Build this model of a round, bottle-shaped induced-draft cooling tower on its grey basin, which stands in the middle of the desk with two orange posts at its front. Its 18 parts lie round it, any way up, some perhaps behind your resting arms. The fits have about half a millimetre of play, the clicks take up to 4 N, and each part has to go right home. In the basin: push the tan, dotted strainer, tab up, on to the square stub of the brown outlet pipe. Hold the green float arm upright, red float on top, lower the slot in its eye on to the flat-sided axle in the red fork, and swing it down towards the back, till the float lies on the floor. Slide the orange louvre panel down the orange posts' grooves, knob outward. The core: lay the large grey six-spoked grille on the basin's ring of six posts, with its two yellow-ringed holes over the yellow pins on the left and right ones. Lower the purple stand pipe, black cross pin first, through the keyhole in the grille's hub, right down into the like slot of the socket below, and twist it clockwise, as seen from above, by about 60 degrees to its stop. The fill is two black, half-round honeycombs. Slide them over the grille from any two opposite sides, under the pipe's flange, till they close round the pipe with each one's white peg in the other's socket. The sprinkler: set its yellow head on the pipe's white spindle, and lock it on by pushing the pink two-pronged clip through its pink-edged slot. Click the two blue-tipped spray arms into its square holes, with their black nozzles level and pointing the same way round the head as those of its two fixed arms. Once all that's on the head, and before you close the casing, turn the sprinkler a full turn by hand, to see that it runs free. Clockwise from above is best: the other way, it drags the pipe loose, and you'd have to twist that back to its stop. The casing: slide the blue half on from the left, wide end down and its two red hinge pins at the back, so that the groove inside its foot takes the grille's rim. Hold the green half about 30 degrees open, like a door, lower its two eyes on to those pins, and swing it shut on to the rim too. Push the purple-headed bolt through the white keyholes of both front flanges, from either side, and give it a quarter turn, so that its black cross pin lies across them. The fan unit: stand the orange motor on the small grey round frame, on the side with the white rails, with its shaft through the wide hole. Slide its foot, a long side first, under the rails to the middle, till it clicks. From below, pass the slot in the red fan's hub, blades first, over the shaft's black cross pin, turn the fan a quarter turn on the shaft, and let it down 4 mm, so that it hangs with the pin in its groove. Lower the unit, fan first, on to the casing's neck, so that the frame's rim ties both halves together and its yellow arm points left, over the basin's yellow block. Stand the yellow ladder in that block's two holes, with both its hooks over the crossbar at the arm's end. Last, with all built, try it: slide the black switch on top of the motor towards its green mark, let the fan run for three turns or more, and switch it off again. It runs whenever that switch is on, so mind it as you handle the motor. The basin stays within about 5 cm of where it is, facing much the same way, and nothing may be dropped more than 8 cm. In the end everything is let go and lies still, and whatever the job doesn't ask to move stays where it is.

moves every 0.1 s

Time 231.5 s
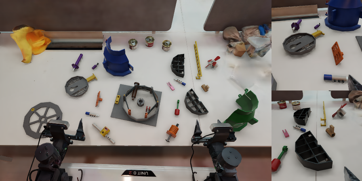C562 R573684313497525597600505502088 L429682315509522597599505489088

R502499503497503502460
R505497506494506505460
R509491512492512507464
R510487517492515508483
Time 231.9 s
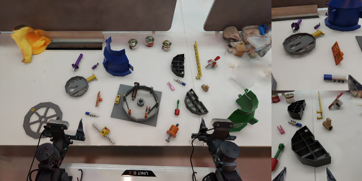C562 R574684316502537593599510493042 L429682315509522597599505489088

R510489522491517508494
R509491525491518508500
R508494528492518507500
R507496530492519507500
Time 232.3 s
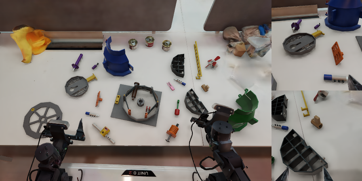C562 R576683326517552584595515472038 L429682315509522597599505489088

R505498531492519506500
R504499532491519505500
R504502531490519505500
R505503529490519505500
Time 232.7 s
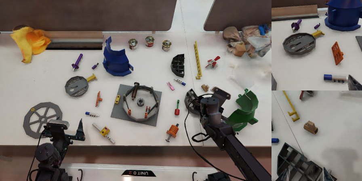C562 R577684339530564571585516450038 L429682315509522597599505489088

R505503527490519505500
R506502525489519505500
R507502523489519505500
R508502522489519504500
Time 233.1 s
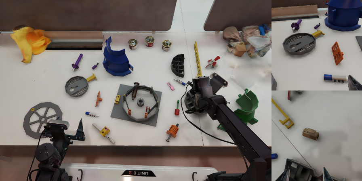C562 R577685350537575554571514431038 L429682315509522597599505489088

R510504520488519504500
R510504519488519504500
R510506515488519503500
R509507510489517503500
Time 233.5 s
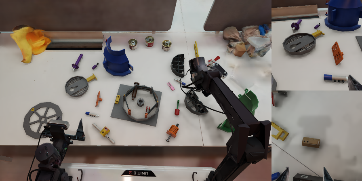C562 R580687360543584534553507416038 L429682315509522597599505489088

R507506505492513502500
R507506501495508501500
R506507500497505500500
R505507500497503500500
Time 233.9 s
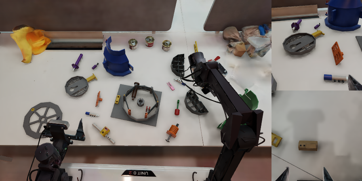C562 R582690361544587525545503411038 L429682315509523597599505489088

R505506500498503500500
R504505500498503500500
R504505501498503500500
R504504501
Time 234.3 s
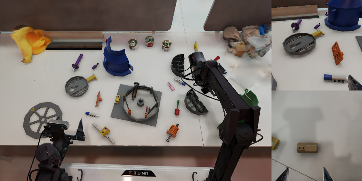C562 R583693362543587522543501410038 L429682315509523597599505489088

R504502499
R503499499
R502499499
R502499499
R502498499
R502499499
R501499499
R501499498
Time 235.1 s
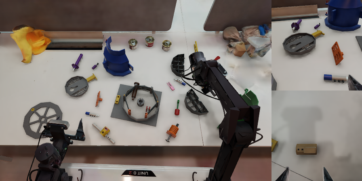C562 R583693362543588521542501409038 L429682315509523597599505489088

R501499499
hold
hold
hold
hold
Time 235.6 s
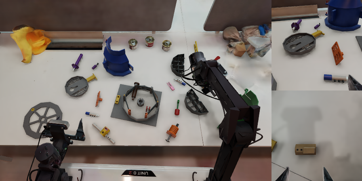C562 R584693362544587521542500409038 L429682315509523597599505489088

hold
hold
R505507502
R508514504
R510517505
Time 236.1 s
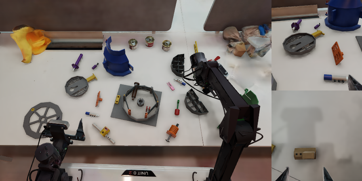C562 R586696363544587521540501409038 L429682315509523597599505489088

R507516504
R505512504
R503509503
R502508502
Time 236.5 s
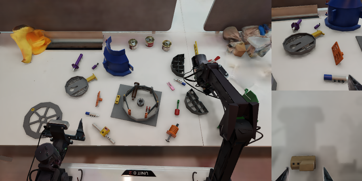C562 R588699364545587521540501408038 L429682315509523597599505489088

R502509502
R502510502
R501508502
R500507502
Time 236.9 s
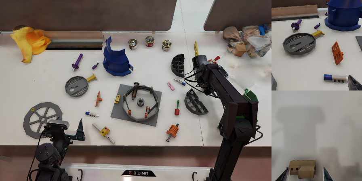C562 R589701365545587521540501408038 L429682315509523597599505489088

R500507501
R500506501
R499505500
R498504500
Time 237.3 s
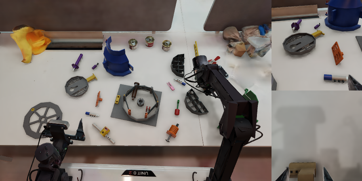C562 R590702365545587521540501408038 L429682315509523597599505489088

R498503500
R498503500
R498503500
R499503500
R499502500
hold
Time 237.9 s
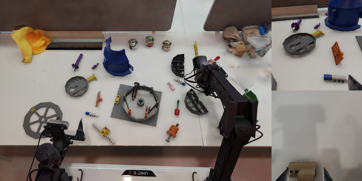C562 R589703365544587521541501409038 L429682315509523597599505489088

hold
hold
R500500500500501500462
R500500500500501500462
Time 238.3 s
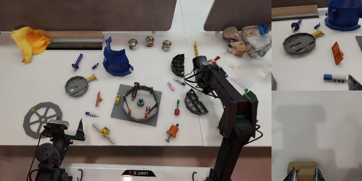C562 R589703365544587521541501409021 L429682315509523597599505489088

R500500500500500500476
R500499500500500500483
R500499500500500500483
R500499500500500500483
R500495500
R500490500
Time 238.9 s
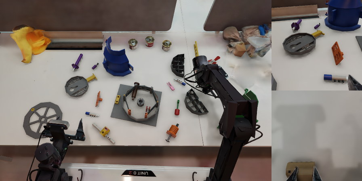C562 R589703365544587520541500409017 L429682315509523597599505489088

R500481500
R500474499
R500479499
R500490499
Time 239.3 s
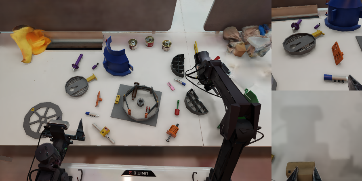C562 R589696365544587520541501409017 L429682315509523597599505489088

R500498499
hold
R500498500
R500498500
R500498500
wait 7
R493494502498496500490
R486489504497491501490
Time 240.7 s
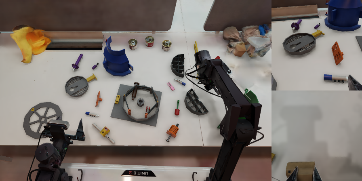C562 R589695365544587520542500409017 L429682315509523597599505489088

R477486506495484502490
R471486504493480503490
R469485504494479503490
R469486502493479503490
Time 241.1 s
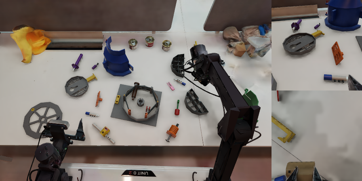C562 R578687367535590525562497422017 L429682315509523597599505489088

R470487501494478503490
R470489500494478503490
R470491498494478503490
R469490499495478502490
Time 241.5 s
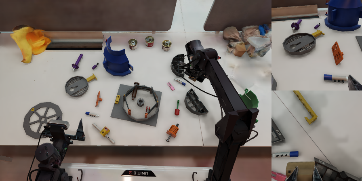C562 R567681368525593528581496441017 L429682315509523597599505489088

R469492497495478502490
R469493497496477502490
R469496496496477502490
R469495496497478502490
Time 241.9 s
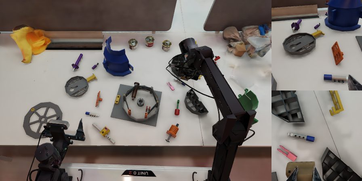C562 R556678366515595529594496466017 L429682315509523597599505489088

R469494496497478503490
R469495496498477503490
R470497495498477502490
R469497494498477502490
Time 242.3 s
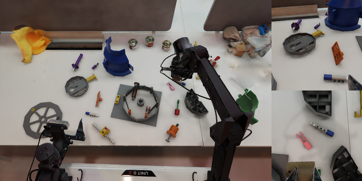C562 R545676364504596529600498492017 L429682315509523597599505489088

R469497494499477503490
R469499494499478503490
R469500494500478503490
R468499494500477503490
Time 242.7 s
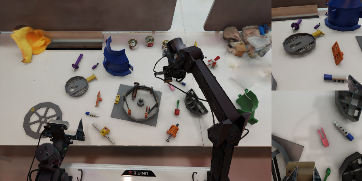C562 R536675362495596528599501516017 L429682315509523597599505489088

R468500493501477503490
R468501493501477503490
R468503492501477503490
R469503492502477503490
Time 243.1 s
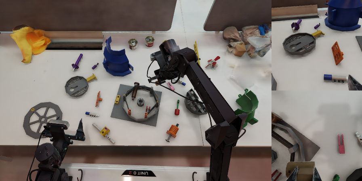C562 R526674359485595526591503542017 L429682315509523597599505489088

R469505491502477504490
R468505490502477504490
R468504490503478504490
R468505489503478504490
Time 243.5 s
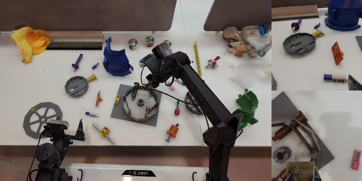C562 R514676354474594523574504567017 L429682315509523597599505489088

R469507488503477504490
R470507488504477505490
R470510487504477505490
R470510486504477506490
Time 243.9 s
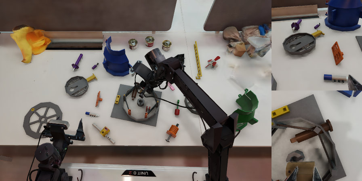C562 R505680349465592518553504585017 L429682315509523597599505489088

R470513485505478506490
R471516484505478506490
R474519486505481506490
R479519489504484506490
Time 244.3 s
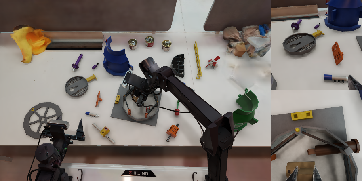C562 R497687344458590513531501595017 L429682315509523597599505489088

R484517492503488505490
R487511494502491504490
R490510496501495503490
R493511497500497503490
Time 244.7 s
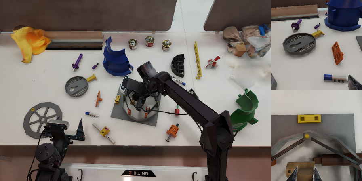C562 R495691342455588512524499597017 L429682315509523597599505489088

R494512497500497503490
R494511498499497502490
R495509498499498502490
R495510498
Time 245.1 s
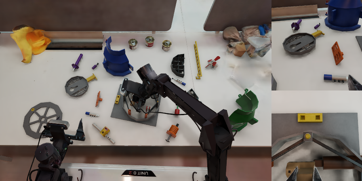C562 R494694342454588511522499597017 L429682315509523597599505489088

R495511498
R497511499
R499510500
R498506499
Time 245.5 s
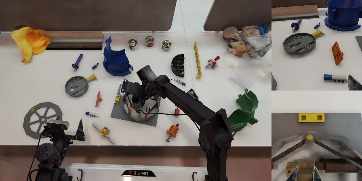C562 R494696342453588511522500598017 L429682315509523597599505489088

R498504499
R498504500
R498503500
R498503500
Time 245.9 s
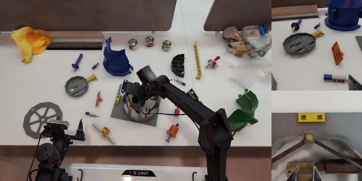C562 R494697342453588511522500598017 L429682315509523597599505489088

R498502499
hold
hold
hold
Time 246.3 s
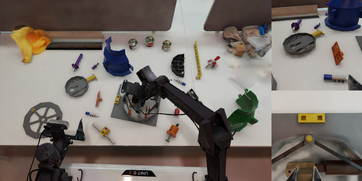C562 R493697342453587511522500598017 L429682315509523597599505489088

hold
R499500498
R498501497501499500490
R498501499
R499499502
R501497505
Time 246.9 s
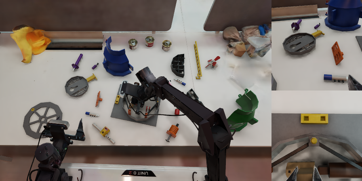C562 R493698341452587510520500598017 L429682315509523597599505489088

R501497506
R502498506
R503499505
R503499504
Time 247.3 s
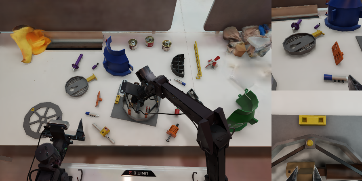C562 R492698342452587510520500598017 L429682315509523597599505489088

R502499503
R502499503
R502499503
R502499503
R502499503
R502499503
R502499503
R501499503
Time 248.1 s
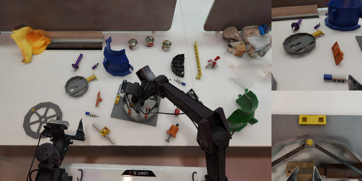C562 R493698342452587509520500598017 L429682315509523597599505489088

R501499503
R501499503
R501499503
R501499502
R500499502
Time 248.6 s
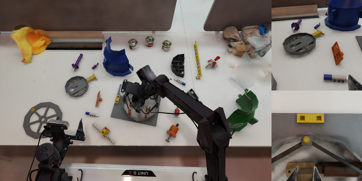C562 R493698343453588511521499598017 L429682315509523597599505489088

hold
R498499498
R498499498
R499499501
R500499504
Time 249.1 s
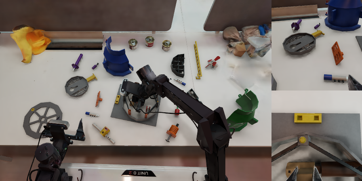C562 R493698344453588511521499598017 L429682315509523597599505489088

R500499504
R500499504
R500498504500499501490
R500498503
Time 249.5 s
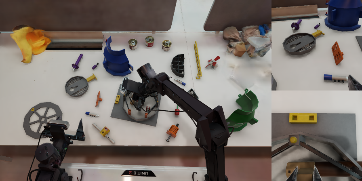C562 R494698345453588511521499598017 L429682315509523597599505489088

R500499502
R499499502
R499498502
R499498502
R499499502
R500499502
R499498502
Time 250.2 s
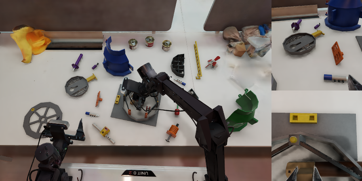C562 R494698345453588510520499598017 L429682315509523597599505489088

R499498502
R499499502
R500499502
R500499502
R499499502
R500499502
R500499501
R500500500
R500500500501501500514
R500500500501500500512
R501500500501501500509
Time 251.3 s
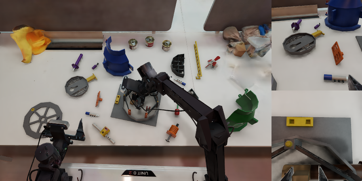C562 R493697347451586513520497598029 L429682315509523597599505489088

R503503494
R503503494
R503503494497500498500
R505500494497500498500
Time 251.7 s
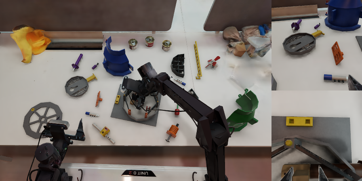C562 R493697347451586514520496598029 L429682315509523597599505489088

R507496493
R510486494
R512480493
R508486493
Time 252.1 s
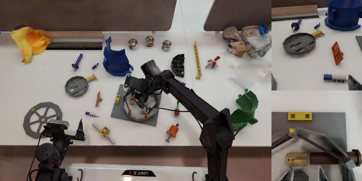C562 R497691347453587514522496597029 L429682315509523597599505489088

R503496493
R499503493497498500500
R499503493497498500500
R499503494
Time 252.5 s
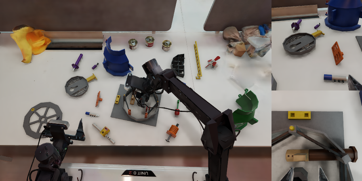C562 R498690346453587514522496598029 L429682315509523597599505489088

R499503494
R498502495
R498502497
R499502498
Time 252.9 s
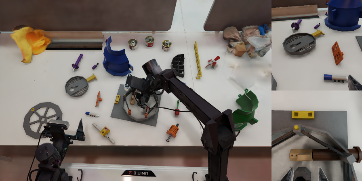C562 R498691345453587512521498598029 L429682315509523597599505489088

hold
hold
hold
R505496498499505499513
R509490496498510498513
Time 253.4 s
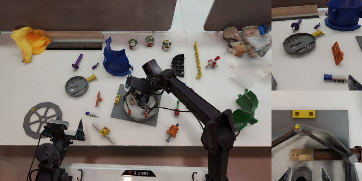C562 R499691345453588512523499597037 L429682315509523597599505489088

R516484494497516496508
R520481494497520495500
R523484493497522495500
R523487492497522495500
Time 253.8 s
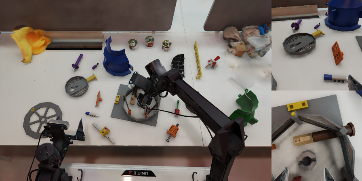C562 R505684342461590518544501590041 L429682315509523597599505489088

R524489491497522496500
R524490491498523496500
R524492492498523496500
R524493492499523497500
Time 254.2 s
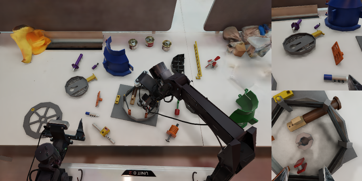C562 R511681339469592523563502578041 L429682315509523597599505489088

R525496492500523497500
R525497492500523497500
R524499492501523498500
R524500492502523498500
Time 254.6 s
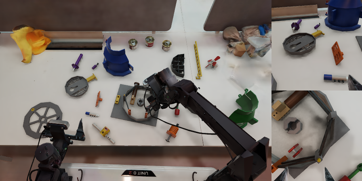C562 R520680334480594529583501556041 L429682315509523597599505489088

R524501493503523499500
R524502495504523499500
R524504495504524499500
R524505495504524499500
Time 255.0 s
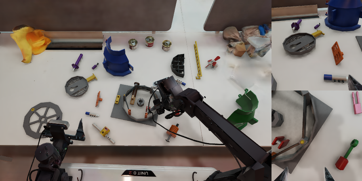C562 R528682331488593534593499536041 L429682315509523597599505489088

R525507494505523500500
R525509494506523500500
R525511494507523501500
R525513495507523501500
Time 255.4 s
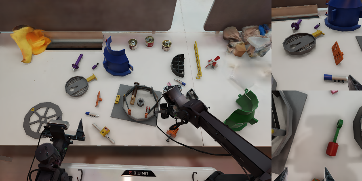C562 R537687326499592540600498507041 L429682315509523597599505489088

R524515496507521501500
R521514498507519500500
R518512499507516500500
R513506501506511500500
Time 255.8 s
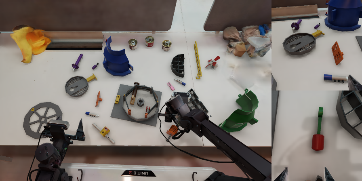C562 R543693323506590543599500488041 L429682315509523597599505489088

R509505503505507500500
R507506505504505499500
R508507505504505499500
R507507505504505499500
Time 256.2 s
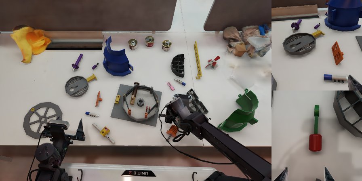C562 R544696323506589545599501484041 L429682315509523597599505489088

R507506505503505498500
R507506505503505498500
R508506505503504498500
R508505504503504498500
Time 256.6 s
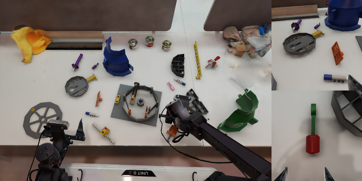C562 R545699324507589546598501482041 L429682315509523597599505489088

R506502504503503498500
R506500504503503498500
R506499504502503498500
R505499503502503498500
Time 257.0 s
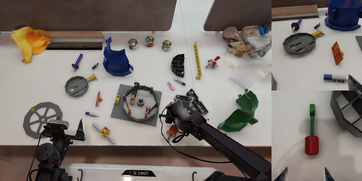C562 R545699324508588546598501481041 L429682315509523597599505489088

R505499503502502498500
R506498503502502498500
R504499502
R502499501
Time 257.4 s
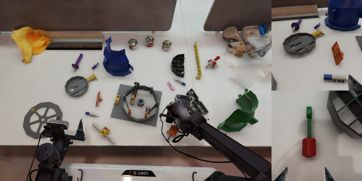C562 R546699325510588547598500480041 L429682315509523597599505489088

hold
hold
hold
R501508505
R502514508
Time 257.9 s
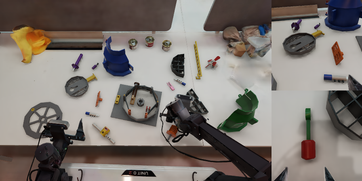C562 R547701326510587548598500478041 L429682315509523597599505489088

R502516509
R500513508500500500500
R498511506
R498507503
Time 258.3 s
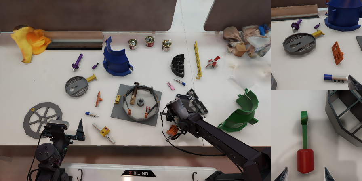C562 R547705329511587548597500477041 L429682315509523597599505489088

R499506503
R499507503
R499508503
R499506502
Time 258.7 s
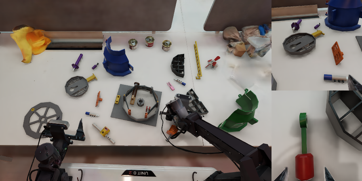C562 R548707330512587548597500477041 L429682315509523597599505489088

R499506502
R498506501
R497505500
R497503500
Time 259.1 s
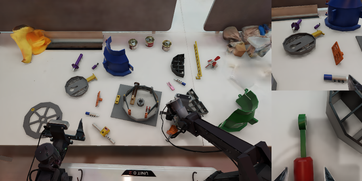C562 R548708331512587548597500476041 L429682315509523597599505489088

R498502499
R498502499
R497502499
R497502499
R498501499
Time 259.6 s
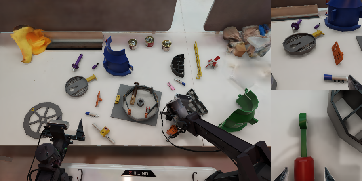C562 R548709331511587548597500477041 L429682315509523597599505489088

hold
hold
hold
R500500500500499499460
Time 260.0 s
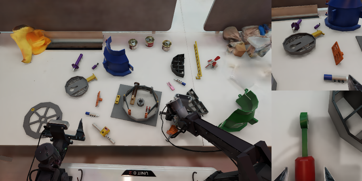C562 R547709330511587547597500478034 L429682315509523597599505489088

R500500500500500499460
R501500500500500500473
R501500500500500500479
R500500500500500500479
R500500500500500500479
R500496500
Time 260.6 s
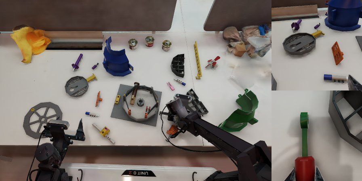C562 R547709330511587547598500478021 L429682315509523597599505489088

R500491500
R500481500
R500473501
R500482500
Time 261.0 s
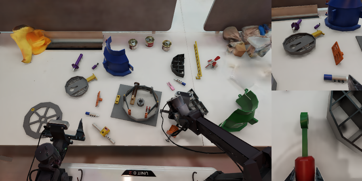C562 R547702331511587548598500478021 L429682315509523597599505489088

R501493499
R501500498
hold
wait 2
R499495501500496497490
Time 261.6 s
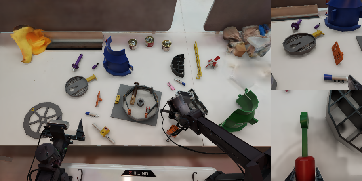C562 R548702330511588547598499479021 L429682315509523597599505489088

R497491502501491494490
R495487504501486490490
R495484505501483487490
R495484505501482486490
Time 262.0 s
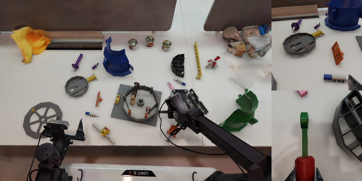C562 R545697331512586550599489496021 L429682315509523597599505489088

R495485504501482486490
R495485504501482485490
R495485504501482485490
R495486504500482485490
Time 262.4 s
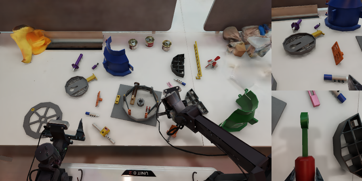C562 R543693332514584553595474515021 L429682315509523597599505489088

R495487504500482485490
R495488504500483485490
R495488503500483484490
R495488503500483484490
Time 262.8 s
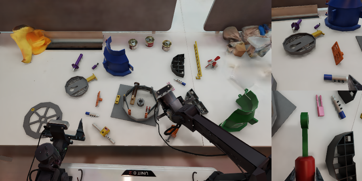C562 R541688333516581556584459535021 L429682315509523597599505489088

R495488503500482484490
R494489503501483484490
R494489503501483484490
R494490503500483484490
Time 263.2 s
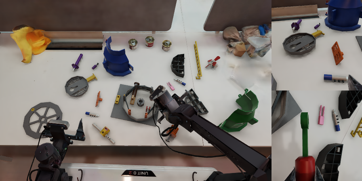C562 R538684334518577561562443554021 L429682315509523597599505489088

R494489503500483484490
R493490503500483484490
R493490503500484484490
R493491503500484483490
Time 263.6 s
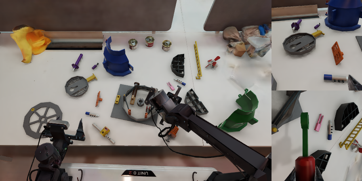C562 R536680335519574564538434565021 L429682315509523597599505489088

R493491502500484483490
R493491502500484483490
R492491502500484483490
R492492502501484483490
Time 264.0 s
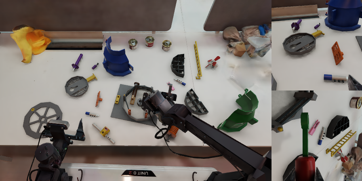C562 R533677335519571567514430570021 L429682315509523597599505489088

R492492502501485483490
R492492503501485483490
R491492503501485483490
R491492502501485483490
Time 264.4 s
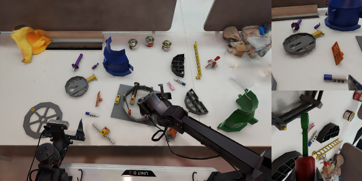C562 R530675335520567571482431570021 L429682315509523597599505489088

R490493502501485483490
R490493502501486483490
R490493502501486482490
R490493502501486482490
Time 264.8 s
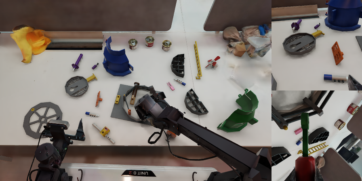C562 R526673335520563575455438564021 L429682315509523597599505489088

R490494502501486482490
R490495501501486482490
R490495501501486482490
R490495501501487482490
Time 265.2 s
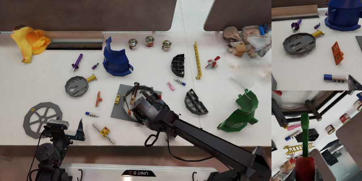C562 R523672335519559578432450554021 L429682315509523597599505489088

R490495501501487482490
R490497500501487481490
R490497500501487481490
R489499499501488481490
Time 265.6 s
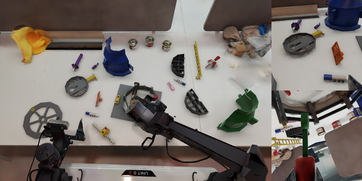C562 R519671335518556581415468541021 L429682315509523597599505489088

R490500499502488481490
R490502499502488481490
R490505499502488480490
R493508499501491484490
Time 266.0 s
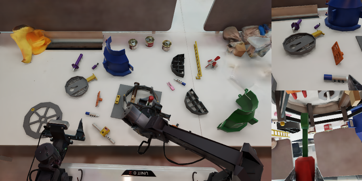C562 R515673334517551584404488527021 L429682315509523597599505489088

R496509499501494489490
R498507500501497493490
R498507500501498494490
R499505500501498495490
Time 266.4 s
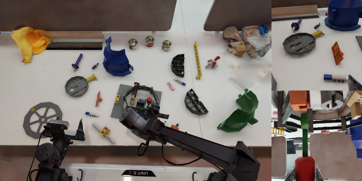C562 R514676334517550585403496522021 L429682315509523597599505489088

R500505500502499497490
R500506501
R500506501
R501503501
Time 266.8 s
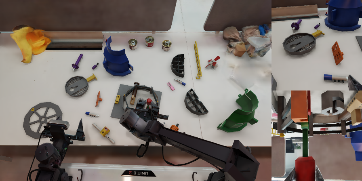C562 R514678334517549586402497521021 L429682315509523597599505489088

hold
hold
hold
R500500500500501498490
R500499500
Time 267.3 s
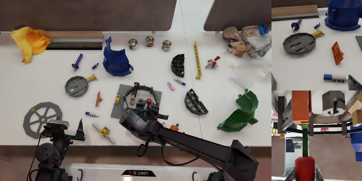C562 R514678334518549585402498521021 L429682315509523597599505489088

R500499500
R500500501
R500503501
R500505500
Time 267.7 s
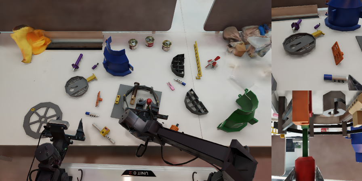C562 R514679334518548586402499521021 L429682315509523597599505489088

R500506500
R500507500
R500506500
R500505501
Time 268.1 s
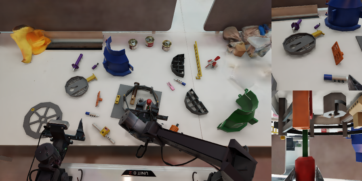C562 R514679334519547586402499522021 L429682315509523597599505489088

R499505500
R499506500
R499506500
R499505500
R499505500
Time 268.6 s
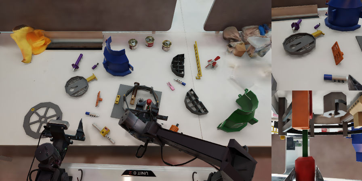C562 R514679334519547586402499522021 L429682315509523597599505489088

R499505500
R499505500
R499505499
R499504499
R499504499
R498504499
R498504499
R499504498
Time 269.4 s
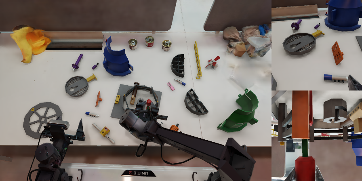C562 R514682334518549585402500521021 L429682315509523597599505489088

R500498499
R500494499
R500494499
R500498499
R500502499
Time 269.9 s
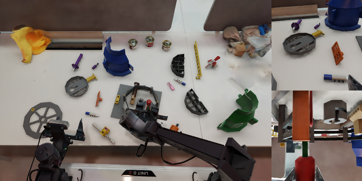C562 R514682334518549585402499522021 L429682315509523597599505489088

R500504500
R500504500
R500502500
hold
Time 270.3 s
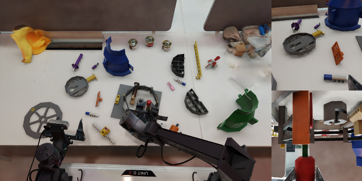C562 R514682334518548586402499522021 L429682315509523597599505489088

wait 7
R501501504493500501490
R502502508486500503490
R502503509481500505490
R503503509481500505490
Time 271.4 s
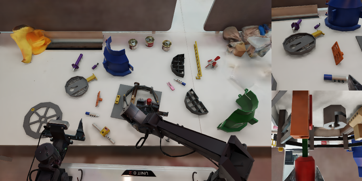C562 R514683336516563576402499521021 L429682315509523597599505489088

R503504509481501504490
R503504509481500504490
R503505508481500504490
R502505508481500505490
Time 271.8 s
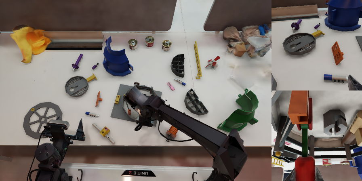C562 R515685340513580559403499523021 L429682315509523597599505489088

R503506508481500504490
R502506507482500504490
R502506506482500504490
R502506506482500504490
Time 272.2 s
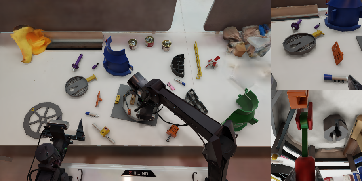C562 R516687343510592538403500523021 L429682315509523597599505489088

R502504504488499503490
R502504503489499503490
R501504503488499503490
R501505503488500503490
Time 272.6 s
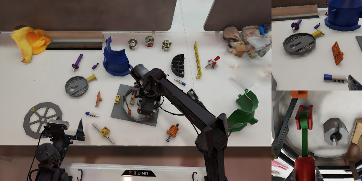C562 R516689344506597524403500523021 L429682315509523597599505489088

R502505503488500503490
R502505503487500503490
R502505503488500503490
R501502501493500502490
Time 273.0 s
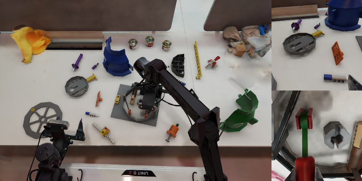C562 R517691346503599510403500523021 L429682315509523597599505489088

hold
hold
hold
hold
R501499500499500500514
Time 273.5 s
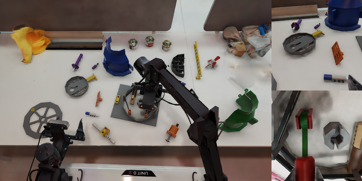C562 R516691346503600509403501523022 L429682315509523597599505489088

R501500500499500500510
R501499500500500500508
hold
hold
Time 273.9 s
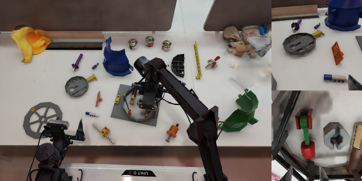C562 R516691346502600508403500523031 L429682315509523597599505489088

hold
R501495499
R501491499
R500481499
R499474498
R500483497
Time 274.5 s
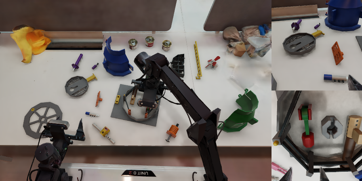C562 R516683346501600510403499523031 L429682315509523597599505489088

R500497497
R500503498
R499502500
hold
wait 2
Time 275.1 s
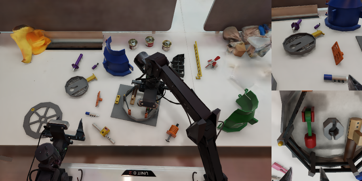C562 R517683345502600508403500523031 L429682315509523597599505489088

R502499498498504503500 L500501501497497497460
R506497496497507507500 L499502502493495494460
R511494493496512511500 L498500505490491491460
R514489493496515514500 L498500507489488489476
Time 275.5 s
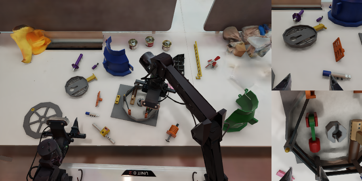C562 R520683342495600503405494532031 L429683316505533594600497496039

R513489492496516515500 L499500509489486488489
R512490491495516515500 L500499510489484489500
R511490491495516515500 L502498513489482490500
R511490490495516516500 L504499514490481491500
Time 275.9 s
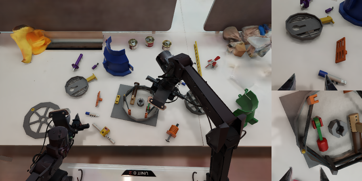C562 R526680338479598499416482551031 L431684320494548588598486515033

R511490490495516516500 L508500515491480492500
R510489490495516516500 L510501516491479494500
R510489489495516515500 L515502518492478495500
R510489489494516515500 L518502519494477496500
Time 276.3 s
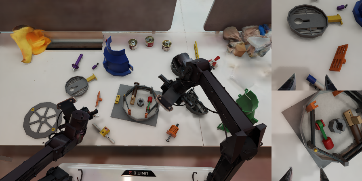C562 R531677334462593499432473568031 L437685327478559577590483539033

R510488488494516516500 L520503520495476496500
R510489488495516516500 L521504519495476496500
R510488488495516516500 L518505517494477496500
R510488488495516516500 L514505515493478496500
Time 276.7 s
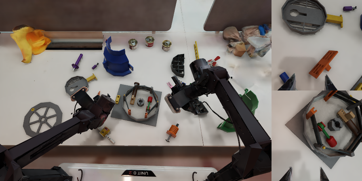C562 R536674328447585502452468582031 L448686336463567564575481563033

R509488487494515516500 L510505511492479496500
R509488488494515516500 L508504509491479496500
R509488487494515517500 L507505508490479495500
R509488487495515517500 L506506507490480495500
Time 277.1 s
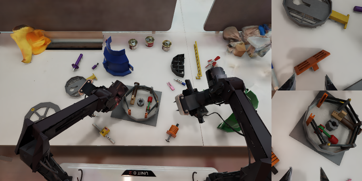C562 R540671323434574508475468592031 L454688343454576547555483581033

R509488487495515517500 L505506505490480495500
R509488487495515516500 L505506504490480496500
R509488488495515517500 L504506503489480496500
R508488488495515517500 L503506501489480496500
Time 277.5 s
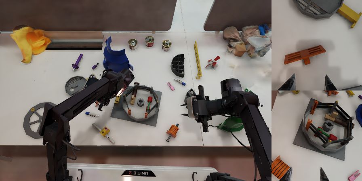C562 R544669318425564516496472596031 L458690347452583529536488593033

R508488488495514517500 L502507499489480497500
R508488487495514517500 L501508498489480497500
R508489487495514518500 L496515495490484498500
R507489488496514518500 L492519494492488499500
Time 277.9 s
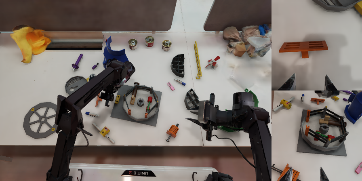C562 R548666312418549529522481596031 L460695350454588508511497599033

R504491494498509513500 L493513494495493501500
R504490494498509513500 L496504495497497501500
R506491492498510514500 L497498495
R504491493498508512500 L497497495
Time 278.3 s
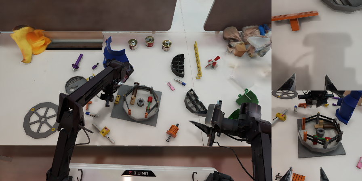C562 R551664309416539539537488592031 L459698349454589504506499600033

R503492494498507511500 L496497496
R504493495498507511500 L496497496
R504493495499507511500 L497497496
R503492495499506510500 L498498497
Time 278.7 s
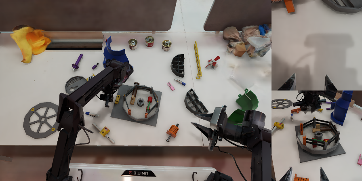C562 R552663307417531545546494589031 L458698348453588503506500600033

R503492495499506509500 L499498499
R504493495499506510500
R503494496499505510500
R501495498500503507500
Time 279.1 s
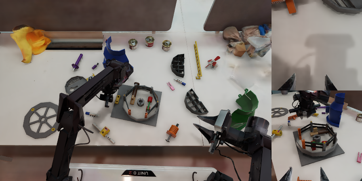C562 R554662305418526551553500585031 L458698348453588502506501600033

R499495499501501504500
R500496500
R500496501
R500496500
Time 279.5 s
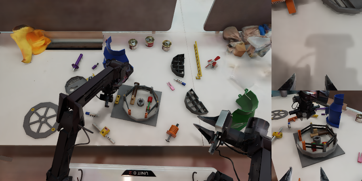C562 R554661305418524551553502585031 L458698348453588502506501600033

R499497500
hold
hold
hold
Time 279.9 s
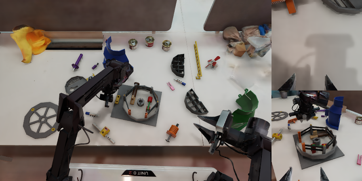C562 R554661305417523552553500585031 L458698348453588502506501600033

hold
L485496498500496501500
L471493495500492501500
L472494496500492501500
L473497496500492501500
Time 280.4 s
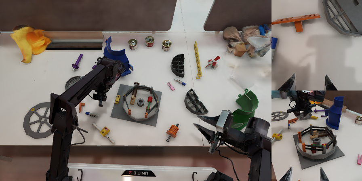C562 R554661305417523552553501585031 L449695347452588499497500600033

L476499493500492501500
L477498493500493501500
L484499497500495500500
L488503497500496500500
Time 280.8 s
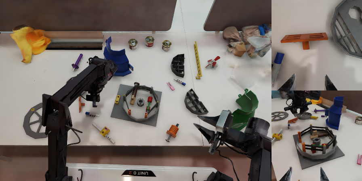C562 R554661305417523552553501585031 L442694345451587495489500599033

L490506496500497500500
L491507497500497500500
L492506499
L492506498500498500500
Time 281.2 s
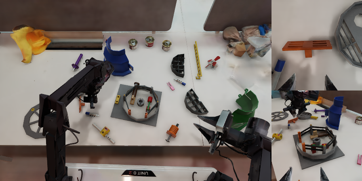C562 R554661305417523552553501585031 L438696343451587493486500599033

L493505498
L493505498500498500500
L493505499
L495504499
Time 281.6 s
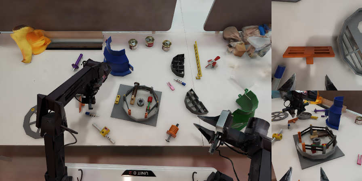C562 R554661305417523552553501585031 L436697343451587492484500599033

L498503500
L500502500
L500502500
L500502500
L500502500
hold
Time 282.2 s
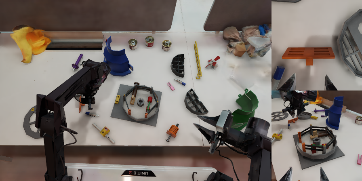C562 R554661305417523552553501585031 L436697343451587492484500599033

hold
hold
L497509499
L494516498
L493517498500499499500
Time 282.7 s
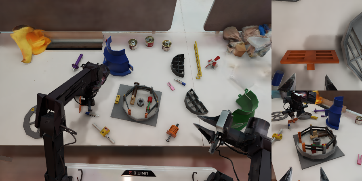C562 R554661305417523552553501585031 L434701342451587491483501599033

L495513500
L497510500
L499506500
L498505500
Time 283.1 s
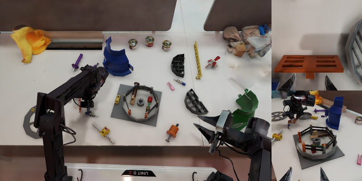C562 R554661305417523552553501585031 L433704341452587491483501599033

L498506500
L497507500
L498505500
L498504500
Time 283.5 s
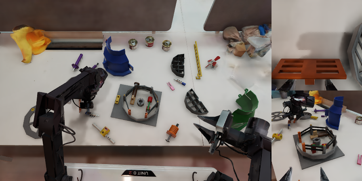C562 R554661305417523552553501585031 L432707341452587491483500599033

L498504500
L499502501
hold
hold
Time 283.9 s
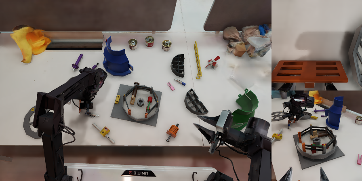C562 R554661305417523552553501585031 L431708341452587491483500599033

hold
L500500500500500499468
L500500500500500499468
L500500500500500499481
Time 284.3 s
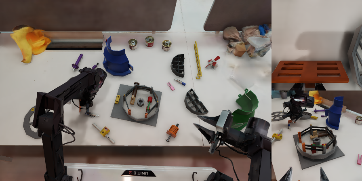C562 R554661305417523552553501585031 L431708341452587491483500599011

L501500500500500499490
L501500500500500499490
L501500500500500500490
L501496499
L500491500
L500482499
L500475499
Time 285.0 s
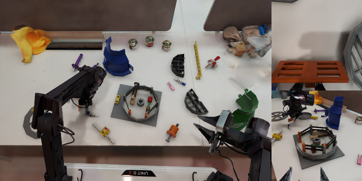C562 R554661305417523552553501585031 L431705342452588492483500599011

L500482498
L500493497
L500500498
L500500498
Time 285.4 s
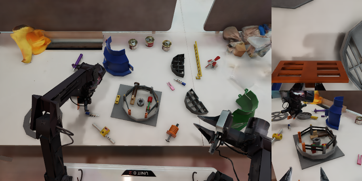C562 R554661305417523552553501585031 L431700342452588492483500599011

hold
L507494500497505498490
L514489501496509497490
L522484502495515495490
L526482501493519494490
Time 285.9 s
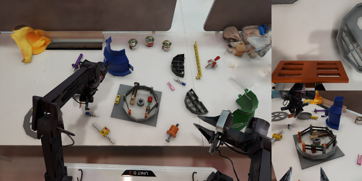C562 R554661305417523552553501585031 L435697342455589493492503600011

L527481500493520494490
L528481499493521495490
L528483497493521495490
L527484496493521495490
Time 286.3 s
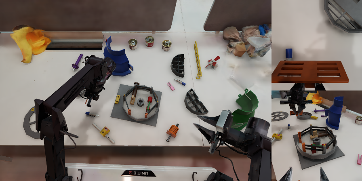C562 R554661305417523552553501585031 L447688343461592498522511597011

L526487495493521495490
L526488495494521495490
L527490494494521495490
L527490494494521495490
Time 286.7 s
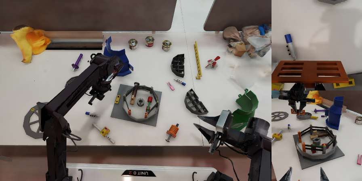C562 R554661305417523552553501585031 L457683341468595501547515587011

L527492493494522495490
L526493493494522495490
L526494492495522495490
L526494492495521495490
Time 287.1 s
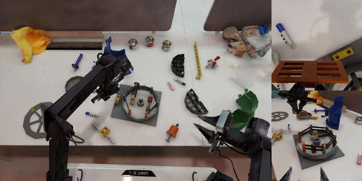C562 R554661305417523552553501585031 L465680339474596503567516573011

L527495491496522495490
L527495491496522496490
L526497490496522496490
L526497490496521495490
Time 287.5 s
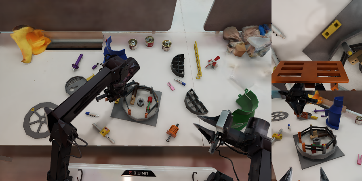C562 R554661305417523552553501585031 L475677336481598505585514551011

L525499489496521495490
L526499489497522495490
L526500489497522495490
L526500489498522495490
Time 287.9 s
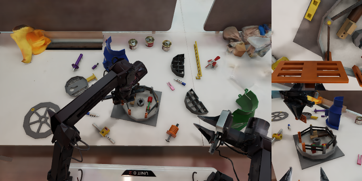C562 R554661305417523552553501585031 L485677330488599504597511523012

L526503488498522495490
L526504488498522494490
L525507487498521494490
L522507489499519495490
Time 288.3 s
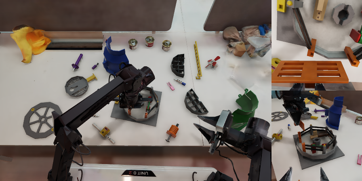C562 R554661305417523552553501585031 L493679325494600502600506497012

L518505492500515496490
L513505495500511496490
L510507497500508496490
L509507497501506497490
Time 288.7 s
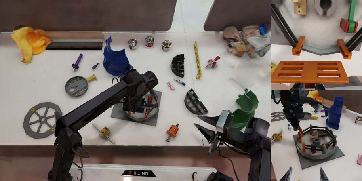C562 R554661305417523552553501585031 L496681323497600502599503485012

L509505498501505497490
L508504498501504497490
L506505500501503497490
L505506501
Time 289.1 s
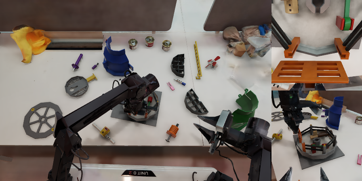C562 R554661305417523552553501585031 L498684322498600502598502480012

L504505501
L504502501
L504499501
L504498501
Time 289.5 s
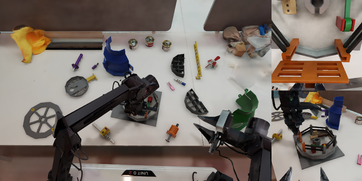C562 R554661305417523552553501585031 L498685322499600502598502479012

L504498501
L504498501
L503499501
L502499501
hold
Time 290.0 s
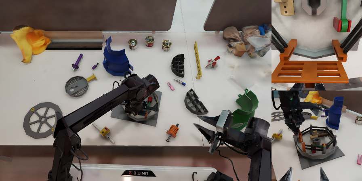C562 R554661305417523552553501585031 L499685322500600502598500479012

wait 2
L502500501
L503500501
L502502500
L500504499
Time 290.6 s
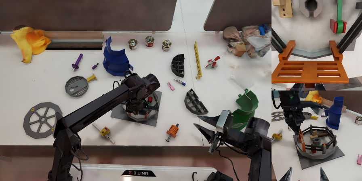C562 R554661305417523552553501585031 L500684322501600504598499479012

L499504499
L499504499
L499504499
L499503499
L499502499
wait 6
L500501500
L500502500
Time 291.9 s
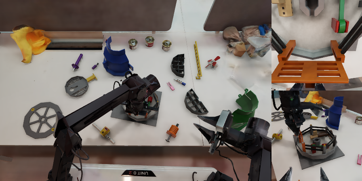C562 R554661305417523552553501585031 L499685322500600502598500479012

L500502501
L501503501
L501504501
L501505501
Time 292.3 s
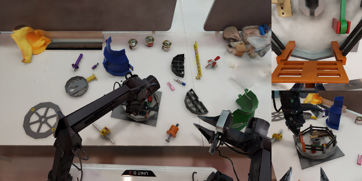C562 R554661305417523552553501585031 L500687322500600503598501479012

L501505501
L500503500
hold
hold
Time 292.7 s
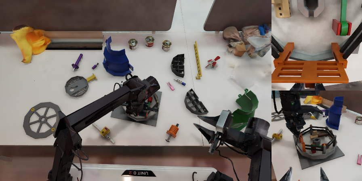C562 R554661305417523552553501585031 L500688322500600503598500479012

hold
hold
L500505500
L500510500
L500508500
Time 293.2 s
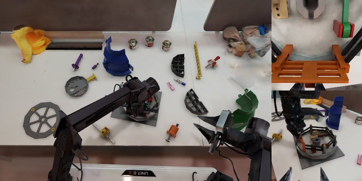C562 R554661305417523552553501585031 L500690322500600503598501479012

L500506500
L500506500
L500507500
L500507500
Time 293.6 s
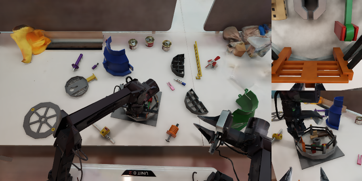C562 R554661305417523552553501585031 L500693322500600503598500479011

L500507500
L500507500
L500505500
L500502500
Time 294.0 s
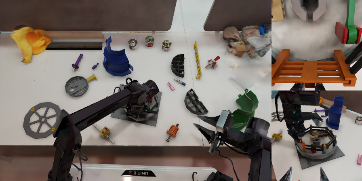C562 R554661305417523552553501585031 L500695322500600503598500479011

hold
L500502500
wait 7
L500501500500500501514
L500501500499500501512
L500501500500500501509
L500497501
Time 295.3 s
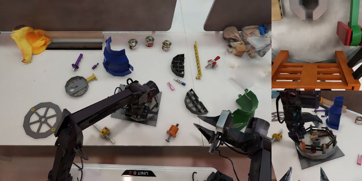C562 R554661305417523552553501585031 L500696322499600502598501479022

L500496501
L500496501
L500491501
L500488501
L499481500
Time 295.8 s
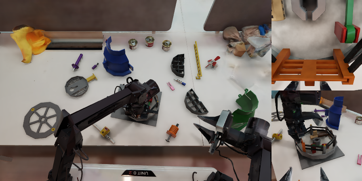C562 R554661305417523552553501585031 L500693322500600503598501478022

L498475500
L498482499
L498493498
L498500499
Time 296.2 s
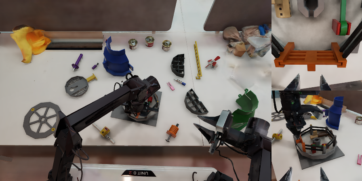C562 R554661305417523552553501585031 L500687322500600503598501478022

hold
hold
hold
hold
L492491502499498500540
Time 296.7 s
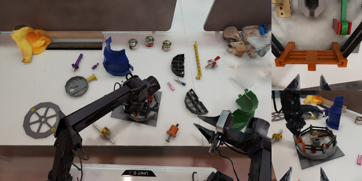C562 R554661305417523552553501585031 L499687322499600503598501478029

L484482504499496500540
L472484506498494499528
L465491507497492499509
L462498506496491499500
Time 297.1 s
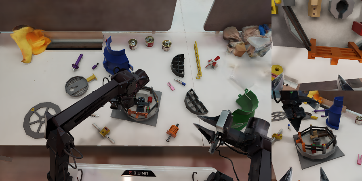C562 R554661305417523552553501585031 L488683325499600501599501488063

L478500502497495499500
L479500501498495499500
L473503501498494498500
L464503503497491498500
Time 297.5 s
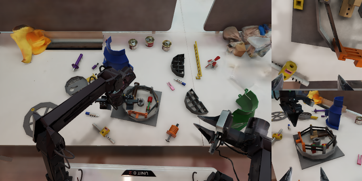C562 R554661305417523552553501585031 L477683326499600497600501498063

L478501503499494498500
L480502501498495498500
L474504500498494498500
L463505501497491498500
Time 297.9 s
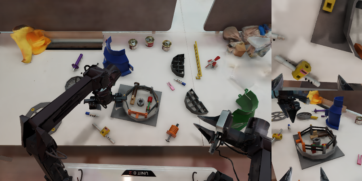C562 R554661305417523552553501585031 L466684326500600495600500508063

L478503501499495498500
L480503500498495498500
L474505500498493498500
L463505501497490499500
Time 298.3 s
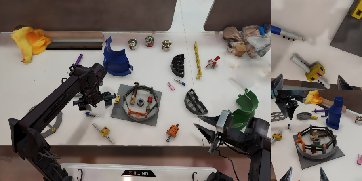C562 R554661305417523552553501585031 L457685327502600493599499517063

L478503501499495499500
L480503499499496498500
L473504499498494497500
L463505501497490498500
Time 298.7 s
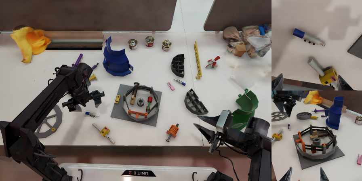C562 R554661305417523552553501585031 L444687327503600491596499529063

L478504500498494498500
L480503499498495498500
L473503499498493498500
L463504500497491498500
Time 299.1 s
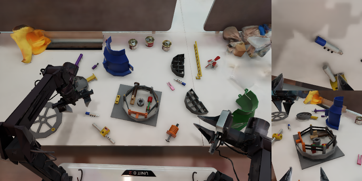C562 R554661305417523552553501585031 L433688328506599489592499539063

L478503499498495498500
L479503499498495498500
L473504499497493498500
L463504499497490498500
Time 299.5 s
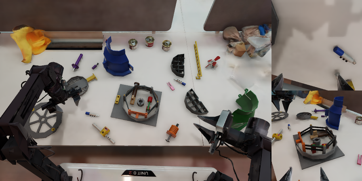C562 R554661305417523552553501585031 L422689328508599488587499548063

L478503499498495498500
L479502500498495498500
L473503500497493498500
L463504500497490498500
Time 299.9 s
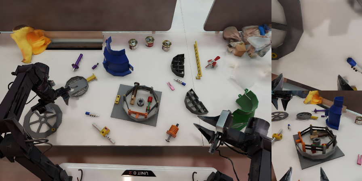C562 R554661305417523552553501585031 L410689328510599487582499557063

L478503499498495498500
L479503499498495498500
L474504499497493498500
L464505498497491498500
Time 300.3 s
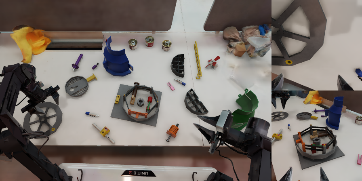C562 R554661305417523552553501585031 L401690328512598486577500564063

L478504497498495498500
L480504496498495498500
L478505496498495498500
L474507495498494498500
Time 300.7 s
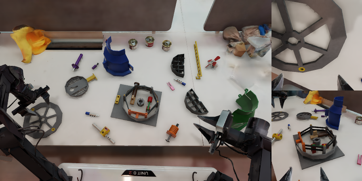C562 R554661305417523552553501585031 L390692327515598485570501572063

L479506495498495498500
L487504497499497498500
L492506497
L495508497499499498500
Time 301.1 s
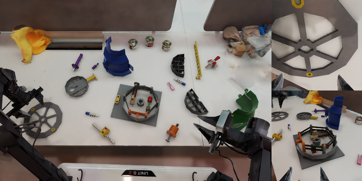C562 R554661305417523552553501585031 L384693326516598485566501575063

L495510498
L496510497499499498500
L497509497500499499500
L497508498500499499500
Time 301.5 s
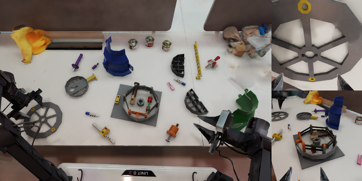C562 R554661305417523552553501585031 L382696325517597484565501576063

L497508499
L498507499500499499500
L500505498
L501503499
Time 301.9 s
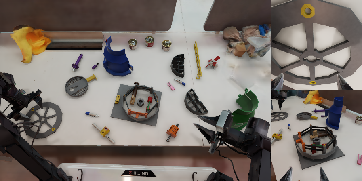C562 R554661305417523552553501585031 L381698325517597485564501577063

L501502499
L501502499
L501502499
hold
hold
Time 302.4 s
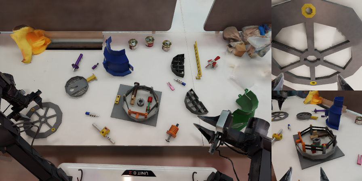C562 R554661305417523552553501585031 L381698324517597485564501577063

hold
hold
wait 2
L502509498
L503516497
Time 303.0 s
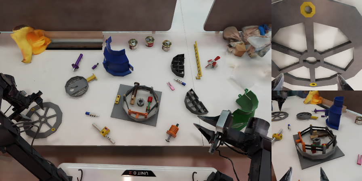C562 R554661305417523552553501585031 L382700324518597484564501577063

L503517497
L502514499500500500500
L502511500
L502507500
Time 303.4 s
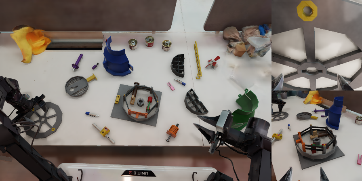C562 R554661305417523552553501585031 L383706322519597483564501577063

L502506500
L502506500
L502507500
L502505500
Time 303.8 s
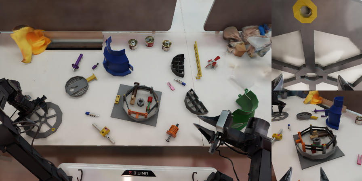C562 R554661305417523552553501585031 L383708322519597484564501577063

L502505500
L502505500
L501503501
hold
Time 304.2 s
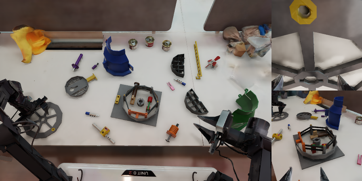C562 R554661305417523552553501585031 L384709322518597483564501576063

hold
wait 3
L501500500
L501500500500499500460
L500500500500499500460
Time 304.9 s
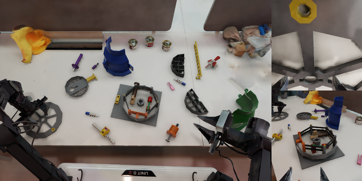C562 R554661305417523552553501585031 L384709322519597483564501577046

L500500500500500500460
L500500501500500500460
L499500500500500500460
L499500500500500500460
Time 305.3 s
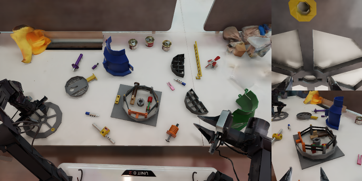C562 R554661305417523552553501585031 L384709322519597483564501577041

L499495500
L499491500
L500481501
L501473499
L501478497
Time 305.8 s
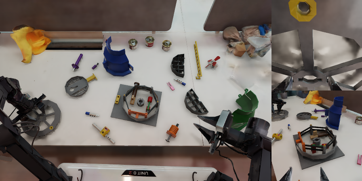C562 R554661305417523552553501585031 L383705323518597484564501577041

L501487497
L501494497
L501495498
L501495498
L501495498
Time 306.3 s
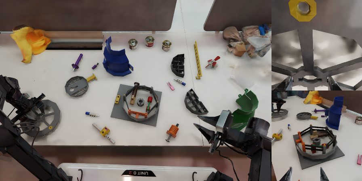C562 R554661305417523552553501585031 L384703322518597483564501577041

L500495499
L500497499
hold
hold
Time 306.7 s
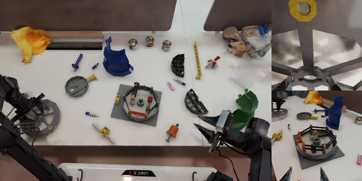C562 R554661305417523552553501585031 L384702322518597483564501577041

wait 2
L508493511500499501490
L515486522501497502490
L513489519501497502490
L516492517500496501490
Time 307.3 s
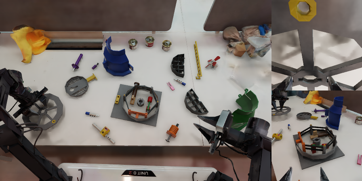C562 R554661305417523552553501585031 L388698328517598486562501578041

L518490519499496502490
L524486526500496502490
L518491518499497501490
L519493515499496501490
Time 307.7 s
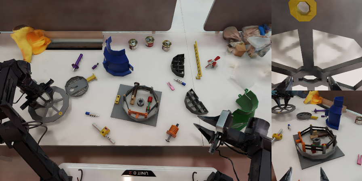C562 R554661305417523552553501585031 L396693336516598487559501581041

L522492516499495502490
L529489522500495502490
L521493516500496501490
L521494513500496500490
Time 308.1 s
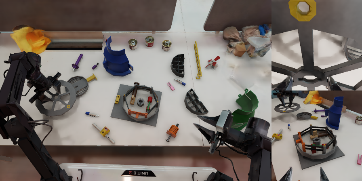C562 R554661305417523552553501585031 L404689342515598488556502583041

L524493514500495501490
L532491518500495501490
L524495513500496501490
L523496511500496500490
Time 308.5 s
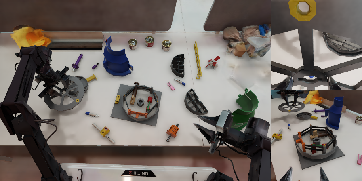C562 R554661305417523552553501585031 L414686347514598490553501585041

L526495512500495501490
L535493515501495501490
L526496510500496500490
L525497507500496500490
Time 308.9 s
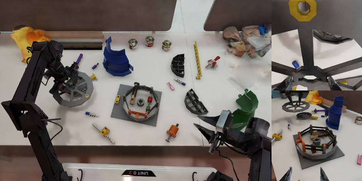C562 R554661305417523552553501585031 L425683351514599491548501588041

L527497508500495500490
L537495510501495500490
L528498508500497500490
L526499505500496500490
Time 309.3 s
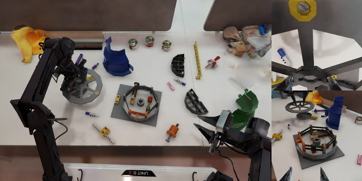C562 R554661305417523552553501585031 L436681354515599492545500589041

L529498505500495500490
L537497506500495499490
L528499505500497499490
L527500502500496499490
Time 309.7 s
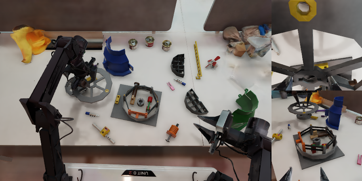C562 R554661305417523552553501585031 L447680355516598493542500591041

L530499502500495500490
L539498502501495499490
L529500501500497499490
L527501501500496499490
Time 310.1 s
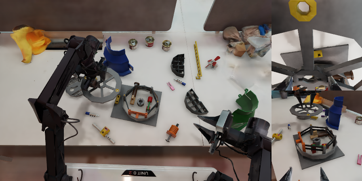C562 R554661305417523552553501585031 L459678354517598493537500593041

L530501500500495499490
L538501497500495499490
L530501498500497499490
L528502498500497498490
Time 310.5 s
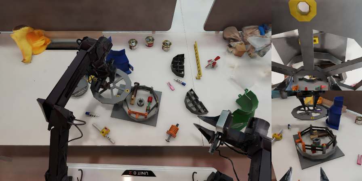C562 R554661305417523552553501585031 L471678352518598493534500594041

L531502497500496498490
L538502495501495498490
L530502496501497498490
L528504495500497498490
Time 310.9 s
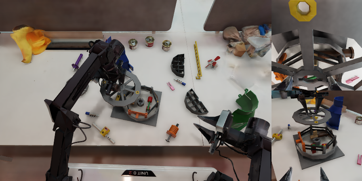C562 R554661305417523552553501585031 L482678349520598494530500595041

L530505494500496498490
L538506491500495498490
L530505493500497498490
L525507493499497498490
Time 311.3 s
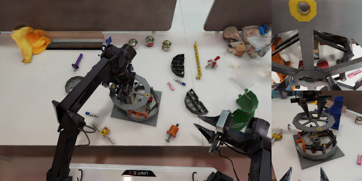C562 R554661305417523552553501585031 L493680345522597494527500596041

L523508494499496498490
L524508493500497498490
L524507493
L516504497
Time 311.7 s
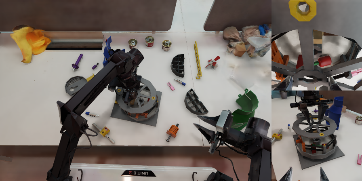C562 R554661305417523552553501585031 L499682342523597493524501597041

L512506499500498499490
L511508499
L510509499
L510508498500499499490
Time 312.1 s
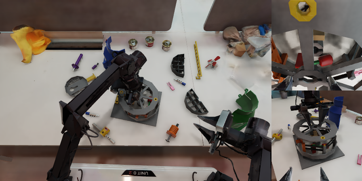C562 R554661305417523552553501585031 L502684341523597493523502597041

L510507499
L508507500
L506508501
L504507502
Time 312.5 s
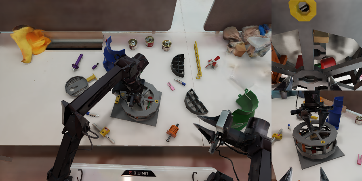C562 R554661305417523552553501585031 L503687340522597492522503597041

L504502503
L504500502
L504499502
L504498502
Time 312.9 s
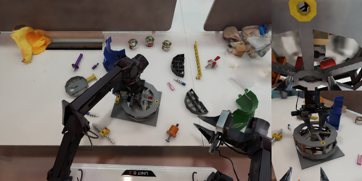C562 R554661305417523552553501585031 L503688340523597492522502598041

L504498502
L503498502
L503498501
L502498500
hold
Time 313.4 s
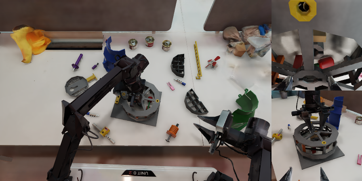C562 R554661305417523552553501585031 L504687341524597494522501598041

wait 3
L501500501
hold
L501501501
L500504500
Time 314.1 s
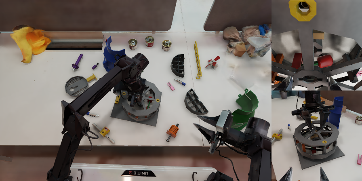C562 R554661305417523552553501585031 L504686341524597494522500598041

L500507500
L500509500
L500509500
L500509501
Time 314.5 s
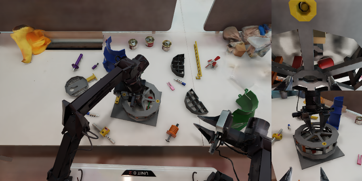C562 R554661305417523552553501585031 L504689341524597494522501598041

L500506500
L500503500
L500502500
L500502500
L499502500
L499502500
L500502500
L500502500
L499502500
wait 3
L500501500499500500516
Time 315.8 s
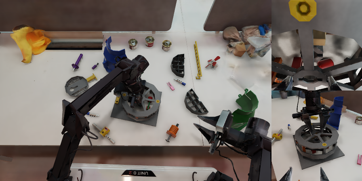C562 R554661305417523552553501585031 L505689341524597494522501598041

L500501500499500500516
L500501500500500500514
hold
hold
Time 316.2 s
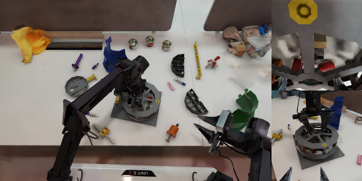C562 R554661305417523552553501585031 L504690341524597493522502598055

L500498501
L500498501
L499494501
L497490500
L495481500
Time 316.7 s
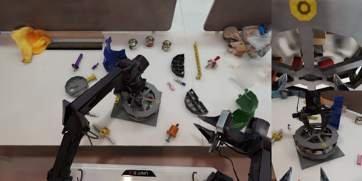C562 R554661305417523552553501585031 L504688341524597494522501598055

L493475500
L494483500
L495496498
L498503498
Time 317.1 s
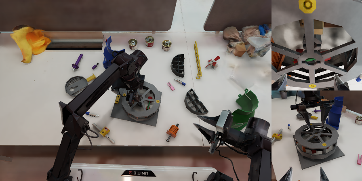C562 R554661305417523552553501585031 L503682342525597495522500598055

L500503498
L500503498
L499503499
L499503499
L500502499
hold
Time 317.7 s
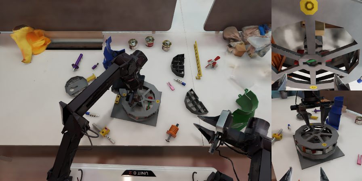C562 R554661305417523552553501585031 L503682341524597494522501598055

hold
hold
hold
L493498509500495500483
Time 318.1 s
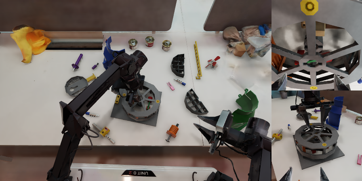C562 R554661305417523552553501585031 L503682341524597494522501598052

L485497519500489500483
L477496527500484500489
L474497529501482500500
L479498523501485500500
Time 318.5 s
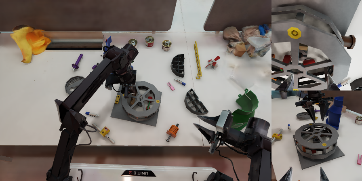C562 R554661305417523552553501585031 L495681350526597498504501600038

L479498523501485499500
L475497526502484499500
L479497523502486499500
L476497524502485499500
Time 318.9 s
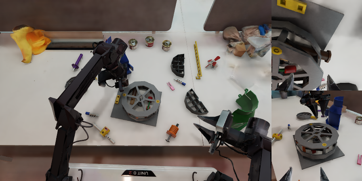C562 R554661305417523552553501585031 L486681358527596503486500599038

L473497525502483499500
L477498521502485499500
L474499522502485499500
L471499523502484499500
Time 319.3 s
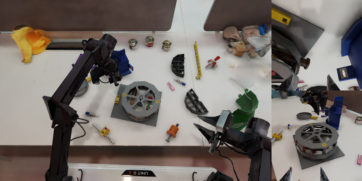C562 R554661305417523552553501585031 L477681366527596509468500595038

L474498520502485499500
L472499520502484499500
L470500520502484499500
L473498518503485499500
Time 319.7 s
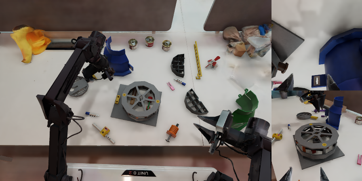C562 R554661305417523552553501585031 L466682373526596515451500587038

L469498518503485499500
L467498518503484498500
L470498517503485498500
L469498516503485499500
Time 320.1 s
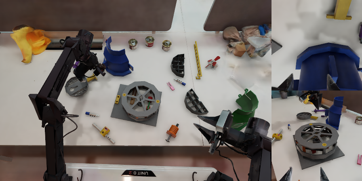C562 R554661305417523552553501585031 L456683378524595520437499578038

L467498516503484499500
L469498514503485499500
L466498514504484498500
L464499513504484498500
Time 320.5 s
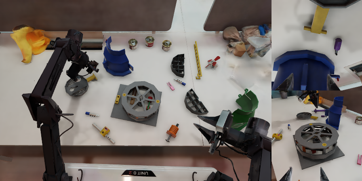C562 R554661305417523552553501585031 L445685382521594526424499565038

L467498513504485499500
L466499512504485499500
L465501511504484498500
L466501510504485498500
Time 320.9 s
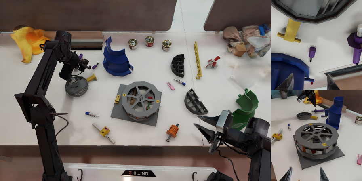C562 R554661305417523552553501585031 L432687386518593531413500550038

L465501510504485499500
L469501508504487499500
L472502507504488499500
L477500506504490499500
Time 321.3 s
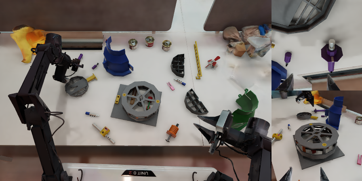C562 R554661305417523552553501585031 L419690388513592536406500534038

L486497505503493500500
L491499505503495500500
L492502505503496500500
L492504505502496500500
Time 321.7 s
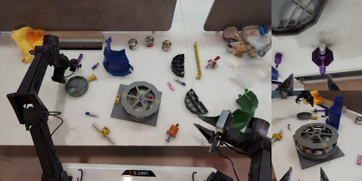C562 R554661305417523552553501585031 L416692389512592538404501529038

L492503505502497500500
L494504505502497500500
L494506504502497500500
L494506504501497500500
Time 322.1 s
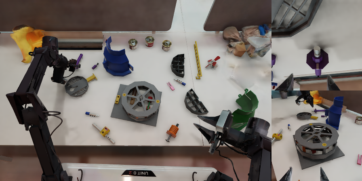C562 R554661305417523552553501585031 L414694390511591539403501526038

L495505504501497500500
L496502504
L497499503
L497499503
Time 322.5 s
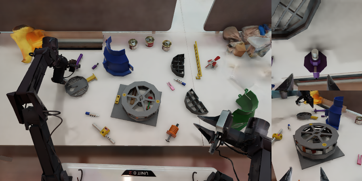C562 R554661305417523552553501585031 L413695390511591539403501525038

L498499503
L498499502
L498498502
L498499502
hold
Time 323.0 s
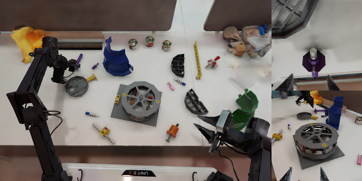C562 R554661305417523552553501585031 L413695391510591540403500524038

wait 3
L501508504
L501514506
L501518507
L502515506
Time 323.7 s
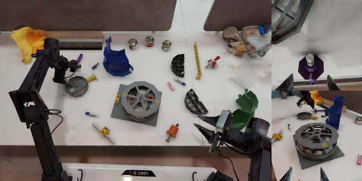C562 R554661305417523552553501585031 L413699393510591540403500523038

L502512505
L502508503
L502507503
L502507504
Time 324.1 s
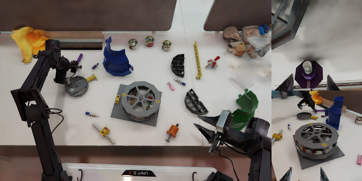C562 R554661305417523552553501585031 L412702394510591541403500523038

L502508504
L502505503
L502504503
L503504503
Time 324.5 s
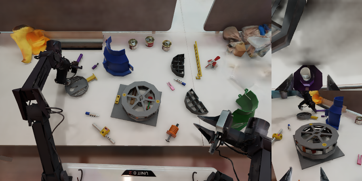C562 R554661305417523552553501585031 L412704395510591540403500523038

L502503502
L502502502
L502501501
L502501501
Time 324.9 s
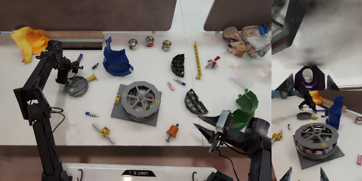C562 R554661305417523552553501585031 L413705395510591540403500523038

hold
hold
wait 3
L500500499500500500463
L500500499500500500463
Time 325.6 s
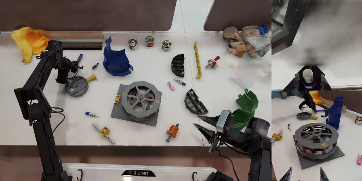C562 R554661305417523552553501585031 L413705395510591541403500524020

L500500500500500500477
L500500500500500500485
L500500499500500500485
L500500500500500500485
L500495500
L500491499
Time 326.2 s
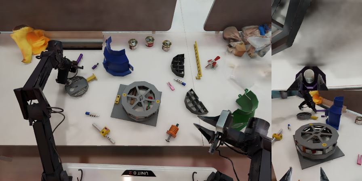C562 R554661305417523552553501585031 L413705395510591540403500523017

L500481500
L500472500
L500478500
L501490499
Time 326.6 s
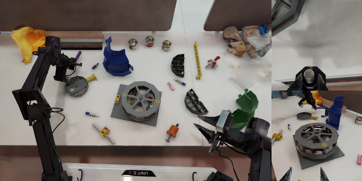C562 R554661305417523552553501585031 L413699395510591540403500523017

L501496499
L500496500
L500496501
L500496501
L500496501
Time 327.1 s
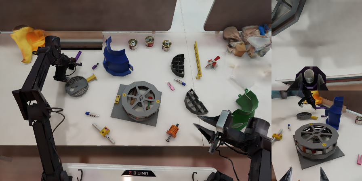C562 R554661305417523552553501585031 L413698395510591540403500523017

L500498500
L500498500
L500498500
hold
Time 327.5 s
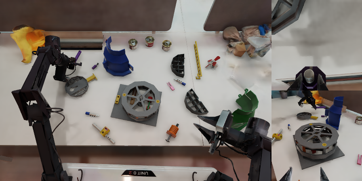C562 R554661305417523552553501585031 L413698395510591540403500523017

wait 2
L506489503502504502490
L512478506504508505490
L519465508506513509490
L524459507507516511490
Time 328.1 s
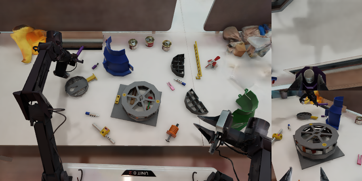C562 R554661305417523552553501585031 L418689398508589545406492533017

L524459504507517512490
L523461502506517512490
L524463500506517512490
L524465498506517513490
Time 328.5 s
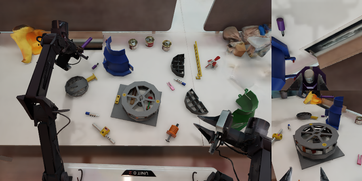C562 R554661305417523552553501585031 L429673399507586551417476551017

L523468496506517514490
L523467496506517514490
L524467495506517514490
L524471493506517514490
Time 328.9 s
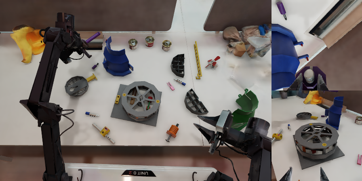C562 R554661305417523552553501585031 L438660397505582557435460564017

L523476491505517514490
L522473492506517514490
L522473491506516515490
L522475490506516515490
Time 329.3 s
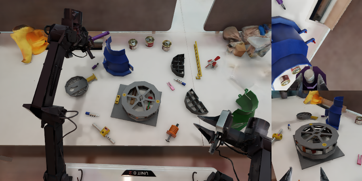C562 R554661305417523552553501585031 L446652394505579561454447571017

L523478489505516515490
L522478489506516515490
L521482489506516516490
L521485489505516516490
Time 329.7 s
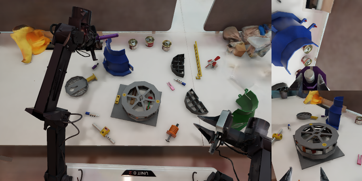C562 R554661305417523552553501585031 L457642389506575566483436575017

L521482490507515516490
L521483489506515516490
L521484490506515516490
L520487490506515517490
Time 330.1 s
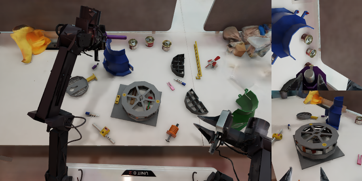C562 R554661305417523552553501585031 L466635384507571570509429570017

L520494490505515518490
L521491490506515517490
L520487490508515516490
L520489490507514516490
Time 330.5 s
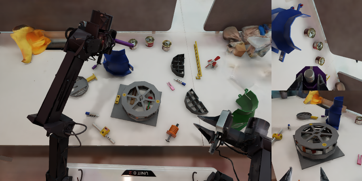C562 R554661305417523552553501585031 L474632379507568573536430562017

L521490491507514516490
L521492490507514517490
L520494489507514517490
L520494490508514517490
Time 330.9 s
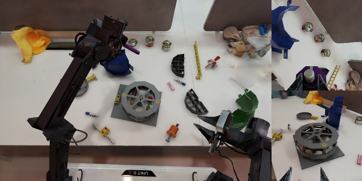C562 R554661305417523552553501585031 L483630373509565575560436548017

L520496490508513516490
L520497490508513516490
L520499489508513517490
L520500489508513517490
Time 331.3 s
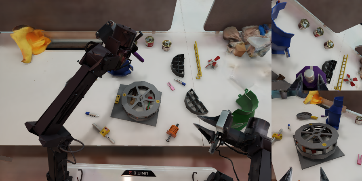C562 R554661305417523552553501585031 L491630367511562578579447531017

L520503488509513517490
L519505487509513516490
L519507486509513516490
L518509486509513516490
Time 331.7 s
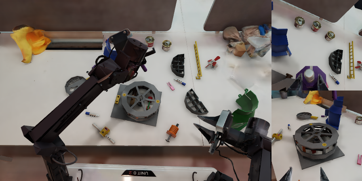C562 R554661305417523552553501585031 L499634360514558580592462511017

L517516484509512516490
L515520482510512516490
L509511491507507510490
L506512492507506509490
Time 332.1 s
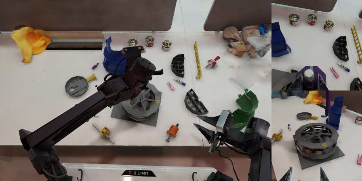C562 R554661305417523552553501585031 L504641353516555582597478495017

L504519488507506510490
L504523486507507511490
L504522486506507509490
L500518489507505507490
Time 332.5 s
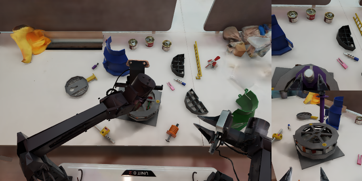C562 R554661305417523552553501585031 L504651347518553583598491485017

L499516492506503506490
L500513493505503505490
L500505498504501502490
L500504500503500502490
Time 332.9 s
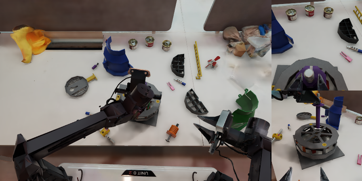C562 R554661305417523552553501585031 L504656344519551584598496480017

L499505500503500501490
L499508498503501502490
L499506499503500502490
L500504500503500501490
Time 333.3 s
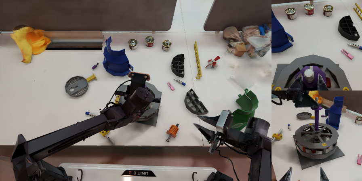C562 R554661305417523552553501585031 L504659342519550584598499479017

L500505501
L500506502
L500504502
L500502502
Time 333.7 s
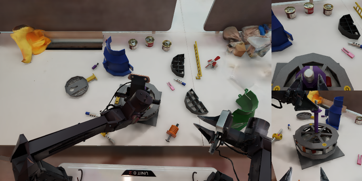C562 R554661305417523552553501585031 L504661342519550584598499478017

L500500503
L500499503
L500500503
L499500503
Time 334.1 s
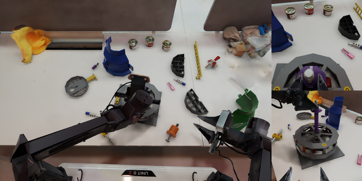C562 R554661305417523552553501585031 L504661342519549585598499479017

L500500502
hold
hold
hold
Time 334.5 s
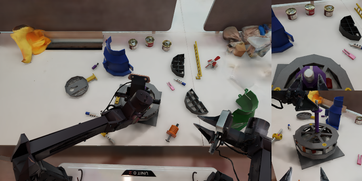C562 R554661305417523552553501585031 L504661342518549585598499479017

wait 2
L500500500500500501490
L501500499
L501501499
L500502499
L500505500
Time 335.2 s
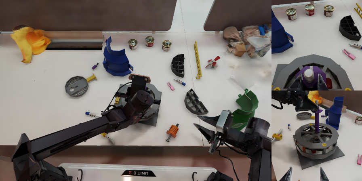C562 R554661305417523552553501585031 L504661342518549585598500479017

L500507500
L499509500
L499509500
L500509500
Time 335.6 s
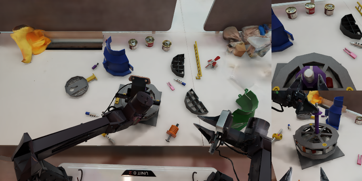C562 R554661305417523552553501585031 L504664342518548586598500480017

L500509500
L501508500
L501507499
L501503499
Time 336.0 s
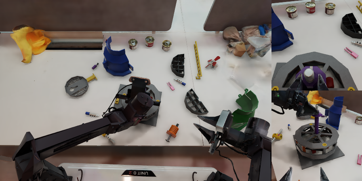C562 R554661305417523552553501585031 L504665342517548586598501480017

L501502499
L501502499
L501502499
L500502499
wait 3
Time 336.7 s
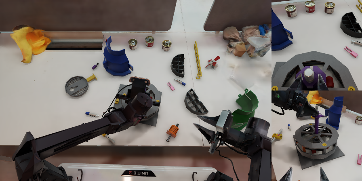C562 R554661305417523552553501585031 L504666342518549585598500479017

hold
hold
L500505500
L500511500
L500514500
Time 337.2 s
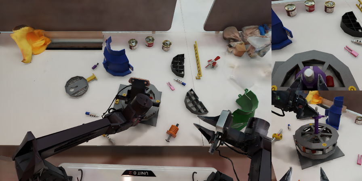C562 R554661305417523552553501585031 L504667342518549585598500479017

L500516500
L500517500
L500516501501499501490
L501511501
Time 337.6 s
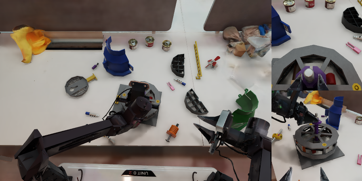C562 R554661305417523552553501585031 L504673342518549585598500479017

L500508501
L500507500
L500508500
L500507501
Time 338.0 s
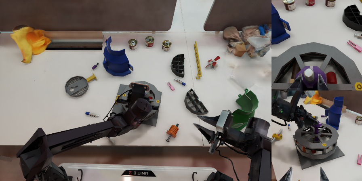C562 R554661305417523552553501585031 L504676342518548586598500480017

L500507501
L500508501
L500505501
L500502501
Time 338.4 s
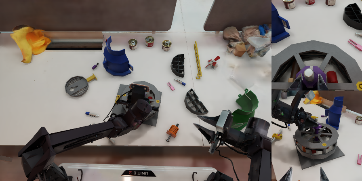C562 R554661305417523552553501585031 L504678342518548586598500480017

L500502500
L500502501
L500502501
hold
hold
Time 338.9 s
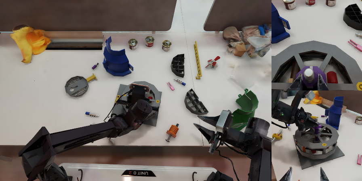C562 R554661305417523552553501585031 L504678342517548586598500480017

hold
hold
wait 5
L500501499500504500490
L500501499500508500490
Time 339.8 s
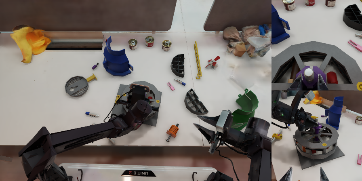C562 R554661305417523552553501585031 L504678342518547586598501480017

L501501499500510500490
L501501499500511501490
L501500498500511501490
L501500498500511500490
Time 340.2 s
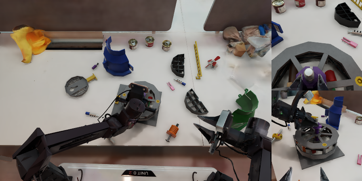C562 R554661305417523552553501585031 L504678342529547583594501466017

L500501498500511500490
L500500498500511500490
L501501498499511501490
L501501498499510501490
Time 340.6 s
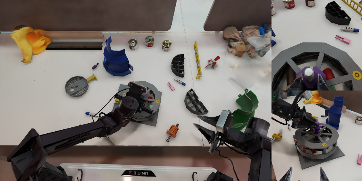C562 R554661305417523552553501585031 L504678343540547579589501455017

L500501498500510501490
L500501498500511501490
L500500498500511501490
L500501498500511501490
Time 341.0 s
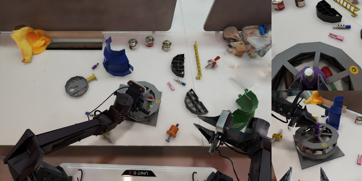C562 R554661305417523552553501585031 L504678343549547573583501444017

L500501498500510500490
L500501498500510500490
L500500498500510501490
L500501498500510501490
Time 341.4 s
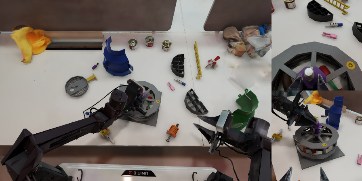C562 R554661305417523552553501585031 L504678343557547568576500435017

L500501498500510501490
L500501498500511501490
L500501498500511501490
L500501498500510501490
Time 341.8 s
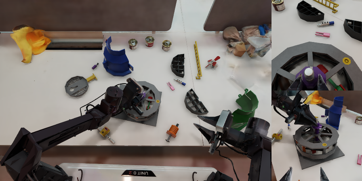C562 R554661305417523552553501585031 L504678343566546559566500425017

L500501498500510501490
L500501498500510502490
L500501498500510502490
L500501498500510501490
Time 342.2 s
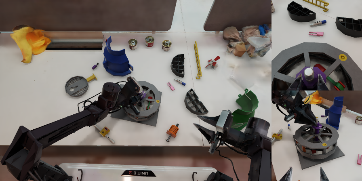C562 R554661305417523552553501585031 L505678343572546551558500418017

L499501498500510501490
L500501498500510501490
L500501498500510502490
L500501498501510502490
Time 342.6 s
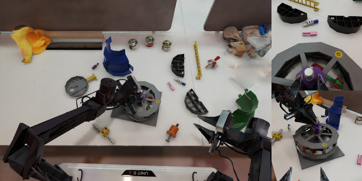C562 R554661305417523552553501585031 L505678343579546540546500411017

L499501499501509502490
L499501499501509501490
L499501499500510501490
L499501499500510501490
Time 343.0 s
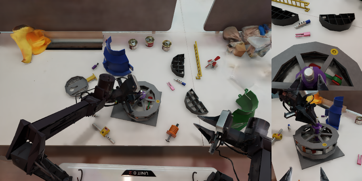C562 R554661305417523552553501585031 L505678343583546530534500406017

L499501499501509502490
L499501499501509502490
L499501499501506502490
L499501498501503501490
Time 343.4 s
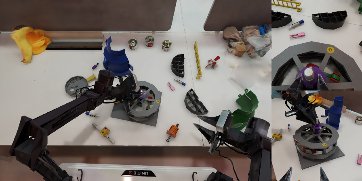C562 R554661305417523552553501585031 L505678343585547523526500403017

hold
hold
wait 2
L500501499501501501514
L499501499500500501512
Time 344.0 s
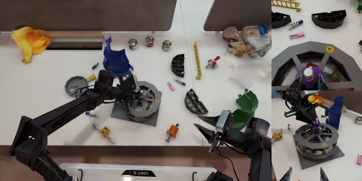C562 R554661305417523552553501585031 L505678343586547522525501403018

L499500500500500500510
L500497502
L501496502
L501496502
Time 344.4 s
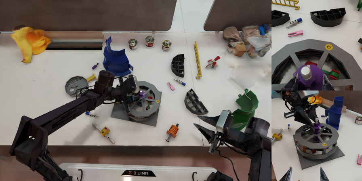C562 R554661305417523552553501585031 L505679342585548522524501403028

L496494500
L492493499
L489492497
L489494496
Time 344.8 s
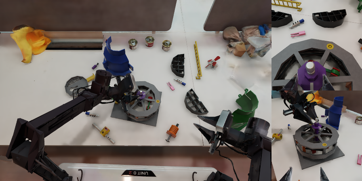C562 R554661305417523552553501585031 L502677342585547523525501403028

L491495496
L492495496
L493496496
L493496496
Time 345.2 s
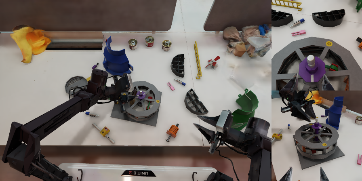C562 R554661305417523552553501585031 L499675341585547523525501403028

L493496496
L495497497
L497498498
L499499498
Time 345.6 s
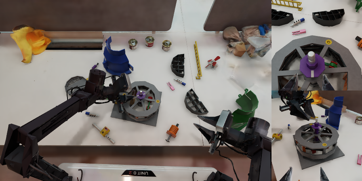C562 R554661305417523552553501585031 L497674341585547523525501403028

L500499498
L500499498
L500499498
hold
hold
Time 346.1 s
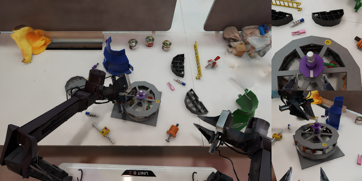C562 R554661305417523552553501585031 L497674341586547522525501403028

hold
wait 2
R501509506496500497540 L489491495500498499500
R502519512493500493540 L478482490501496497500
R502517510494501494540 L482485493501496497500
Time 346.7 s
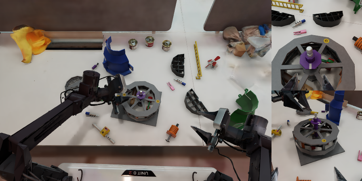C562 R554664307418528550553502585070 L492670338586545525527502404028

R503517513494503494524 L482487492500496497500
R503518517493504493512 L476486489500495496500
R505522522492505491500 L471479487501495495500
R504515516494505494500 L481486492500497497500
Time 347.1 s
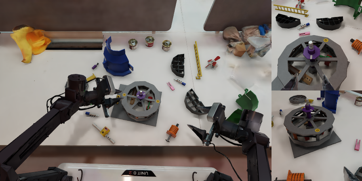C562 R554670313423539550556505583087 L484663334586540531532503405028

R504512519495507495500 L481489490499496497500
R504511524496509495500 L476488487499495496500
R506513530496511494500 L471482485501495495500
R505509522497508495500 L481488490500497497500
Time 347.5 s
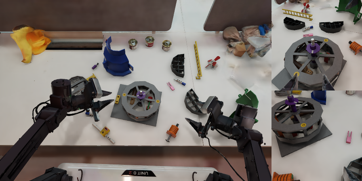C562 R555675320430546554564506577087 L475658329586535536538502408028

R504505524498509497500 L481491489499497497500
R503503529498512498500 L476490485499495496500
R504502536499515497500 L471485482501494495500
R504500527500511498500 L481490488500497497500
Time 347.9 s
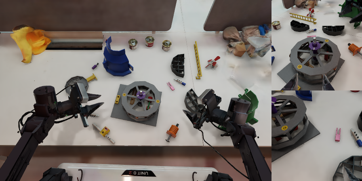C562 R555678329438551560573508568087 L465652324586530542544502410028

R504497528501511499500 L482491487500497497500
R502495531501513500500 L478488483500496496500
R502495536501515500500 L474483479502495495500
R503494527502512500500 L483491485500497497500
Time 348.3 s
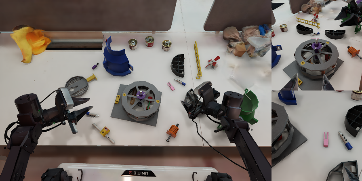C562 R555678338446552566580509559087 L458647318584525548549502413028

R503495531502513500500 L487492486500497497500
R502496538501515501500 L485490485500496496500
R502496538501515501500 L485488485501496496500
R503498538500515500500 L492494492500499497500
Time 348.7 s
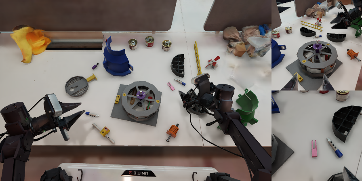C562 R555679349456553572588510546087 L452644312582521553554501416028

R502500540499516499500 L498497498
R503502540499516498500
R503504540498516498500
R503506541498515497500
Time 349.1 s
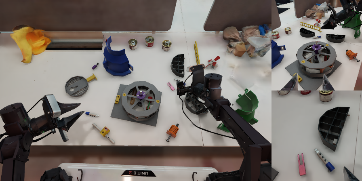C562 R554683365471558576595510529087 L451643312583520552553500415028

R503508539497515497500
R503510537496515496500
R503511537496516496500
R502511536497515496500
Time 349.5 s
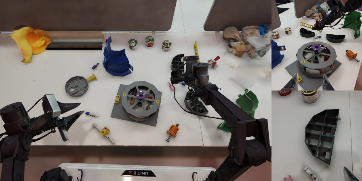C562 R554688379486565575599507512087 L451643312583520552553500415028

R503513535497515496500
R503512532497514496500
R503510527498513497500
R503507521499511497500
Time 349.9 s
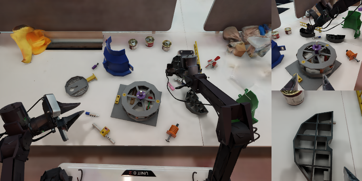C562 R553694389498569573600504499087 L451643312583520552553500415028

R504502513500508498500
R504502510501505498500
R504502511501504498500
R503503511502504498500
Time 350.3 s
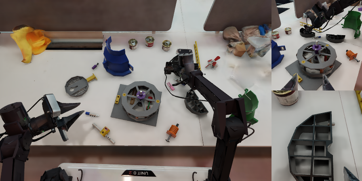C562 R554698393503571571600502494087 L451643312583520552553500415028

R503502509502504498500
R503500509502504499500
R503498510503504499500
R503499509502504499500
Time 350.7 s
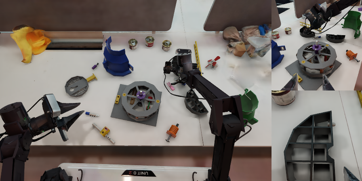C562 R554700395505571570600502492087 L451643312583520552553500415028

R503500509502503498500
R503498507502503498500
R503495504502502498500
R502494503503502499500
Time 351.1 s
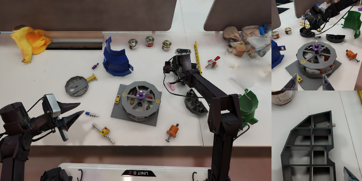C562 R554702396506571570600501490087 L451643312583520552553500415028

R502493504503502499500
R502493504503502499500
R502493503503502499500
R502494503
R501495503
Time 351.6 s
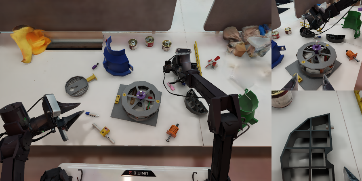C562 R554701397508570571599500489087 L451643312583520552553500415028

R501497501
R500498500
R500498500
hold
hold
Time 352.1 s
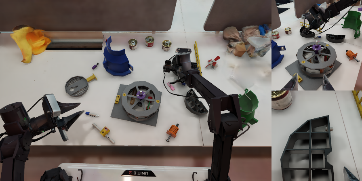C562 R554700397508569571599500489087 L451643312583520552553500415028

hold
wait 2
R501506507
R501510512
R502514514
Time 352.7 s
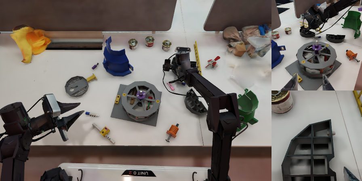C562 R554702400508569572599500489087 L451643312583520552553500415028

R502515510
R502511509
R500507506
R500507506
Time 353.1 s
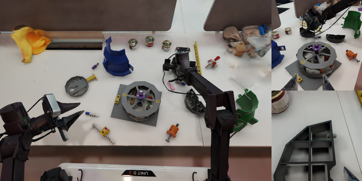C562 R555704402509569572599500488087 L451643312583520552553500415028

R500508506
R500509507
R500508505
R500507505
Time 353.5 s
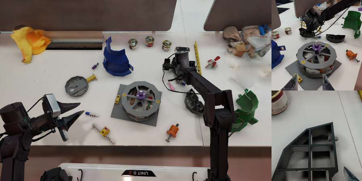C562 R555706404509569572599500488087 L451643312583520552553500415028

R500507505
R500506503
R499505501
R499504501
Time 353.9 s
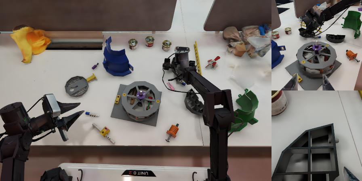C562 R555707405509569572599501487087 L451643312583520552553500415028

R499504501
R499504501
R500504500
R500502500
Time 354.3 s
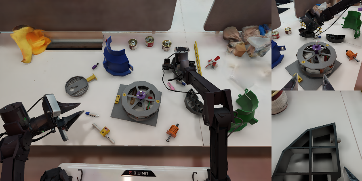C562 R555707405508569572599501488087 L451643312583520552553500415028

hold
hold
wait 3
R500500500500501500460
R500500500500501500460
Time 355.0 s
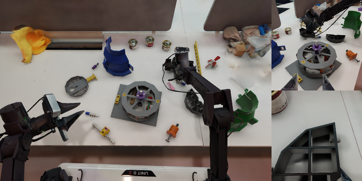C562 R555708405508569572599501488073 L451643312583520552553500415028

R501500500500501500460
R501500500500500500460
R501500500500500500460
R500500500500500500460
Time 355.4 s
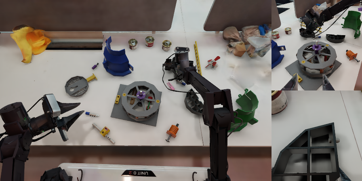C562 R555708405508569571599501488072 L451643312583520552553500415028

R500496500
R500491500
R500481500
R500472500
R500475501
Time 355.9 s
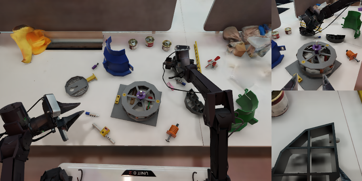C562 R555703405508570571599500488072 L451643312583520552553500415028

R500484501
R501494499
R501496499
R500495500
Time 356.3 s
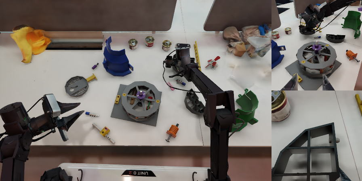C562 R555702405508570571599500488072 L451643312583520552553500415028

R500495500
R501495500
R500496500
hold
hold
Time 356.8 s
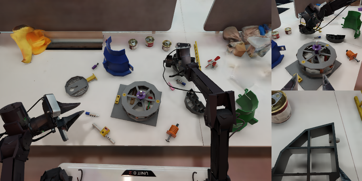C562 R555700405508570571599501488072 L451643312583520552553500415028

hold
R495490494496499504490 L506506503495500499491
R490479487493498507490 L511511505490500498491
R485471480491497511490 L515516509486499498494
R484472476490498512490 L516519511484498498500
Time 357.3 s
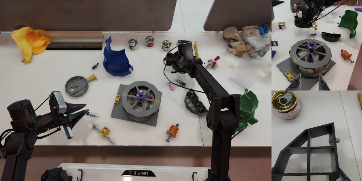C562 R552692400500575566599508491072 L456647313584524548552488415020

R486481476490498511490 L514516510486497498500
R486486472488498511490 L516515509487497498500
R485486469487498512490 L520515508486497497500
R487486472489499511490 L518514508487496497500
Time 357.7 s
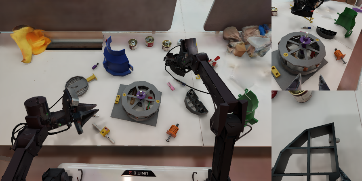C562 R547685390488583555597520490072 L464653316585530543551471419019

R487487471489499511490 L519513507487495497500
R486489467488499511490 L523514507486495496500
R488490469489500510490 L521512506488496497500
R488490468488500510490 L522511504488495496500
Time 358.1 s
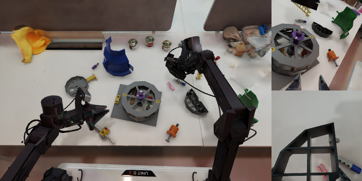C562 R544680380478587545594530487072 L472658316585534540552455427019

R487493464486500511490 L526511502487494495500
R487495467487500510490 L523510502489495496500
R487494467488501511490 L524509501489494495500
R487494463486501511490 L528509498488493494500
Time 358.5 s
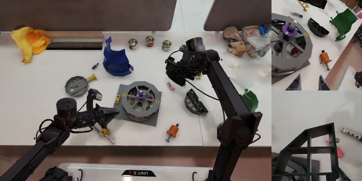C562 R540676368468589533590539481072 L482662315585536538552441438019

R488496467487500510490 L524507498489494494500
R488496466486501510490 L523505497489493494500
R487496462485502511490 L527506494488493493500
R489496467487501509490 L523505494490495493500
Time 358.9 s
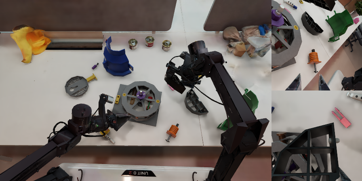C562 R537674358459589522585545474072 L492666312586536536551430450019

R488495467486501510490 L523504493489494492500
R487496463484502511490 L527503489487493491500
R489497467486502509490 L522502491490494493500
R489497468486502509490 L521501490490494492500
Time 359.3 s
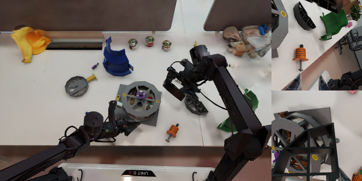C562 R534671346450586509579550464072 L502668306588534534545418465019

R488497464484503511490 L525502487488493491500
R489498469486502509490 L520502489490495492500
R489497468485503509490 L519501494492495493500
R489498464482504511490 L522502496493495493500
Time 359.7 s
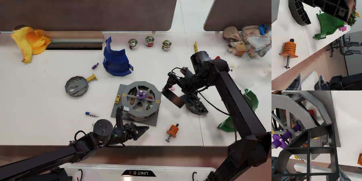C562 R531670335442581499572551453072 L511671301589532533540411478019

R490498471485503509490 L517500497495496495500
R490498471485503509490 L506495503499496496500
R490499466483504510490 L501492505501497497500
R488501459479505512490 L500495504502498498500
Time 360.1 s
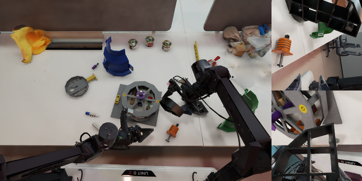C562 R529670324434574488565549441072 L514671300589531533538409482019

R488502460478505512490 L500496504
R491501473485503509490 L500496504
R493501477487503508490 L499498503
R493503477487503508490 L499499502
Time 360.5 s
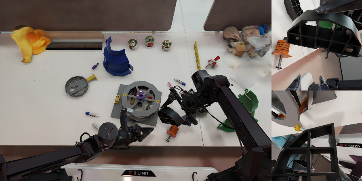C562 R527671315428566481558544432072 L514671300589529534537409481019

R493504477486504507490
R494502483489503506490
R495501486491502506490
R495501488492502506490
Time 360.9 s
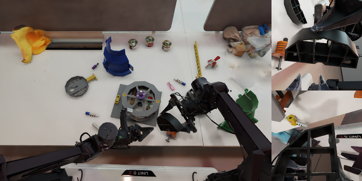C562 R526673308423560476553539425072 L514670301589529535537409481019

R495501489492502505490
R496500490493502504490
R496501490493502504490
R496501490493501505490
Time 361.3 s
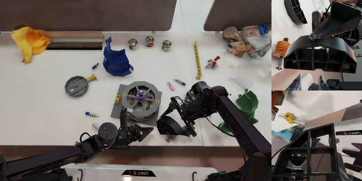C562 R526675305422557475551537422072 L514671301589529535537409481019

R496500491493501505490
R496499494494501504490
R497498496495501503490
R497497497496501503490
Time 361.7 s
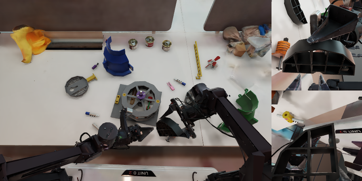C562 R526675304421556475550536421072 L514671301589529535537409481019

R497497497496501503490
R497497497496500503490
R497497497496500503490
R498499498496500502490
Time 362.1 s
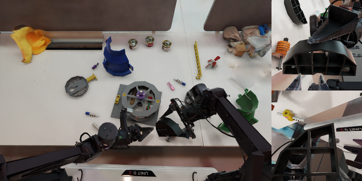C562 R525675304420554474549535420072 L514671301589529535537409481019

R499499499
hold
hold
hold
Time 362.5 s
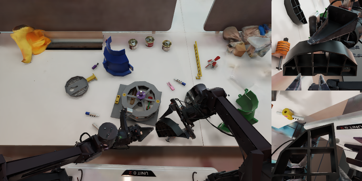C562 R525675303419553473549534420072 L514671301589529535537409481019

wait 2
L508503503
L515505506
L513503505
L511499504
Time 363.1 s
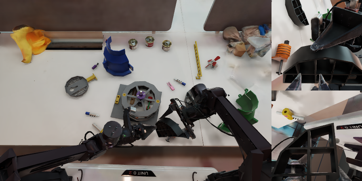C562 R525675304419553473549534420072 L517673303589530535538409481019

L512500504
L512501504500499499500
L510501503
L509500503
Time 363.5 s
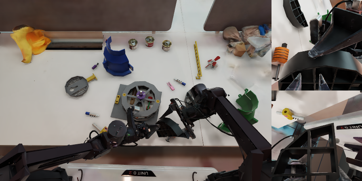C562 R525675304419553473549534420072 L521674304589529536538409481019

L509500503
L509500502
L507500502
L506500501
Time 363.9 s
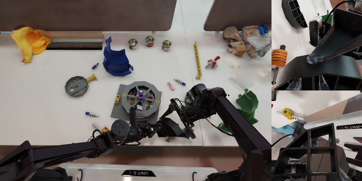C562 R525675304419553473549534420072 L523674305589529536538409481019

L504499501
L503499500
L502499500499500499481
L502499500499500500481
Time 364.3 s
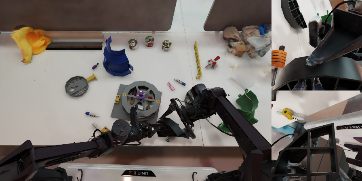C562 R525675304419553473549534420072 L524674305589528536537409481005

L501499500499500500493
hold
hold
hold
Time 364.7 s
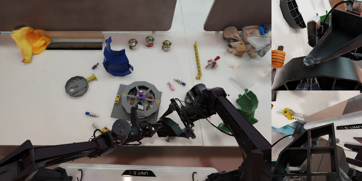C562 R525675304419553473549534420072 L524674305589529536537409481002

hold
hold
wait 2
R499500500500500500514
R499500500500500500514
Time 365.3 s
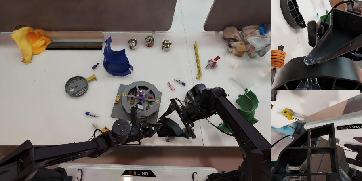C562 R525675304419552473549534420078 L524674305588530536538409482003

R499500500501500500512
L501496500
R501502500 L502496500
R502502499 L501496501
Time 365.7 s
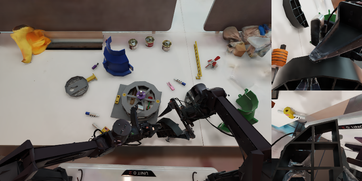C562 R525674304419552473549535420084 L524675305588530536538409483003

R501502499 L501497500
R506499501 L501498500
R511495503
R520488506
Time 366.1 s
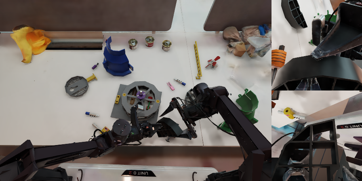C562 R526673304419553474549535420084 L524674305588529536538409482003

R527484507
R519489503
R508496499
R501500498
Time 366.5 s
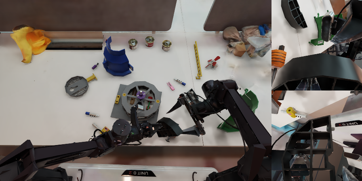C562 R533669306419553474548535420084 L524674305589529536537409482003

hold
hold
R509495502503499499500
R518489505507499499500
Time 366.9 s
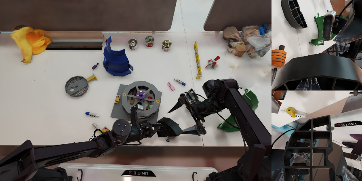C562 R535668307420554475549537421084 L524674305589529536537409482003

R517488503513497500500
R512490500518495500500
R508491499521494499500
R507493500522495499500
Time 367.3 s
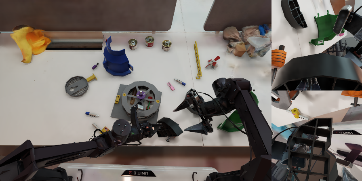C562 R539664307421559483553552433084 L524674305589529536538409482003

R507495501523495499500
R507495502523494499500
R506495503523494499500
R506495502522494499500
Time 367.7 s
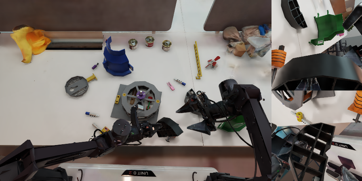C562 R541662307422562493557566451084 L524674305589529536537409482003

R506494502522494499500
R506494502522494499500
R506494503523494499500
R505494503523494499500
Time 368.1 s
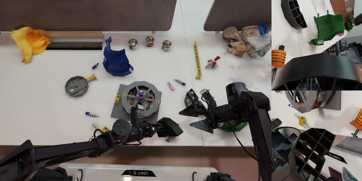C562 R543659306423564504561575474084 L524674305589529536537409482003

R505493503523494499500
R505493503523494499500
R504492503523494499500
R503491502524493500500
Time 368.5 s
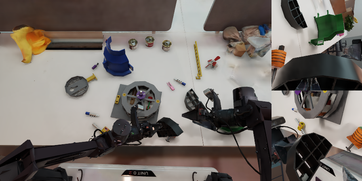C562 R546657306424563518564577502084 L524674305589529536537409482003

R503491502524493500500
R503491502523492500500
R503491502523492500500
R503491501523492500500
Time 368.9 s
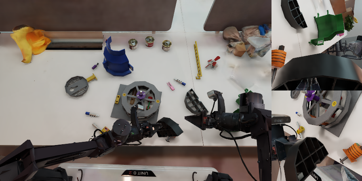C562 R547655306423558528564572527084 L524674305589529536537409482003

R503491501523492500500
R502491501524491500500
R502491500524491499500
R502491500524491499500
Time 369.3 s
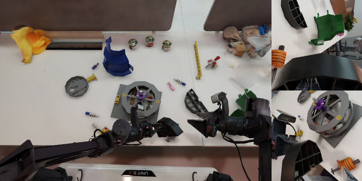C562 R549653305422551535562559551084 L524674305589529536537409482002

R502491500524492500500
R502491500524492500500
R503490500524493500500
R503490500524493499500
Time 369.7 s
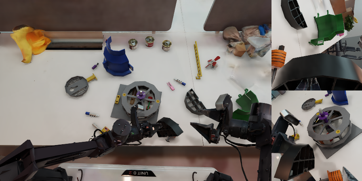C562 R550651305420544541558544568084 L524674305589529536537409482002

R503490500524494499500
R503489500524495500500
R503488501524496500500 L500486506498497498499
R503488501524497500500 L500473513496494496499
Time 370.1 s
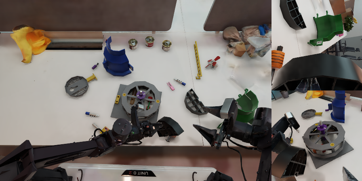C562 R552648305418532548555519581084 L524671306589528537536408483002

R502491501516498500500 L499478512496494497499
R502493501512498500500 L496479512495493497499
R502493501510499500500 L493477513493492497499
R502492501511499501500 L493466516493491495499
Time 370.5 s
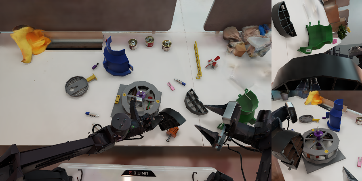C562 R553646305418527551554506584084 L524660310587525542532406490002

R501493501508499501500 L495476512495493497499
R500496500504499502500 L493479510494494498499
R500497500 L490476511493493497499
R500497501 L488466513493491495499
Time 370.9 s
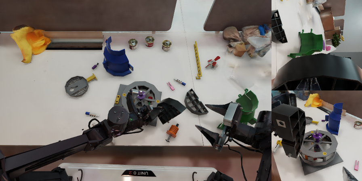C562 R554646305418525551553502585084 L523652314585524547529404497002

R499496501 L492476509495493496499
R499496501 L490479508494494497499
R500497501 L487476508493493497499
L484465510493491495499
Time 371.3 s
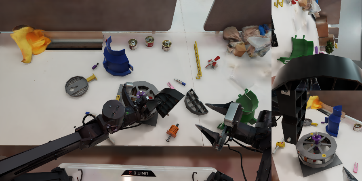C562 R554645305417523551553501585084 L519639317582522553522403506002

L488476507495494496499
L487480506495494497499
L484477506493493497499
L480466507493492494499
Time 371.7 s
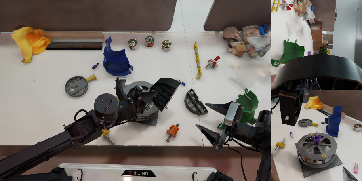C562 R554645305417523551553502585084 L515630319580521557517402512002

L485477506495494496499
L485482504494494497499
L482479503493493497499
L477469504493492494499
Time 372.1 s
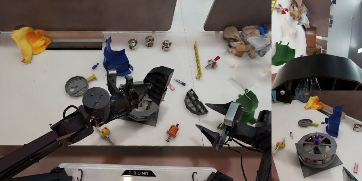C562 R554645305417523551553502585084 L509618320576519562509402519002

L482478504495494496499
L482483503494494497499
L479481501493494497499
L474473501493492495499
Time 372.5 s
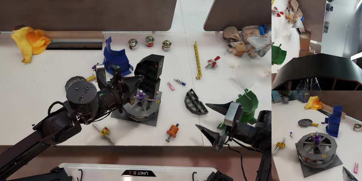C562 R554645305417523551553502585084 L502608321573518566501403525002

L481481501495494496499
L481485501494494496499
L477484500492494496499
L472475499492492495499
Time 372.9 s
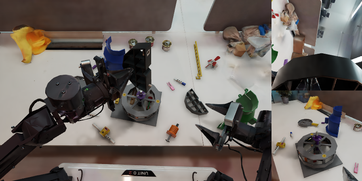C562 R554645305417523551553502585084 L495598321569517570493405530002

L480483499494494497499
L479488500492494497499
L475488500490493497499
L470481498489492496499
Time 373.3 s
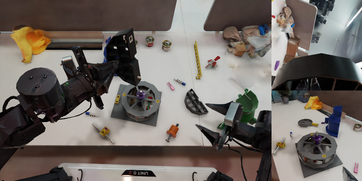C562 R554645305417523551553502585084 L488591320566519573487408536002

L480489499492494497499
L482498504488493499499
L479499509483492500499
L485510517479492503499
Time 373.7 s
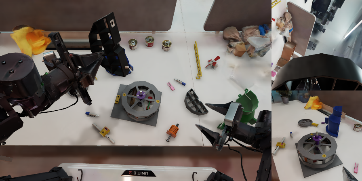C562 R554645305417523551553502585084 L479584321560525576479413545002

L497527523477495507499
L504531517483498507499
L505532514486500506499
L505528515488500505499
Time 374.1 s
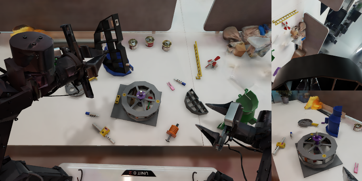C562 R554645305417523551553502585084 L480591329554544571483423561002

L508534521486500507499
L506528512489500505499
L504527509490500505499
L504529511490500505499
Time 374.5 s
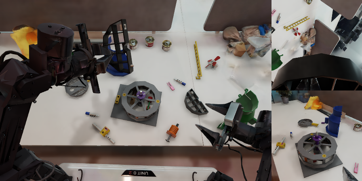C562 R554645305417523551553502585084 L482601335552556565488430570003

L506539516487500507499
L503530510490501506499
L502528507491501506499
L502531508491502506499
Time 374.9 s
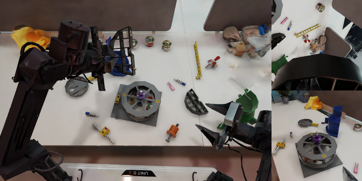C562 R554645305417523551553502585084 L484610339548565558492437577003

L503541511488502507499
L502531507490501506499
L501529504491501506499
L501533504490502506499
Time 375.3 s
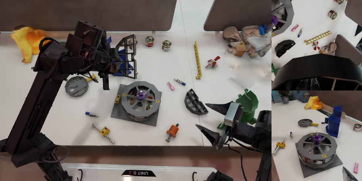C562 R554645305417523551553502585084 L486622343544575549499446584003

L501541506488503507499
L500532504490502506499
L499531501491502505499
L499534500490502506499
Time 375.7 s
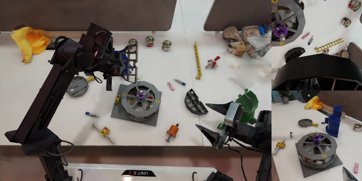C562 R554645305417523551553502585084 L487634346540583539505456590003

L499541501488503507499
L498530499491502505499
L497531497490502505499
L497534496489503505499
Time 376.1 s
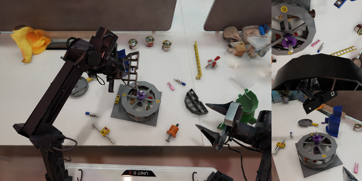C562 R554645305417523551553502585084 L488644347537588531509464593003

L497543496487503507499
L496531496490502505499
L496529494490502505499
L495534492489503505499
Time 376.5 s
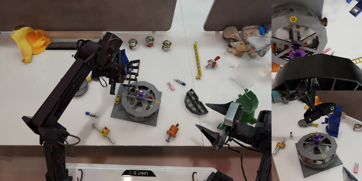C562 R554645305417523551553502585084 L488657347532593518515476596003

L494544490486504506499
L495530492490503504499
L495525492491502504499
L495526490491502504499
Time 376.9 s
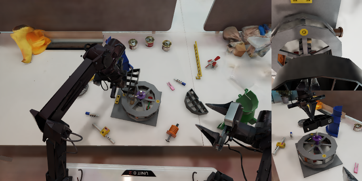C562 R554645305417523551553502585084 L487669346528596507519487597003

L494530489490502504499
L494525491491502503499
L495513493494501502499
L495512492495500502499
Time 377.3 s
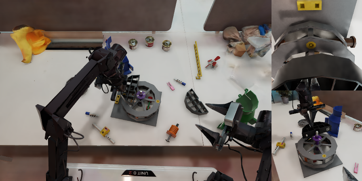C562 R554645305417523551553502585084 L486676345526597500522494597003

L495512491495500502499
L495511492495500502499
L496509493495500502499
L495510492495500502499
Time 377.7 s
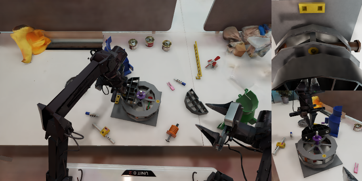C562 R554645305417523551553502585084 L486680344525597498522497597003

L495511492495500502499
L495510493496500501499
L496508494496500501499
L496505493496500501499
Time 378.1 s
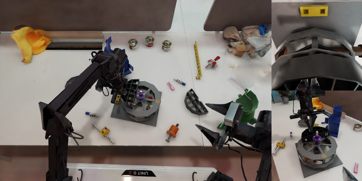C562 R554645305417523551553502585084 L486682344525597496523498597003

L496503493497500501499
L496503493497499502499
L496501493497499502499
L495500494497499502499
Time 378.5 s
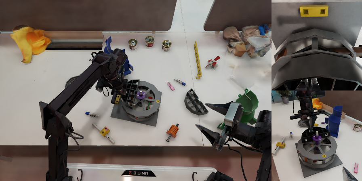C562 R554645305417523551553502585084 L486683343525597496523498597003

L495500494497499501499
L496500495
L497500496
L499499497
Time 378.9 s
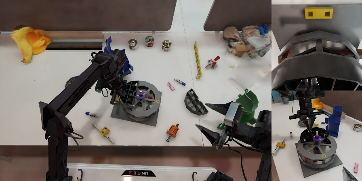C562 R554645305417523551553502585084 L485683342524597494523500597003

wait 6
L501501500
L502502500
L504502500
L507502500
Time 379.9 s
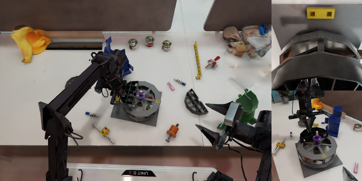C562 R554645305417523551553502585084 L485683342524597494522501598003

L510502499
L511502500
L507502501
L507503501
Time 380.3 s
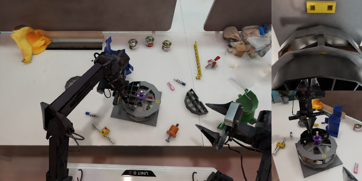C562 R554645305417523551553502585084 L487683341524597494522501598003

L509502500
L509502500
L508502500
L507502500
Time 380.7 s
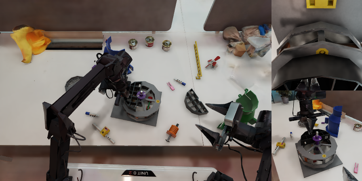C562 R554645305417523551553502585084 L489683341523597494522501598003

L506502500
L505501501
L503501503
L503502502
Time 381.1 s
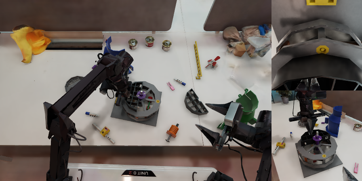C562 R554645305417523551553502585084 L490683341523597494522501598003

L502502501
L502502502
L502501502
hold
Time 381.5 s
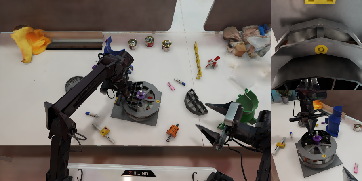C562 R554645305417523551553502585084 L491684341524597494522501598003

hold
hold
hold
R500505502500498495460
R500510505499496490460
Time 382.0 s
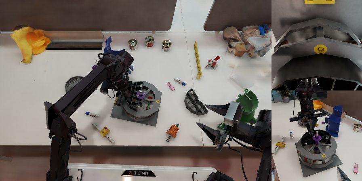C562 R554646306417525550552501585062 L491684341524597494522501598003

R502518508498494484460
R503522510498493480471
R504523511498492478483
R505523511498491478494
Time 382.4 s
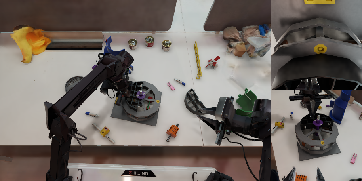C562 R554652309420544541542493590023 L491684341524597494522501598003

R506523511499491478500
R507524511499491478500
R507523512499491478500
R508523512499491478500
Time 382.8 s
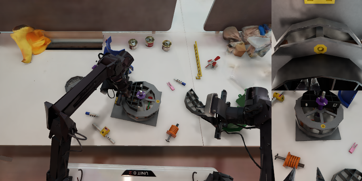C562 R556660313430564530528486595023 L491684341524597494522501598003

R509522513500490478500
R509522513500490478500
R509522513500490478500
R509521513500491478500
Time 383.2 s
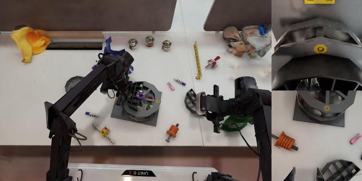C562 R558668318444580521511482598023 L491684341524597494522501598003

R510521514500491478500
R510520514500491478500
R510520514500491478500
R510519514500491478500
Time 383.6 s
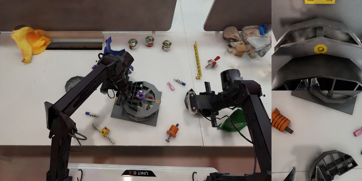C562 R560674322462591515496483598023 L491684341524597494522501598003

R510518515500491478500
R510518515501491478500
R510517515501491478500
R511516516501491478500
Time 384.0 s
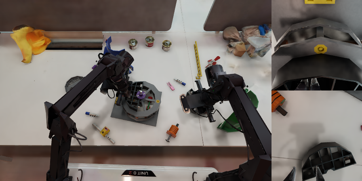C562 R562681327484598510480487597023 L491684341524597494522501598003

R510515516501491478500
R510515516501491478500
R509515515501490478500
R509514514502491480500
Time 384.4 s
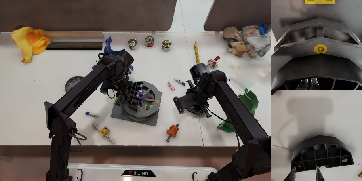C562 R564688332509599509464495593023 L491684341524597494522501598003

R507509511502494485500
R507507508502496490500
R506508505501497493500
R506508504501498494500
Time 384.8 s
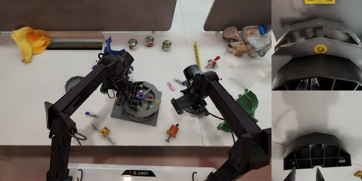C562 R565691335518598511459497591023 L491684341524597494522501598003

R505508503501498494500
R505507504501498495500
R505508504501498495500
R506507503501499495500
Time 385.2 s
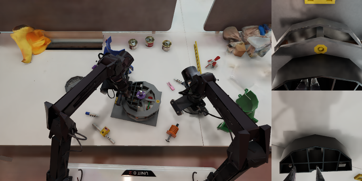C562 R565694336520597511458498591023 L491684341524597494522501598003

R506504502501499495500
R505501502501499496500
R504500501500499497500
R504500500500500497500
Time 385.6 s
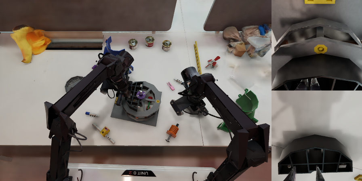C562 R566695336521597512457498590023 L491684341524597494522501598003

R504500500500500497500
R504499500501500497500
R503500500
hold
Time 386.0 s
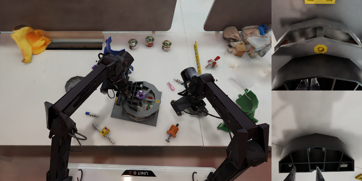C562 R567695336524596512457499590023 L491684341524597494522501598003

hold
hold
hold
R502508501
R504515502
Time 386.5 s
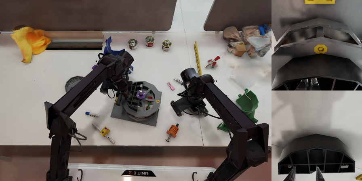C562 R567696336524596512457499590023 L491684341524597494522501598003

R504517503
R504515504
R503512503
R502508502
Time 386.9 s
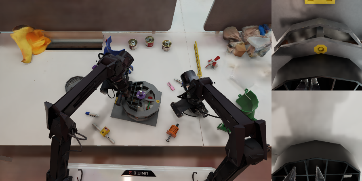C562 R568701337524596513457499590023 L491684341524597494522501598003

R502507501
R503508501
R503510501
R502508501
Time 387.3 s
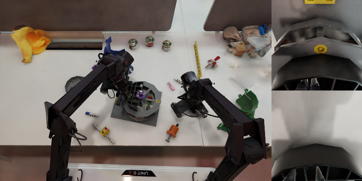C562 R568704337524596513457499590023 L491684341524597494522501598003

R502507501
R502506501
R502505500
R501503500
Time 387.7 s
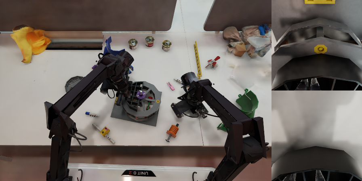C562 R569705337524596513457498590023 L491684341524597494522501598003

R500502500
R500502500
R501502500
hold
hold
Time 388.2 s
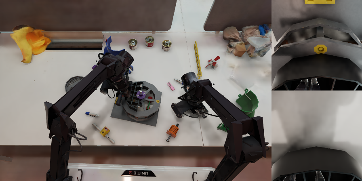C562 R569705337524596513457499590023 L491684341524597494522501598003

hold
hold
R499500500499500500477
R499500500499500500477
R500500500500500500490
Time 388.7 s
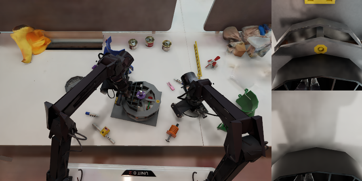C562 R569706337524596512457499590002 L491684341524597494522501598003

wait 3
R500495499
R500491500
R500481500
R500473501
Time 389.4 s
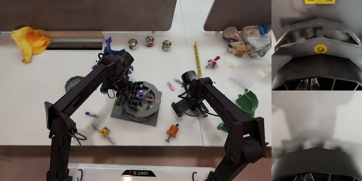C562 R569702337524596512457500590002 L491684341524597494522501598003

R500480500
R501492499
R501498499
R501498500
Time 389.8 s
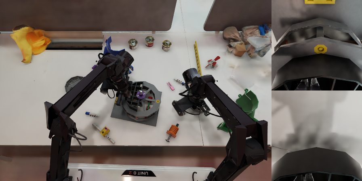C562 R569698337524596512457499590002 L491684341524597494522501598003

hold
R501498501
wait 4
R498495501501505501498
R496491503502510502498
R493487504504516504498
R491486503504519506498
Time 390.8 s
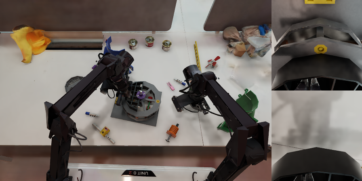C562 R568694339523596513469494595002 L491684341524597494522501598003

R489487502503521506498
R489487502503522506498
R489489500503522506498
R490489500503522506498
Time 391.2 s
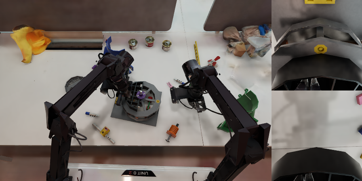C562 R564688340520597513495488599002 L491684341524597494522501598003

R490489501502522506498
R489489501502522507498
R489491499502522507498
R489491499502522506498
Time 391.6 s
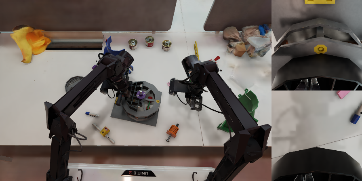C562 R561683341516598512523484596002 L491684341524597494522501598003

R489491500502522506498
R489492500502522507498
R490493499501522507498
R489493500501522506498
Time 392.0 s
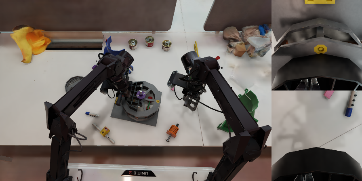C562 R557678341513598512549483586002 L491684341524597494522501598003

R489494500501523506498
R489494499501523507498
R489495499501523507498
R489495499500522506498
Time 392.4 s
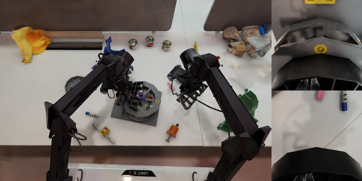C562 R554675341509599512571485569002 L491684341524597494522501598003

R488495500500522506498
R489496499500522507498
R489496499500522507498
R488496500500523507498
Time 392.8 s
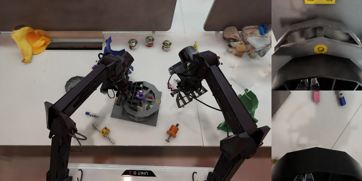C562 R551673341506599511586490550002 L491684341524597494522501598003

R488497500500522506498
R488498500499522506498
R488498500499522506498
R488498500499523507498
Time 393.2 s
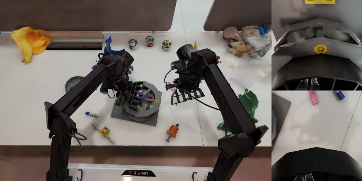C562 R547670342502599510598496521002 L491684341524597494522501598003

R488499500498523507498
R489499500498523507498
R488500500498522506498
R488500500498522506498
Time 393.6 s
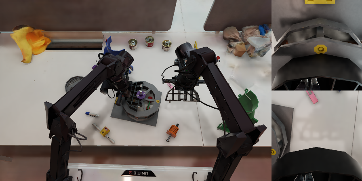C562 R543669342497600509600503494002 L491684341524597494522501598003

R488500500498522506498
R488500500497523506498
R488501500497522506498
R488502500497522506498
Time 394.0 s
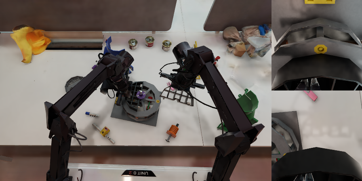C562 R540668342494599508594509467002 L491684341524597494522501598003

R488502500497522506498
R488502501497522507498
R487502501497522507498
R487503502497523506498
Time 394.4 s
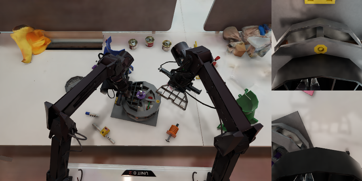C562 R537668342490599508583513446002 L491684341524597494522501598003

R487503502497523506498
R487504502496522506498
R487504502496522506498
R487505502496522506498
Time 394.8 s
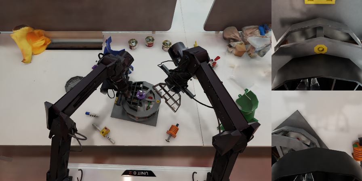C562 R533669342486599507561514422002 L491684341524597494522501598003

R487505502496522506498
R488506502495522506498
R488509501495522506498
R488509500495522506498
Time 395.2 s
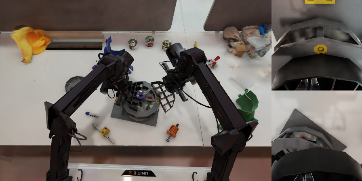C562 R531670343482598506540513410002 L491684341524597494522501598003

R487509500495522506498
R487508501495522506498
R488509500495522506498
R488511500494522506498
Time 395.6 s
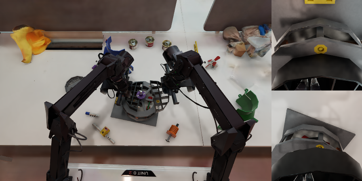C562 R527674343478597506511508401002 L491684341524597494522501598003

R488513499494522506498
R488513499494521506498
R491509499496514504498
R493507500498510503498
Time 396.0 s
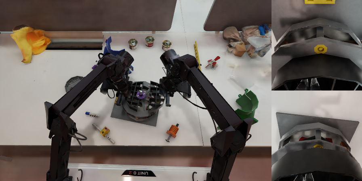C562 R525678342476597505489502401002 L491684341524597494522501598003

R494508500499508503498
R494509500498507503498
R494507500498506503498
R495506499499505503498
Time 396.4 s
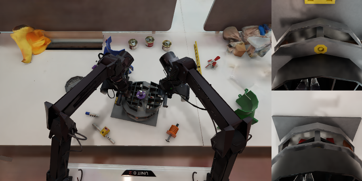C562 R524681342475597505480500402002 L491684341524597494522501598003

R496507499499503502498
R496507500
R496506500
R496504500
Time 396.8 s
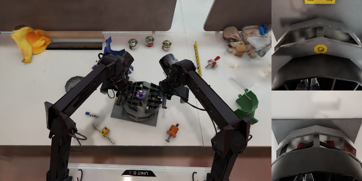C562 R524684342474597505478499402002 L491684341524597494522501598003

R496501500
R496500500
R496500499
R496500499
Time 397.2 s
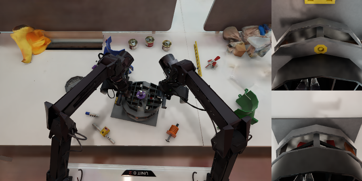C562 R524684342474596505478499402002 L491684341524597494522501598003

R498501500
R499501500
hold
hold
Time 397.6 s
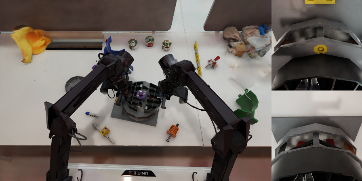C562 R523684342473596505478499402002 L491684341524597494522501598003

hold
R499501500 L500501499
R498503500 L501501499
R495502501
R493501501
R494501502
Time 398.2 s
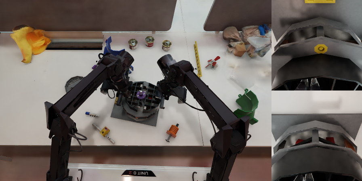C562 R521684342473596505478499402002 L491684341524597494522501598002

R494502502
R493502502
R494501501
R496501501
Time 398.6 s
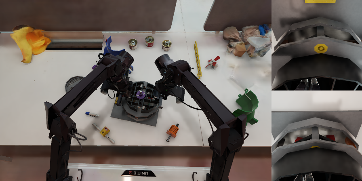C562 R520685343473596505478499402002 L491684341524597494522501598002

R497500501
hold
hold
hold
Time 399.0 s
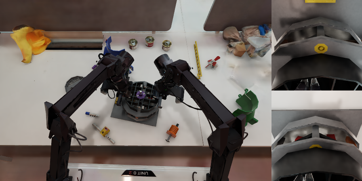C562 R519685343473596505478499402002 L491684341524597494522501598002

hold
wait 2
R499500500500501498498
R497499499
R497499499
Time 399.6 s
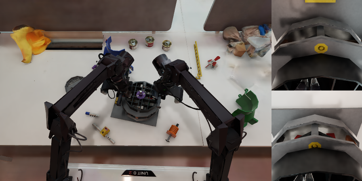C562 R518684343474597505478499402002 L491684341524597494522501598002

R498499500
R497500502
R495500502
R494500502
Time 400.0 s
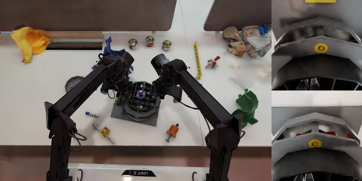C562 R517685343475597505477499403002 L491684341524597494522501598002

R493499501 L501500500
R494499501
R497499500
R498499500
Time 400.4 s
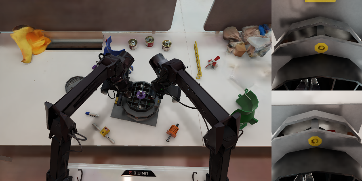C562 R516684343476597505477499403002 L491684341524597494522501598002

R497499500
R497500500
R498499500
R497499500
R498500500
R498500500
R498500500
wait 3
R499500500 L500500500500500499514
R500500500 L500500500500500499510
R501500500501500500514 L499496500500500500507
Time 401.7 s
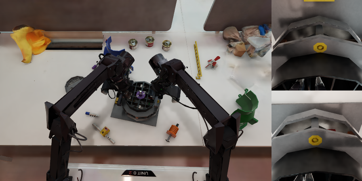C562 R516685344475597505477500403003 L492684341525597494522500598012

R501500500501500500510 L496491499
R503496499500500499506 L493484499
R510495499500500496500 L492482499
R513494500500501496500 L493483499
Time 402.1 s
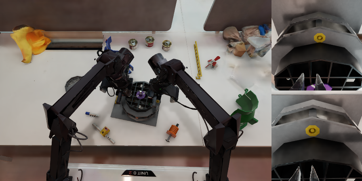C562 R513683343471596506478499402012 L491678341525597495522500598012

R513497500500501496500 L494491499
R513494500500501496500 L495497498
R513492500500501495500 L496499498
R513492499500501495500 L497499499
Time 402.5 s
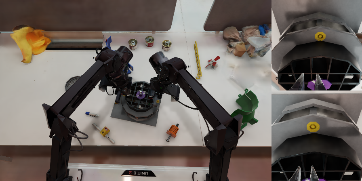C562 R514680343471596506478499402012 L490677341524597494522500598012

R514494499500500495500 L497499499
R514494499499500495500 L497499499
R514492500500501496500 L498499500
R514495499500501496500
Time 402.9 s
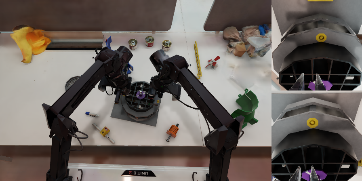C562 R514677343471596506478499403012 L490677341524597494522501598012

R513499499499501495500
R512500500500500495500
R512502500500500495500
R511503500499500495500
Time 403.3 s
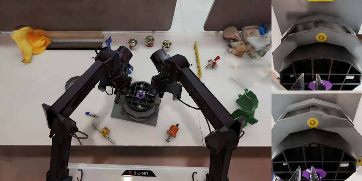C562 R515676343472596506478499403012 L490677341524597494522501597012

R511503500499501496500
R509502501500501496500
R506502501
R504502500
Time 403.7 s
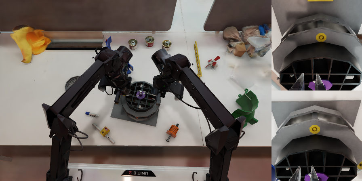C562 R517677343475597506477500403012 L490677341524597494522501597012

hold
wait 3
R502497499503496500500
R503494497507492499500
R505489496512488499500
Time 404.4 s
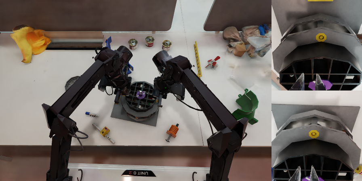C562 R519677341476597508483504402012 L490677341524597494522501597012

R505485496515485498500
R505485496516484498500
R506486497516483498500
R507487497516483498500
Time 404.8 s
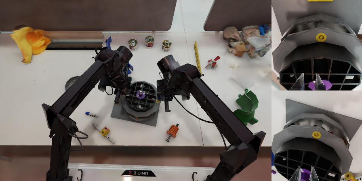C562 R522672339476595519500519402012 L490677341524597494522501597012

R507487496516483498500
R508487496516483498500
R508487496515482498500
R509488496515482497500
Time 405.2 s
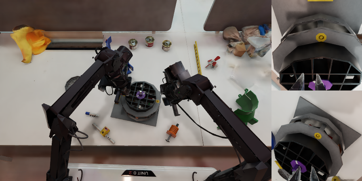C562 R525668335473591531524537410012 L490677341524597494522501597012

R510489495515482497500
R510489495515482496500
R510490495515482496500
R510491495515482496500
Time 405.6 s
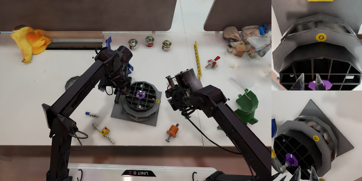C562 R530666332470588538542548423012 L490677341524597494522501597012

R510492494514482497500
R508493494514481497500
R508494493514480496500
R507494493513480496500 L503497486499502504521
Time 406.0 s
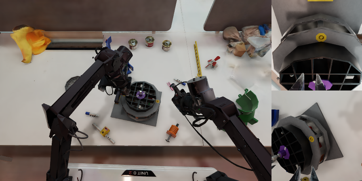C562 R535664328466583544560555442012 L490677341524597494522501597012

R507494493513480496500 L505494472499504509521
R506496493512482496500 L505493462500506513512
R505497494511483496500 L503494459501506514500
R503497496509486497500 L499497467501505513500
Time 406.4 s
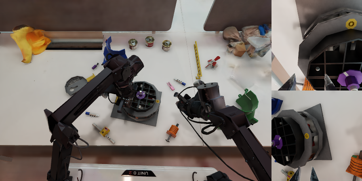C562 R539664324461579547575557465012 L492674327508599492531505595032

R503497496509485497500 L496501468502505514500
R504497494510484497500 L495503465504506515500
R502497496509487498500 L494502472504505512500
R502497495509486497500 L493504473505506512500
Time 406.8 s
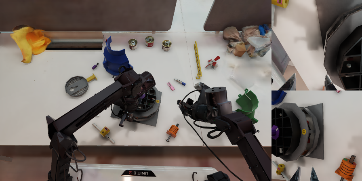C562 R542664321458577547582555483012 L492675315492600496538507592032

R503497494510484497500 L489508471506506514500
R502497495508486498500 L492506477505505511500
R501498494508485498500 L491509478506506510500
R502500492509483497500 L486513477509507512500
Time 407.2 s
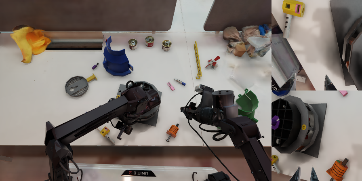C562 R544665318453575547585552502012 L488679305477597503546508589032

R501499493507487498500 L490510482507506509500
R500498492508486498500 L490512483508507508500
R501498491509484498500 L484517482510508510500
R500498493507486499500 L488513485509507508500
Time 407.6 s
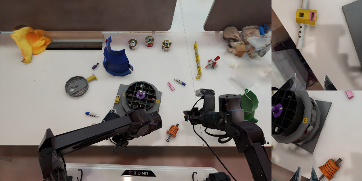C562 R546665315449573545586548520012 L484684296466593515555506584032

R499498493508487500500 L488516488509507507500
R500497492509486500500 L484522490511508507500
R500496493508486500500 L485522488509508507500
R499496492510484500500 L488525495508505504500
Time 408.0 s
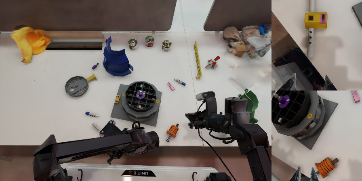C562 R547665312444570544582544536012 L478692291461588527562504578032

R499495489512482501500 L487529501507504503500
R499492488514480502500 L491520503505502502500
R499491488515480502500 L498507504503501500500
R499488489516481503500 L500500503
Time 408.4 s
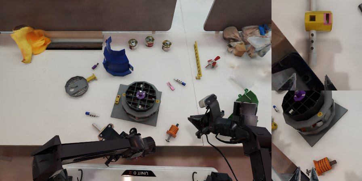C562 R549664308436565542574537556012 L476698291460586531564502577032

R499486489517482505500 L498500502
R498482491519484506500 L497500502
R498479492520486507500 L497500502
R500476495521488508500 L499499501
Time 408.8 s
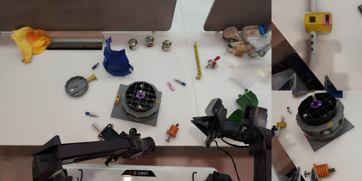C562 R550659305426551542560525576012 L475699292460586532564501577032

R501474496522490509500
R501474499521493508500
R501476500517495507500
R501479501514497506500
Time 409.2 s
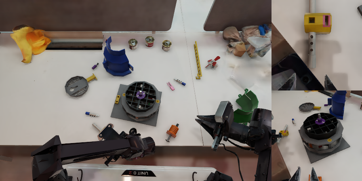C562 R552652304420537547554512583012 L475698292460586532564501577032

R500482500511498506500
R500484501510499506500
R501485501508499505500
R501486501508499505500
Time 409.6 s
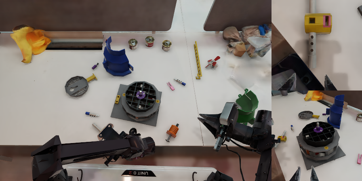C562 R553649304419531550554506584012 L475698292460586532564501577032

R501486501508499505500
R501486501507500505500
R500489501505500504500
R499492501503499504500
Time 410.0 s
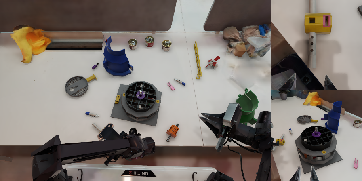C562 R554647305418526552554502584012 L475698292460586532564501577032

R498493501502499503500
R498493501502499503500
R499493501502500503500
R499494501502500503500
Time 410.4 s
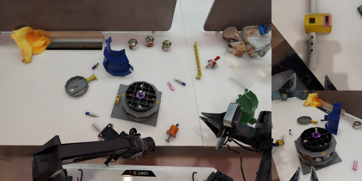C562 R554646305418525552554501584012 L475698292460586532564501577032

R499495501
R499497500
hold
hold
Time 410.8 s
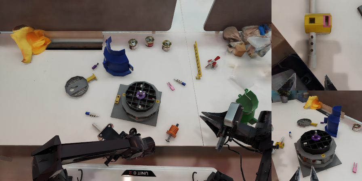C562 R554645305418523552554500584012 L475698292460586532564501577032

hold
hold
L496508503
L493514506
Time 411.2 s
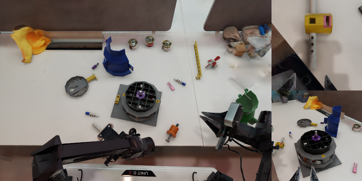C562 R554645305418523552554500584012 L475699292460586532564501577032

L494516506
L497513506
L497511505
L498508503
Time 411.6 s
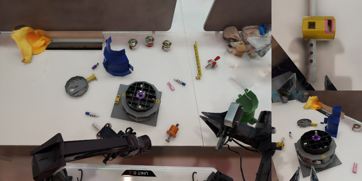C562 R554645305418523552554501584012 L473704294460586532564501577032

L498507502
L498508502
L497509503
L498507503
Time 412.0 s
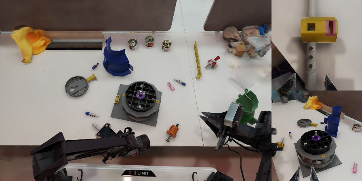C562 R554645305418523552554501584012 L472706295460586532564501577032

L499506502
L498506502
L499505501
L499503501
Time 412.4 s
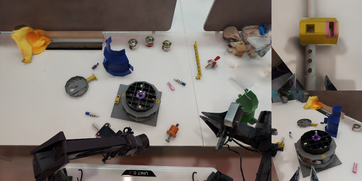C562 R554645305418523552554501584012 L471707295460586532564501577032

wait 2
L500500500
hold
L500500500500500500468
L500500500500500500468
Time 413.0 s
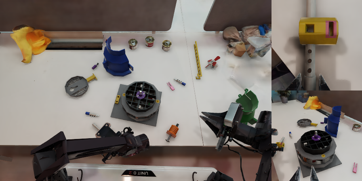C562 R554645305418523552554501584012 L471707295460586532564501577020

L500500500500500500481
L500500500500500500488
L500500500500500500488
L500500500500500500488
L500495500
L500491500
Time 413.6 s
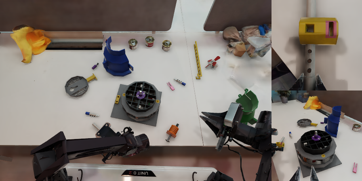C562 R554645305418523552554501584012 L471707295460586532564501577013

L499481500
L499475499
L499482499
L498493499
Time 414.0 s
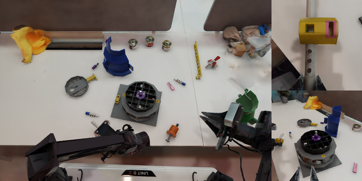C562 R554645305418523552554501584012 L471700296460586532564501577013

L498499499
hold
hold
L506491504499505499490
L513482508498510499490
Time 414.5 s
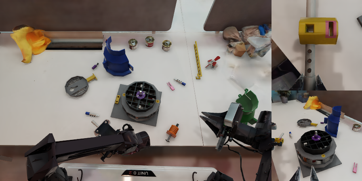C562 R554645305418523552554501584012 L473698296462586533566501575013

L519473512498517498490
L520469514498521499490
L519467516499523499490
L518469516500523500490
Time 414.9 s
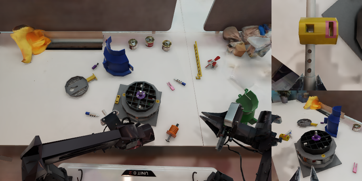C562 R554645305418523552554501584012 L479688301472588538581500559013

L516470515501523501490
L516470515502523501490
L515471515503523501490
L514472516504523501490
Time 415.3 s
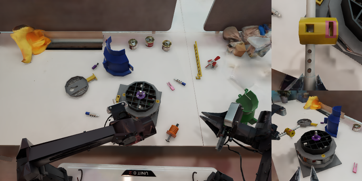C562 R554645305418523552554501584012 L485677306484588545595501531013

L514473516505522501490
L515473517506522501490
L515474517507522502490
L514475517508522502490
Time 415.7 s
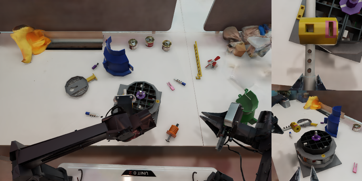C562 R554645305418523552554501584012 L489668311495585552600503505013

L514476517509522502490
L514476517510521502490
L515476518511520503490
L515476518512520503490
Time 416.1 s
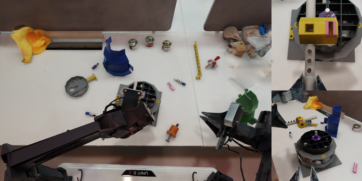C562 R554645305418523552554501584012 L493662315504581559598508482013

L514477518513519504490
L513478518514519504490
L513481518514518505490
L513480518514517505490
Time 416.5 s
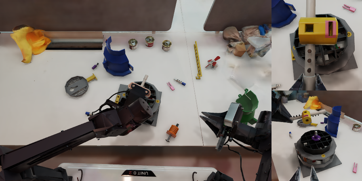C562 R554645305418523552554501584012 L496655322514572568589521459013

L513480518515517505490
L512481518516516506490
L512482519517515507490
L512482518517514507490
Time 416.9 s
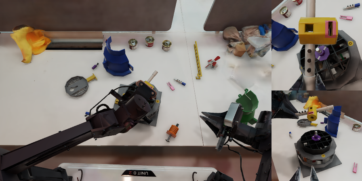C562 R554645305418523552554501584012 L499652327521562575576538447013

L511482518517514507490
L510482518518513507490
L509483517519512507490
L509483517519511507490
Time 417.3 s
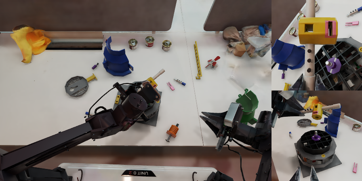C562 R554645305418523552554501584012 L501649332526551582560558445013

L508484516519510508490
L507485516519509508490
L506487515519508509490
L504488514520507509490
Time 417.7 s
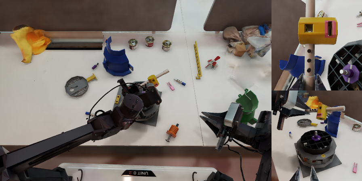C562 R554645305418523552554501584012 L502649337529538588543576452013

L502490513520507509490
L501491512520506509490
L499492510520505509490
L497494508520504509490
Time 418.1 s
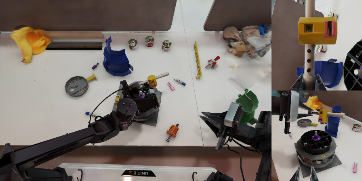C562 R554645305418523552554501584012 L501652340530525592526591467013

L493500506520503510490
L490503504520502510490
L488504501519501510490
L488501499517500507490
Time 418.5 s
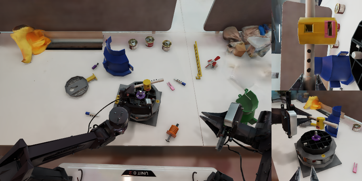C562 R554645305418523552554501584012 L496658341529513595508599485013

L490498498514500505490
L492497498511501502490
L494497499509501500490
L497497499507501499490
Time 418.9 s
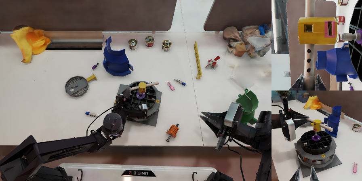C562 R554645305418523552554501584012 L492661340527506596500600493013

L499495498507501499490
L499495498506502498490
L500493499505501497490
L502494500504502497490
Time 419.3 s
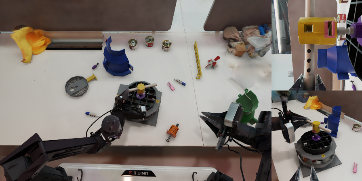C562 R554645305418523552554501584012 L491663339527503596497600497013

L502496499504502496490
L502498499503502496490
L503495500503502496490
L503494500502501497490
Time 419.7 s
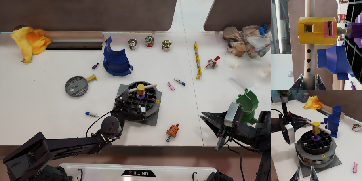C562 R554645305418523552554501584012 L491664339527502596498600498013

L503493500502501497490
L502493500502501497490
L502493500502501497490
L502493500503501497490
L502493500502501497490
L502494499502501498490
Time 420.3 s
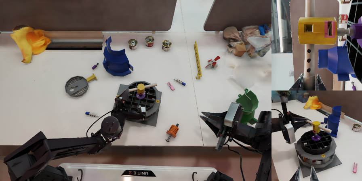C562 R554645305418523552554501584012 L491664339527501596499600499013

L502497499
L501497500
hold
hold
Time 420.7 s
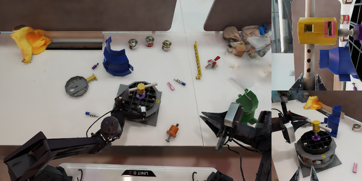C562 R554645305418523552554501584012 L491663339527500596500600500013

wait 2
L500501500
L500502500
L500503500
L500504500
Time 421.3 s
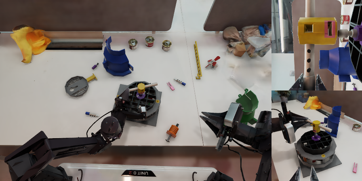C562 R554645305418523552554501584012 L491663339527499596500600501013

L500505499
L500507499
L499507500
L499507500
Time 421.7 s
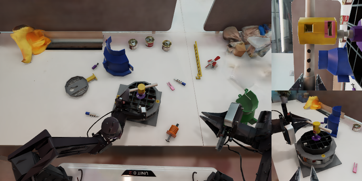C562 R554645305418523552554501584012 L491664340527499596501600501013

L499506499
L499506499
L499506499
L499506499
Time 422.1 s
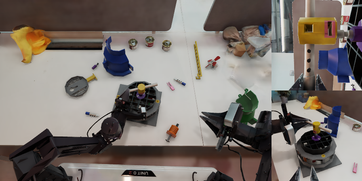C562 R554645305418523552554501584012 L491664339527498596502600502013

L499505499
L499506499
L499506500
L499505500
L500505500
L500505500
L500504500
L500504500
L500504500
L500504500
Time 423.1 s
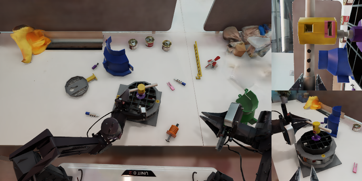C562 R554645305418523552554501584012 L491665339527498596502600502013

L500504500
L500504500
L500504500
L500503499
L500503500
L500503500
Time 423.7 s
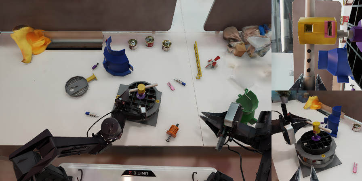C562 R554645305418523552554501584012 L491665339528498596502600501013

L500502500
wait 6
L500500500
L500498500
L500497500
L500496500
L500495500
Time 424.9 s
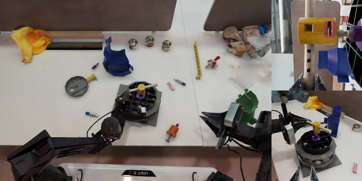C562 R554645305418523552554501584012 L491664339528499596500600500013

L499494500500500501490
L499495500
L499496500
L500486501504500495490
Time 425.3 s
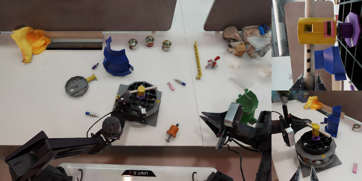C562 R554645305418523552554501584012 L491667339528505596494600497013

L500486501504500494490
L500485501504500494490
L500485501504500494490
L500485501504499494490
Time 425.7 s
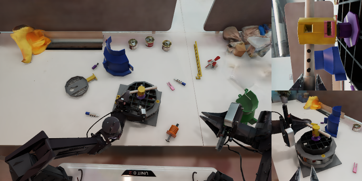C562 R554645305418523552554501584012 L491667339529504596493600497013

L500486501503499494490
L500487501503499494490
L499488501503499495490
L499488501503499495490
L500489501503499495490
L500489501502499495490
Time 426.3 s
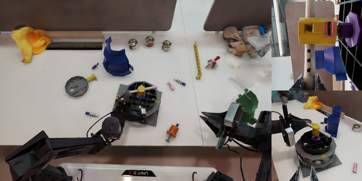C562 R554645305418523552554501584012 L491667339528504596494600498013

L499490501502499495490
L499490501502500496490
L499490501502500496490
L500491500502500496490
L500491500502500497490
L500492500502500497490
L500492500502500497490
L500492500502500497490
L500493500502500497490
L500493500502500497490
L500493500502500497490
L500494500
L500494500
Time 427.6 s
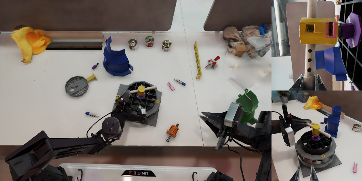C562 R554645305418523552554501584012 L491667339529504596495600498013

L500494501
L500495501
L500495501
L500495501
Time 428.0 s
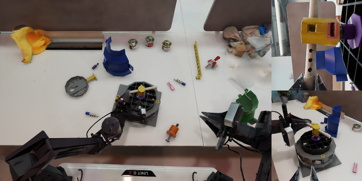C562 R554645305418523552554501584012 L491666339529503596495600498013

L500496501
L500496501
L500496501
L499496501
L500497500
L500497500
L499496500
L499497500
L500497500
L500497500
L499498500
L499500500
L499502500
L499503499
L499505499501501499490
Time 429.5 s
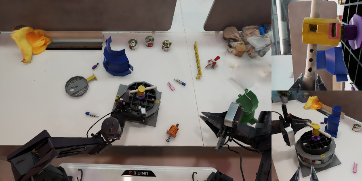C562 R554645305418523552554501584012 L491666339528501596497600500014

L499506499
L500507499
L501508499
L501509499
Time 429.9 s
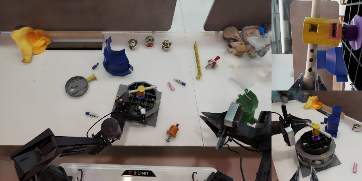C562 R554645305418523552554501584012 L491666339528499596499600501014

L500511498
L500512498
L501513499498502502490
L501513499498502503490
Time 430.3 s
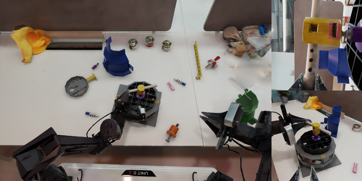C562 R554645305418523552554501584012 L490660339527489596511599508014

L501517498496502506490
L506553497487503521488
L509564498484503526488
L509564498484504526488
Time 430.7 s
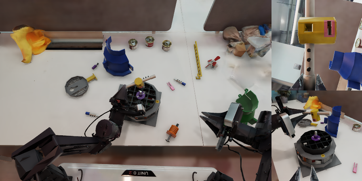C562 R554645305418523552554501584012 L488655339524482595520597513013

L508554499486503524490
L507542500489502519490
L505534500490501515490
L503527500492501511490
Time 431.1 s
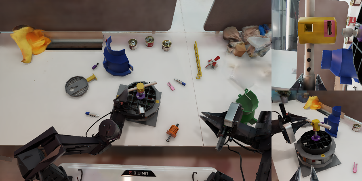C562 R554645305418523552554501584012 L490663339527492596507600507013

L502522500493501509490
L501515500495501506490
L500512500496500505490
L500506500498500502490
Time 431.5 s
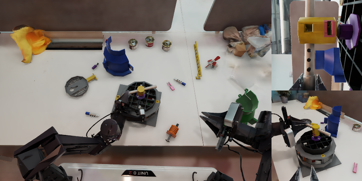C562 R554645305418523552554501584012 L490668339529499596500600501013

L500502500
hold
hold
hold
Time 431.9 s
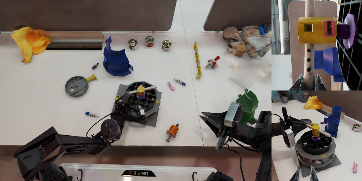C562 R554645305418523552554501584012 L490669339529499596500600501013

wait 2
L500501500
L500502500
L500502500500500500514
L500501500500500500512
L500501500500500500509
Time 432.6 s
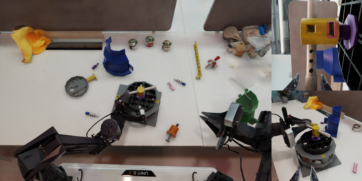C562 R554645305418523552554501584012 L490669339529499596500600501023

L500502500
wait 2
L498502496
L497501492
L497500489
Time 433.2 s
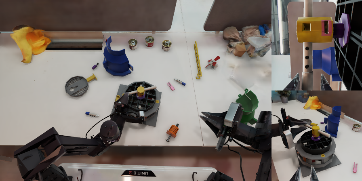C562 R554645305418523552554501584012 L490670337529500596500600500024

L496498490
L496498492
L496498493
L496498493
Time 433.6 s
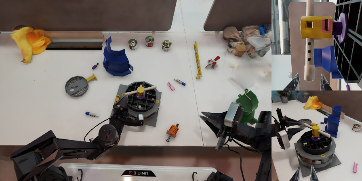C562 R554645305418523552554501584012 L489670334529500596500600500024

L496499492
L497498494
L498499497
hold
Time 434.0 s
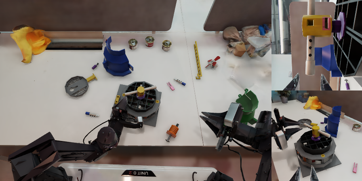C562 R554645305418523552554501584012 L488669332529499596500600501024

hold
hold
R500508504496499497523 L496496491499500499500
R499516507492498494523 L492493482497502497500
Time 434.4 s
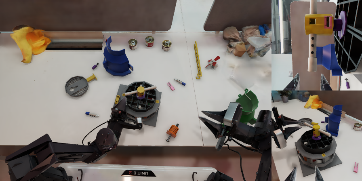C562 R553646305417525550553502585027 L487668330530499595502600500024

R499526515488499489513 L490488486493504492500
R500530520486500486500 L490487495489506489500
R502530528486504485500 L490490498486507487500
R503527532486507485500 L490493499485507487500
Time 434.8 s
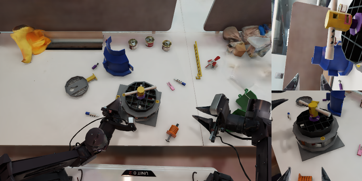C562 R552656311421544544552508585034 L483662327535503594515599491024

R504515525492507490500 L494498499489505492500
R503513527493509491500 L494498498489505493500
R501514532493510490500 L491496498488506491500
R501512530494509491500 L492495498490505491500
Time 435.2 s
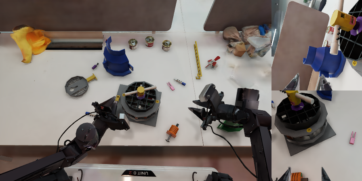C562 R552663321431559543560511579034 L479659327542511590526594477024

R501511531494510491500 L491497497489505491500
R500512534493511490500 L489497496487505490500
R501511532495510491500 L491495497489504491500
R501513532494509490500 L491497495488505491500
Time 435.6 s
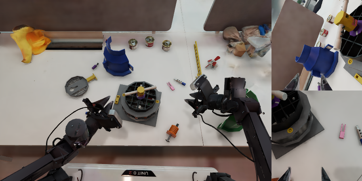C562 R551668331443570543569512571034 L474656326547516587536586464024

R499516534492509489500 L489496494486505490500
R499514528494508490500 L491496494489504491500
R501516526493508490500 L491498493488505492500
R500517530492507489500 L488498492486506491500
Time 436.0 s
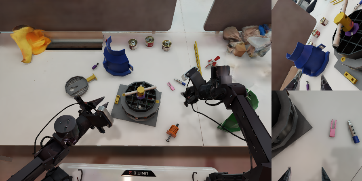C562 R550675343457582538576510564034 L469654324554523581544575450024

R500516524493506490500 L491496493488505492500
R500517522492506489500 L493498492487505492500
R499519526492507488500 L490498491485505492500
R499518522493506490500 L491498491488505493500
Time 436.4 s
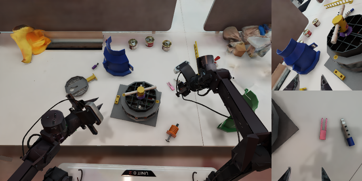C562 R548683352470590530581508558034 L464652322560528575549562438024

R500520519493506490500 L493498489488505492500
R500522523492506488500 L492497489486505491500
R499522521493505489500 L493495490487505492500
R500526515495504491500 L492494488486505490500
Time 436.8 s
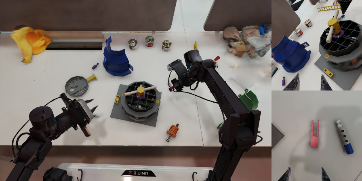C562 R547693360482596522584504553034 L460650319566532568551547428024

R501527513497504493500 L490493486484506488500
R501519510499503495500 L495495489489505491500
R501506507501502497500 L496492487489505489500
R501496506503501498500 L492488487487504487500
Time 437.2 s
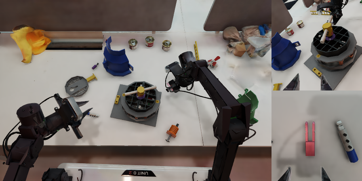C562 R547700361486597518586502551034 L456647316572532561554529421024

R501496505503501499500 L491484487487504485500
R501496504 L494486488490505486500
R502497503 L496488490492504488500
R501497502 L497490492494503491500
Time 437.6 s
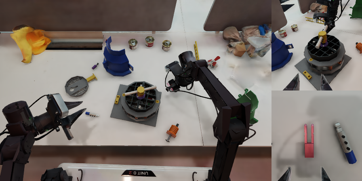C562 R547699362487597520586501551034 L453643314578527556555512417024

R501497502 L498491493495503492500
R500498501 L498492494496503493500
L499491494496502493500
L499491495497502494500
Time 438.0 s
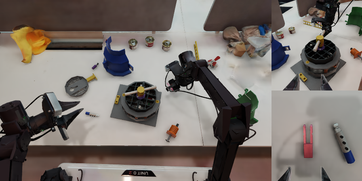C562 R547699362487597520586501551034 L451640313581523555555505417024

L498491495497502494500
L499493496497502495500
L501497496498502496500
L502498497
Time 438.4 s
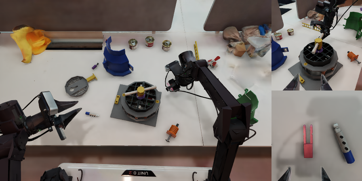C562 R547699362487597520586501551034 L451638312582521554555502416024

L501499497
L501499498
L501499498
L501500498
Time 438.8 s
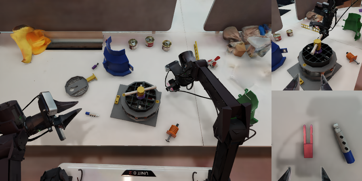C562 R547699362487597520586501551034 L451638312582520553554501416024

hold
hold
hold
R499508502
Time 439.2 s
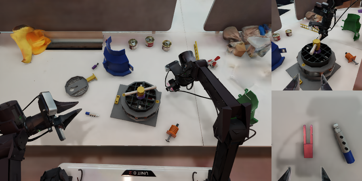C562 R547699363487597521586501551034 L451638311583520553554500416024

R498515503
R497520503
R498521501
R499517502499501499500
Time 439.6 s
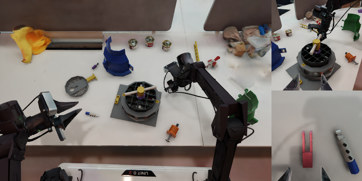C562 R546703364487597522586500551034 L451638311583520553554500416024

R499512501
R500512500
R500512499
R500514499
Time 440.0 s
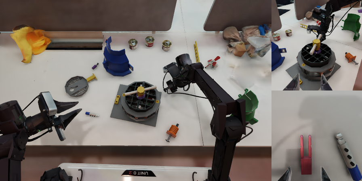C562 R546705365488597523587499550034 L451638311583520553554500416024

R500512499
R500511499
R500510499
R500509498
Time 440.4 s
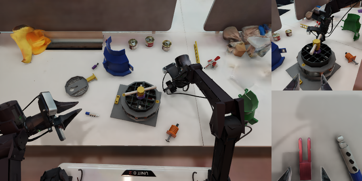C562 R545707366488597523587499550034 L451638311583520553554500416024

R500508497
R500506497
R501506498
R501506498
R501506498
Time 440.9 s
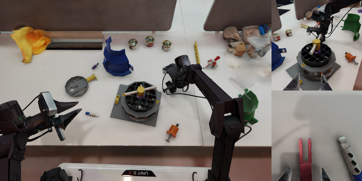C562 R545708365488597522587500550034 L451638311583520553554500416024

R501504498
R501503499
hold
hold
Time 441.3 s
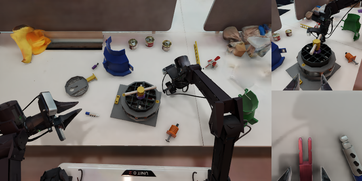C562 R545709365488597521587500550034 L451638311583520553554500416024

hold
hold
R500500500500500500466
R500500500500500500466
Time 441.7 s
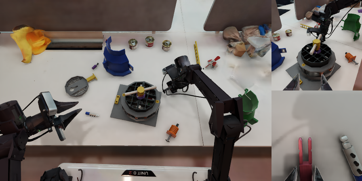C562 R545709365488597521587500550017 L451638311583520553554500416024

R500500500500500500480
R500500500500500500487
R500500500500500500487
R500500500500500500487
R500495500
R500491500
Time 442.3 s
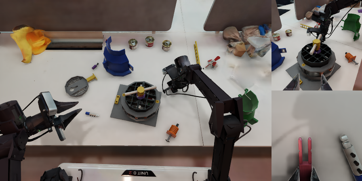C562 R545709365488597521587500550013 L451638311583520553554500416024

R500481499
R500473500
R500478500
R500488500
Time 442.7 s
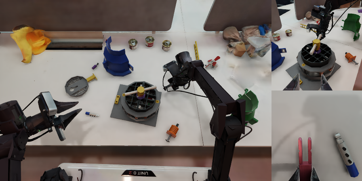C562 R545703365488597521587500550013 L451638311583520553554500416024

R500496498
R500496499
R500496500
R500497501
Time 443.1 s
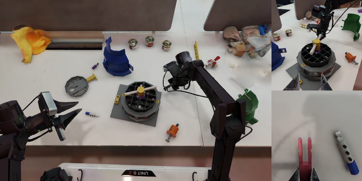C562 R546702365488597521587500550013 L451638311583520553554500416024

R500498501
hold
hold
R498485502502499500490
R496470504504497499490
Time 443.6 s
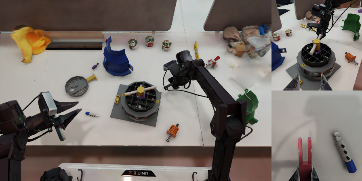C562 R545699365488597522587499550013 L451638311583520553554500416024

R493453504508495499490
R491445501509494498490
R492443497509494498490
R493443495508494497490
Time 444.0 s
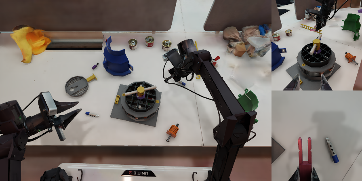C562 R542677367488593534583491555014 L451638311583520553554500416024

R495444490508495497490
R495445487508495497490
R496445483509495498490
R496447481509495498490
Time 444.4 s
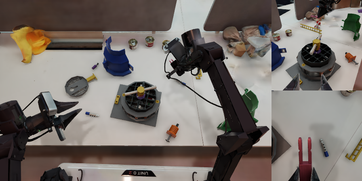C562 R541655362487589544580483558014 L451638311583520553554500416024

R497448477508496498490
R497449475508496498490
R498452471508496498490
R499453469508497499490
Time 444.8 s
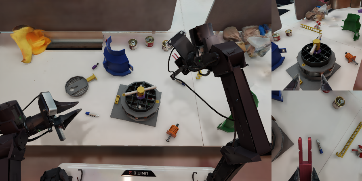C562 R540634352486583554577475559014 L451638311583520553554500416024

R499455465508498500490
R499458463508498501490
R495464459507499503490
R492468457505501506490
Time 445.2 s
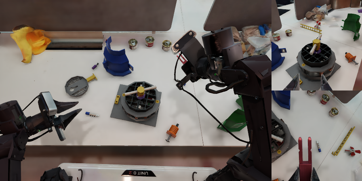C562 R538617336481575563576470558014 L451638311583520553554500416024

R481490469499505508490
R473510482494507509490
R471522491491508508490
R473525498492508506490
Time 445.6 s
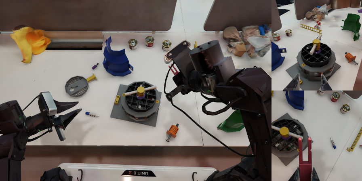C562 R530619327478578559581482555014 L451638311583520553554500416024

R475527503492508505490
R474531506491508504490
R482522506494506503490
R483524505495505502490
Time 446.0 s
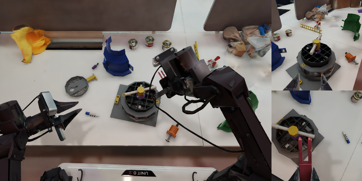C562 R522628327479583552586490550014 L451638311583520553554500416024

R482529504494506502490
R478535504492506501490
R484524505494505501490
R486526503494505500490
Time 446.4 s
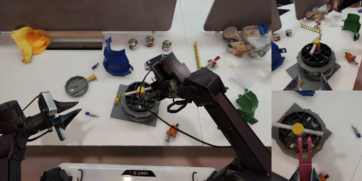C562 R517638328482587546589495545014 L451638311583520553554500416024

R485531501493505500490
R482539501492506500490
R487528502495504500490
R488527501495504500490
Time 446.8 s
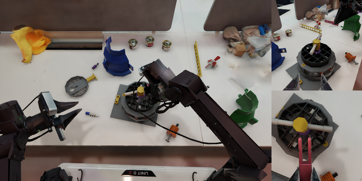C562 R513649327485591540592497540014 L451638311583520553554500416024

R487532499493505500490
R486541498491506499490
R489529499494505499490
R491525498495504499490
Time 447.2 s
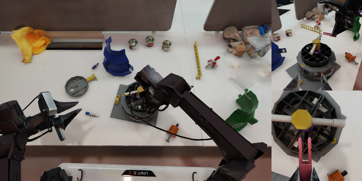C562 R510659326489594533594499535014 L451638311583520553554500416024

R492526498495504499490
R493530497495504498490
R493526498495504499490
R494515499497503500490
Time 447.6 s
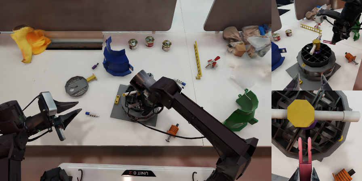C562 R509668325492596528595499530014 L451638311583520553554500416024

R496514500
R496514500498502499490
R496514499498502499490
R496513499
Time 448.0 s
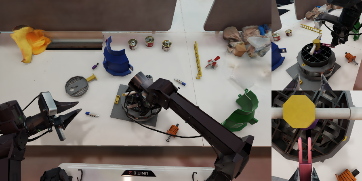C562 R508671325493596526596499527014 L451638311583520553554500416024

R497512500498501499490
R496511502
R496511504
R496508504
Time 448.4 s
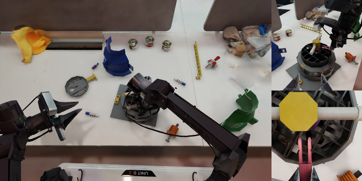C562 R507674325494597525596499527014 L451638311583520553554500416024

R497506503
R498505502
R499504501
R499504501
R499503501
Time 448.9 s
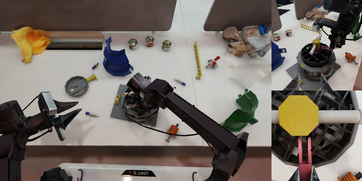C562 R507675326494597525596499527014 L451638311583520553554500416024

R499503500
hold
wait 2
R500501500499501499490
R499501501
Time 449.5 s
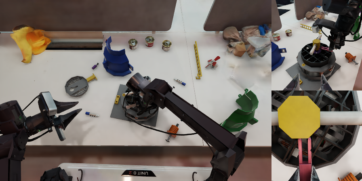C562 R507676326495597524596499526014 L451638311583520553554500416024

R500500502
R500498502
R500498503
R500499504
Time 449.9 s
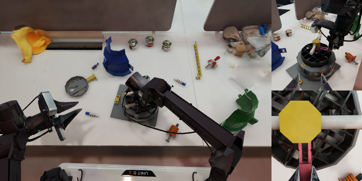C562 R506676327495597524597499526014 L451638311583520553554500416024

R500499505
R499499505
R500499503
hold
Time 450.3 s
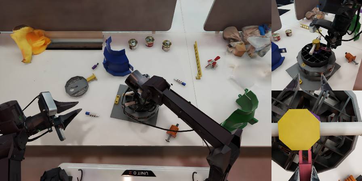C562 R506676329495597524597499525014 L451638311583520553554500416024

hold
hold
R500499503
R499499507
R498500509
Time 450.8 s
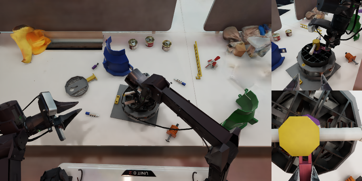C562 R505676330495597524597499525014 L451638311583520553554500416024

R497500509
R497499508
R498499508500500499490
R498500508
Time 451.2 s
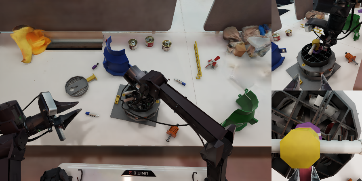C562 R505676333496597523597498525014 L451638311583520553554500416024

R498500509
R498500509
R498500508
R499499505
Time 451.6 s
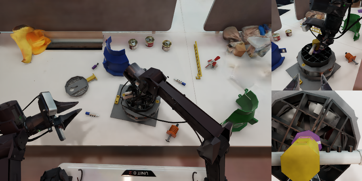C562 R504676335496597523597498525014 L451638311583520553554500416024

R499499503
R499499503
R499500502
R499500503
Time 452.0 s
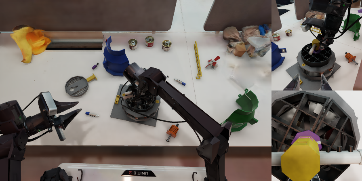C562 R504676335496597523597498525014 L451638311583520553554500416024

R499500503
R499499503
R499499502
R499500502
R500500502
R499499502
R499499502
R499500502
R500500501
R500500500
R500500500501500500514
R500500501501500500512
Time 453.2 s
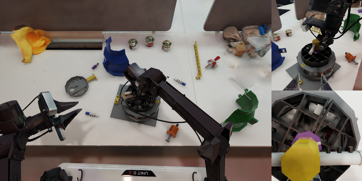C562 R504675336495597525597498525020 L451638311583520553554500416024

R500500500501500500509
R504501494497500498500
R505501492497500498500
R504500493497500498500
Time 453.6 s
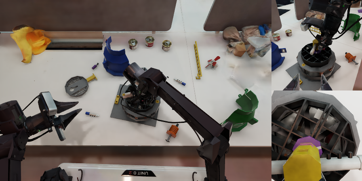C562 R504676336496597526597498525024 L451638311583520553554500416024

R502496494
R501491494
R500484493
R501478491
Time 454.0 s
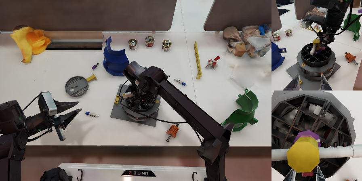C562 R504671335496597525597497525024 L451638311583520553554500416024

R501485493
R502497495
R502502498
hold
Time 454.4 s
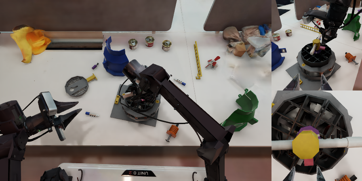C562 R504668334496597525597497526024 L451638311583520553554500416024

hold
hold
R502488500500499501508
R505475501500498502508
R516468515501493503505
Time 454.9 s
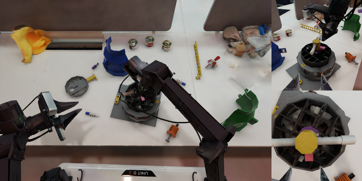C562 R505663334495597525597499526031 L451638311583520553554500416024

R526471526501488504500
R532484530500486503500
R528494526500484502500
R523499522500484501500
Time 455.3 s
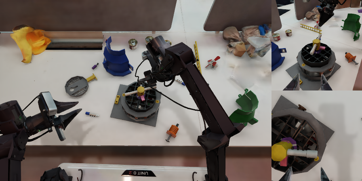C562 R516655345487596526593502537032 L451638311583520553554500416024

R524504521500485502500
R526507521500486502500
R525508521501487502500
R525510521502487502500
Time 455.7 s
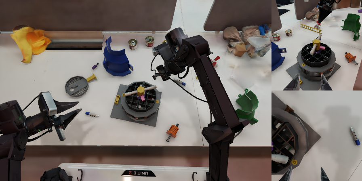C562 R529658354482596523586504552032 L451638311583520553554500416024

R524515520501487502500
R523515519501487503500
R524516518502488503500
R525518516503489503500
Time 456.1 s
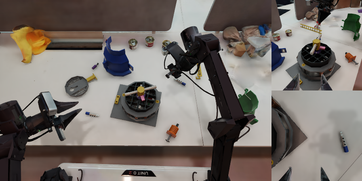C562 R540665360478595520578505562032 L451638311583520553554500416024

R524518516504489503500
R523516515505489504500
R522517514506489504500
R521518512506490504500
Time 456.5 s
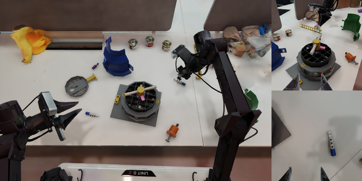C562 R550674365473594520571505570032 L451638311583520553554500416024

R520519511507491504500
R520521509507491504500
R519521508507492504500
R517522506508492503500
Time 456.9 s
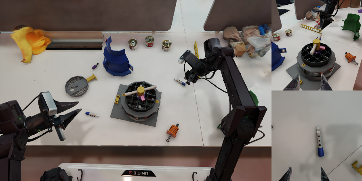C562 R560685367469592522566504575032 L451638311583520553554500416024

R514520504508493503500
R511517503507494503500
R508513503506495503500
R504505503505496502500
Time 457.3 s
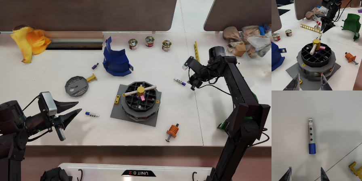C562 R565693367467591525562501579032 L451638311583520553554500416024

R500504503505497502500
R497505502504497502500
R497506501503497502500
R497504502503498502500
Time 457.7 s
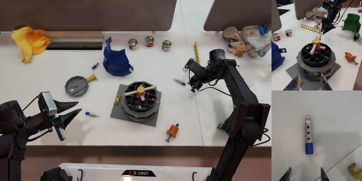C562 R566697367466590527561499580032 L451638311583520553554500416024

R497504502502498502500
R498504502502498502500
R498506501502498502500
R498507501501498502500
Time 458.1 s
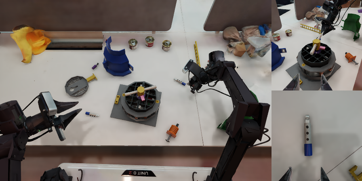C562 R566699368466590528560498580032 L451638311583520553554500416024

R497503501501498502500
R497500501501499503500
R497499501501499503500
R497499500
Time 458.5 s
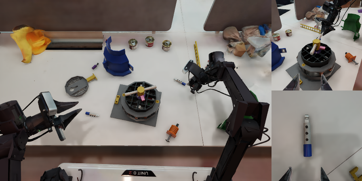C562 R566700368466590528560498580032 L451638311583520553554500416024

R497499500
R497499500
R498499500
hold
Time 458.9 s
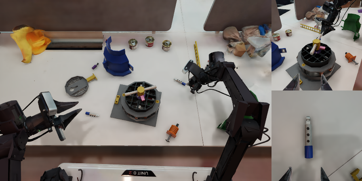C562 R565700368464589528559499581032 L451638311583520553554500416024

hold
hold
hold
R497507503
R494513505
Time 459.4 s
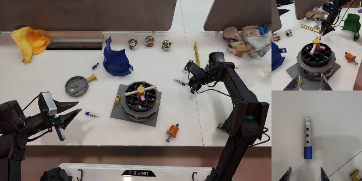C562 R565700369464589529559498581032 L451638311583520553554500416024

R494517506
R493516504
R495512504
R497507503
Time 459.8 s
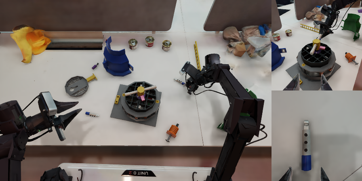C562 R563705370463588529558498581032 L451638311583520553554500416024

R498507502
R498507502
R497509502
R497508501
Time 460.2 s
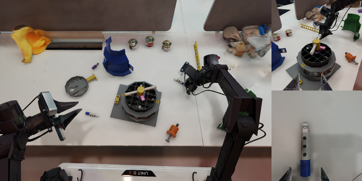C562 R562707371463588529558498581032 L451638311583520553554500416024

R498507501
R498507502
R499505501
R500504500
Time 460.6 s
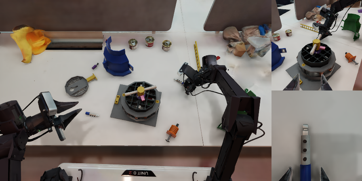C562 R561709371463588529558498581032 L451638311583520553554500416024

R501502500
R501502500
R501502500
R501502500
R500502500
hold
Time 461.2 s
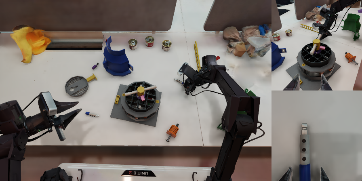C562 R561709371463589528559498581032 L451638311583520553554500416024

hold
hold
hold
R500500500500500500468
R500500500500500500468
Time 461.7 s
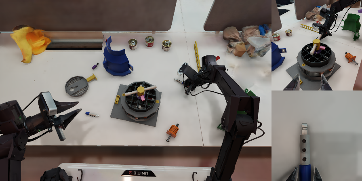C562 R561709371464589528559498581015 L451638311583520553554500416024

R500500500500500500481
R500500500500500500489
R500500500500500500489
R500500500500500500489
R500495500
R500491500
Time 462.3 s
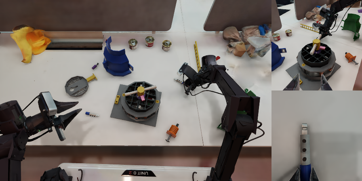C562 R561709371464589528559498581012 L451638311583520553554500416024

R500481500
R500473499
R500478500
R500489499
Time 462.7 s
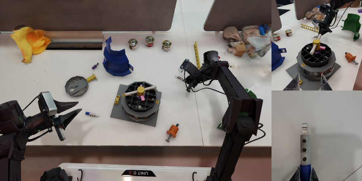C562 R561702372464589528559498581012 L451638311583520553554500416024

R500497498
R500497498
R500497499
R500497499
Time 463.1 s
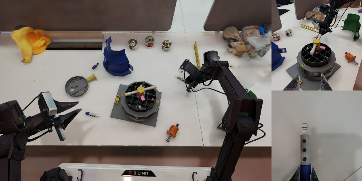C562 R561703371464589528559499581012 L451638311583520553554500416024

R500497499
R500498500
hold
hold
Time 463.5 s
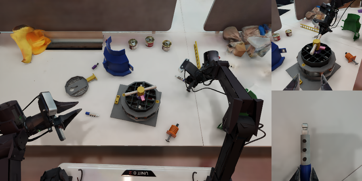C562 R561702371464589528559498581012 L451638311583520553554500416024

hold
R495486497502499500490
R491472495503498500490
R485455492504498501490
R483447490505498502490
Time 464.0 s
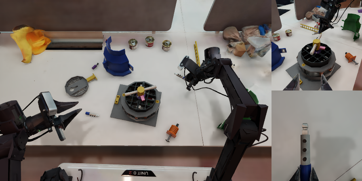C562 R558690369463588531557495582012 L451638311583520553554500416024

R482445486505499503490
R481445483505500503490
R480446481505501505490
R480447480506501506490
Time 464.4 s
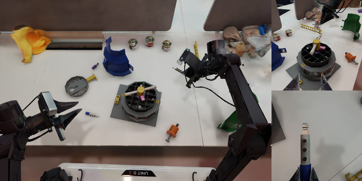C562 R551669363460583538557490581012 L451638311583520553554500416024

R480447479507502507490
R479448478507503508490
R478448477507504511490
R479451476506504513490
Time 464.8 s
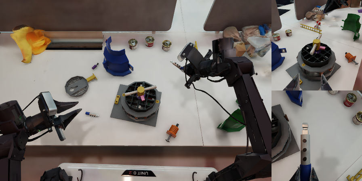C562 R545651355455576547561488579012 L451638311583520553554500416024

R478452477506505517490
R477454479506506519490
R478458483506505521490
R479462486505505521490
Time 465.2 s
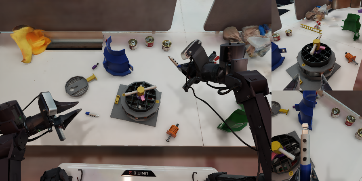C562 R536632345442558557568497573012 L451638311583520553554500416024

R480467490503504522490
R481470491502503522490
R482475493500502523490
R482478494499502523490
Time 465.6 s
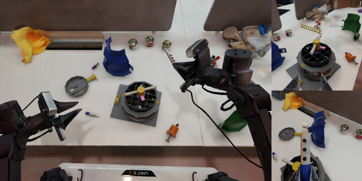C562 R530623340432543560570512571012 L451638311583520553554500416024

R482482495498500523490
R483484496498499522490
R483489497496498521490
R484492497495498521490
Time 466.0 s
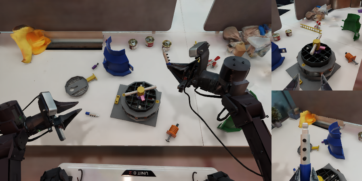C562 R524619337422524557562537569012 L451638311583520553554500416024

R484498497493497521490
R485501497492496520490
R485506498490495519490
R486510498489494518490
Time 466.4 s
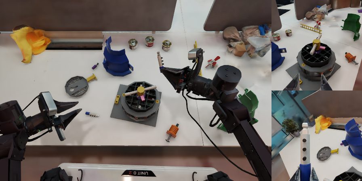C562 R518622336415512551547559566012 L451638311583520553554500416024

R486515497487494516490
R486520497486494515490
R487524497486494513490
R489527497485494513490
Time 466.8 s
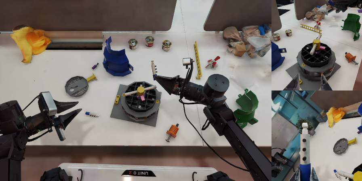C562 R514632334410506542531578554012 L451638311583520553554500416024

R490529495484494512490
R491530494484494511490
R494516497491496507490
R495517496491496506490
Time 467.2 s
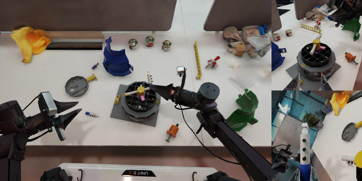C562 R512642332407504536520590540012 L451638311583520553554500416024

R494524493488496506490
R495523494489496505490
R496521493489497505490
R496524491488496506490
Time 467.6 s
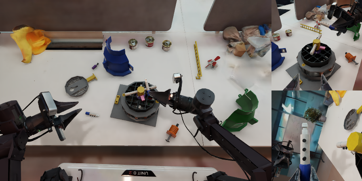C562 R510651329405503531512595527012 L451638311583520553554500416024

R497522492490497504490
R498518492491497504490
R498516492492497504490
R498519491491497503490
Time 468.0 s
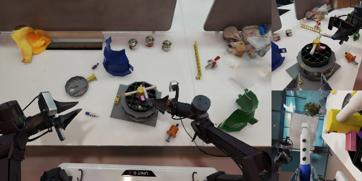C562 R510661325403504525507599510012 L451638311583520553554500416024

R498513493493498502490
R499509495495499502490
R499509497496499502490
R499509497496499502490
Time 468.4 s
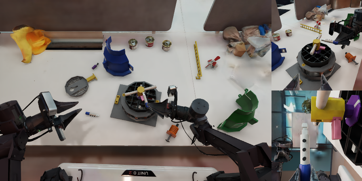C562 R509666323403504523505600502012 L451638311583520553554500416024

R499507497497499502490
R498506497498499502490
R498503499
R498503502
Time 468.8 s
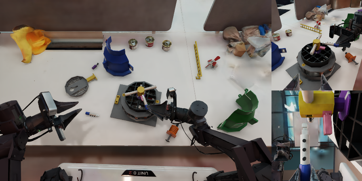C562 R509668322402503522503600498012 L451638311583520553554500416024

R498504504500500500490
R498504504
R499501503
R499500502
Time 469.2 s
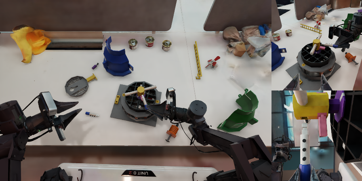C562 R509669322402504521503600497012 L451638311583520553554500416024

R499500502
R499500502
R499499502
R500498502
R500499501
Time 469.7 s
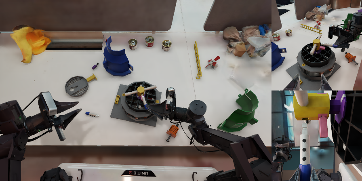C562 R509669322402504521503600498012 L451638311583520553554500416024

hold
hold
hold
R500501501
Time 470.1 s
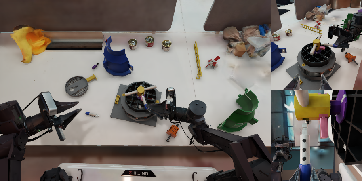C562 R509669322402503521503600498012 L451638311583520553554500416024

R500501501501499500490
R500500502
R500499503
R499500504
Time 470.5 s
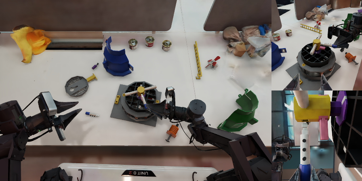C562 R508669323402503521503600499012 L451638311583520553554500416024

R499501504
R499500504
R500500505
R500500503
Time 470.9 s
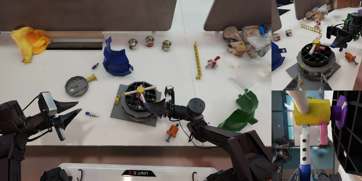C562 R508669324402503521503600499012 L451638311583520553554500416024

hold
hold
hold
R499500503501501499490
R498500505501502499490
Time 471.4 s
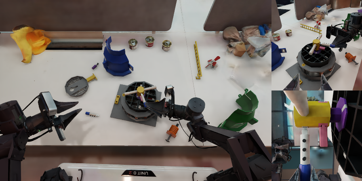C562 R508669325402503521503600499012 L451638311583520553554500416024

R498501506
R497501507501503500490
R496501507501503500490
R497500508501504500490
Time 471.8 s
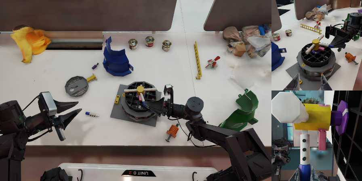C562 R507669326402503522503600500012 L451638311583520553554500416024

R498500508500504499490
R498500508500504499490
R499500508500504500490
R500500508500505500490
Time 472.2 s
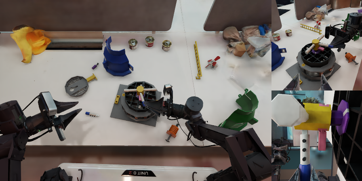C562 R506669326402504521504600501012 L451638311583520553554500416024

R500500508500505500490
R501500508500505500490
R501500508500505500490
R501500508500505500490
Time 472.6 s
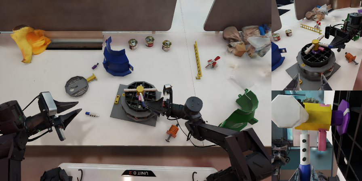C562 R506669326402504521504600501012 L451638311583520553554500416024

R502500507500504500490
R502500507500504500490
R502500506500504500490
R501500506500503500490
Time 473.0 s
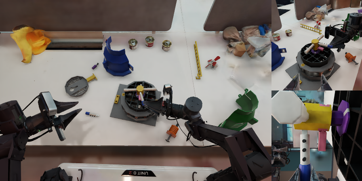C562 R506669327403503523504600501012 L451638311583520553554500416024

R501500504
R502500503
R501500503
R501500503
R501500503
R501500503
R501500503
R501500502
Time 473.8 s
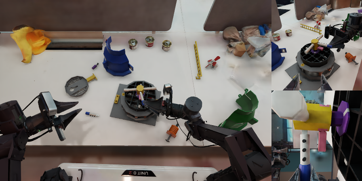C562 R506669327403503524504600501012 L451638311583520553554500416024

R501500502
hold
hold
hold
R500500500499502500490
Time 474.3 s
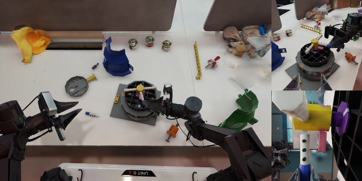C562 R506669327403504524504600501012 L451638311583520553554500416024

R500500500499503499490
R499500500498504499490
R499500499499503499490
R499500499499503500490
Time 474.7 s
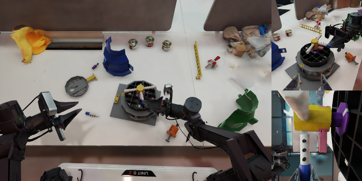C562 R505669328404505527505600499012 L451638311583520553554500416024

R499500499499503500490
R499500499499504500490
R499500498499504499490
R499500498498503499490
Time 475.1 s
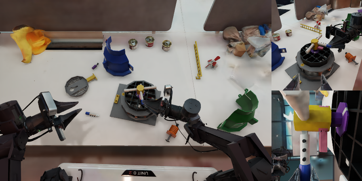C562 R505669328405506532505600497012 L451638311583520553554500416024

R499500498498503499490
R499500498
R500501499
hold
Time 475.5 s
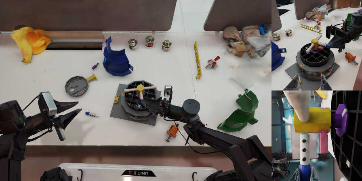C562 R504669328406507534506600496012 L451638311583520553554500416024

R500501498
R500501498
R500501498
R500501498
R500501498
R500501498
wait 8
R500500498499498501490
R500499498498498502490
R499499498498498503490
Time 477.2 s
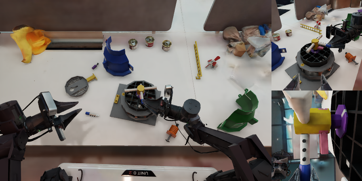C562 R505669328406506534504600495012 L451638311583520553554500416024

R499499498498498503490
R499499499498498502490
hold
hold
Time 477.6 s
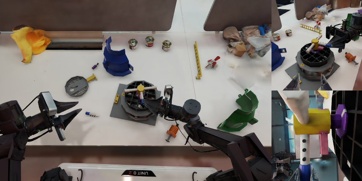C562 R505668329406505533503600494012 L451638311583520553554500416024

hold
hold
hold
hold
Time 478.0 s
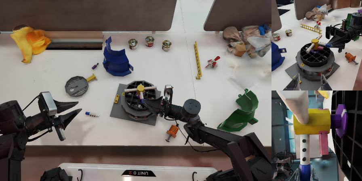C562 R505668329406504533502600493012 L451638311583520553554500416024

hold
R499500499500499500514
R499500499500499500512
R499500498500498500509
R497499496501497500500
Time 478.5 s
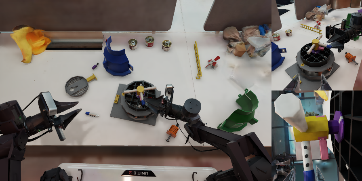C562 R506669330406505535502600493023 L451638311583520553554500416024

R497499496
R498499496
R502499495
R507499495
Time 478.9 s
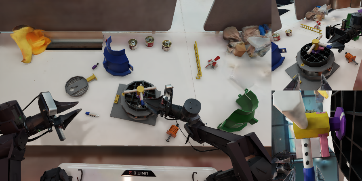C562 R505669329406505533502600493023 L451638311583520553554500416024

R511499495
R511500496
R509500496
R508500496
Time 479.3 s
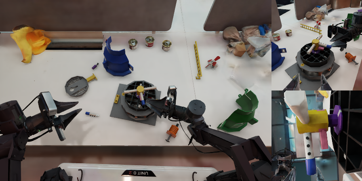C562 R509668327406504532502600493023 L451638311583520553554500416024

R508500496
R508500496
R506500496
R503500497
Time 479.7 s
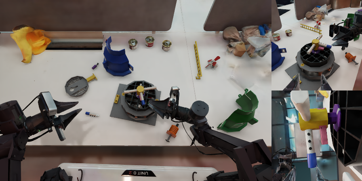C562 R511668326405504532502600493023 L451638311583520553554500416024

R502501499
hold
hold
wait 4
R504500503504500497500 L500506505499499506509
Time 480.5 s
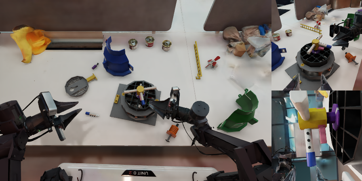C562 R512668326405505532503600494023 L451638312582520553554500416025

R509501507508501494500 L499513511497499511509
R514502510512501490500 L498522514496500517506
R517502511514501487500 L497527514495500520500
R519501510516500486500 L497529511495502522500
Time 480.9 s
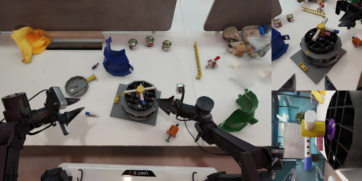C562 R517669329407510535513599506023 L451644316578537551553505415032

R521501509516499486500 L497528509495503522500
R522500506516498486500 L497528506494505522500
R522499503516498486500 L496528504494506522500
R523497500516497486500 L495527503495507521500
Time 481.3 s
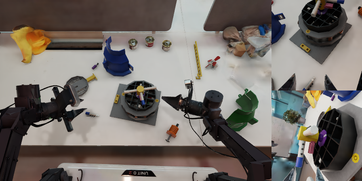C562 R526668332410520538532591528023 L450655319566563541544512411032

R523496499516497487500 L495527502495507521500
R523494496517496487500 L495526501495507521500
R523492493517495487500 L494525501494507521500
R523489490517495488500 L493524501494508521500
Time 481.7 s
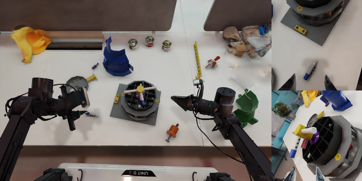C562 R536665331412527540545576547023 L449665321551580531531516406032

R522488488517495489500 L493524501494508521500
R520487485517494490500 L493524501494508521500
R519485484517494490500 L492523502495507521500
R517483481517494491500 L492522503495507521500
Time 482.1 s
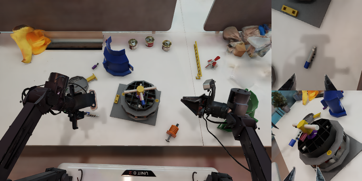C562 R544660326414530542551557564023 L448673322531593520517515403032

R515482479517494491500 L492522504495506522500
R513480477517495492500 L492522504496506522500
R511479476517495493500 L492521504496506522500
R509477475517495494500 L492520505496506522500
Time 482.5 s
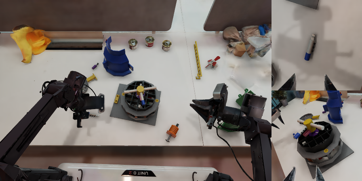C562 R550653319416530546554534577023 L446682324507599513505513401032

R507476474517496495500 L492519505496506522500
R504475473518497495500 L491519505497506522500
R502474473518497495500 L492518505497506522500
R500476476516498496500 L492517506497507523500
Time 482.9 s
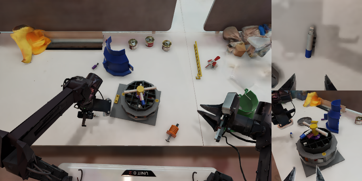C562 R553644310418526551555510583023 L445690327482598509493507401032

R498480479514498497500 L492517506498507523500
R497487488508498499500 L491517505498507522500
R497493494502499502500 L492515505499506520500
R499497498 L494510504499504515500
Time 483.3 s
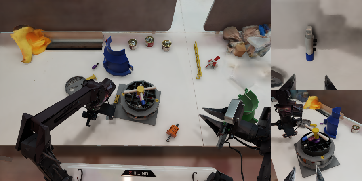C562 R553641306418524552554499584023 L444697329460591508482501402032

R499497499499499503500 L494507503500503510500
R499498499499499503500 L493506502501502507500
R498497499499499503500 L493507501500501506500
R499497499 L493507500500501505500
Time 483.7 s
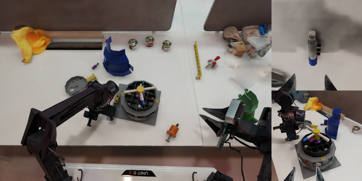C562 R553641306418523552553500585023 L443700330455589510481501402032

L494506500500502505500
L494505500500502505500
L494506500499502505500
L495503499499501504500
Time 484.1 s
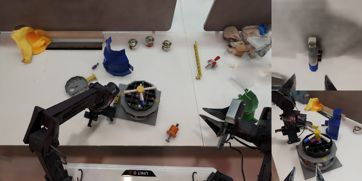C562 R553640305417523551553502585023 L443703330453588510480501402032

L495500499500501503500
L495499499500501503500
L495498498500501503500
L496498498500501503500
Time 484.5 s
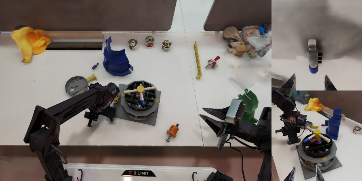C562 R553640305417523551553502585023 L443704331453587511479501402032

L496498498
L497498499
L497498499
L499499499
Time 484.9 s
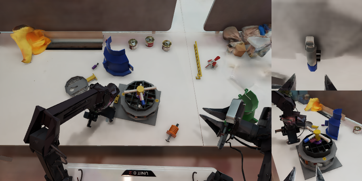C562 R553640305417523551553502585023 L442703330451586511479500402032

hold
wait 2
L497504500
L496508500
L497507501
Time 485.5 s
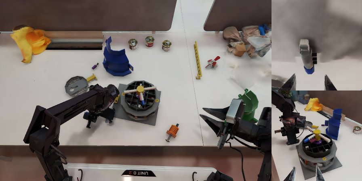C562 R553640305417523551553502585023 L441705329450586511478499402032

L497506503
L496507503
L496508503
L497507502
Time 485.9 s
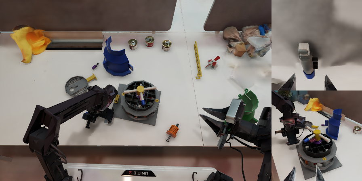C562 R553640305417523551553502585023 L440706330451586511478500402032

L498506502
L498506502
L498505502
L499503501
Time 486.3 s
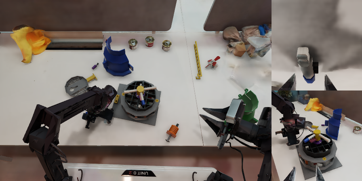C562 R553640305417523551553502585023 L439708330451586511478500402032

L500502501
L500502501
L500502501
L500502501
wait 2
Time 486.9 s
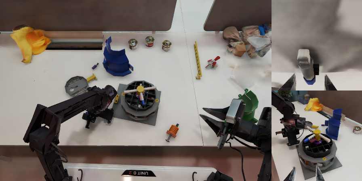C562 R553640305417523551553502585023 L439708330451586511478500402032

hold
hold
L500500500500500500468
L500500500500500500468
L500500500500500500482
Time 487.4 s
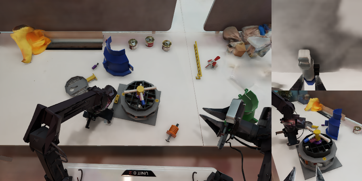C562 R553640305417523551553502585023 L439708330451586511478500402012

L500500500500500500489
L500500500500500500489
L500500500500500500489
L500496500
L500491500
L500481500
L500473500
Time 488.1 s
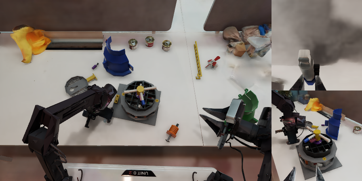C562 R553640305417523551553502585023 L439704331451586511478500402012

L500480499
L499491498
L500498498
L501498499
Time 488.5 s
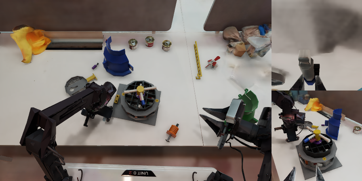C562 R553640305417523551553502585023 L439701330450586511478500402012

L500498500
L500498500
hold
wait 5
L502487507502501500490
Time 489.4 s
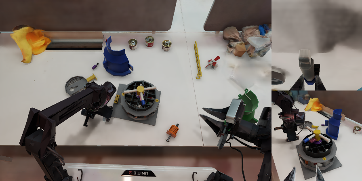C562 R553640305417523551553502585023 L439700331451586511478500402012

L504473514505503500490
L505457521508505500490
L505449523508506500490
L505444522509507500490
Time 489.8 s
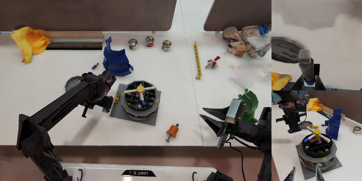C562 R553640305417523551553502585023 L441684339453585523473511404012

L504444519508508501490
L505443517508509501490
L506443517508510501490
L508443516508511501490
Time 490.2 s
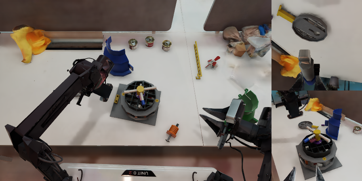C562 R553640305417523551553502585023 L444661346457582538463522410013

L510444517508513501490
L517450520507516502490
L524456524506518502490
L530474525503519503490
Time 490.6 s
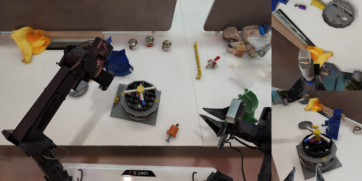C562 R553640305417523551553502585023 L450641354465576554446531422013

L532488525501518503490
L530497522500516502490
L532503522500515501490
L534506522500515501490
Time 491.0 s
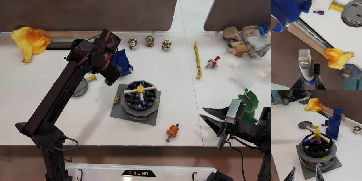C562 R553640305417523551553502585023 L461640361474575560431529433013

L537510523499515501490
L538513521498515501490
L537516519498515501490
L537518517498515502490
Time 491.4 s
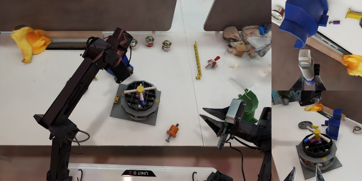C562 R553640305417523551553502585023 L473645368482577562420525446013

L525511512499510501490
L525513509499510501490
L530516508498513502490
L534520509497514502490
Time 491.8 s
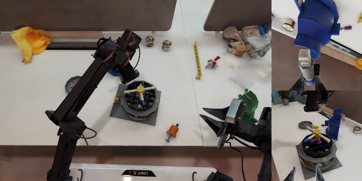C562 R553640305417523551553502585023 L483650371488578561412520457013

L534524504495515503490
L532525499494515505490
L527522497495513505490
L523523492494511505490
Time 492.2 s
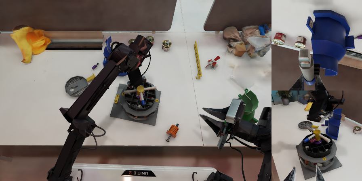C562 R553640305417523551553502585023 L493659370493582557405512471013

L519520491494510505490
L517520491493509505490
L514517492494507504490
L510514492495505503490
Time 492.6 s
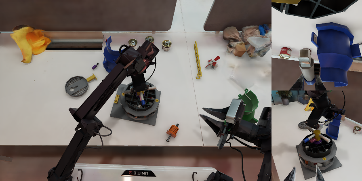C562 R553640305417523551553502585023 L497665367492585552402504479013

L508511492496504502490
L508509493497504501490
L507509494497504501490
L507505496498503500490
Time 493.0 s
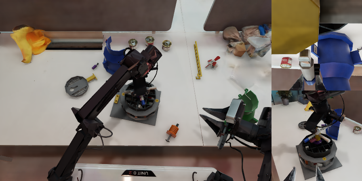C562 R553640305417523551553502585023 L499669364491587548402499483013

L507499499
L505502497
L504508494
L506504496
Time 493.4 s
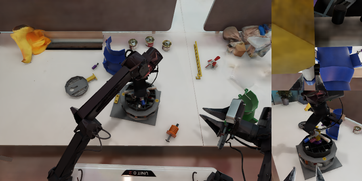C562 R553640305417523551553502585023 L499670362490588547401497484013

L507497500502501497490
L505497501
L503498501
L503499501
L503499501
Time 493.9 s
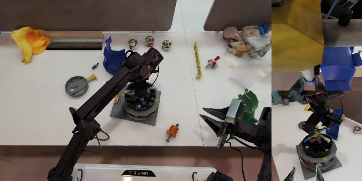C562 R553640305417523551553502585023 L500670362491588547401498485013

L503498501
L503498501
L502499500
hold
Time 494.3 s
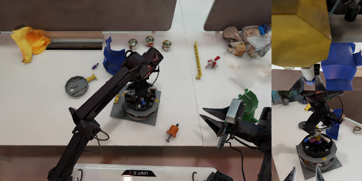C562 R553640305417523551553502585023 L500670362492587548401500485013

hold
hold
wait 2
L501499500
hold
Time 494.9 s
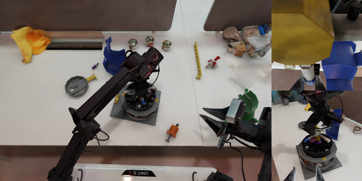C562 R553640305417523551553502585023 L501669362493587549401501485013

hold
L500504499
L500504500
L500502500
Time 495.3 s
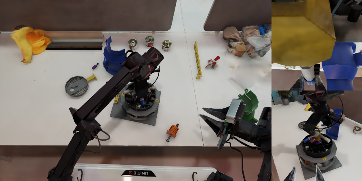C562 R553640305417523551553502585023 L501669362493587548401500485013

hold
hold
hold
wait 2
L500501499
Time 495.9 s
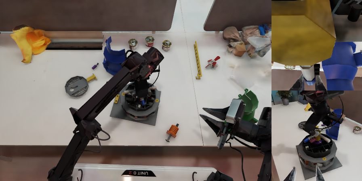C562 R553640305417523551553502585023 L501670362492588548401500485013

L501501498
L501498498
L501495497
L500496496
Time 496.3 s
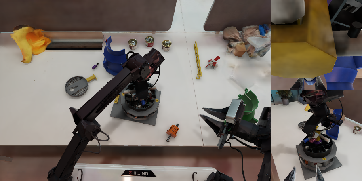C562 R553640305417523551553502585023 L501671361492588547401499485013

L500496496
L501496496
L501496497
L501497497
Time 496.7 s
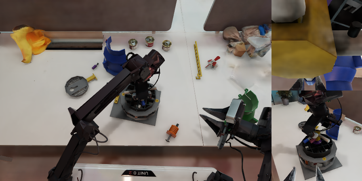C562 R553640305417523551553502585023 L501670360492587548401499484013

L501497497
L501497497
L501497497
L501498497
L501499497
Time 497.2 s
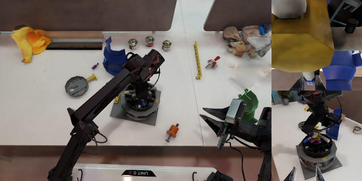C562 R553640305417523551553502585023 L501669360492587549401500484013

L501501498
L498501501
L498500503
L499500502
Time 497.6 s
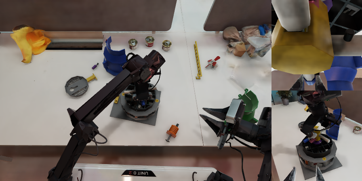C562 R553640305417523551553502585023 L502669359493588548401500486013

hold
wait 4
L500500499
L500500496501500500490
L500499494
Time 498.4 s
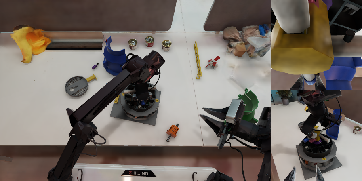C562 R553640305417523551553502585023 L501669359492587549401500485013

L501499492501500500490
L502499492
L503500490501501500490
L502501491
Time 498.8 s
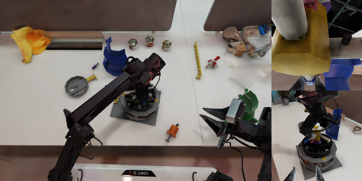C562 R553640305417523551553502585023 L501669358492585552401500483013

L502501492
L502502495
L501502495
L501501495
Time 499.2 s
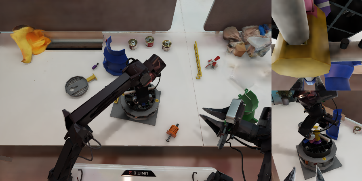C562 R553640305417523551553502585023 L502669357492585552401500484013

L501501496
L501501497
L501501497
L500501497
L500501498
L501501498
L501501498
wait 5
L501500499499500500514
L501501499499500500512
L501501499500500500509
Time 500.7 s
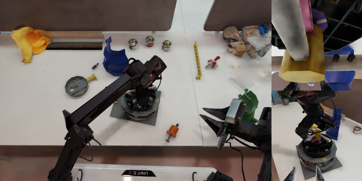C562 R553640305417523551553502585023 L502670354493588548401500487023

L497497510504498500500
L496496510505497500500
L496496508504498500500
L499493502
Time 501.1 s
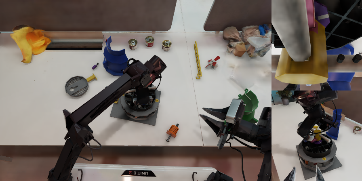C562 R553640305417523551553502585023 L502670355493586550401500485023

L500489497
L500483491
L501480486
L500486490
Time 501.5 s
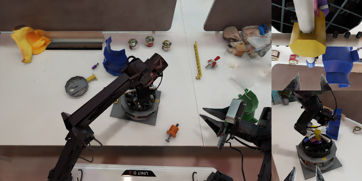C562 R553640305417523551553502585023 L503662353494585552401502485023

L498497495
L498504498
L499503500
L499503500
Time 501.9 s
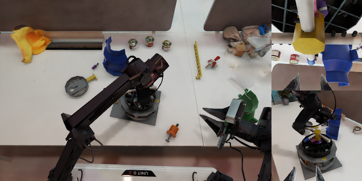C562 R553640305417523551553502585023 L503662352494586551401501485023

L499503500
hold
hold
hold
L499498501499497497477
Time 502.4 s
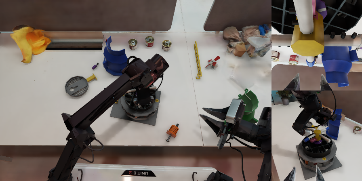C562 R553640305417523551553502585023 L503662352493586551401501485023

L497494501498494493477
L496491501496492488490
L496491501495490485500
L496492501495490483500
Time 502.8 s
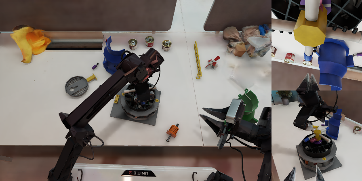C562 R553640305417523551553502585023 L501660353499588547404513474000

L497492500495490482500
L498491501496489482500
L500492501496489482500
L499495501496490482500
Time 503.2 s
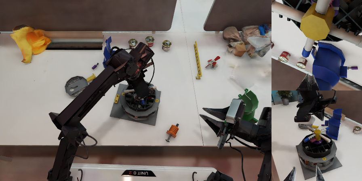C562 R553640305417523551553502585023 L498659354509590542413528459000

L499496501496490481500
L500497501496489481500
L500498501496489481500
L500502500496490481500
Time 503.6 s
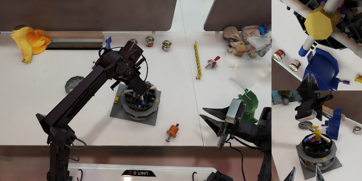C562 R553640305417523551553502585023 L496660354519590539425539446000

L500503500496491482500
L503500501498494486500
L505500501499497490500
L504500500500499493500
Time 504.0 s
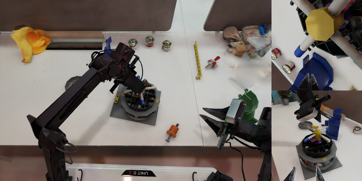C562 R553640305417523551553502585023 L494663354529588537437547437000

L504501499500499494500
L503501500500499494500
L503501500500499494500
L503500500500499494500
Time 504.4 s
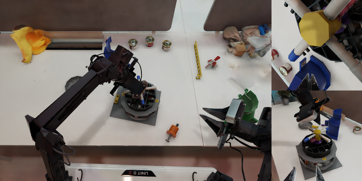C562 R553640305417523551553502585023 L494666354531588537441548435000

L504497500501500495500
L504494501501501496500
L504494500501501497500
L504494500501501497500
L504494500501501497500
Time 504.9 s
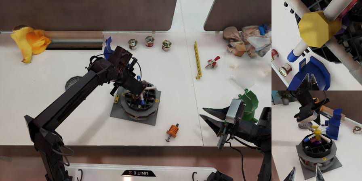C562 R553640305417523551553502585023 L494666354532587537442549435000

L504494500501501497500
L503495500
L502497500
hold
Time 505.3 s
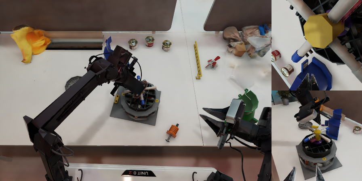C562 R553640305417523551553502585023 L495665354534586537442550436000

hold
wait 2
L500507500
L500514500
L501518501
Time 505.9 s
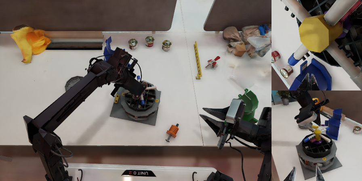C562 R553640305417523551553502585023 L495667353534586537442551436000

L502517502
L504511504
L506507505
L510505506
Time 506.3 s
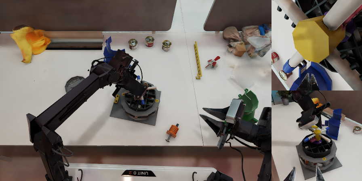C562 R553640305417523551553502585023 L496671355535586538443552436000

L512504507
L519504505
L524505503
L526506498
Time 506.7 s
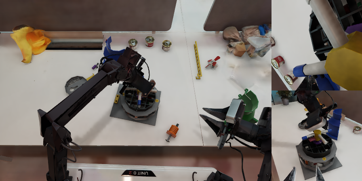C562 R553640305417523551553502585023 L504671357536585538443552437000

L525506495
L524505489
L523505485
L519505480
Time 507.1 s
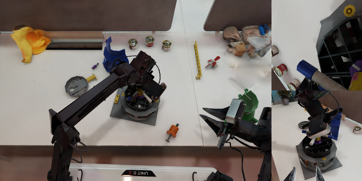C562 R553640305417523551553502585023 L514671353536585538443552437000

L515505478
L509505475
L506501474
L500499474
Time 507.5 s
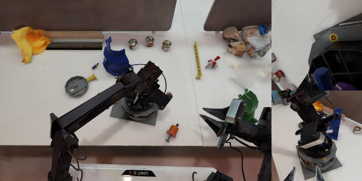C562 R553640305417523551553502585023 L518672344535586536442550436000

L496501474
L490501475
L487501477
L481501481
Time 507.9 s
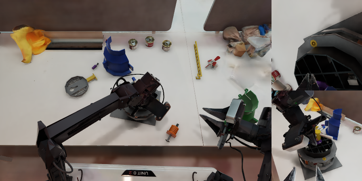C562 R553640305417523551553502585023 L515672333535586537442551436000

L478501484
L475501489
L473502493
L472502500
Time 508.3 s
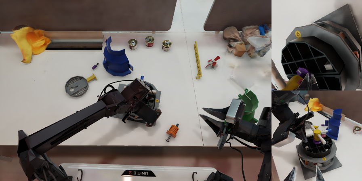C562 R553640305417523551553502585023 L505671328535586537443551435000

L471502504
L473502509
L475503512
L478503517
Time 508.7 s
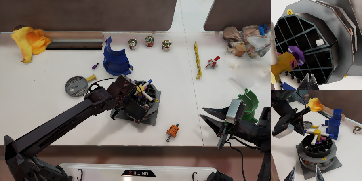C562 R553640305417523551553502585023 L495671332535586538444551435000

L481503520
L486502524
L491503527
L497504527
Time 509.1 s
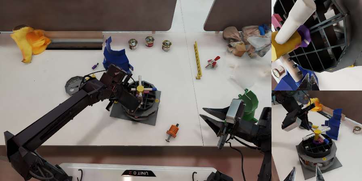C562 R553640305417523551553502585023 L490671342535585539444552436000

L501504526
L507504525
L510504524
L516505520
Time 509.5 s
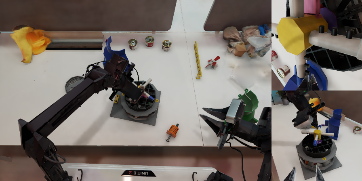C562 R553640305417523551553502585023 L493671352535585539443552436000

L519505517
L522505512
L525505508
L526504502
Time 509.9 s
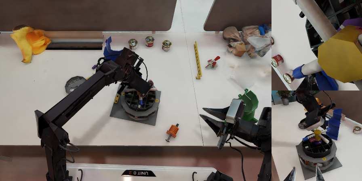C562 R553640305417523551553502585023 L503671357536585538443552437000

L526505498
L524505492
L521506490
L513505492
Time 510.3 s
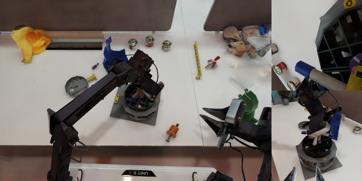C562 R553640305417523551553502585023 L512671355536585538443552437000

L505500497
L499495499
L497486500
L497480499
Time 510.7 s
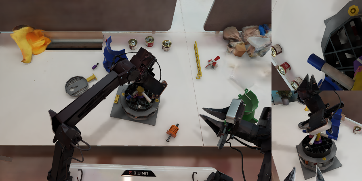C562 R553640305417523551553502585023 L514667354536585538443552437000

L497490499
L496502498498499503500
L497509499498499503500
L498506500
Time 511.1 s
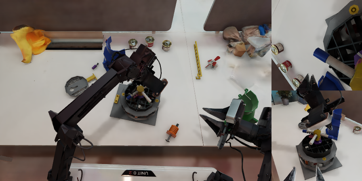C562 R553640305417523551553502585023 L513663354536585538443552436000

L498505501
L498505501
L499504500
L499502500
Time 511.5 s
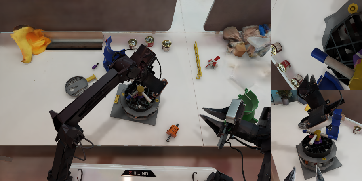C562 R553640305417523551553502585023 L513664354534586538443551436000

hold
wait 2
L499495496501504503517
L498489491502508506517
L496486486504513510513
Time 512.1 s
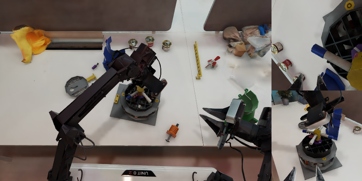C562 R553640305417523551553502585023 L512662354533587538440550438016

L495487481504517513500
L494492480504519514500
L492495481504519514500
L492497481504518514500
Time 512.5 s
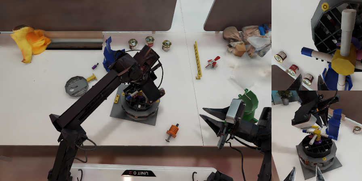C562 R553640305417523551553502585023 L511658346526590535419540457017

L492497481504519513500
L491501481504519513500
L490505482504519513500
L491507482504519512500
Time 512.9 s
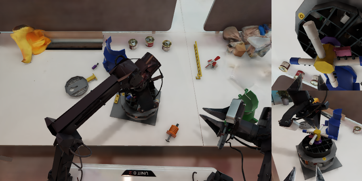C562 R553640305417523551553502585023 L507660339519593532406527479017

L493509483504519511500
L492513484504520511500
L491516485504520512500
L491521485504520512500
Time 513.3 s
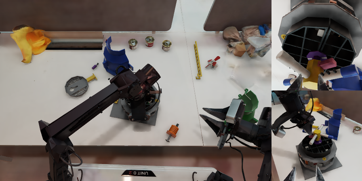C562 R553640305417523551553502585023 L504667332512594531401512502017

L491523486504518510500
L494516491503513507500
L497513496503509504500
L497514497502507503500
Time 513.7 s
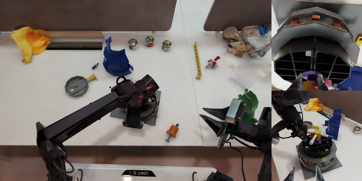C562 R553640305417523551553502585023 L501674328509595531402504517017

L497514497502506503500
L497511498502505503500
L499505499502504501500
L499504501
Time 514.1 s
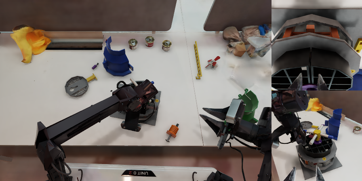C562 R553640305417523551553502585023 L501679327508594532402501522017

L500504502
L500506502
L500506502
L500507502
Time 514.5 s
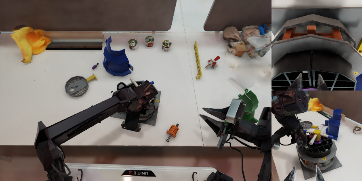C562 R553640305417523551553502585023 L501680328509594533403501523017

L500506502
L500506502
L499504501
L499503500
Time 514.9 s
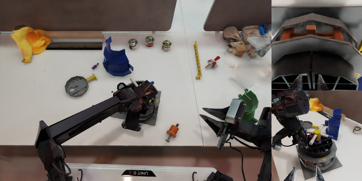C562 R553640305417523551553502585023 L501682329509594533403501523017

L499503499499501501483
L499502499499501501483
L499502499499501501494
L500502499499501501495
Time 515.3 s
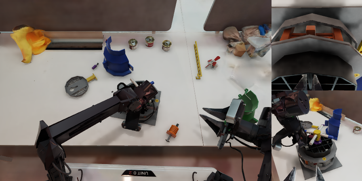C562 R553640305417523551553502585023 L501682329509594533403501523006

L500502499499501501495
L500502499499500500495
L500502499
L499501499
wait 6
L500500500
L500500500500500501514
L500500500500500501510
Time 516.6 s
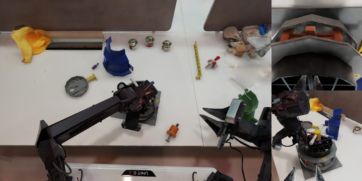C562 R553640305417523551553502585023 L501682328508595532403501523012

L500500500500500501507
L501497501
L501497502
L500497502
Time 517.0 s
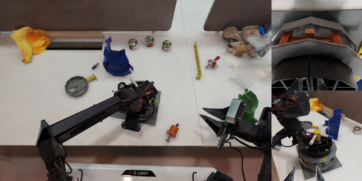C562 R553640305417523551553502585023 L501682328508595531403500523016

L500494500
L500491499
L498482496
L497474493
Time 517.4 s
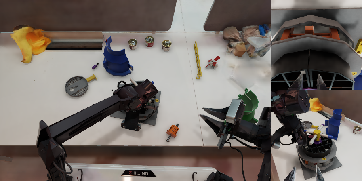C562 R553640305417523551553502585023 L501679328507595531403500523016

L498480494
L499491497
L499498499
L499498500
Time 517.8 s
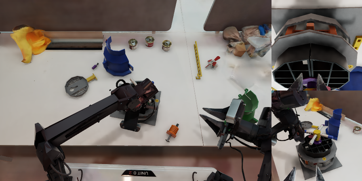C562 R553640305417523551553502585023 L500676326508595531403500523016

L500498500
L500498500
L500498500
L500498500
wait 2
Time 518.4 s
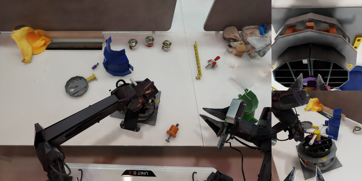C562 R553640305417523551553502585023 L500675326507595532403500523016

hold
hold
L502486501502496497515
L504473502503491494515
L504461501503486491509
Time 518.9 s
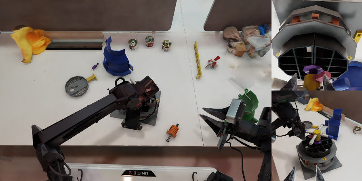C562 R553640305417523551553502585023 L501670327509593534402503519029

L502457500502483490500
L500460499501481490500
L498465499500480490500
L496473500498480490500
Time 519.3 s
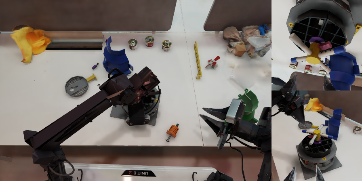C562 R553640305417523551553502585023 L502651327515590541402519494030

L495477502498481489500
L495481503497481489500
L495484504496481489500
L495488506495481488500
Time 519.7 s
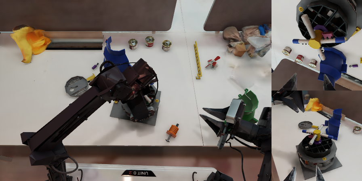C562 R553640305417523551553502585023 L501643328518588544409531474030

L495491506494481488500
L496494508493482488500
L496497509492482488500
L496500511492482488500
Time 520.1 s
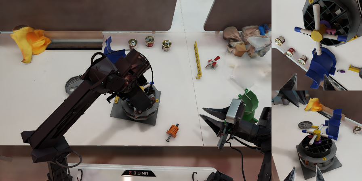C562 R553640305417523551553502585023 L498638332521588542425543449030

L496501512492482488500
L497504514492482488500
L497506515491483488500
L497507517491483488500
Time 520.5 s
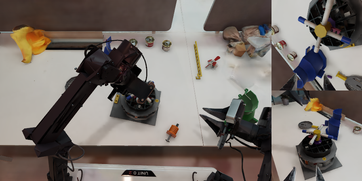C562 R553640305417523551553502585023 L495638338524588540445547430030

L497508519491483488500
L496510520491483488500
L496512522490483488500
L496512525491483487500
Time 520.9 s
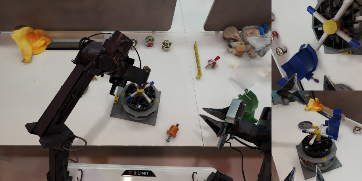C562 R553640305417523551553502585023 L492641345528589537469544416030

L495514525491483487500
L494514526491484486500
L494516528491484486500
L492518530492484486500
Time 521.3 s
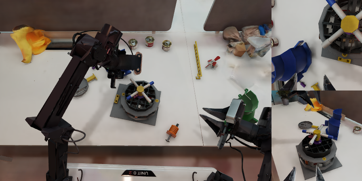C562 R553640305417523551553502585023 L488645354532588534492538408030

L491518531492484486500
L489517532493484486500
L488518531493484486500
L494513521495490490500
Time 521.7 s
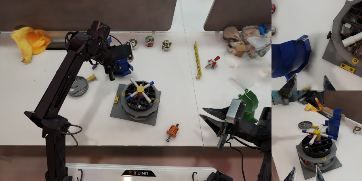C562 R553640305417523551553502585023 L480653366538586534520528406030

L493514521496491490500
L489516523496490489500
L489514522497491490500
L486515524498490490500
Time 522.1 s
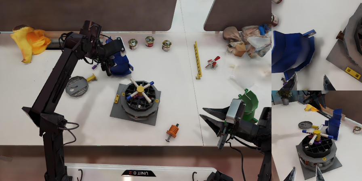C562 R553640305417523551553502585023 L475658372542584535533522408030

L485519524498490488500
L486518522498490488500
L481515522499490489500
L481516521500491489500
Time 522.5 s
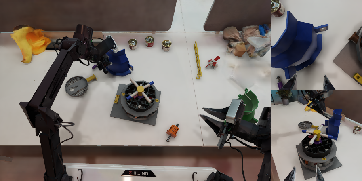C562 R553640305417523551553502585023 L467667380546580537549512414030

L479519520500491489500
L487511515501494492500
L487511512502495492500
L486515511502495491500
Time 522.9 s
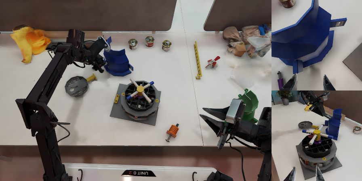C562 R553640305417523551553502585023 L460675384549577541558506419030

L485518510502494491500
L484512511503494493500
L492503508503497494500
L498503506503499495500
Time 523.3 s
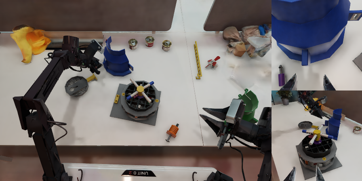C562 R553640305417523551553502585023 L454681387550574545564503424030

L500506505502500496500
L499507505502500497500
L499506505502499497500
L499508504501499497500
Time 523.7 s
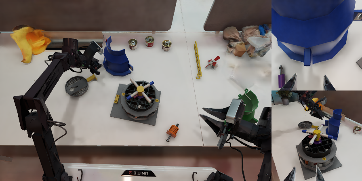C562 R553640305417523551553502585023 L453683388551572547566502425030

L500508504501500497500
L499508505501500497500
L500508504501500497500
L501505503
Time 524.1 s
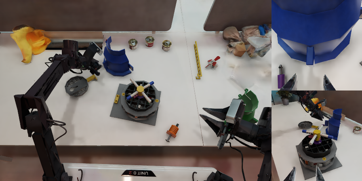C562 R553640305417523551553502585023 L453686388551572548567502426030

L501502502
L502501502
L501502501
L502501501
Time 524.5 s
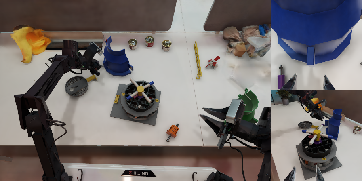C562 R553640305417523551553502585023 L453686389551571548567502426030

L502501501
L501501502
hold
hold
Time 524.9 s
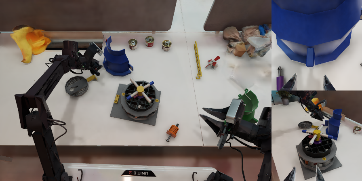C562 R553640305417523551553502585023 L453686389553570548566501425030

hold
hold
L505506504
L508511508
L509513509
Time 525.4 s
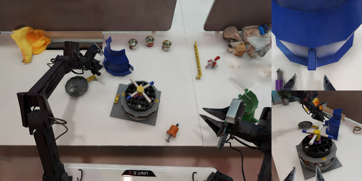C562 R553640305417523551553502585023 L454689391553570548566500425030

L508509508
L506506508
L503503505
L502504504
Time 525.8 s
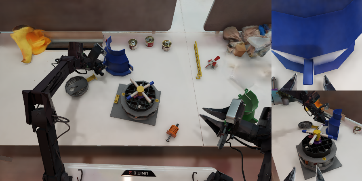C562 R553640305417523551553502585023 L457692392554570547566500425030

L502504505
L503506505
L503504504
L503502504
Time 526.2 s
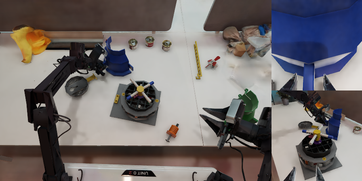C562 R553640305417523551553502585023 L458694393553570547566500425030

L502502504
L501502503
L500501502
hold
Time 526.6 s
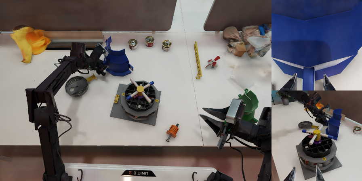C562 R553640305417523551553502585023 L458694394553570547566500425030

L499500502
hold
hold
hold
hold
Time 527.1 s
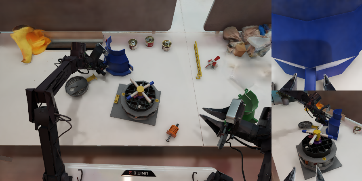C562 R553640305417523551553502585023 L458694394553570548567501425030

hold
hold
L500500500500500500471
L500500500500500500471
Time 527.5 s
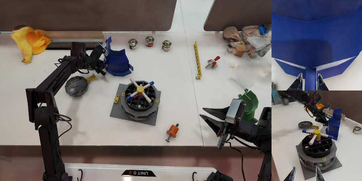C562 R553640305417523551553502585023 L458694394553570548567501425013

L500500500500500500484
L500500500500500500491
L500500500500500500491
L500500500500500500491
L500495500
L500491500
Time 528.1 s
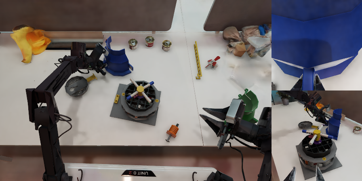C562 R553640305417523551553502585023 L458694394552571548567501426010

L500481500
L501472500
L502476500
L503483500
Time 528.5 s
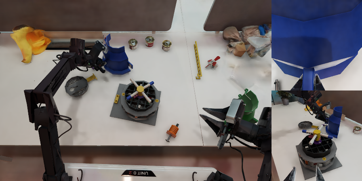C562 R553640305417523551553502585023 L458690394551572547567501426010

L503489500
L503489501502501498491
L502489501502501498491
L502489501502501498491
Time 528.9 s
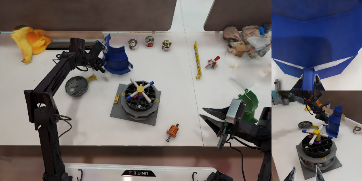C562 R553640305417523551553502585023 L458689394551572547567500426010

L503491500
L503493500
L502495500
L501498500
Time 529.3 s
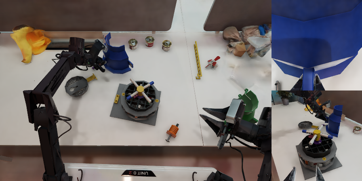C562 R553640305417523551553502585023 L458687394552571547567500425010

hold
hold
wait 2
L501486500501503501491
L501473499501506502491
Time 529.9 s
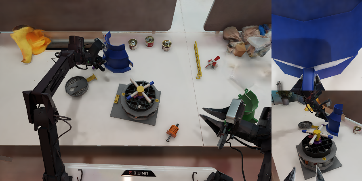C562 R553640305417523551553502585023 L458683395553570547566501425010

L501459492500510504491
L501459483498513505491
L501464470496516505491
L500468463496518505491
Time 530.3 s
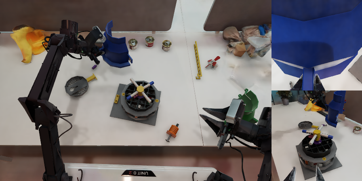C562 R553640305417523551553502585023 L459665391556571543555507417010

L500475456496520504491
L500481453497521504491
L500491454497522503491
L501494456498523502491
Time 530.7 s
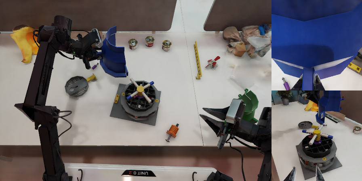C562 R553640305417523551553502585023 L460654375562574526529509405010

L502504460498523500491
L502513462497523499491
L503523466496522498491
L503530468495521497491
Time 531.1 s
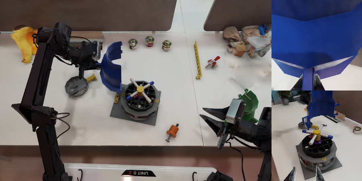C562 R553640305417523551553502585023 L460657364566574510506508400010

L503523477496515497491
L503521480496512497491
L504521481495510496491
L504522482494509496491
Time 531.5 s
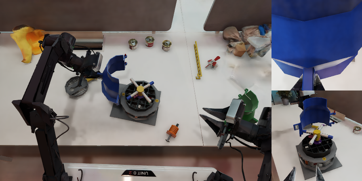C562 R553640305417523551553502585023 L461667357568573495488505401010

L504519485495508497491
L504510489496505497491
L505509489495503497491
L507509488494503497491
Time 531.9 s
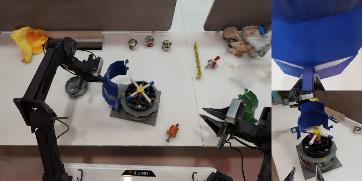C562 R553640305417523551553502585023 L461671355569572491483504402010

L507509488495503498491
L508507488495503498491
L507506489495502498491
L507504490495501498491
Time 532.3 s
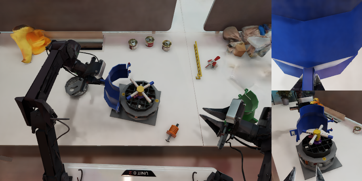C562 R553640305417523551553502585023 L463674354568572489480504402010

L508503491496501498491
L508502491495500498491
L505501492495500498491
L503501492495500498491
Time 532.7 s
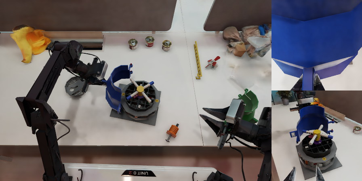C562 R553640305417523551553502585023 L465674353568572489479505402010

L502501492495500498491
L502501492495500498491
L502500492495500498491
L502500492495500498491
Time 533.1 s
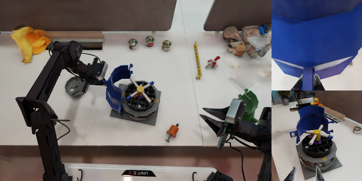C562 R553640305417523551553502585023 L465674353569571488479504402010

L502501494496500499491
L501501496497500499491
L500501498
hold
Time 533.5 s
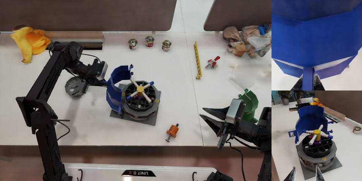C562 R553640305417523551553502585023 L466674352570570487479502402010

hold
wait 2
L504501499
L508501498
L511501498
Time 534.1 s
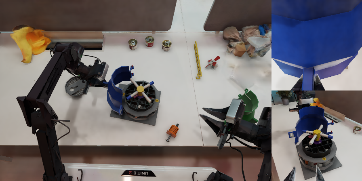C562 R553640305417523551553502585023 L467675351570570485479500402010

L514499498
L514497499
L512497498
L513497497
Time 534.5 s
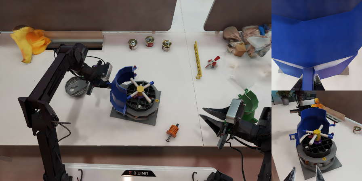C562 R553640305417523551553502585023 L470675351570570487481500402010

L513498497
L513499496
L509500498
L506501500
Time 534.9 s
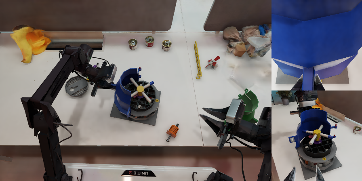C562 R553640305417523551553502585023 L475675349571569485479500402010

L502501501
hold
hold
hold
hold
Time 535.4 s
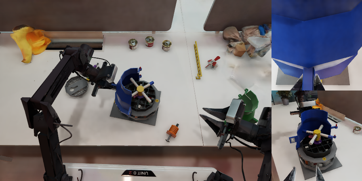C562 R553640305417523551553502585023 L476676349571569485479500402010

hold
L498500501
hold
hold
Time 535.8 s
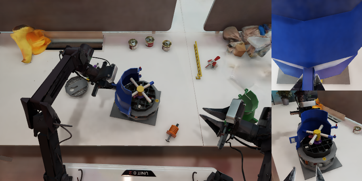C562 R553640305417523551553502585023 L476675349570570486480501402010

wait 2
L501500500
L502500500500501500491
L503500500
L504500500
L506500499
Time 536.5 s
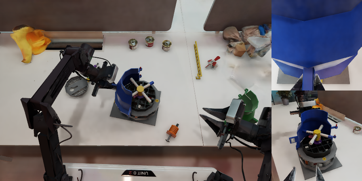C562 R553640305417523551553502585023 L476675349570570486479501402010

L507501499
L507501499
L507501499
L505500500
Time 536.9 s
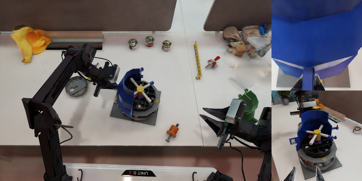C562 R553640305417523551553502585023 L478675349570570486479501402010

L503500500
hold
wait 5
L504500500
L507500499
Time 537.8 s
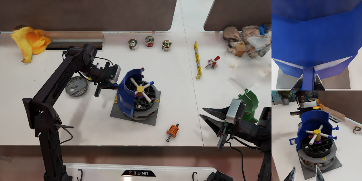C562 R553640305417523551553502585023 L479675348570570485479501402010

L507500499
L506500499
L506501499
L504500499
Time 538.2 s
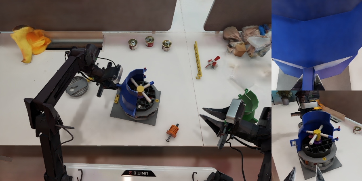C562 R553640305417523551553502585023 L481675348570570485479501402010

L502500499
hold
hold
R498508499495501498500
R497516498490501497500
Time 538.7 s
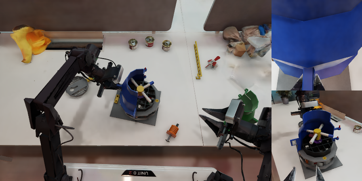C562 R552641305418525551553503585023 L482675348570570485479501402010

R498526498484502495500
R498532497480503494500
R499535496479505492500
R501535495479506491500
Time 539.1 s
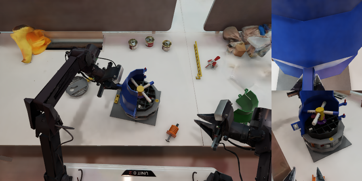C562 R551652303422543546557518580023 L482675348570570485479501402010

R503534495480507491500
R504534495480507491500
R505533495481509490500
R507532495482510489500
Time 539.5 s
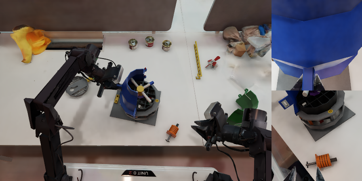C562 R552664301431562539566530569023 L482675348570570486479501402010

R509531495483511489500
R511531496484512488500
R512529496486514487500
R514528496487515487500
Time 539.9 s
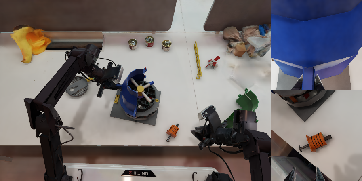C562 R555675299447578533579531553023 L482675348570570486479501402010

R516526497489516487500
R517525498490516487500
R518523500492517486500
R519522500494518486500
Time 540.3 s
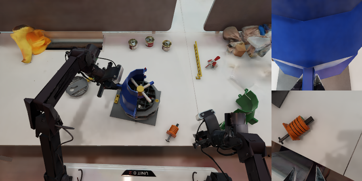C562 R560684297466589530591523534023 L482675348570570486479501402010

R520519501496519486500
R521516502498520486500
R522514504500520486500
R522512504502520486500
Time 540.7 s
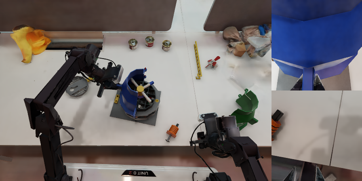C562 R566691297488594532599508513023 L482675348570570486479501402010

R522509505504520487500
R522507506506521487500
R522504508508521488500
R522502508510520488500
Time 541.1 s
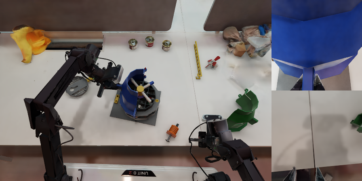C562 R573694298509592537599494490023 L482675348570570486479501402010

R521500508512520489500
R520498508513519489500
R519495509515519490500
R519494510517519491500
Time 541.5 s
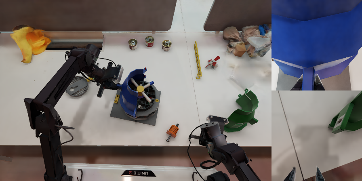C562 R578694300528584546594486469023 L482675348570570486479501402010

R518492509518518492500
R518490509519517492500
R516488509520516493500
R516487508521516494500
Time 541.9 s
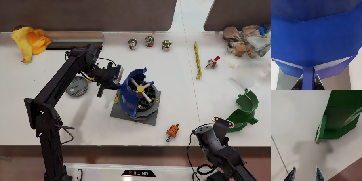C562 R583693303543572555585487450023 L482675348570570486479501402010

R515486507521515495500
R514486507522514495500
R513490507518511496500
R512493507515509497500
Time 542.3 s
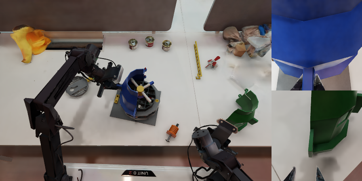C562 R586690305553558562578496438023 L482675348570570486479501402010

R509495506511506498500
R507494504507505498500
R506494502505503498500
R505494501503503497500
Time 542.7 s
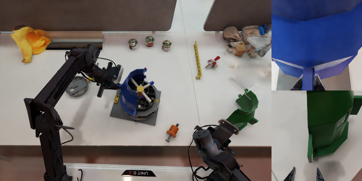C562 R587690306554555564576501435023 L482675348570570486479501402010

R505495500503503497500
R505495500503502497500
R505494500503502497500
R503497500
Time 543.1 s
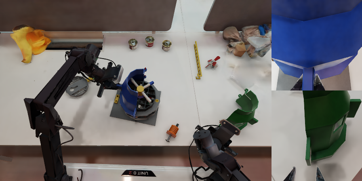C562 R588689306556552564575501434023 L482675348570570486479501402010

R501498500
hold
hold
hold
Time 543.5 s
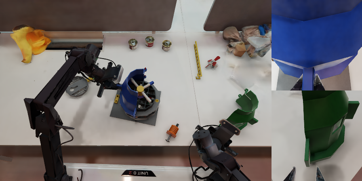C562 R589689306557551564575500434023 L482675348570570486479501402010

hold
R505504506
R509508511
R507510513
R503509513
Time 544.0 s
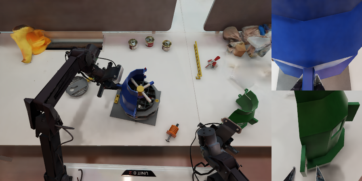C562 R592691309559550563573500432023 L482675348570570486479501402010

R502507511
R500505507
R500504506
R501505506
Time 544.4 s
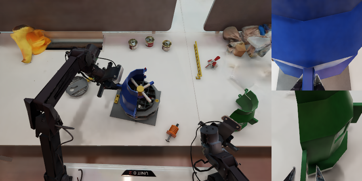C562 R594693311558551563574500432023 L482675348570570486479501402010

R502506507
R500505506
R499504505
R500504505
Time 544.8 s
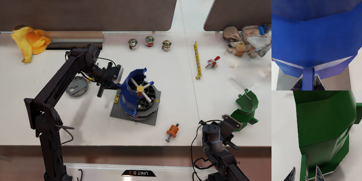C562 R595694313558551563574500432023 L482675348570570486479501402010

R499503504
R498502503
R497502502
R497502502
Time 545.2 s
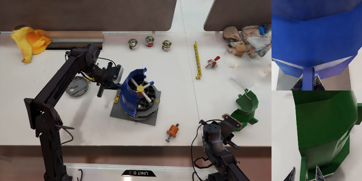C562 R595694313558551564574500433023 L482675348570570486479501402010

R497502501
R498501501
R498501501
hold
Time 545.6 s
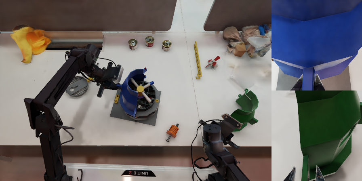C562 R595695314557551564575500433023 L482675348570570486479501402010

hold
hold
hold
R500500500500501501477
R500500500500501500477
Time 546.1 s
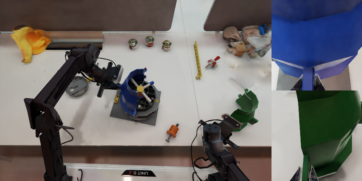C562 R594695314557552564575500434008 L482675348570570486479501402010

R500500500500500500489
R500499500500500500495
R500499500500500500495
R500500500500500500495
R501495500
R501491500
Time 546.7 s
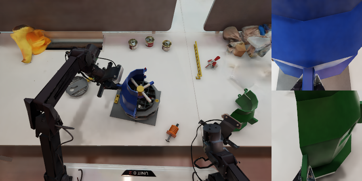C562 R594694313556552564575500434006 L482675348570570486479501402010

R500481501
R501473501
R503478501502502499495
R503490500501502499495
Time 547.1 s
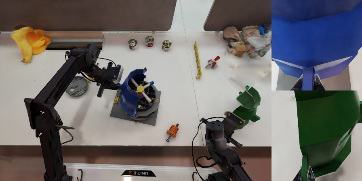C562 R594689314555553564576500435006 L482675348570570486479501402010

R503496499
R503494501502502499495
R503493502503502499495
R502493502503502499495
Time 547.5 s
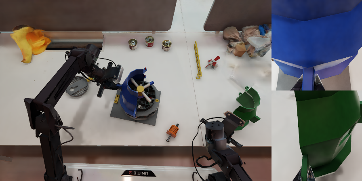C562 R594689313555554564576499435006 L482675348570570486479501402010

R502494501503502499495
R503495501502502498495
R503497500
R501498500
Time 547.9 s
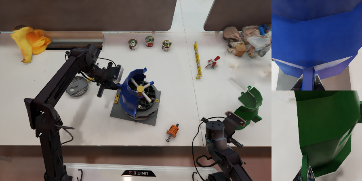C562 R595688314557552564574500433006 L482675348570570486479501402010

hold
hold
hold
hold
R492498505499495501495
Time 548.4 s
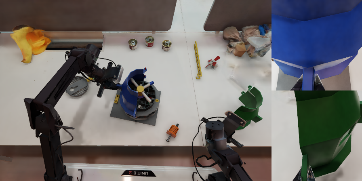C562 R595687314557552564574500433006 L482675348570570486479501402010

R483497511498490502495
R472496516497483503495
R464496519497478503495
R474497513498484502495
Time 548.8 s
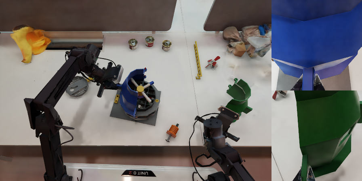C562 R586685319544554572585500447006 L482675348570570486479501402010

R472495512498483502495
R468493513498481502495
R472495511498484502495
R471495510499483502495
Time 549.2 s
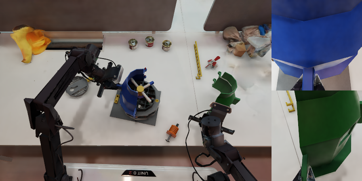C562 R578683322531556577592501462006 L482675348570570486479501402010

R466492510499481501495
R470493509500483502495
R468491508501483502495
R464490507500480502495
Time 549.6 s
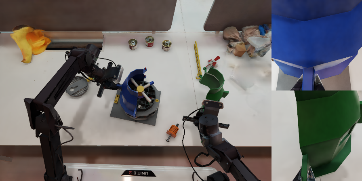C562 R567680325516557581598500481006 L482675348570570486479501402010

R469491506500483502495
R467490505501482502495
R463489504502480501495
R468490503502483502495
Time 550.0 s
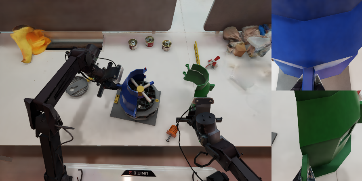C562 R557677326499557582600500501006 L482675348570570486479501402010

R467488502502482502495
R463487500502481502495
R466489500502483503495
R468489498502483502495
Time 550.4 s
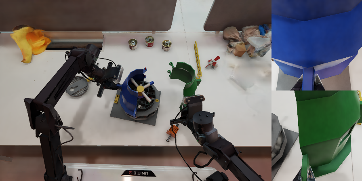C562 R547674326485556582598501518006 L482675348570570486479501402010

R470489497503484502495
R468488497503483502495
R476491498502487502495
R479492497502489503495
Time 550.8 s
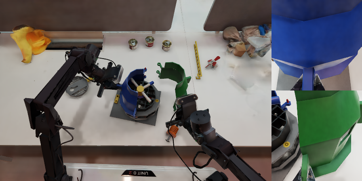C562 R540672325475555580595500531006 L482675348570570486479501402010

R480493497502490503495
R480493496502490503495
R482493497502491503495
R483493497502492503495
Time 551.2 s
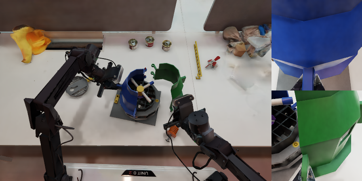C562 R536672324469554578593500537006 L482675348570570486479501402010

R486493498502493503495
R486495498502494503495
R486497497502495503495
R487498497502495503495
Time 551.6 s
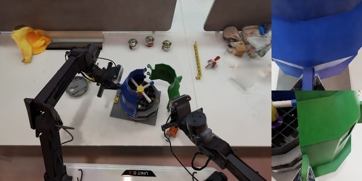C562 R533671323466553578592500540006 L482675348570570486479501402010

R491498498501496502495
R494499499501497502495
R494498499501497502495
R494497499501497502495
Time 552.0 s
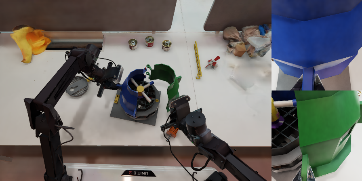C562 R533671323466553578592499540006 L482675348570570486479501402010

R494498499500497502495
R494498499500497502495
R496499499
R498499499
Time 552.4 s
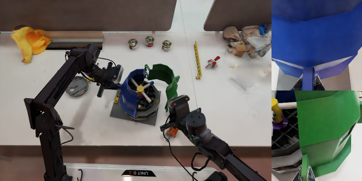C562 R531671323464552577591501542006 L482675348570570486479501402010

R499499500
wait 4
R500502500
R500503500
R500504501
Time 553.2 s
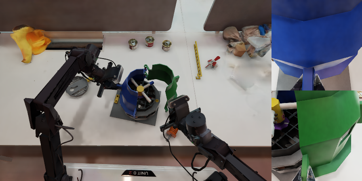C562 R531671323463552577590501543006 L482675348570570486479501402010

R500505501
R500504501
R500504500
R500505500
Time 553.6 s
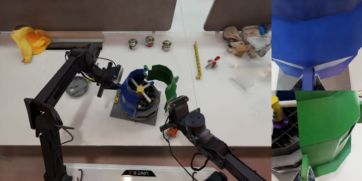C562 R531673323463552577590501543006 L482675348570570486479501402010

R500506500
R500506500
R500506500
R500505500
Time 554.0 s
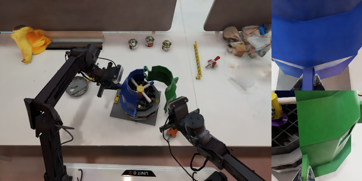C562 R531674323463551577590501543006 L482675348570570486479501402010

R501503500
R501503500
R501503500
R500503500
R500502500
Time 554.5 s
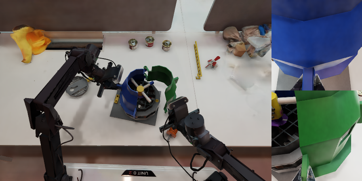C562 R531674323463551577590501543006 L482675348570570486479501402010

R501502500
R501502500
R500502499
R500502499
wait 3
R501504500
R501505500
R500506500
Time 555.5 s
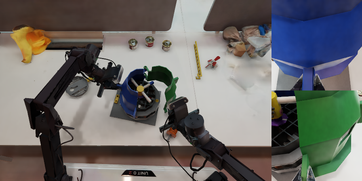C562 R531675323463551578590501543006 L482675348570570486479500402010

R501507499
R501506499
R501504499
R501503499
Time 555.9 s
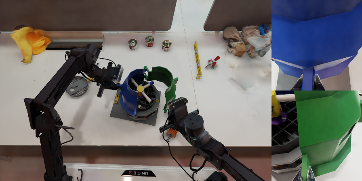C562 R531676323463551578590501543005 L482675348570570486479500402010

R501503499
R501503499
R500503499
R500502499
R501502499
R501502499
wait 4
R500500500
R500498500498500498495
R500497500497500498495
R501497500
R501496500498500499495
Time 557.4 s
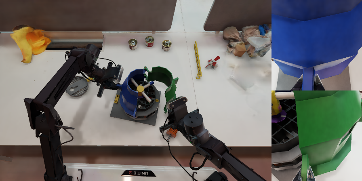C562 R531676323464554576590501543006 L482675348570570486479501402010

R500494500
R500496501
R500497501500500500495
R499498501499500500495
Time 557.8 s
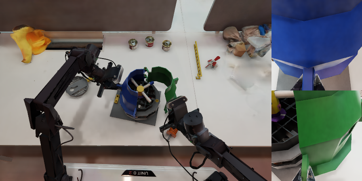C562 R531676323464556575590500543006 L482675348570570485479501402010

R499500501498500499495
R500501501500500500495
R500500501
R499500501503500502495
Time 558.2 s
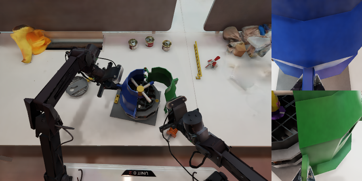C562 R531677323465557574590500543006 L482675348570570485479501402010

R499500501503500502495
R499499501503500502495
R499498501
R499497501
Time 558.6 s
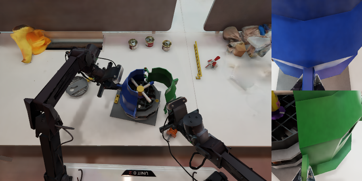C562 R531677323464555575590500543006 L482675348570570485479501402010

R500497501
R500497501
R499497501
R499497501
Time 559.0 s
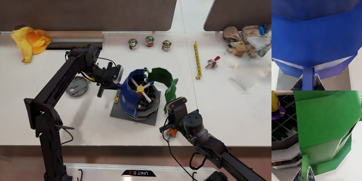C562 R531677323464555575590501543006 L482675348570570485479501402010

R500498501
R500498501
R500498501
R500498501
R499498501
R499498501
R492497497499504500495
R485496494498509499495
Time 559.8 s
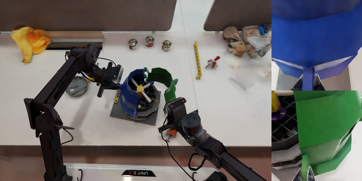C562 R530677323466555576592500540006 L482675348570570486479501402010

R482497493498512499495
R482498493499512500495
R482499494499512500495
R482499494499512500495
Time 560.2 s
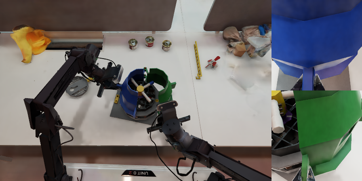C562 R522676320478556580597500526006 L481675348570570486480500402010

R481500495499512500495
R481500495500512500495
R481500496500512500495
R482500497500511500495
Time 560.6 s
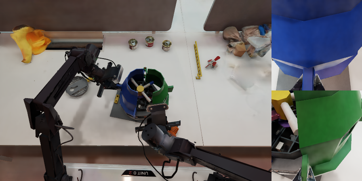C562 R515677319491556582599500512006 L481675348570570486480500402010

R489500498500507500495
R491500499499506500495
R490499499499507500495
R490500499500507500495
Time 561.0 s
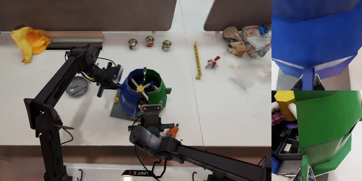C562 R510676318497556582600500503006 L481675348570570486480500402010

R493500499500505500495
R494500500500505500495
R494500500500505500495
R493500500500505500495
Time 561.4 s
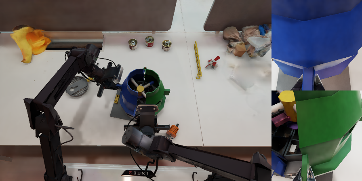C562 R507677318502556583600500497006 L481675348570570486480500402010

R494500500500505500495
R496500500500504500495
hold
hold
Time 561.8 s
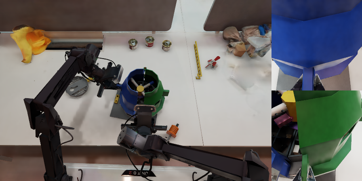C562 R506677318505556583600500494006 L481675348570570486480500402010

hold
hold
hold
hold
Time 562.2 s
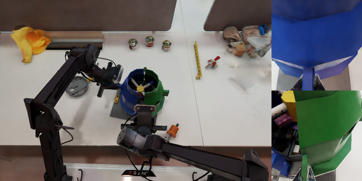C562 R506677318505556582600501494006 L481675348570570486479501402010

hold
R501500500500500499514
R501500500500500499509
R501500500500500500506
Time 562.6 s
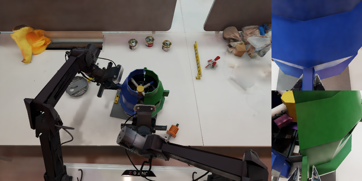C562 R506677318505556582600501494015 L482675348570570486479501402010

hold
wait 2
R500497495
R500494491
R499488482
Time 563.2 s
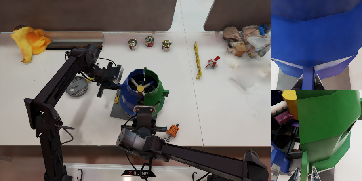C562 R506676316505557582600499494014 L482675348570570486479501402010

R499482476
R501487483
R503495494
R502499500
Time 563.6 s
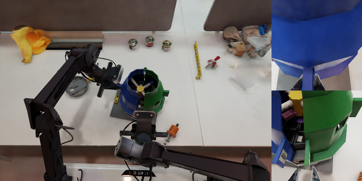C562 R505672311505557582600499494014 L482675348570570486479501402010

hold
hold
hold
R500492494499500498500
R499485488497499496500
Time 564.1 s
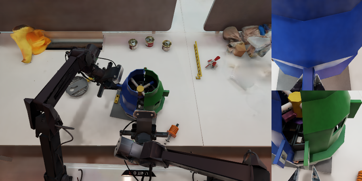C562 R505670310505557582600499494014 L482675348570570486479501402010

R500482494493497491515
R504483504489495486515
R506487509485493484509
R507489509483491484500
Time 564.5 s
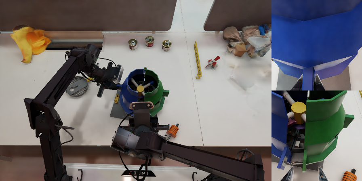C562 R506662312510563577599488498029 L482675348570570486479501402010

R509492509482490485500
R510494508482489485500
R511495508482487487500
R511497507482486488500
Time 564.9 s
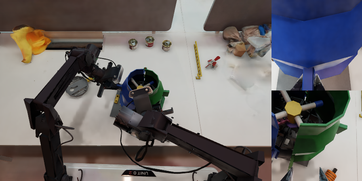C562 R511657317513577563595472514029 L482675348570570486479501402010

R511497507482485490500
R511499507482485491500
R510500506482483493500
R510500506482482495500
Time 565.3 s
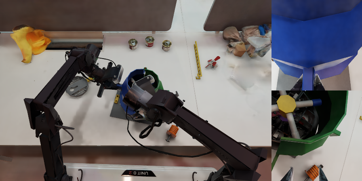C562 R516655321512586549588468535029 L482675348570570486479501402010

R509501505482481497500
R509501505483481498500
R508501505484480500500
R508501506486479502500
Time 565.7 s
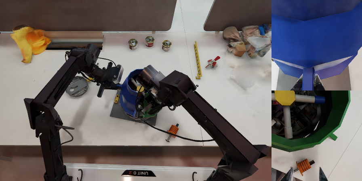C562 R521654324507593536579473554029 L482675348570570486479501402010

R507502506487478504500
R506501506488478505500
R505501506490477506500
R505501506491477507500
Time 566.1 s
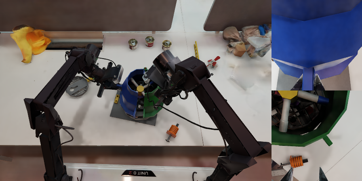C562 R527653329494597523563485576029 L482675348570570486479501402010

R505501507492477509500
R505502507493477510500
R506503508495477511500
R505504508496477512500
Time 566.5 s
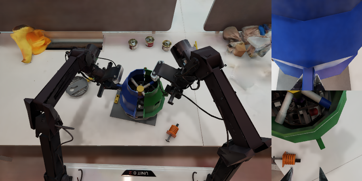C562 R532654333481597514544495590029 L482675348570570486479501402010

R505505509498477514500
R505507509499478515500
R504508508500480514500
R501508507501483513500
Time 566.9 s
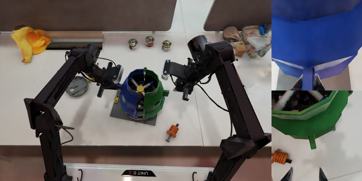C562 R537656337466594508524501597029 L482675348570570486479501402010

R499507505501486511500
R497504503501490510500
R495505502500492508500
R493505502500494508500
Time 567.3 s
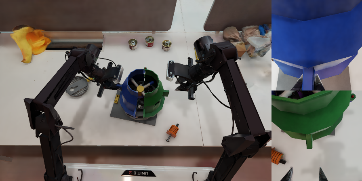C562 R539659339460591505513500599029 L482675348570570486479501402010

R493506502500494508500
R493506502500494508500
R494506502500495508500
R493503501500496507500
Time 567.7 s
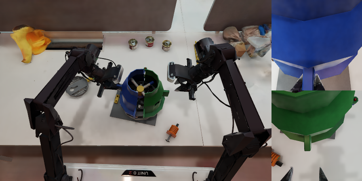C562 R539662340456590504509500600029 L482675348570570486479501402010

R493500500500497505500
R493499499500498505500
R493499498499498505500
R493498498499498505500
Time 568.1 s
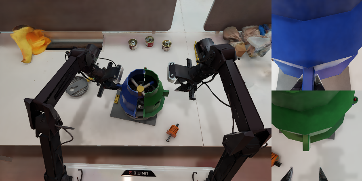C562 R539662340455589504508500600029 L482675348570570486479501402010

R493497498499499505500
R495498498499499503500
R497499499
hold
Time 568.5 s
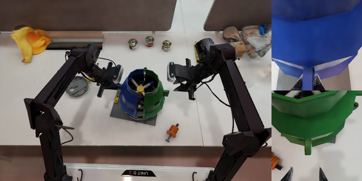C562 R538661340452588503507500600029 L482675348570570486479501402010

hold
hold
hold
R494510500
R489519501
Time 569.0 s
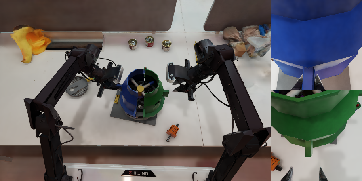C562 R537663340452588502507501600029 L482675348570570486479501402010

R489516502
R491511503
R493510502
R493510501
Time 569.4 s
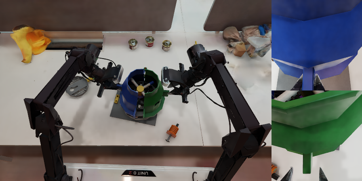C562 R533669340451587501505502600029 L482675348570570486479501402010

R494508502
R496506502
R497506501
R497506501
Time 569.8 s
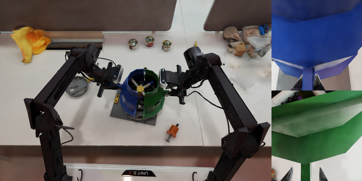C562 R531672340451587501506502600029 L482675348570570486479501402010

R499503501
R499503502
R498504501
R499504501
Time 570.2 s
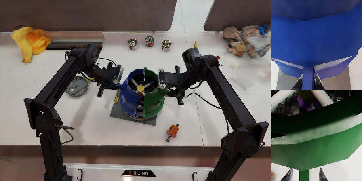C562 R530674340451587501505502600029 L482675348570570486479501402010

hold
R502500502
R502499501502501499471
R502499501501501499471
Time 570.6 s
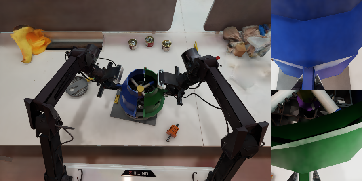C562 R530675340451587502506501600013 L482675348570570486479501402010

R501499501501501499484
R501499500501501499491
R501499500501501499491
R501499500500501499491
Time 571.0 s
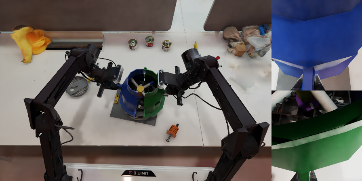C562 R530675340451587503506500600010 L482675348570570485479501402010

hold
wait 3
R498500499500502500491
R495501498501504501491
R494501497501506501491
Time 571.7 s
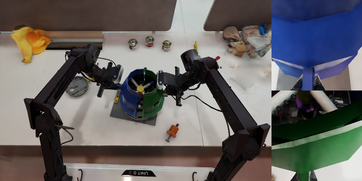C562 R529675340452587504508500600010 L482675348570570485479501402010

R493500497501506500491
R494500498500505500491
R494501498500505501491
R494501498501505501491
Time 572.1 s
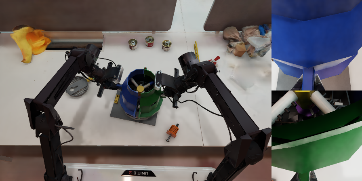C562 R527675338452587508516500599010 L482675348570570485479501402010

R493500498501505501491
R494500498500505500491
R494500498500505500491
R496501499500503501491
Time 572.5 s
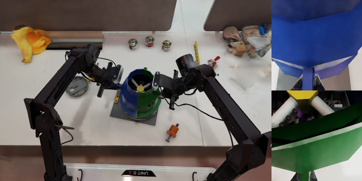C562 R525675337453588511522500598010 L482675348570570485479501402010

R498501500
R498500501
R498500501
R498500501
hold
R498500501
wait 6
L500500500500499500514
L500500500500499500512
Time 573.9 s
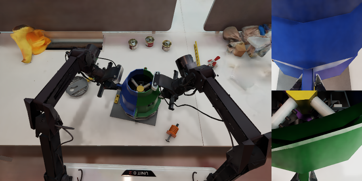C562 R525675337453587511523500597010 L482675348570570486479501402012

L500500500500500500510
L496501503
L496502503
L497502503
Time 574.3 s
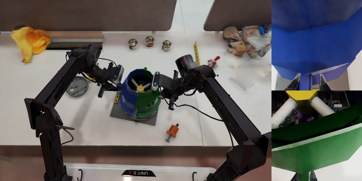C562 R525675337453587511523500597010 L483675347571568484479500402021

L494499503
L490495504
L483488504
L477484505500499502500
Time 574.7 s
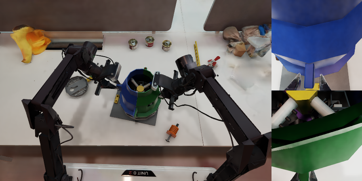C562 R525675337453587511523500597010 L479670349571569486479502402021

L484491502
L493499499
L498504499
L499504500
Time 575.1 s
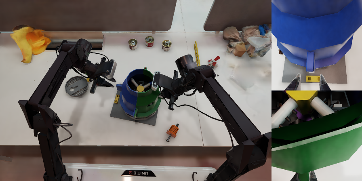C562 R525675337453587511523500597010 L476668349571570487480501402021

L499504500
L499504500
L499503500
hold
hold
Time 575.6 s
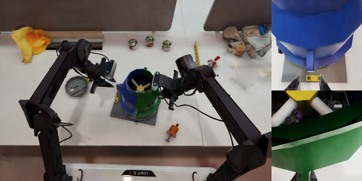C562 R525675337453587511523500597010 L475669349570570486480501402021

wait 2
L491499508500497501500
L481498517500493501500
L477506526500488501500
L479514529501485501500
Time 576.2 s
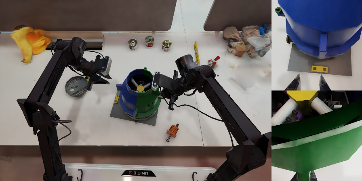C562 R525675337452587511523500597010 L469671356570571493489501401021

L485517528501485502500
L485516529502484501500
L483516530502483500500
L483513527503485500500
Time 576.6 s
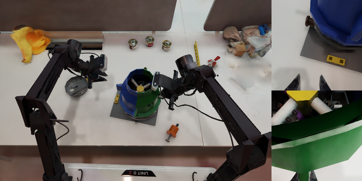C562 R525675337452587511523500597010 L463679365569572506508500400021

L482511528503484500500
L481512529503483499500
L484508525504485499500
L481508525504484499500
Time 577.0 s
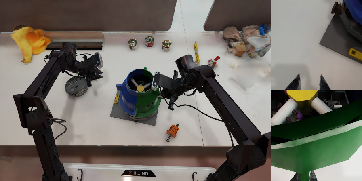C562 R525675337452587511523500597010 L457685372567572518525501403021

L479509527504482498500
L483505523504486498500
L480505523504484497500
L477507524505482496500
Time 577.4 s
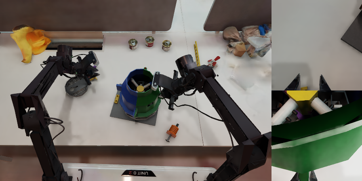C562 R525675337452587511523500597010 L450691379563570533545502411021

L482504519504486497500
L479501520505485497500
L478502521506483496500
L483501517505487497500
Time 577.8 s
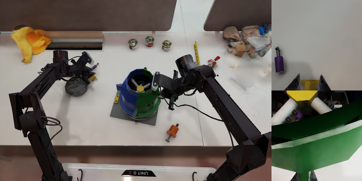C562 R525675337452587511523500597010 L442696384558567546561502421021

L482498516505487496500
L484497514506488496500
L483499513505488496500
L485495513505490497500
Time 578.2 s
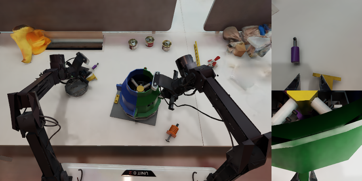C562 R525675337452587511523500597010 L436699387554564555571500430021

L490495513505492498500
L494498511504494498500
L496499510504495498500
L496501509503496499500
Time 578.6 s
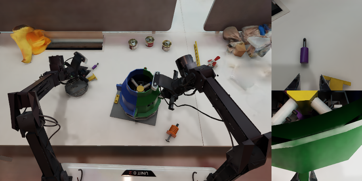C562 R525675337452587511523500597010 L435700390552561560576500435021

L495502509503496499500
L495502509503496499500
L496500507503497499500
L497497506503498500500
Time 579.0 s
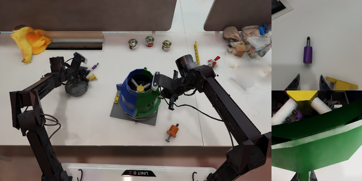C562 R525675337452587511523500597010 L434702391551560562578500437021

L497496505503498500500
L497496505
L497496504
L498495504
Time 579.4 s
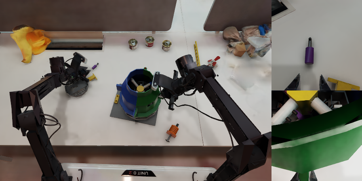C562 R525675337452587511523500597010 L434701391550559563578500438021

L498496503
L499498502
L499498501
hold
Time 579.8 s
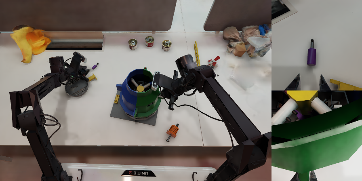C562 R525675337452587511523500597010 L433701392550559564579501438021

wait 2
L504505506
L508509510
L509511512
L510510510
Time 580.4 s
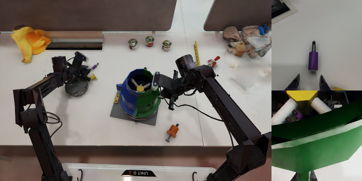C562 R525675337452587511523500597010 L435704395549559564579501439021

L508507509
L505505506
L503504505
L504504505
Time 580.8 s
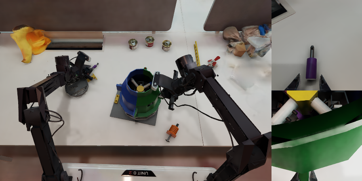C562 R525675337452587511523500597010 L437705397549559564579501439021

L505505506
L504505505
L505504504
L504503504
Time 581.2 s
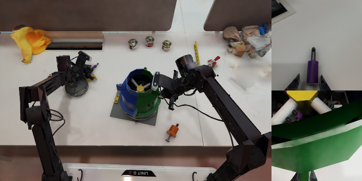C562 R525675337452587511523500597010 L437707398549559565579501439021

L503502503
L502502502
L502501502
L502501501
L502501501
L502501501
hold
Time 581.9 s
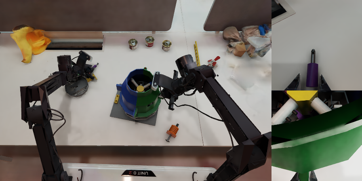C562 R525675337452587511523500597010 L438707399549559565579501439021

hold
hold
hold
L500500500499500500479
L500500500499500500479
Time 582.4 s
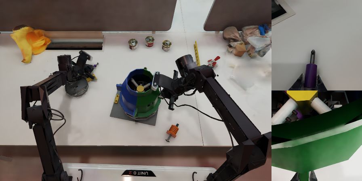C562 R525675337452587511523500597010 L438707399549559565579501439014

L500501499499500500487
L500501499500500500487
L500501499500500500487
L500496499
L500491499
L500482499
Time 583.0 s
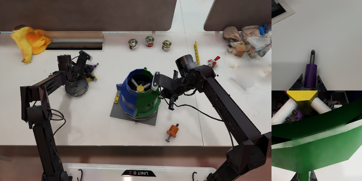C562 R525675337452587511523500597010 L438707399549559564579501439014

L500472500
L500476502
L500487501
L500497499
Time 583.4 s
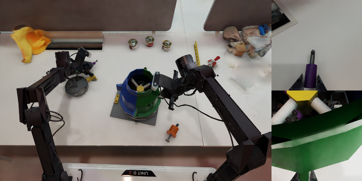C562 R525675337452587511523500597010 L438701399549559564579501439014

L500497499
L500496500
L500496500
L500497500
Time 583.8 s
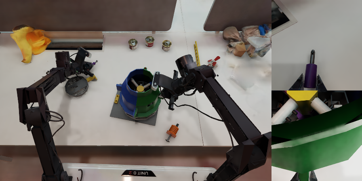C562 R525675337452587511523500597010 L438701399549559564579501439014

L500497500
L500498500
hold
hold
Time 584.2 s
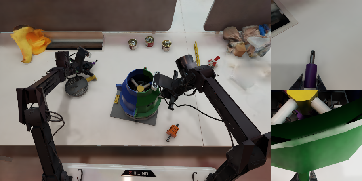C562 R525675337452587511523500597010 L438700399549559564579501439014

hold
L504486493501502498490
L507472487501503496490
L512457479502505494490
L515451472502507493490
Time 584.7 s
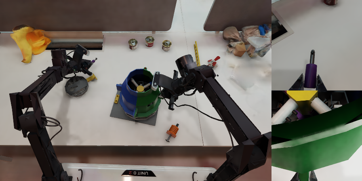C562 R525675337452587511523500597010 L440691395552556564578500437014

L517452466501508493490
L519455463501508493490
L520459460500509493490
L520461458500509493490
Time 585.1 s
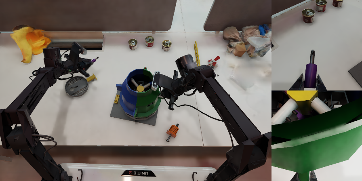C562 R525675337452587511523500597010 L447670380564548560570496429014

L521463455499510494490
L522466453499511494490
L520474457498510495490
L517481463497509496490
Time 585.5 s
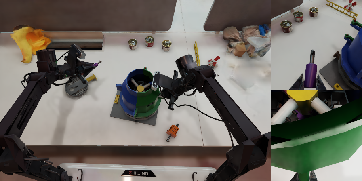C562 R525675337452587511523500597010 L454656364573544552562491422014

L515485466497508497490
L511492477498506498490
L511493476498507498490
L513493471497509499490
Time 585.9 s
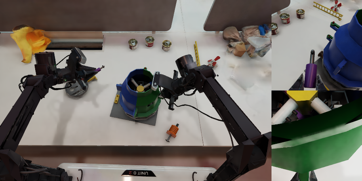C562 R525675337452587511523500597010 L458651355578543546555488417014

L516489465497510498490
L513492475498508498490
L513495475498509499490
L515498470497511500490
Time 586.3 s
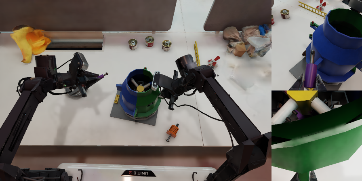C562 R525675337452587511523500597010 L463648346582543538548487413014

L517495463497512500490
L513496474498509500490
L514502475498512501490
L517508472499515503490
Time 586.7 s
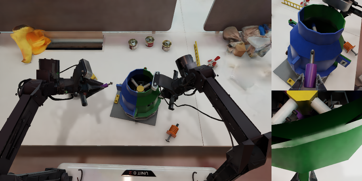C562 R525675337452587511523500597010 L469647334585546525535486407013

L516508474499514502490
L516516478500516503490
L517524480502519505490
L517533484504520506490
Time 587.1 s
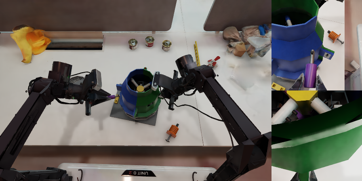C562 R525675337452587511523500597010 L475653326586550507515489402013

L515536489506519506490
L510528494504513504490
L508527495503512504490
L508526496503511503490
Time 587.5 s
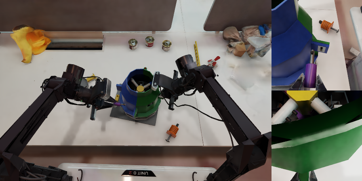C562 R525675337452587511523500597010 L480663323583555496498495400013

L508528496503511503490
L506522497503508502490
L506517498502507502490
L506514497501506501490
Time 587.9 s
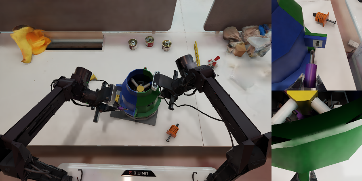C562 R525675337452587511523500597010 L482671322581558490488499401013

L505512497501505501490
L504510498501504501490
L504511498500503501490
L503508498
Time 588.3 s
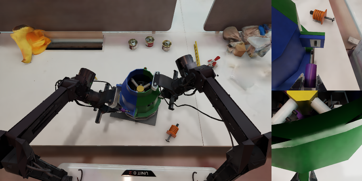C562 R525675337452587511523500597010 L484673322580559488484501401013

L504506498
L506505497
L506505497498501500490
L503504498
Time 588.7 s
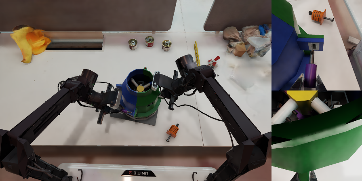C562 R525675337452587511523500597010 L486674321580559487483502402013

L501503499
L501503499
L501503499
L500503499
L500502499
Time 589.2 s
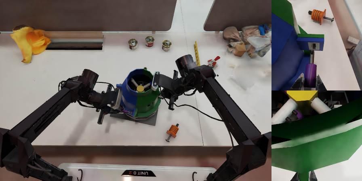C562 R525675337452587511523500597010 L486675321580559487483501402013

hold
hold
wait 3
L501499500501501500490
L502499499
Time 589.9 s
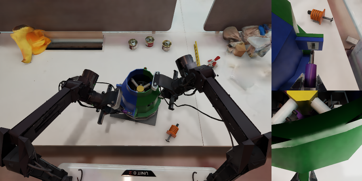C562 R525675337452587511523500597010 L486675321580559486482500402013

L501499500
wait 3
L500499500
L501499500
L501500500
L502500500
L504500500
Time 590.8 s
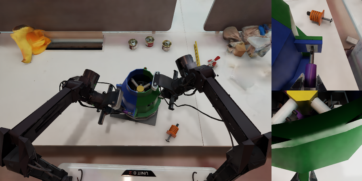C562 R525675337452587511523500597010 L487675320580559485481501402013

L506500499
L506500499
L506501499
L504500500
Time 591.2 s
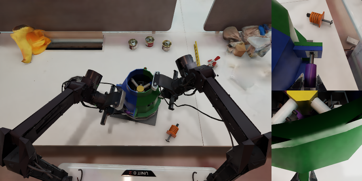C562 R525675337452587511523500597010 L489675320579559485481501402013

hold
hold
hold
L503500499
L506500499
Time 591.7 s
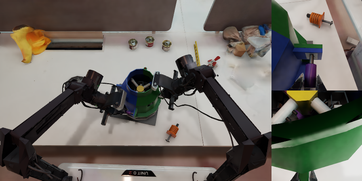C562 R525675337452587511523500597010 L490675320579559486482501402013

L507500499501501500490
L507500499
L507500498
L505500499
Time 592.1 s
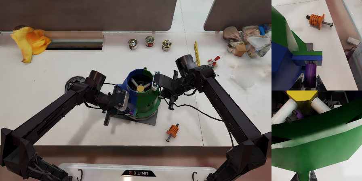C562 R525675337452587511523500597010 L492674319579559486481502402013

L502500499
hold
hold
L501501500507499498490
L500501500514499497490
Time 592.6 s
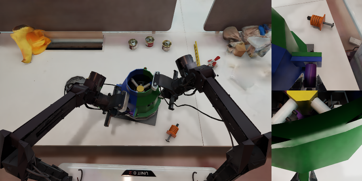C562 R525675337452587511523500597010 L492675319580559487481504402013

L500500501519499496490
L500500501519499496490
L500500501520499496490
L501500501520499496490
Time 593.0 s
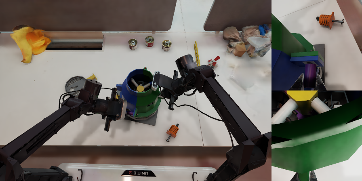C562 R525675337452587511523500597010 L492674319583556503484529406013

L501500501520500496490
L501500501521500495490
L500500502521500495490
L501500502521500496490
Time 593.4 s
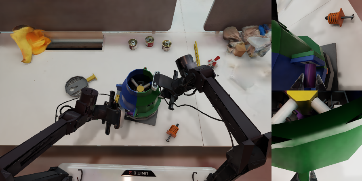C562 R525675337452587511523500597010 L492675318587547518487555417013

L501500502521500496490
L500500502522500496490
L500500502522499496490
L500500502521499496490
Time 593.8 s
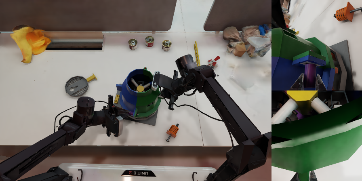C562 R525675337452587511523500597010 L492675318589537527490573433013

L500500502521499496490
L500499502521499496490
L500499502522499495490
L500499502522499495490
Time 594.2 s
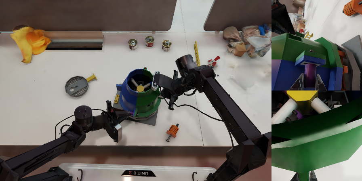C562 R525675337452587511523500597010 L492675318591522536496590456013

L500499502522499496490
L500499502521499496490
L500499502521499496490
L500499502522499495490
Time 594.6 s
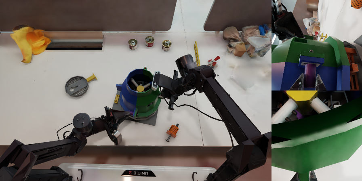C562 R525675337452587511523500597010 L492675318592507539501598481013

L500500501522499495490
L500499501521499495490
L500499501513498498490
L500499501506498499490
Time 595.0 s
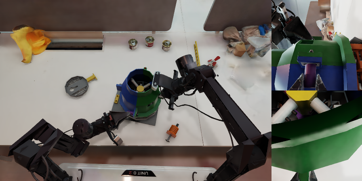C562 R525675337452587511523500597010 L492675317592494539505600501013

hold
hold
hold
hold
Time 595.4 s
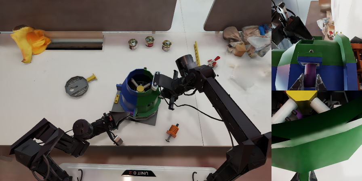C562 R525675337452587511523500597010 L492675317592494540506600502013

hold
hold
hold
R500500499500500500514 L500500500
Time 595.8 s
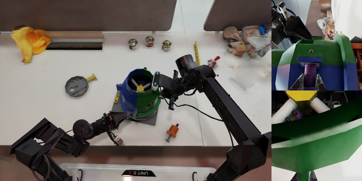C562 R525675337452587511523500597010 L492675317591494540506600503013

R500500499500500500512 L501501500
R504496498500500499509 L501501500500500500514
R508493495 L500501500500500500512
R513487494 L497501498500500501509
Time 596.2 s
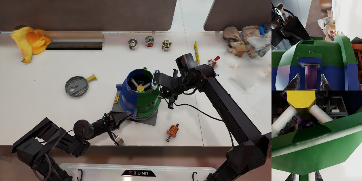C562 R524672338450586512523500597020 L492675317591493540506600503024

R517484494 L493502497
R519486494499500496500 L492502497
R518494494498500494500 L494501497
R515500494498500494500 L493500496
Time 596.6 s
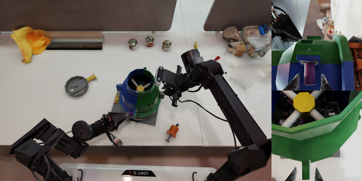C562 R526666338449585513523499597020 L491676316591494540505600503024

R513504494498501495500 L491500495
R512505495498501495500 L490500495
R512505496498501495500 L491499496
R512505496498501495500 L491499496
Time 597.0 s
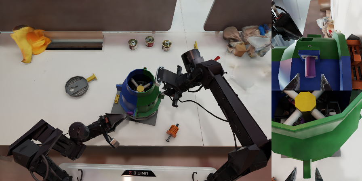C562 R526666337449585512523500597020 L488676315591494540505600503024

R511505496498501495500 L491500496
R509504497499501495500 L493500496
R507503498500500497500 L496500497
R504502499 L497500498
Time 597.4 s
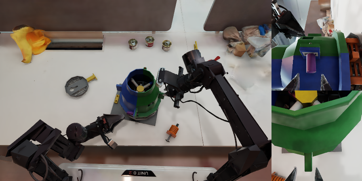C562 R528667336452587512523500597020 L486676315591494540505600504024

R502501500 L498500498
L498500498
L498500498
L498500498
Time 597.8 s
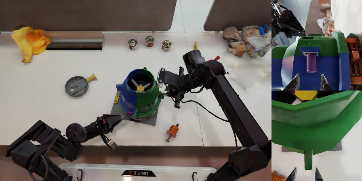C562 R529667336452587511523500597020 L486676314591494540505600504024

hold
hold
hold
hold
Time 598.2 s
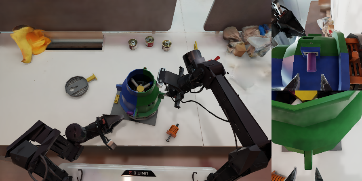C562 R529667336452587512523500597020 L486676314591494540505600503024

R507489497500501501500 L497499510496496499515
R514478494501502503500 L494498519493493499514
R518471486503504509500 L490498529488488499508
R516468480505505515500 L487499533486486500500
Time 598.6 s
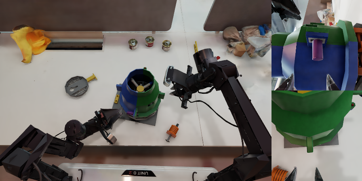C562 R534661334450585515526498596020 L484674319588495547507600498037

R508479485503503513500 L490502524489490500500
R507482486504503513500 L488504523487490500500
R510481482505505516500 L485501527486488500500
R514474478507506519500 L480500531484485500500
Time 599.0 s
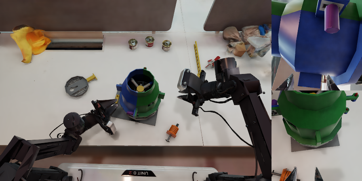C562 R540652326437573525534497594020 L478672331579503561510598483037

R512473477507505520500 L478504529482485500500
R512476476506505519500 L477506526482485500500
R513476474506504519500 L477506524483486500500
R507483483504502513500 L485505515488491500500
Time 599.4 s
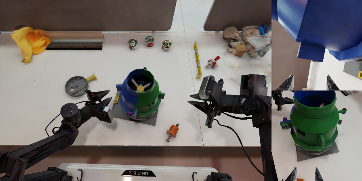C562 R546644319426557536543498590020 L471673339569514571514594468037

R506484482504501514500 L485506513488491500500
R510482477505503516500 L481506516486489500500
R511476474507505519500 L476507519483487500500
R509474475508505519500 L476510517481488500500
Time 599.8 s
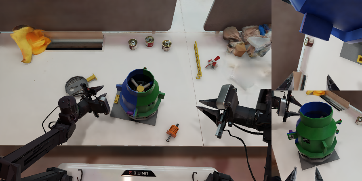C562 R551636310420538546550499587020 L463675346557528577520586453037

R507477482507504517500 L477514515481489500500
R505480486506503514500 L478516514481489500500
R501489492504502509500 L479519514480490500500
R499495496502500505500 L480520514480490499500
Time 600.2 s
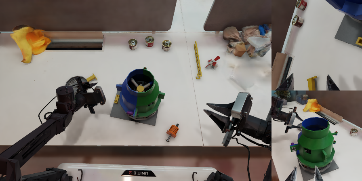C562 R553631306419525553554500584020 L456679352548544576527575440037

R499497500501499503500 L481521514480491499500
R499498500499499503500 L482522514479492499500
R498497499 L483522515479492499500
R498497499 L484523515479493499500
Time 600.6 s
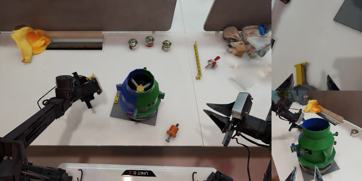C562 R553631306418524552554501584020 L448687359540563566537555425037

R499498500 L485521516479493500500
L485519516479493500500
L485515517479493500500
L484514516479492500500
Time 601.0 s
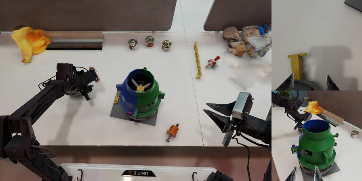C562 R553630306418523552554501584020 L442693368534578552545535418037

L485510515479492501500
L486507514479493502500
L487502511480494502500
L489500507481494503500
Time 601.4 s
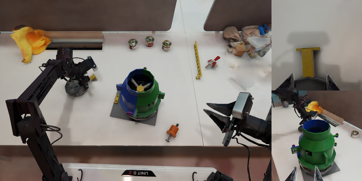C562 R553630306418523552554501584020 L437694376529589536552518416037

L493500501486496502500
L494500498487497503500
L493498499487497503500
L494498498489497503500
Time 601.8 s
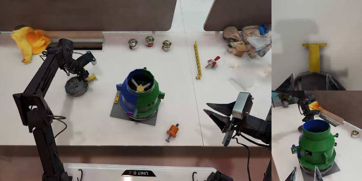C562 R553630306418523552554501584020 L434693379524594525555508417037

L497503494491498502500
L498507494493499502500
L499508496494499501500
L500508497495500501500
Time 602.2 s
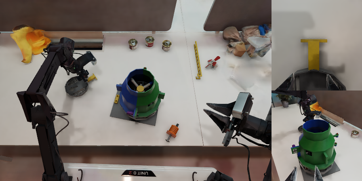C562 R553630306418523552554501584020 L433695378522596519557503418037

L500507497496500501500
L500504497497500501500
L501501497
L501499497
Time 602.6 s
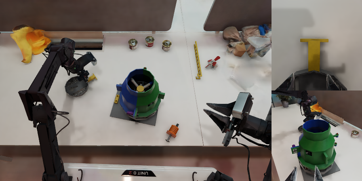C562 R553630306418523552554501584020 L433697378521596517558502419037

L501500497
L501500497
L501500497
L500500497
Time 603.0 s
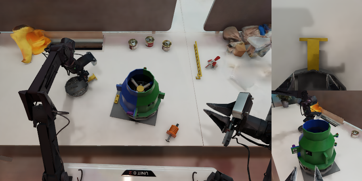C562 R553630306418523552554501584020 L433697378521596517558501419037

hold
hold
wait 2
L502509501
L504515503
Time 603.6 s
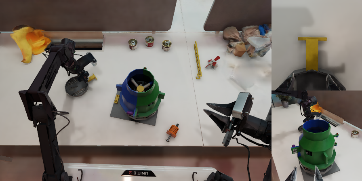C562 R553630306418523552554501584020 L433698378521596516558501419037

L505518504
L504515504
L503512503
L502508503
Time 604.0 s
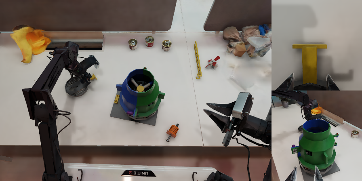C562 R553630306418523552554501584020 L435703378521596516557501418037

L501507503
L501508503
L502509502
L502508501
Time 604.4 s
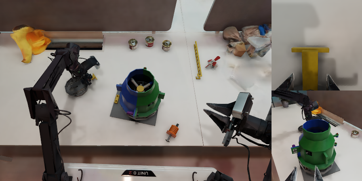C562 R553630306418523552554501584020 L435706379521596516558501418037

L501506502
L501506502
L501504501
L500502501
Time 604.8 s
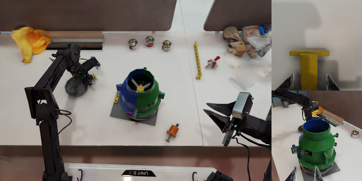C562 R553630306418523552554501584020 L436707379521596516558501418037

hold
hold
hold
hold
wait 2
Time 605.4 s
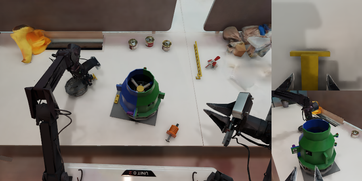C562 R553630306418523552554501584020 L436707379521596516558501418037

hold
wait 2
L500500500500501500463
L500500500500501500463
L501500500500500500477
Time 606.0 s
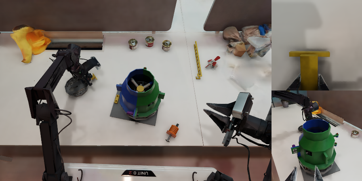C562 R553630306418523552554501584020 L436708379521596516558501418018

L501500500500500500483
L500500500500500500483
L500500500500501500483
L500495500
L500491500
L500481500
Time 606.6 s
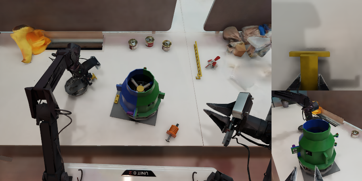C562 R553630306418523552554501584020 L436706379521596516558501418018

L500474500
L500480499
L500491498
L500496498
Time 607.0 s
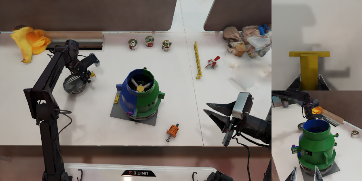C562 R553630306418523552554501584020 L436702379521597515558500418018

L501495500
L500495500
L500495500
L500496500
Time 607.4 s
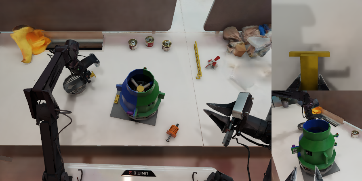C562 R553630306418523552554501584020 L436701379521597515557500418018

L501496500
L501497500
hold
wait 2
R493507496497499497510 L508489497500495498490
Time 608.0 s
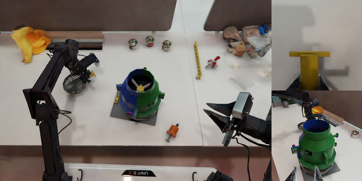C562 R552631305417523551553501585022 L436700379521596516558501418018

R487515492493497495510 L516479493500490496490
R485521492490498492506 L524472490501486494490
R486525494488500491500 L526472488500485493490
R489522495490502491500 L521477490500485494490
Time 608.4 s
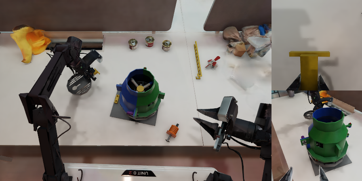C562 R546637301417535544550507587030 L444690375524595520569498428018

R491519498491504492500 L521478488500485494490
R490517499492506493500 L522477486499484493490
R492514500494506494500 L519479489500486493490
R493511502495508496500 L520480487499486492490
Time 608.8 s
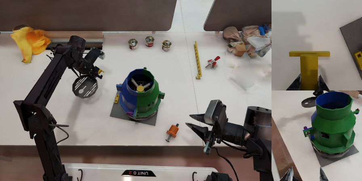C562 R541643299422545543553512584030 L451681369528593524580492440018

R492510504495510497500 L521480484499485491490
R494507505496509497500 L518483487499487492490
R494503506497511500500 L519482486499486492490
R491502506497513502500 L521483482498485491490
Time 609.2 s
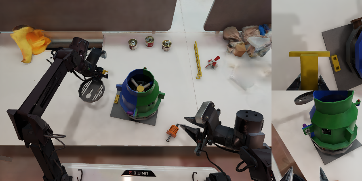C562 R537646298426548546560516579030 L458674362532591528587483454018

R493500507498512502500 L516486486498487492490
R492495508499513506500 L517485485498487491490
R489494507498514509500 L519486480497485489490
R492493507499512507500 L514488485498488492490
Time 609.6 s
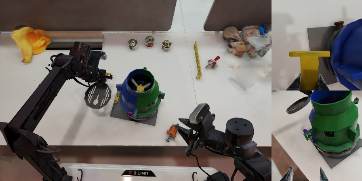C562 R532646298428545552566524571030 L465668354537588531591473469018

R491491507498513509500 L516488484498488490490
R487490505497514512500 L517490479496486489490
R491491505498512510500 L513491484497489491490
R491490505497514511500 L515490484497488490490
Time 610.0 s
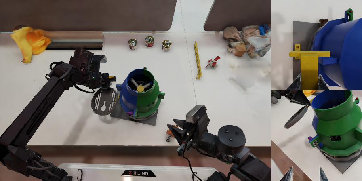C562 R526645298429541557570536562030 L470664346542585533591462483018

R486491502494514513500 L515492478495486488490
R481493499492516514500 L516491472493484486490
R479495498491517513500 L517491472493484485490
R477498494491517512500 L515496472492484484490
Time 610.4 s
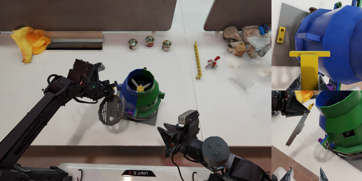C562 R517645294431539561571551548030 L475661334549580534585447502018

R476499491491517511500 L514498471491485484490
R476499489491518511500 L512499478492488487490
R475497488491518512500 L510500484494490489490
R483495492494515511500 L507502491496493492490
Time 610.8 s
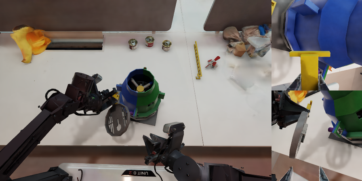C562 R507648288437542565573561531030 L478661325555576534576437517018

R484495495495514511500 L504501498498496496490
R483496496495513510500 L503499503500498498490
R483498495496512509500 L502500504
R487496497497511508500 L502500504
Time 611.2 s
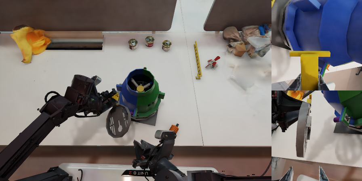C562 R499650284440543568570569518030 L478661323557575535573435521018

R491496503499509507500 L502500504
R493496508500507505500 L502500504
R495496509501506504500 L501501504
R495496509501505503500 L501501503
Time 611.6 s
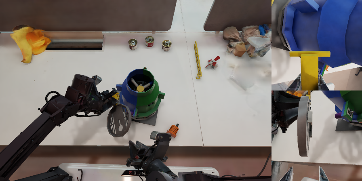C562 R495652284443543570568572511030 L479661324557574535573435521018

R495495508501504504500
R495495507501504504500
R495495506501504503500
R496496506501504502500
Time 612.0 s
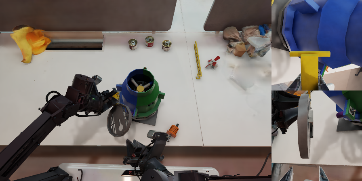C562 R492654285443543570568573509030 L479661324557574535573435521018

R499494505502503503500
R501492505502503503500
R502493504502502502500
R502494504502502501500
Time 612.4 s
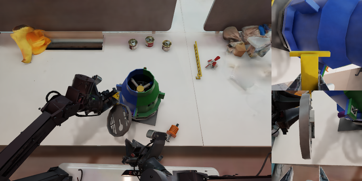C562 R492653285443543570566574509030 L479661324557574535573435521018

R502494504502502501500
R502494504502503501500
R502494504502503501500
R502495503502502501500
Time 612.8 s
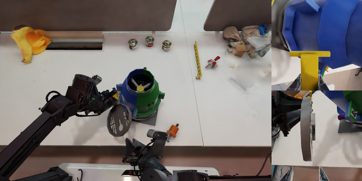C562 R492652286444542571566574509030 L479661324557574535573435521018

R501497502
hold
hold
hold
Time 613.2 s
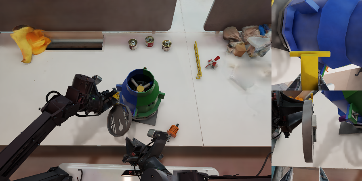C562 R492652286444541572566575509030 L479661324557574535573435521018

R495504507
R491507513
R491507509
R491506506
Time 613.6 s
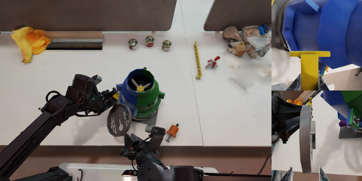C562 R491653291446540574566575508030 L479661324557574535573435521018

R490506506
R491507506
R492506505
R494504502
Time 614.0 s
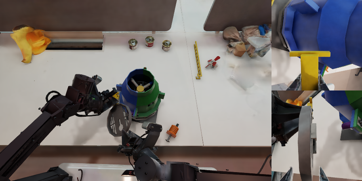C562 R488654294445540574566575508030 L479661324557574535573435521018

R494505501
R494505502
R493506503
R494505502
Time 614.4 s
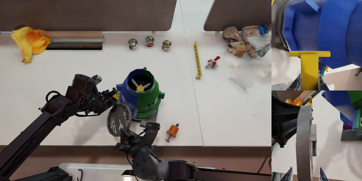C562 R487655295445540574566575508030 L479661324557574535573435521018

R495504501
R496503500
R497503499
R498502498499498501470
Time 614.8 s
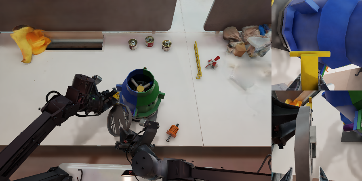C562 R486656296445540574566575508023 L479661324557574535573435521018

R498502497499498501470
R498502498499498500483
R498502498499498500488
R498502498499498500488
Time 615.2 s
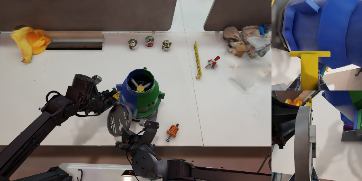C562 R486656296445540573566575509012 L479661324557574535573435521018

R498501498499499500488
R498501497
R498501498
R498501498
R499501498
R499501498
hold
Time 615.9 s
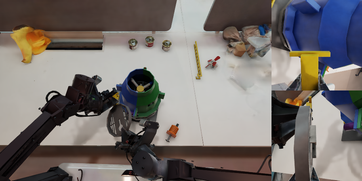C562 R486656296445540573566575508012 L479662324556575535573435521018

L501499500500500499514
L500499500500500500514
L500499500500500500512
hold
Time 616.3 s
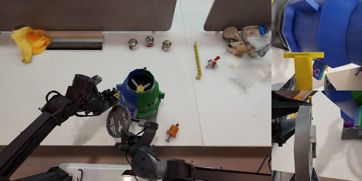C562 R486657295444541572566575509012 L479661324557574535572434521031

R500499501
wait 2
L496496498
L493492496
L486483491
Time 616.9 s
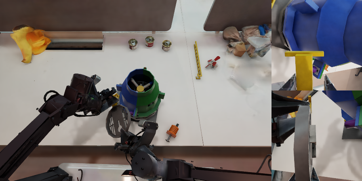C562 R485656295444541572566575509013 L477659324556575536573435521031

L481477487
R502500502 L487486488
R502499502 L494499491
R502499502 L498506495497501501500
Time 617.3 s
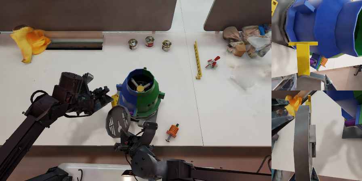C562 R485657295444541572566575509013 L474653321557573537572434520031

R502499502 L498505497
R502499502 L499505497
R502499502 L499505496
R501499502 L499505497
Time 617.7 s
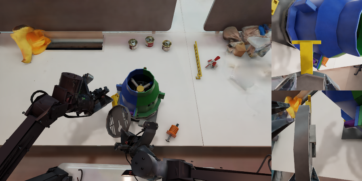C562 R485657295444541572566575508013 L473653321557574536572434521031

L500503498
hold
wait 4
R500504499502497497490 L486494498496496501500
R499508498504494493490 L473487497492493502500
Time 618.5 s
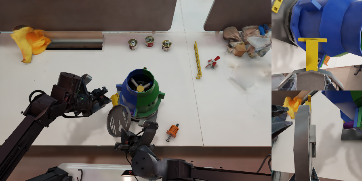C562 R486657296445541572568573510012 L470653320555576535572436525031

R497511497506491490490 L465485493489491501500
R496512496506489490490 L465489488488491500500
R496512495506490491490 L468493486488492500500
R495513495506489490490 L469494483488491499500
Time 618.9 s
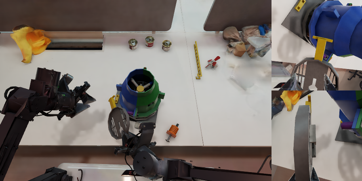C562 R486662295443543570574563523012 L457648317551580531568441543031

R495514495507488489490 L469495480487490498500
R495512496506490491490 L477497482490492498500
R495514495507489490490 L478500479490491497500
R494515495508487489490 L476502476488489495500
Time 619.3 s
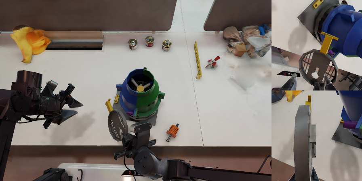C562 R485667294440544567578550537012 L447647310550583526559445560031

R494518494509486487490 L476506473486486493500
R494518494510485487490 L481510472486486492500
R494518494511485488490 L486517473487486491500
R493517495511484488490 L490523474488486490500
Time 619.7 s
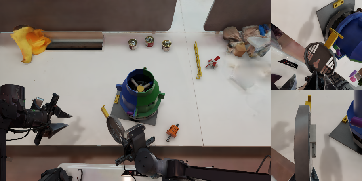C562 R484673292438546563578533553012 L440651302552582523543451576031

R493516495511484489490 L502527484492490492500
R493515495511484489490 L512529493495495494500
R492514495512484490490 L510517501499497496500
R492514495512483491490 L503505503500498498500
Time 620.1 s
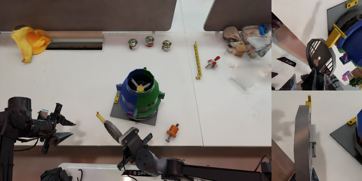C562 R483680292434547558569511571012 L441662297556580521532455583031

R491512495513483493490 L501499502
R491510496514483494490
R490506497515483495490
R490504497515483497490
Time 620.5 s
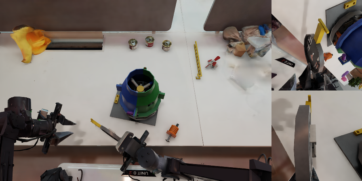C562 R481685292428544553555491583012 L441661298556580522532455583031

R489500497516484499490
R489497497516484500490
R489491499517485503490
R489488499518486505490
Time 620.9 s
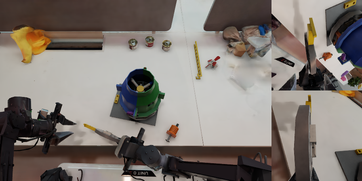C562 R479685292420535548541473587012 L442661298557579522531455583031

R491485499517488506490
R493484499514490506490
R494485498511492506490
R495490497508494505490
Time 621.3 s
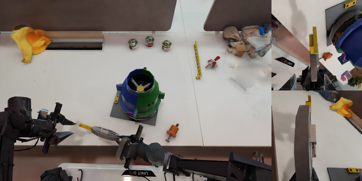C562 R477681294414522546536461585012 L442661298557579522531455583031

R496491497506494504490
R497490497506495504490
R497490497506495505490
R497491496505495504490
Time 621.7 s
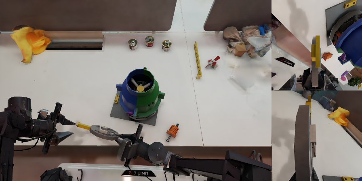C562 R477678294412516545534455583012 L442661298557579522531455583031

R498494496503495503490
R498496496501496502490
R498498496500497501490
R498499495
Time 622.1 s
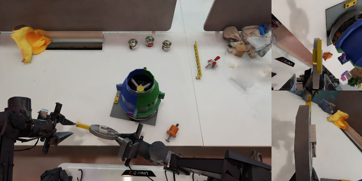C562 R477677294411514544534454582012 L442661298557579522531455584031

R498499495
R498499495
R498499496
R499499497
R499499498
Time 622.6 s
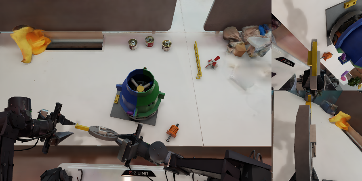C562 R476677293410514542532454583012 L442661298557579522531455584031

hold
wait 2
L505506502
L509512504
L506510505
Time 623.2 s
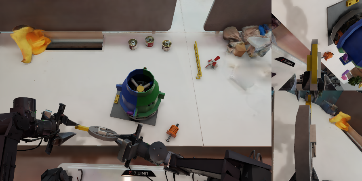C562 R476677293410514542532454583012 L444664298558579521532455584031

L504509506
L504510505501499500500
L504510505
L503507505
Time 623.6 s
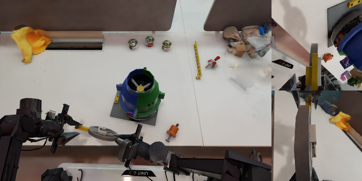C562 R476677293410513542532455583012 L446667299558579521530455584031

L503506505
L503506504
L503506504
L501504504
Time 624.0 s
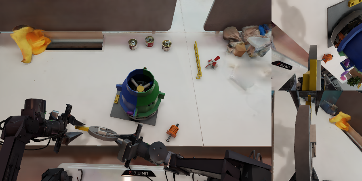C562 R476677293410513542532455583012 L448669299559578521530455584031

L500503503
L500504503
L499503503
L498501503
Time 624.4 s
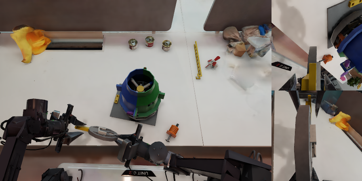C562 R476677293410513542532455583012 L448670300559578521530455584031

L498501502501499501469
L498501502501500501469
L499501502501500501482
L499501501501500501489
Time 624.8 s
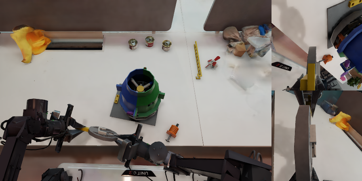C562 R476677293410514542532455583012 L448670300558578521530455584012

L499500501501500501489
L499500501501500501489
L499501501
L499501501
L499500501
hold
R500500501501500500514
R500500500501500500514
R500500500500500500511
R501504500 L502498499
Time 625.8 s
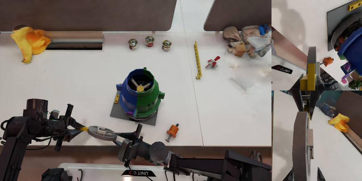C562 R476676293410512542533454583025 L447671301556580522531454583012

R501504500 L503498499
R501503500 L503498499
R500502500 L502499499
R506501498
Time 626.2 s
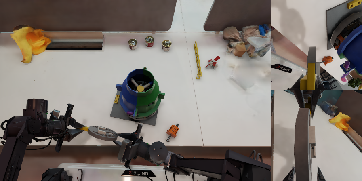C562 R476677293410513542532454583025 L448671300558579522531454583012

R511500496
R514500495
R513500495
R511500495
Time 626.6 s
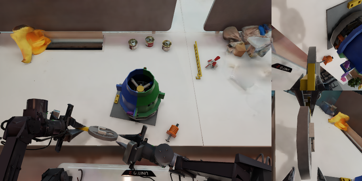C562 R481676291410513542532454583025 L448670300558579522531454583012

R508500496
R507501496
R507501496
R508501496
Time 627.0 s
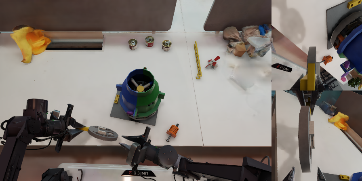C562 R484675290410513542532454583025 L448670300558579522531454583012

R507501496
R504502498
R501502499
R500502499
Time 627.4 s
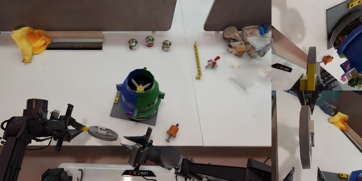C562 R485675289410513542532454583025 L448670300558579522531454583012

R500502499
R500502499
R500502499
R500502499
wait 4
R506496504498502500531
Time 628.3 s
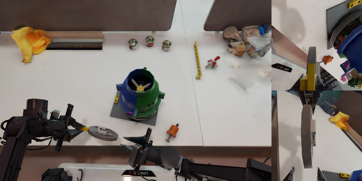C562 R485675289410513542532455583031 L448670300558579522531454583012

R512491508495503499531
R520487511492505498518
R524488511489505497500
R528490510487505496500
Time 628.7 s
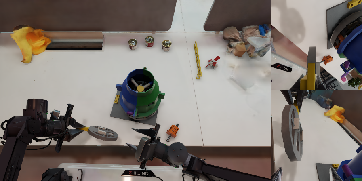C562 R492670292413517546537461584055 L448670300558579522531454583012

R530493508485506496500
R532496506484507495500
R534497505484508495500
R535499504483509495500
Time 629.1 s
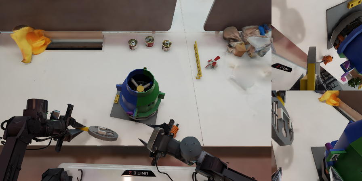C562 R506666296420531551545476586055 L448670300558579522531454583012

R536501502482510495500
R535502501482511494500
R534502501482512494500
R530503501482512494500
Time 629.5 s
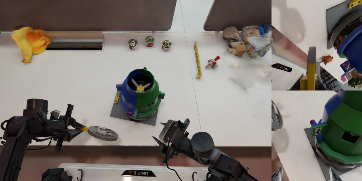C562 R519666297430547554557491582055 L448670300558579522531454583012

R528504502482512494500
R524504503482512494500
R522504503483513494500
R518504505483513495500
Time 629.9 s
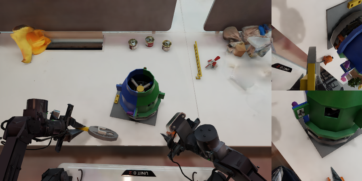C562 R526666298441561553568502573055 L448670300558579522531454583012

R517505507483513494500
R515504509483513494500
R513505509483513495500
R512507508483512495500
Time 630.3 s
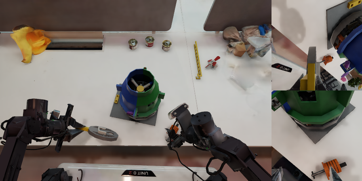C562 R532669303457578546581512557055 L448670300558579522531454583012

R511508508483512495500
R509508507483512496500
R508508506483512497500
R508509505483512497500
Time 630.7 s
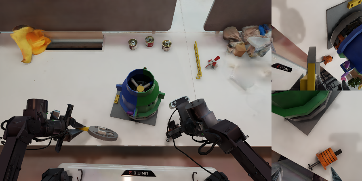C562 R535671306467587536589516543055 L448670300558579522531454583012

R508509505482512498500
R508510504482513498500
R507510503482513498500
R507510502482512498500
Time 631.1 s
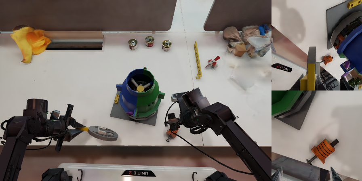C562 R538676309476595518596521521055 L448670300558579522531454583012

R507510502482512499500
R507511501482513499500
R506511501482513499500
R505510500483513499500
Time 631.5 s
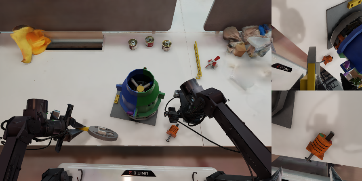C562 R540680311479598503598521503055 L448670300558579522531454583012

R505510500483513499500
R505510499482513499500
R505510499482514499500
R505509499482514499500
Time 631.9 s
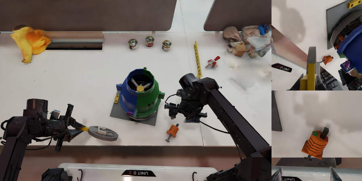C562 R542685313480597486597517482055 L448670300558579522531454583012

R505509499482514499500
R505510498482514499500
R504510497482514499500
R504510497482514499500
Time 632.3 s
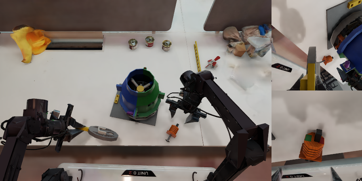C562 R543690315477592469591509460055 L448670300558579522531454583012

R503509497483513500500
R502505496487509500500
R501503495492506500500
R500503494494504500500
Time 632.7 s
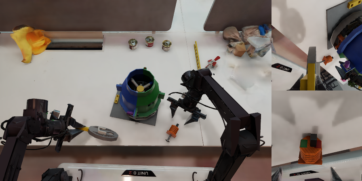C562 R544694315474588460586502450055 L448670300558579522531454583012

R499505494495503500500
R499506495495503501500
R500505495495503501500
R500505495495503501500
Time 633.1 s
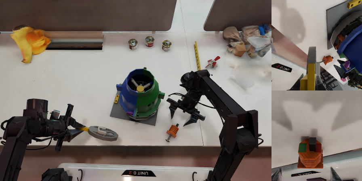C562 R544696315473587458585501447055 L448670300558579522531454583012

R500503495496502500500
R500500496
R500498496
R500498496
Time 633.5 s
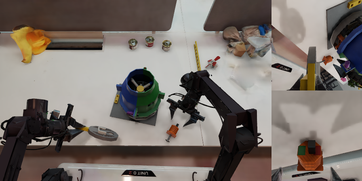C562 R544697315473586457584500446055 L448670300558579522531454583012

R500498496
R500498496
R500498496
R500498497
R500499498
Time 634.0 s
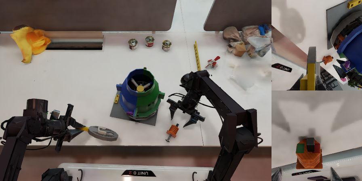C562 R544697314472585456584499446055 L448670300558579522531454583012

hold
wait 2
R498507496
R496513492
R495515493
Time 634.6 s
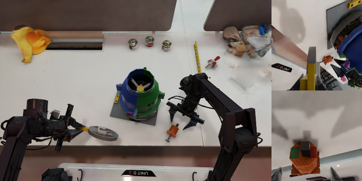C562 R544700311473584454584497446055 L448670300558579522531454583012

R494512497
R495509499
R496505500
R497504499
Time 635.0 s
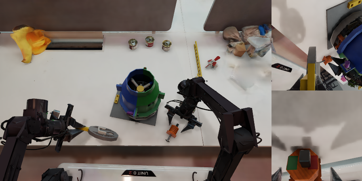C562 R542704309473585454584498446055 L448670300558579522531454583012

R497505499
R496506499
R497504500
R497503500
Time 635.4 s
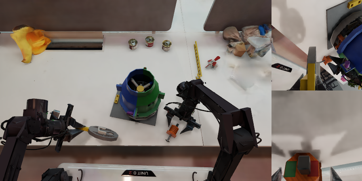C562 R542706308472585454584498446055 L448670300558579522531454583012

R498503500
R498502501
R498501502
R498500502
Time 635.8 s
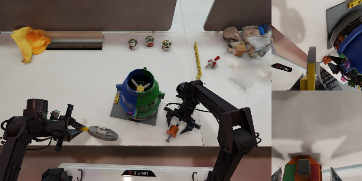C562 R541707308472585455584498446055 L448670300558579522531454583012

R498499501
R499499501
hold
hold
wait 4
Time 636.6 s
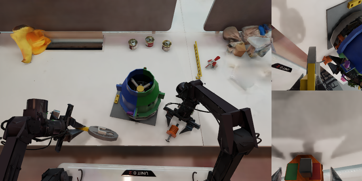C562 R541706308472585456584499445055 L448670300558579522531454583012

R500500500500500500460
R500500500500500500460
R500500500500500500460
R500500500499500500465
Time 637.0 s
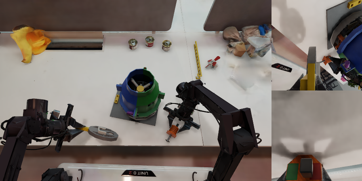C562 R541706308472585456584499445036 L448670300558579522531454583012

R500500500500500500465
R500500500500500500465
R500496500
R500491500
R500482500
R500475500
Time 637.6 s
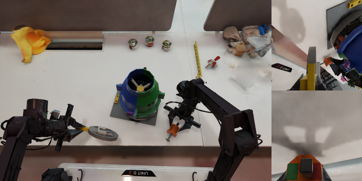C562 R541702309472585456584499445036 L448670300558579522531454583012

R500482499
R501492498
R501498498
hold
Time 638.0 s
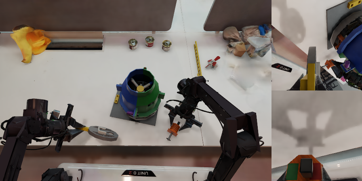C562 R541699309472585456584499446036 L448670300558579522531454583012

hold
hold
hold
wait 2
R496489504504498502490 L505511495498501496490
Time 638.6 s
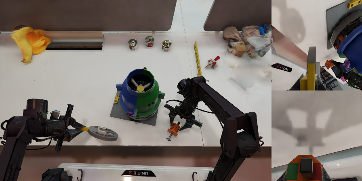C562 R541699309472585456584499446036 L448671300558578521531454584012

R491478508509496503490 L511523490496503492490
R488469509513494505490 L516527493499505488490
R487466507513492505490 L519524500504506485490
R490473505510493504490 L516516503506505487490
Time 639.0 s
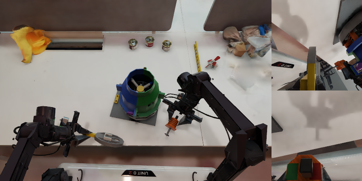C562 R537688312470589466586510451036 L453681297568571516528454584012

R489473504511493504490 L516511507509505488490
R489469503513492505490 L517508510512506488490
R490472503512492504490 L514505510511505489490
R491472501512492504490 L513501510512505490490
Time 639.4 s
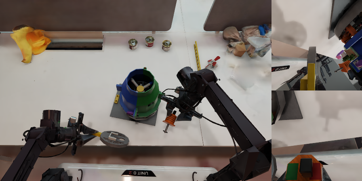C562 R533676313467592478590523462036 L459687299579558519525441577012

R490470499513491504490 L514500511514506489490
R491473499512492503490 L512499509512505491490
R492473498513492503490 L512496509513505491490
R492471497514491503490 L514494510514506490490
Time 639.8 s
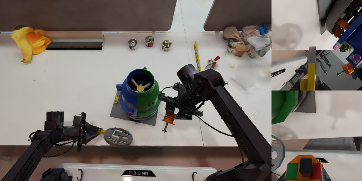C562 R530666311465593486591531473036 L462688302585549521523430568012

R493474498512492502490 L511494508512505491490
R492474497513491502490 L511491508514506492490
R492472495514490502490 L513490507515508491490
R493476497512492502490 L511491505512506493490
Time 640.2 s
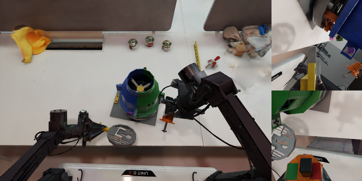C562 R527653308462592499592538491036 L467686305591536521520418553012

R494476496513492502490 L511489504514507492490
R492474494516490501490 L513488504516508491490
R490467491519488502490 L515485503519510490490
R490467492520487502490 L516483503520510491490
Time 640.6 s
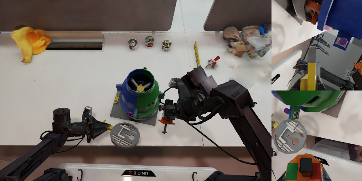C562 R524643304459590511591540510036 L472684306596523517516408536012

R491472493519488501490 L516483501520511491490
R490475494519488500490 L516483499520511491490
R487477497520488500490 L516483497520511492490
R484479500521488499490 L516483496520511492490
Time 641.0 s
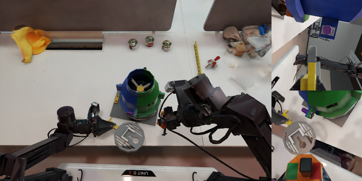C562 R521634298456587522587536533036 L478679306599511507510401514012

R481483503521489499490 L513486496518509493490
R478486504522490498490 L511488496516507494490
R474491505522490498490 L506491498510504497490
R471495505522491499490 L503494500505501498490
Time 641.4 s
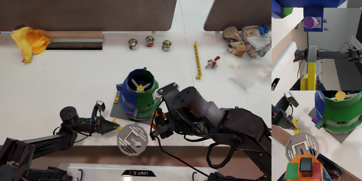C562 R515631297455583534583524551036 L482676304600505499505400500012

R470499503522491501490 L501497501
R468500501523491502490 L500498502503499499490
R470505497523492505490 L500498502
R471510493522493507490 L500498501
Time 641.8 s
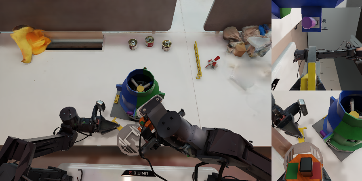C562 R504636293449572547573508568036 L482676304600504499504400499012

R478516491520494509490 L500498501
R483519491517495511490
R489509497512498509490
R492507499509499509490
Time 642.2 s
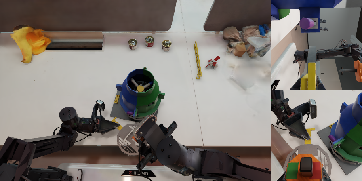C562 R501645288440560553567501574036 L482675305600504499504400497012

R495511498509499509490
R496515496508499508490
R495507498506500507490
R495503501505501507490
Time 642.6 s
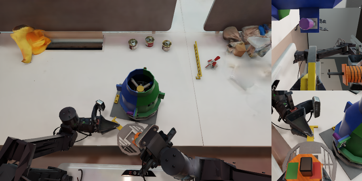C562 R501653286436554555565500576036 L482675305600504499504400497012

R496503502504501506490
R497504502504501504490
R496501502503501504490
R496500503503501504490
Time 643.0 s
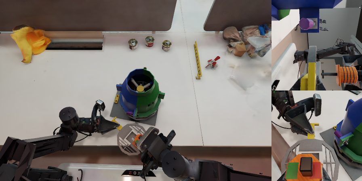C562 R501656285435552555565500576036 L482675305600504499504400497012

R497500503503501504490
R497501502503501504490
R497500502503501504490
R496497503503501504490
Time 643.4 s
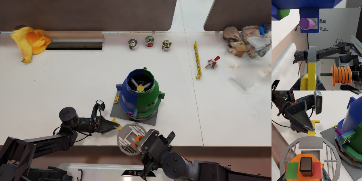C562 R501659285434551555564500577036 L482675305600504499504400497012

R496494503502501504490
R497493503502502503490
R497493503502502503490
R497494503502502503490
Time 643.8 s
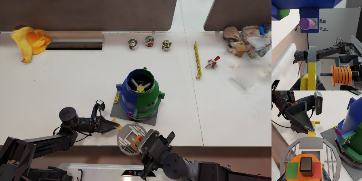C562 R501659285434550556564500577036 L482675305600504499504400497012

R497494504502501503490
R497495503
R498498501
hold
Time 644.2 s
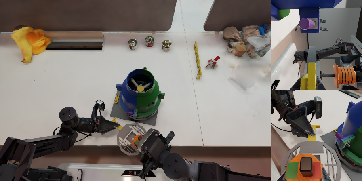C562 R500658285433548557565500576036 L482675305600504499504400497012

hold
hold
hold
R501503501
R502505502
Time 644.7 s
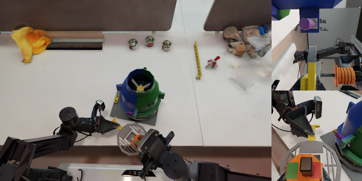C562 R500658286433548557565500576036 L482675305600504499504400497012

R501510501
R499513500
R499509499
R498507498
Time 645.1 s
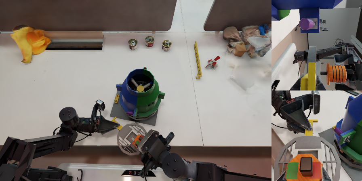C562 R501663286434548558565499576036 L482675305600504500504400497012

R498507498
R499509499
R498505499
R498504498
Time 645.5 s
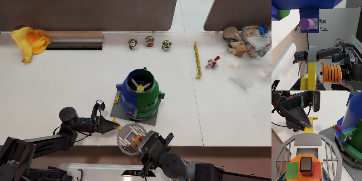C562 R501665286434548558565500576036 L482675305600504500504400497012

R498505498
R498508499
R498508499
R498505498
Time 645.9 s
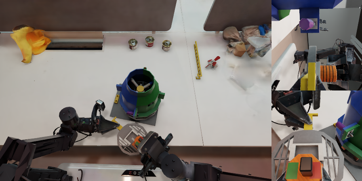C562 R501668287434548558565500576036 L482675305600504500504400497012

R498501498
R498499498
R499500498
hold
hold
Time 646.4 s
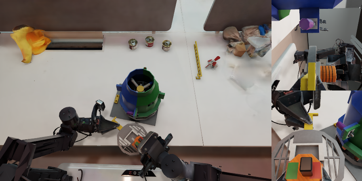C562 R500668286433548557565500576036 L482675305600504500504400497012

R499501499
R499503500
R499502501
R498501501
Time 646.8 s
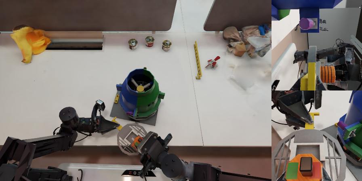C562 R500669286433547557565500576036 L482675305600504499504400497012

R497500502
R496500502
R496500502
R497500502
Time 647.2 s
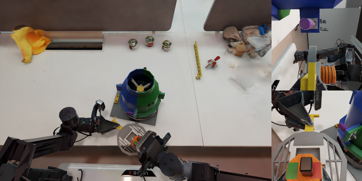C562 R499669287433547557565500576036 L482675305600504500504400497012

R498500501
hold
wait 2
R497500502501499500490
R495500504
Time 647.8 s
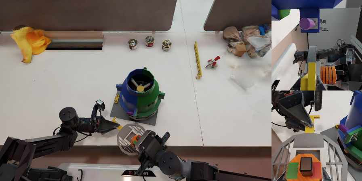C562 R498669288432547557564500577036 L482675305600504500504400497012

R493500505502500501490
R493500505
R496500504
R497500503501500501490
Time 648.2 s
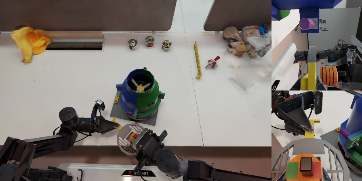C562 R496669290432545558565500576036 L482675305600504500504400497012

R497500503502500502490
R495499504
R493498505
R493498504 L501500498
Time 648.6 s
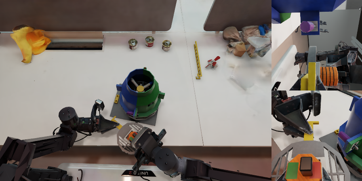C562 R495669291432544559565499576036 L482676306600504501504400496012

R495498501 L501500497
R497499500 L501500498
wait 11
R499499500
R500500500
R500500500500499501514
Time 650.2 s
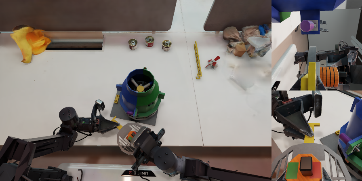C562 R494669292432544559565499576036 L482676305600504500504400497012

R500500500500499501512
R500500500500499500510
R502502500 L498501506501496501490
R503503501 L498501506501496501490
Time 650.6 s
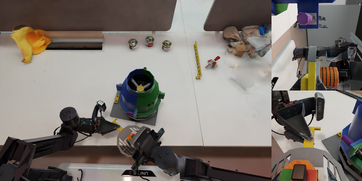C562 R493668291430543557563500577046 L482675303600503497503400498012

R503503501 L499502506501497501490
R506500497 L499502505
R509496494 L499501503
R510495493
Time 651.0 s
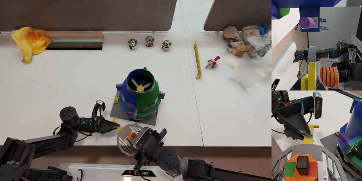C562 R496667291431543558564499577046 L482676304600504499504400497012

R509497493
R507499493
R506499494
R506499495
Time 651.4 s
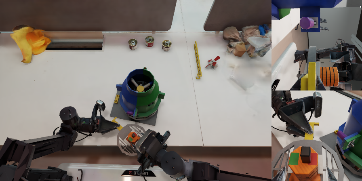C562 R498666288431543558564499577046 L482676305600504499504400497012

R506498495
R506498495
R504499496
R502500498
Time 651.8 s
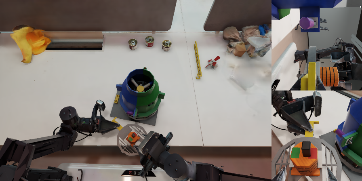C562 R500665287431543558564498577046 L482676305600504499504400497012

hold
hold
hold
R511498502499503501476
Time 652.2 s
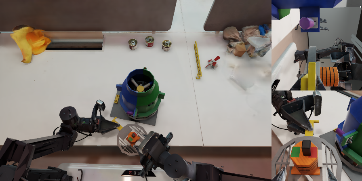C562 R501665287431543558564499577041 L482675305600504499504400497012

R522496506498505501476
R526501518498508502486
R525508527497509501500
R522511529497508501500
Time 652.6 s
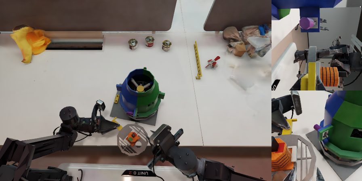C562 R510666295437543565573503568023 L482675305600504499504400497012

R520508528498507503500
R520507528499507503500
R519505528499507504500
R520504528499507504500
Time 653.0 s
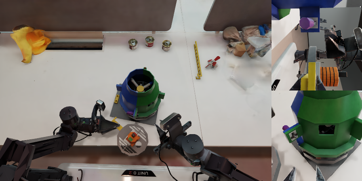C562 R518668305444543571580507559023 L482675305600504499504400497012

R521504527500508504500
R521504527500508504500
R522503527501508503500
R523502527501507503500
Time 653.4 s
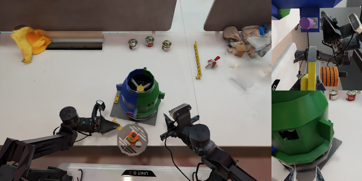C562 R529671317454542578588511546023 L482675305600504499504400497012

R523502527501507504500
R522503527501507504500
R522502527501507504500
R522501528501508503500
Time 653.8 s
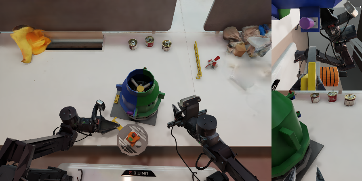C562 R539673328463541583593515535023 L482675305600504499504400497012

R523501528501508503500
R523500528502508504500
R523498528502507504500
R523498529502507504500
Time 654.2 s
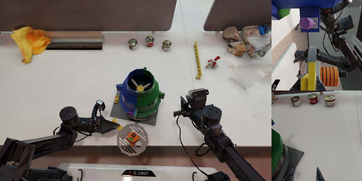C562 R550676339473541587596517522023 L482675305600504499504400497012

R524498529502508504500
R524499528502508504500
R524499528502508504500
R525500529501507504500
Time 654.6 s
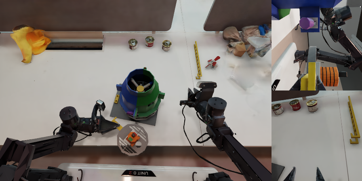C562 R560678349482541589597521510023 L482675305600504499504400497012

R525500528501507504500
R525500528501508504500
R525501528502508504500
R526502528502508504500
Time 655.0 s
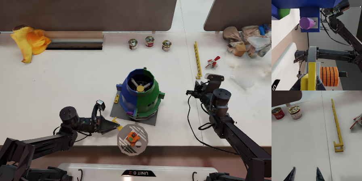C562 R570680360491541591597525498023 L482675305600504499504400497012

R526502527501508504500
R526502527501508504500
R527503527501509503500
R528505527501509503500
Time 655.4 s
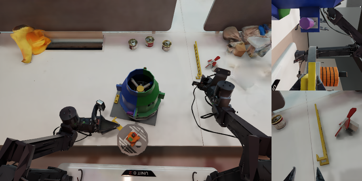C562 R581683370500542591595529487023 L482675305600504499504400497012

R528505527501509503500
R528506527502509503500
R527507525502509503500
R525507523501508502500
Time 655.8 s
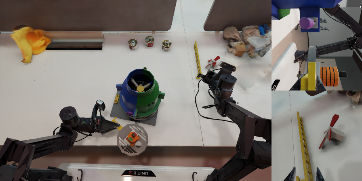C562 R591687379509543590592532476023 L482675305600504499504400497012

R522506520501507502500
R518505516501505502500
R511503509501503501500
R508502508
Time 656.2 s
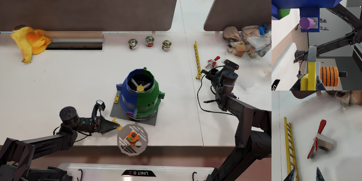C562 R597690384514543589589533470023 L482675305600504499504400497012

R506502509502502500500
R506503509
R506501508
R505500508
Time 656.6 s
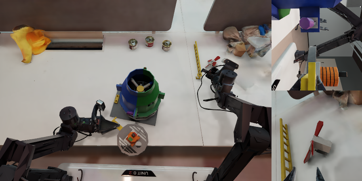C562 R598693387515543589589533469023 L482675305600504499504400497012

R505500507502501501500
R504501507
R504501507
R503499504
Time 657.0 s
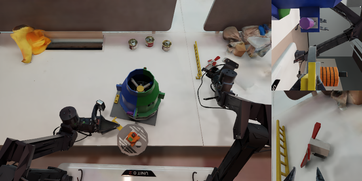C562 R600694389516543589588534468023 L482675305600504499504400497012

R502497502
R501496502
R501496502
R500496502
R500497502
R500498501
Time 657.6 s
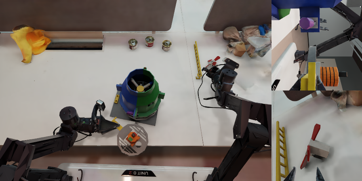C562 R600694389516542589588534468023 L482675305600504499504400497012

hold
hold
hold
hold
R502503508
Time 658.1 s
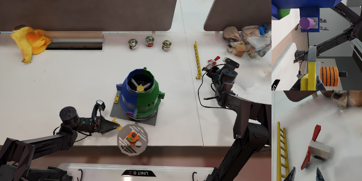C562 R600693390516542590588535468023 L482675305600504499504400497012

R504506515500501500500
R504508515
R504507511
R503506509
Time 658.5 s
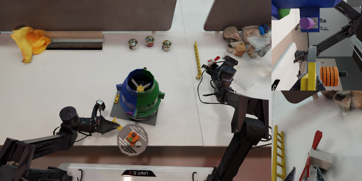C562 R601695395516541590588535469023 L482675305600504499504400497012

R502504505
R502504504
R502505505
R502506506
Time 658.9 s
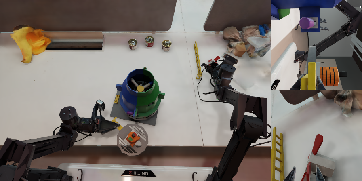C562 R602696398516541590588535469023 L482675305600504499504400497012

R502505504
R502504503
R502503503
R501504501
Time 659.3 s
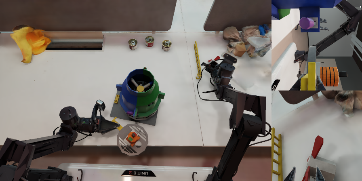C562 R602697400516541590588535469023 L482675305600504499504400497012

R501503500
R501502499
R501502499
R501502499
R501501499
hold
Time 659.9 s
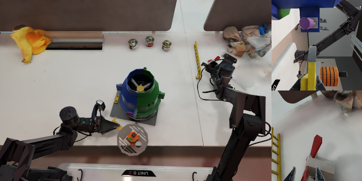C562 R602698399516542589588535468023 L482675305600504499504400497012

hold
hold
hold
R500499500500500500477
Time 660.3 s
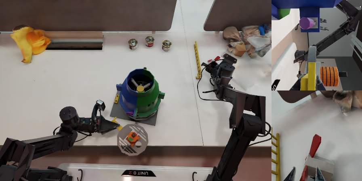C562 R602698399517542589588535467023 L482675305600504499504400497012

R500500500500500500477
R500500500500500500490
hold
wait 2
R500495500
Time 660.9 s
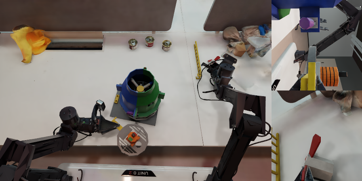C562 R602698399517542589588535467002 L482675305600504499504400497012

R500490500
R500481500
R500472501
R499479501
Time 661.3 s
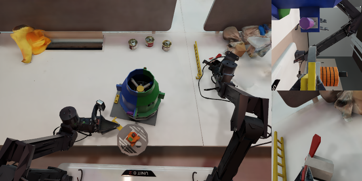C562 R602692400517542589588535467002 L482675305600504499504400497012

R499491500
hold
hold
hold
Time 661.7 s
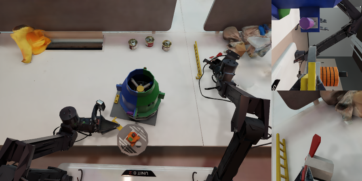C562 R602691400517542589588535467002 L482675305600504499504400497012

hold
R494491505498498502498
R489483511496496504498
R480473516494492508498
R472470516492489510498
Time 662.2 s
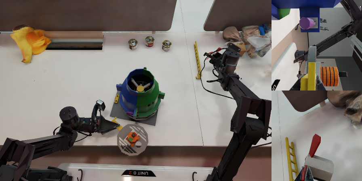C562 R599683404510547588587538470002 L482675305600504499504400497012

R466473510489488512498
R464477505487489514498
R462485499486489515498
R462491495485489515498
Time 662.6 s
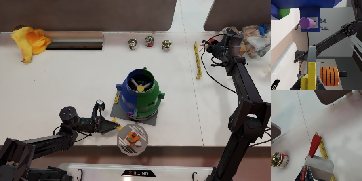C562 R587671407490557581584548476002 L482675305600504499504400497012

R462497491484489515498
R462499489484490516498
R462503487485490516498
R462506486485490516498
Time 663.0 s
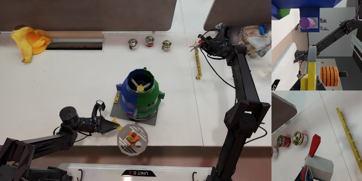C562 R574668404470566569577559476002 L482675305600504499504400497012

R463510486484491516498
R463513485484492516498
R464517484484492516498
R465518484484492516498
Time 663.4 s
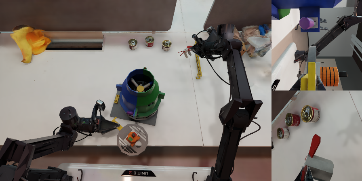C562 R562671400452570553567568471002 L482675305600504499504400497012

R466521483484492515498
R467524482483493515498
R469528482484494515498
R472531482485494514498
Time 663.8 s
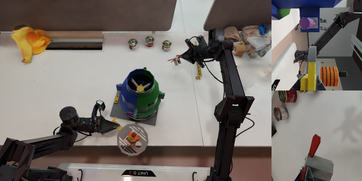C562 R551680394438569536558572462002 L482675305600504499504400497012

R479525486489495511498
R483525488490496509498
R485523489492497508498
R486523490492497507498
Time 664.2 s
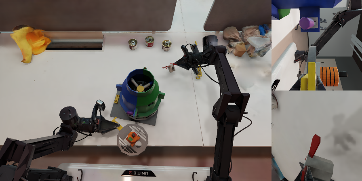C562 R546689391431567527553572456002 L482675305600504499504400497012

R488519492494497507498
R491510494496498505498
R493509495497499504498
R494509496498499504498
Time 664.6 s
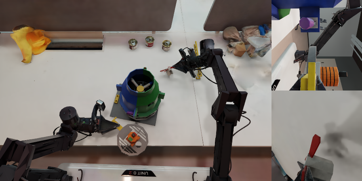C562 R545693389429566524552572453002 L482675305600504499504400497012

R494510496498498504498
R494507497499498504498
R494507496499498503498
R495509496498498503498
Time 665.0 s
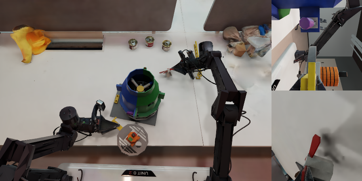C562 R544696389428566523551572453002 L482675305600504499504400497012

R495509497498498503498
R496508497499499503498
R496504497
R497501497
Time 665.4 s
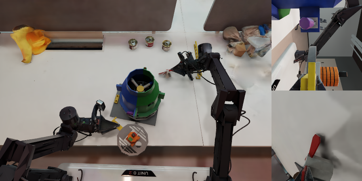C562 R543699389427564522550573453002 L482675305600504499504400497012

R498501497
R498500497
R498500498
R498500498
R498500498
hold
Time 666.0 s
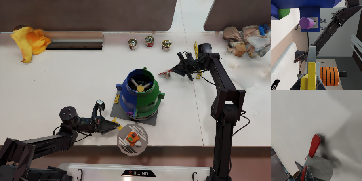C562 R543699388426564521549573452002 L482675305600504499504400497012

hold
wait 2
R500500500500499500514
R500500500500499500512
R500500501500500500509
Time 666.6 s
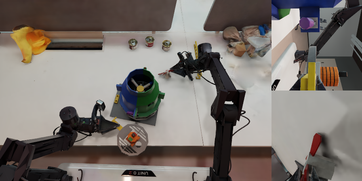C562 R543698388426564521550573452013 L482675305600504499504400497012

hold
R500502501
hold
R505497499
R509493498
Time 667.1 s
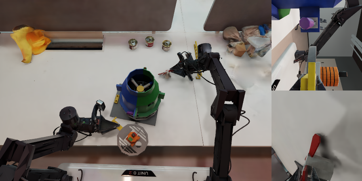C562 R543699387426564520550572452013 L482675305600504499504400497012

R517485494
R525477493
R518480495
R507487497
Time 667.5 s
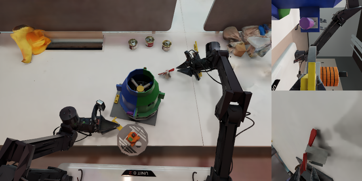C562 R550694386426564521549572451013 L482675305600504499504400497012

R499495498
R498496498
R500496499
R501496499
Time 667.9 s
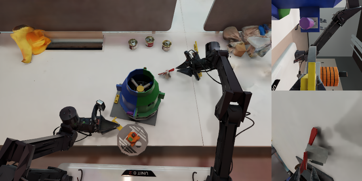C562 R550694386426564521549572451013 L482675305600504499504400497012

R501496499
R500497500
hold
hold
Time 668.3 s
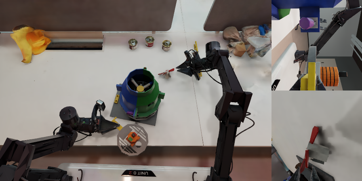C562 R550693386426564521549572452013 L482675305600504499504400497012

hold
R507494497503498498500
R514488495505497496500
R512491494510495492536
R506498495514493488536
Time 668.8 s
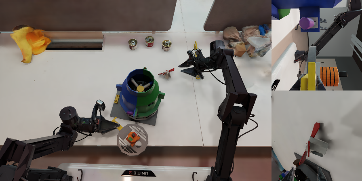C562 R553689383428566523555573460036 L482675305600504499504400497012

R500505496517492486523
R496507498517491486505
R497506499518491486500
R498506499518491486500
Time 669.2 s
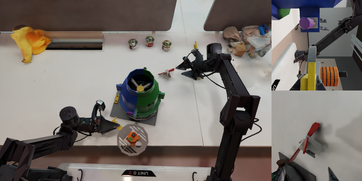C562 R551691380436571528570570482049 L482675305600504499504400497012

R498505499518492486500
R498505500518492485500
R498505500518492485500
R498505500518491486500
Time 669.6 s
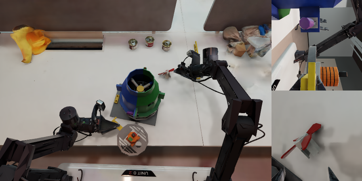C562 R549692378444574537581559504049 L482675305600504499504400497012

R498505500518491486500
R498505500518492486500
R497504500519492486500
R497504501519492486500
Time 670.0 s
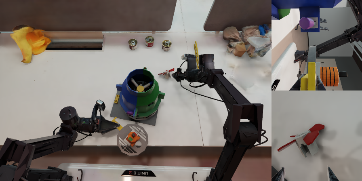C562 R548694376450574545586545523049 L482675305600504499504400497012

R498503501519492486500
R498503501518493486500
R497503501518493486500
R497503501519493486500
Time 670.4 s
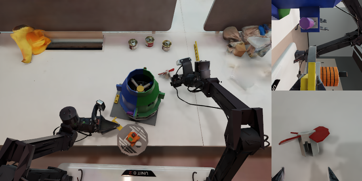C562 R546696374456570556588522542049 L482675305600504499504400497012

R498505503514495489500
R499505507509498493500
R499506507506500496500
R499509506504500497500
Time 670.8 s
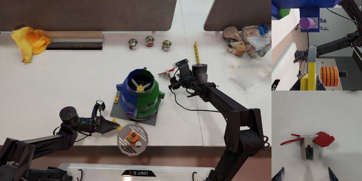C562 R544697375458567561587511548049 L482675305600504499504400497012

R499512505503500497500
R500511505502500497500
R500508504502501497500
R501505503
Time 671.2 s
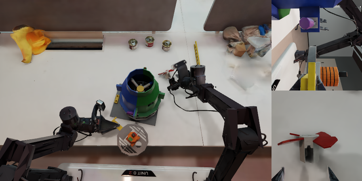C562 R544699375459567562587508549049 L482675305600504499504400497012

R502504503
R502504502
R503504502
R502504502
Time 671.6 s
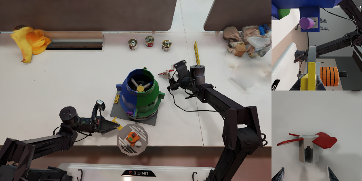C562 R544700376460566563587507549049 L482675305600504499504400497012

R501503502
R501503501
hold
hold
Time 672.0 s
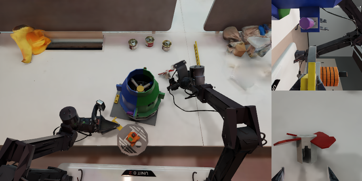C562 R544700376460567563587506548049 L482675305600504499504400497012

hold
hold
R498501498495500501473
R496502497490499502473
R493502494484499504484
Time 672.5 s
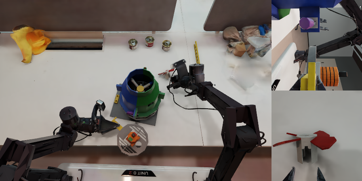C562 R543700376460570559587510548024 L482675305600504499504400497012

R491502490479500506500
R491500487477501507500
R491497486477501507500
R492493488477502507500
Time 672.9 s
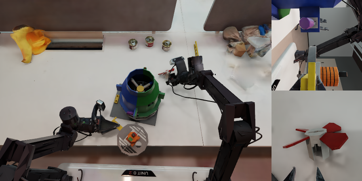C562 R541699374455580540586527542023 L482675305600504499504400497012

R493490489477504508500
R495487491478506509500
R496485493479507509500
R499483499480509510500
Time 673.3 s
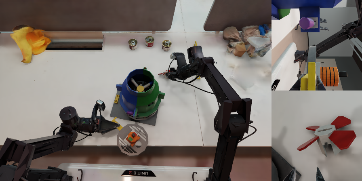C562 R538693374450583525586544528023 L482675305600504499504400497012

R500481503481510511500
R503482509483512512500
R506483514485514513500
R510487517486515514500
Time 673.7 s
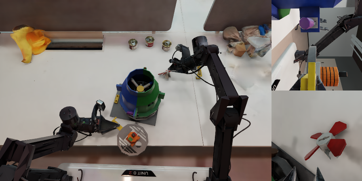C562 R540687381442579519581558506023 L482675305600504499504400497012

R512489518487516514500
R514493513487515514500
R514496508486514514500
R515499502485512514500
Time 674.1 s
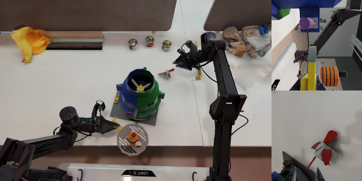C562 R546686387434573521570569482023 L482675305600504499504400497012

R515501497484511514500
R512503493484510513500
R510503493486509512500
R506501494489506510500
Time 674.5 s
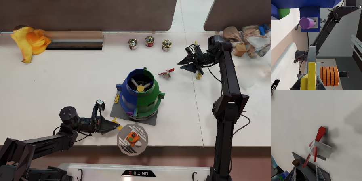C562 R552688387428567518558572462023 L482675305600504499504400497012

R501503495492504508500
R498504495494502506500
R496503497496502504500
R496500499498502504500
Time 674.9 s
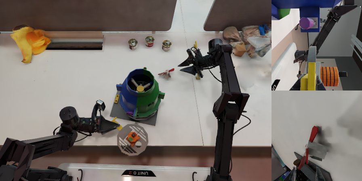C562 R553691386426565516553572455023 L482675305600504499504400497012

R496501498498502504500
R496496499499501504500
R496492499500500503500
R497491498
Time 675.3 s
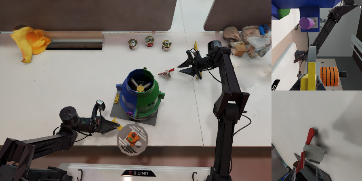C562 R552694386425564516551572452023 L482675305600504499504400497012

R497492498
R497492498
R497492498
R498493498
R499495499
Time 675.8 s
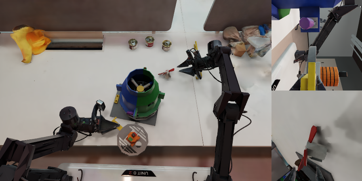C562 R552692386424563516550573453023 L482675305600504499504400497012

R499497500
hold
hold
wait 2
R493505502
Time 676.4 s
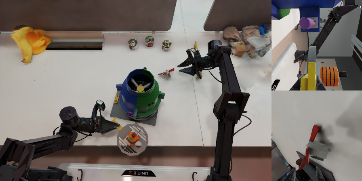C562 R551692386424563516550573452023 L482675305600504499504400497012

R488510503
R485512504
R488510504
R493508504501500500500
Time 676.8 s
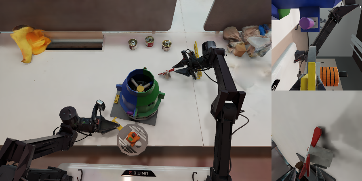C562 R546695387423562515549573453023 L482675305600504499504400497012

R497507503
R497507502
R496508502
R494508502
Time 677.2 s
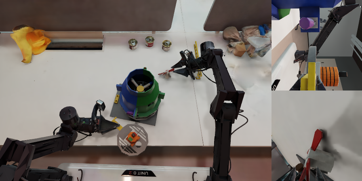C562 R544696387423562516549573453023 L482675305600504499504400497012

R496507502
R497508502
R498508502
R499508502
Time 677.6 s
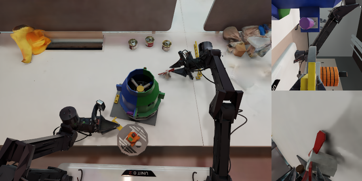C562 R543697388423561516549574454023 L482675305600504499504400497012

R500507501
R502507501
R502507501
R502507501
R502507501
R502506501
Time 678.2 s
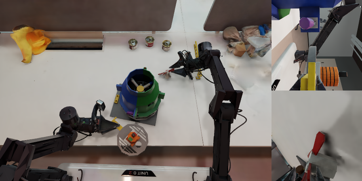C562 R543698388423561516549574453023 L482675305600504499504400497012

R502504500
R501502500
hold
hold
hold
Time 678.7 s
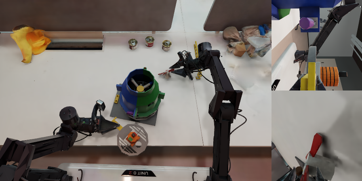C562 R543698388423562516550573453023 L482675305600504499504400497012

R500501500500500500477
R500500500500500500477
R500500500500500500490
hold
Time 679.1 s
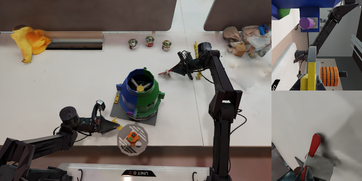C562 R543699388423562516550573453002 L482675305600504499504400497012

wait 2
R500495500
R500491500
R500481500
R500475499
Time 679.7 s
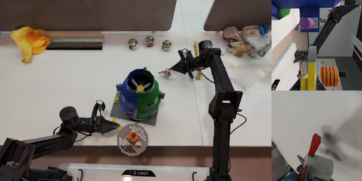C562 R543694388423562516550573454002 L482675305600504499504400497012

R500482498
R500493498
R499499498
hold
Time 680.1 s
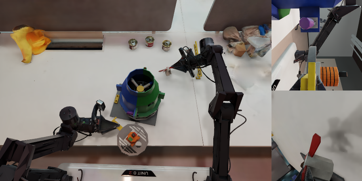C562 R543691388423562516550573453002 L482675305600504499504400497012

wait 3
R501490501502501496498
R502481502504503491498
R505471503506505485498
R505464503508505482498
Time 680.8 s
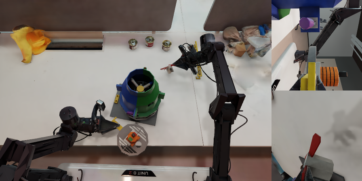C562 R544687389430569520555570454002 L482675305600504499504400497012

R508468501508507481498
R511474499508508481498
R514477500509509481498
R515479501509510481498
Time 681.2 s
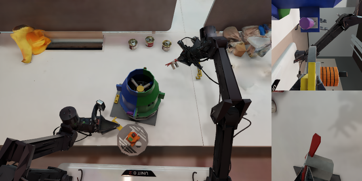C562 R548676388453581534569558456002 L482675305600504499504400497012

R516482501510511481498
R517483500510511482498
R519485499511511482498
R520488498511512483498
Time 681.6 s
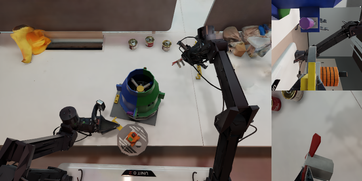C562 R553671386476585547575547453002 L482675305600504499504400497012

R521492496512513483498
R522494495513513483498
R523497492513514484498
R524499491514514484498
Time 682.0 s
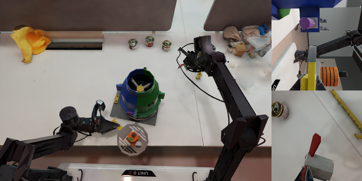C562 R560672381501581558577537448002 L482675305600504499504400497012

R525504487514515485498
R525507485515515485498
R525509482515515487498
R524510482515514488498
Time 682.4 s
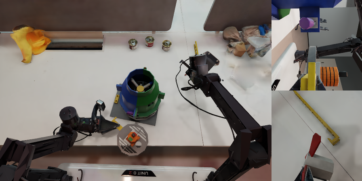C562 R567678374521572566575531442002 L482675305600504499504400497012

R519505487513512491498
R517507486512511493498
R517510482512511493498
R519514478511511493498
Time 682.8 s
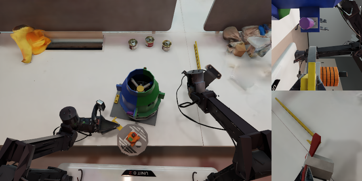C562 R573685366536562570571531437002 L482675305600504499504400497012

R518513479511511494498
R516510482510510495498
R513507485509508496498
R511504487508507497498
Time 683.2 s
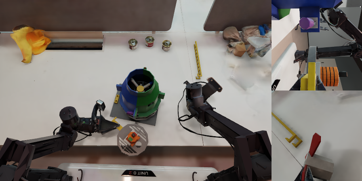C562 R578693357546553571567532433002 L482675305600504499504400497012

R508499493506505498498
R506500496505504498498
R505502496504504498498
R506505495503504498498
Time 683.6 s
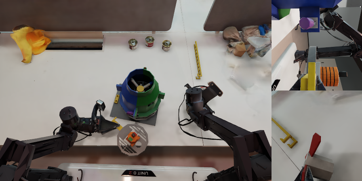C562 R579694355548550572566533433002 L482675305600504499504400497012

R506505496503504498498
R505504496503504498498
R505501497503504498498
R504501498502503498498
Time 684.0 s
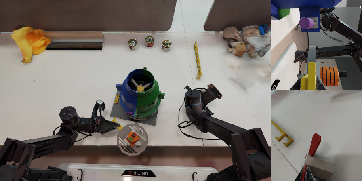C562 R580697354549549572565534432002 L482675305600504499504400497012

R504503499502503499498
R504504499502503499498
R504502499502502499498
R503500499501502499498
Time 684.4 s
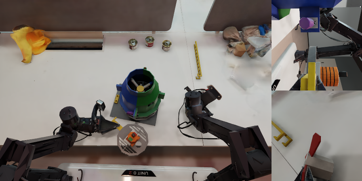C562 R580698354549548572565535432002 L482675305600504499504400497012

R503499499
R503500499
R503500499
R503500499
R503499499
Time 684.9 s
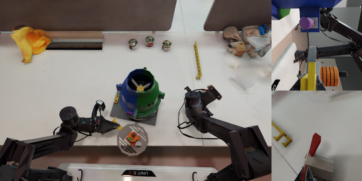C562 R580698354550548572565534432002 L482675305600504499504400497012

R503499499
R502500500
hold
hold
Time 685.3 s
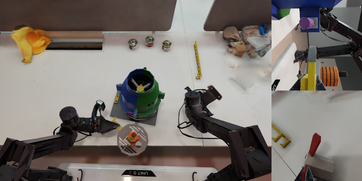C562 R581698354551548572564534432002 L482675305600504499504400497012

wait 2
R500499500501500500514
R500499500501500500512
R500500500500500500509
hold
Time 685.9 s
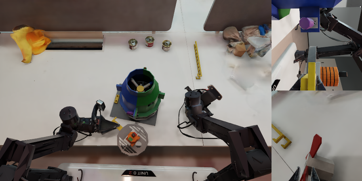C562 R581698354551547572564535432013 L482675305600504499504400497012

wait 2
R497498495
R494495491
R492493489
R493493490
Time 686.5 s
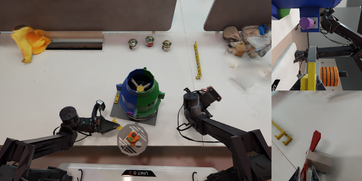C562 R579696351551548572565534432013 L482675305600504499504400497012

R495495491
R496496493
R496496493
R495496493
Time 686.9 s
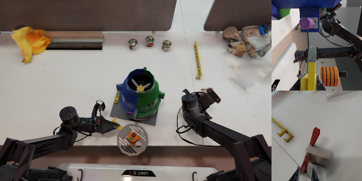C562 R577694349551548572565534432013 L482675305600504499504400497012

R496496494
R497497494
R498498496
R499498498
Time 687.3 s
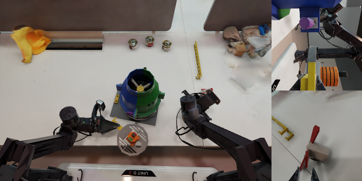C562 R576694347551548572564534431013 L482675305600504499504400497012

hold
hold
hold
R496492495498499499536
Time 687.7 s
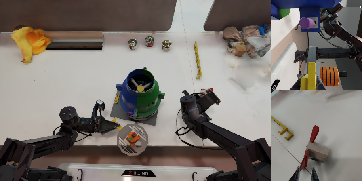C562 R576694347551548571564534431013 L482675305600504499504400497012

R491487490496497499536
R495483495490493497523
R501485502485490496505
R504488505482486497500
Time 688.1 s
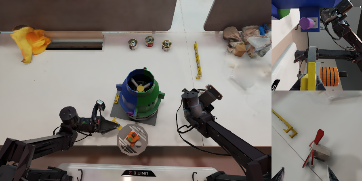C562 R575687346547554570571524433049 L482675305600504499504400497012

R504492504481484497500
R505494503482482497500
R504496502483481498500
R504498501485480499500
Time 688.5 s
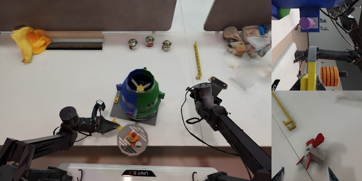C562 R578684347536567565583509445049 L482675305600504499504400497012

R503499501486480499500
R503500501487479500500
R503501501488478501500
R502503500489477502500
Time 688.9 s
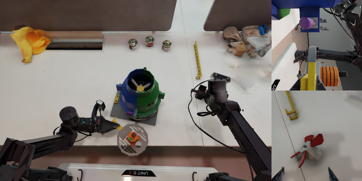C562 R581684347521577560593502464049 L482675305600504499504400497012

R501504500491476502500
R501504500493475503500
R501504500495475503500
R501504500498475504500
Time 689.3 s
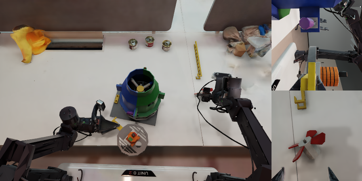C562 R584686346504582556599503490049 L482675305600504499504400497012

R501504500500475505500
R502505501503475505500
R501506501505475505500
R501508502508475505500
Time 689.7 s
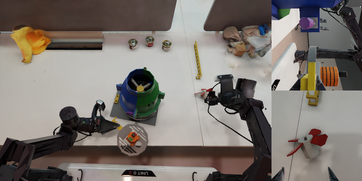C562 R587688345484581557598508516049 L482675305600504499504400497012

R502511501510476505500
R502514500512478505500
R501513500512481504500
R499510501511485504500
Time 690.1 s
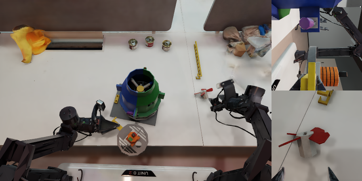C562 R590694344470575559593509536049 L482675305600504499504400497012

R496506503509489503500
R494505504507492503500
R494505504505494503500
R495505503504496503500
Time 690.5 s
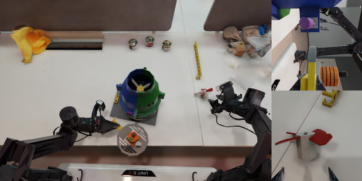C562 R590698345464570561589507545049 L482675305600504499504400497012

R495504503504496503500
R495504503504496503500
R495504502504496503500
R495501501503496502500
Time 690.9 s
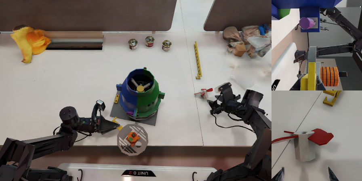C562 R590701346462569562588507546049 L482675305600504499504400497012

R495498501503497502500
R495497501502497503500
R495497501502497503500
R495497501502497503500
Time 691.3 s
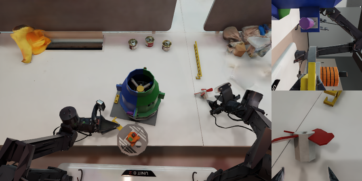C562 R590701346462569562588506547049 L482675305600504499504400497012

R495497501502498503500
R497498500
R498498500
R499499500
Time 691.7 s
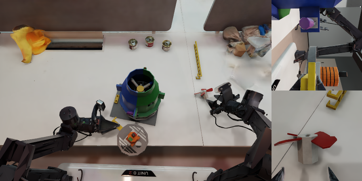C562 R589700346460567562587507549049 L482675305600504499504400497012

hold
hold
hold
R496506506
R494511510
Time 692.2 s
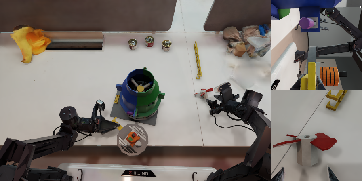C562 R588701347459566563587507549049 L482675305600504499504400497012

R493513511
R496511510
R498509508
R500506505
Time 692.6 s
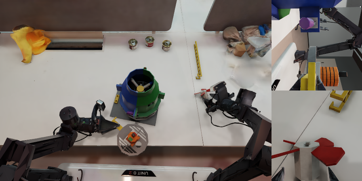C562 R586705350458566562587508550049 L482675305600504499504400497012

R500504505
R499505505
R498506506
R499504506
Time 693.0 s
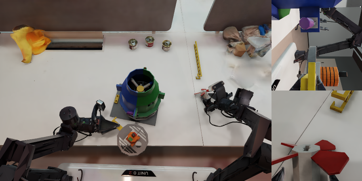C562 R585706351458566562587508550049 L482675305600504499504400497012

R500503505
R500503505
R501503504
R502502503
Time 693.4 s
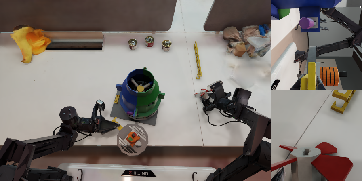C562 R584707353458566562587508549049 L482675305600504499504400497012

R502500502
R502500502
R502500502
R502500501
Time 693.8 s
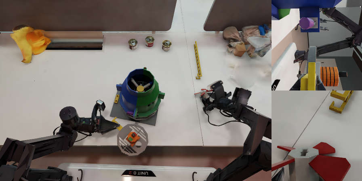C562 R584708353459566562587508549049 L482675305600504499504400497012

hold
hold
hold
R500500500500500499460
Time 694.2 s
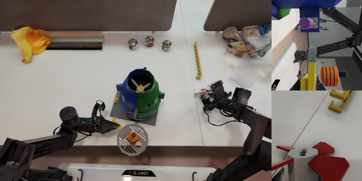C562 R584708353460567563587507549042 L482675305600504499504400497012

R500500500500500499460
R500500500500500500464
R500499500500500500471
R500499500500500500471
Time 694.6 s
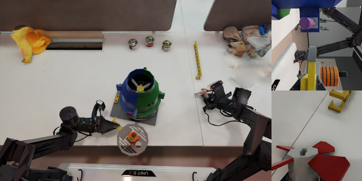C562 R584708353460567563587507548029 L482675305600504499504400497012

R499500500500500500471
R499495500
R500490500
R500481500
R500476500
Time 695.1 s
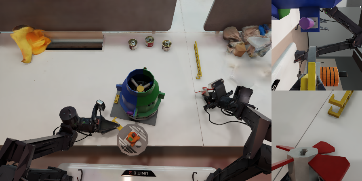C562 R584703353460567563587506548029 L482675305600504499504400497012

R499483499
R499494498
R499501498
hold
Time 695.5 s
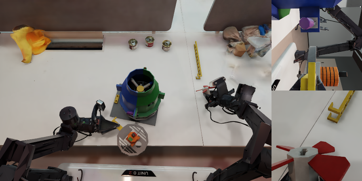C562 R584700353460567563587506548029 L482675305600504499504400497012

hold
R491492509504499503490 L504488508502498500490
R483483519508498505490 L508477515504497500490
R470470530514495508490 L512462522506495499490
R462463534516493511490 L513455523506494499490
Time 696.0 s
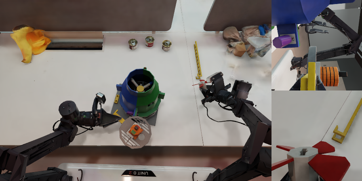C562 R577694360454558568585507552029 L485665310600503503503401490012

R457459531516492512490 L512448521505493499490
R456458527515492513490 L510448518504493498490
R454457520515490514490 L507447514502494498490
R453456516514489514490 L505446512501494498490
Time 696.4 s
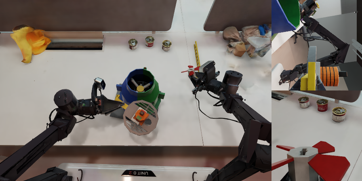C562 R560679369439537570578509562029 L488644316600500510501402483012

R452455510513488513490 L503444509500493498490
R452455506513487513490 L502444508499493498490
R451456499512486513490 L499444507498493497490
R451456495511485513490 L497444507497493497490
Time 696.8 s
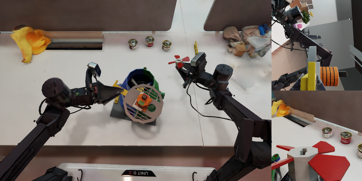C562 R544666371426518564566510574029 L489625319599497516500402481012

R452456489510484512490 L495445511494493497490
R454458485510484512490 L494445515492492497490
R461465483508485510490 L495463524490491498490
R468470484507487508490 L495479532489490499490
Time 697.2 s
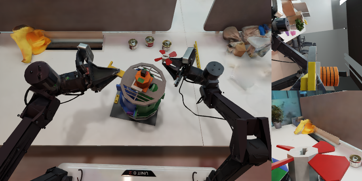C562 R527651366412500548548509587029 L488604322597494523497401487012

R473473484506489507490 L495489537489489499490
R482483490504493505490 L496492525493492499490
R482483487504492504490 L498500524496492499490
R479481484504491505490 L499507529497491499490
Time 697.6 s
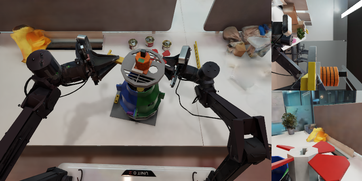C562 R518643360407491535535507593029 L487604334594497534498400499012

R474477479505488506490 L499510538498488499490
R483484486504492504490 L498503526500491499490
R486485485503492503490 L498501518502492499490
R484484483503492503490 L499500514504492499490
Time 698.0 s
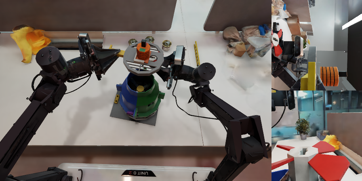C562 R510637353404485523523505597029 L487608343590499544498400501012

R482482480504491504490 L499503516504492500490
R485484483504492504490 L500506515503493500490
R492489490503495503490 L500501509503495500490
R494491493502497502490 L500497504503497500490
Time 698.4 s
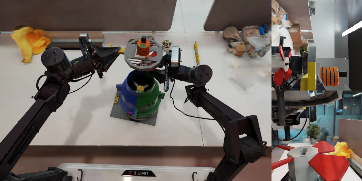C562 R506632348403481513513501599029 L486611348587499550499400500012

R494491494501497501490 L499495502503499499490
R494490493501497501490 L499495501
R496491494501498502490 L499495501
R497491495502499502490 L500496500
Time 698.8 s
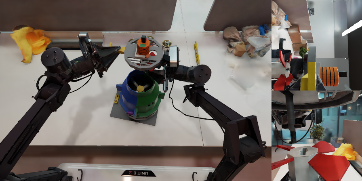C562 R504630345402481509509501600029 L486610348586498550498400499012

R497490495502499502490 L500497500
R496490495502498501490 L500498500
R496490494
R498492496
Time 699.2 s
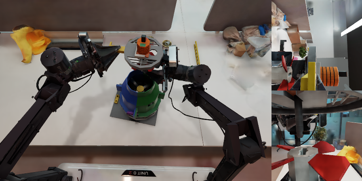C562 R502628344402480506507500600029 L486610348586497550498400498012

R499495499
R500497501
R500497501
R500497500
R500498500
R500498500
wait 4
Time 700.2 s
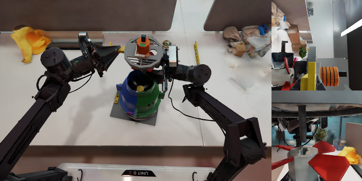C562 R502627343402479506507500600029 L486610348586497551498400498012

hold
hold
R500498500
R500497500500499501490
R500496500
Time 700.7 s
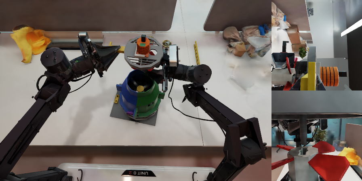C562 R502626343402479507507499600029 L486610348586497551498400498012

R500496500501499500490
R499497501
R499497501
R500496501
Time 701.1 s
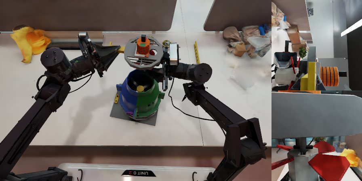C562 R502624343403478506507499600029 L486610348586497551498400498012

R500495500
R500496499
R500498499
hold
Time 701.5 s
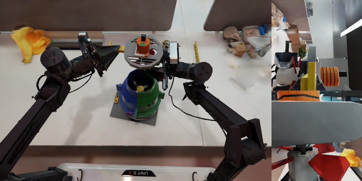C562 R502624344402479506507499600029 L486609348586497551498400497012

hold
hold
hold
hold
hold
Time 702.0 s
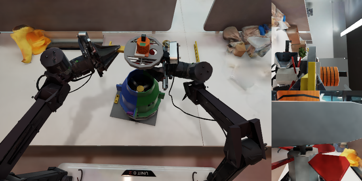C562 R502623343402479506506499600029 L486609348586497551498400497012

R500499500500501500490
R500499500499503500490
R500499500499504500490
R500499501500505501490
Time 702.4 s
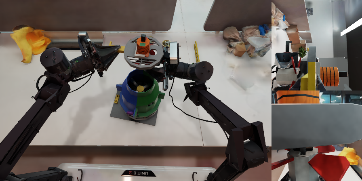C562 R502623343402480508508500600029 L486609348586496550498400497012

R500499502500506501490 L499501501
R499499502500506501490 L500501501
R499499502500503501490
R500499502500500501490
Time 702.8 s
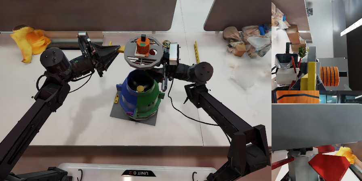C562 R502623343403480511512500599029 L486609348586497550498400497012

R500499501500497501490
R500499500500496501490
R500499499500496501490
R500499500500496500490
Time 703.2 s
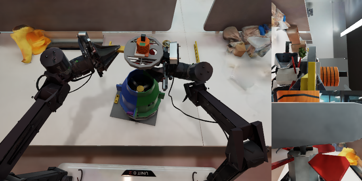C562 R502623343402479507507500600029 L486609348586497551498400497012

R500499500500495500490
R500499499500495500490
R500499499500496500490
R500499500500496500490
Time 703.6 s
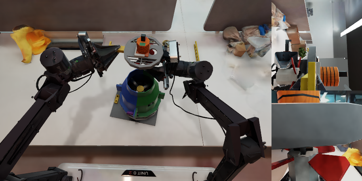C562 R502623343402480502502500600029 L486609348586497551498400497012

R500499500500498501490
R500499500500501501490
R500499501500503501490
R500499501500505501490
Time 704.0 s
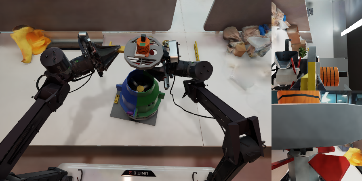C562 R502624343402480501501501600029 L486609348586497550498400498012

R500498502500505501490
R500498502500505501490
R500498502500504501490
R500498502
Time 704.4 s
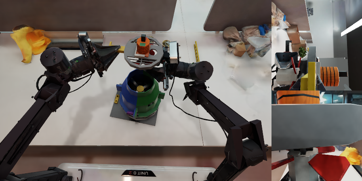C562 R502624343402480505505501600029 L486609348586497550498400498012

R500498502
R500498501
hold
hold
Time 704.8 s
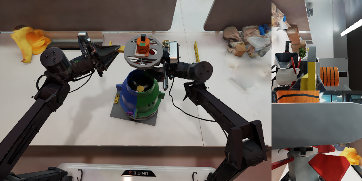C562 R502623343402480506506501600029 L486609348586497551498400497012

hold
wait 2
R500502500
R500504500
R500506500
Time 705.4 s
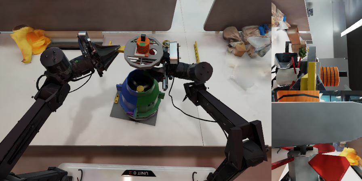C562 R502624343402479507507501600029 L486609348586497551498400497012

R500508500
R500507500
R500506500
R500506501
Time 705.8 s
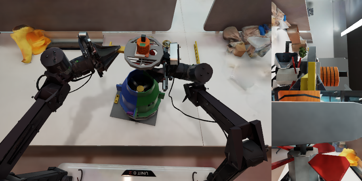C562 R502624343403478508508500600029 L486609348586497550498400498012

R500506501
R500506500
R500504500
R500504500 L499498500
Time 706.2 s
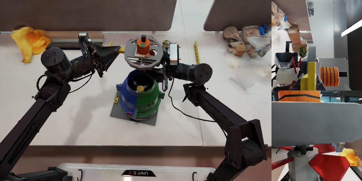C562 R502624343403478508508500600029 L486610348586498551498400498012

R500503499 L499498500
R499502499 L500497499
R499502499 L500497499
L500497499
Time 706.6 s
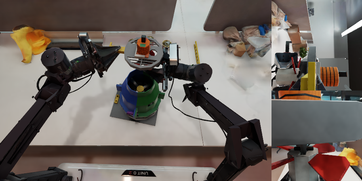C562 R502625343402479507507500600029 L486610348586498551498400498012

L500497499
L500497500
L500497500
L500498499
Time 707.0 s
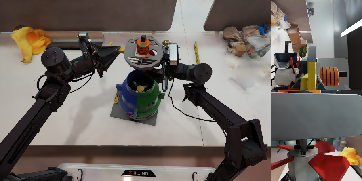C562 R502625343402479507507500600029 L486610348586497551498400498012

hold
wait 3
R501502500501501500490
R501505500503502500490
R501503501503502501490
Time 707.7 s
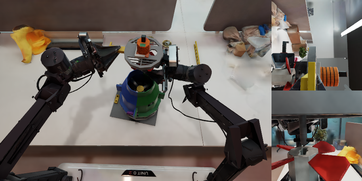C562 R502627343402480507507500600029 L486610348586497550498400498012

R501499501503501501490
R501497501
R501498501
R501497501
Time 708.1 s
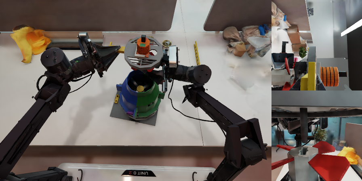C562 R502627343402479507507499600029 L486610348586497550498400498012

R500497501
R500498501
hold
hold
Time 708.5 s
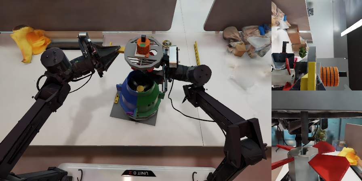C562 R502627343402479507508498600029 L486610348586497550498400498012

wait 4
R500498500
R500496500
R500494500
R500494500
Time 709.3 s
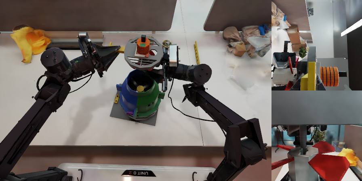C562 R502625343403479507508498600029 L486610348586497550498400498012

R500493499
R500492499
R500494499
R500497499
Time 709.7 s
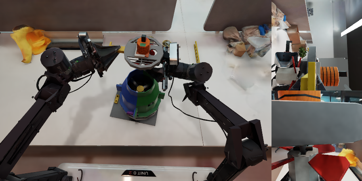C562 R502624343403479507508498600029 L486610348586497551498400498012

R501498499
R501498499
R500498499
R500498499
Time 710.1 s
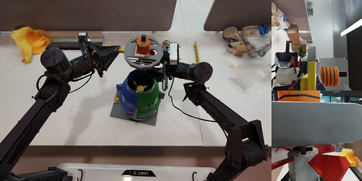C562 R502624343402479507508498600029 L486609348586497551498400497012

hold
hold
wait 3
R500499500500502500490
R501499500500503500490
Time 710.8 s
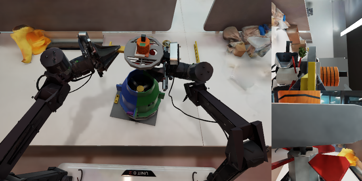C562 R502623343402479508508498600029 L486609348586497550498400497012

R500499500500504500490
R500499500500504500490 L500502501
R500500500500505500490 L500502501
R500499500500502500490 L500502501
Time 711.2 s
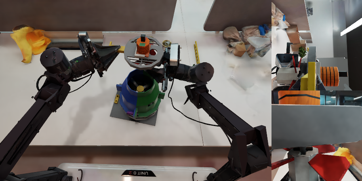C562 R503623343403480513513499599029 L486609348586496550498400497012

R499500500500498500490
R499500500500496500490
R500499499501495500490
R500500498500494500490
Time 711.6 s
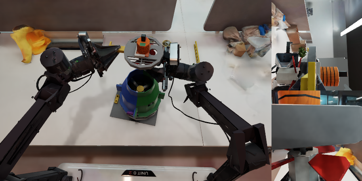C562 R502623343402480509510498599029 L486609348586496550498400497012

R499500498500494500490
R499500498500494500490
R500500499500495500490
R500500499500495500490
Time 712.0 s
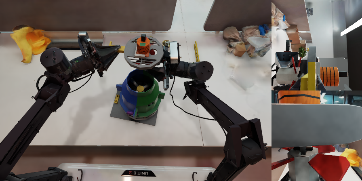C562 R503623343402480504505498600029 L486609348586496550498400497012

R500500499500495499490
R500499499500495499490
R500499499500495500490
R500499499500498500490
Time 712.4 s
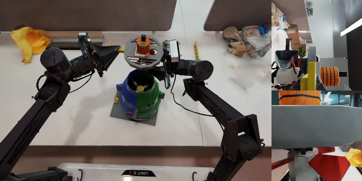C562 R503623343402481498499499600029 L486609348586497550498400497012

R500499499500501501490
R500500500500503500490
R500499501501505501490
R499498501501506501490
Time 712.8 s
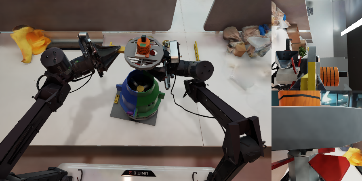C562 R503624343402481501501499600029 L487609348587497550498400498012

R499498501501506501490
R499498501500504501490
R499498501
hold
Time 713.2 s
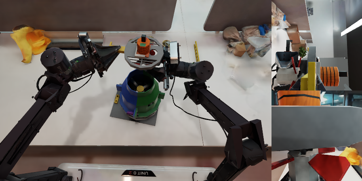C562 R503624343402481504505499600029 L487609348586497550498400498012

hold
hold
hold
hold
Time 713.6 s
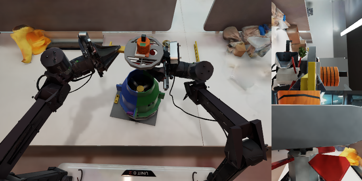C562 R503623343402480505505499600029 L487609348586497550498400497012

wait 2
R502498499
R503497499499501499490
R502492499
R502488500
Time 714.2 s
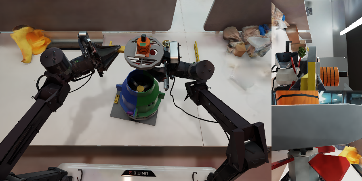C562 R503623343402482506506501600029 L487608348586496550497400496012

R501485500
R501482500 L500503500
R501485499 L501505500
R501488499503500501490 L501507500497500501490
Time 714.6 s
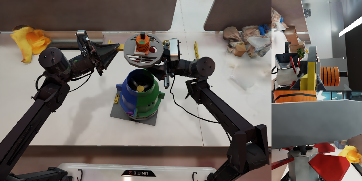C562 R502621343402483506506503600029 L486607348586494551497400495012

R502489499503500502490 L501508500497501502490
R502489498504500502490 L501508501497501502490
R502488499504501502490 L502507500
R502489499504501502490 L502506500
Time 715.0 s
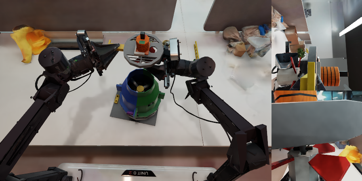C562 R502621343402483506505503600029 L486607348586495551497400495012

R502490500504501502490 L501506501
R501491500503501502490 L501507501
R501493500 L501508501
R501496501 L500509502
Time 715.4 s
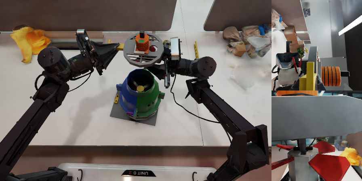C562 R503619343402482505505500600029 L486606347586494550496400494012

R501497501 L500510502497499501490
R501497501 L501510502497500501490
R500498501 L501510503497499502490
R501498502 L501510503497500502490
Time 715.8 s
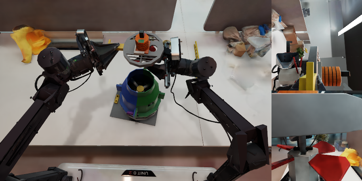C562 R503619342402481505505500600029 L486606347586493550496400494013

R500499502 L500510503497499502490
R500499501 L500510503497499502490
L500511503497499502490
R500502502 L500511503497499502490
R500506502 L500511503497500502490
R500508501 L500511503497500502490
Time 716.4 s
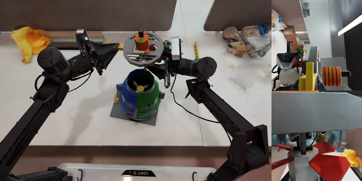C562 R503618343402481506506499600029 L486605347586493551496400494013

R499512501 L501511503497500502490
R499514502 L501510503497500502490
R499515502 L501509502498500502490
R498517501 L501507502
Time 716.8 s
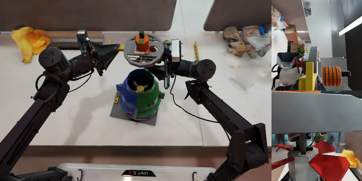C562 R503620343402479507507498600029 L486607347586495550497400496013

R498518501 L500506502
R498515501498499498490 L500504501
R498515500498498498490
R498517500498499498490
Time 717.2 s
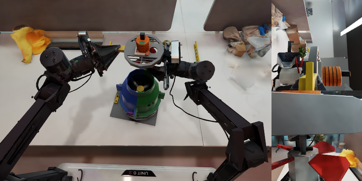C562 R503622343402479507507498600029 L487608348586496550498400496013

R498516500498499498490
R498517500498498498490
R498519500498498498490 L500497500
R498518500497498497490 L500498500
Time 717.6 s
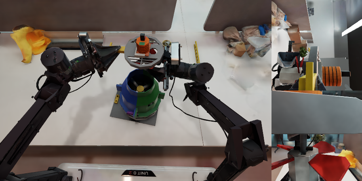C562 R503623343403478507508497600029 L487610348586498550499400498013

R498517500497498497490 L499497500
R497516500497498497490 L499496500
R497516499496498497490 L500496500
R498516499496497496490 L500496500
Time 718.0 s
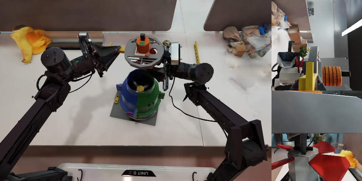C562 R503623343403478508509497600029 L487610348586498550499400498013

R498517499496497496490 L500497499
R498515499497497496490 L499496499
R498514498497497497490 L499495499
R498511498497497497490 L500494499
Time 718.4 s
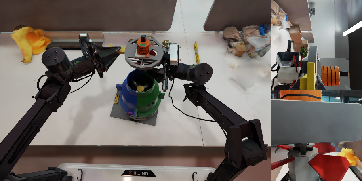C562 R503625344403479508508498600029 L487611348586499550499400499012

R499507498498497498490 L500494499
R499506498499498498490 L500493499
R499505498 L499493499
R499503499 L499493499
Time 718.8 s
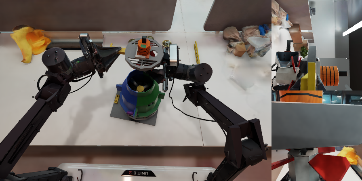C562 R503626343402480506507499600029 L487611348587499550499400499012

R499503499 L499493499
R500502499 L500494499
L500495499
L499496499
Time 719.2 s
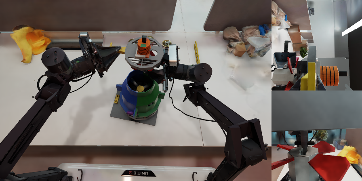C562 R502627343402481506506499600029 L487610348587498550499400498012

L499497500
L500497499
L500498500
hold
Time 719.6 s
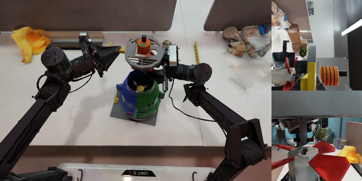C562 R502627343402481506506500600029 L487610348587498550498400498012

hold
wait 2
R500499501500508501490
R500499502501515501490
R500497504502520502490
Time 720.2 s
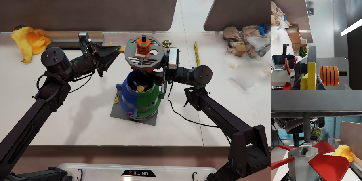C562 R502627342403481516516499599029 L487610348587497550498400498012

R500498506501522502490
R501499507501522502490
R501499507501522501490
R502499506501522501490
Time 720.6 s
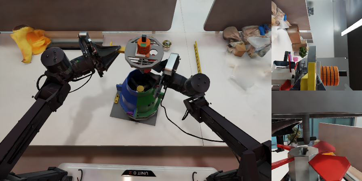C562 R502627343411479540542499591029 L487610348587497550498400498012

R502499506501522501490
R502499505501522501490
R502499505501522501490
R503499505501522501490
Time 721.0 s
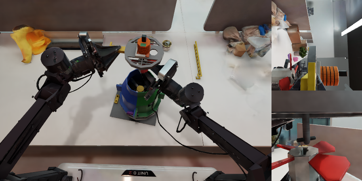C562 R502627344425478562564498577029 L487610348587497550498400498012

R504499505501522501490
R504499504501522501490
R504498503501522501490
R504498503501521501490
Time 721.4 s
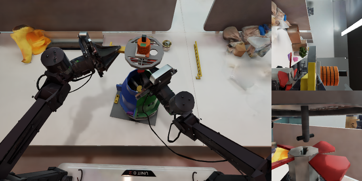C562 R502627345444478580582498557029 L487610348587497550498400498012

R505497503501521502490
R504497503501521502490
R504496502502522502490
R504494501502522502490
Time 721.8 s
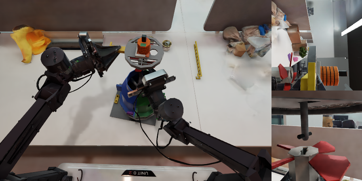C562 R503628346466478591594498534029 L487610348587497550498400498012

R505495501502521502490
R505495501502521502490
R504496501502521502490
R504496500502521502490
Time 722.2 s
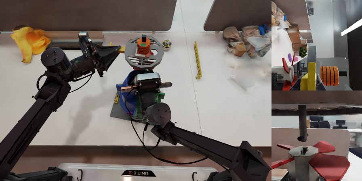C562 R504627347492476597600498508029 L487610348587497550498400498012

R504496499501521502490
R503497499501513501490
R502497499501505501490
R501497500
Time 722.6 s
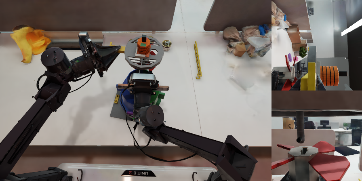C562 R505627347506476597600498493029 L487610348587497550498400498012

R499498500
R499498500
R499498500
R499498500
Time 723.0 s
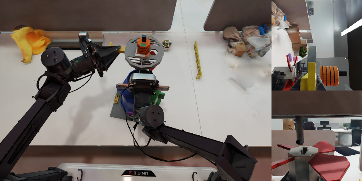C562 R505626347507475597600499493029 L487610348587497550498400498012

hold
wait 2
R498499499500501500490
R498499498
R499500497
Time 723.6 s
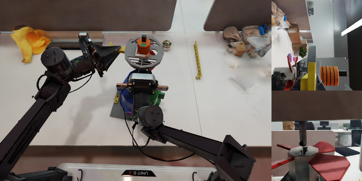C562 R504626347507475597600499493029 L487610348587497550498400498012

hold
hold
hold
hold
R500499500500502500490
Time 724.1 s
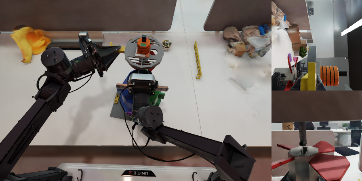C562 R504626346508475596600500492029 L487610348587497550498400498012

R500497500501503501490
R500495500
R501494500
R500493500
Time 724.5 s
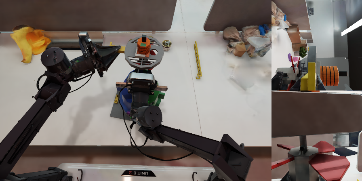C562 R504624346510474596599501490029 L487610348587497550498400498012

R500493500
R500495499
R501497499
R500498499
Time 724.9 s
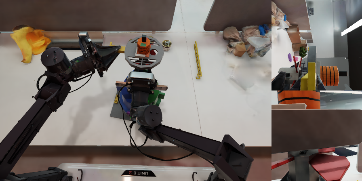C562 R504623346510474596599501489029 L487610348587497550498400498012

R500498500
R500498500
R501498500
hold
hold
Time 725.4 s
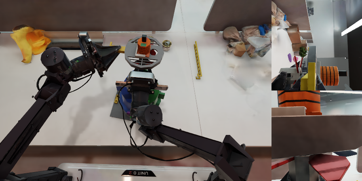C562 R504623346510474596599500489029 L487610348587497550498400498012

hold
hold
R500498500
R500496499500500499490
R500492499
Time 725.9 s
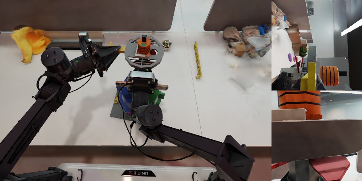C562 R504622346510474596599500489029 L487610348587497550498400498012

R500489499
R499488500
R499489500
R499494500
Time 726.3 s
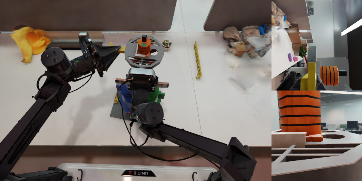C562 R504618346510474596599500489029 L487610348587497550498400498012

R499497499
hold
hold
R499500500500492500490
R498500500500485499490
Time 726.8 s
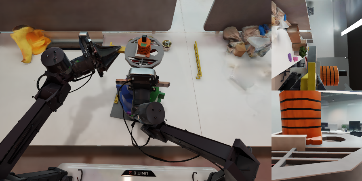C562 R504618346505474597600498494029 L487610348587497550498400498012

R496500500500480499490
R495501500499479500490
R496502500499479500490
R496503500499479500490
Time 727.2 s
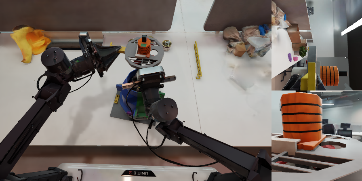C562 R504617346480475595598497520029 L487610348587497550498400498012

R496503500499479500490
R496503500499479500490
R496502500499479500490
R496503499499479500490
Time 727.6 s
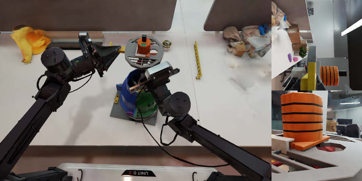C562 R503617346456476586590496544029 L487610348586497550498400498012

R496503498499478500490
R496503498499478500490
R496503498499479500490
R497502498498479500490
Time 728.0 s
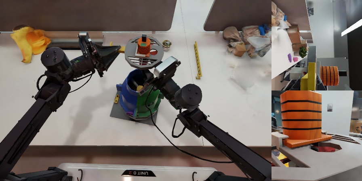C562 R503618345435477572575496566029 L487610348586497550498400498012

R497501498498479500490
R496501498499479500490
R496501498499479500490
R497500498499479500490
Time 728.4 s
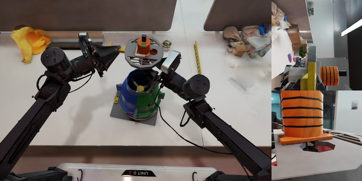C562 R502618344418479553555497584029 L487610348586497550498400498012

R498499497500479500490
R498499497500479500490
R498500497500479500490
R498500497499479500490
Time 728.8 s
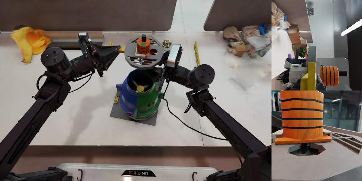C562 R502618344407479530531497595029 L487610348586497550498400498012

R499500496499479500490
R499501496499479500490
R499501497499487500490
R499500498499494500490
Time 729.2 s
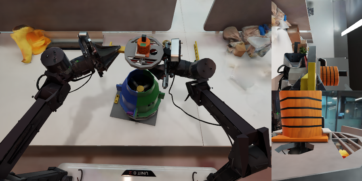C562 R502618343403480511511498599029 L487610348587497550498400498012

hold
hold
hold
hold
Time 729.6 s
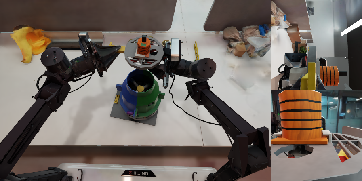C562 R502618343403479510511498599029 L487610348587497550498400498012

hold
hold
hold
R500502499499501499490
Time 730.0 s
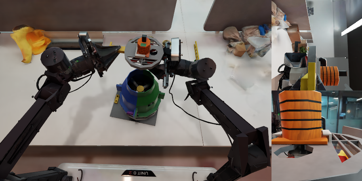C562 R502618343403479510510498599029 L487610348587497550498400498012

R501504500498501498490
R501506500497501498490
R501507500
R500508500
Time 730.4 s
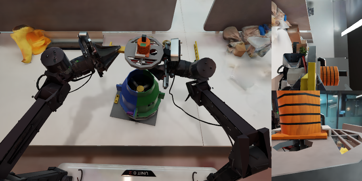C562 R502619343402481511511501599029 L487610348586498550498400498012

R500507500
R500505500
R500503500
R500503500
R500503500
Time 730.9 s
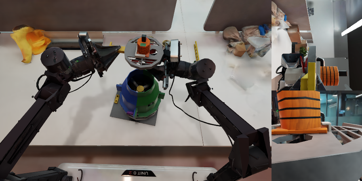C562 R503620343402481511511501599029 L487610348586498550498400498012

R500502500
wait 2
R500501500
R500499500
R500499500500500500516
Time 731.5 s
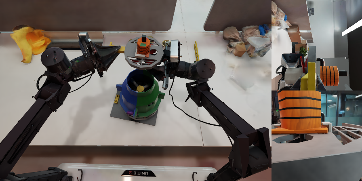C562 R503620343402481511511501599030 L487610348586498550499400498012

R500500500500500500516
R500500500500500500514
R502498503
R502497503
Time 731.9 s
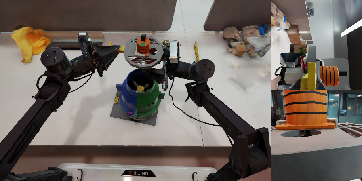C562 R502621342402482510510500600044 L486609348586497551498400497012

R502498503
R502498503
R508499502
R514501501
R517502499
R515501495
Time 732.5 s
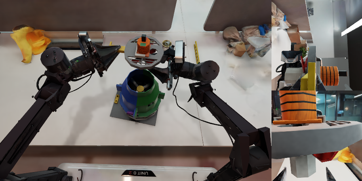C562 R507622344403481512512500599044 L487609348586497550498400497012

R512501494
R510501495
R508501495
R508501496
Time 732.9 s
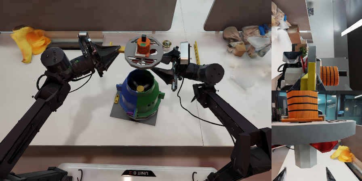C562 R511622343403481512512500599044 L487610348586497550498400498012

R508501496
R508501496
R506501496
R503500497
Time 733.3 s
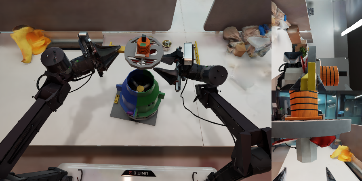C562 R513622342403481512512500599044 L487610348586497550498400498012

R501500497
R500501497
R500501497
R500500498
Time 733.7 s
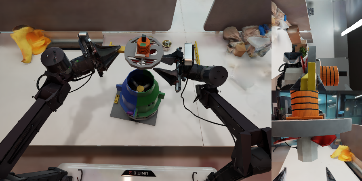C562 R513623342403481511512500599044 L487610348586497550498400498012

hold
hold
hold
R508499495499503497500
R516498491499506495500
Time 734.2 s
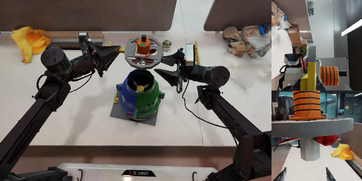C562 R515622340402483513513501599044 L487610348586497550498400498012

R524500488499508493500
R528505488497510491500
R529510488496510490500
R528513487496509490500
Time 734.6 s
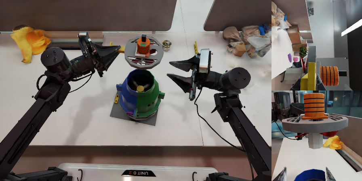C562 R526621335404493526526501597044 L487610348586497550498400498012

R526517488496508491500 L499515500499501500490
R524517488496507492500 L499530501498502501490
R516513492497505494500 L499527501
R515512491498504494500 L499526501500502501490
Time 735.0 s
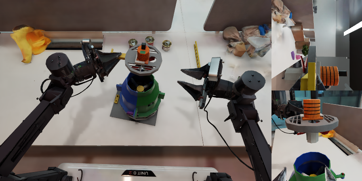C562 R534624331406502534534502594044 L487618348587500549500400502012

R518513489497505494500 L498529501
R514510491498503495500 L498526501
R513511490498503495500 L498527501501502501490
R516512487498503494500 L498529500
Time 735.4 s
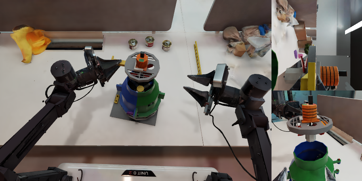C562 R540629327409510541541502591044 L486629348588501547500400502012

R512508488499502496500 L499526500
R511508486498502496500 L500512501
R514509483498503495500
R516508479497503495500
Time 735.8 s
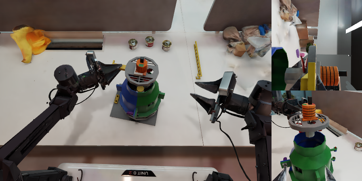C562 R546631321413517546547501588044 L486634348589501546500400502012

R514507477497502496500
R511505476498502497500
R508503477498501498500
R504501484
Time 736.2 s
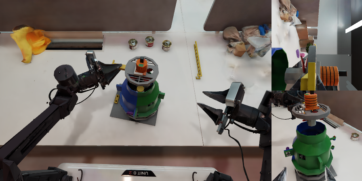C562 R551632315416522550551500586044 L486634348589500546500400500012

R502499486499499501500
R502497487499500501500
R501495487
R500496488500500502500
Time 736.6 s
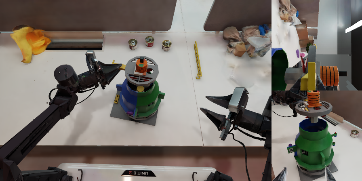C562 R552632310417525551553500585044 L486634348589500546500400500012

R499497492
R499496494
R500495494500499503500
R500494492
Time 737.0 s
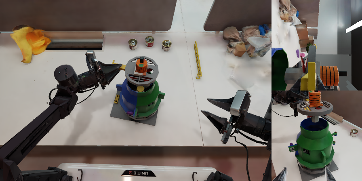C562 R553632308418525552554500584044 L486634348589500546500400500012

R499494492500500503500
R498495494
R498496497
R499497499500499503500
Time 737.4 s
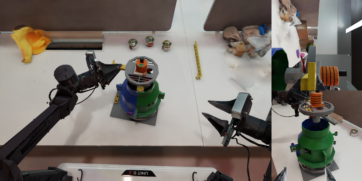C562 R553631306419525553554500584044 L486634348589500546500400500012

R499497500500499503500
R499497500500499503500
R499497500500499503500
R499497500
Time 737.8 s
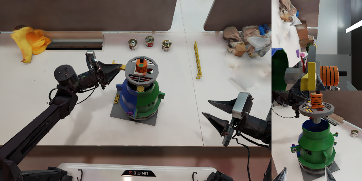C562 R553631306418524552554501584044 L486634348589500546500400500012

R499498500
hold
hold
hold
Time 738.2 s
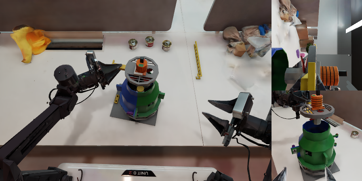C562 R553630306418523552554501584044 L486634348589500546500400500012

hold
L499500500
L498501500
L498508500
L500515499
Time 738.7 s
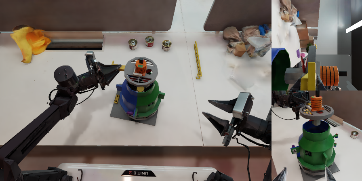C562 R553630306418523552554501584044 L485636348589501546500400501012

L501519500
L501517500
L500510500
L500507500
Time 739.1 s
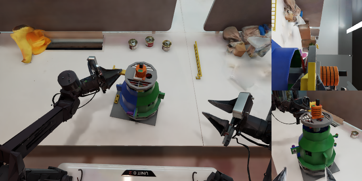C562 R553630306418523552554501584044 L485643348589501546501400501012

L500507499
L500509500
L500505500
L500504500
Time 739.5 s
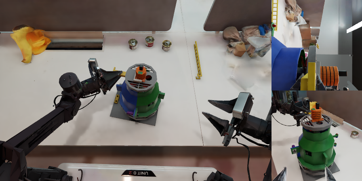C562 R553630306418523552554501584044 L485645348589501546500400501012

L500505500
L500507500
L500507500
L500504500
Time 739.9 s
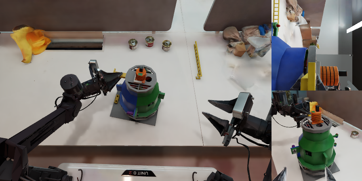C562 R553630306418523552554501584044 L485648348589501546500400501012

hold
hold
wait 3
L499501500
L500502500
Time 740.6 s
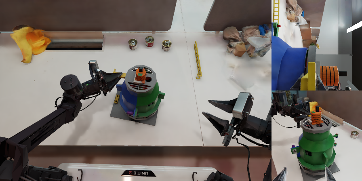C562 R553630306418523552554501584044 L485648348589500546500400500012

L500503500
L500504500
L500504500
L500504500
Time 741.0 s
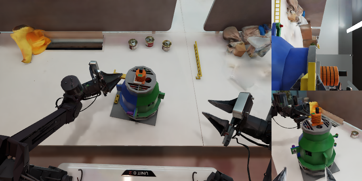C562 R553630306418523552554501584044 L485650348589501546500400500012

L500504500
L500504500
L501505500
L500503500
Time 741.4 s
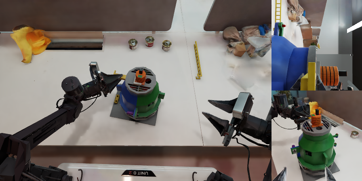C562 R553630306418523552554501584044 L485651348589500546500400500012

hold
hold
hold
L500501500500501501516
L500501500500501501516
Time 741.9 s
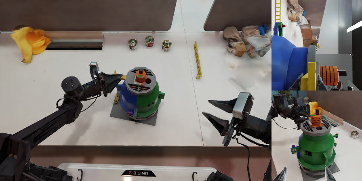C562 R553630306418523552554501584044 L485651348589500546500400500020

L500501500500500501513
L501502500
L501502500
hold
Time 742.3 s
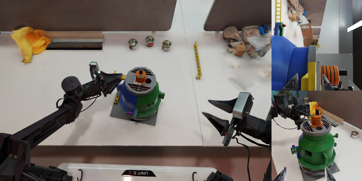C562 R553630306418523552554501584044 L485651348589501546501400500027

hold
L495500498
L491500496
L488500494
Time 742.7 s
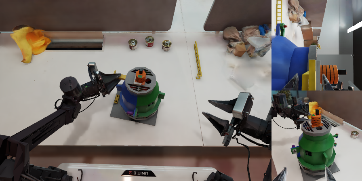C562 R553630306418523552554501584044 L483651347588501547501400500027

L490501493
L491501493
L493501494
L493501495
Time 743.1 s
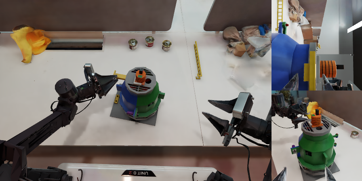C562 R553630306418523552554501584044 L480651346589501547501400499027

L493501495
L493501494
L495501495
L498501497
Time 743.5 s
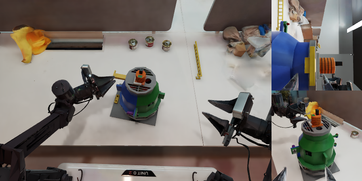C562 R553630306418523552554501584044 L477651344589501546501400499027

L499502498
L500502498
hold
hold
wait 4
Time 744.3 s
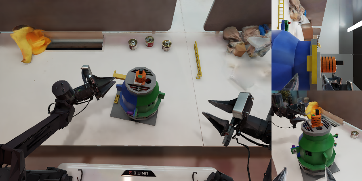C562 R553630306418523552554501584044 L477651344589501546501400500027

R504510508496501497482 L491498498503500502500
R508520517492502494482 L483497496506500505500
R512528526489505492489 L482496496509500509500
R513529529489508491500 L486498496511500510500
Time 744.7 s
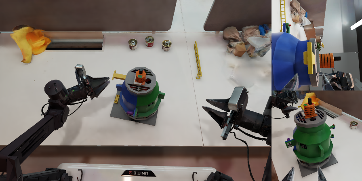C562 R555637312421532552556506583026 L472650343588503547507401492027

R513526529490509492500 L488497498511500510500
R514523531491510492500 L488496498511500510500
R515522534491511493500 L489495498512500510500
R515520534492512493500 L490496497512500510500
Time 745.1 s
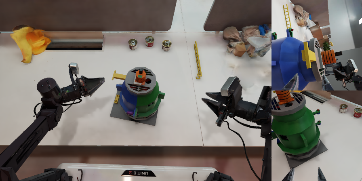C562 R559645323430545555565510575026 L467648342588507548519404478027

R515518534493513494500 L490496497512500510500
R515517536493513495500 L489495496512500510500
R515516535494513495500 L490495496511501510500
R515514536495514495500 L491495494511501510500
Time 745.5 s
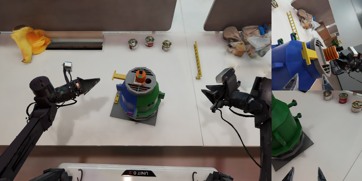C562 R564653335440554559576514563026 L463645340587510549530411465027

R515511537496515495500 L491495493512501510500
R515511537496514495500 L491494493512501510500
R516511537495514495500 L491494493512501510500
R516512537495514495500 L491494492511502510500
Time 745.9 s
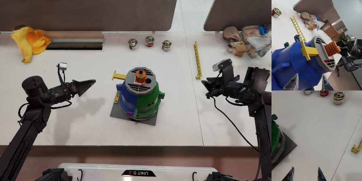C562 R568659348452561563585516550026 L459643338585513550540422452027

R516513537495514494500 L492494491511502510500
R515514536495513494500 L493494490511502509500
R515514536495513494500 L493494489511502509500
R516515536494513494500 L493494489512503509500
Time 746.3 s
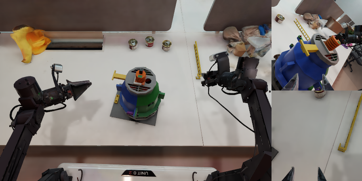C562 R572666361465570563592515535026 L456640334585515551547435441027

R512508524497509495500 L496496493508502506500
R511509522496508495500 L496496492507502506500
R512511528495509495500 L495494490509502507500
R514518533494512494500 L494492487511503509500
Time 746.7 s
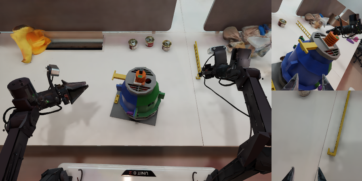C562 R576671371474575560596513525026 L454637331584517552552446433027

R511512519496509495500 L497496491507502506500
R511511520496509495500 L497496490507502506500
R512513526495510494500 L496495488509503507500
R514521531493511493500 L496493485511503508500
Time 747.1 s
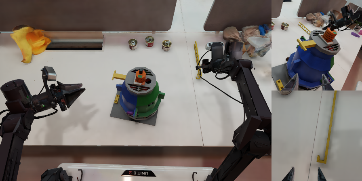C562 R579678380484581557599510514026 L452635327583518552555459427027

R510513518495508495500 L498496490507503505500
R511513516497508495500 L499496489507503505500
R512515522496509494500 L498494487509503506500
R512522525495510493500 L498492485510503507500
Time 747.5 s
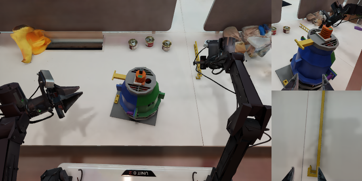C562 R581685388492585552600506505026 L451633323583519552556472422027

R509517515496508494500 L499495489507503505500
R508512511498506495500 L499496488506502505500
R507509511500504496500 L500496487507502505500
R506511510500503496500 L500494487508503505500
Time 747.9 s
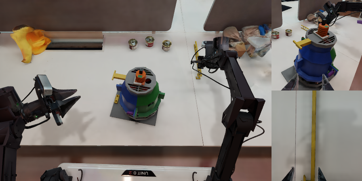C562 R583692392498588548600503499026 L451630319582520553556484419027

R505509509500503497500 L500496489506503504500
R505504509501503497500 L500497491505502503500
R505499507502502497500 L501497491504502503500
R504497504502502497500 L501496492504502503500
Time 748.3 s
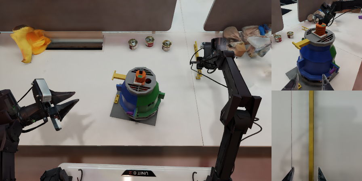C562 R583696393499588547600502498026 L450629316582520553556493417027

R504495504502501497500 L501497491504503502500
R504495503502501497500 L501497491504503502500
R504495503502501497500 L501497491504502502500
R504495503502501497500 L501498494
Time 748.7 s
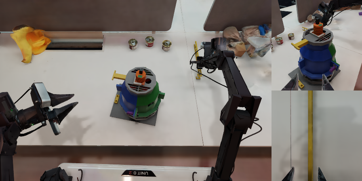C562 R584695394500588548600501497026 L450628313582520553555500416027

R503496502 L501499497
R501497501
R500497501
R500498500
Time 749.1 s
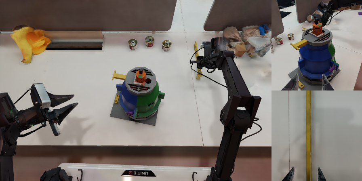C562 R584695394501588548600500497026 L450628313582520553554500416027

R500498500
hold
hold
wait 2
R501507505
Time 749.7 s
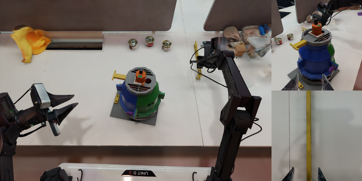C562 R584695394502587549600500497026 L450628313583520553554500416027

R501514509
R501518510
R500518508
R500513507
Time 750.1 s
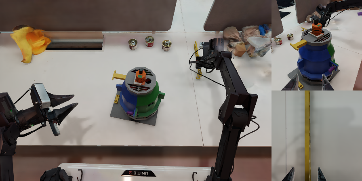C562 R584699397502587549600500497026 L450628313583520553554500416027

R500508506
R500508504
R500509505
R500510505
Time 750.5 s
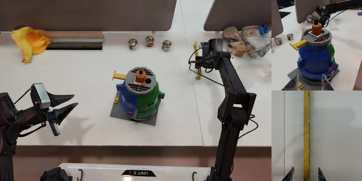C562 R584701399502587549600500497026 L450628313583520553554500416027

R500510504
R500508503
R500508504
R500506503
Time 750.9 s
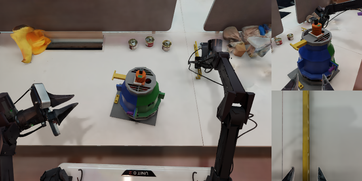C562 R584703400502587549600500497026 L450628313583520553554500416027

R500505501
R499504501
R499504501
R499504501
R500504501
R500503500
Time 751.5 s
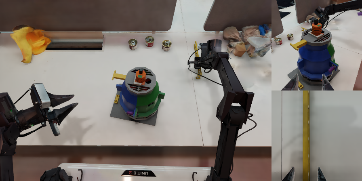C562 R584704400502587549600500497026 L450628313583520553554500416027

hold
hold
hold
R500501500500500500474
R500501500500500500474
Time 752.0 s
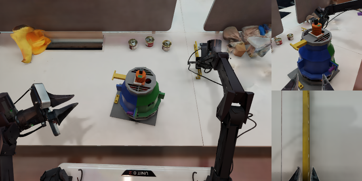C562 R584704400502587549600500497009 L450628313583520553554500416027

R500500500500500500487
R500500500499500500495
R500500500499500500495
R500501499499500500495
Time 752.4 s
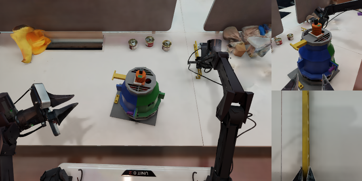C562 R584704400502587549600500497005 L450628313583520553554500416027

R500496498
R500492499
R500482499
R500474500
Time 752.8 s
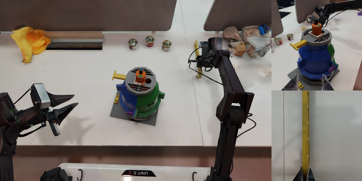C562 R584700400502588548600500497005 L450628313583520553554500416027

R500482499
R500492498
R500497498
R500496500
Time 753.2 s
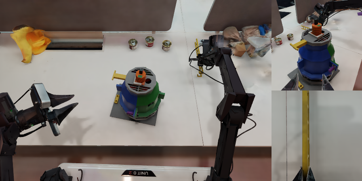C562 R584698400502588547600500497005 L450628313583520553554500416027

R500495501
R500495501
R500496501
R500497500
R500498500
hold
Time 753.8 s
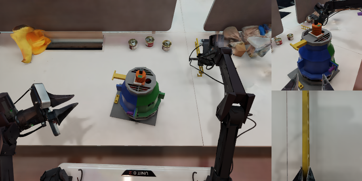C562 R584697400502588548600500497005 L450628313583520553554500416027

hold
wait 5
R495490500502495500495 L497506501499495501500
R490481500504491499495 L493512503498490502500
R483471500506485498495 L487518506498484503500
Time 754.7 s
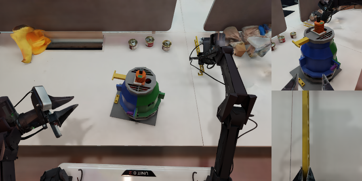C562 R583692400500586550600498503005 L449630312579521558559501419027

R479467500507482498495 L484521509497481503500
R483477500505486499495 L487516508498485502500
R484478498505486499495 L486514508499485501500
R483474497506484498495 L485517509499483501500
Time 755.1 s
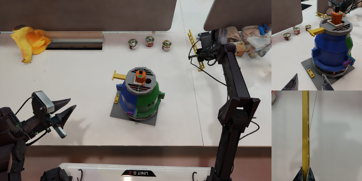C562 R577682399493582556598495520005 L445637314566524571573501432027

R484477497505486498495 L487513508499486501500
R482475497506486498495 L485512508499485501500
R481474495506484497495 L483515508499482501500
R484478496505487498495 L485513508500485500500
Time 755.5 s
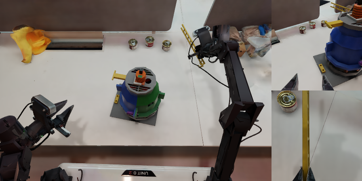C562 R571672398485578561593489536005 L440642315552526581584501446027

R482476494506486498495 L484511508500484500500
R480474493507485497495 L482512508501482500500
R483478494506487498495 L484510507501485500500
R481477493506486497495 L483509507501484499500
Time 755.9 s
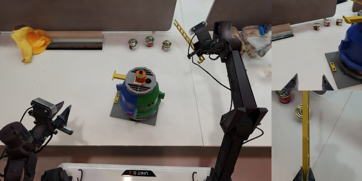C562 R566663396479574564586483548005 L436647316539527588591501459027

R481476491507485496495 L481510507502482499500
R483479493506487497495 L483509506502484499500
R481475492508486497495 L482508505502483499500
R480476490508485496495 L480509504503481498500
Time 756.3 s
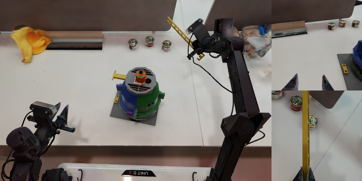C562 R560654393472569567576473560005 L431651318521525594598500478027

R482480491506487497495 L481507504502484499500
R481478489507487497495 L483505503502486499500
R480478487507486496495 L485504502503486499500
R482480489506488497495 L488504502502489499500
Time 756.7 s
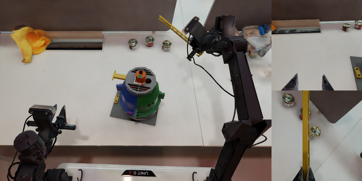C562 R554645388466565568564463567005 L427655318507524597600500493027

R481479488507487497495 L490500502502492499500
R480478486508485496495 L494498502502496499500
R483481488507487497495 L496498501502497500500
R481480486508487497495 L497498501
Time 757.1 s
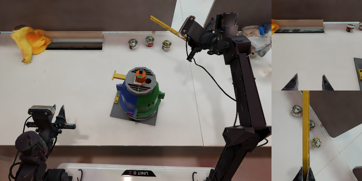C562 R548637384459560568551453572005 L426655318504524597600499496027

R480478484509486496495 L497498501
R482481486508488497495 L497498501
R481481485508487496495 L497498501
R480480483509487495495
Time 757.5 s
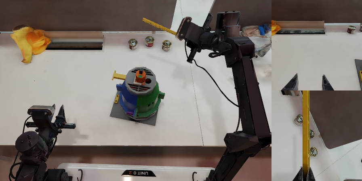C562 R542629378452555568538443573005 L425655318503522597600500497027

R482484485507488497495
R481481483508488497495
R480481481509487496495
R483484483508488496495
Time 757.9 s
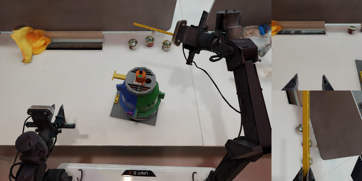C562 R536621371446550567524433570005 L425654318502522597600500498027

R482483481509488496495
R481483480509487495495
R482485482508489496495
R483485481508488496495
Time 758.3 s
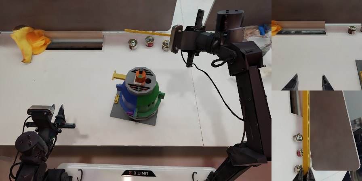C562 R530614364440546565511424564005 L425654318502522597600500498027

R482484478509487495495
R483487481508489496495
R483485478509489497495
R482484476510488496495
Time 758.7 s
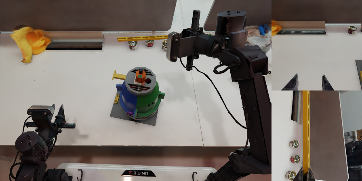C562 R525608356434542562499417555005 L425654318502522597600500498027

R483487480509489496495
R483487479509489496495
R482487476510488495495
R485488478508489496495
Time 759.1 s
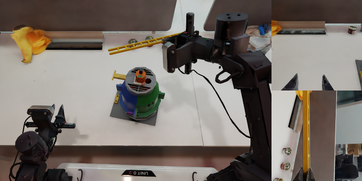C562 R519602347429538558487411543005 L425654318502522597600500498027

R485487476509489496495
R483489474510489496495
R485491477509490496495
R486490478509490496495
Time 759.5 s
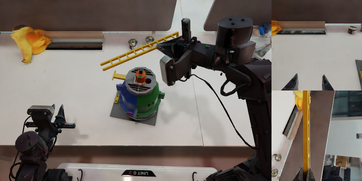C562 R514596338423535554478407529005 L425654318502522597600500498027

R484491476510490495495
R486493477509491495495
R487492476510491495495
R486493474511490494495
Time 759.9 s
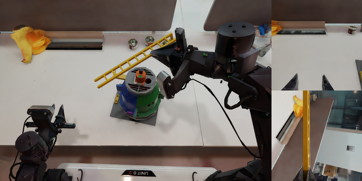C562 R509592327419533548470406514005 L425654318502522597600500498027

R486495477509491495495
R487494476509491495495
R485495473510491494495
R486498476509492494495
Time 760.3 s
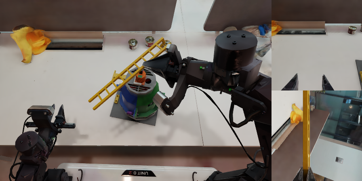C562 R504588316415532542464407497005 L425654318502522597600500498027

R485500476510492493495
R483501473511492492495
R484502477509493493495
R482506480509495491495
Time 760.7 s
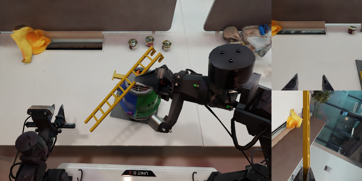C562 R499587306414533538457411481005 L425654318502522597600500498027

R477511479510495488495
R479513485508496489495
R477519493507500487495
R472523497509503485495
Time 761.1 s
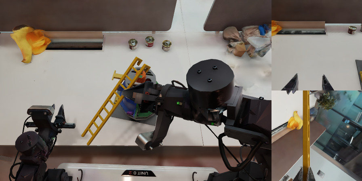C562 R491590299417540539447421470006 L425654318502522597600500498027

R476522499507502488495
R478525507506505487495
R476525511507507487495
R477526510505506488495
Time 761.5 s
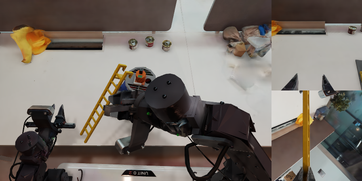C562 R483598300427549547434433467005 L425654318502522597600500498027

R479529514505507488495
R480527518506509489495
R480525517505508489495
R481527519505509489495
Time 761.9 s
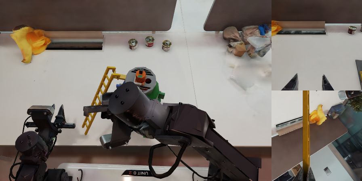C562 R476607305439555557422445470005 L425654318502522597600500498027

R484530521505510489495
R485529521505510490495
R486530523504510490495
R487530525505511491495
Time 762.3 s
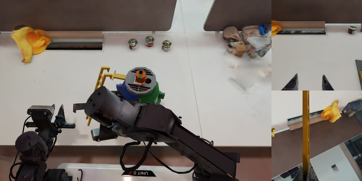C562 R472617313453558566413457476005 L425654318502522597600500498027

R489531525504511490495
R491530527504511491495
R494533527504512490495
R496533528505512490495
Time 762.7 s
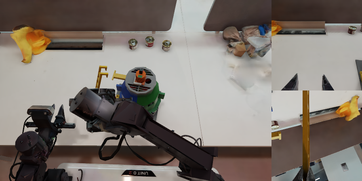C562 R469628322469559575406468486005 L425654318502522597600500498027

R497534528505512491495
R499534529504512491495
R499532530505512492495
R501524520503508493495
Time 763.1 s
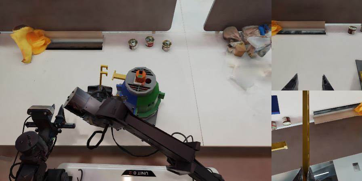C562 R468639331485558580402479497005 L425654318502522597600500498027

R503523519503508494495
R504525522504509493495
R505533527505511491495
R503527519503508493495
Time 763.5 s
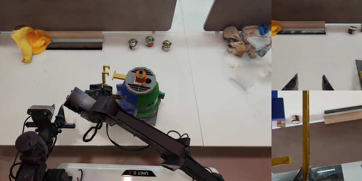C562 R469648338497556583401487505005 L425654318502522597600500498027

R505522518504508494495
R506521516504508494495
R507524517504508493495
R507521515503507494495
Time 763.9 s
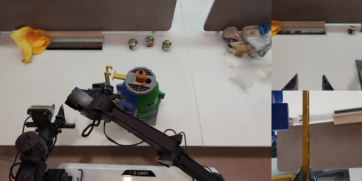C562 R471655343507553585401493513005 L425654318502522597600500498027

R504512510503505496495
R504511507502504497495
R505512506502503496495
R506513507502504496495
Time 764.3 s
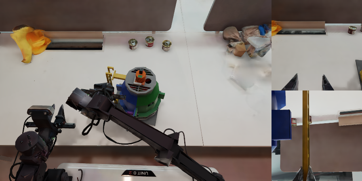C562 R472660345512551585401497516005 L425654318502522597600500498027

R505508507502503498495
R506504506502503498495
R506507504501503498495
R507506503501503498495
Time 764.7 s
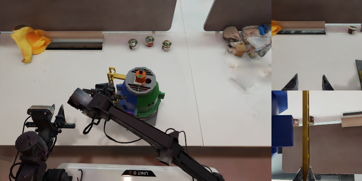C562 R473662346515551585402498518005 L425654318502522597600500498027

R506506502501503498495
R505502503502502499495
R504499502
R503498503
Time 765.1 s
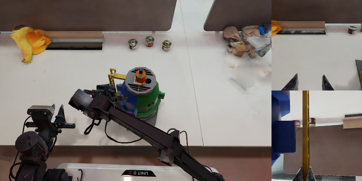C562 R473664346515551585402498519005 L425654318502522597600500498027

R503498502
R503498502
R503499502
R502499502
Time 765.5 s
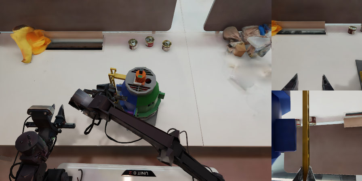C562 R474663347516550585402498520005 L425654318502522597600500498027

hold
hold
R501503500
R500503500
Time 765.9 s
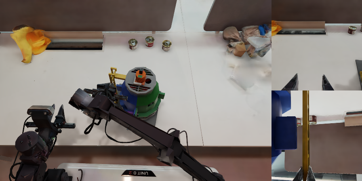C562 R474663347517549585402498520005 L425655318502522597600500498027

hold
hold
hold
hold
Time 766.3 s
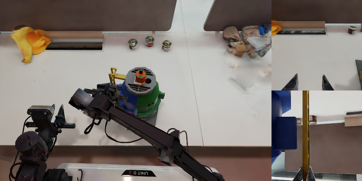C562 R474663347517549585402498520005 L425655318502522597600500498027

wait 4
R500501499
R500503499
R500503500
R499500500
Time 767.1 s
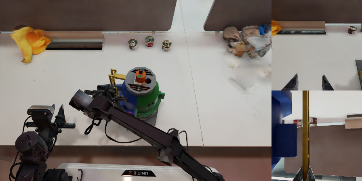C562 R474665347517550585402500520005 L425655318502522597600500498027

R500499500
R500500499
R501501499
R500501499
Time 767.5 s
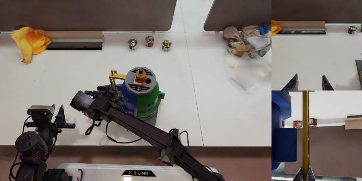C562 R474667347517550585402499520005 L425655318502522597600500498027

R500501500
R500501500
hold
hold
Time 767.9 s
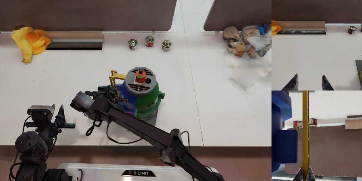C562 R474667347517549585402499520005 L425655318502522597600500498027

hold
hold
R499501500500500501514
R500501500500500500512
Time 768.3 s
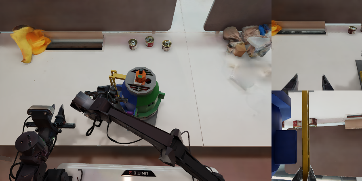C562 R474667347517549585402499520012 L425655318502522597600500498027

R500500500500500500509
hold
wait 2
R499497495
R498494490
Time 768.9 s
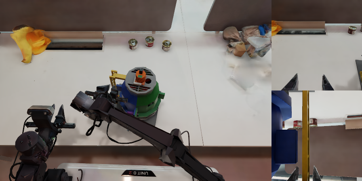C562 R474667346517549585402499520016 L425655318502522597600500498027

R496489481
R495487474
R497493482
R501500492
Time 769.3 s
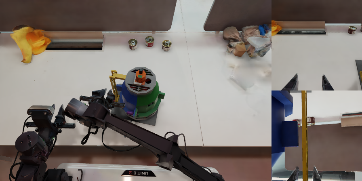C562 R471662339515550585402498519016 L425655318502522597600500498027

R503503500
R503502502
R502502501
R501502500
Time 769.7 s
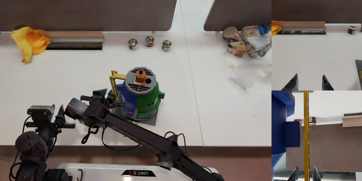C562 R472662339516549585402498520016 L425655318502522597600500498027

R501502500
hold
hold
hold
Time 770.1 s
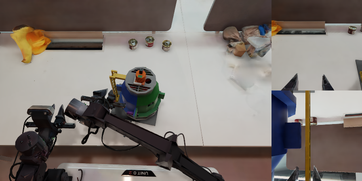C562 R473663339517549585402499520016 L425655318502522597600500498027

hold
R498485498499498505511
R496470495499496510511
R497450491500493515506
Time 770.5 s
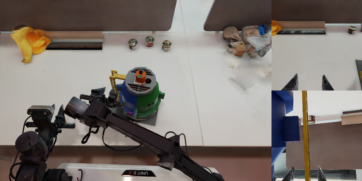C562 R472657339513550586402493519026 L425655318502522597600500498027

R499437489501491516500
R510440490505491509500
R520449491507492501500
R529466495509497494500
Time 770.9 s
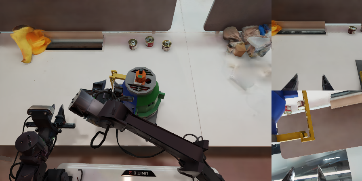C562 R478636335501545590402483509026 L425655318502522597600500498027

R534479499511501490500
R525491501508501491500
R524495502507503494500
R527496503507505496500
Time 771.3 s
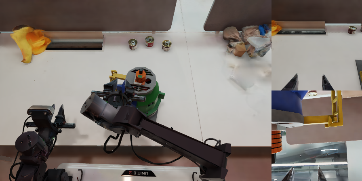C562 R489634334508535593401494511026 L425655318502522597600500498027

R528496503507506496500
R523495503506505497500
R515496502504503498500
R511497504503502499500
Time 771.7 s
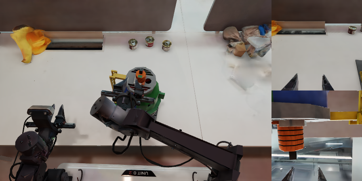C562 R497633335515529595401498516026 L425655318502522597600500498027

R510498505502502500500
R510498506502503500500
R510498505502502500500
R509499504502502500500
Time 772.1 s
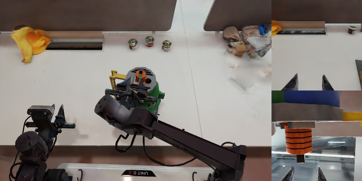C562 R500634337518527595402499519026 L425655318502522597600500498027

R508498504
R507498504502502500500
R506498504
R504498502
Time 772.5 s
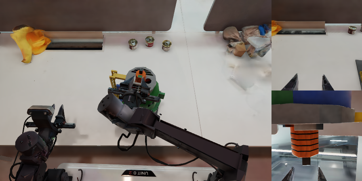C562 R502634337520525595402499520026 L425655318502522597600500498027

R502498501
R501497501
R501498501
R501498501
R501498501
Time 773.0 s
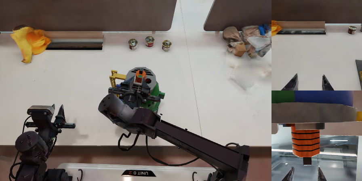C562 R503634338520525595402498521026 L425655318502522597600500498027

R501498501
hold
hold
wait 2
R501502506
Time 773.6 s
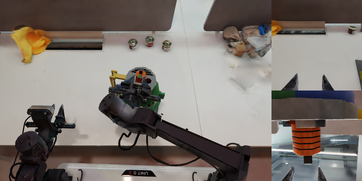C562 R503634338520524595402498521026 L425655318502522597600500498027

R502504511
R501504513
R500503511
R498503508
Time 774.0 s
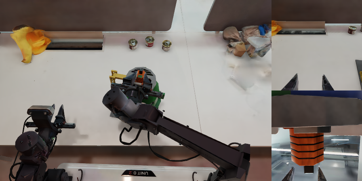C562 R504635342521524595402498522026 L425655318502522597600500498027

R498504506
R498504506
R499504507
R498504506
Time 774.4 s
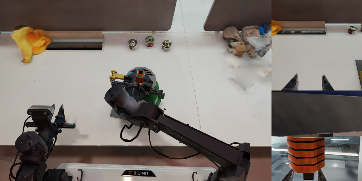C562 R505635345521524595402498522026 L425655318502522597600500498027

R498503504
R497504504
R497504503
R497504502
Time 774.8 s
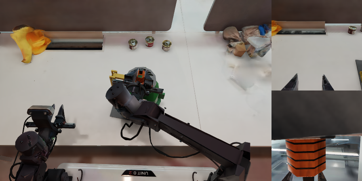C562 R505635346520524595402498522026 L425655318502522597600500498027

R496504501499499499473
R496504500499499499473
R497504500499499499486
R498504500499499499489
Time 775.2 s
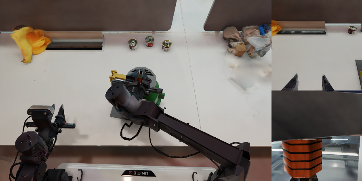C562 R505635346520524595402498521011 L425655318502522597600500498027

R498503500499499499489
R499503500499500499489
R499503500
R499503500
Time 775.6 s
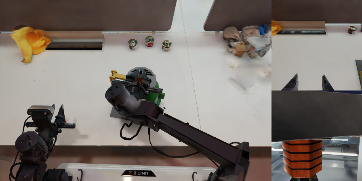C562 R505635346520524595402498521011 L425655318502522597600500498027

R499503500
R499503500
R499502500
R499502500
R499502500
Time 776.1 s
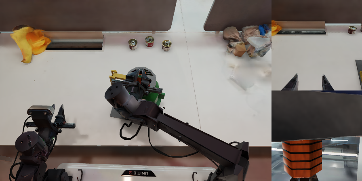C562 R505635346520524595402499521011 L425655318502522597600500498027

R500502500
R500502500
R500502500
R499502500
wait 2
R499502498
R499502495
R498502493
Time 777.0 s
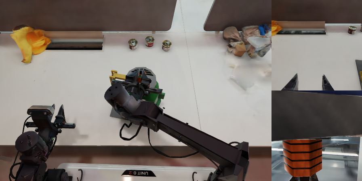C562 R505635345521524595402499522011 L425655318502522597600500498027

R498502492
R499502495
R499502498
R500502499
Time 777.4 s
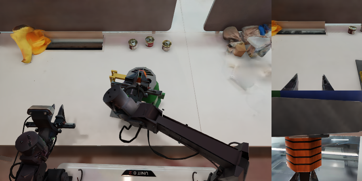C562 R504635344521524595402499522011 L425655318502522597600500498027

R500502499
R500502499
R500502499
R499502499
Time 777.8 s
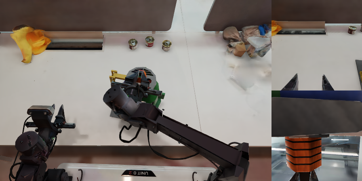C562 R504635344521524595402499522011 L425655318502522597600500498027

R499502499
R500502499
R500502499
R499502499
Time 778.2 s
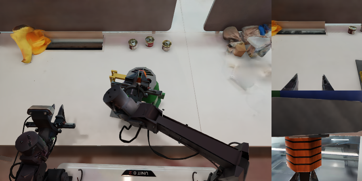C562 R504635344521524595402499522011 L425655318502522597600500498027

R499502499
R499502499
R500502499
R500502499
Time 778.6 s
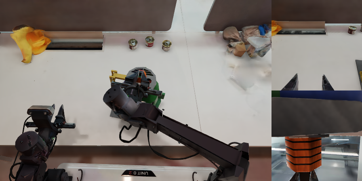C562 R504635344521524595402498522011 L425655318502522597600500498027

R499502499
R499502499
R499502499
R500502499
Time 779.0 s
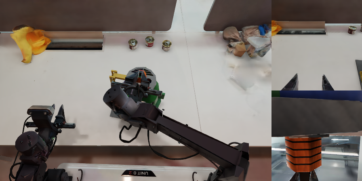C562 R504635344521524595402498522011 L425655318502522597600500498027

R500502499
R499502499
R499502499
R499502499
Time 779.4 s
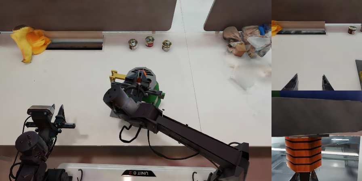C562 R504635344521524595402498522011 L425655318502522597600500498027

R500502499
R499502499
R499502499
R499502499
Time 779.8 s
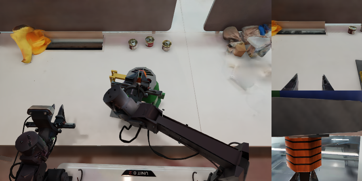C562 R504635344521524595402498522011 L425655318502522597600500498027

R499502499
R499502499
R500502499
R499502499
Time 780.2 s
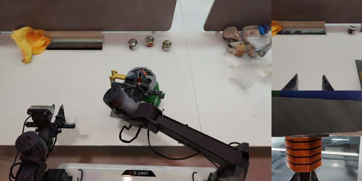C562 R504635344521524595402498522011 L425655318502522597600500498027

R499502499
R500502499
R499502499
R499502499
R499502499
R499502499
R499502499
R499502499
R499502499
R499502499
R499502499
R499502499
R500502499
R500502499
R499502499
R499502499
R499502499
R499502499
R499502499
R499502499
R500502499
R499502499
R499502499
R499502499
R499502499
R499502499
R499502499
R499502499
R500502501
R500503503
R500503505
R500503506
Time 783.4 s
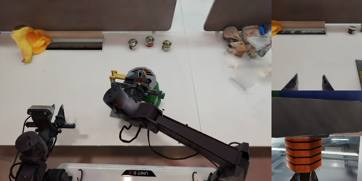C562 R504635344521524595402499522011 L425655318502522597600500498027

R500503507
R500503507
R499503505
R499503504
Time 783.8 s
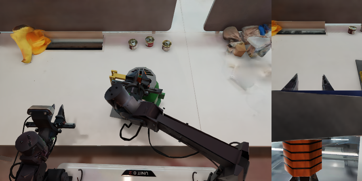C562 R505635345521524595402498521011 L425655318502522597600500498027

R499503503
R499503503
R499503503
R499503502
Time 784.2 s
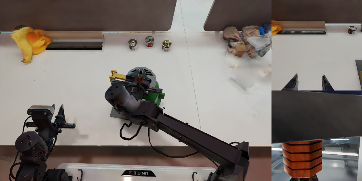C562 R505635346521524595402499521011 L425655318502522597600500498027

R499503501
R499503501
R499503501
R499503501
R499503501
R499503501
R499503501
R499503501
R499503501
R499503501499499500517
R499503501499499500517
R500501501500499500513
R500496501
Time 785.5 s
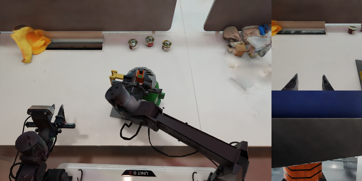C562 R504637346520525595402499521027 L425655318502522597600500498027

R500496500
R500496500
R500497500
R499495495
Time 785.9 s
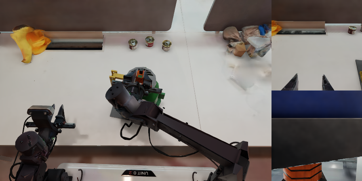C562 R504637346519525595402499520027 L425655318502522597600500498027

R498494491
R497493485
R497492482
R500491484
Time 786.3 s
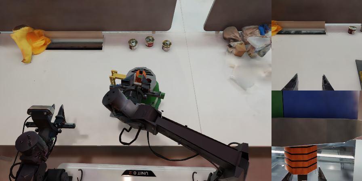C562 R502637342518527595402501518027 L425655318502522597600500498027

R503491490502503501500
R503490492503503501500
R503489492503503501500
R503488492504503501500
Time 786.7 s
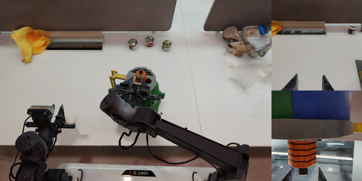C562 R502637339517528594401501517027 L425655318502522597600500498027

R503487492505504501500
R504487492505504501500
R504486493504504501500
R505488496504504501500
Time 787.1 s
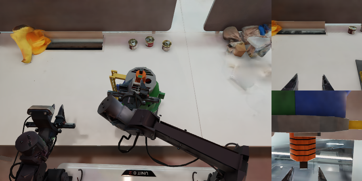C562 R501636336517528594401501517027 L425655318502522597600500498027

R505489498505504501500
R505490499505504501500
R505490499505504501500
R505489499505504501500
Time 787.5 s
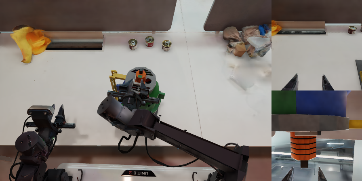C562 R501636336517528594402501517027 L425655318502522597600500498027

R504489499505504501500
R503492500503502501500
R502495500
R501497500
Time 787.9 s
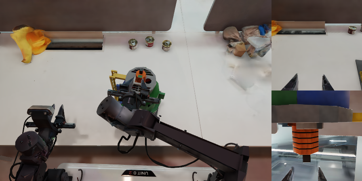C562 R502634336519525595402500520027 L425655318502522597600500498027

R501497500
R501498500
hold
hold
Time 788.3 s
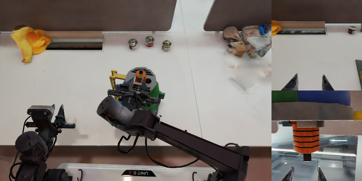C562 R502634336520525595402499520027 L425655318502522597600500498027

hold
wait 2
R502502508
R503503514
R502504513500500500500
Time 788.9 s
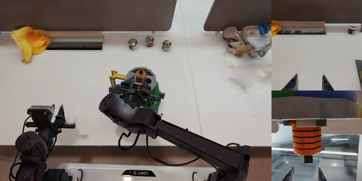C562 R503633338520524595402499521027 L425655318502522597600500498027

R500505511
R499505509
R500505510
R499505509
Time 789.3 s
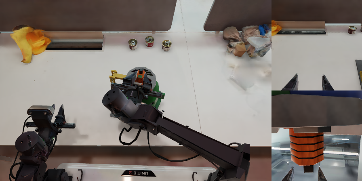C562 R505634342521523595403498522027 L425655318502522597600500498027

R498504506
R498504505
R499506506
R498506506
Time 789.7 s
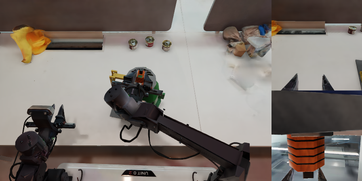C562 R505635344521523595403498522027 L425655318502522597600500498027

R498505505
R497504505
R497505503
R497505502
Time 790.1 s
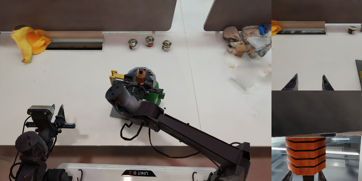C562 R505635345521523595403498522027 L425655318502522597600500498027

R497505501498499500473
R497505501498499500473
R497506501498499499486
R498505501499499499489
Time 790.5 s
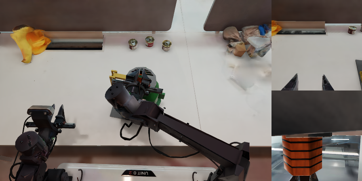C562 R505635346521524595402498522011 L425655318502522597600500498027

R498505501499499499489
R498505501499499499489
R498505500
R498504500
R499504500
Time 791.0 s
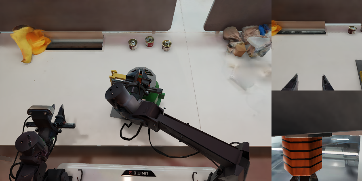C562 R505635346521523595402498522011 L425655318502522597600500498027

R499504500
R499504500
R498504500
R499503500
R499503500
R499503500
R499503500
R499503500
R499503500
R499503500
R499502500
R499502500
R498503497
R498503495
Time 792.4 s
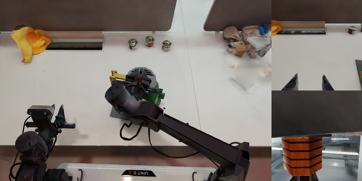C562 R505635346521523595402498522011 L425655318502522597600500498027

R498503494
R498504492
R499504494
R499503497
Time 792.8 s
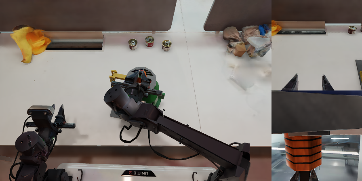C562 R504635344521523595402498522011 L425655318502522597600500498027

R499503498
R499503498
R499503499
R499503499
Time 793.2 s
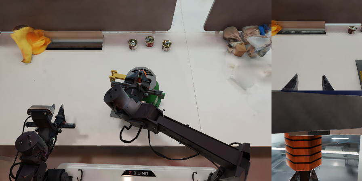C562 R504635344521523595402498522011 L425655318502522597600500498027

R499503499
R499503499
R499504499
R499504499
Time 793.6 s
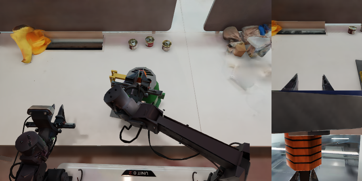C562 R504635344521523595402498522011 L425655318502522597600500498027

R499503499
R499503499
R499503499
R499504499
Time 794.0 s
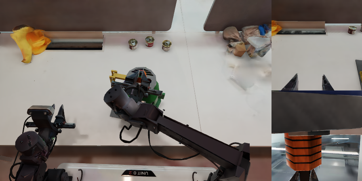C562 R504635344521523595402498522011 L425655318502522597600500498027

R499504499
R499503499
R499503499
R499504499
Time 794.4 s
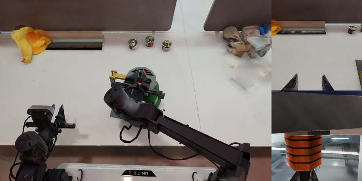C562 R504635344521523595402498522011 L425655318502522597600500498027

R499504499
R499504499
R499503499
R499503499
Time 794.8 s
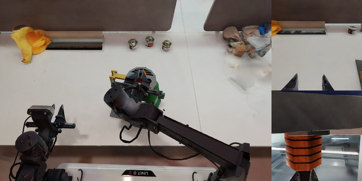C562 R504635344521523595402498522011 L425655318502522597600500498027

R499503499
R499503499
R499504499
R499504499
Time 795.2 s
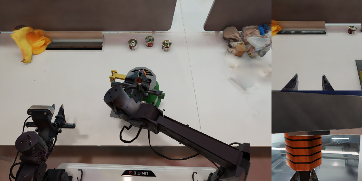C562 R504635344521523595402498522011 L425655318502522597600500498027

R499503499
R499503499
R499504499
R499504499
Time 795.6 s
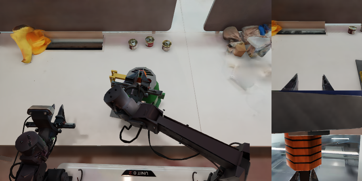C562 R504635344521523595402498522011 L425655318502522597600500498027

R499503499
R499503499
R499503499
R499504499
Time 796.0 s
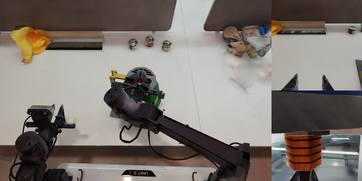C562 R504635344521523595402498522011 L425655318502522597600500498027

R500504499
R499503499
R499503499
R499503499
R499504499
R499504499
R499503499
R499503499
R499504499
R499504499
R499503499
R499503499
R499504499
R499504499
R499503499
R499503499
R499503499
R499503499
R499503499
R499504499
R499504499
R499503499
R499503499
R499503499
R500503501
R500503503
R500503504
R500503505
R500503507
R500503507
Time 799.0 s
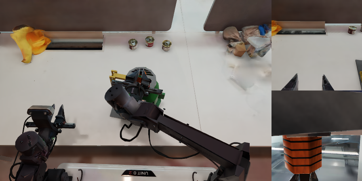C562 R505635345521523595402498522011 L425655318502522597600500498027

R500503505
R499503502
R499503502
R499503502
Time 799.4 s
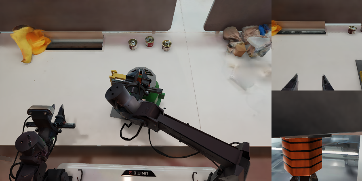C562 R505635346520523595402498521011 L425655318502522597600500498027

R499503502
R499503502
R499503502
R499503502
R499503502
R499503502
R499503502
R499503502
R500503502
R499503502
R499503502
R499503502499500500517
R499503502499500500517
R501502501499500500513
R502495500
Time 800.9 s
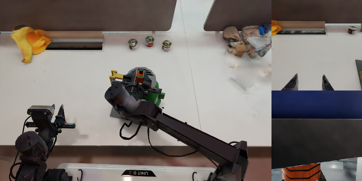C562 R504637346520525595402500521026 L425655318502522597600500498027

R501495500
R501495499
R502495500
R500495495
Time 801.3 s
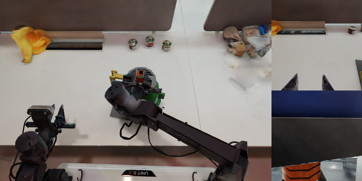C562 R504637346520525595402500520026 L425655318502522597600500498027

R499494490
R499492485
R498491483
R498490484
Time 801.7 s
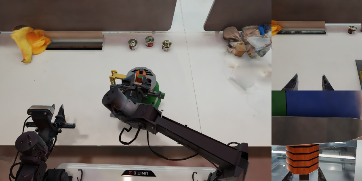C562 R503637342518527594402501519026 L425655318502522597600500498027

R501490490503502501500
R502489493504503502500
R503488493504503502500
R502487491504503502500
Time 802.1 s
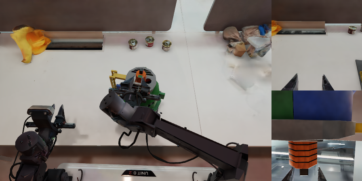C562 R502637339518528594402501518026 L425655318502522597600500498027

R502486492504503502500
R503486492505504501500
R503487493505504501500
R503489496505503501500
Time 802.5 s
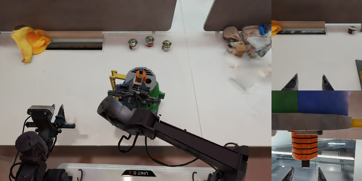C562 R502636336518528594402501519026 L425655318502522597600500498027

R503490499504503501500
R503489500504503502500
R503489500504503501500
R503490500505503501500
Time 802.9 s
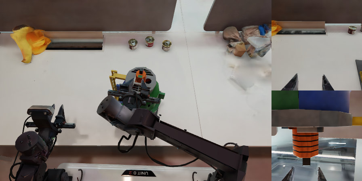C562 R502635336519527594402500520026 L425655318502522597600500498027

R502492500504502501500
R501495499
R501497499
R501498499
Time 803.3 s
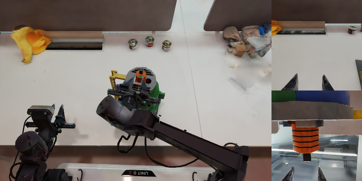C562 R502634336520525595402499521026 L425655318502522597600500498027

hold
hold
hold
hold
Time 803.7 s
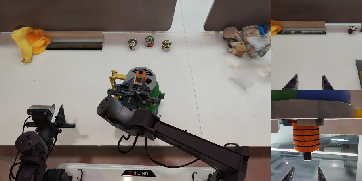C562 R502633336520524595402498521026 L425655318502522597600500498027

hold
hold
hold
hold
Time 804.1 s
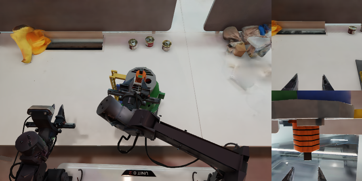C562 R502633336520524595402499521026 L425655318502522597600500498027

hold
hold
hold
hold
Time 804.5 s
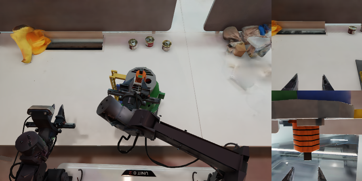C562 R502633336520524595402499521026 L425655318502522597600500498027

done
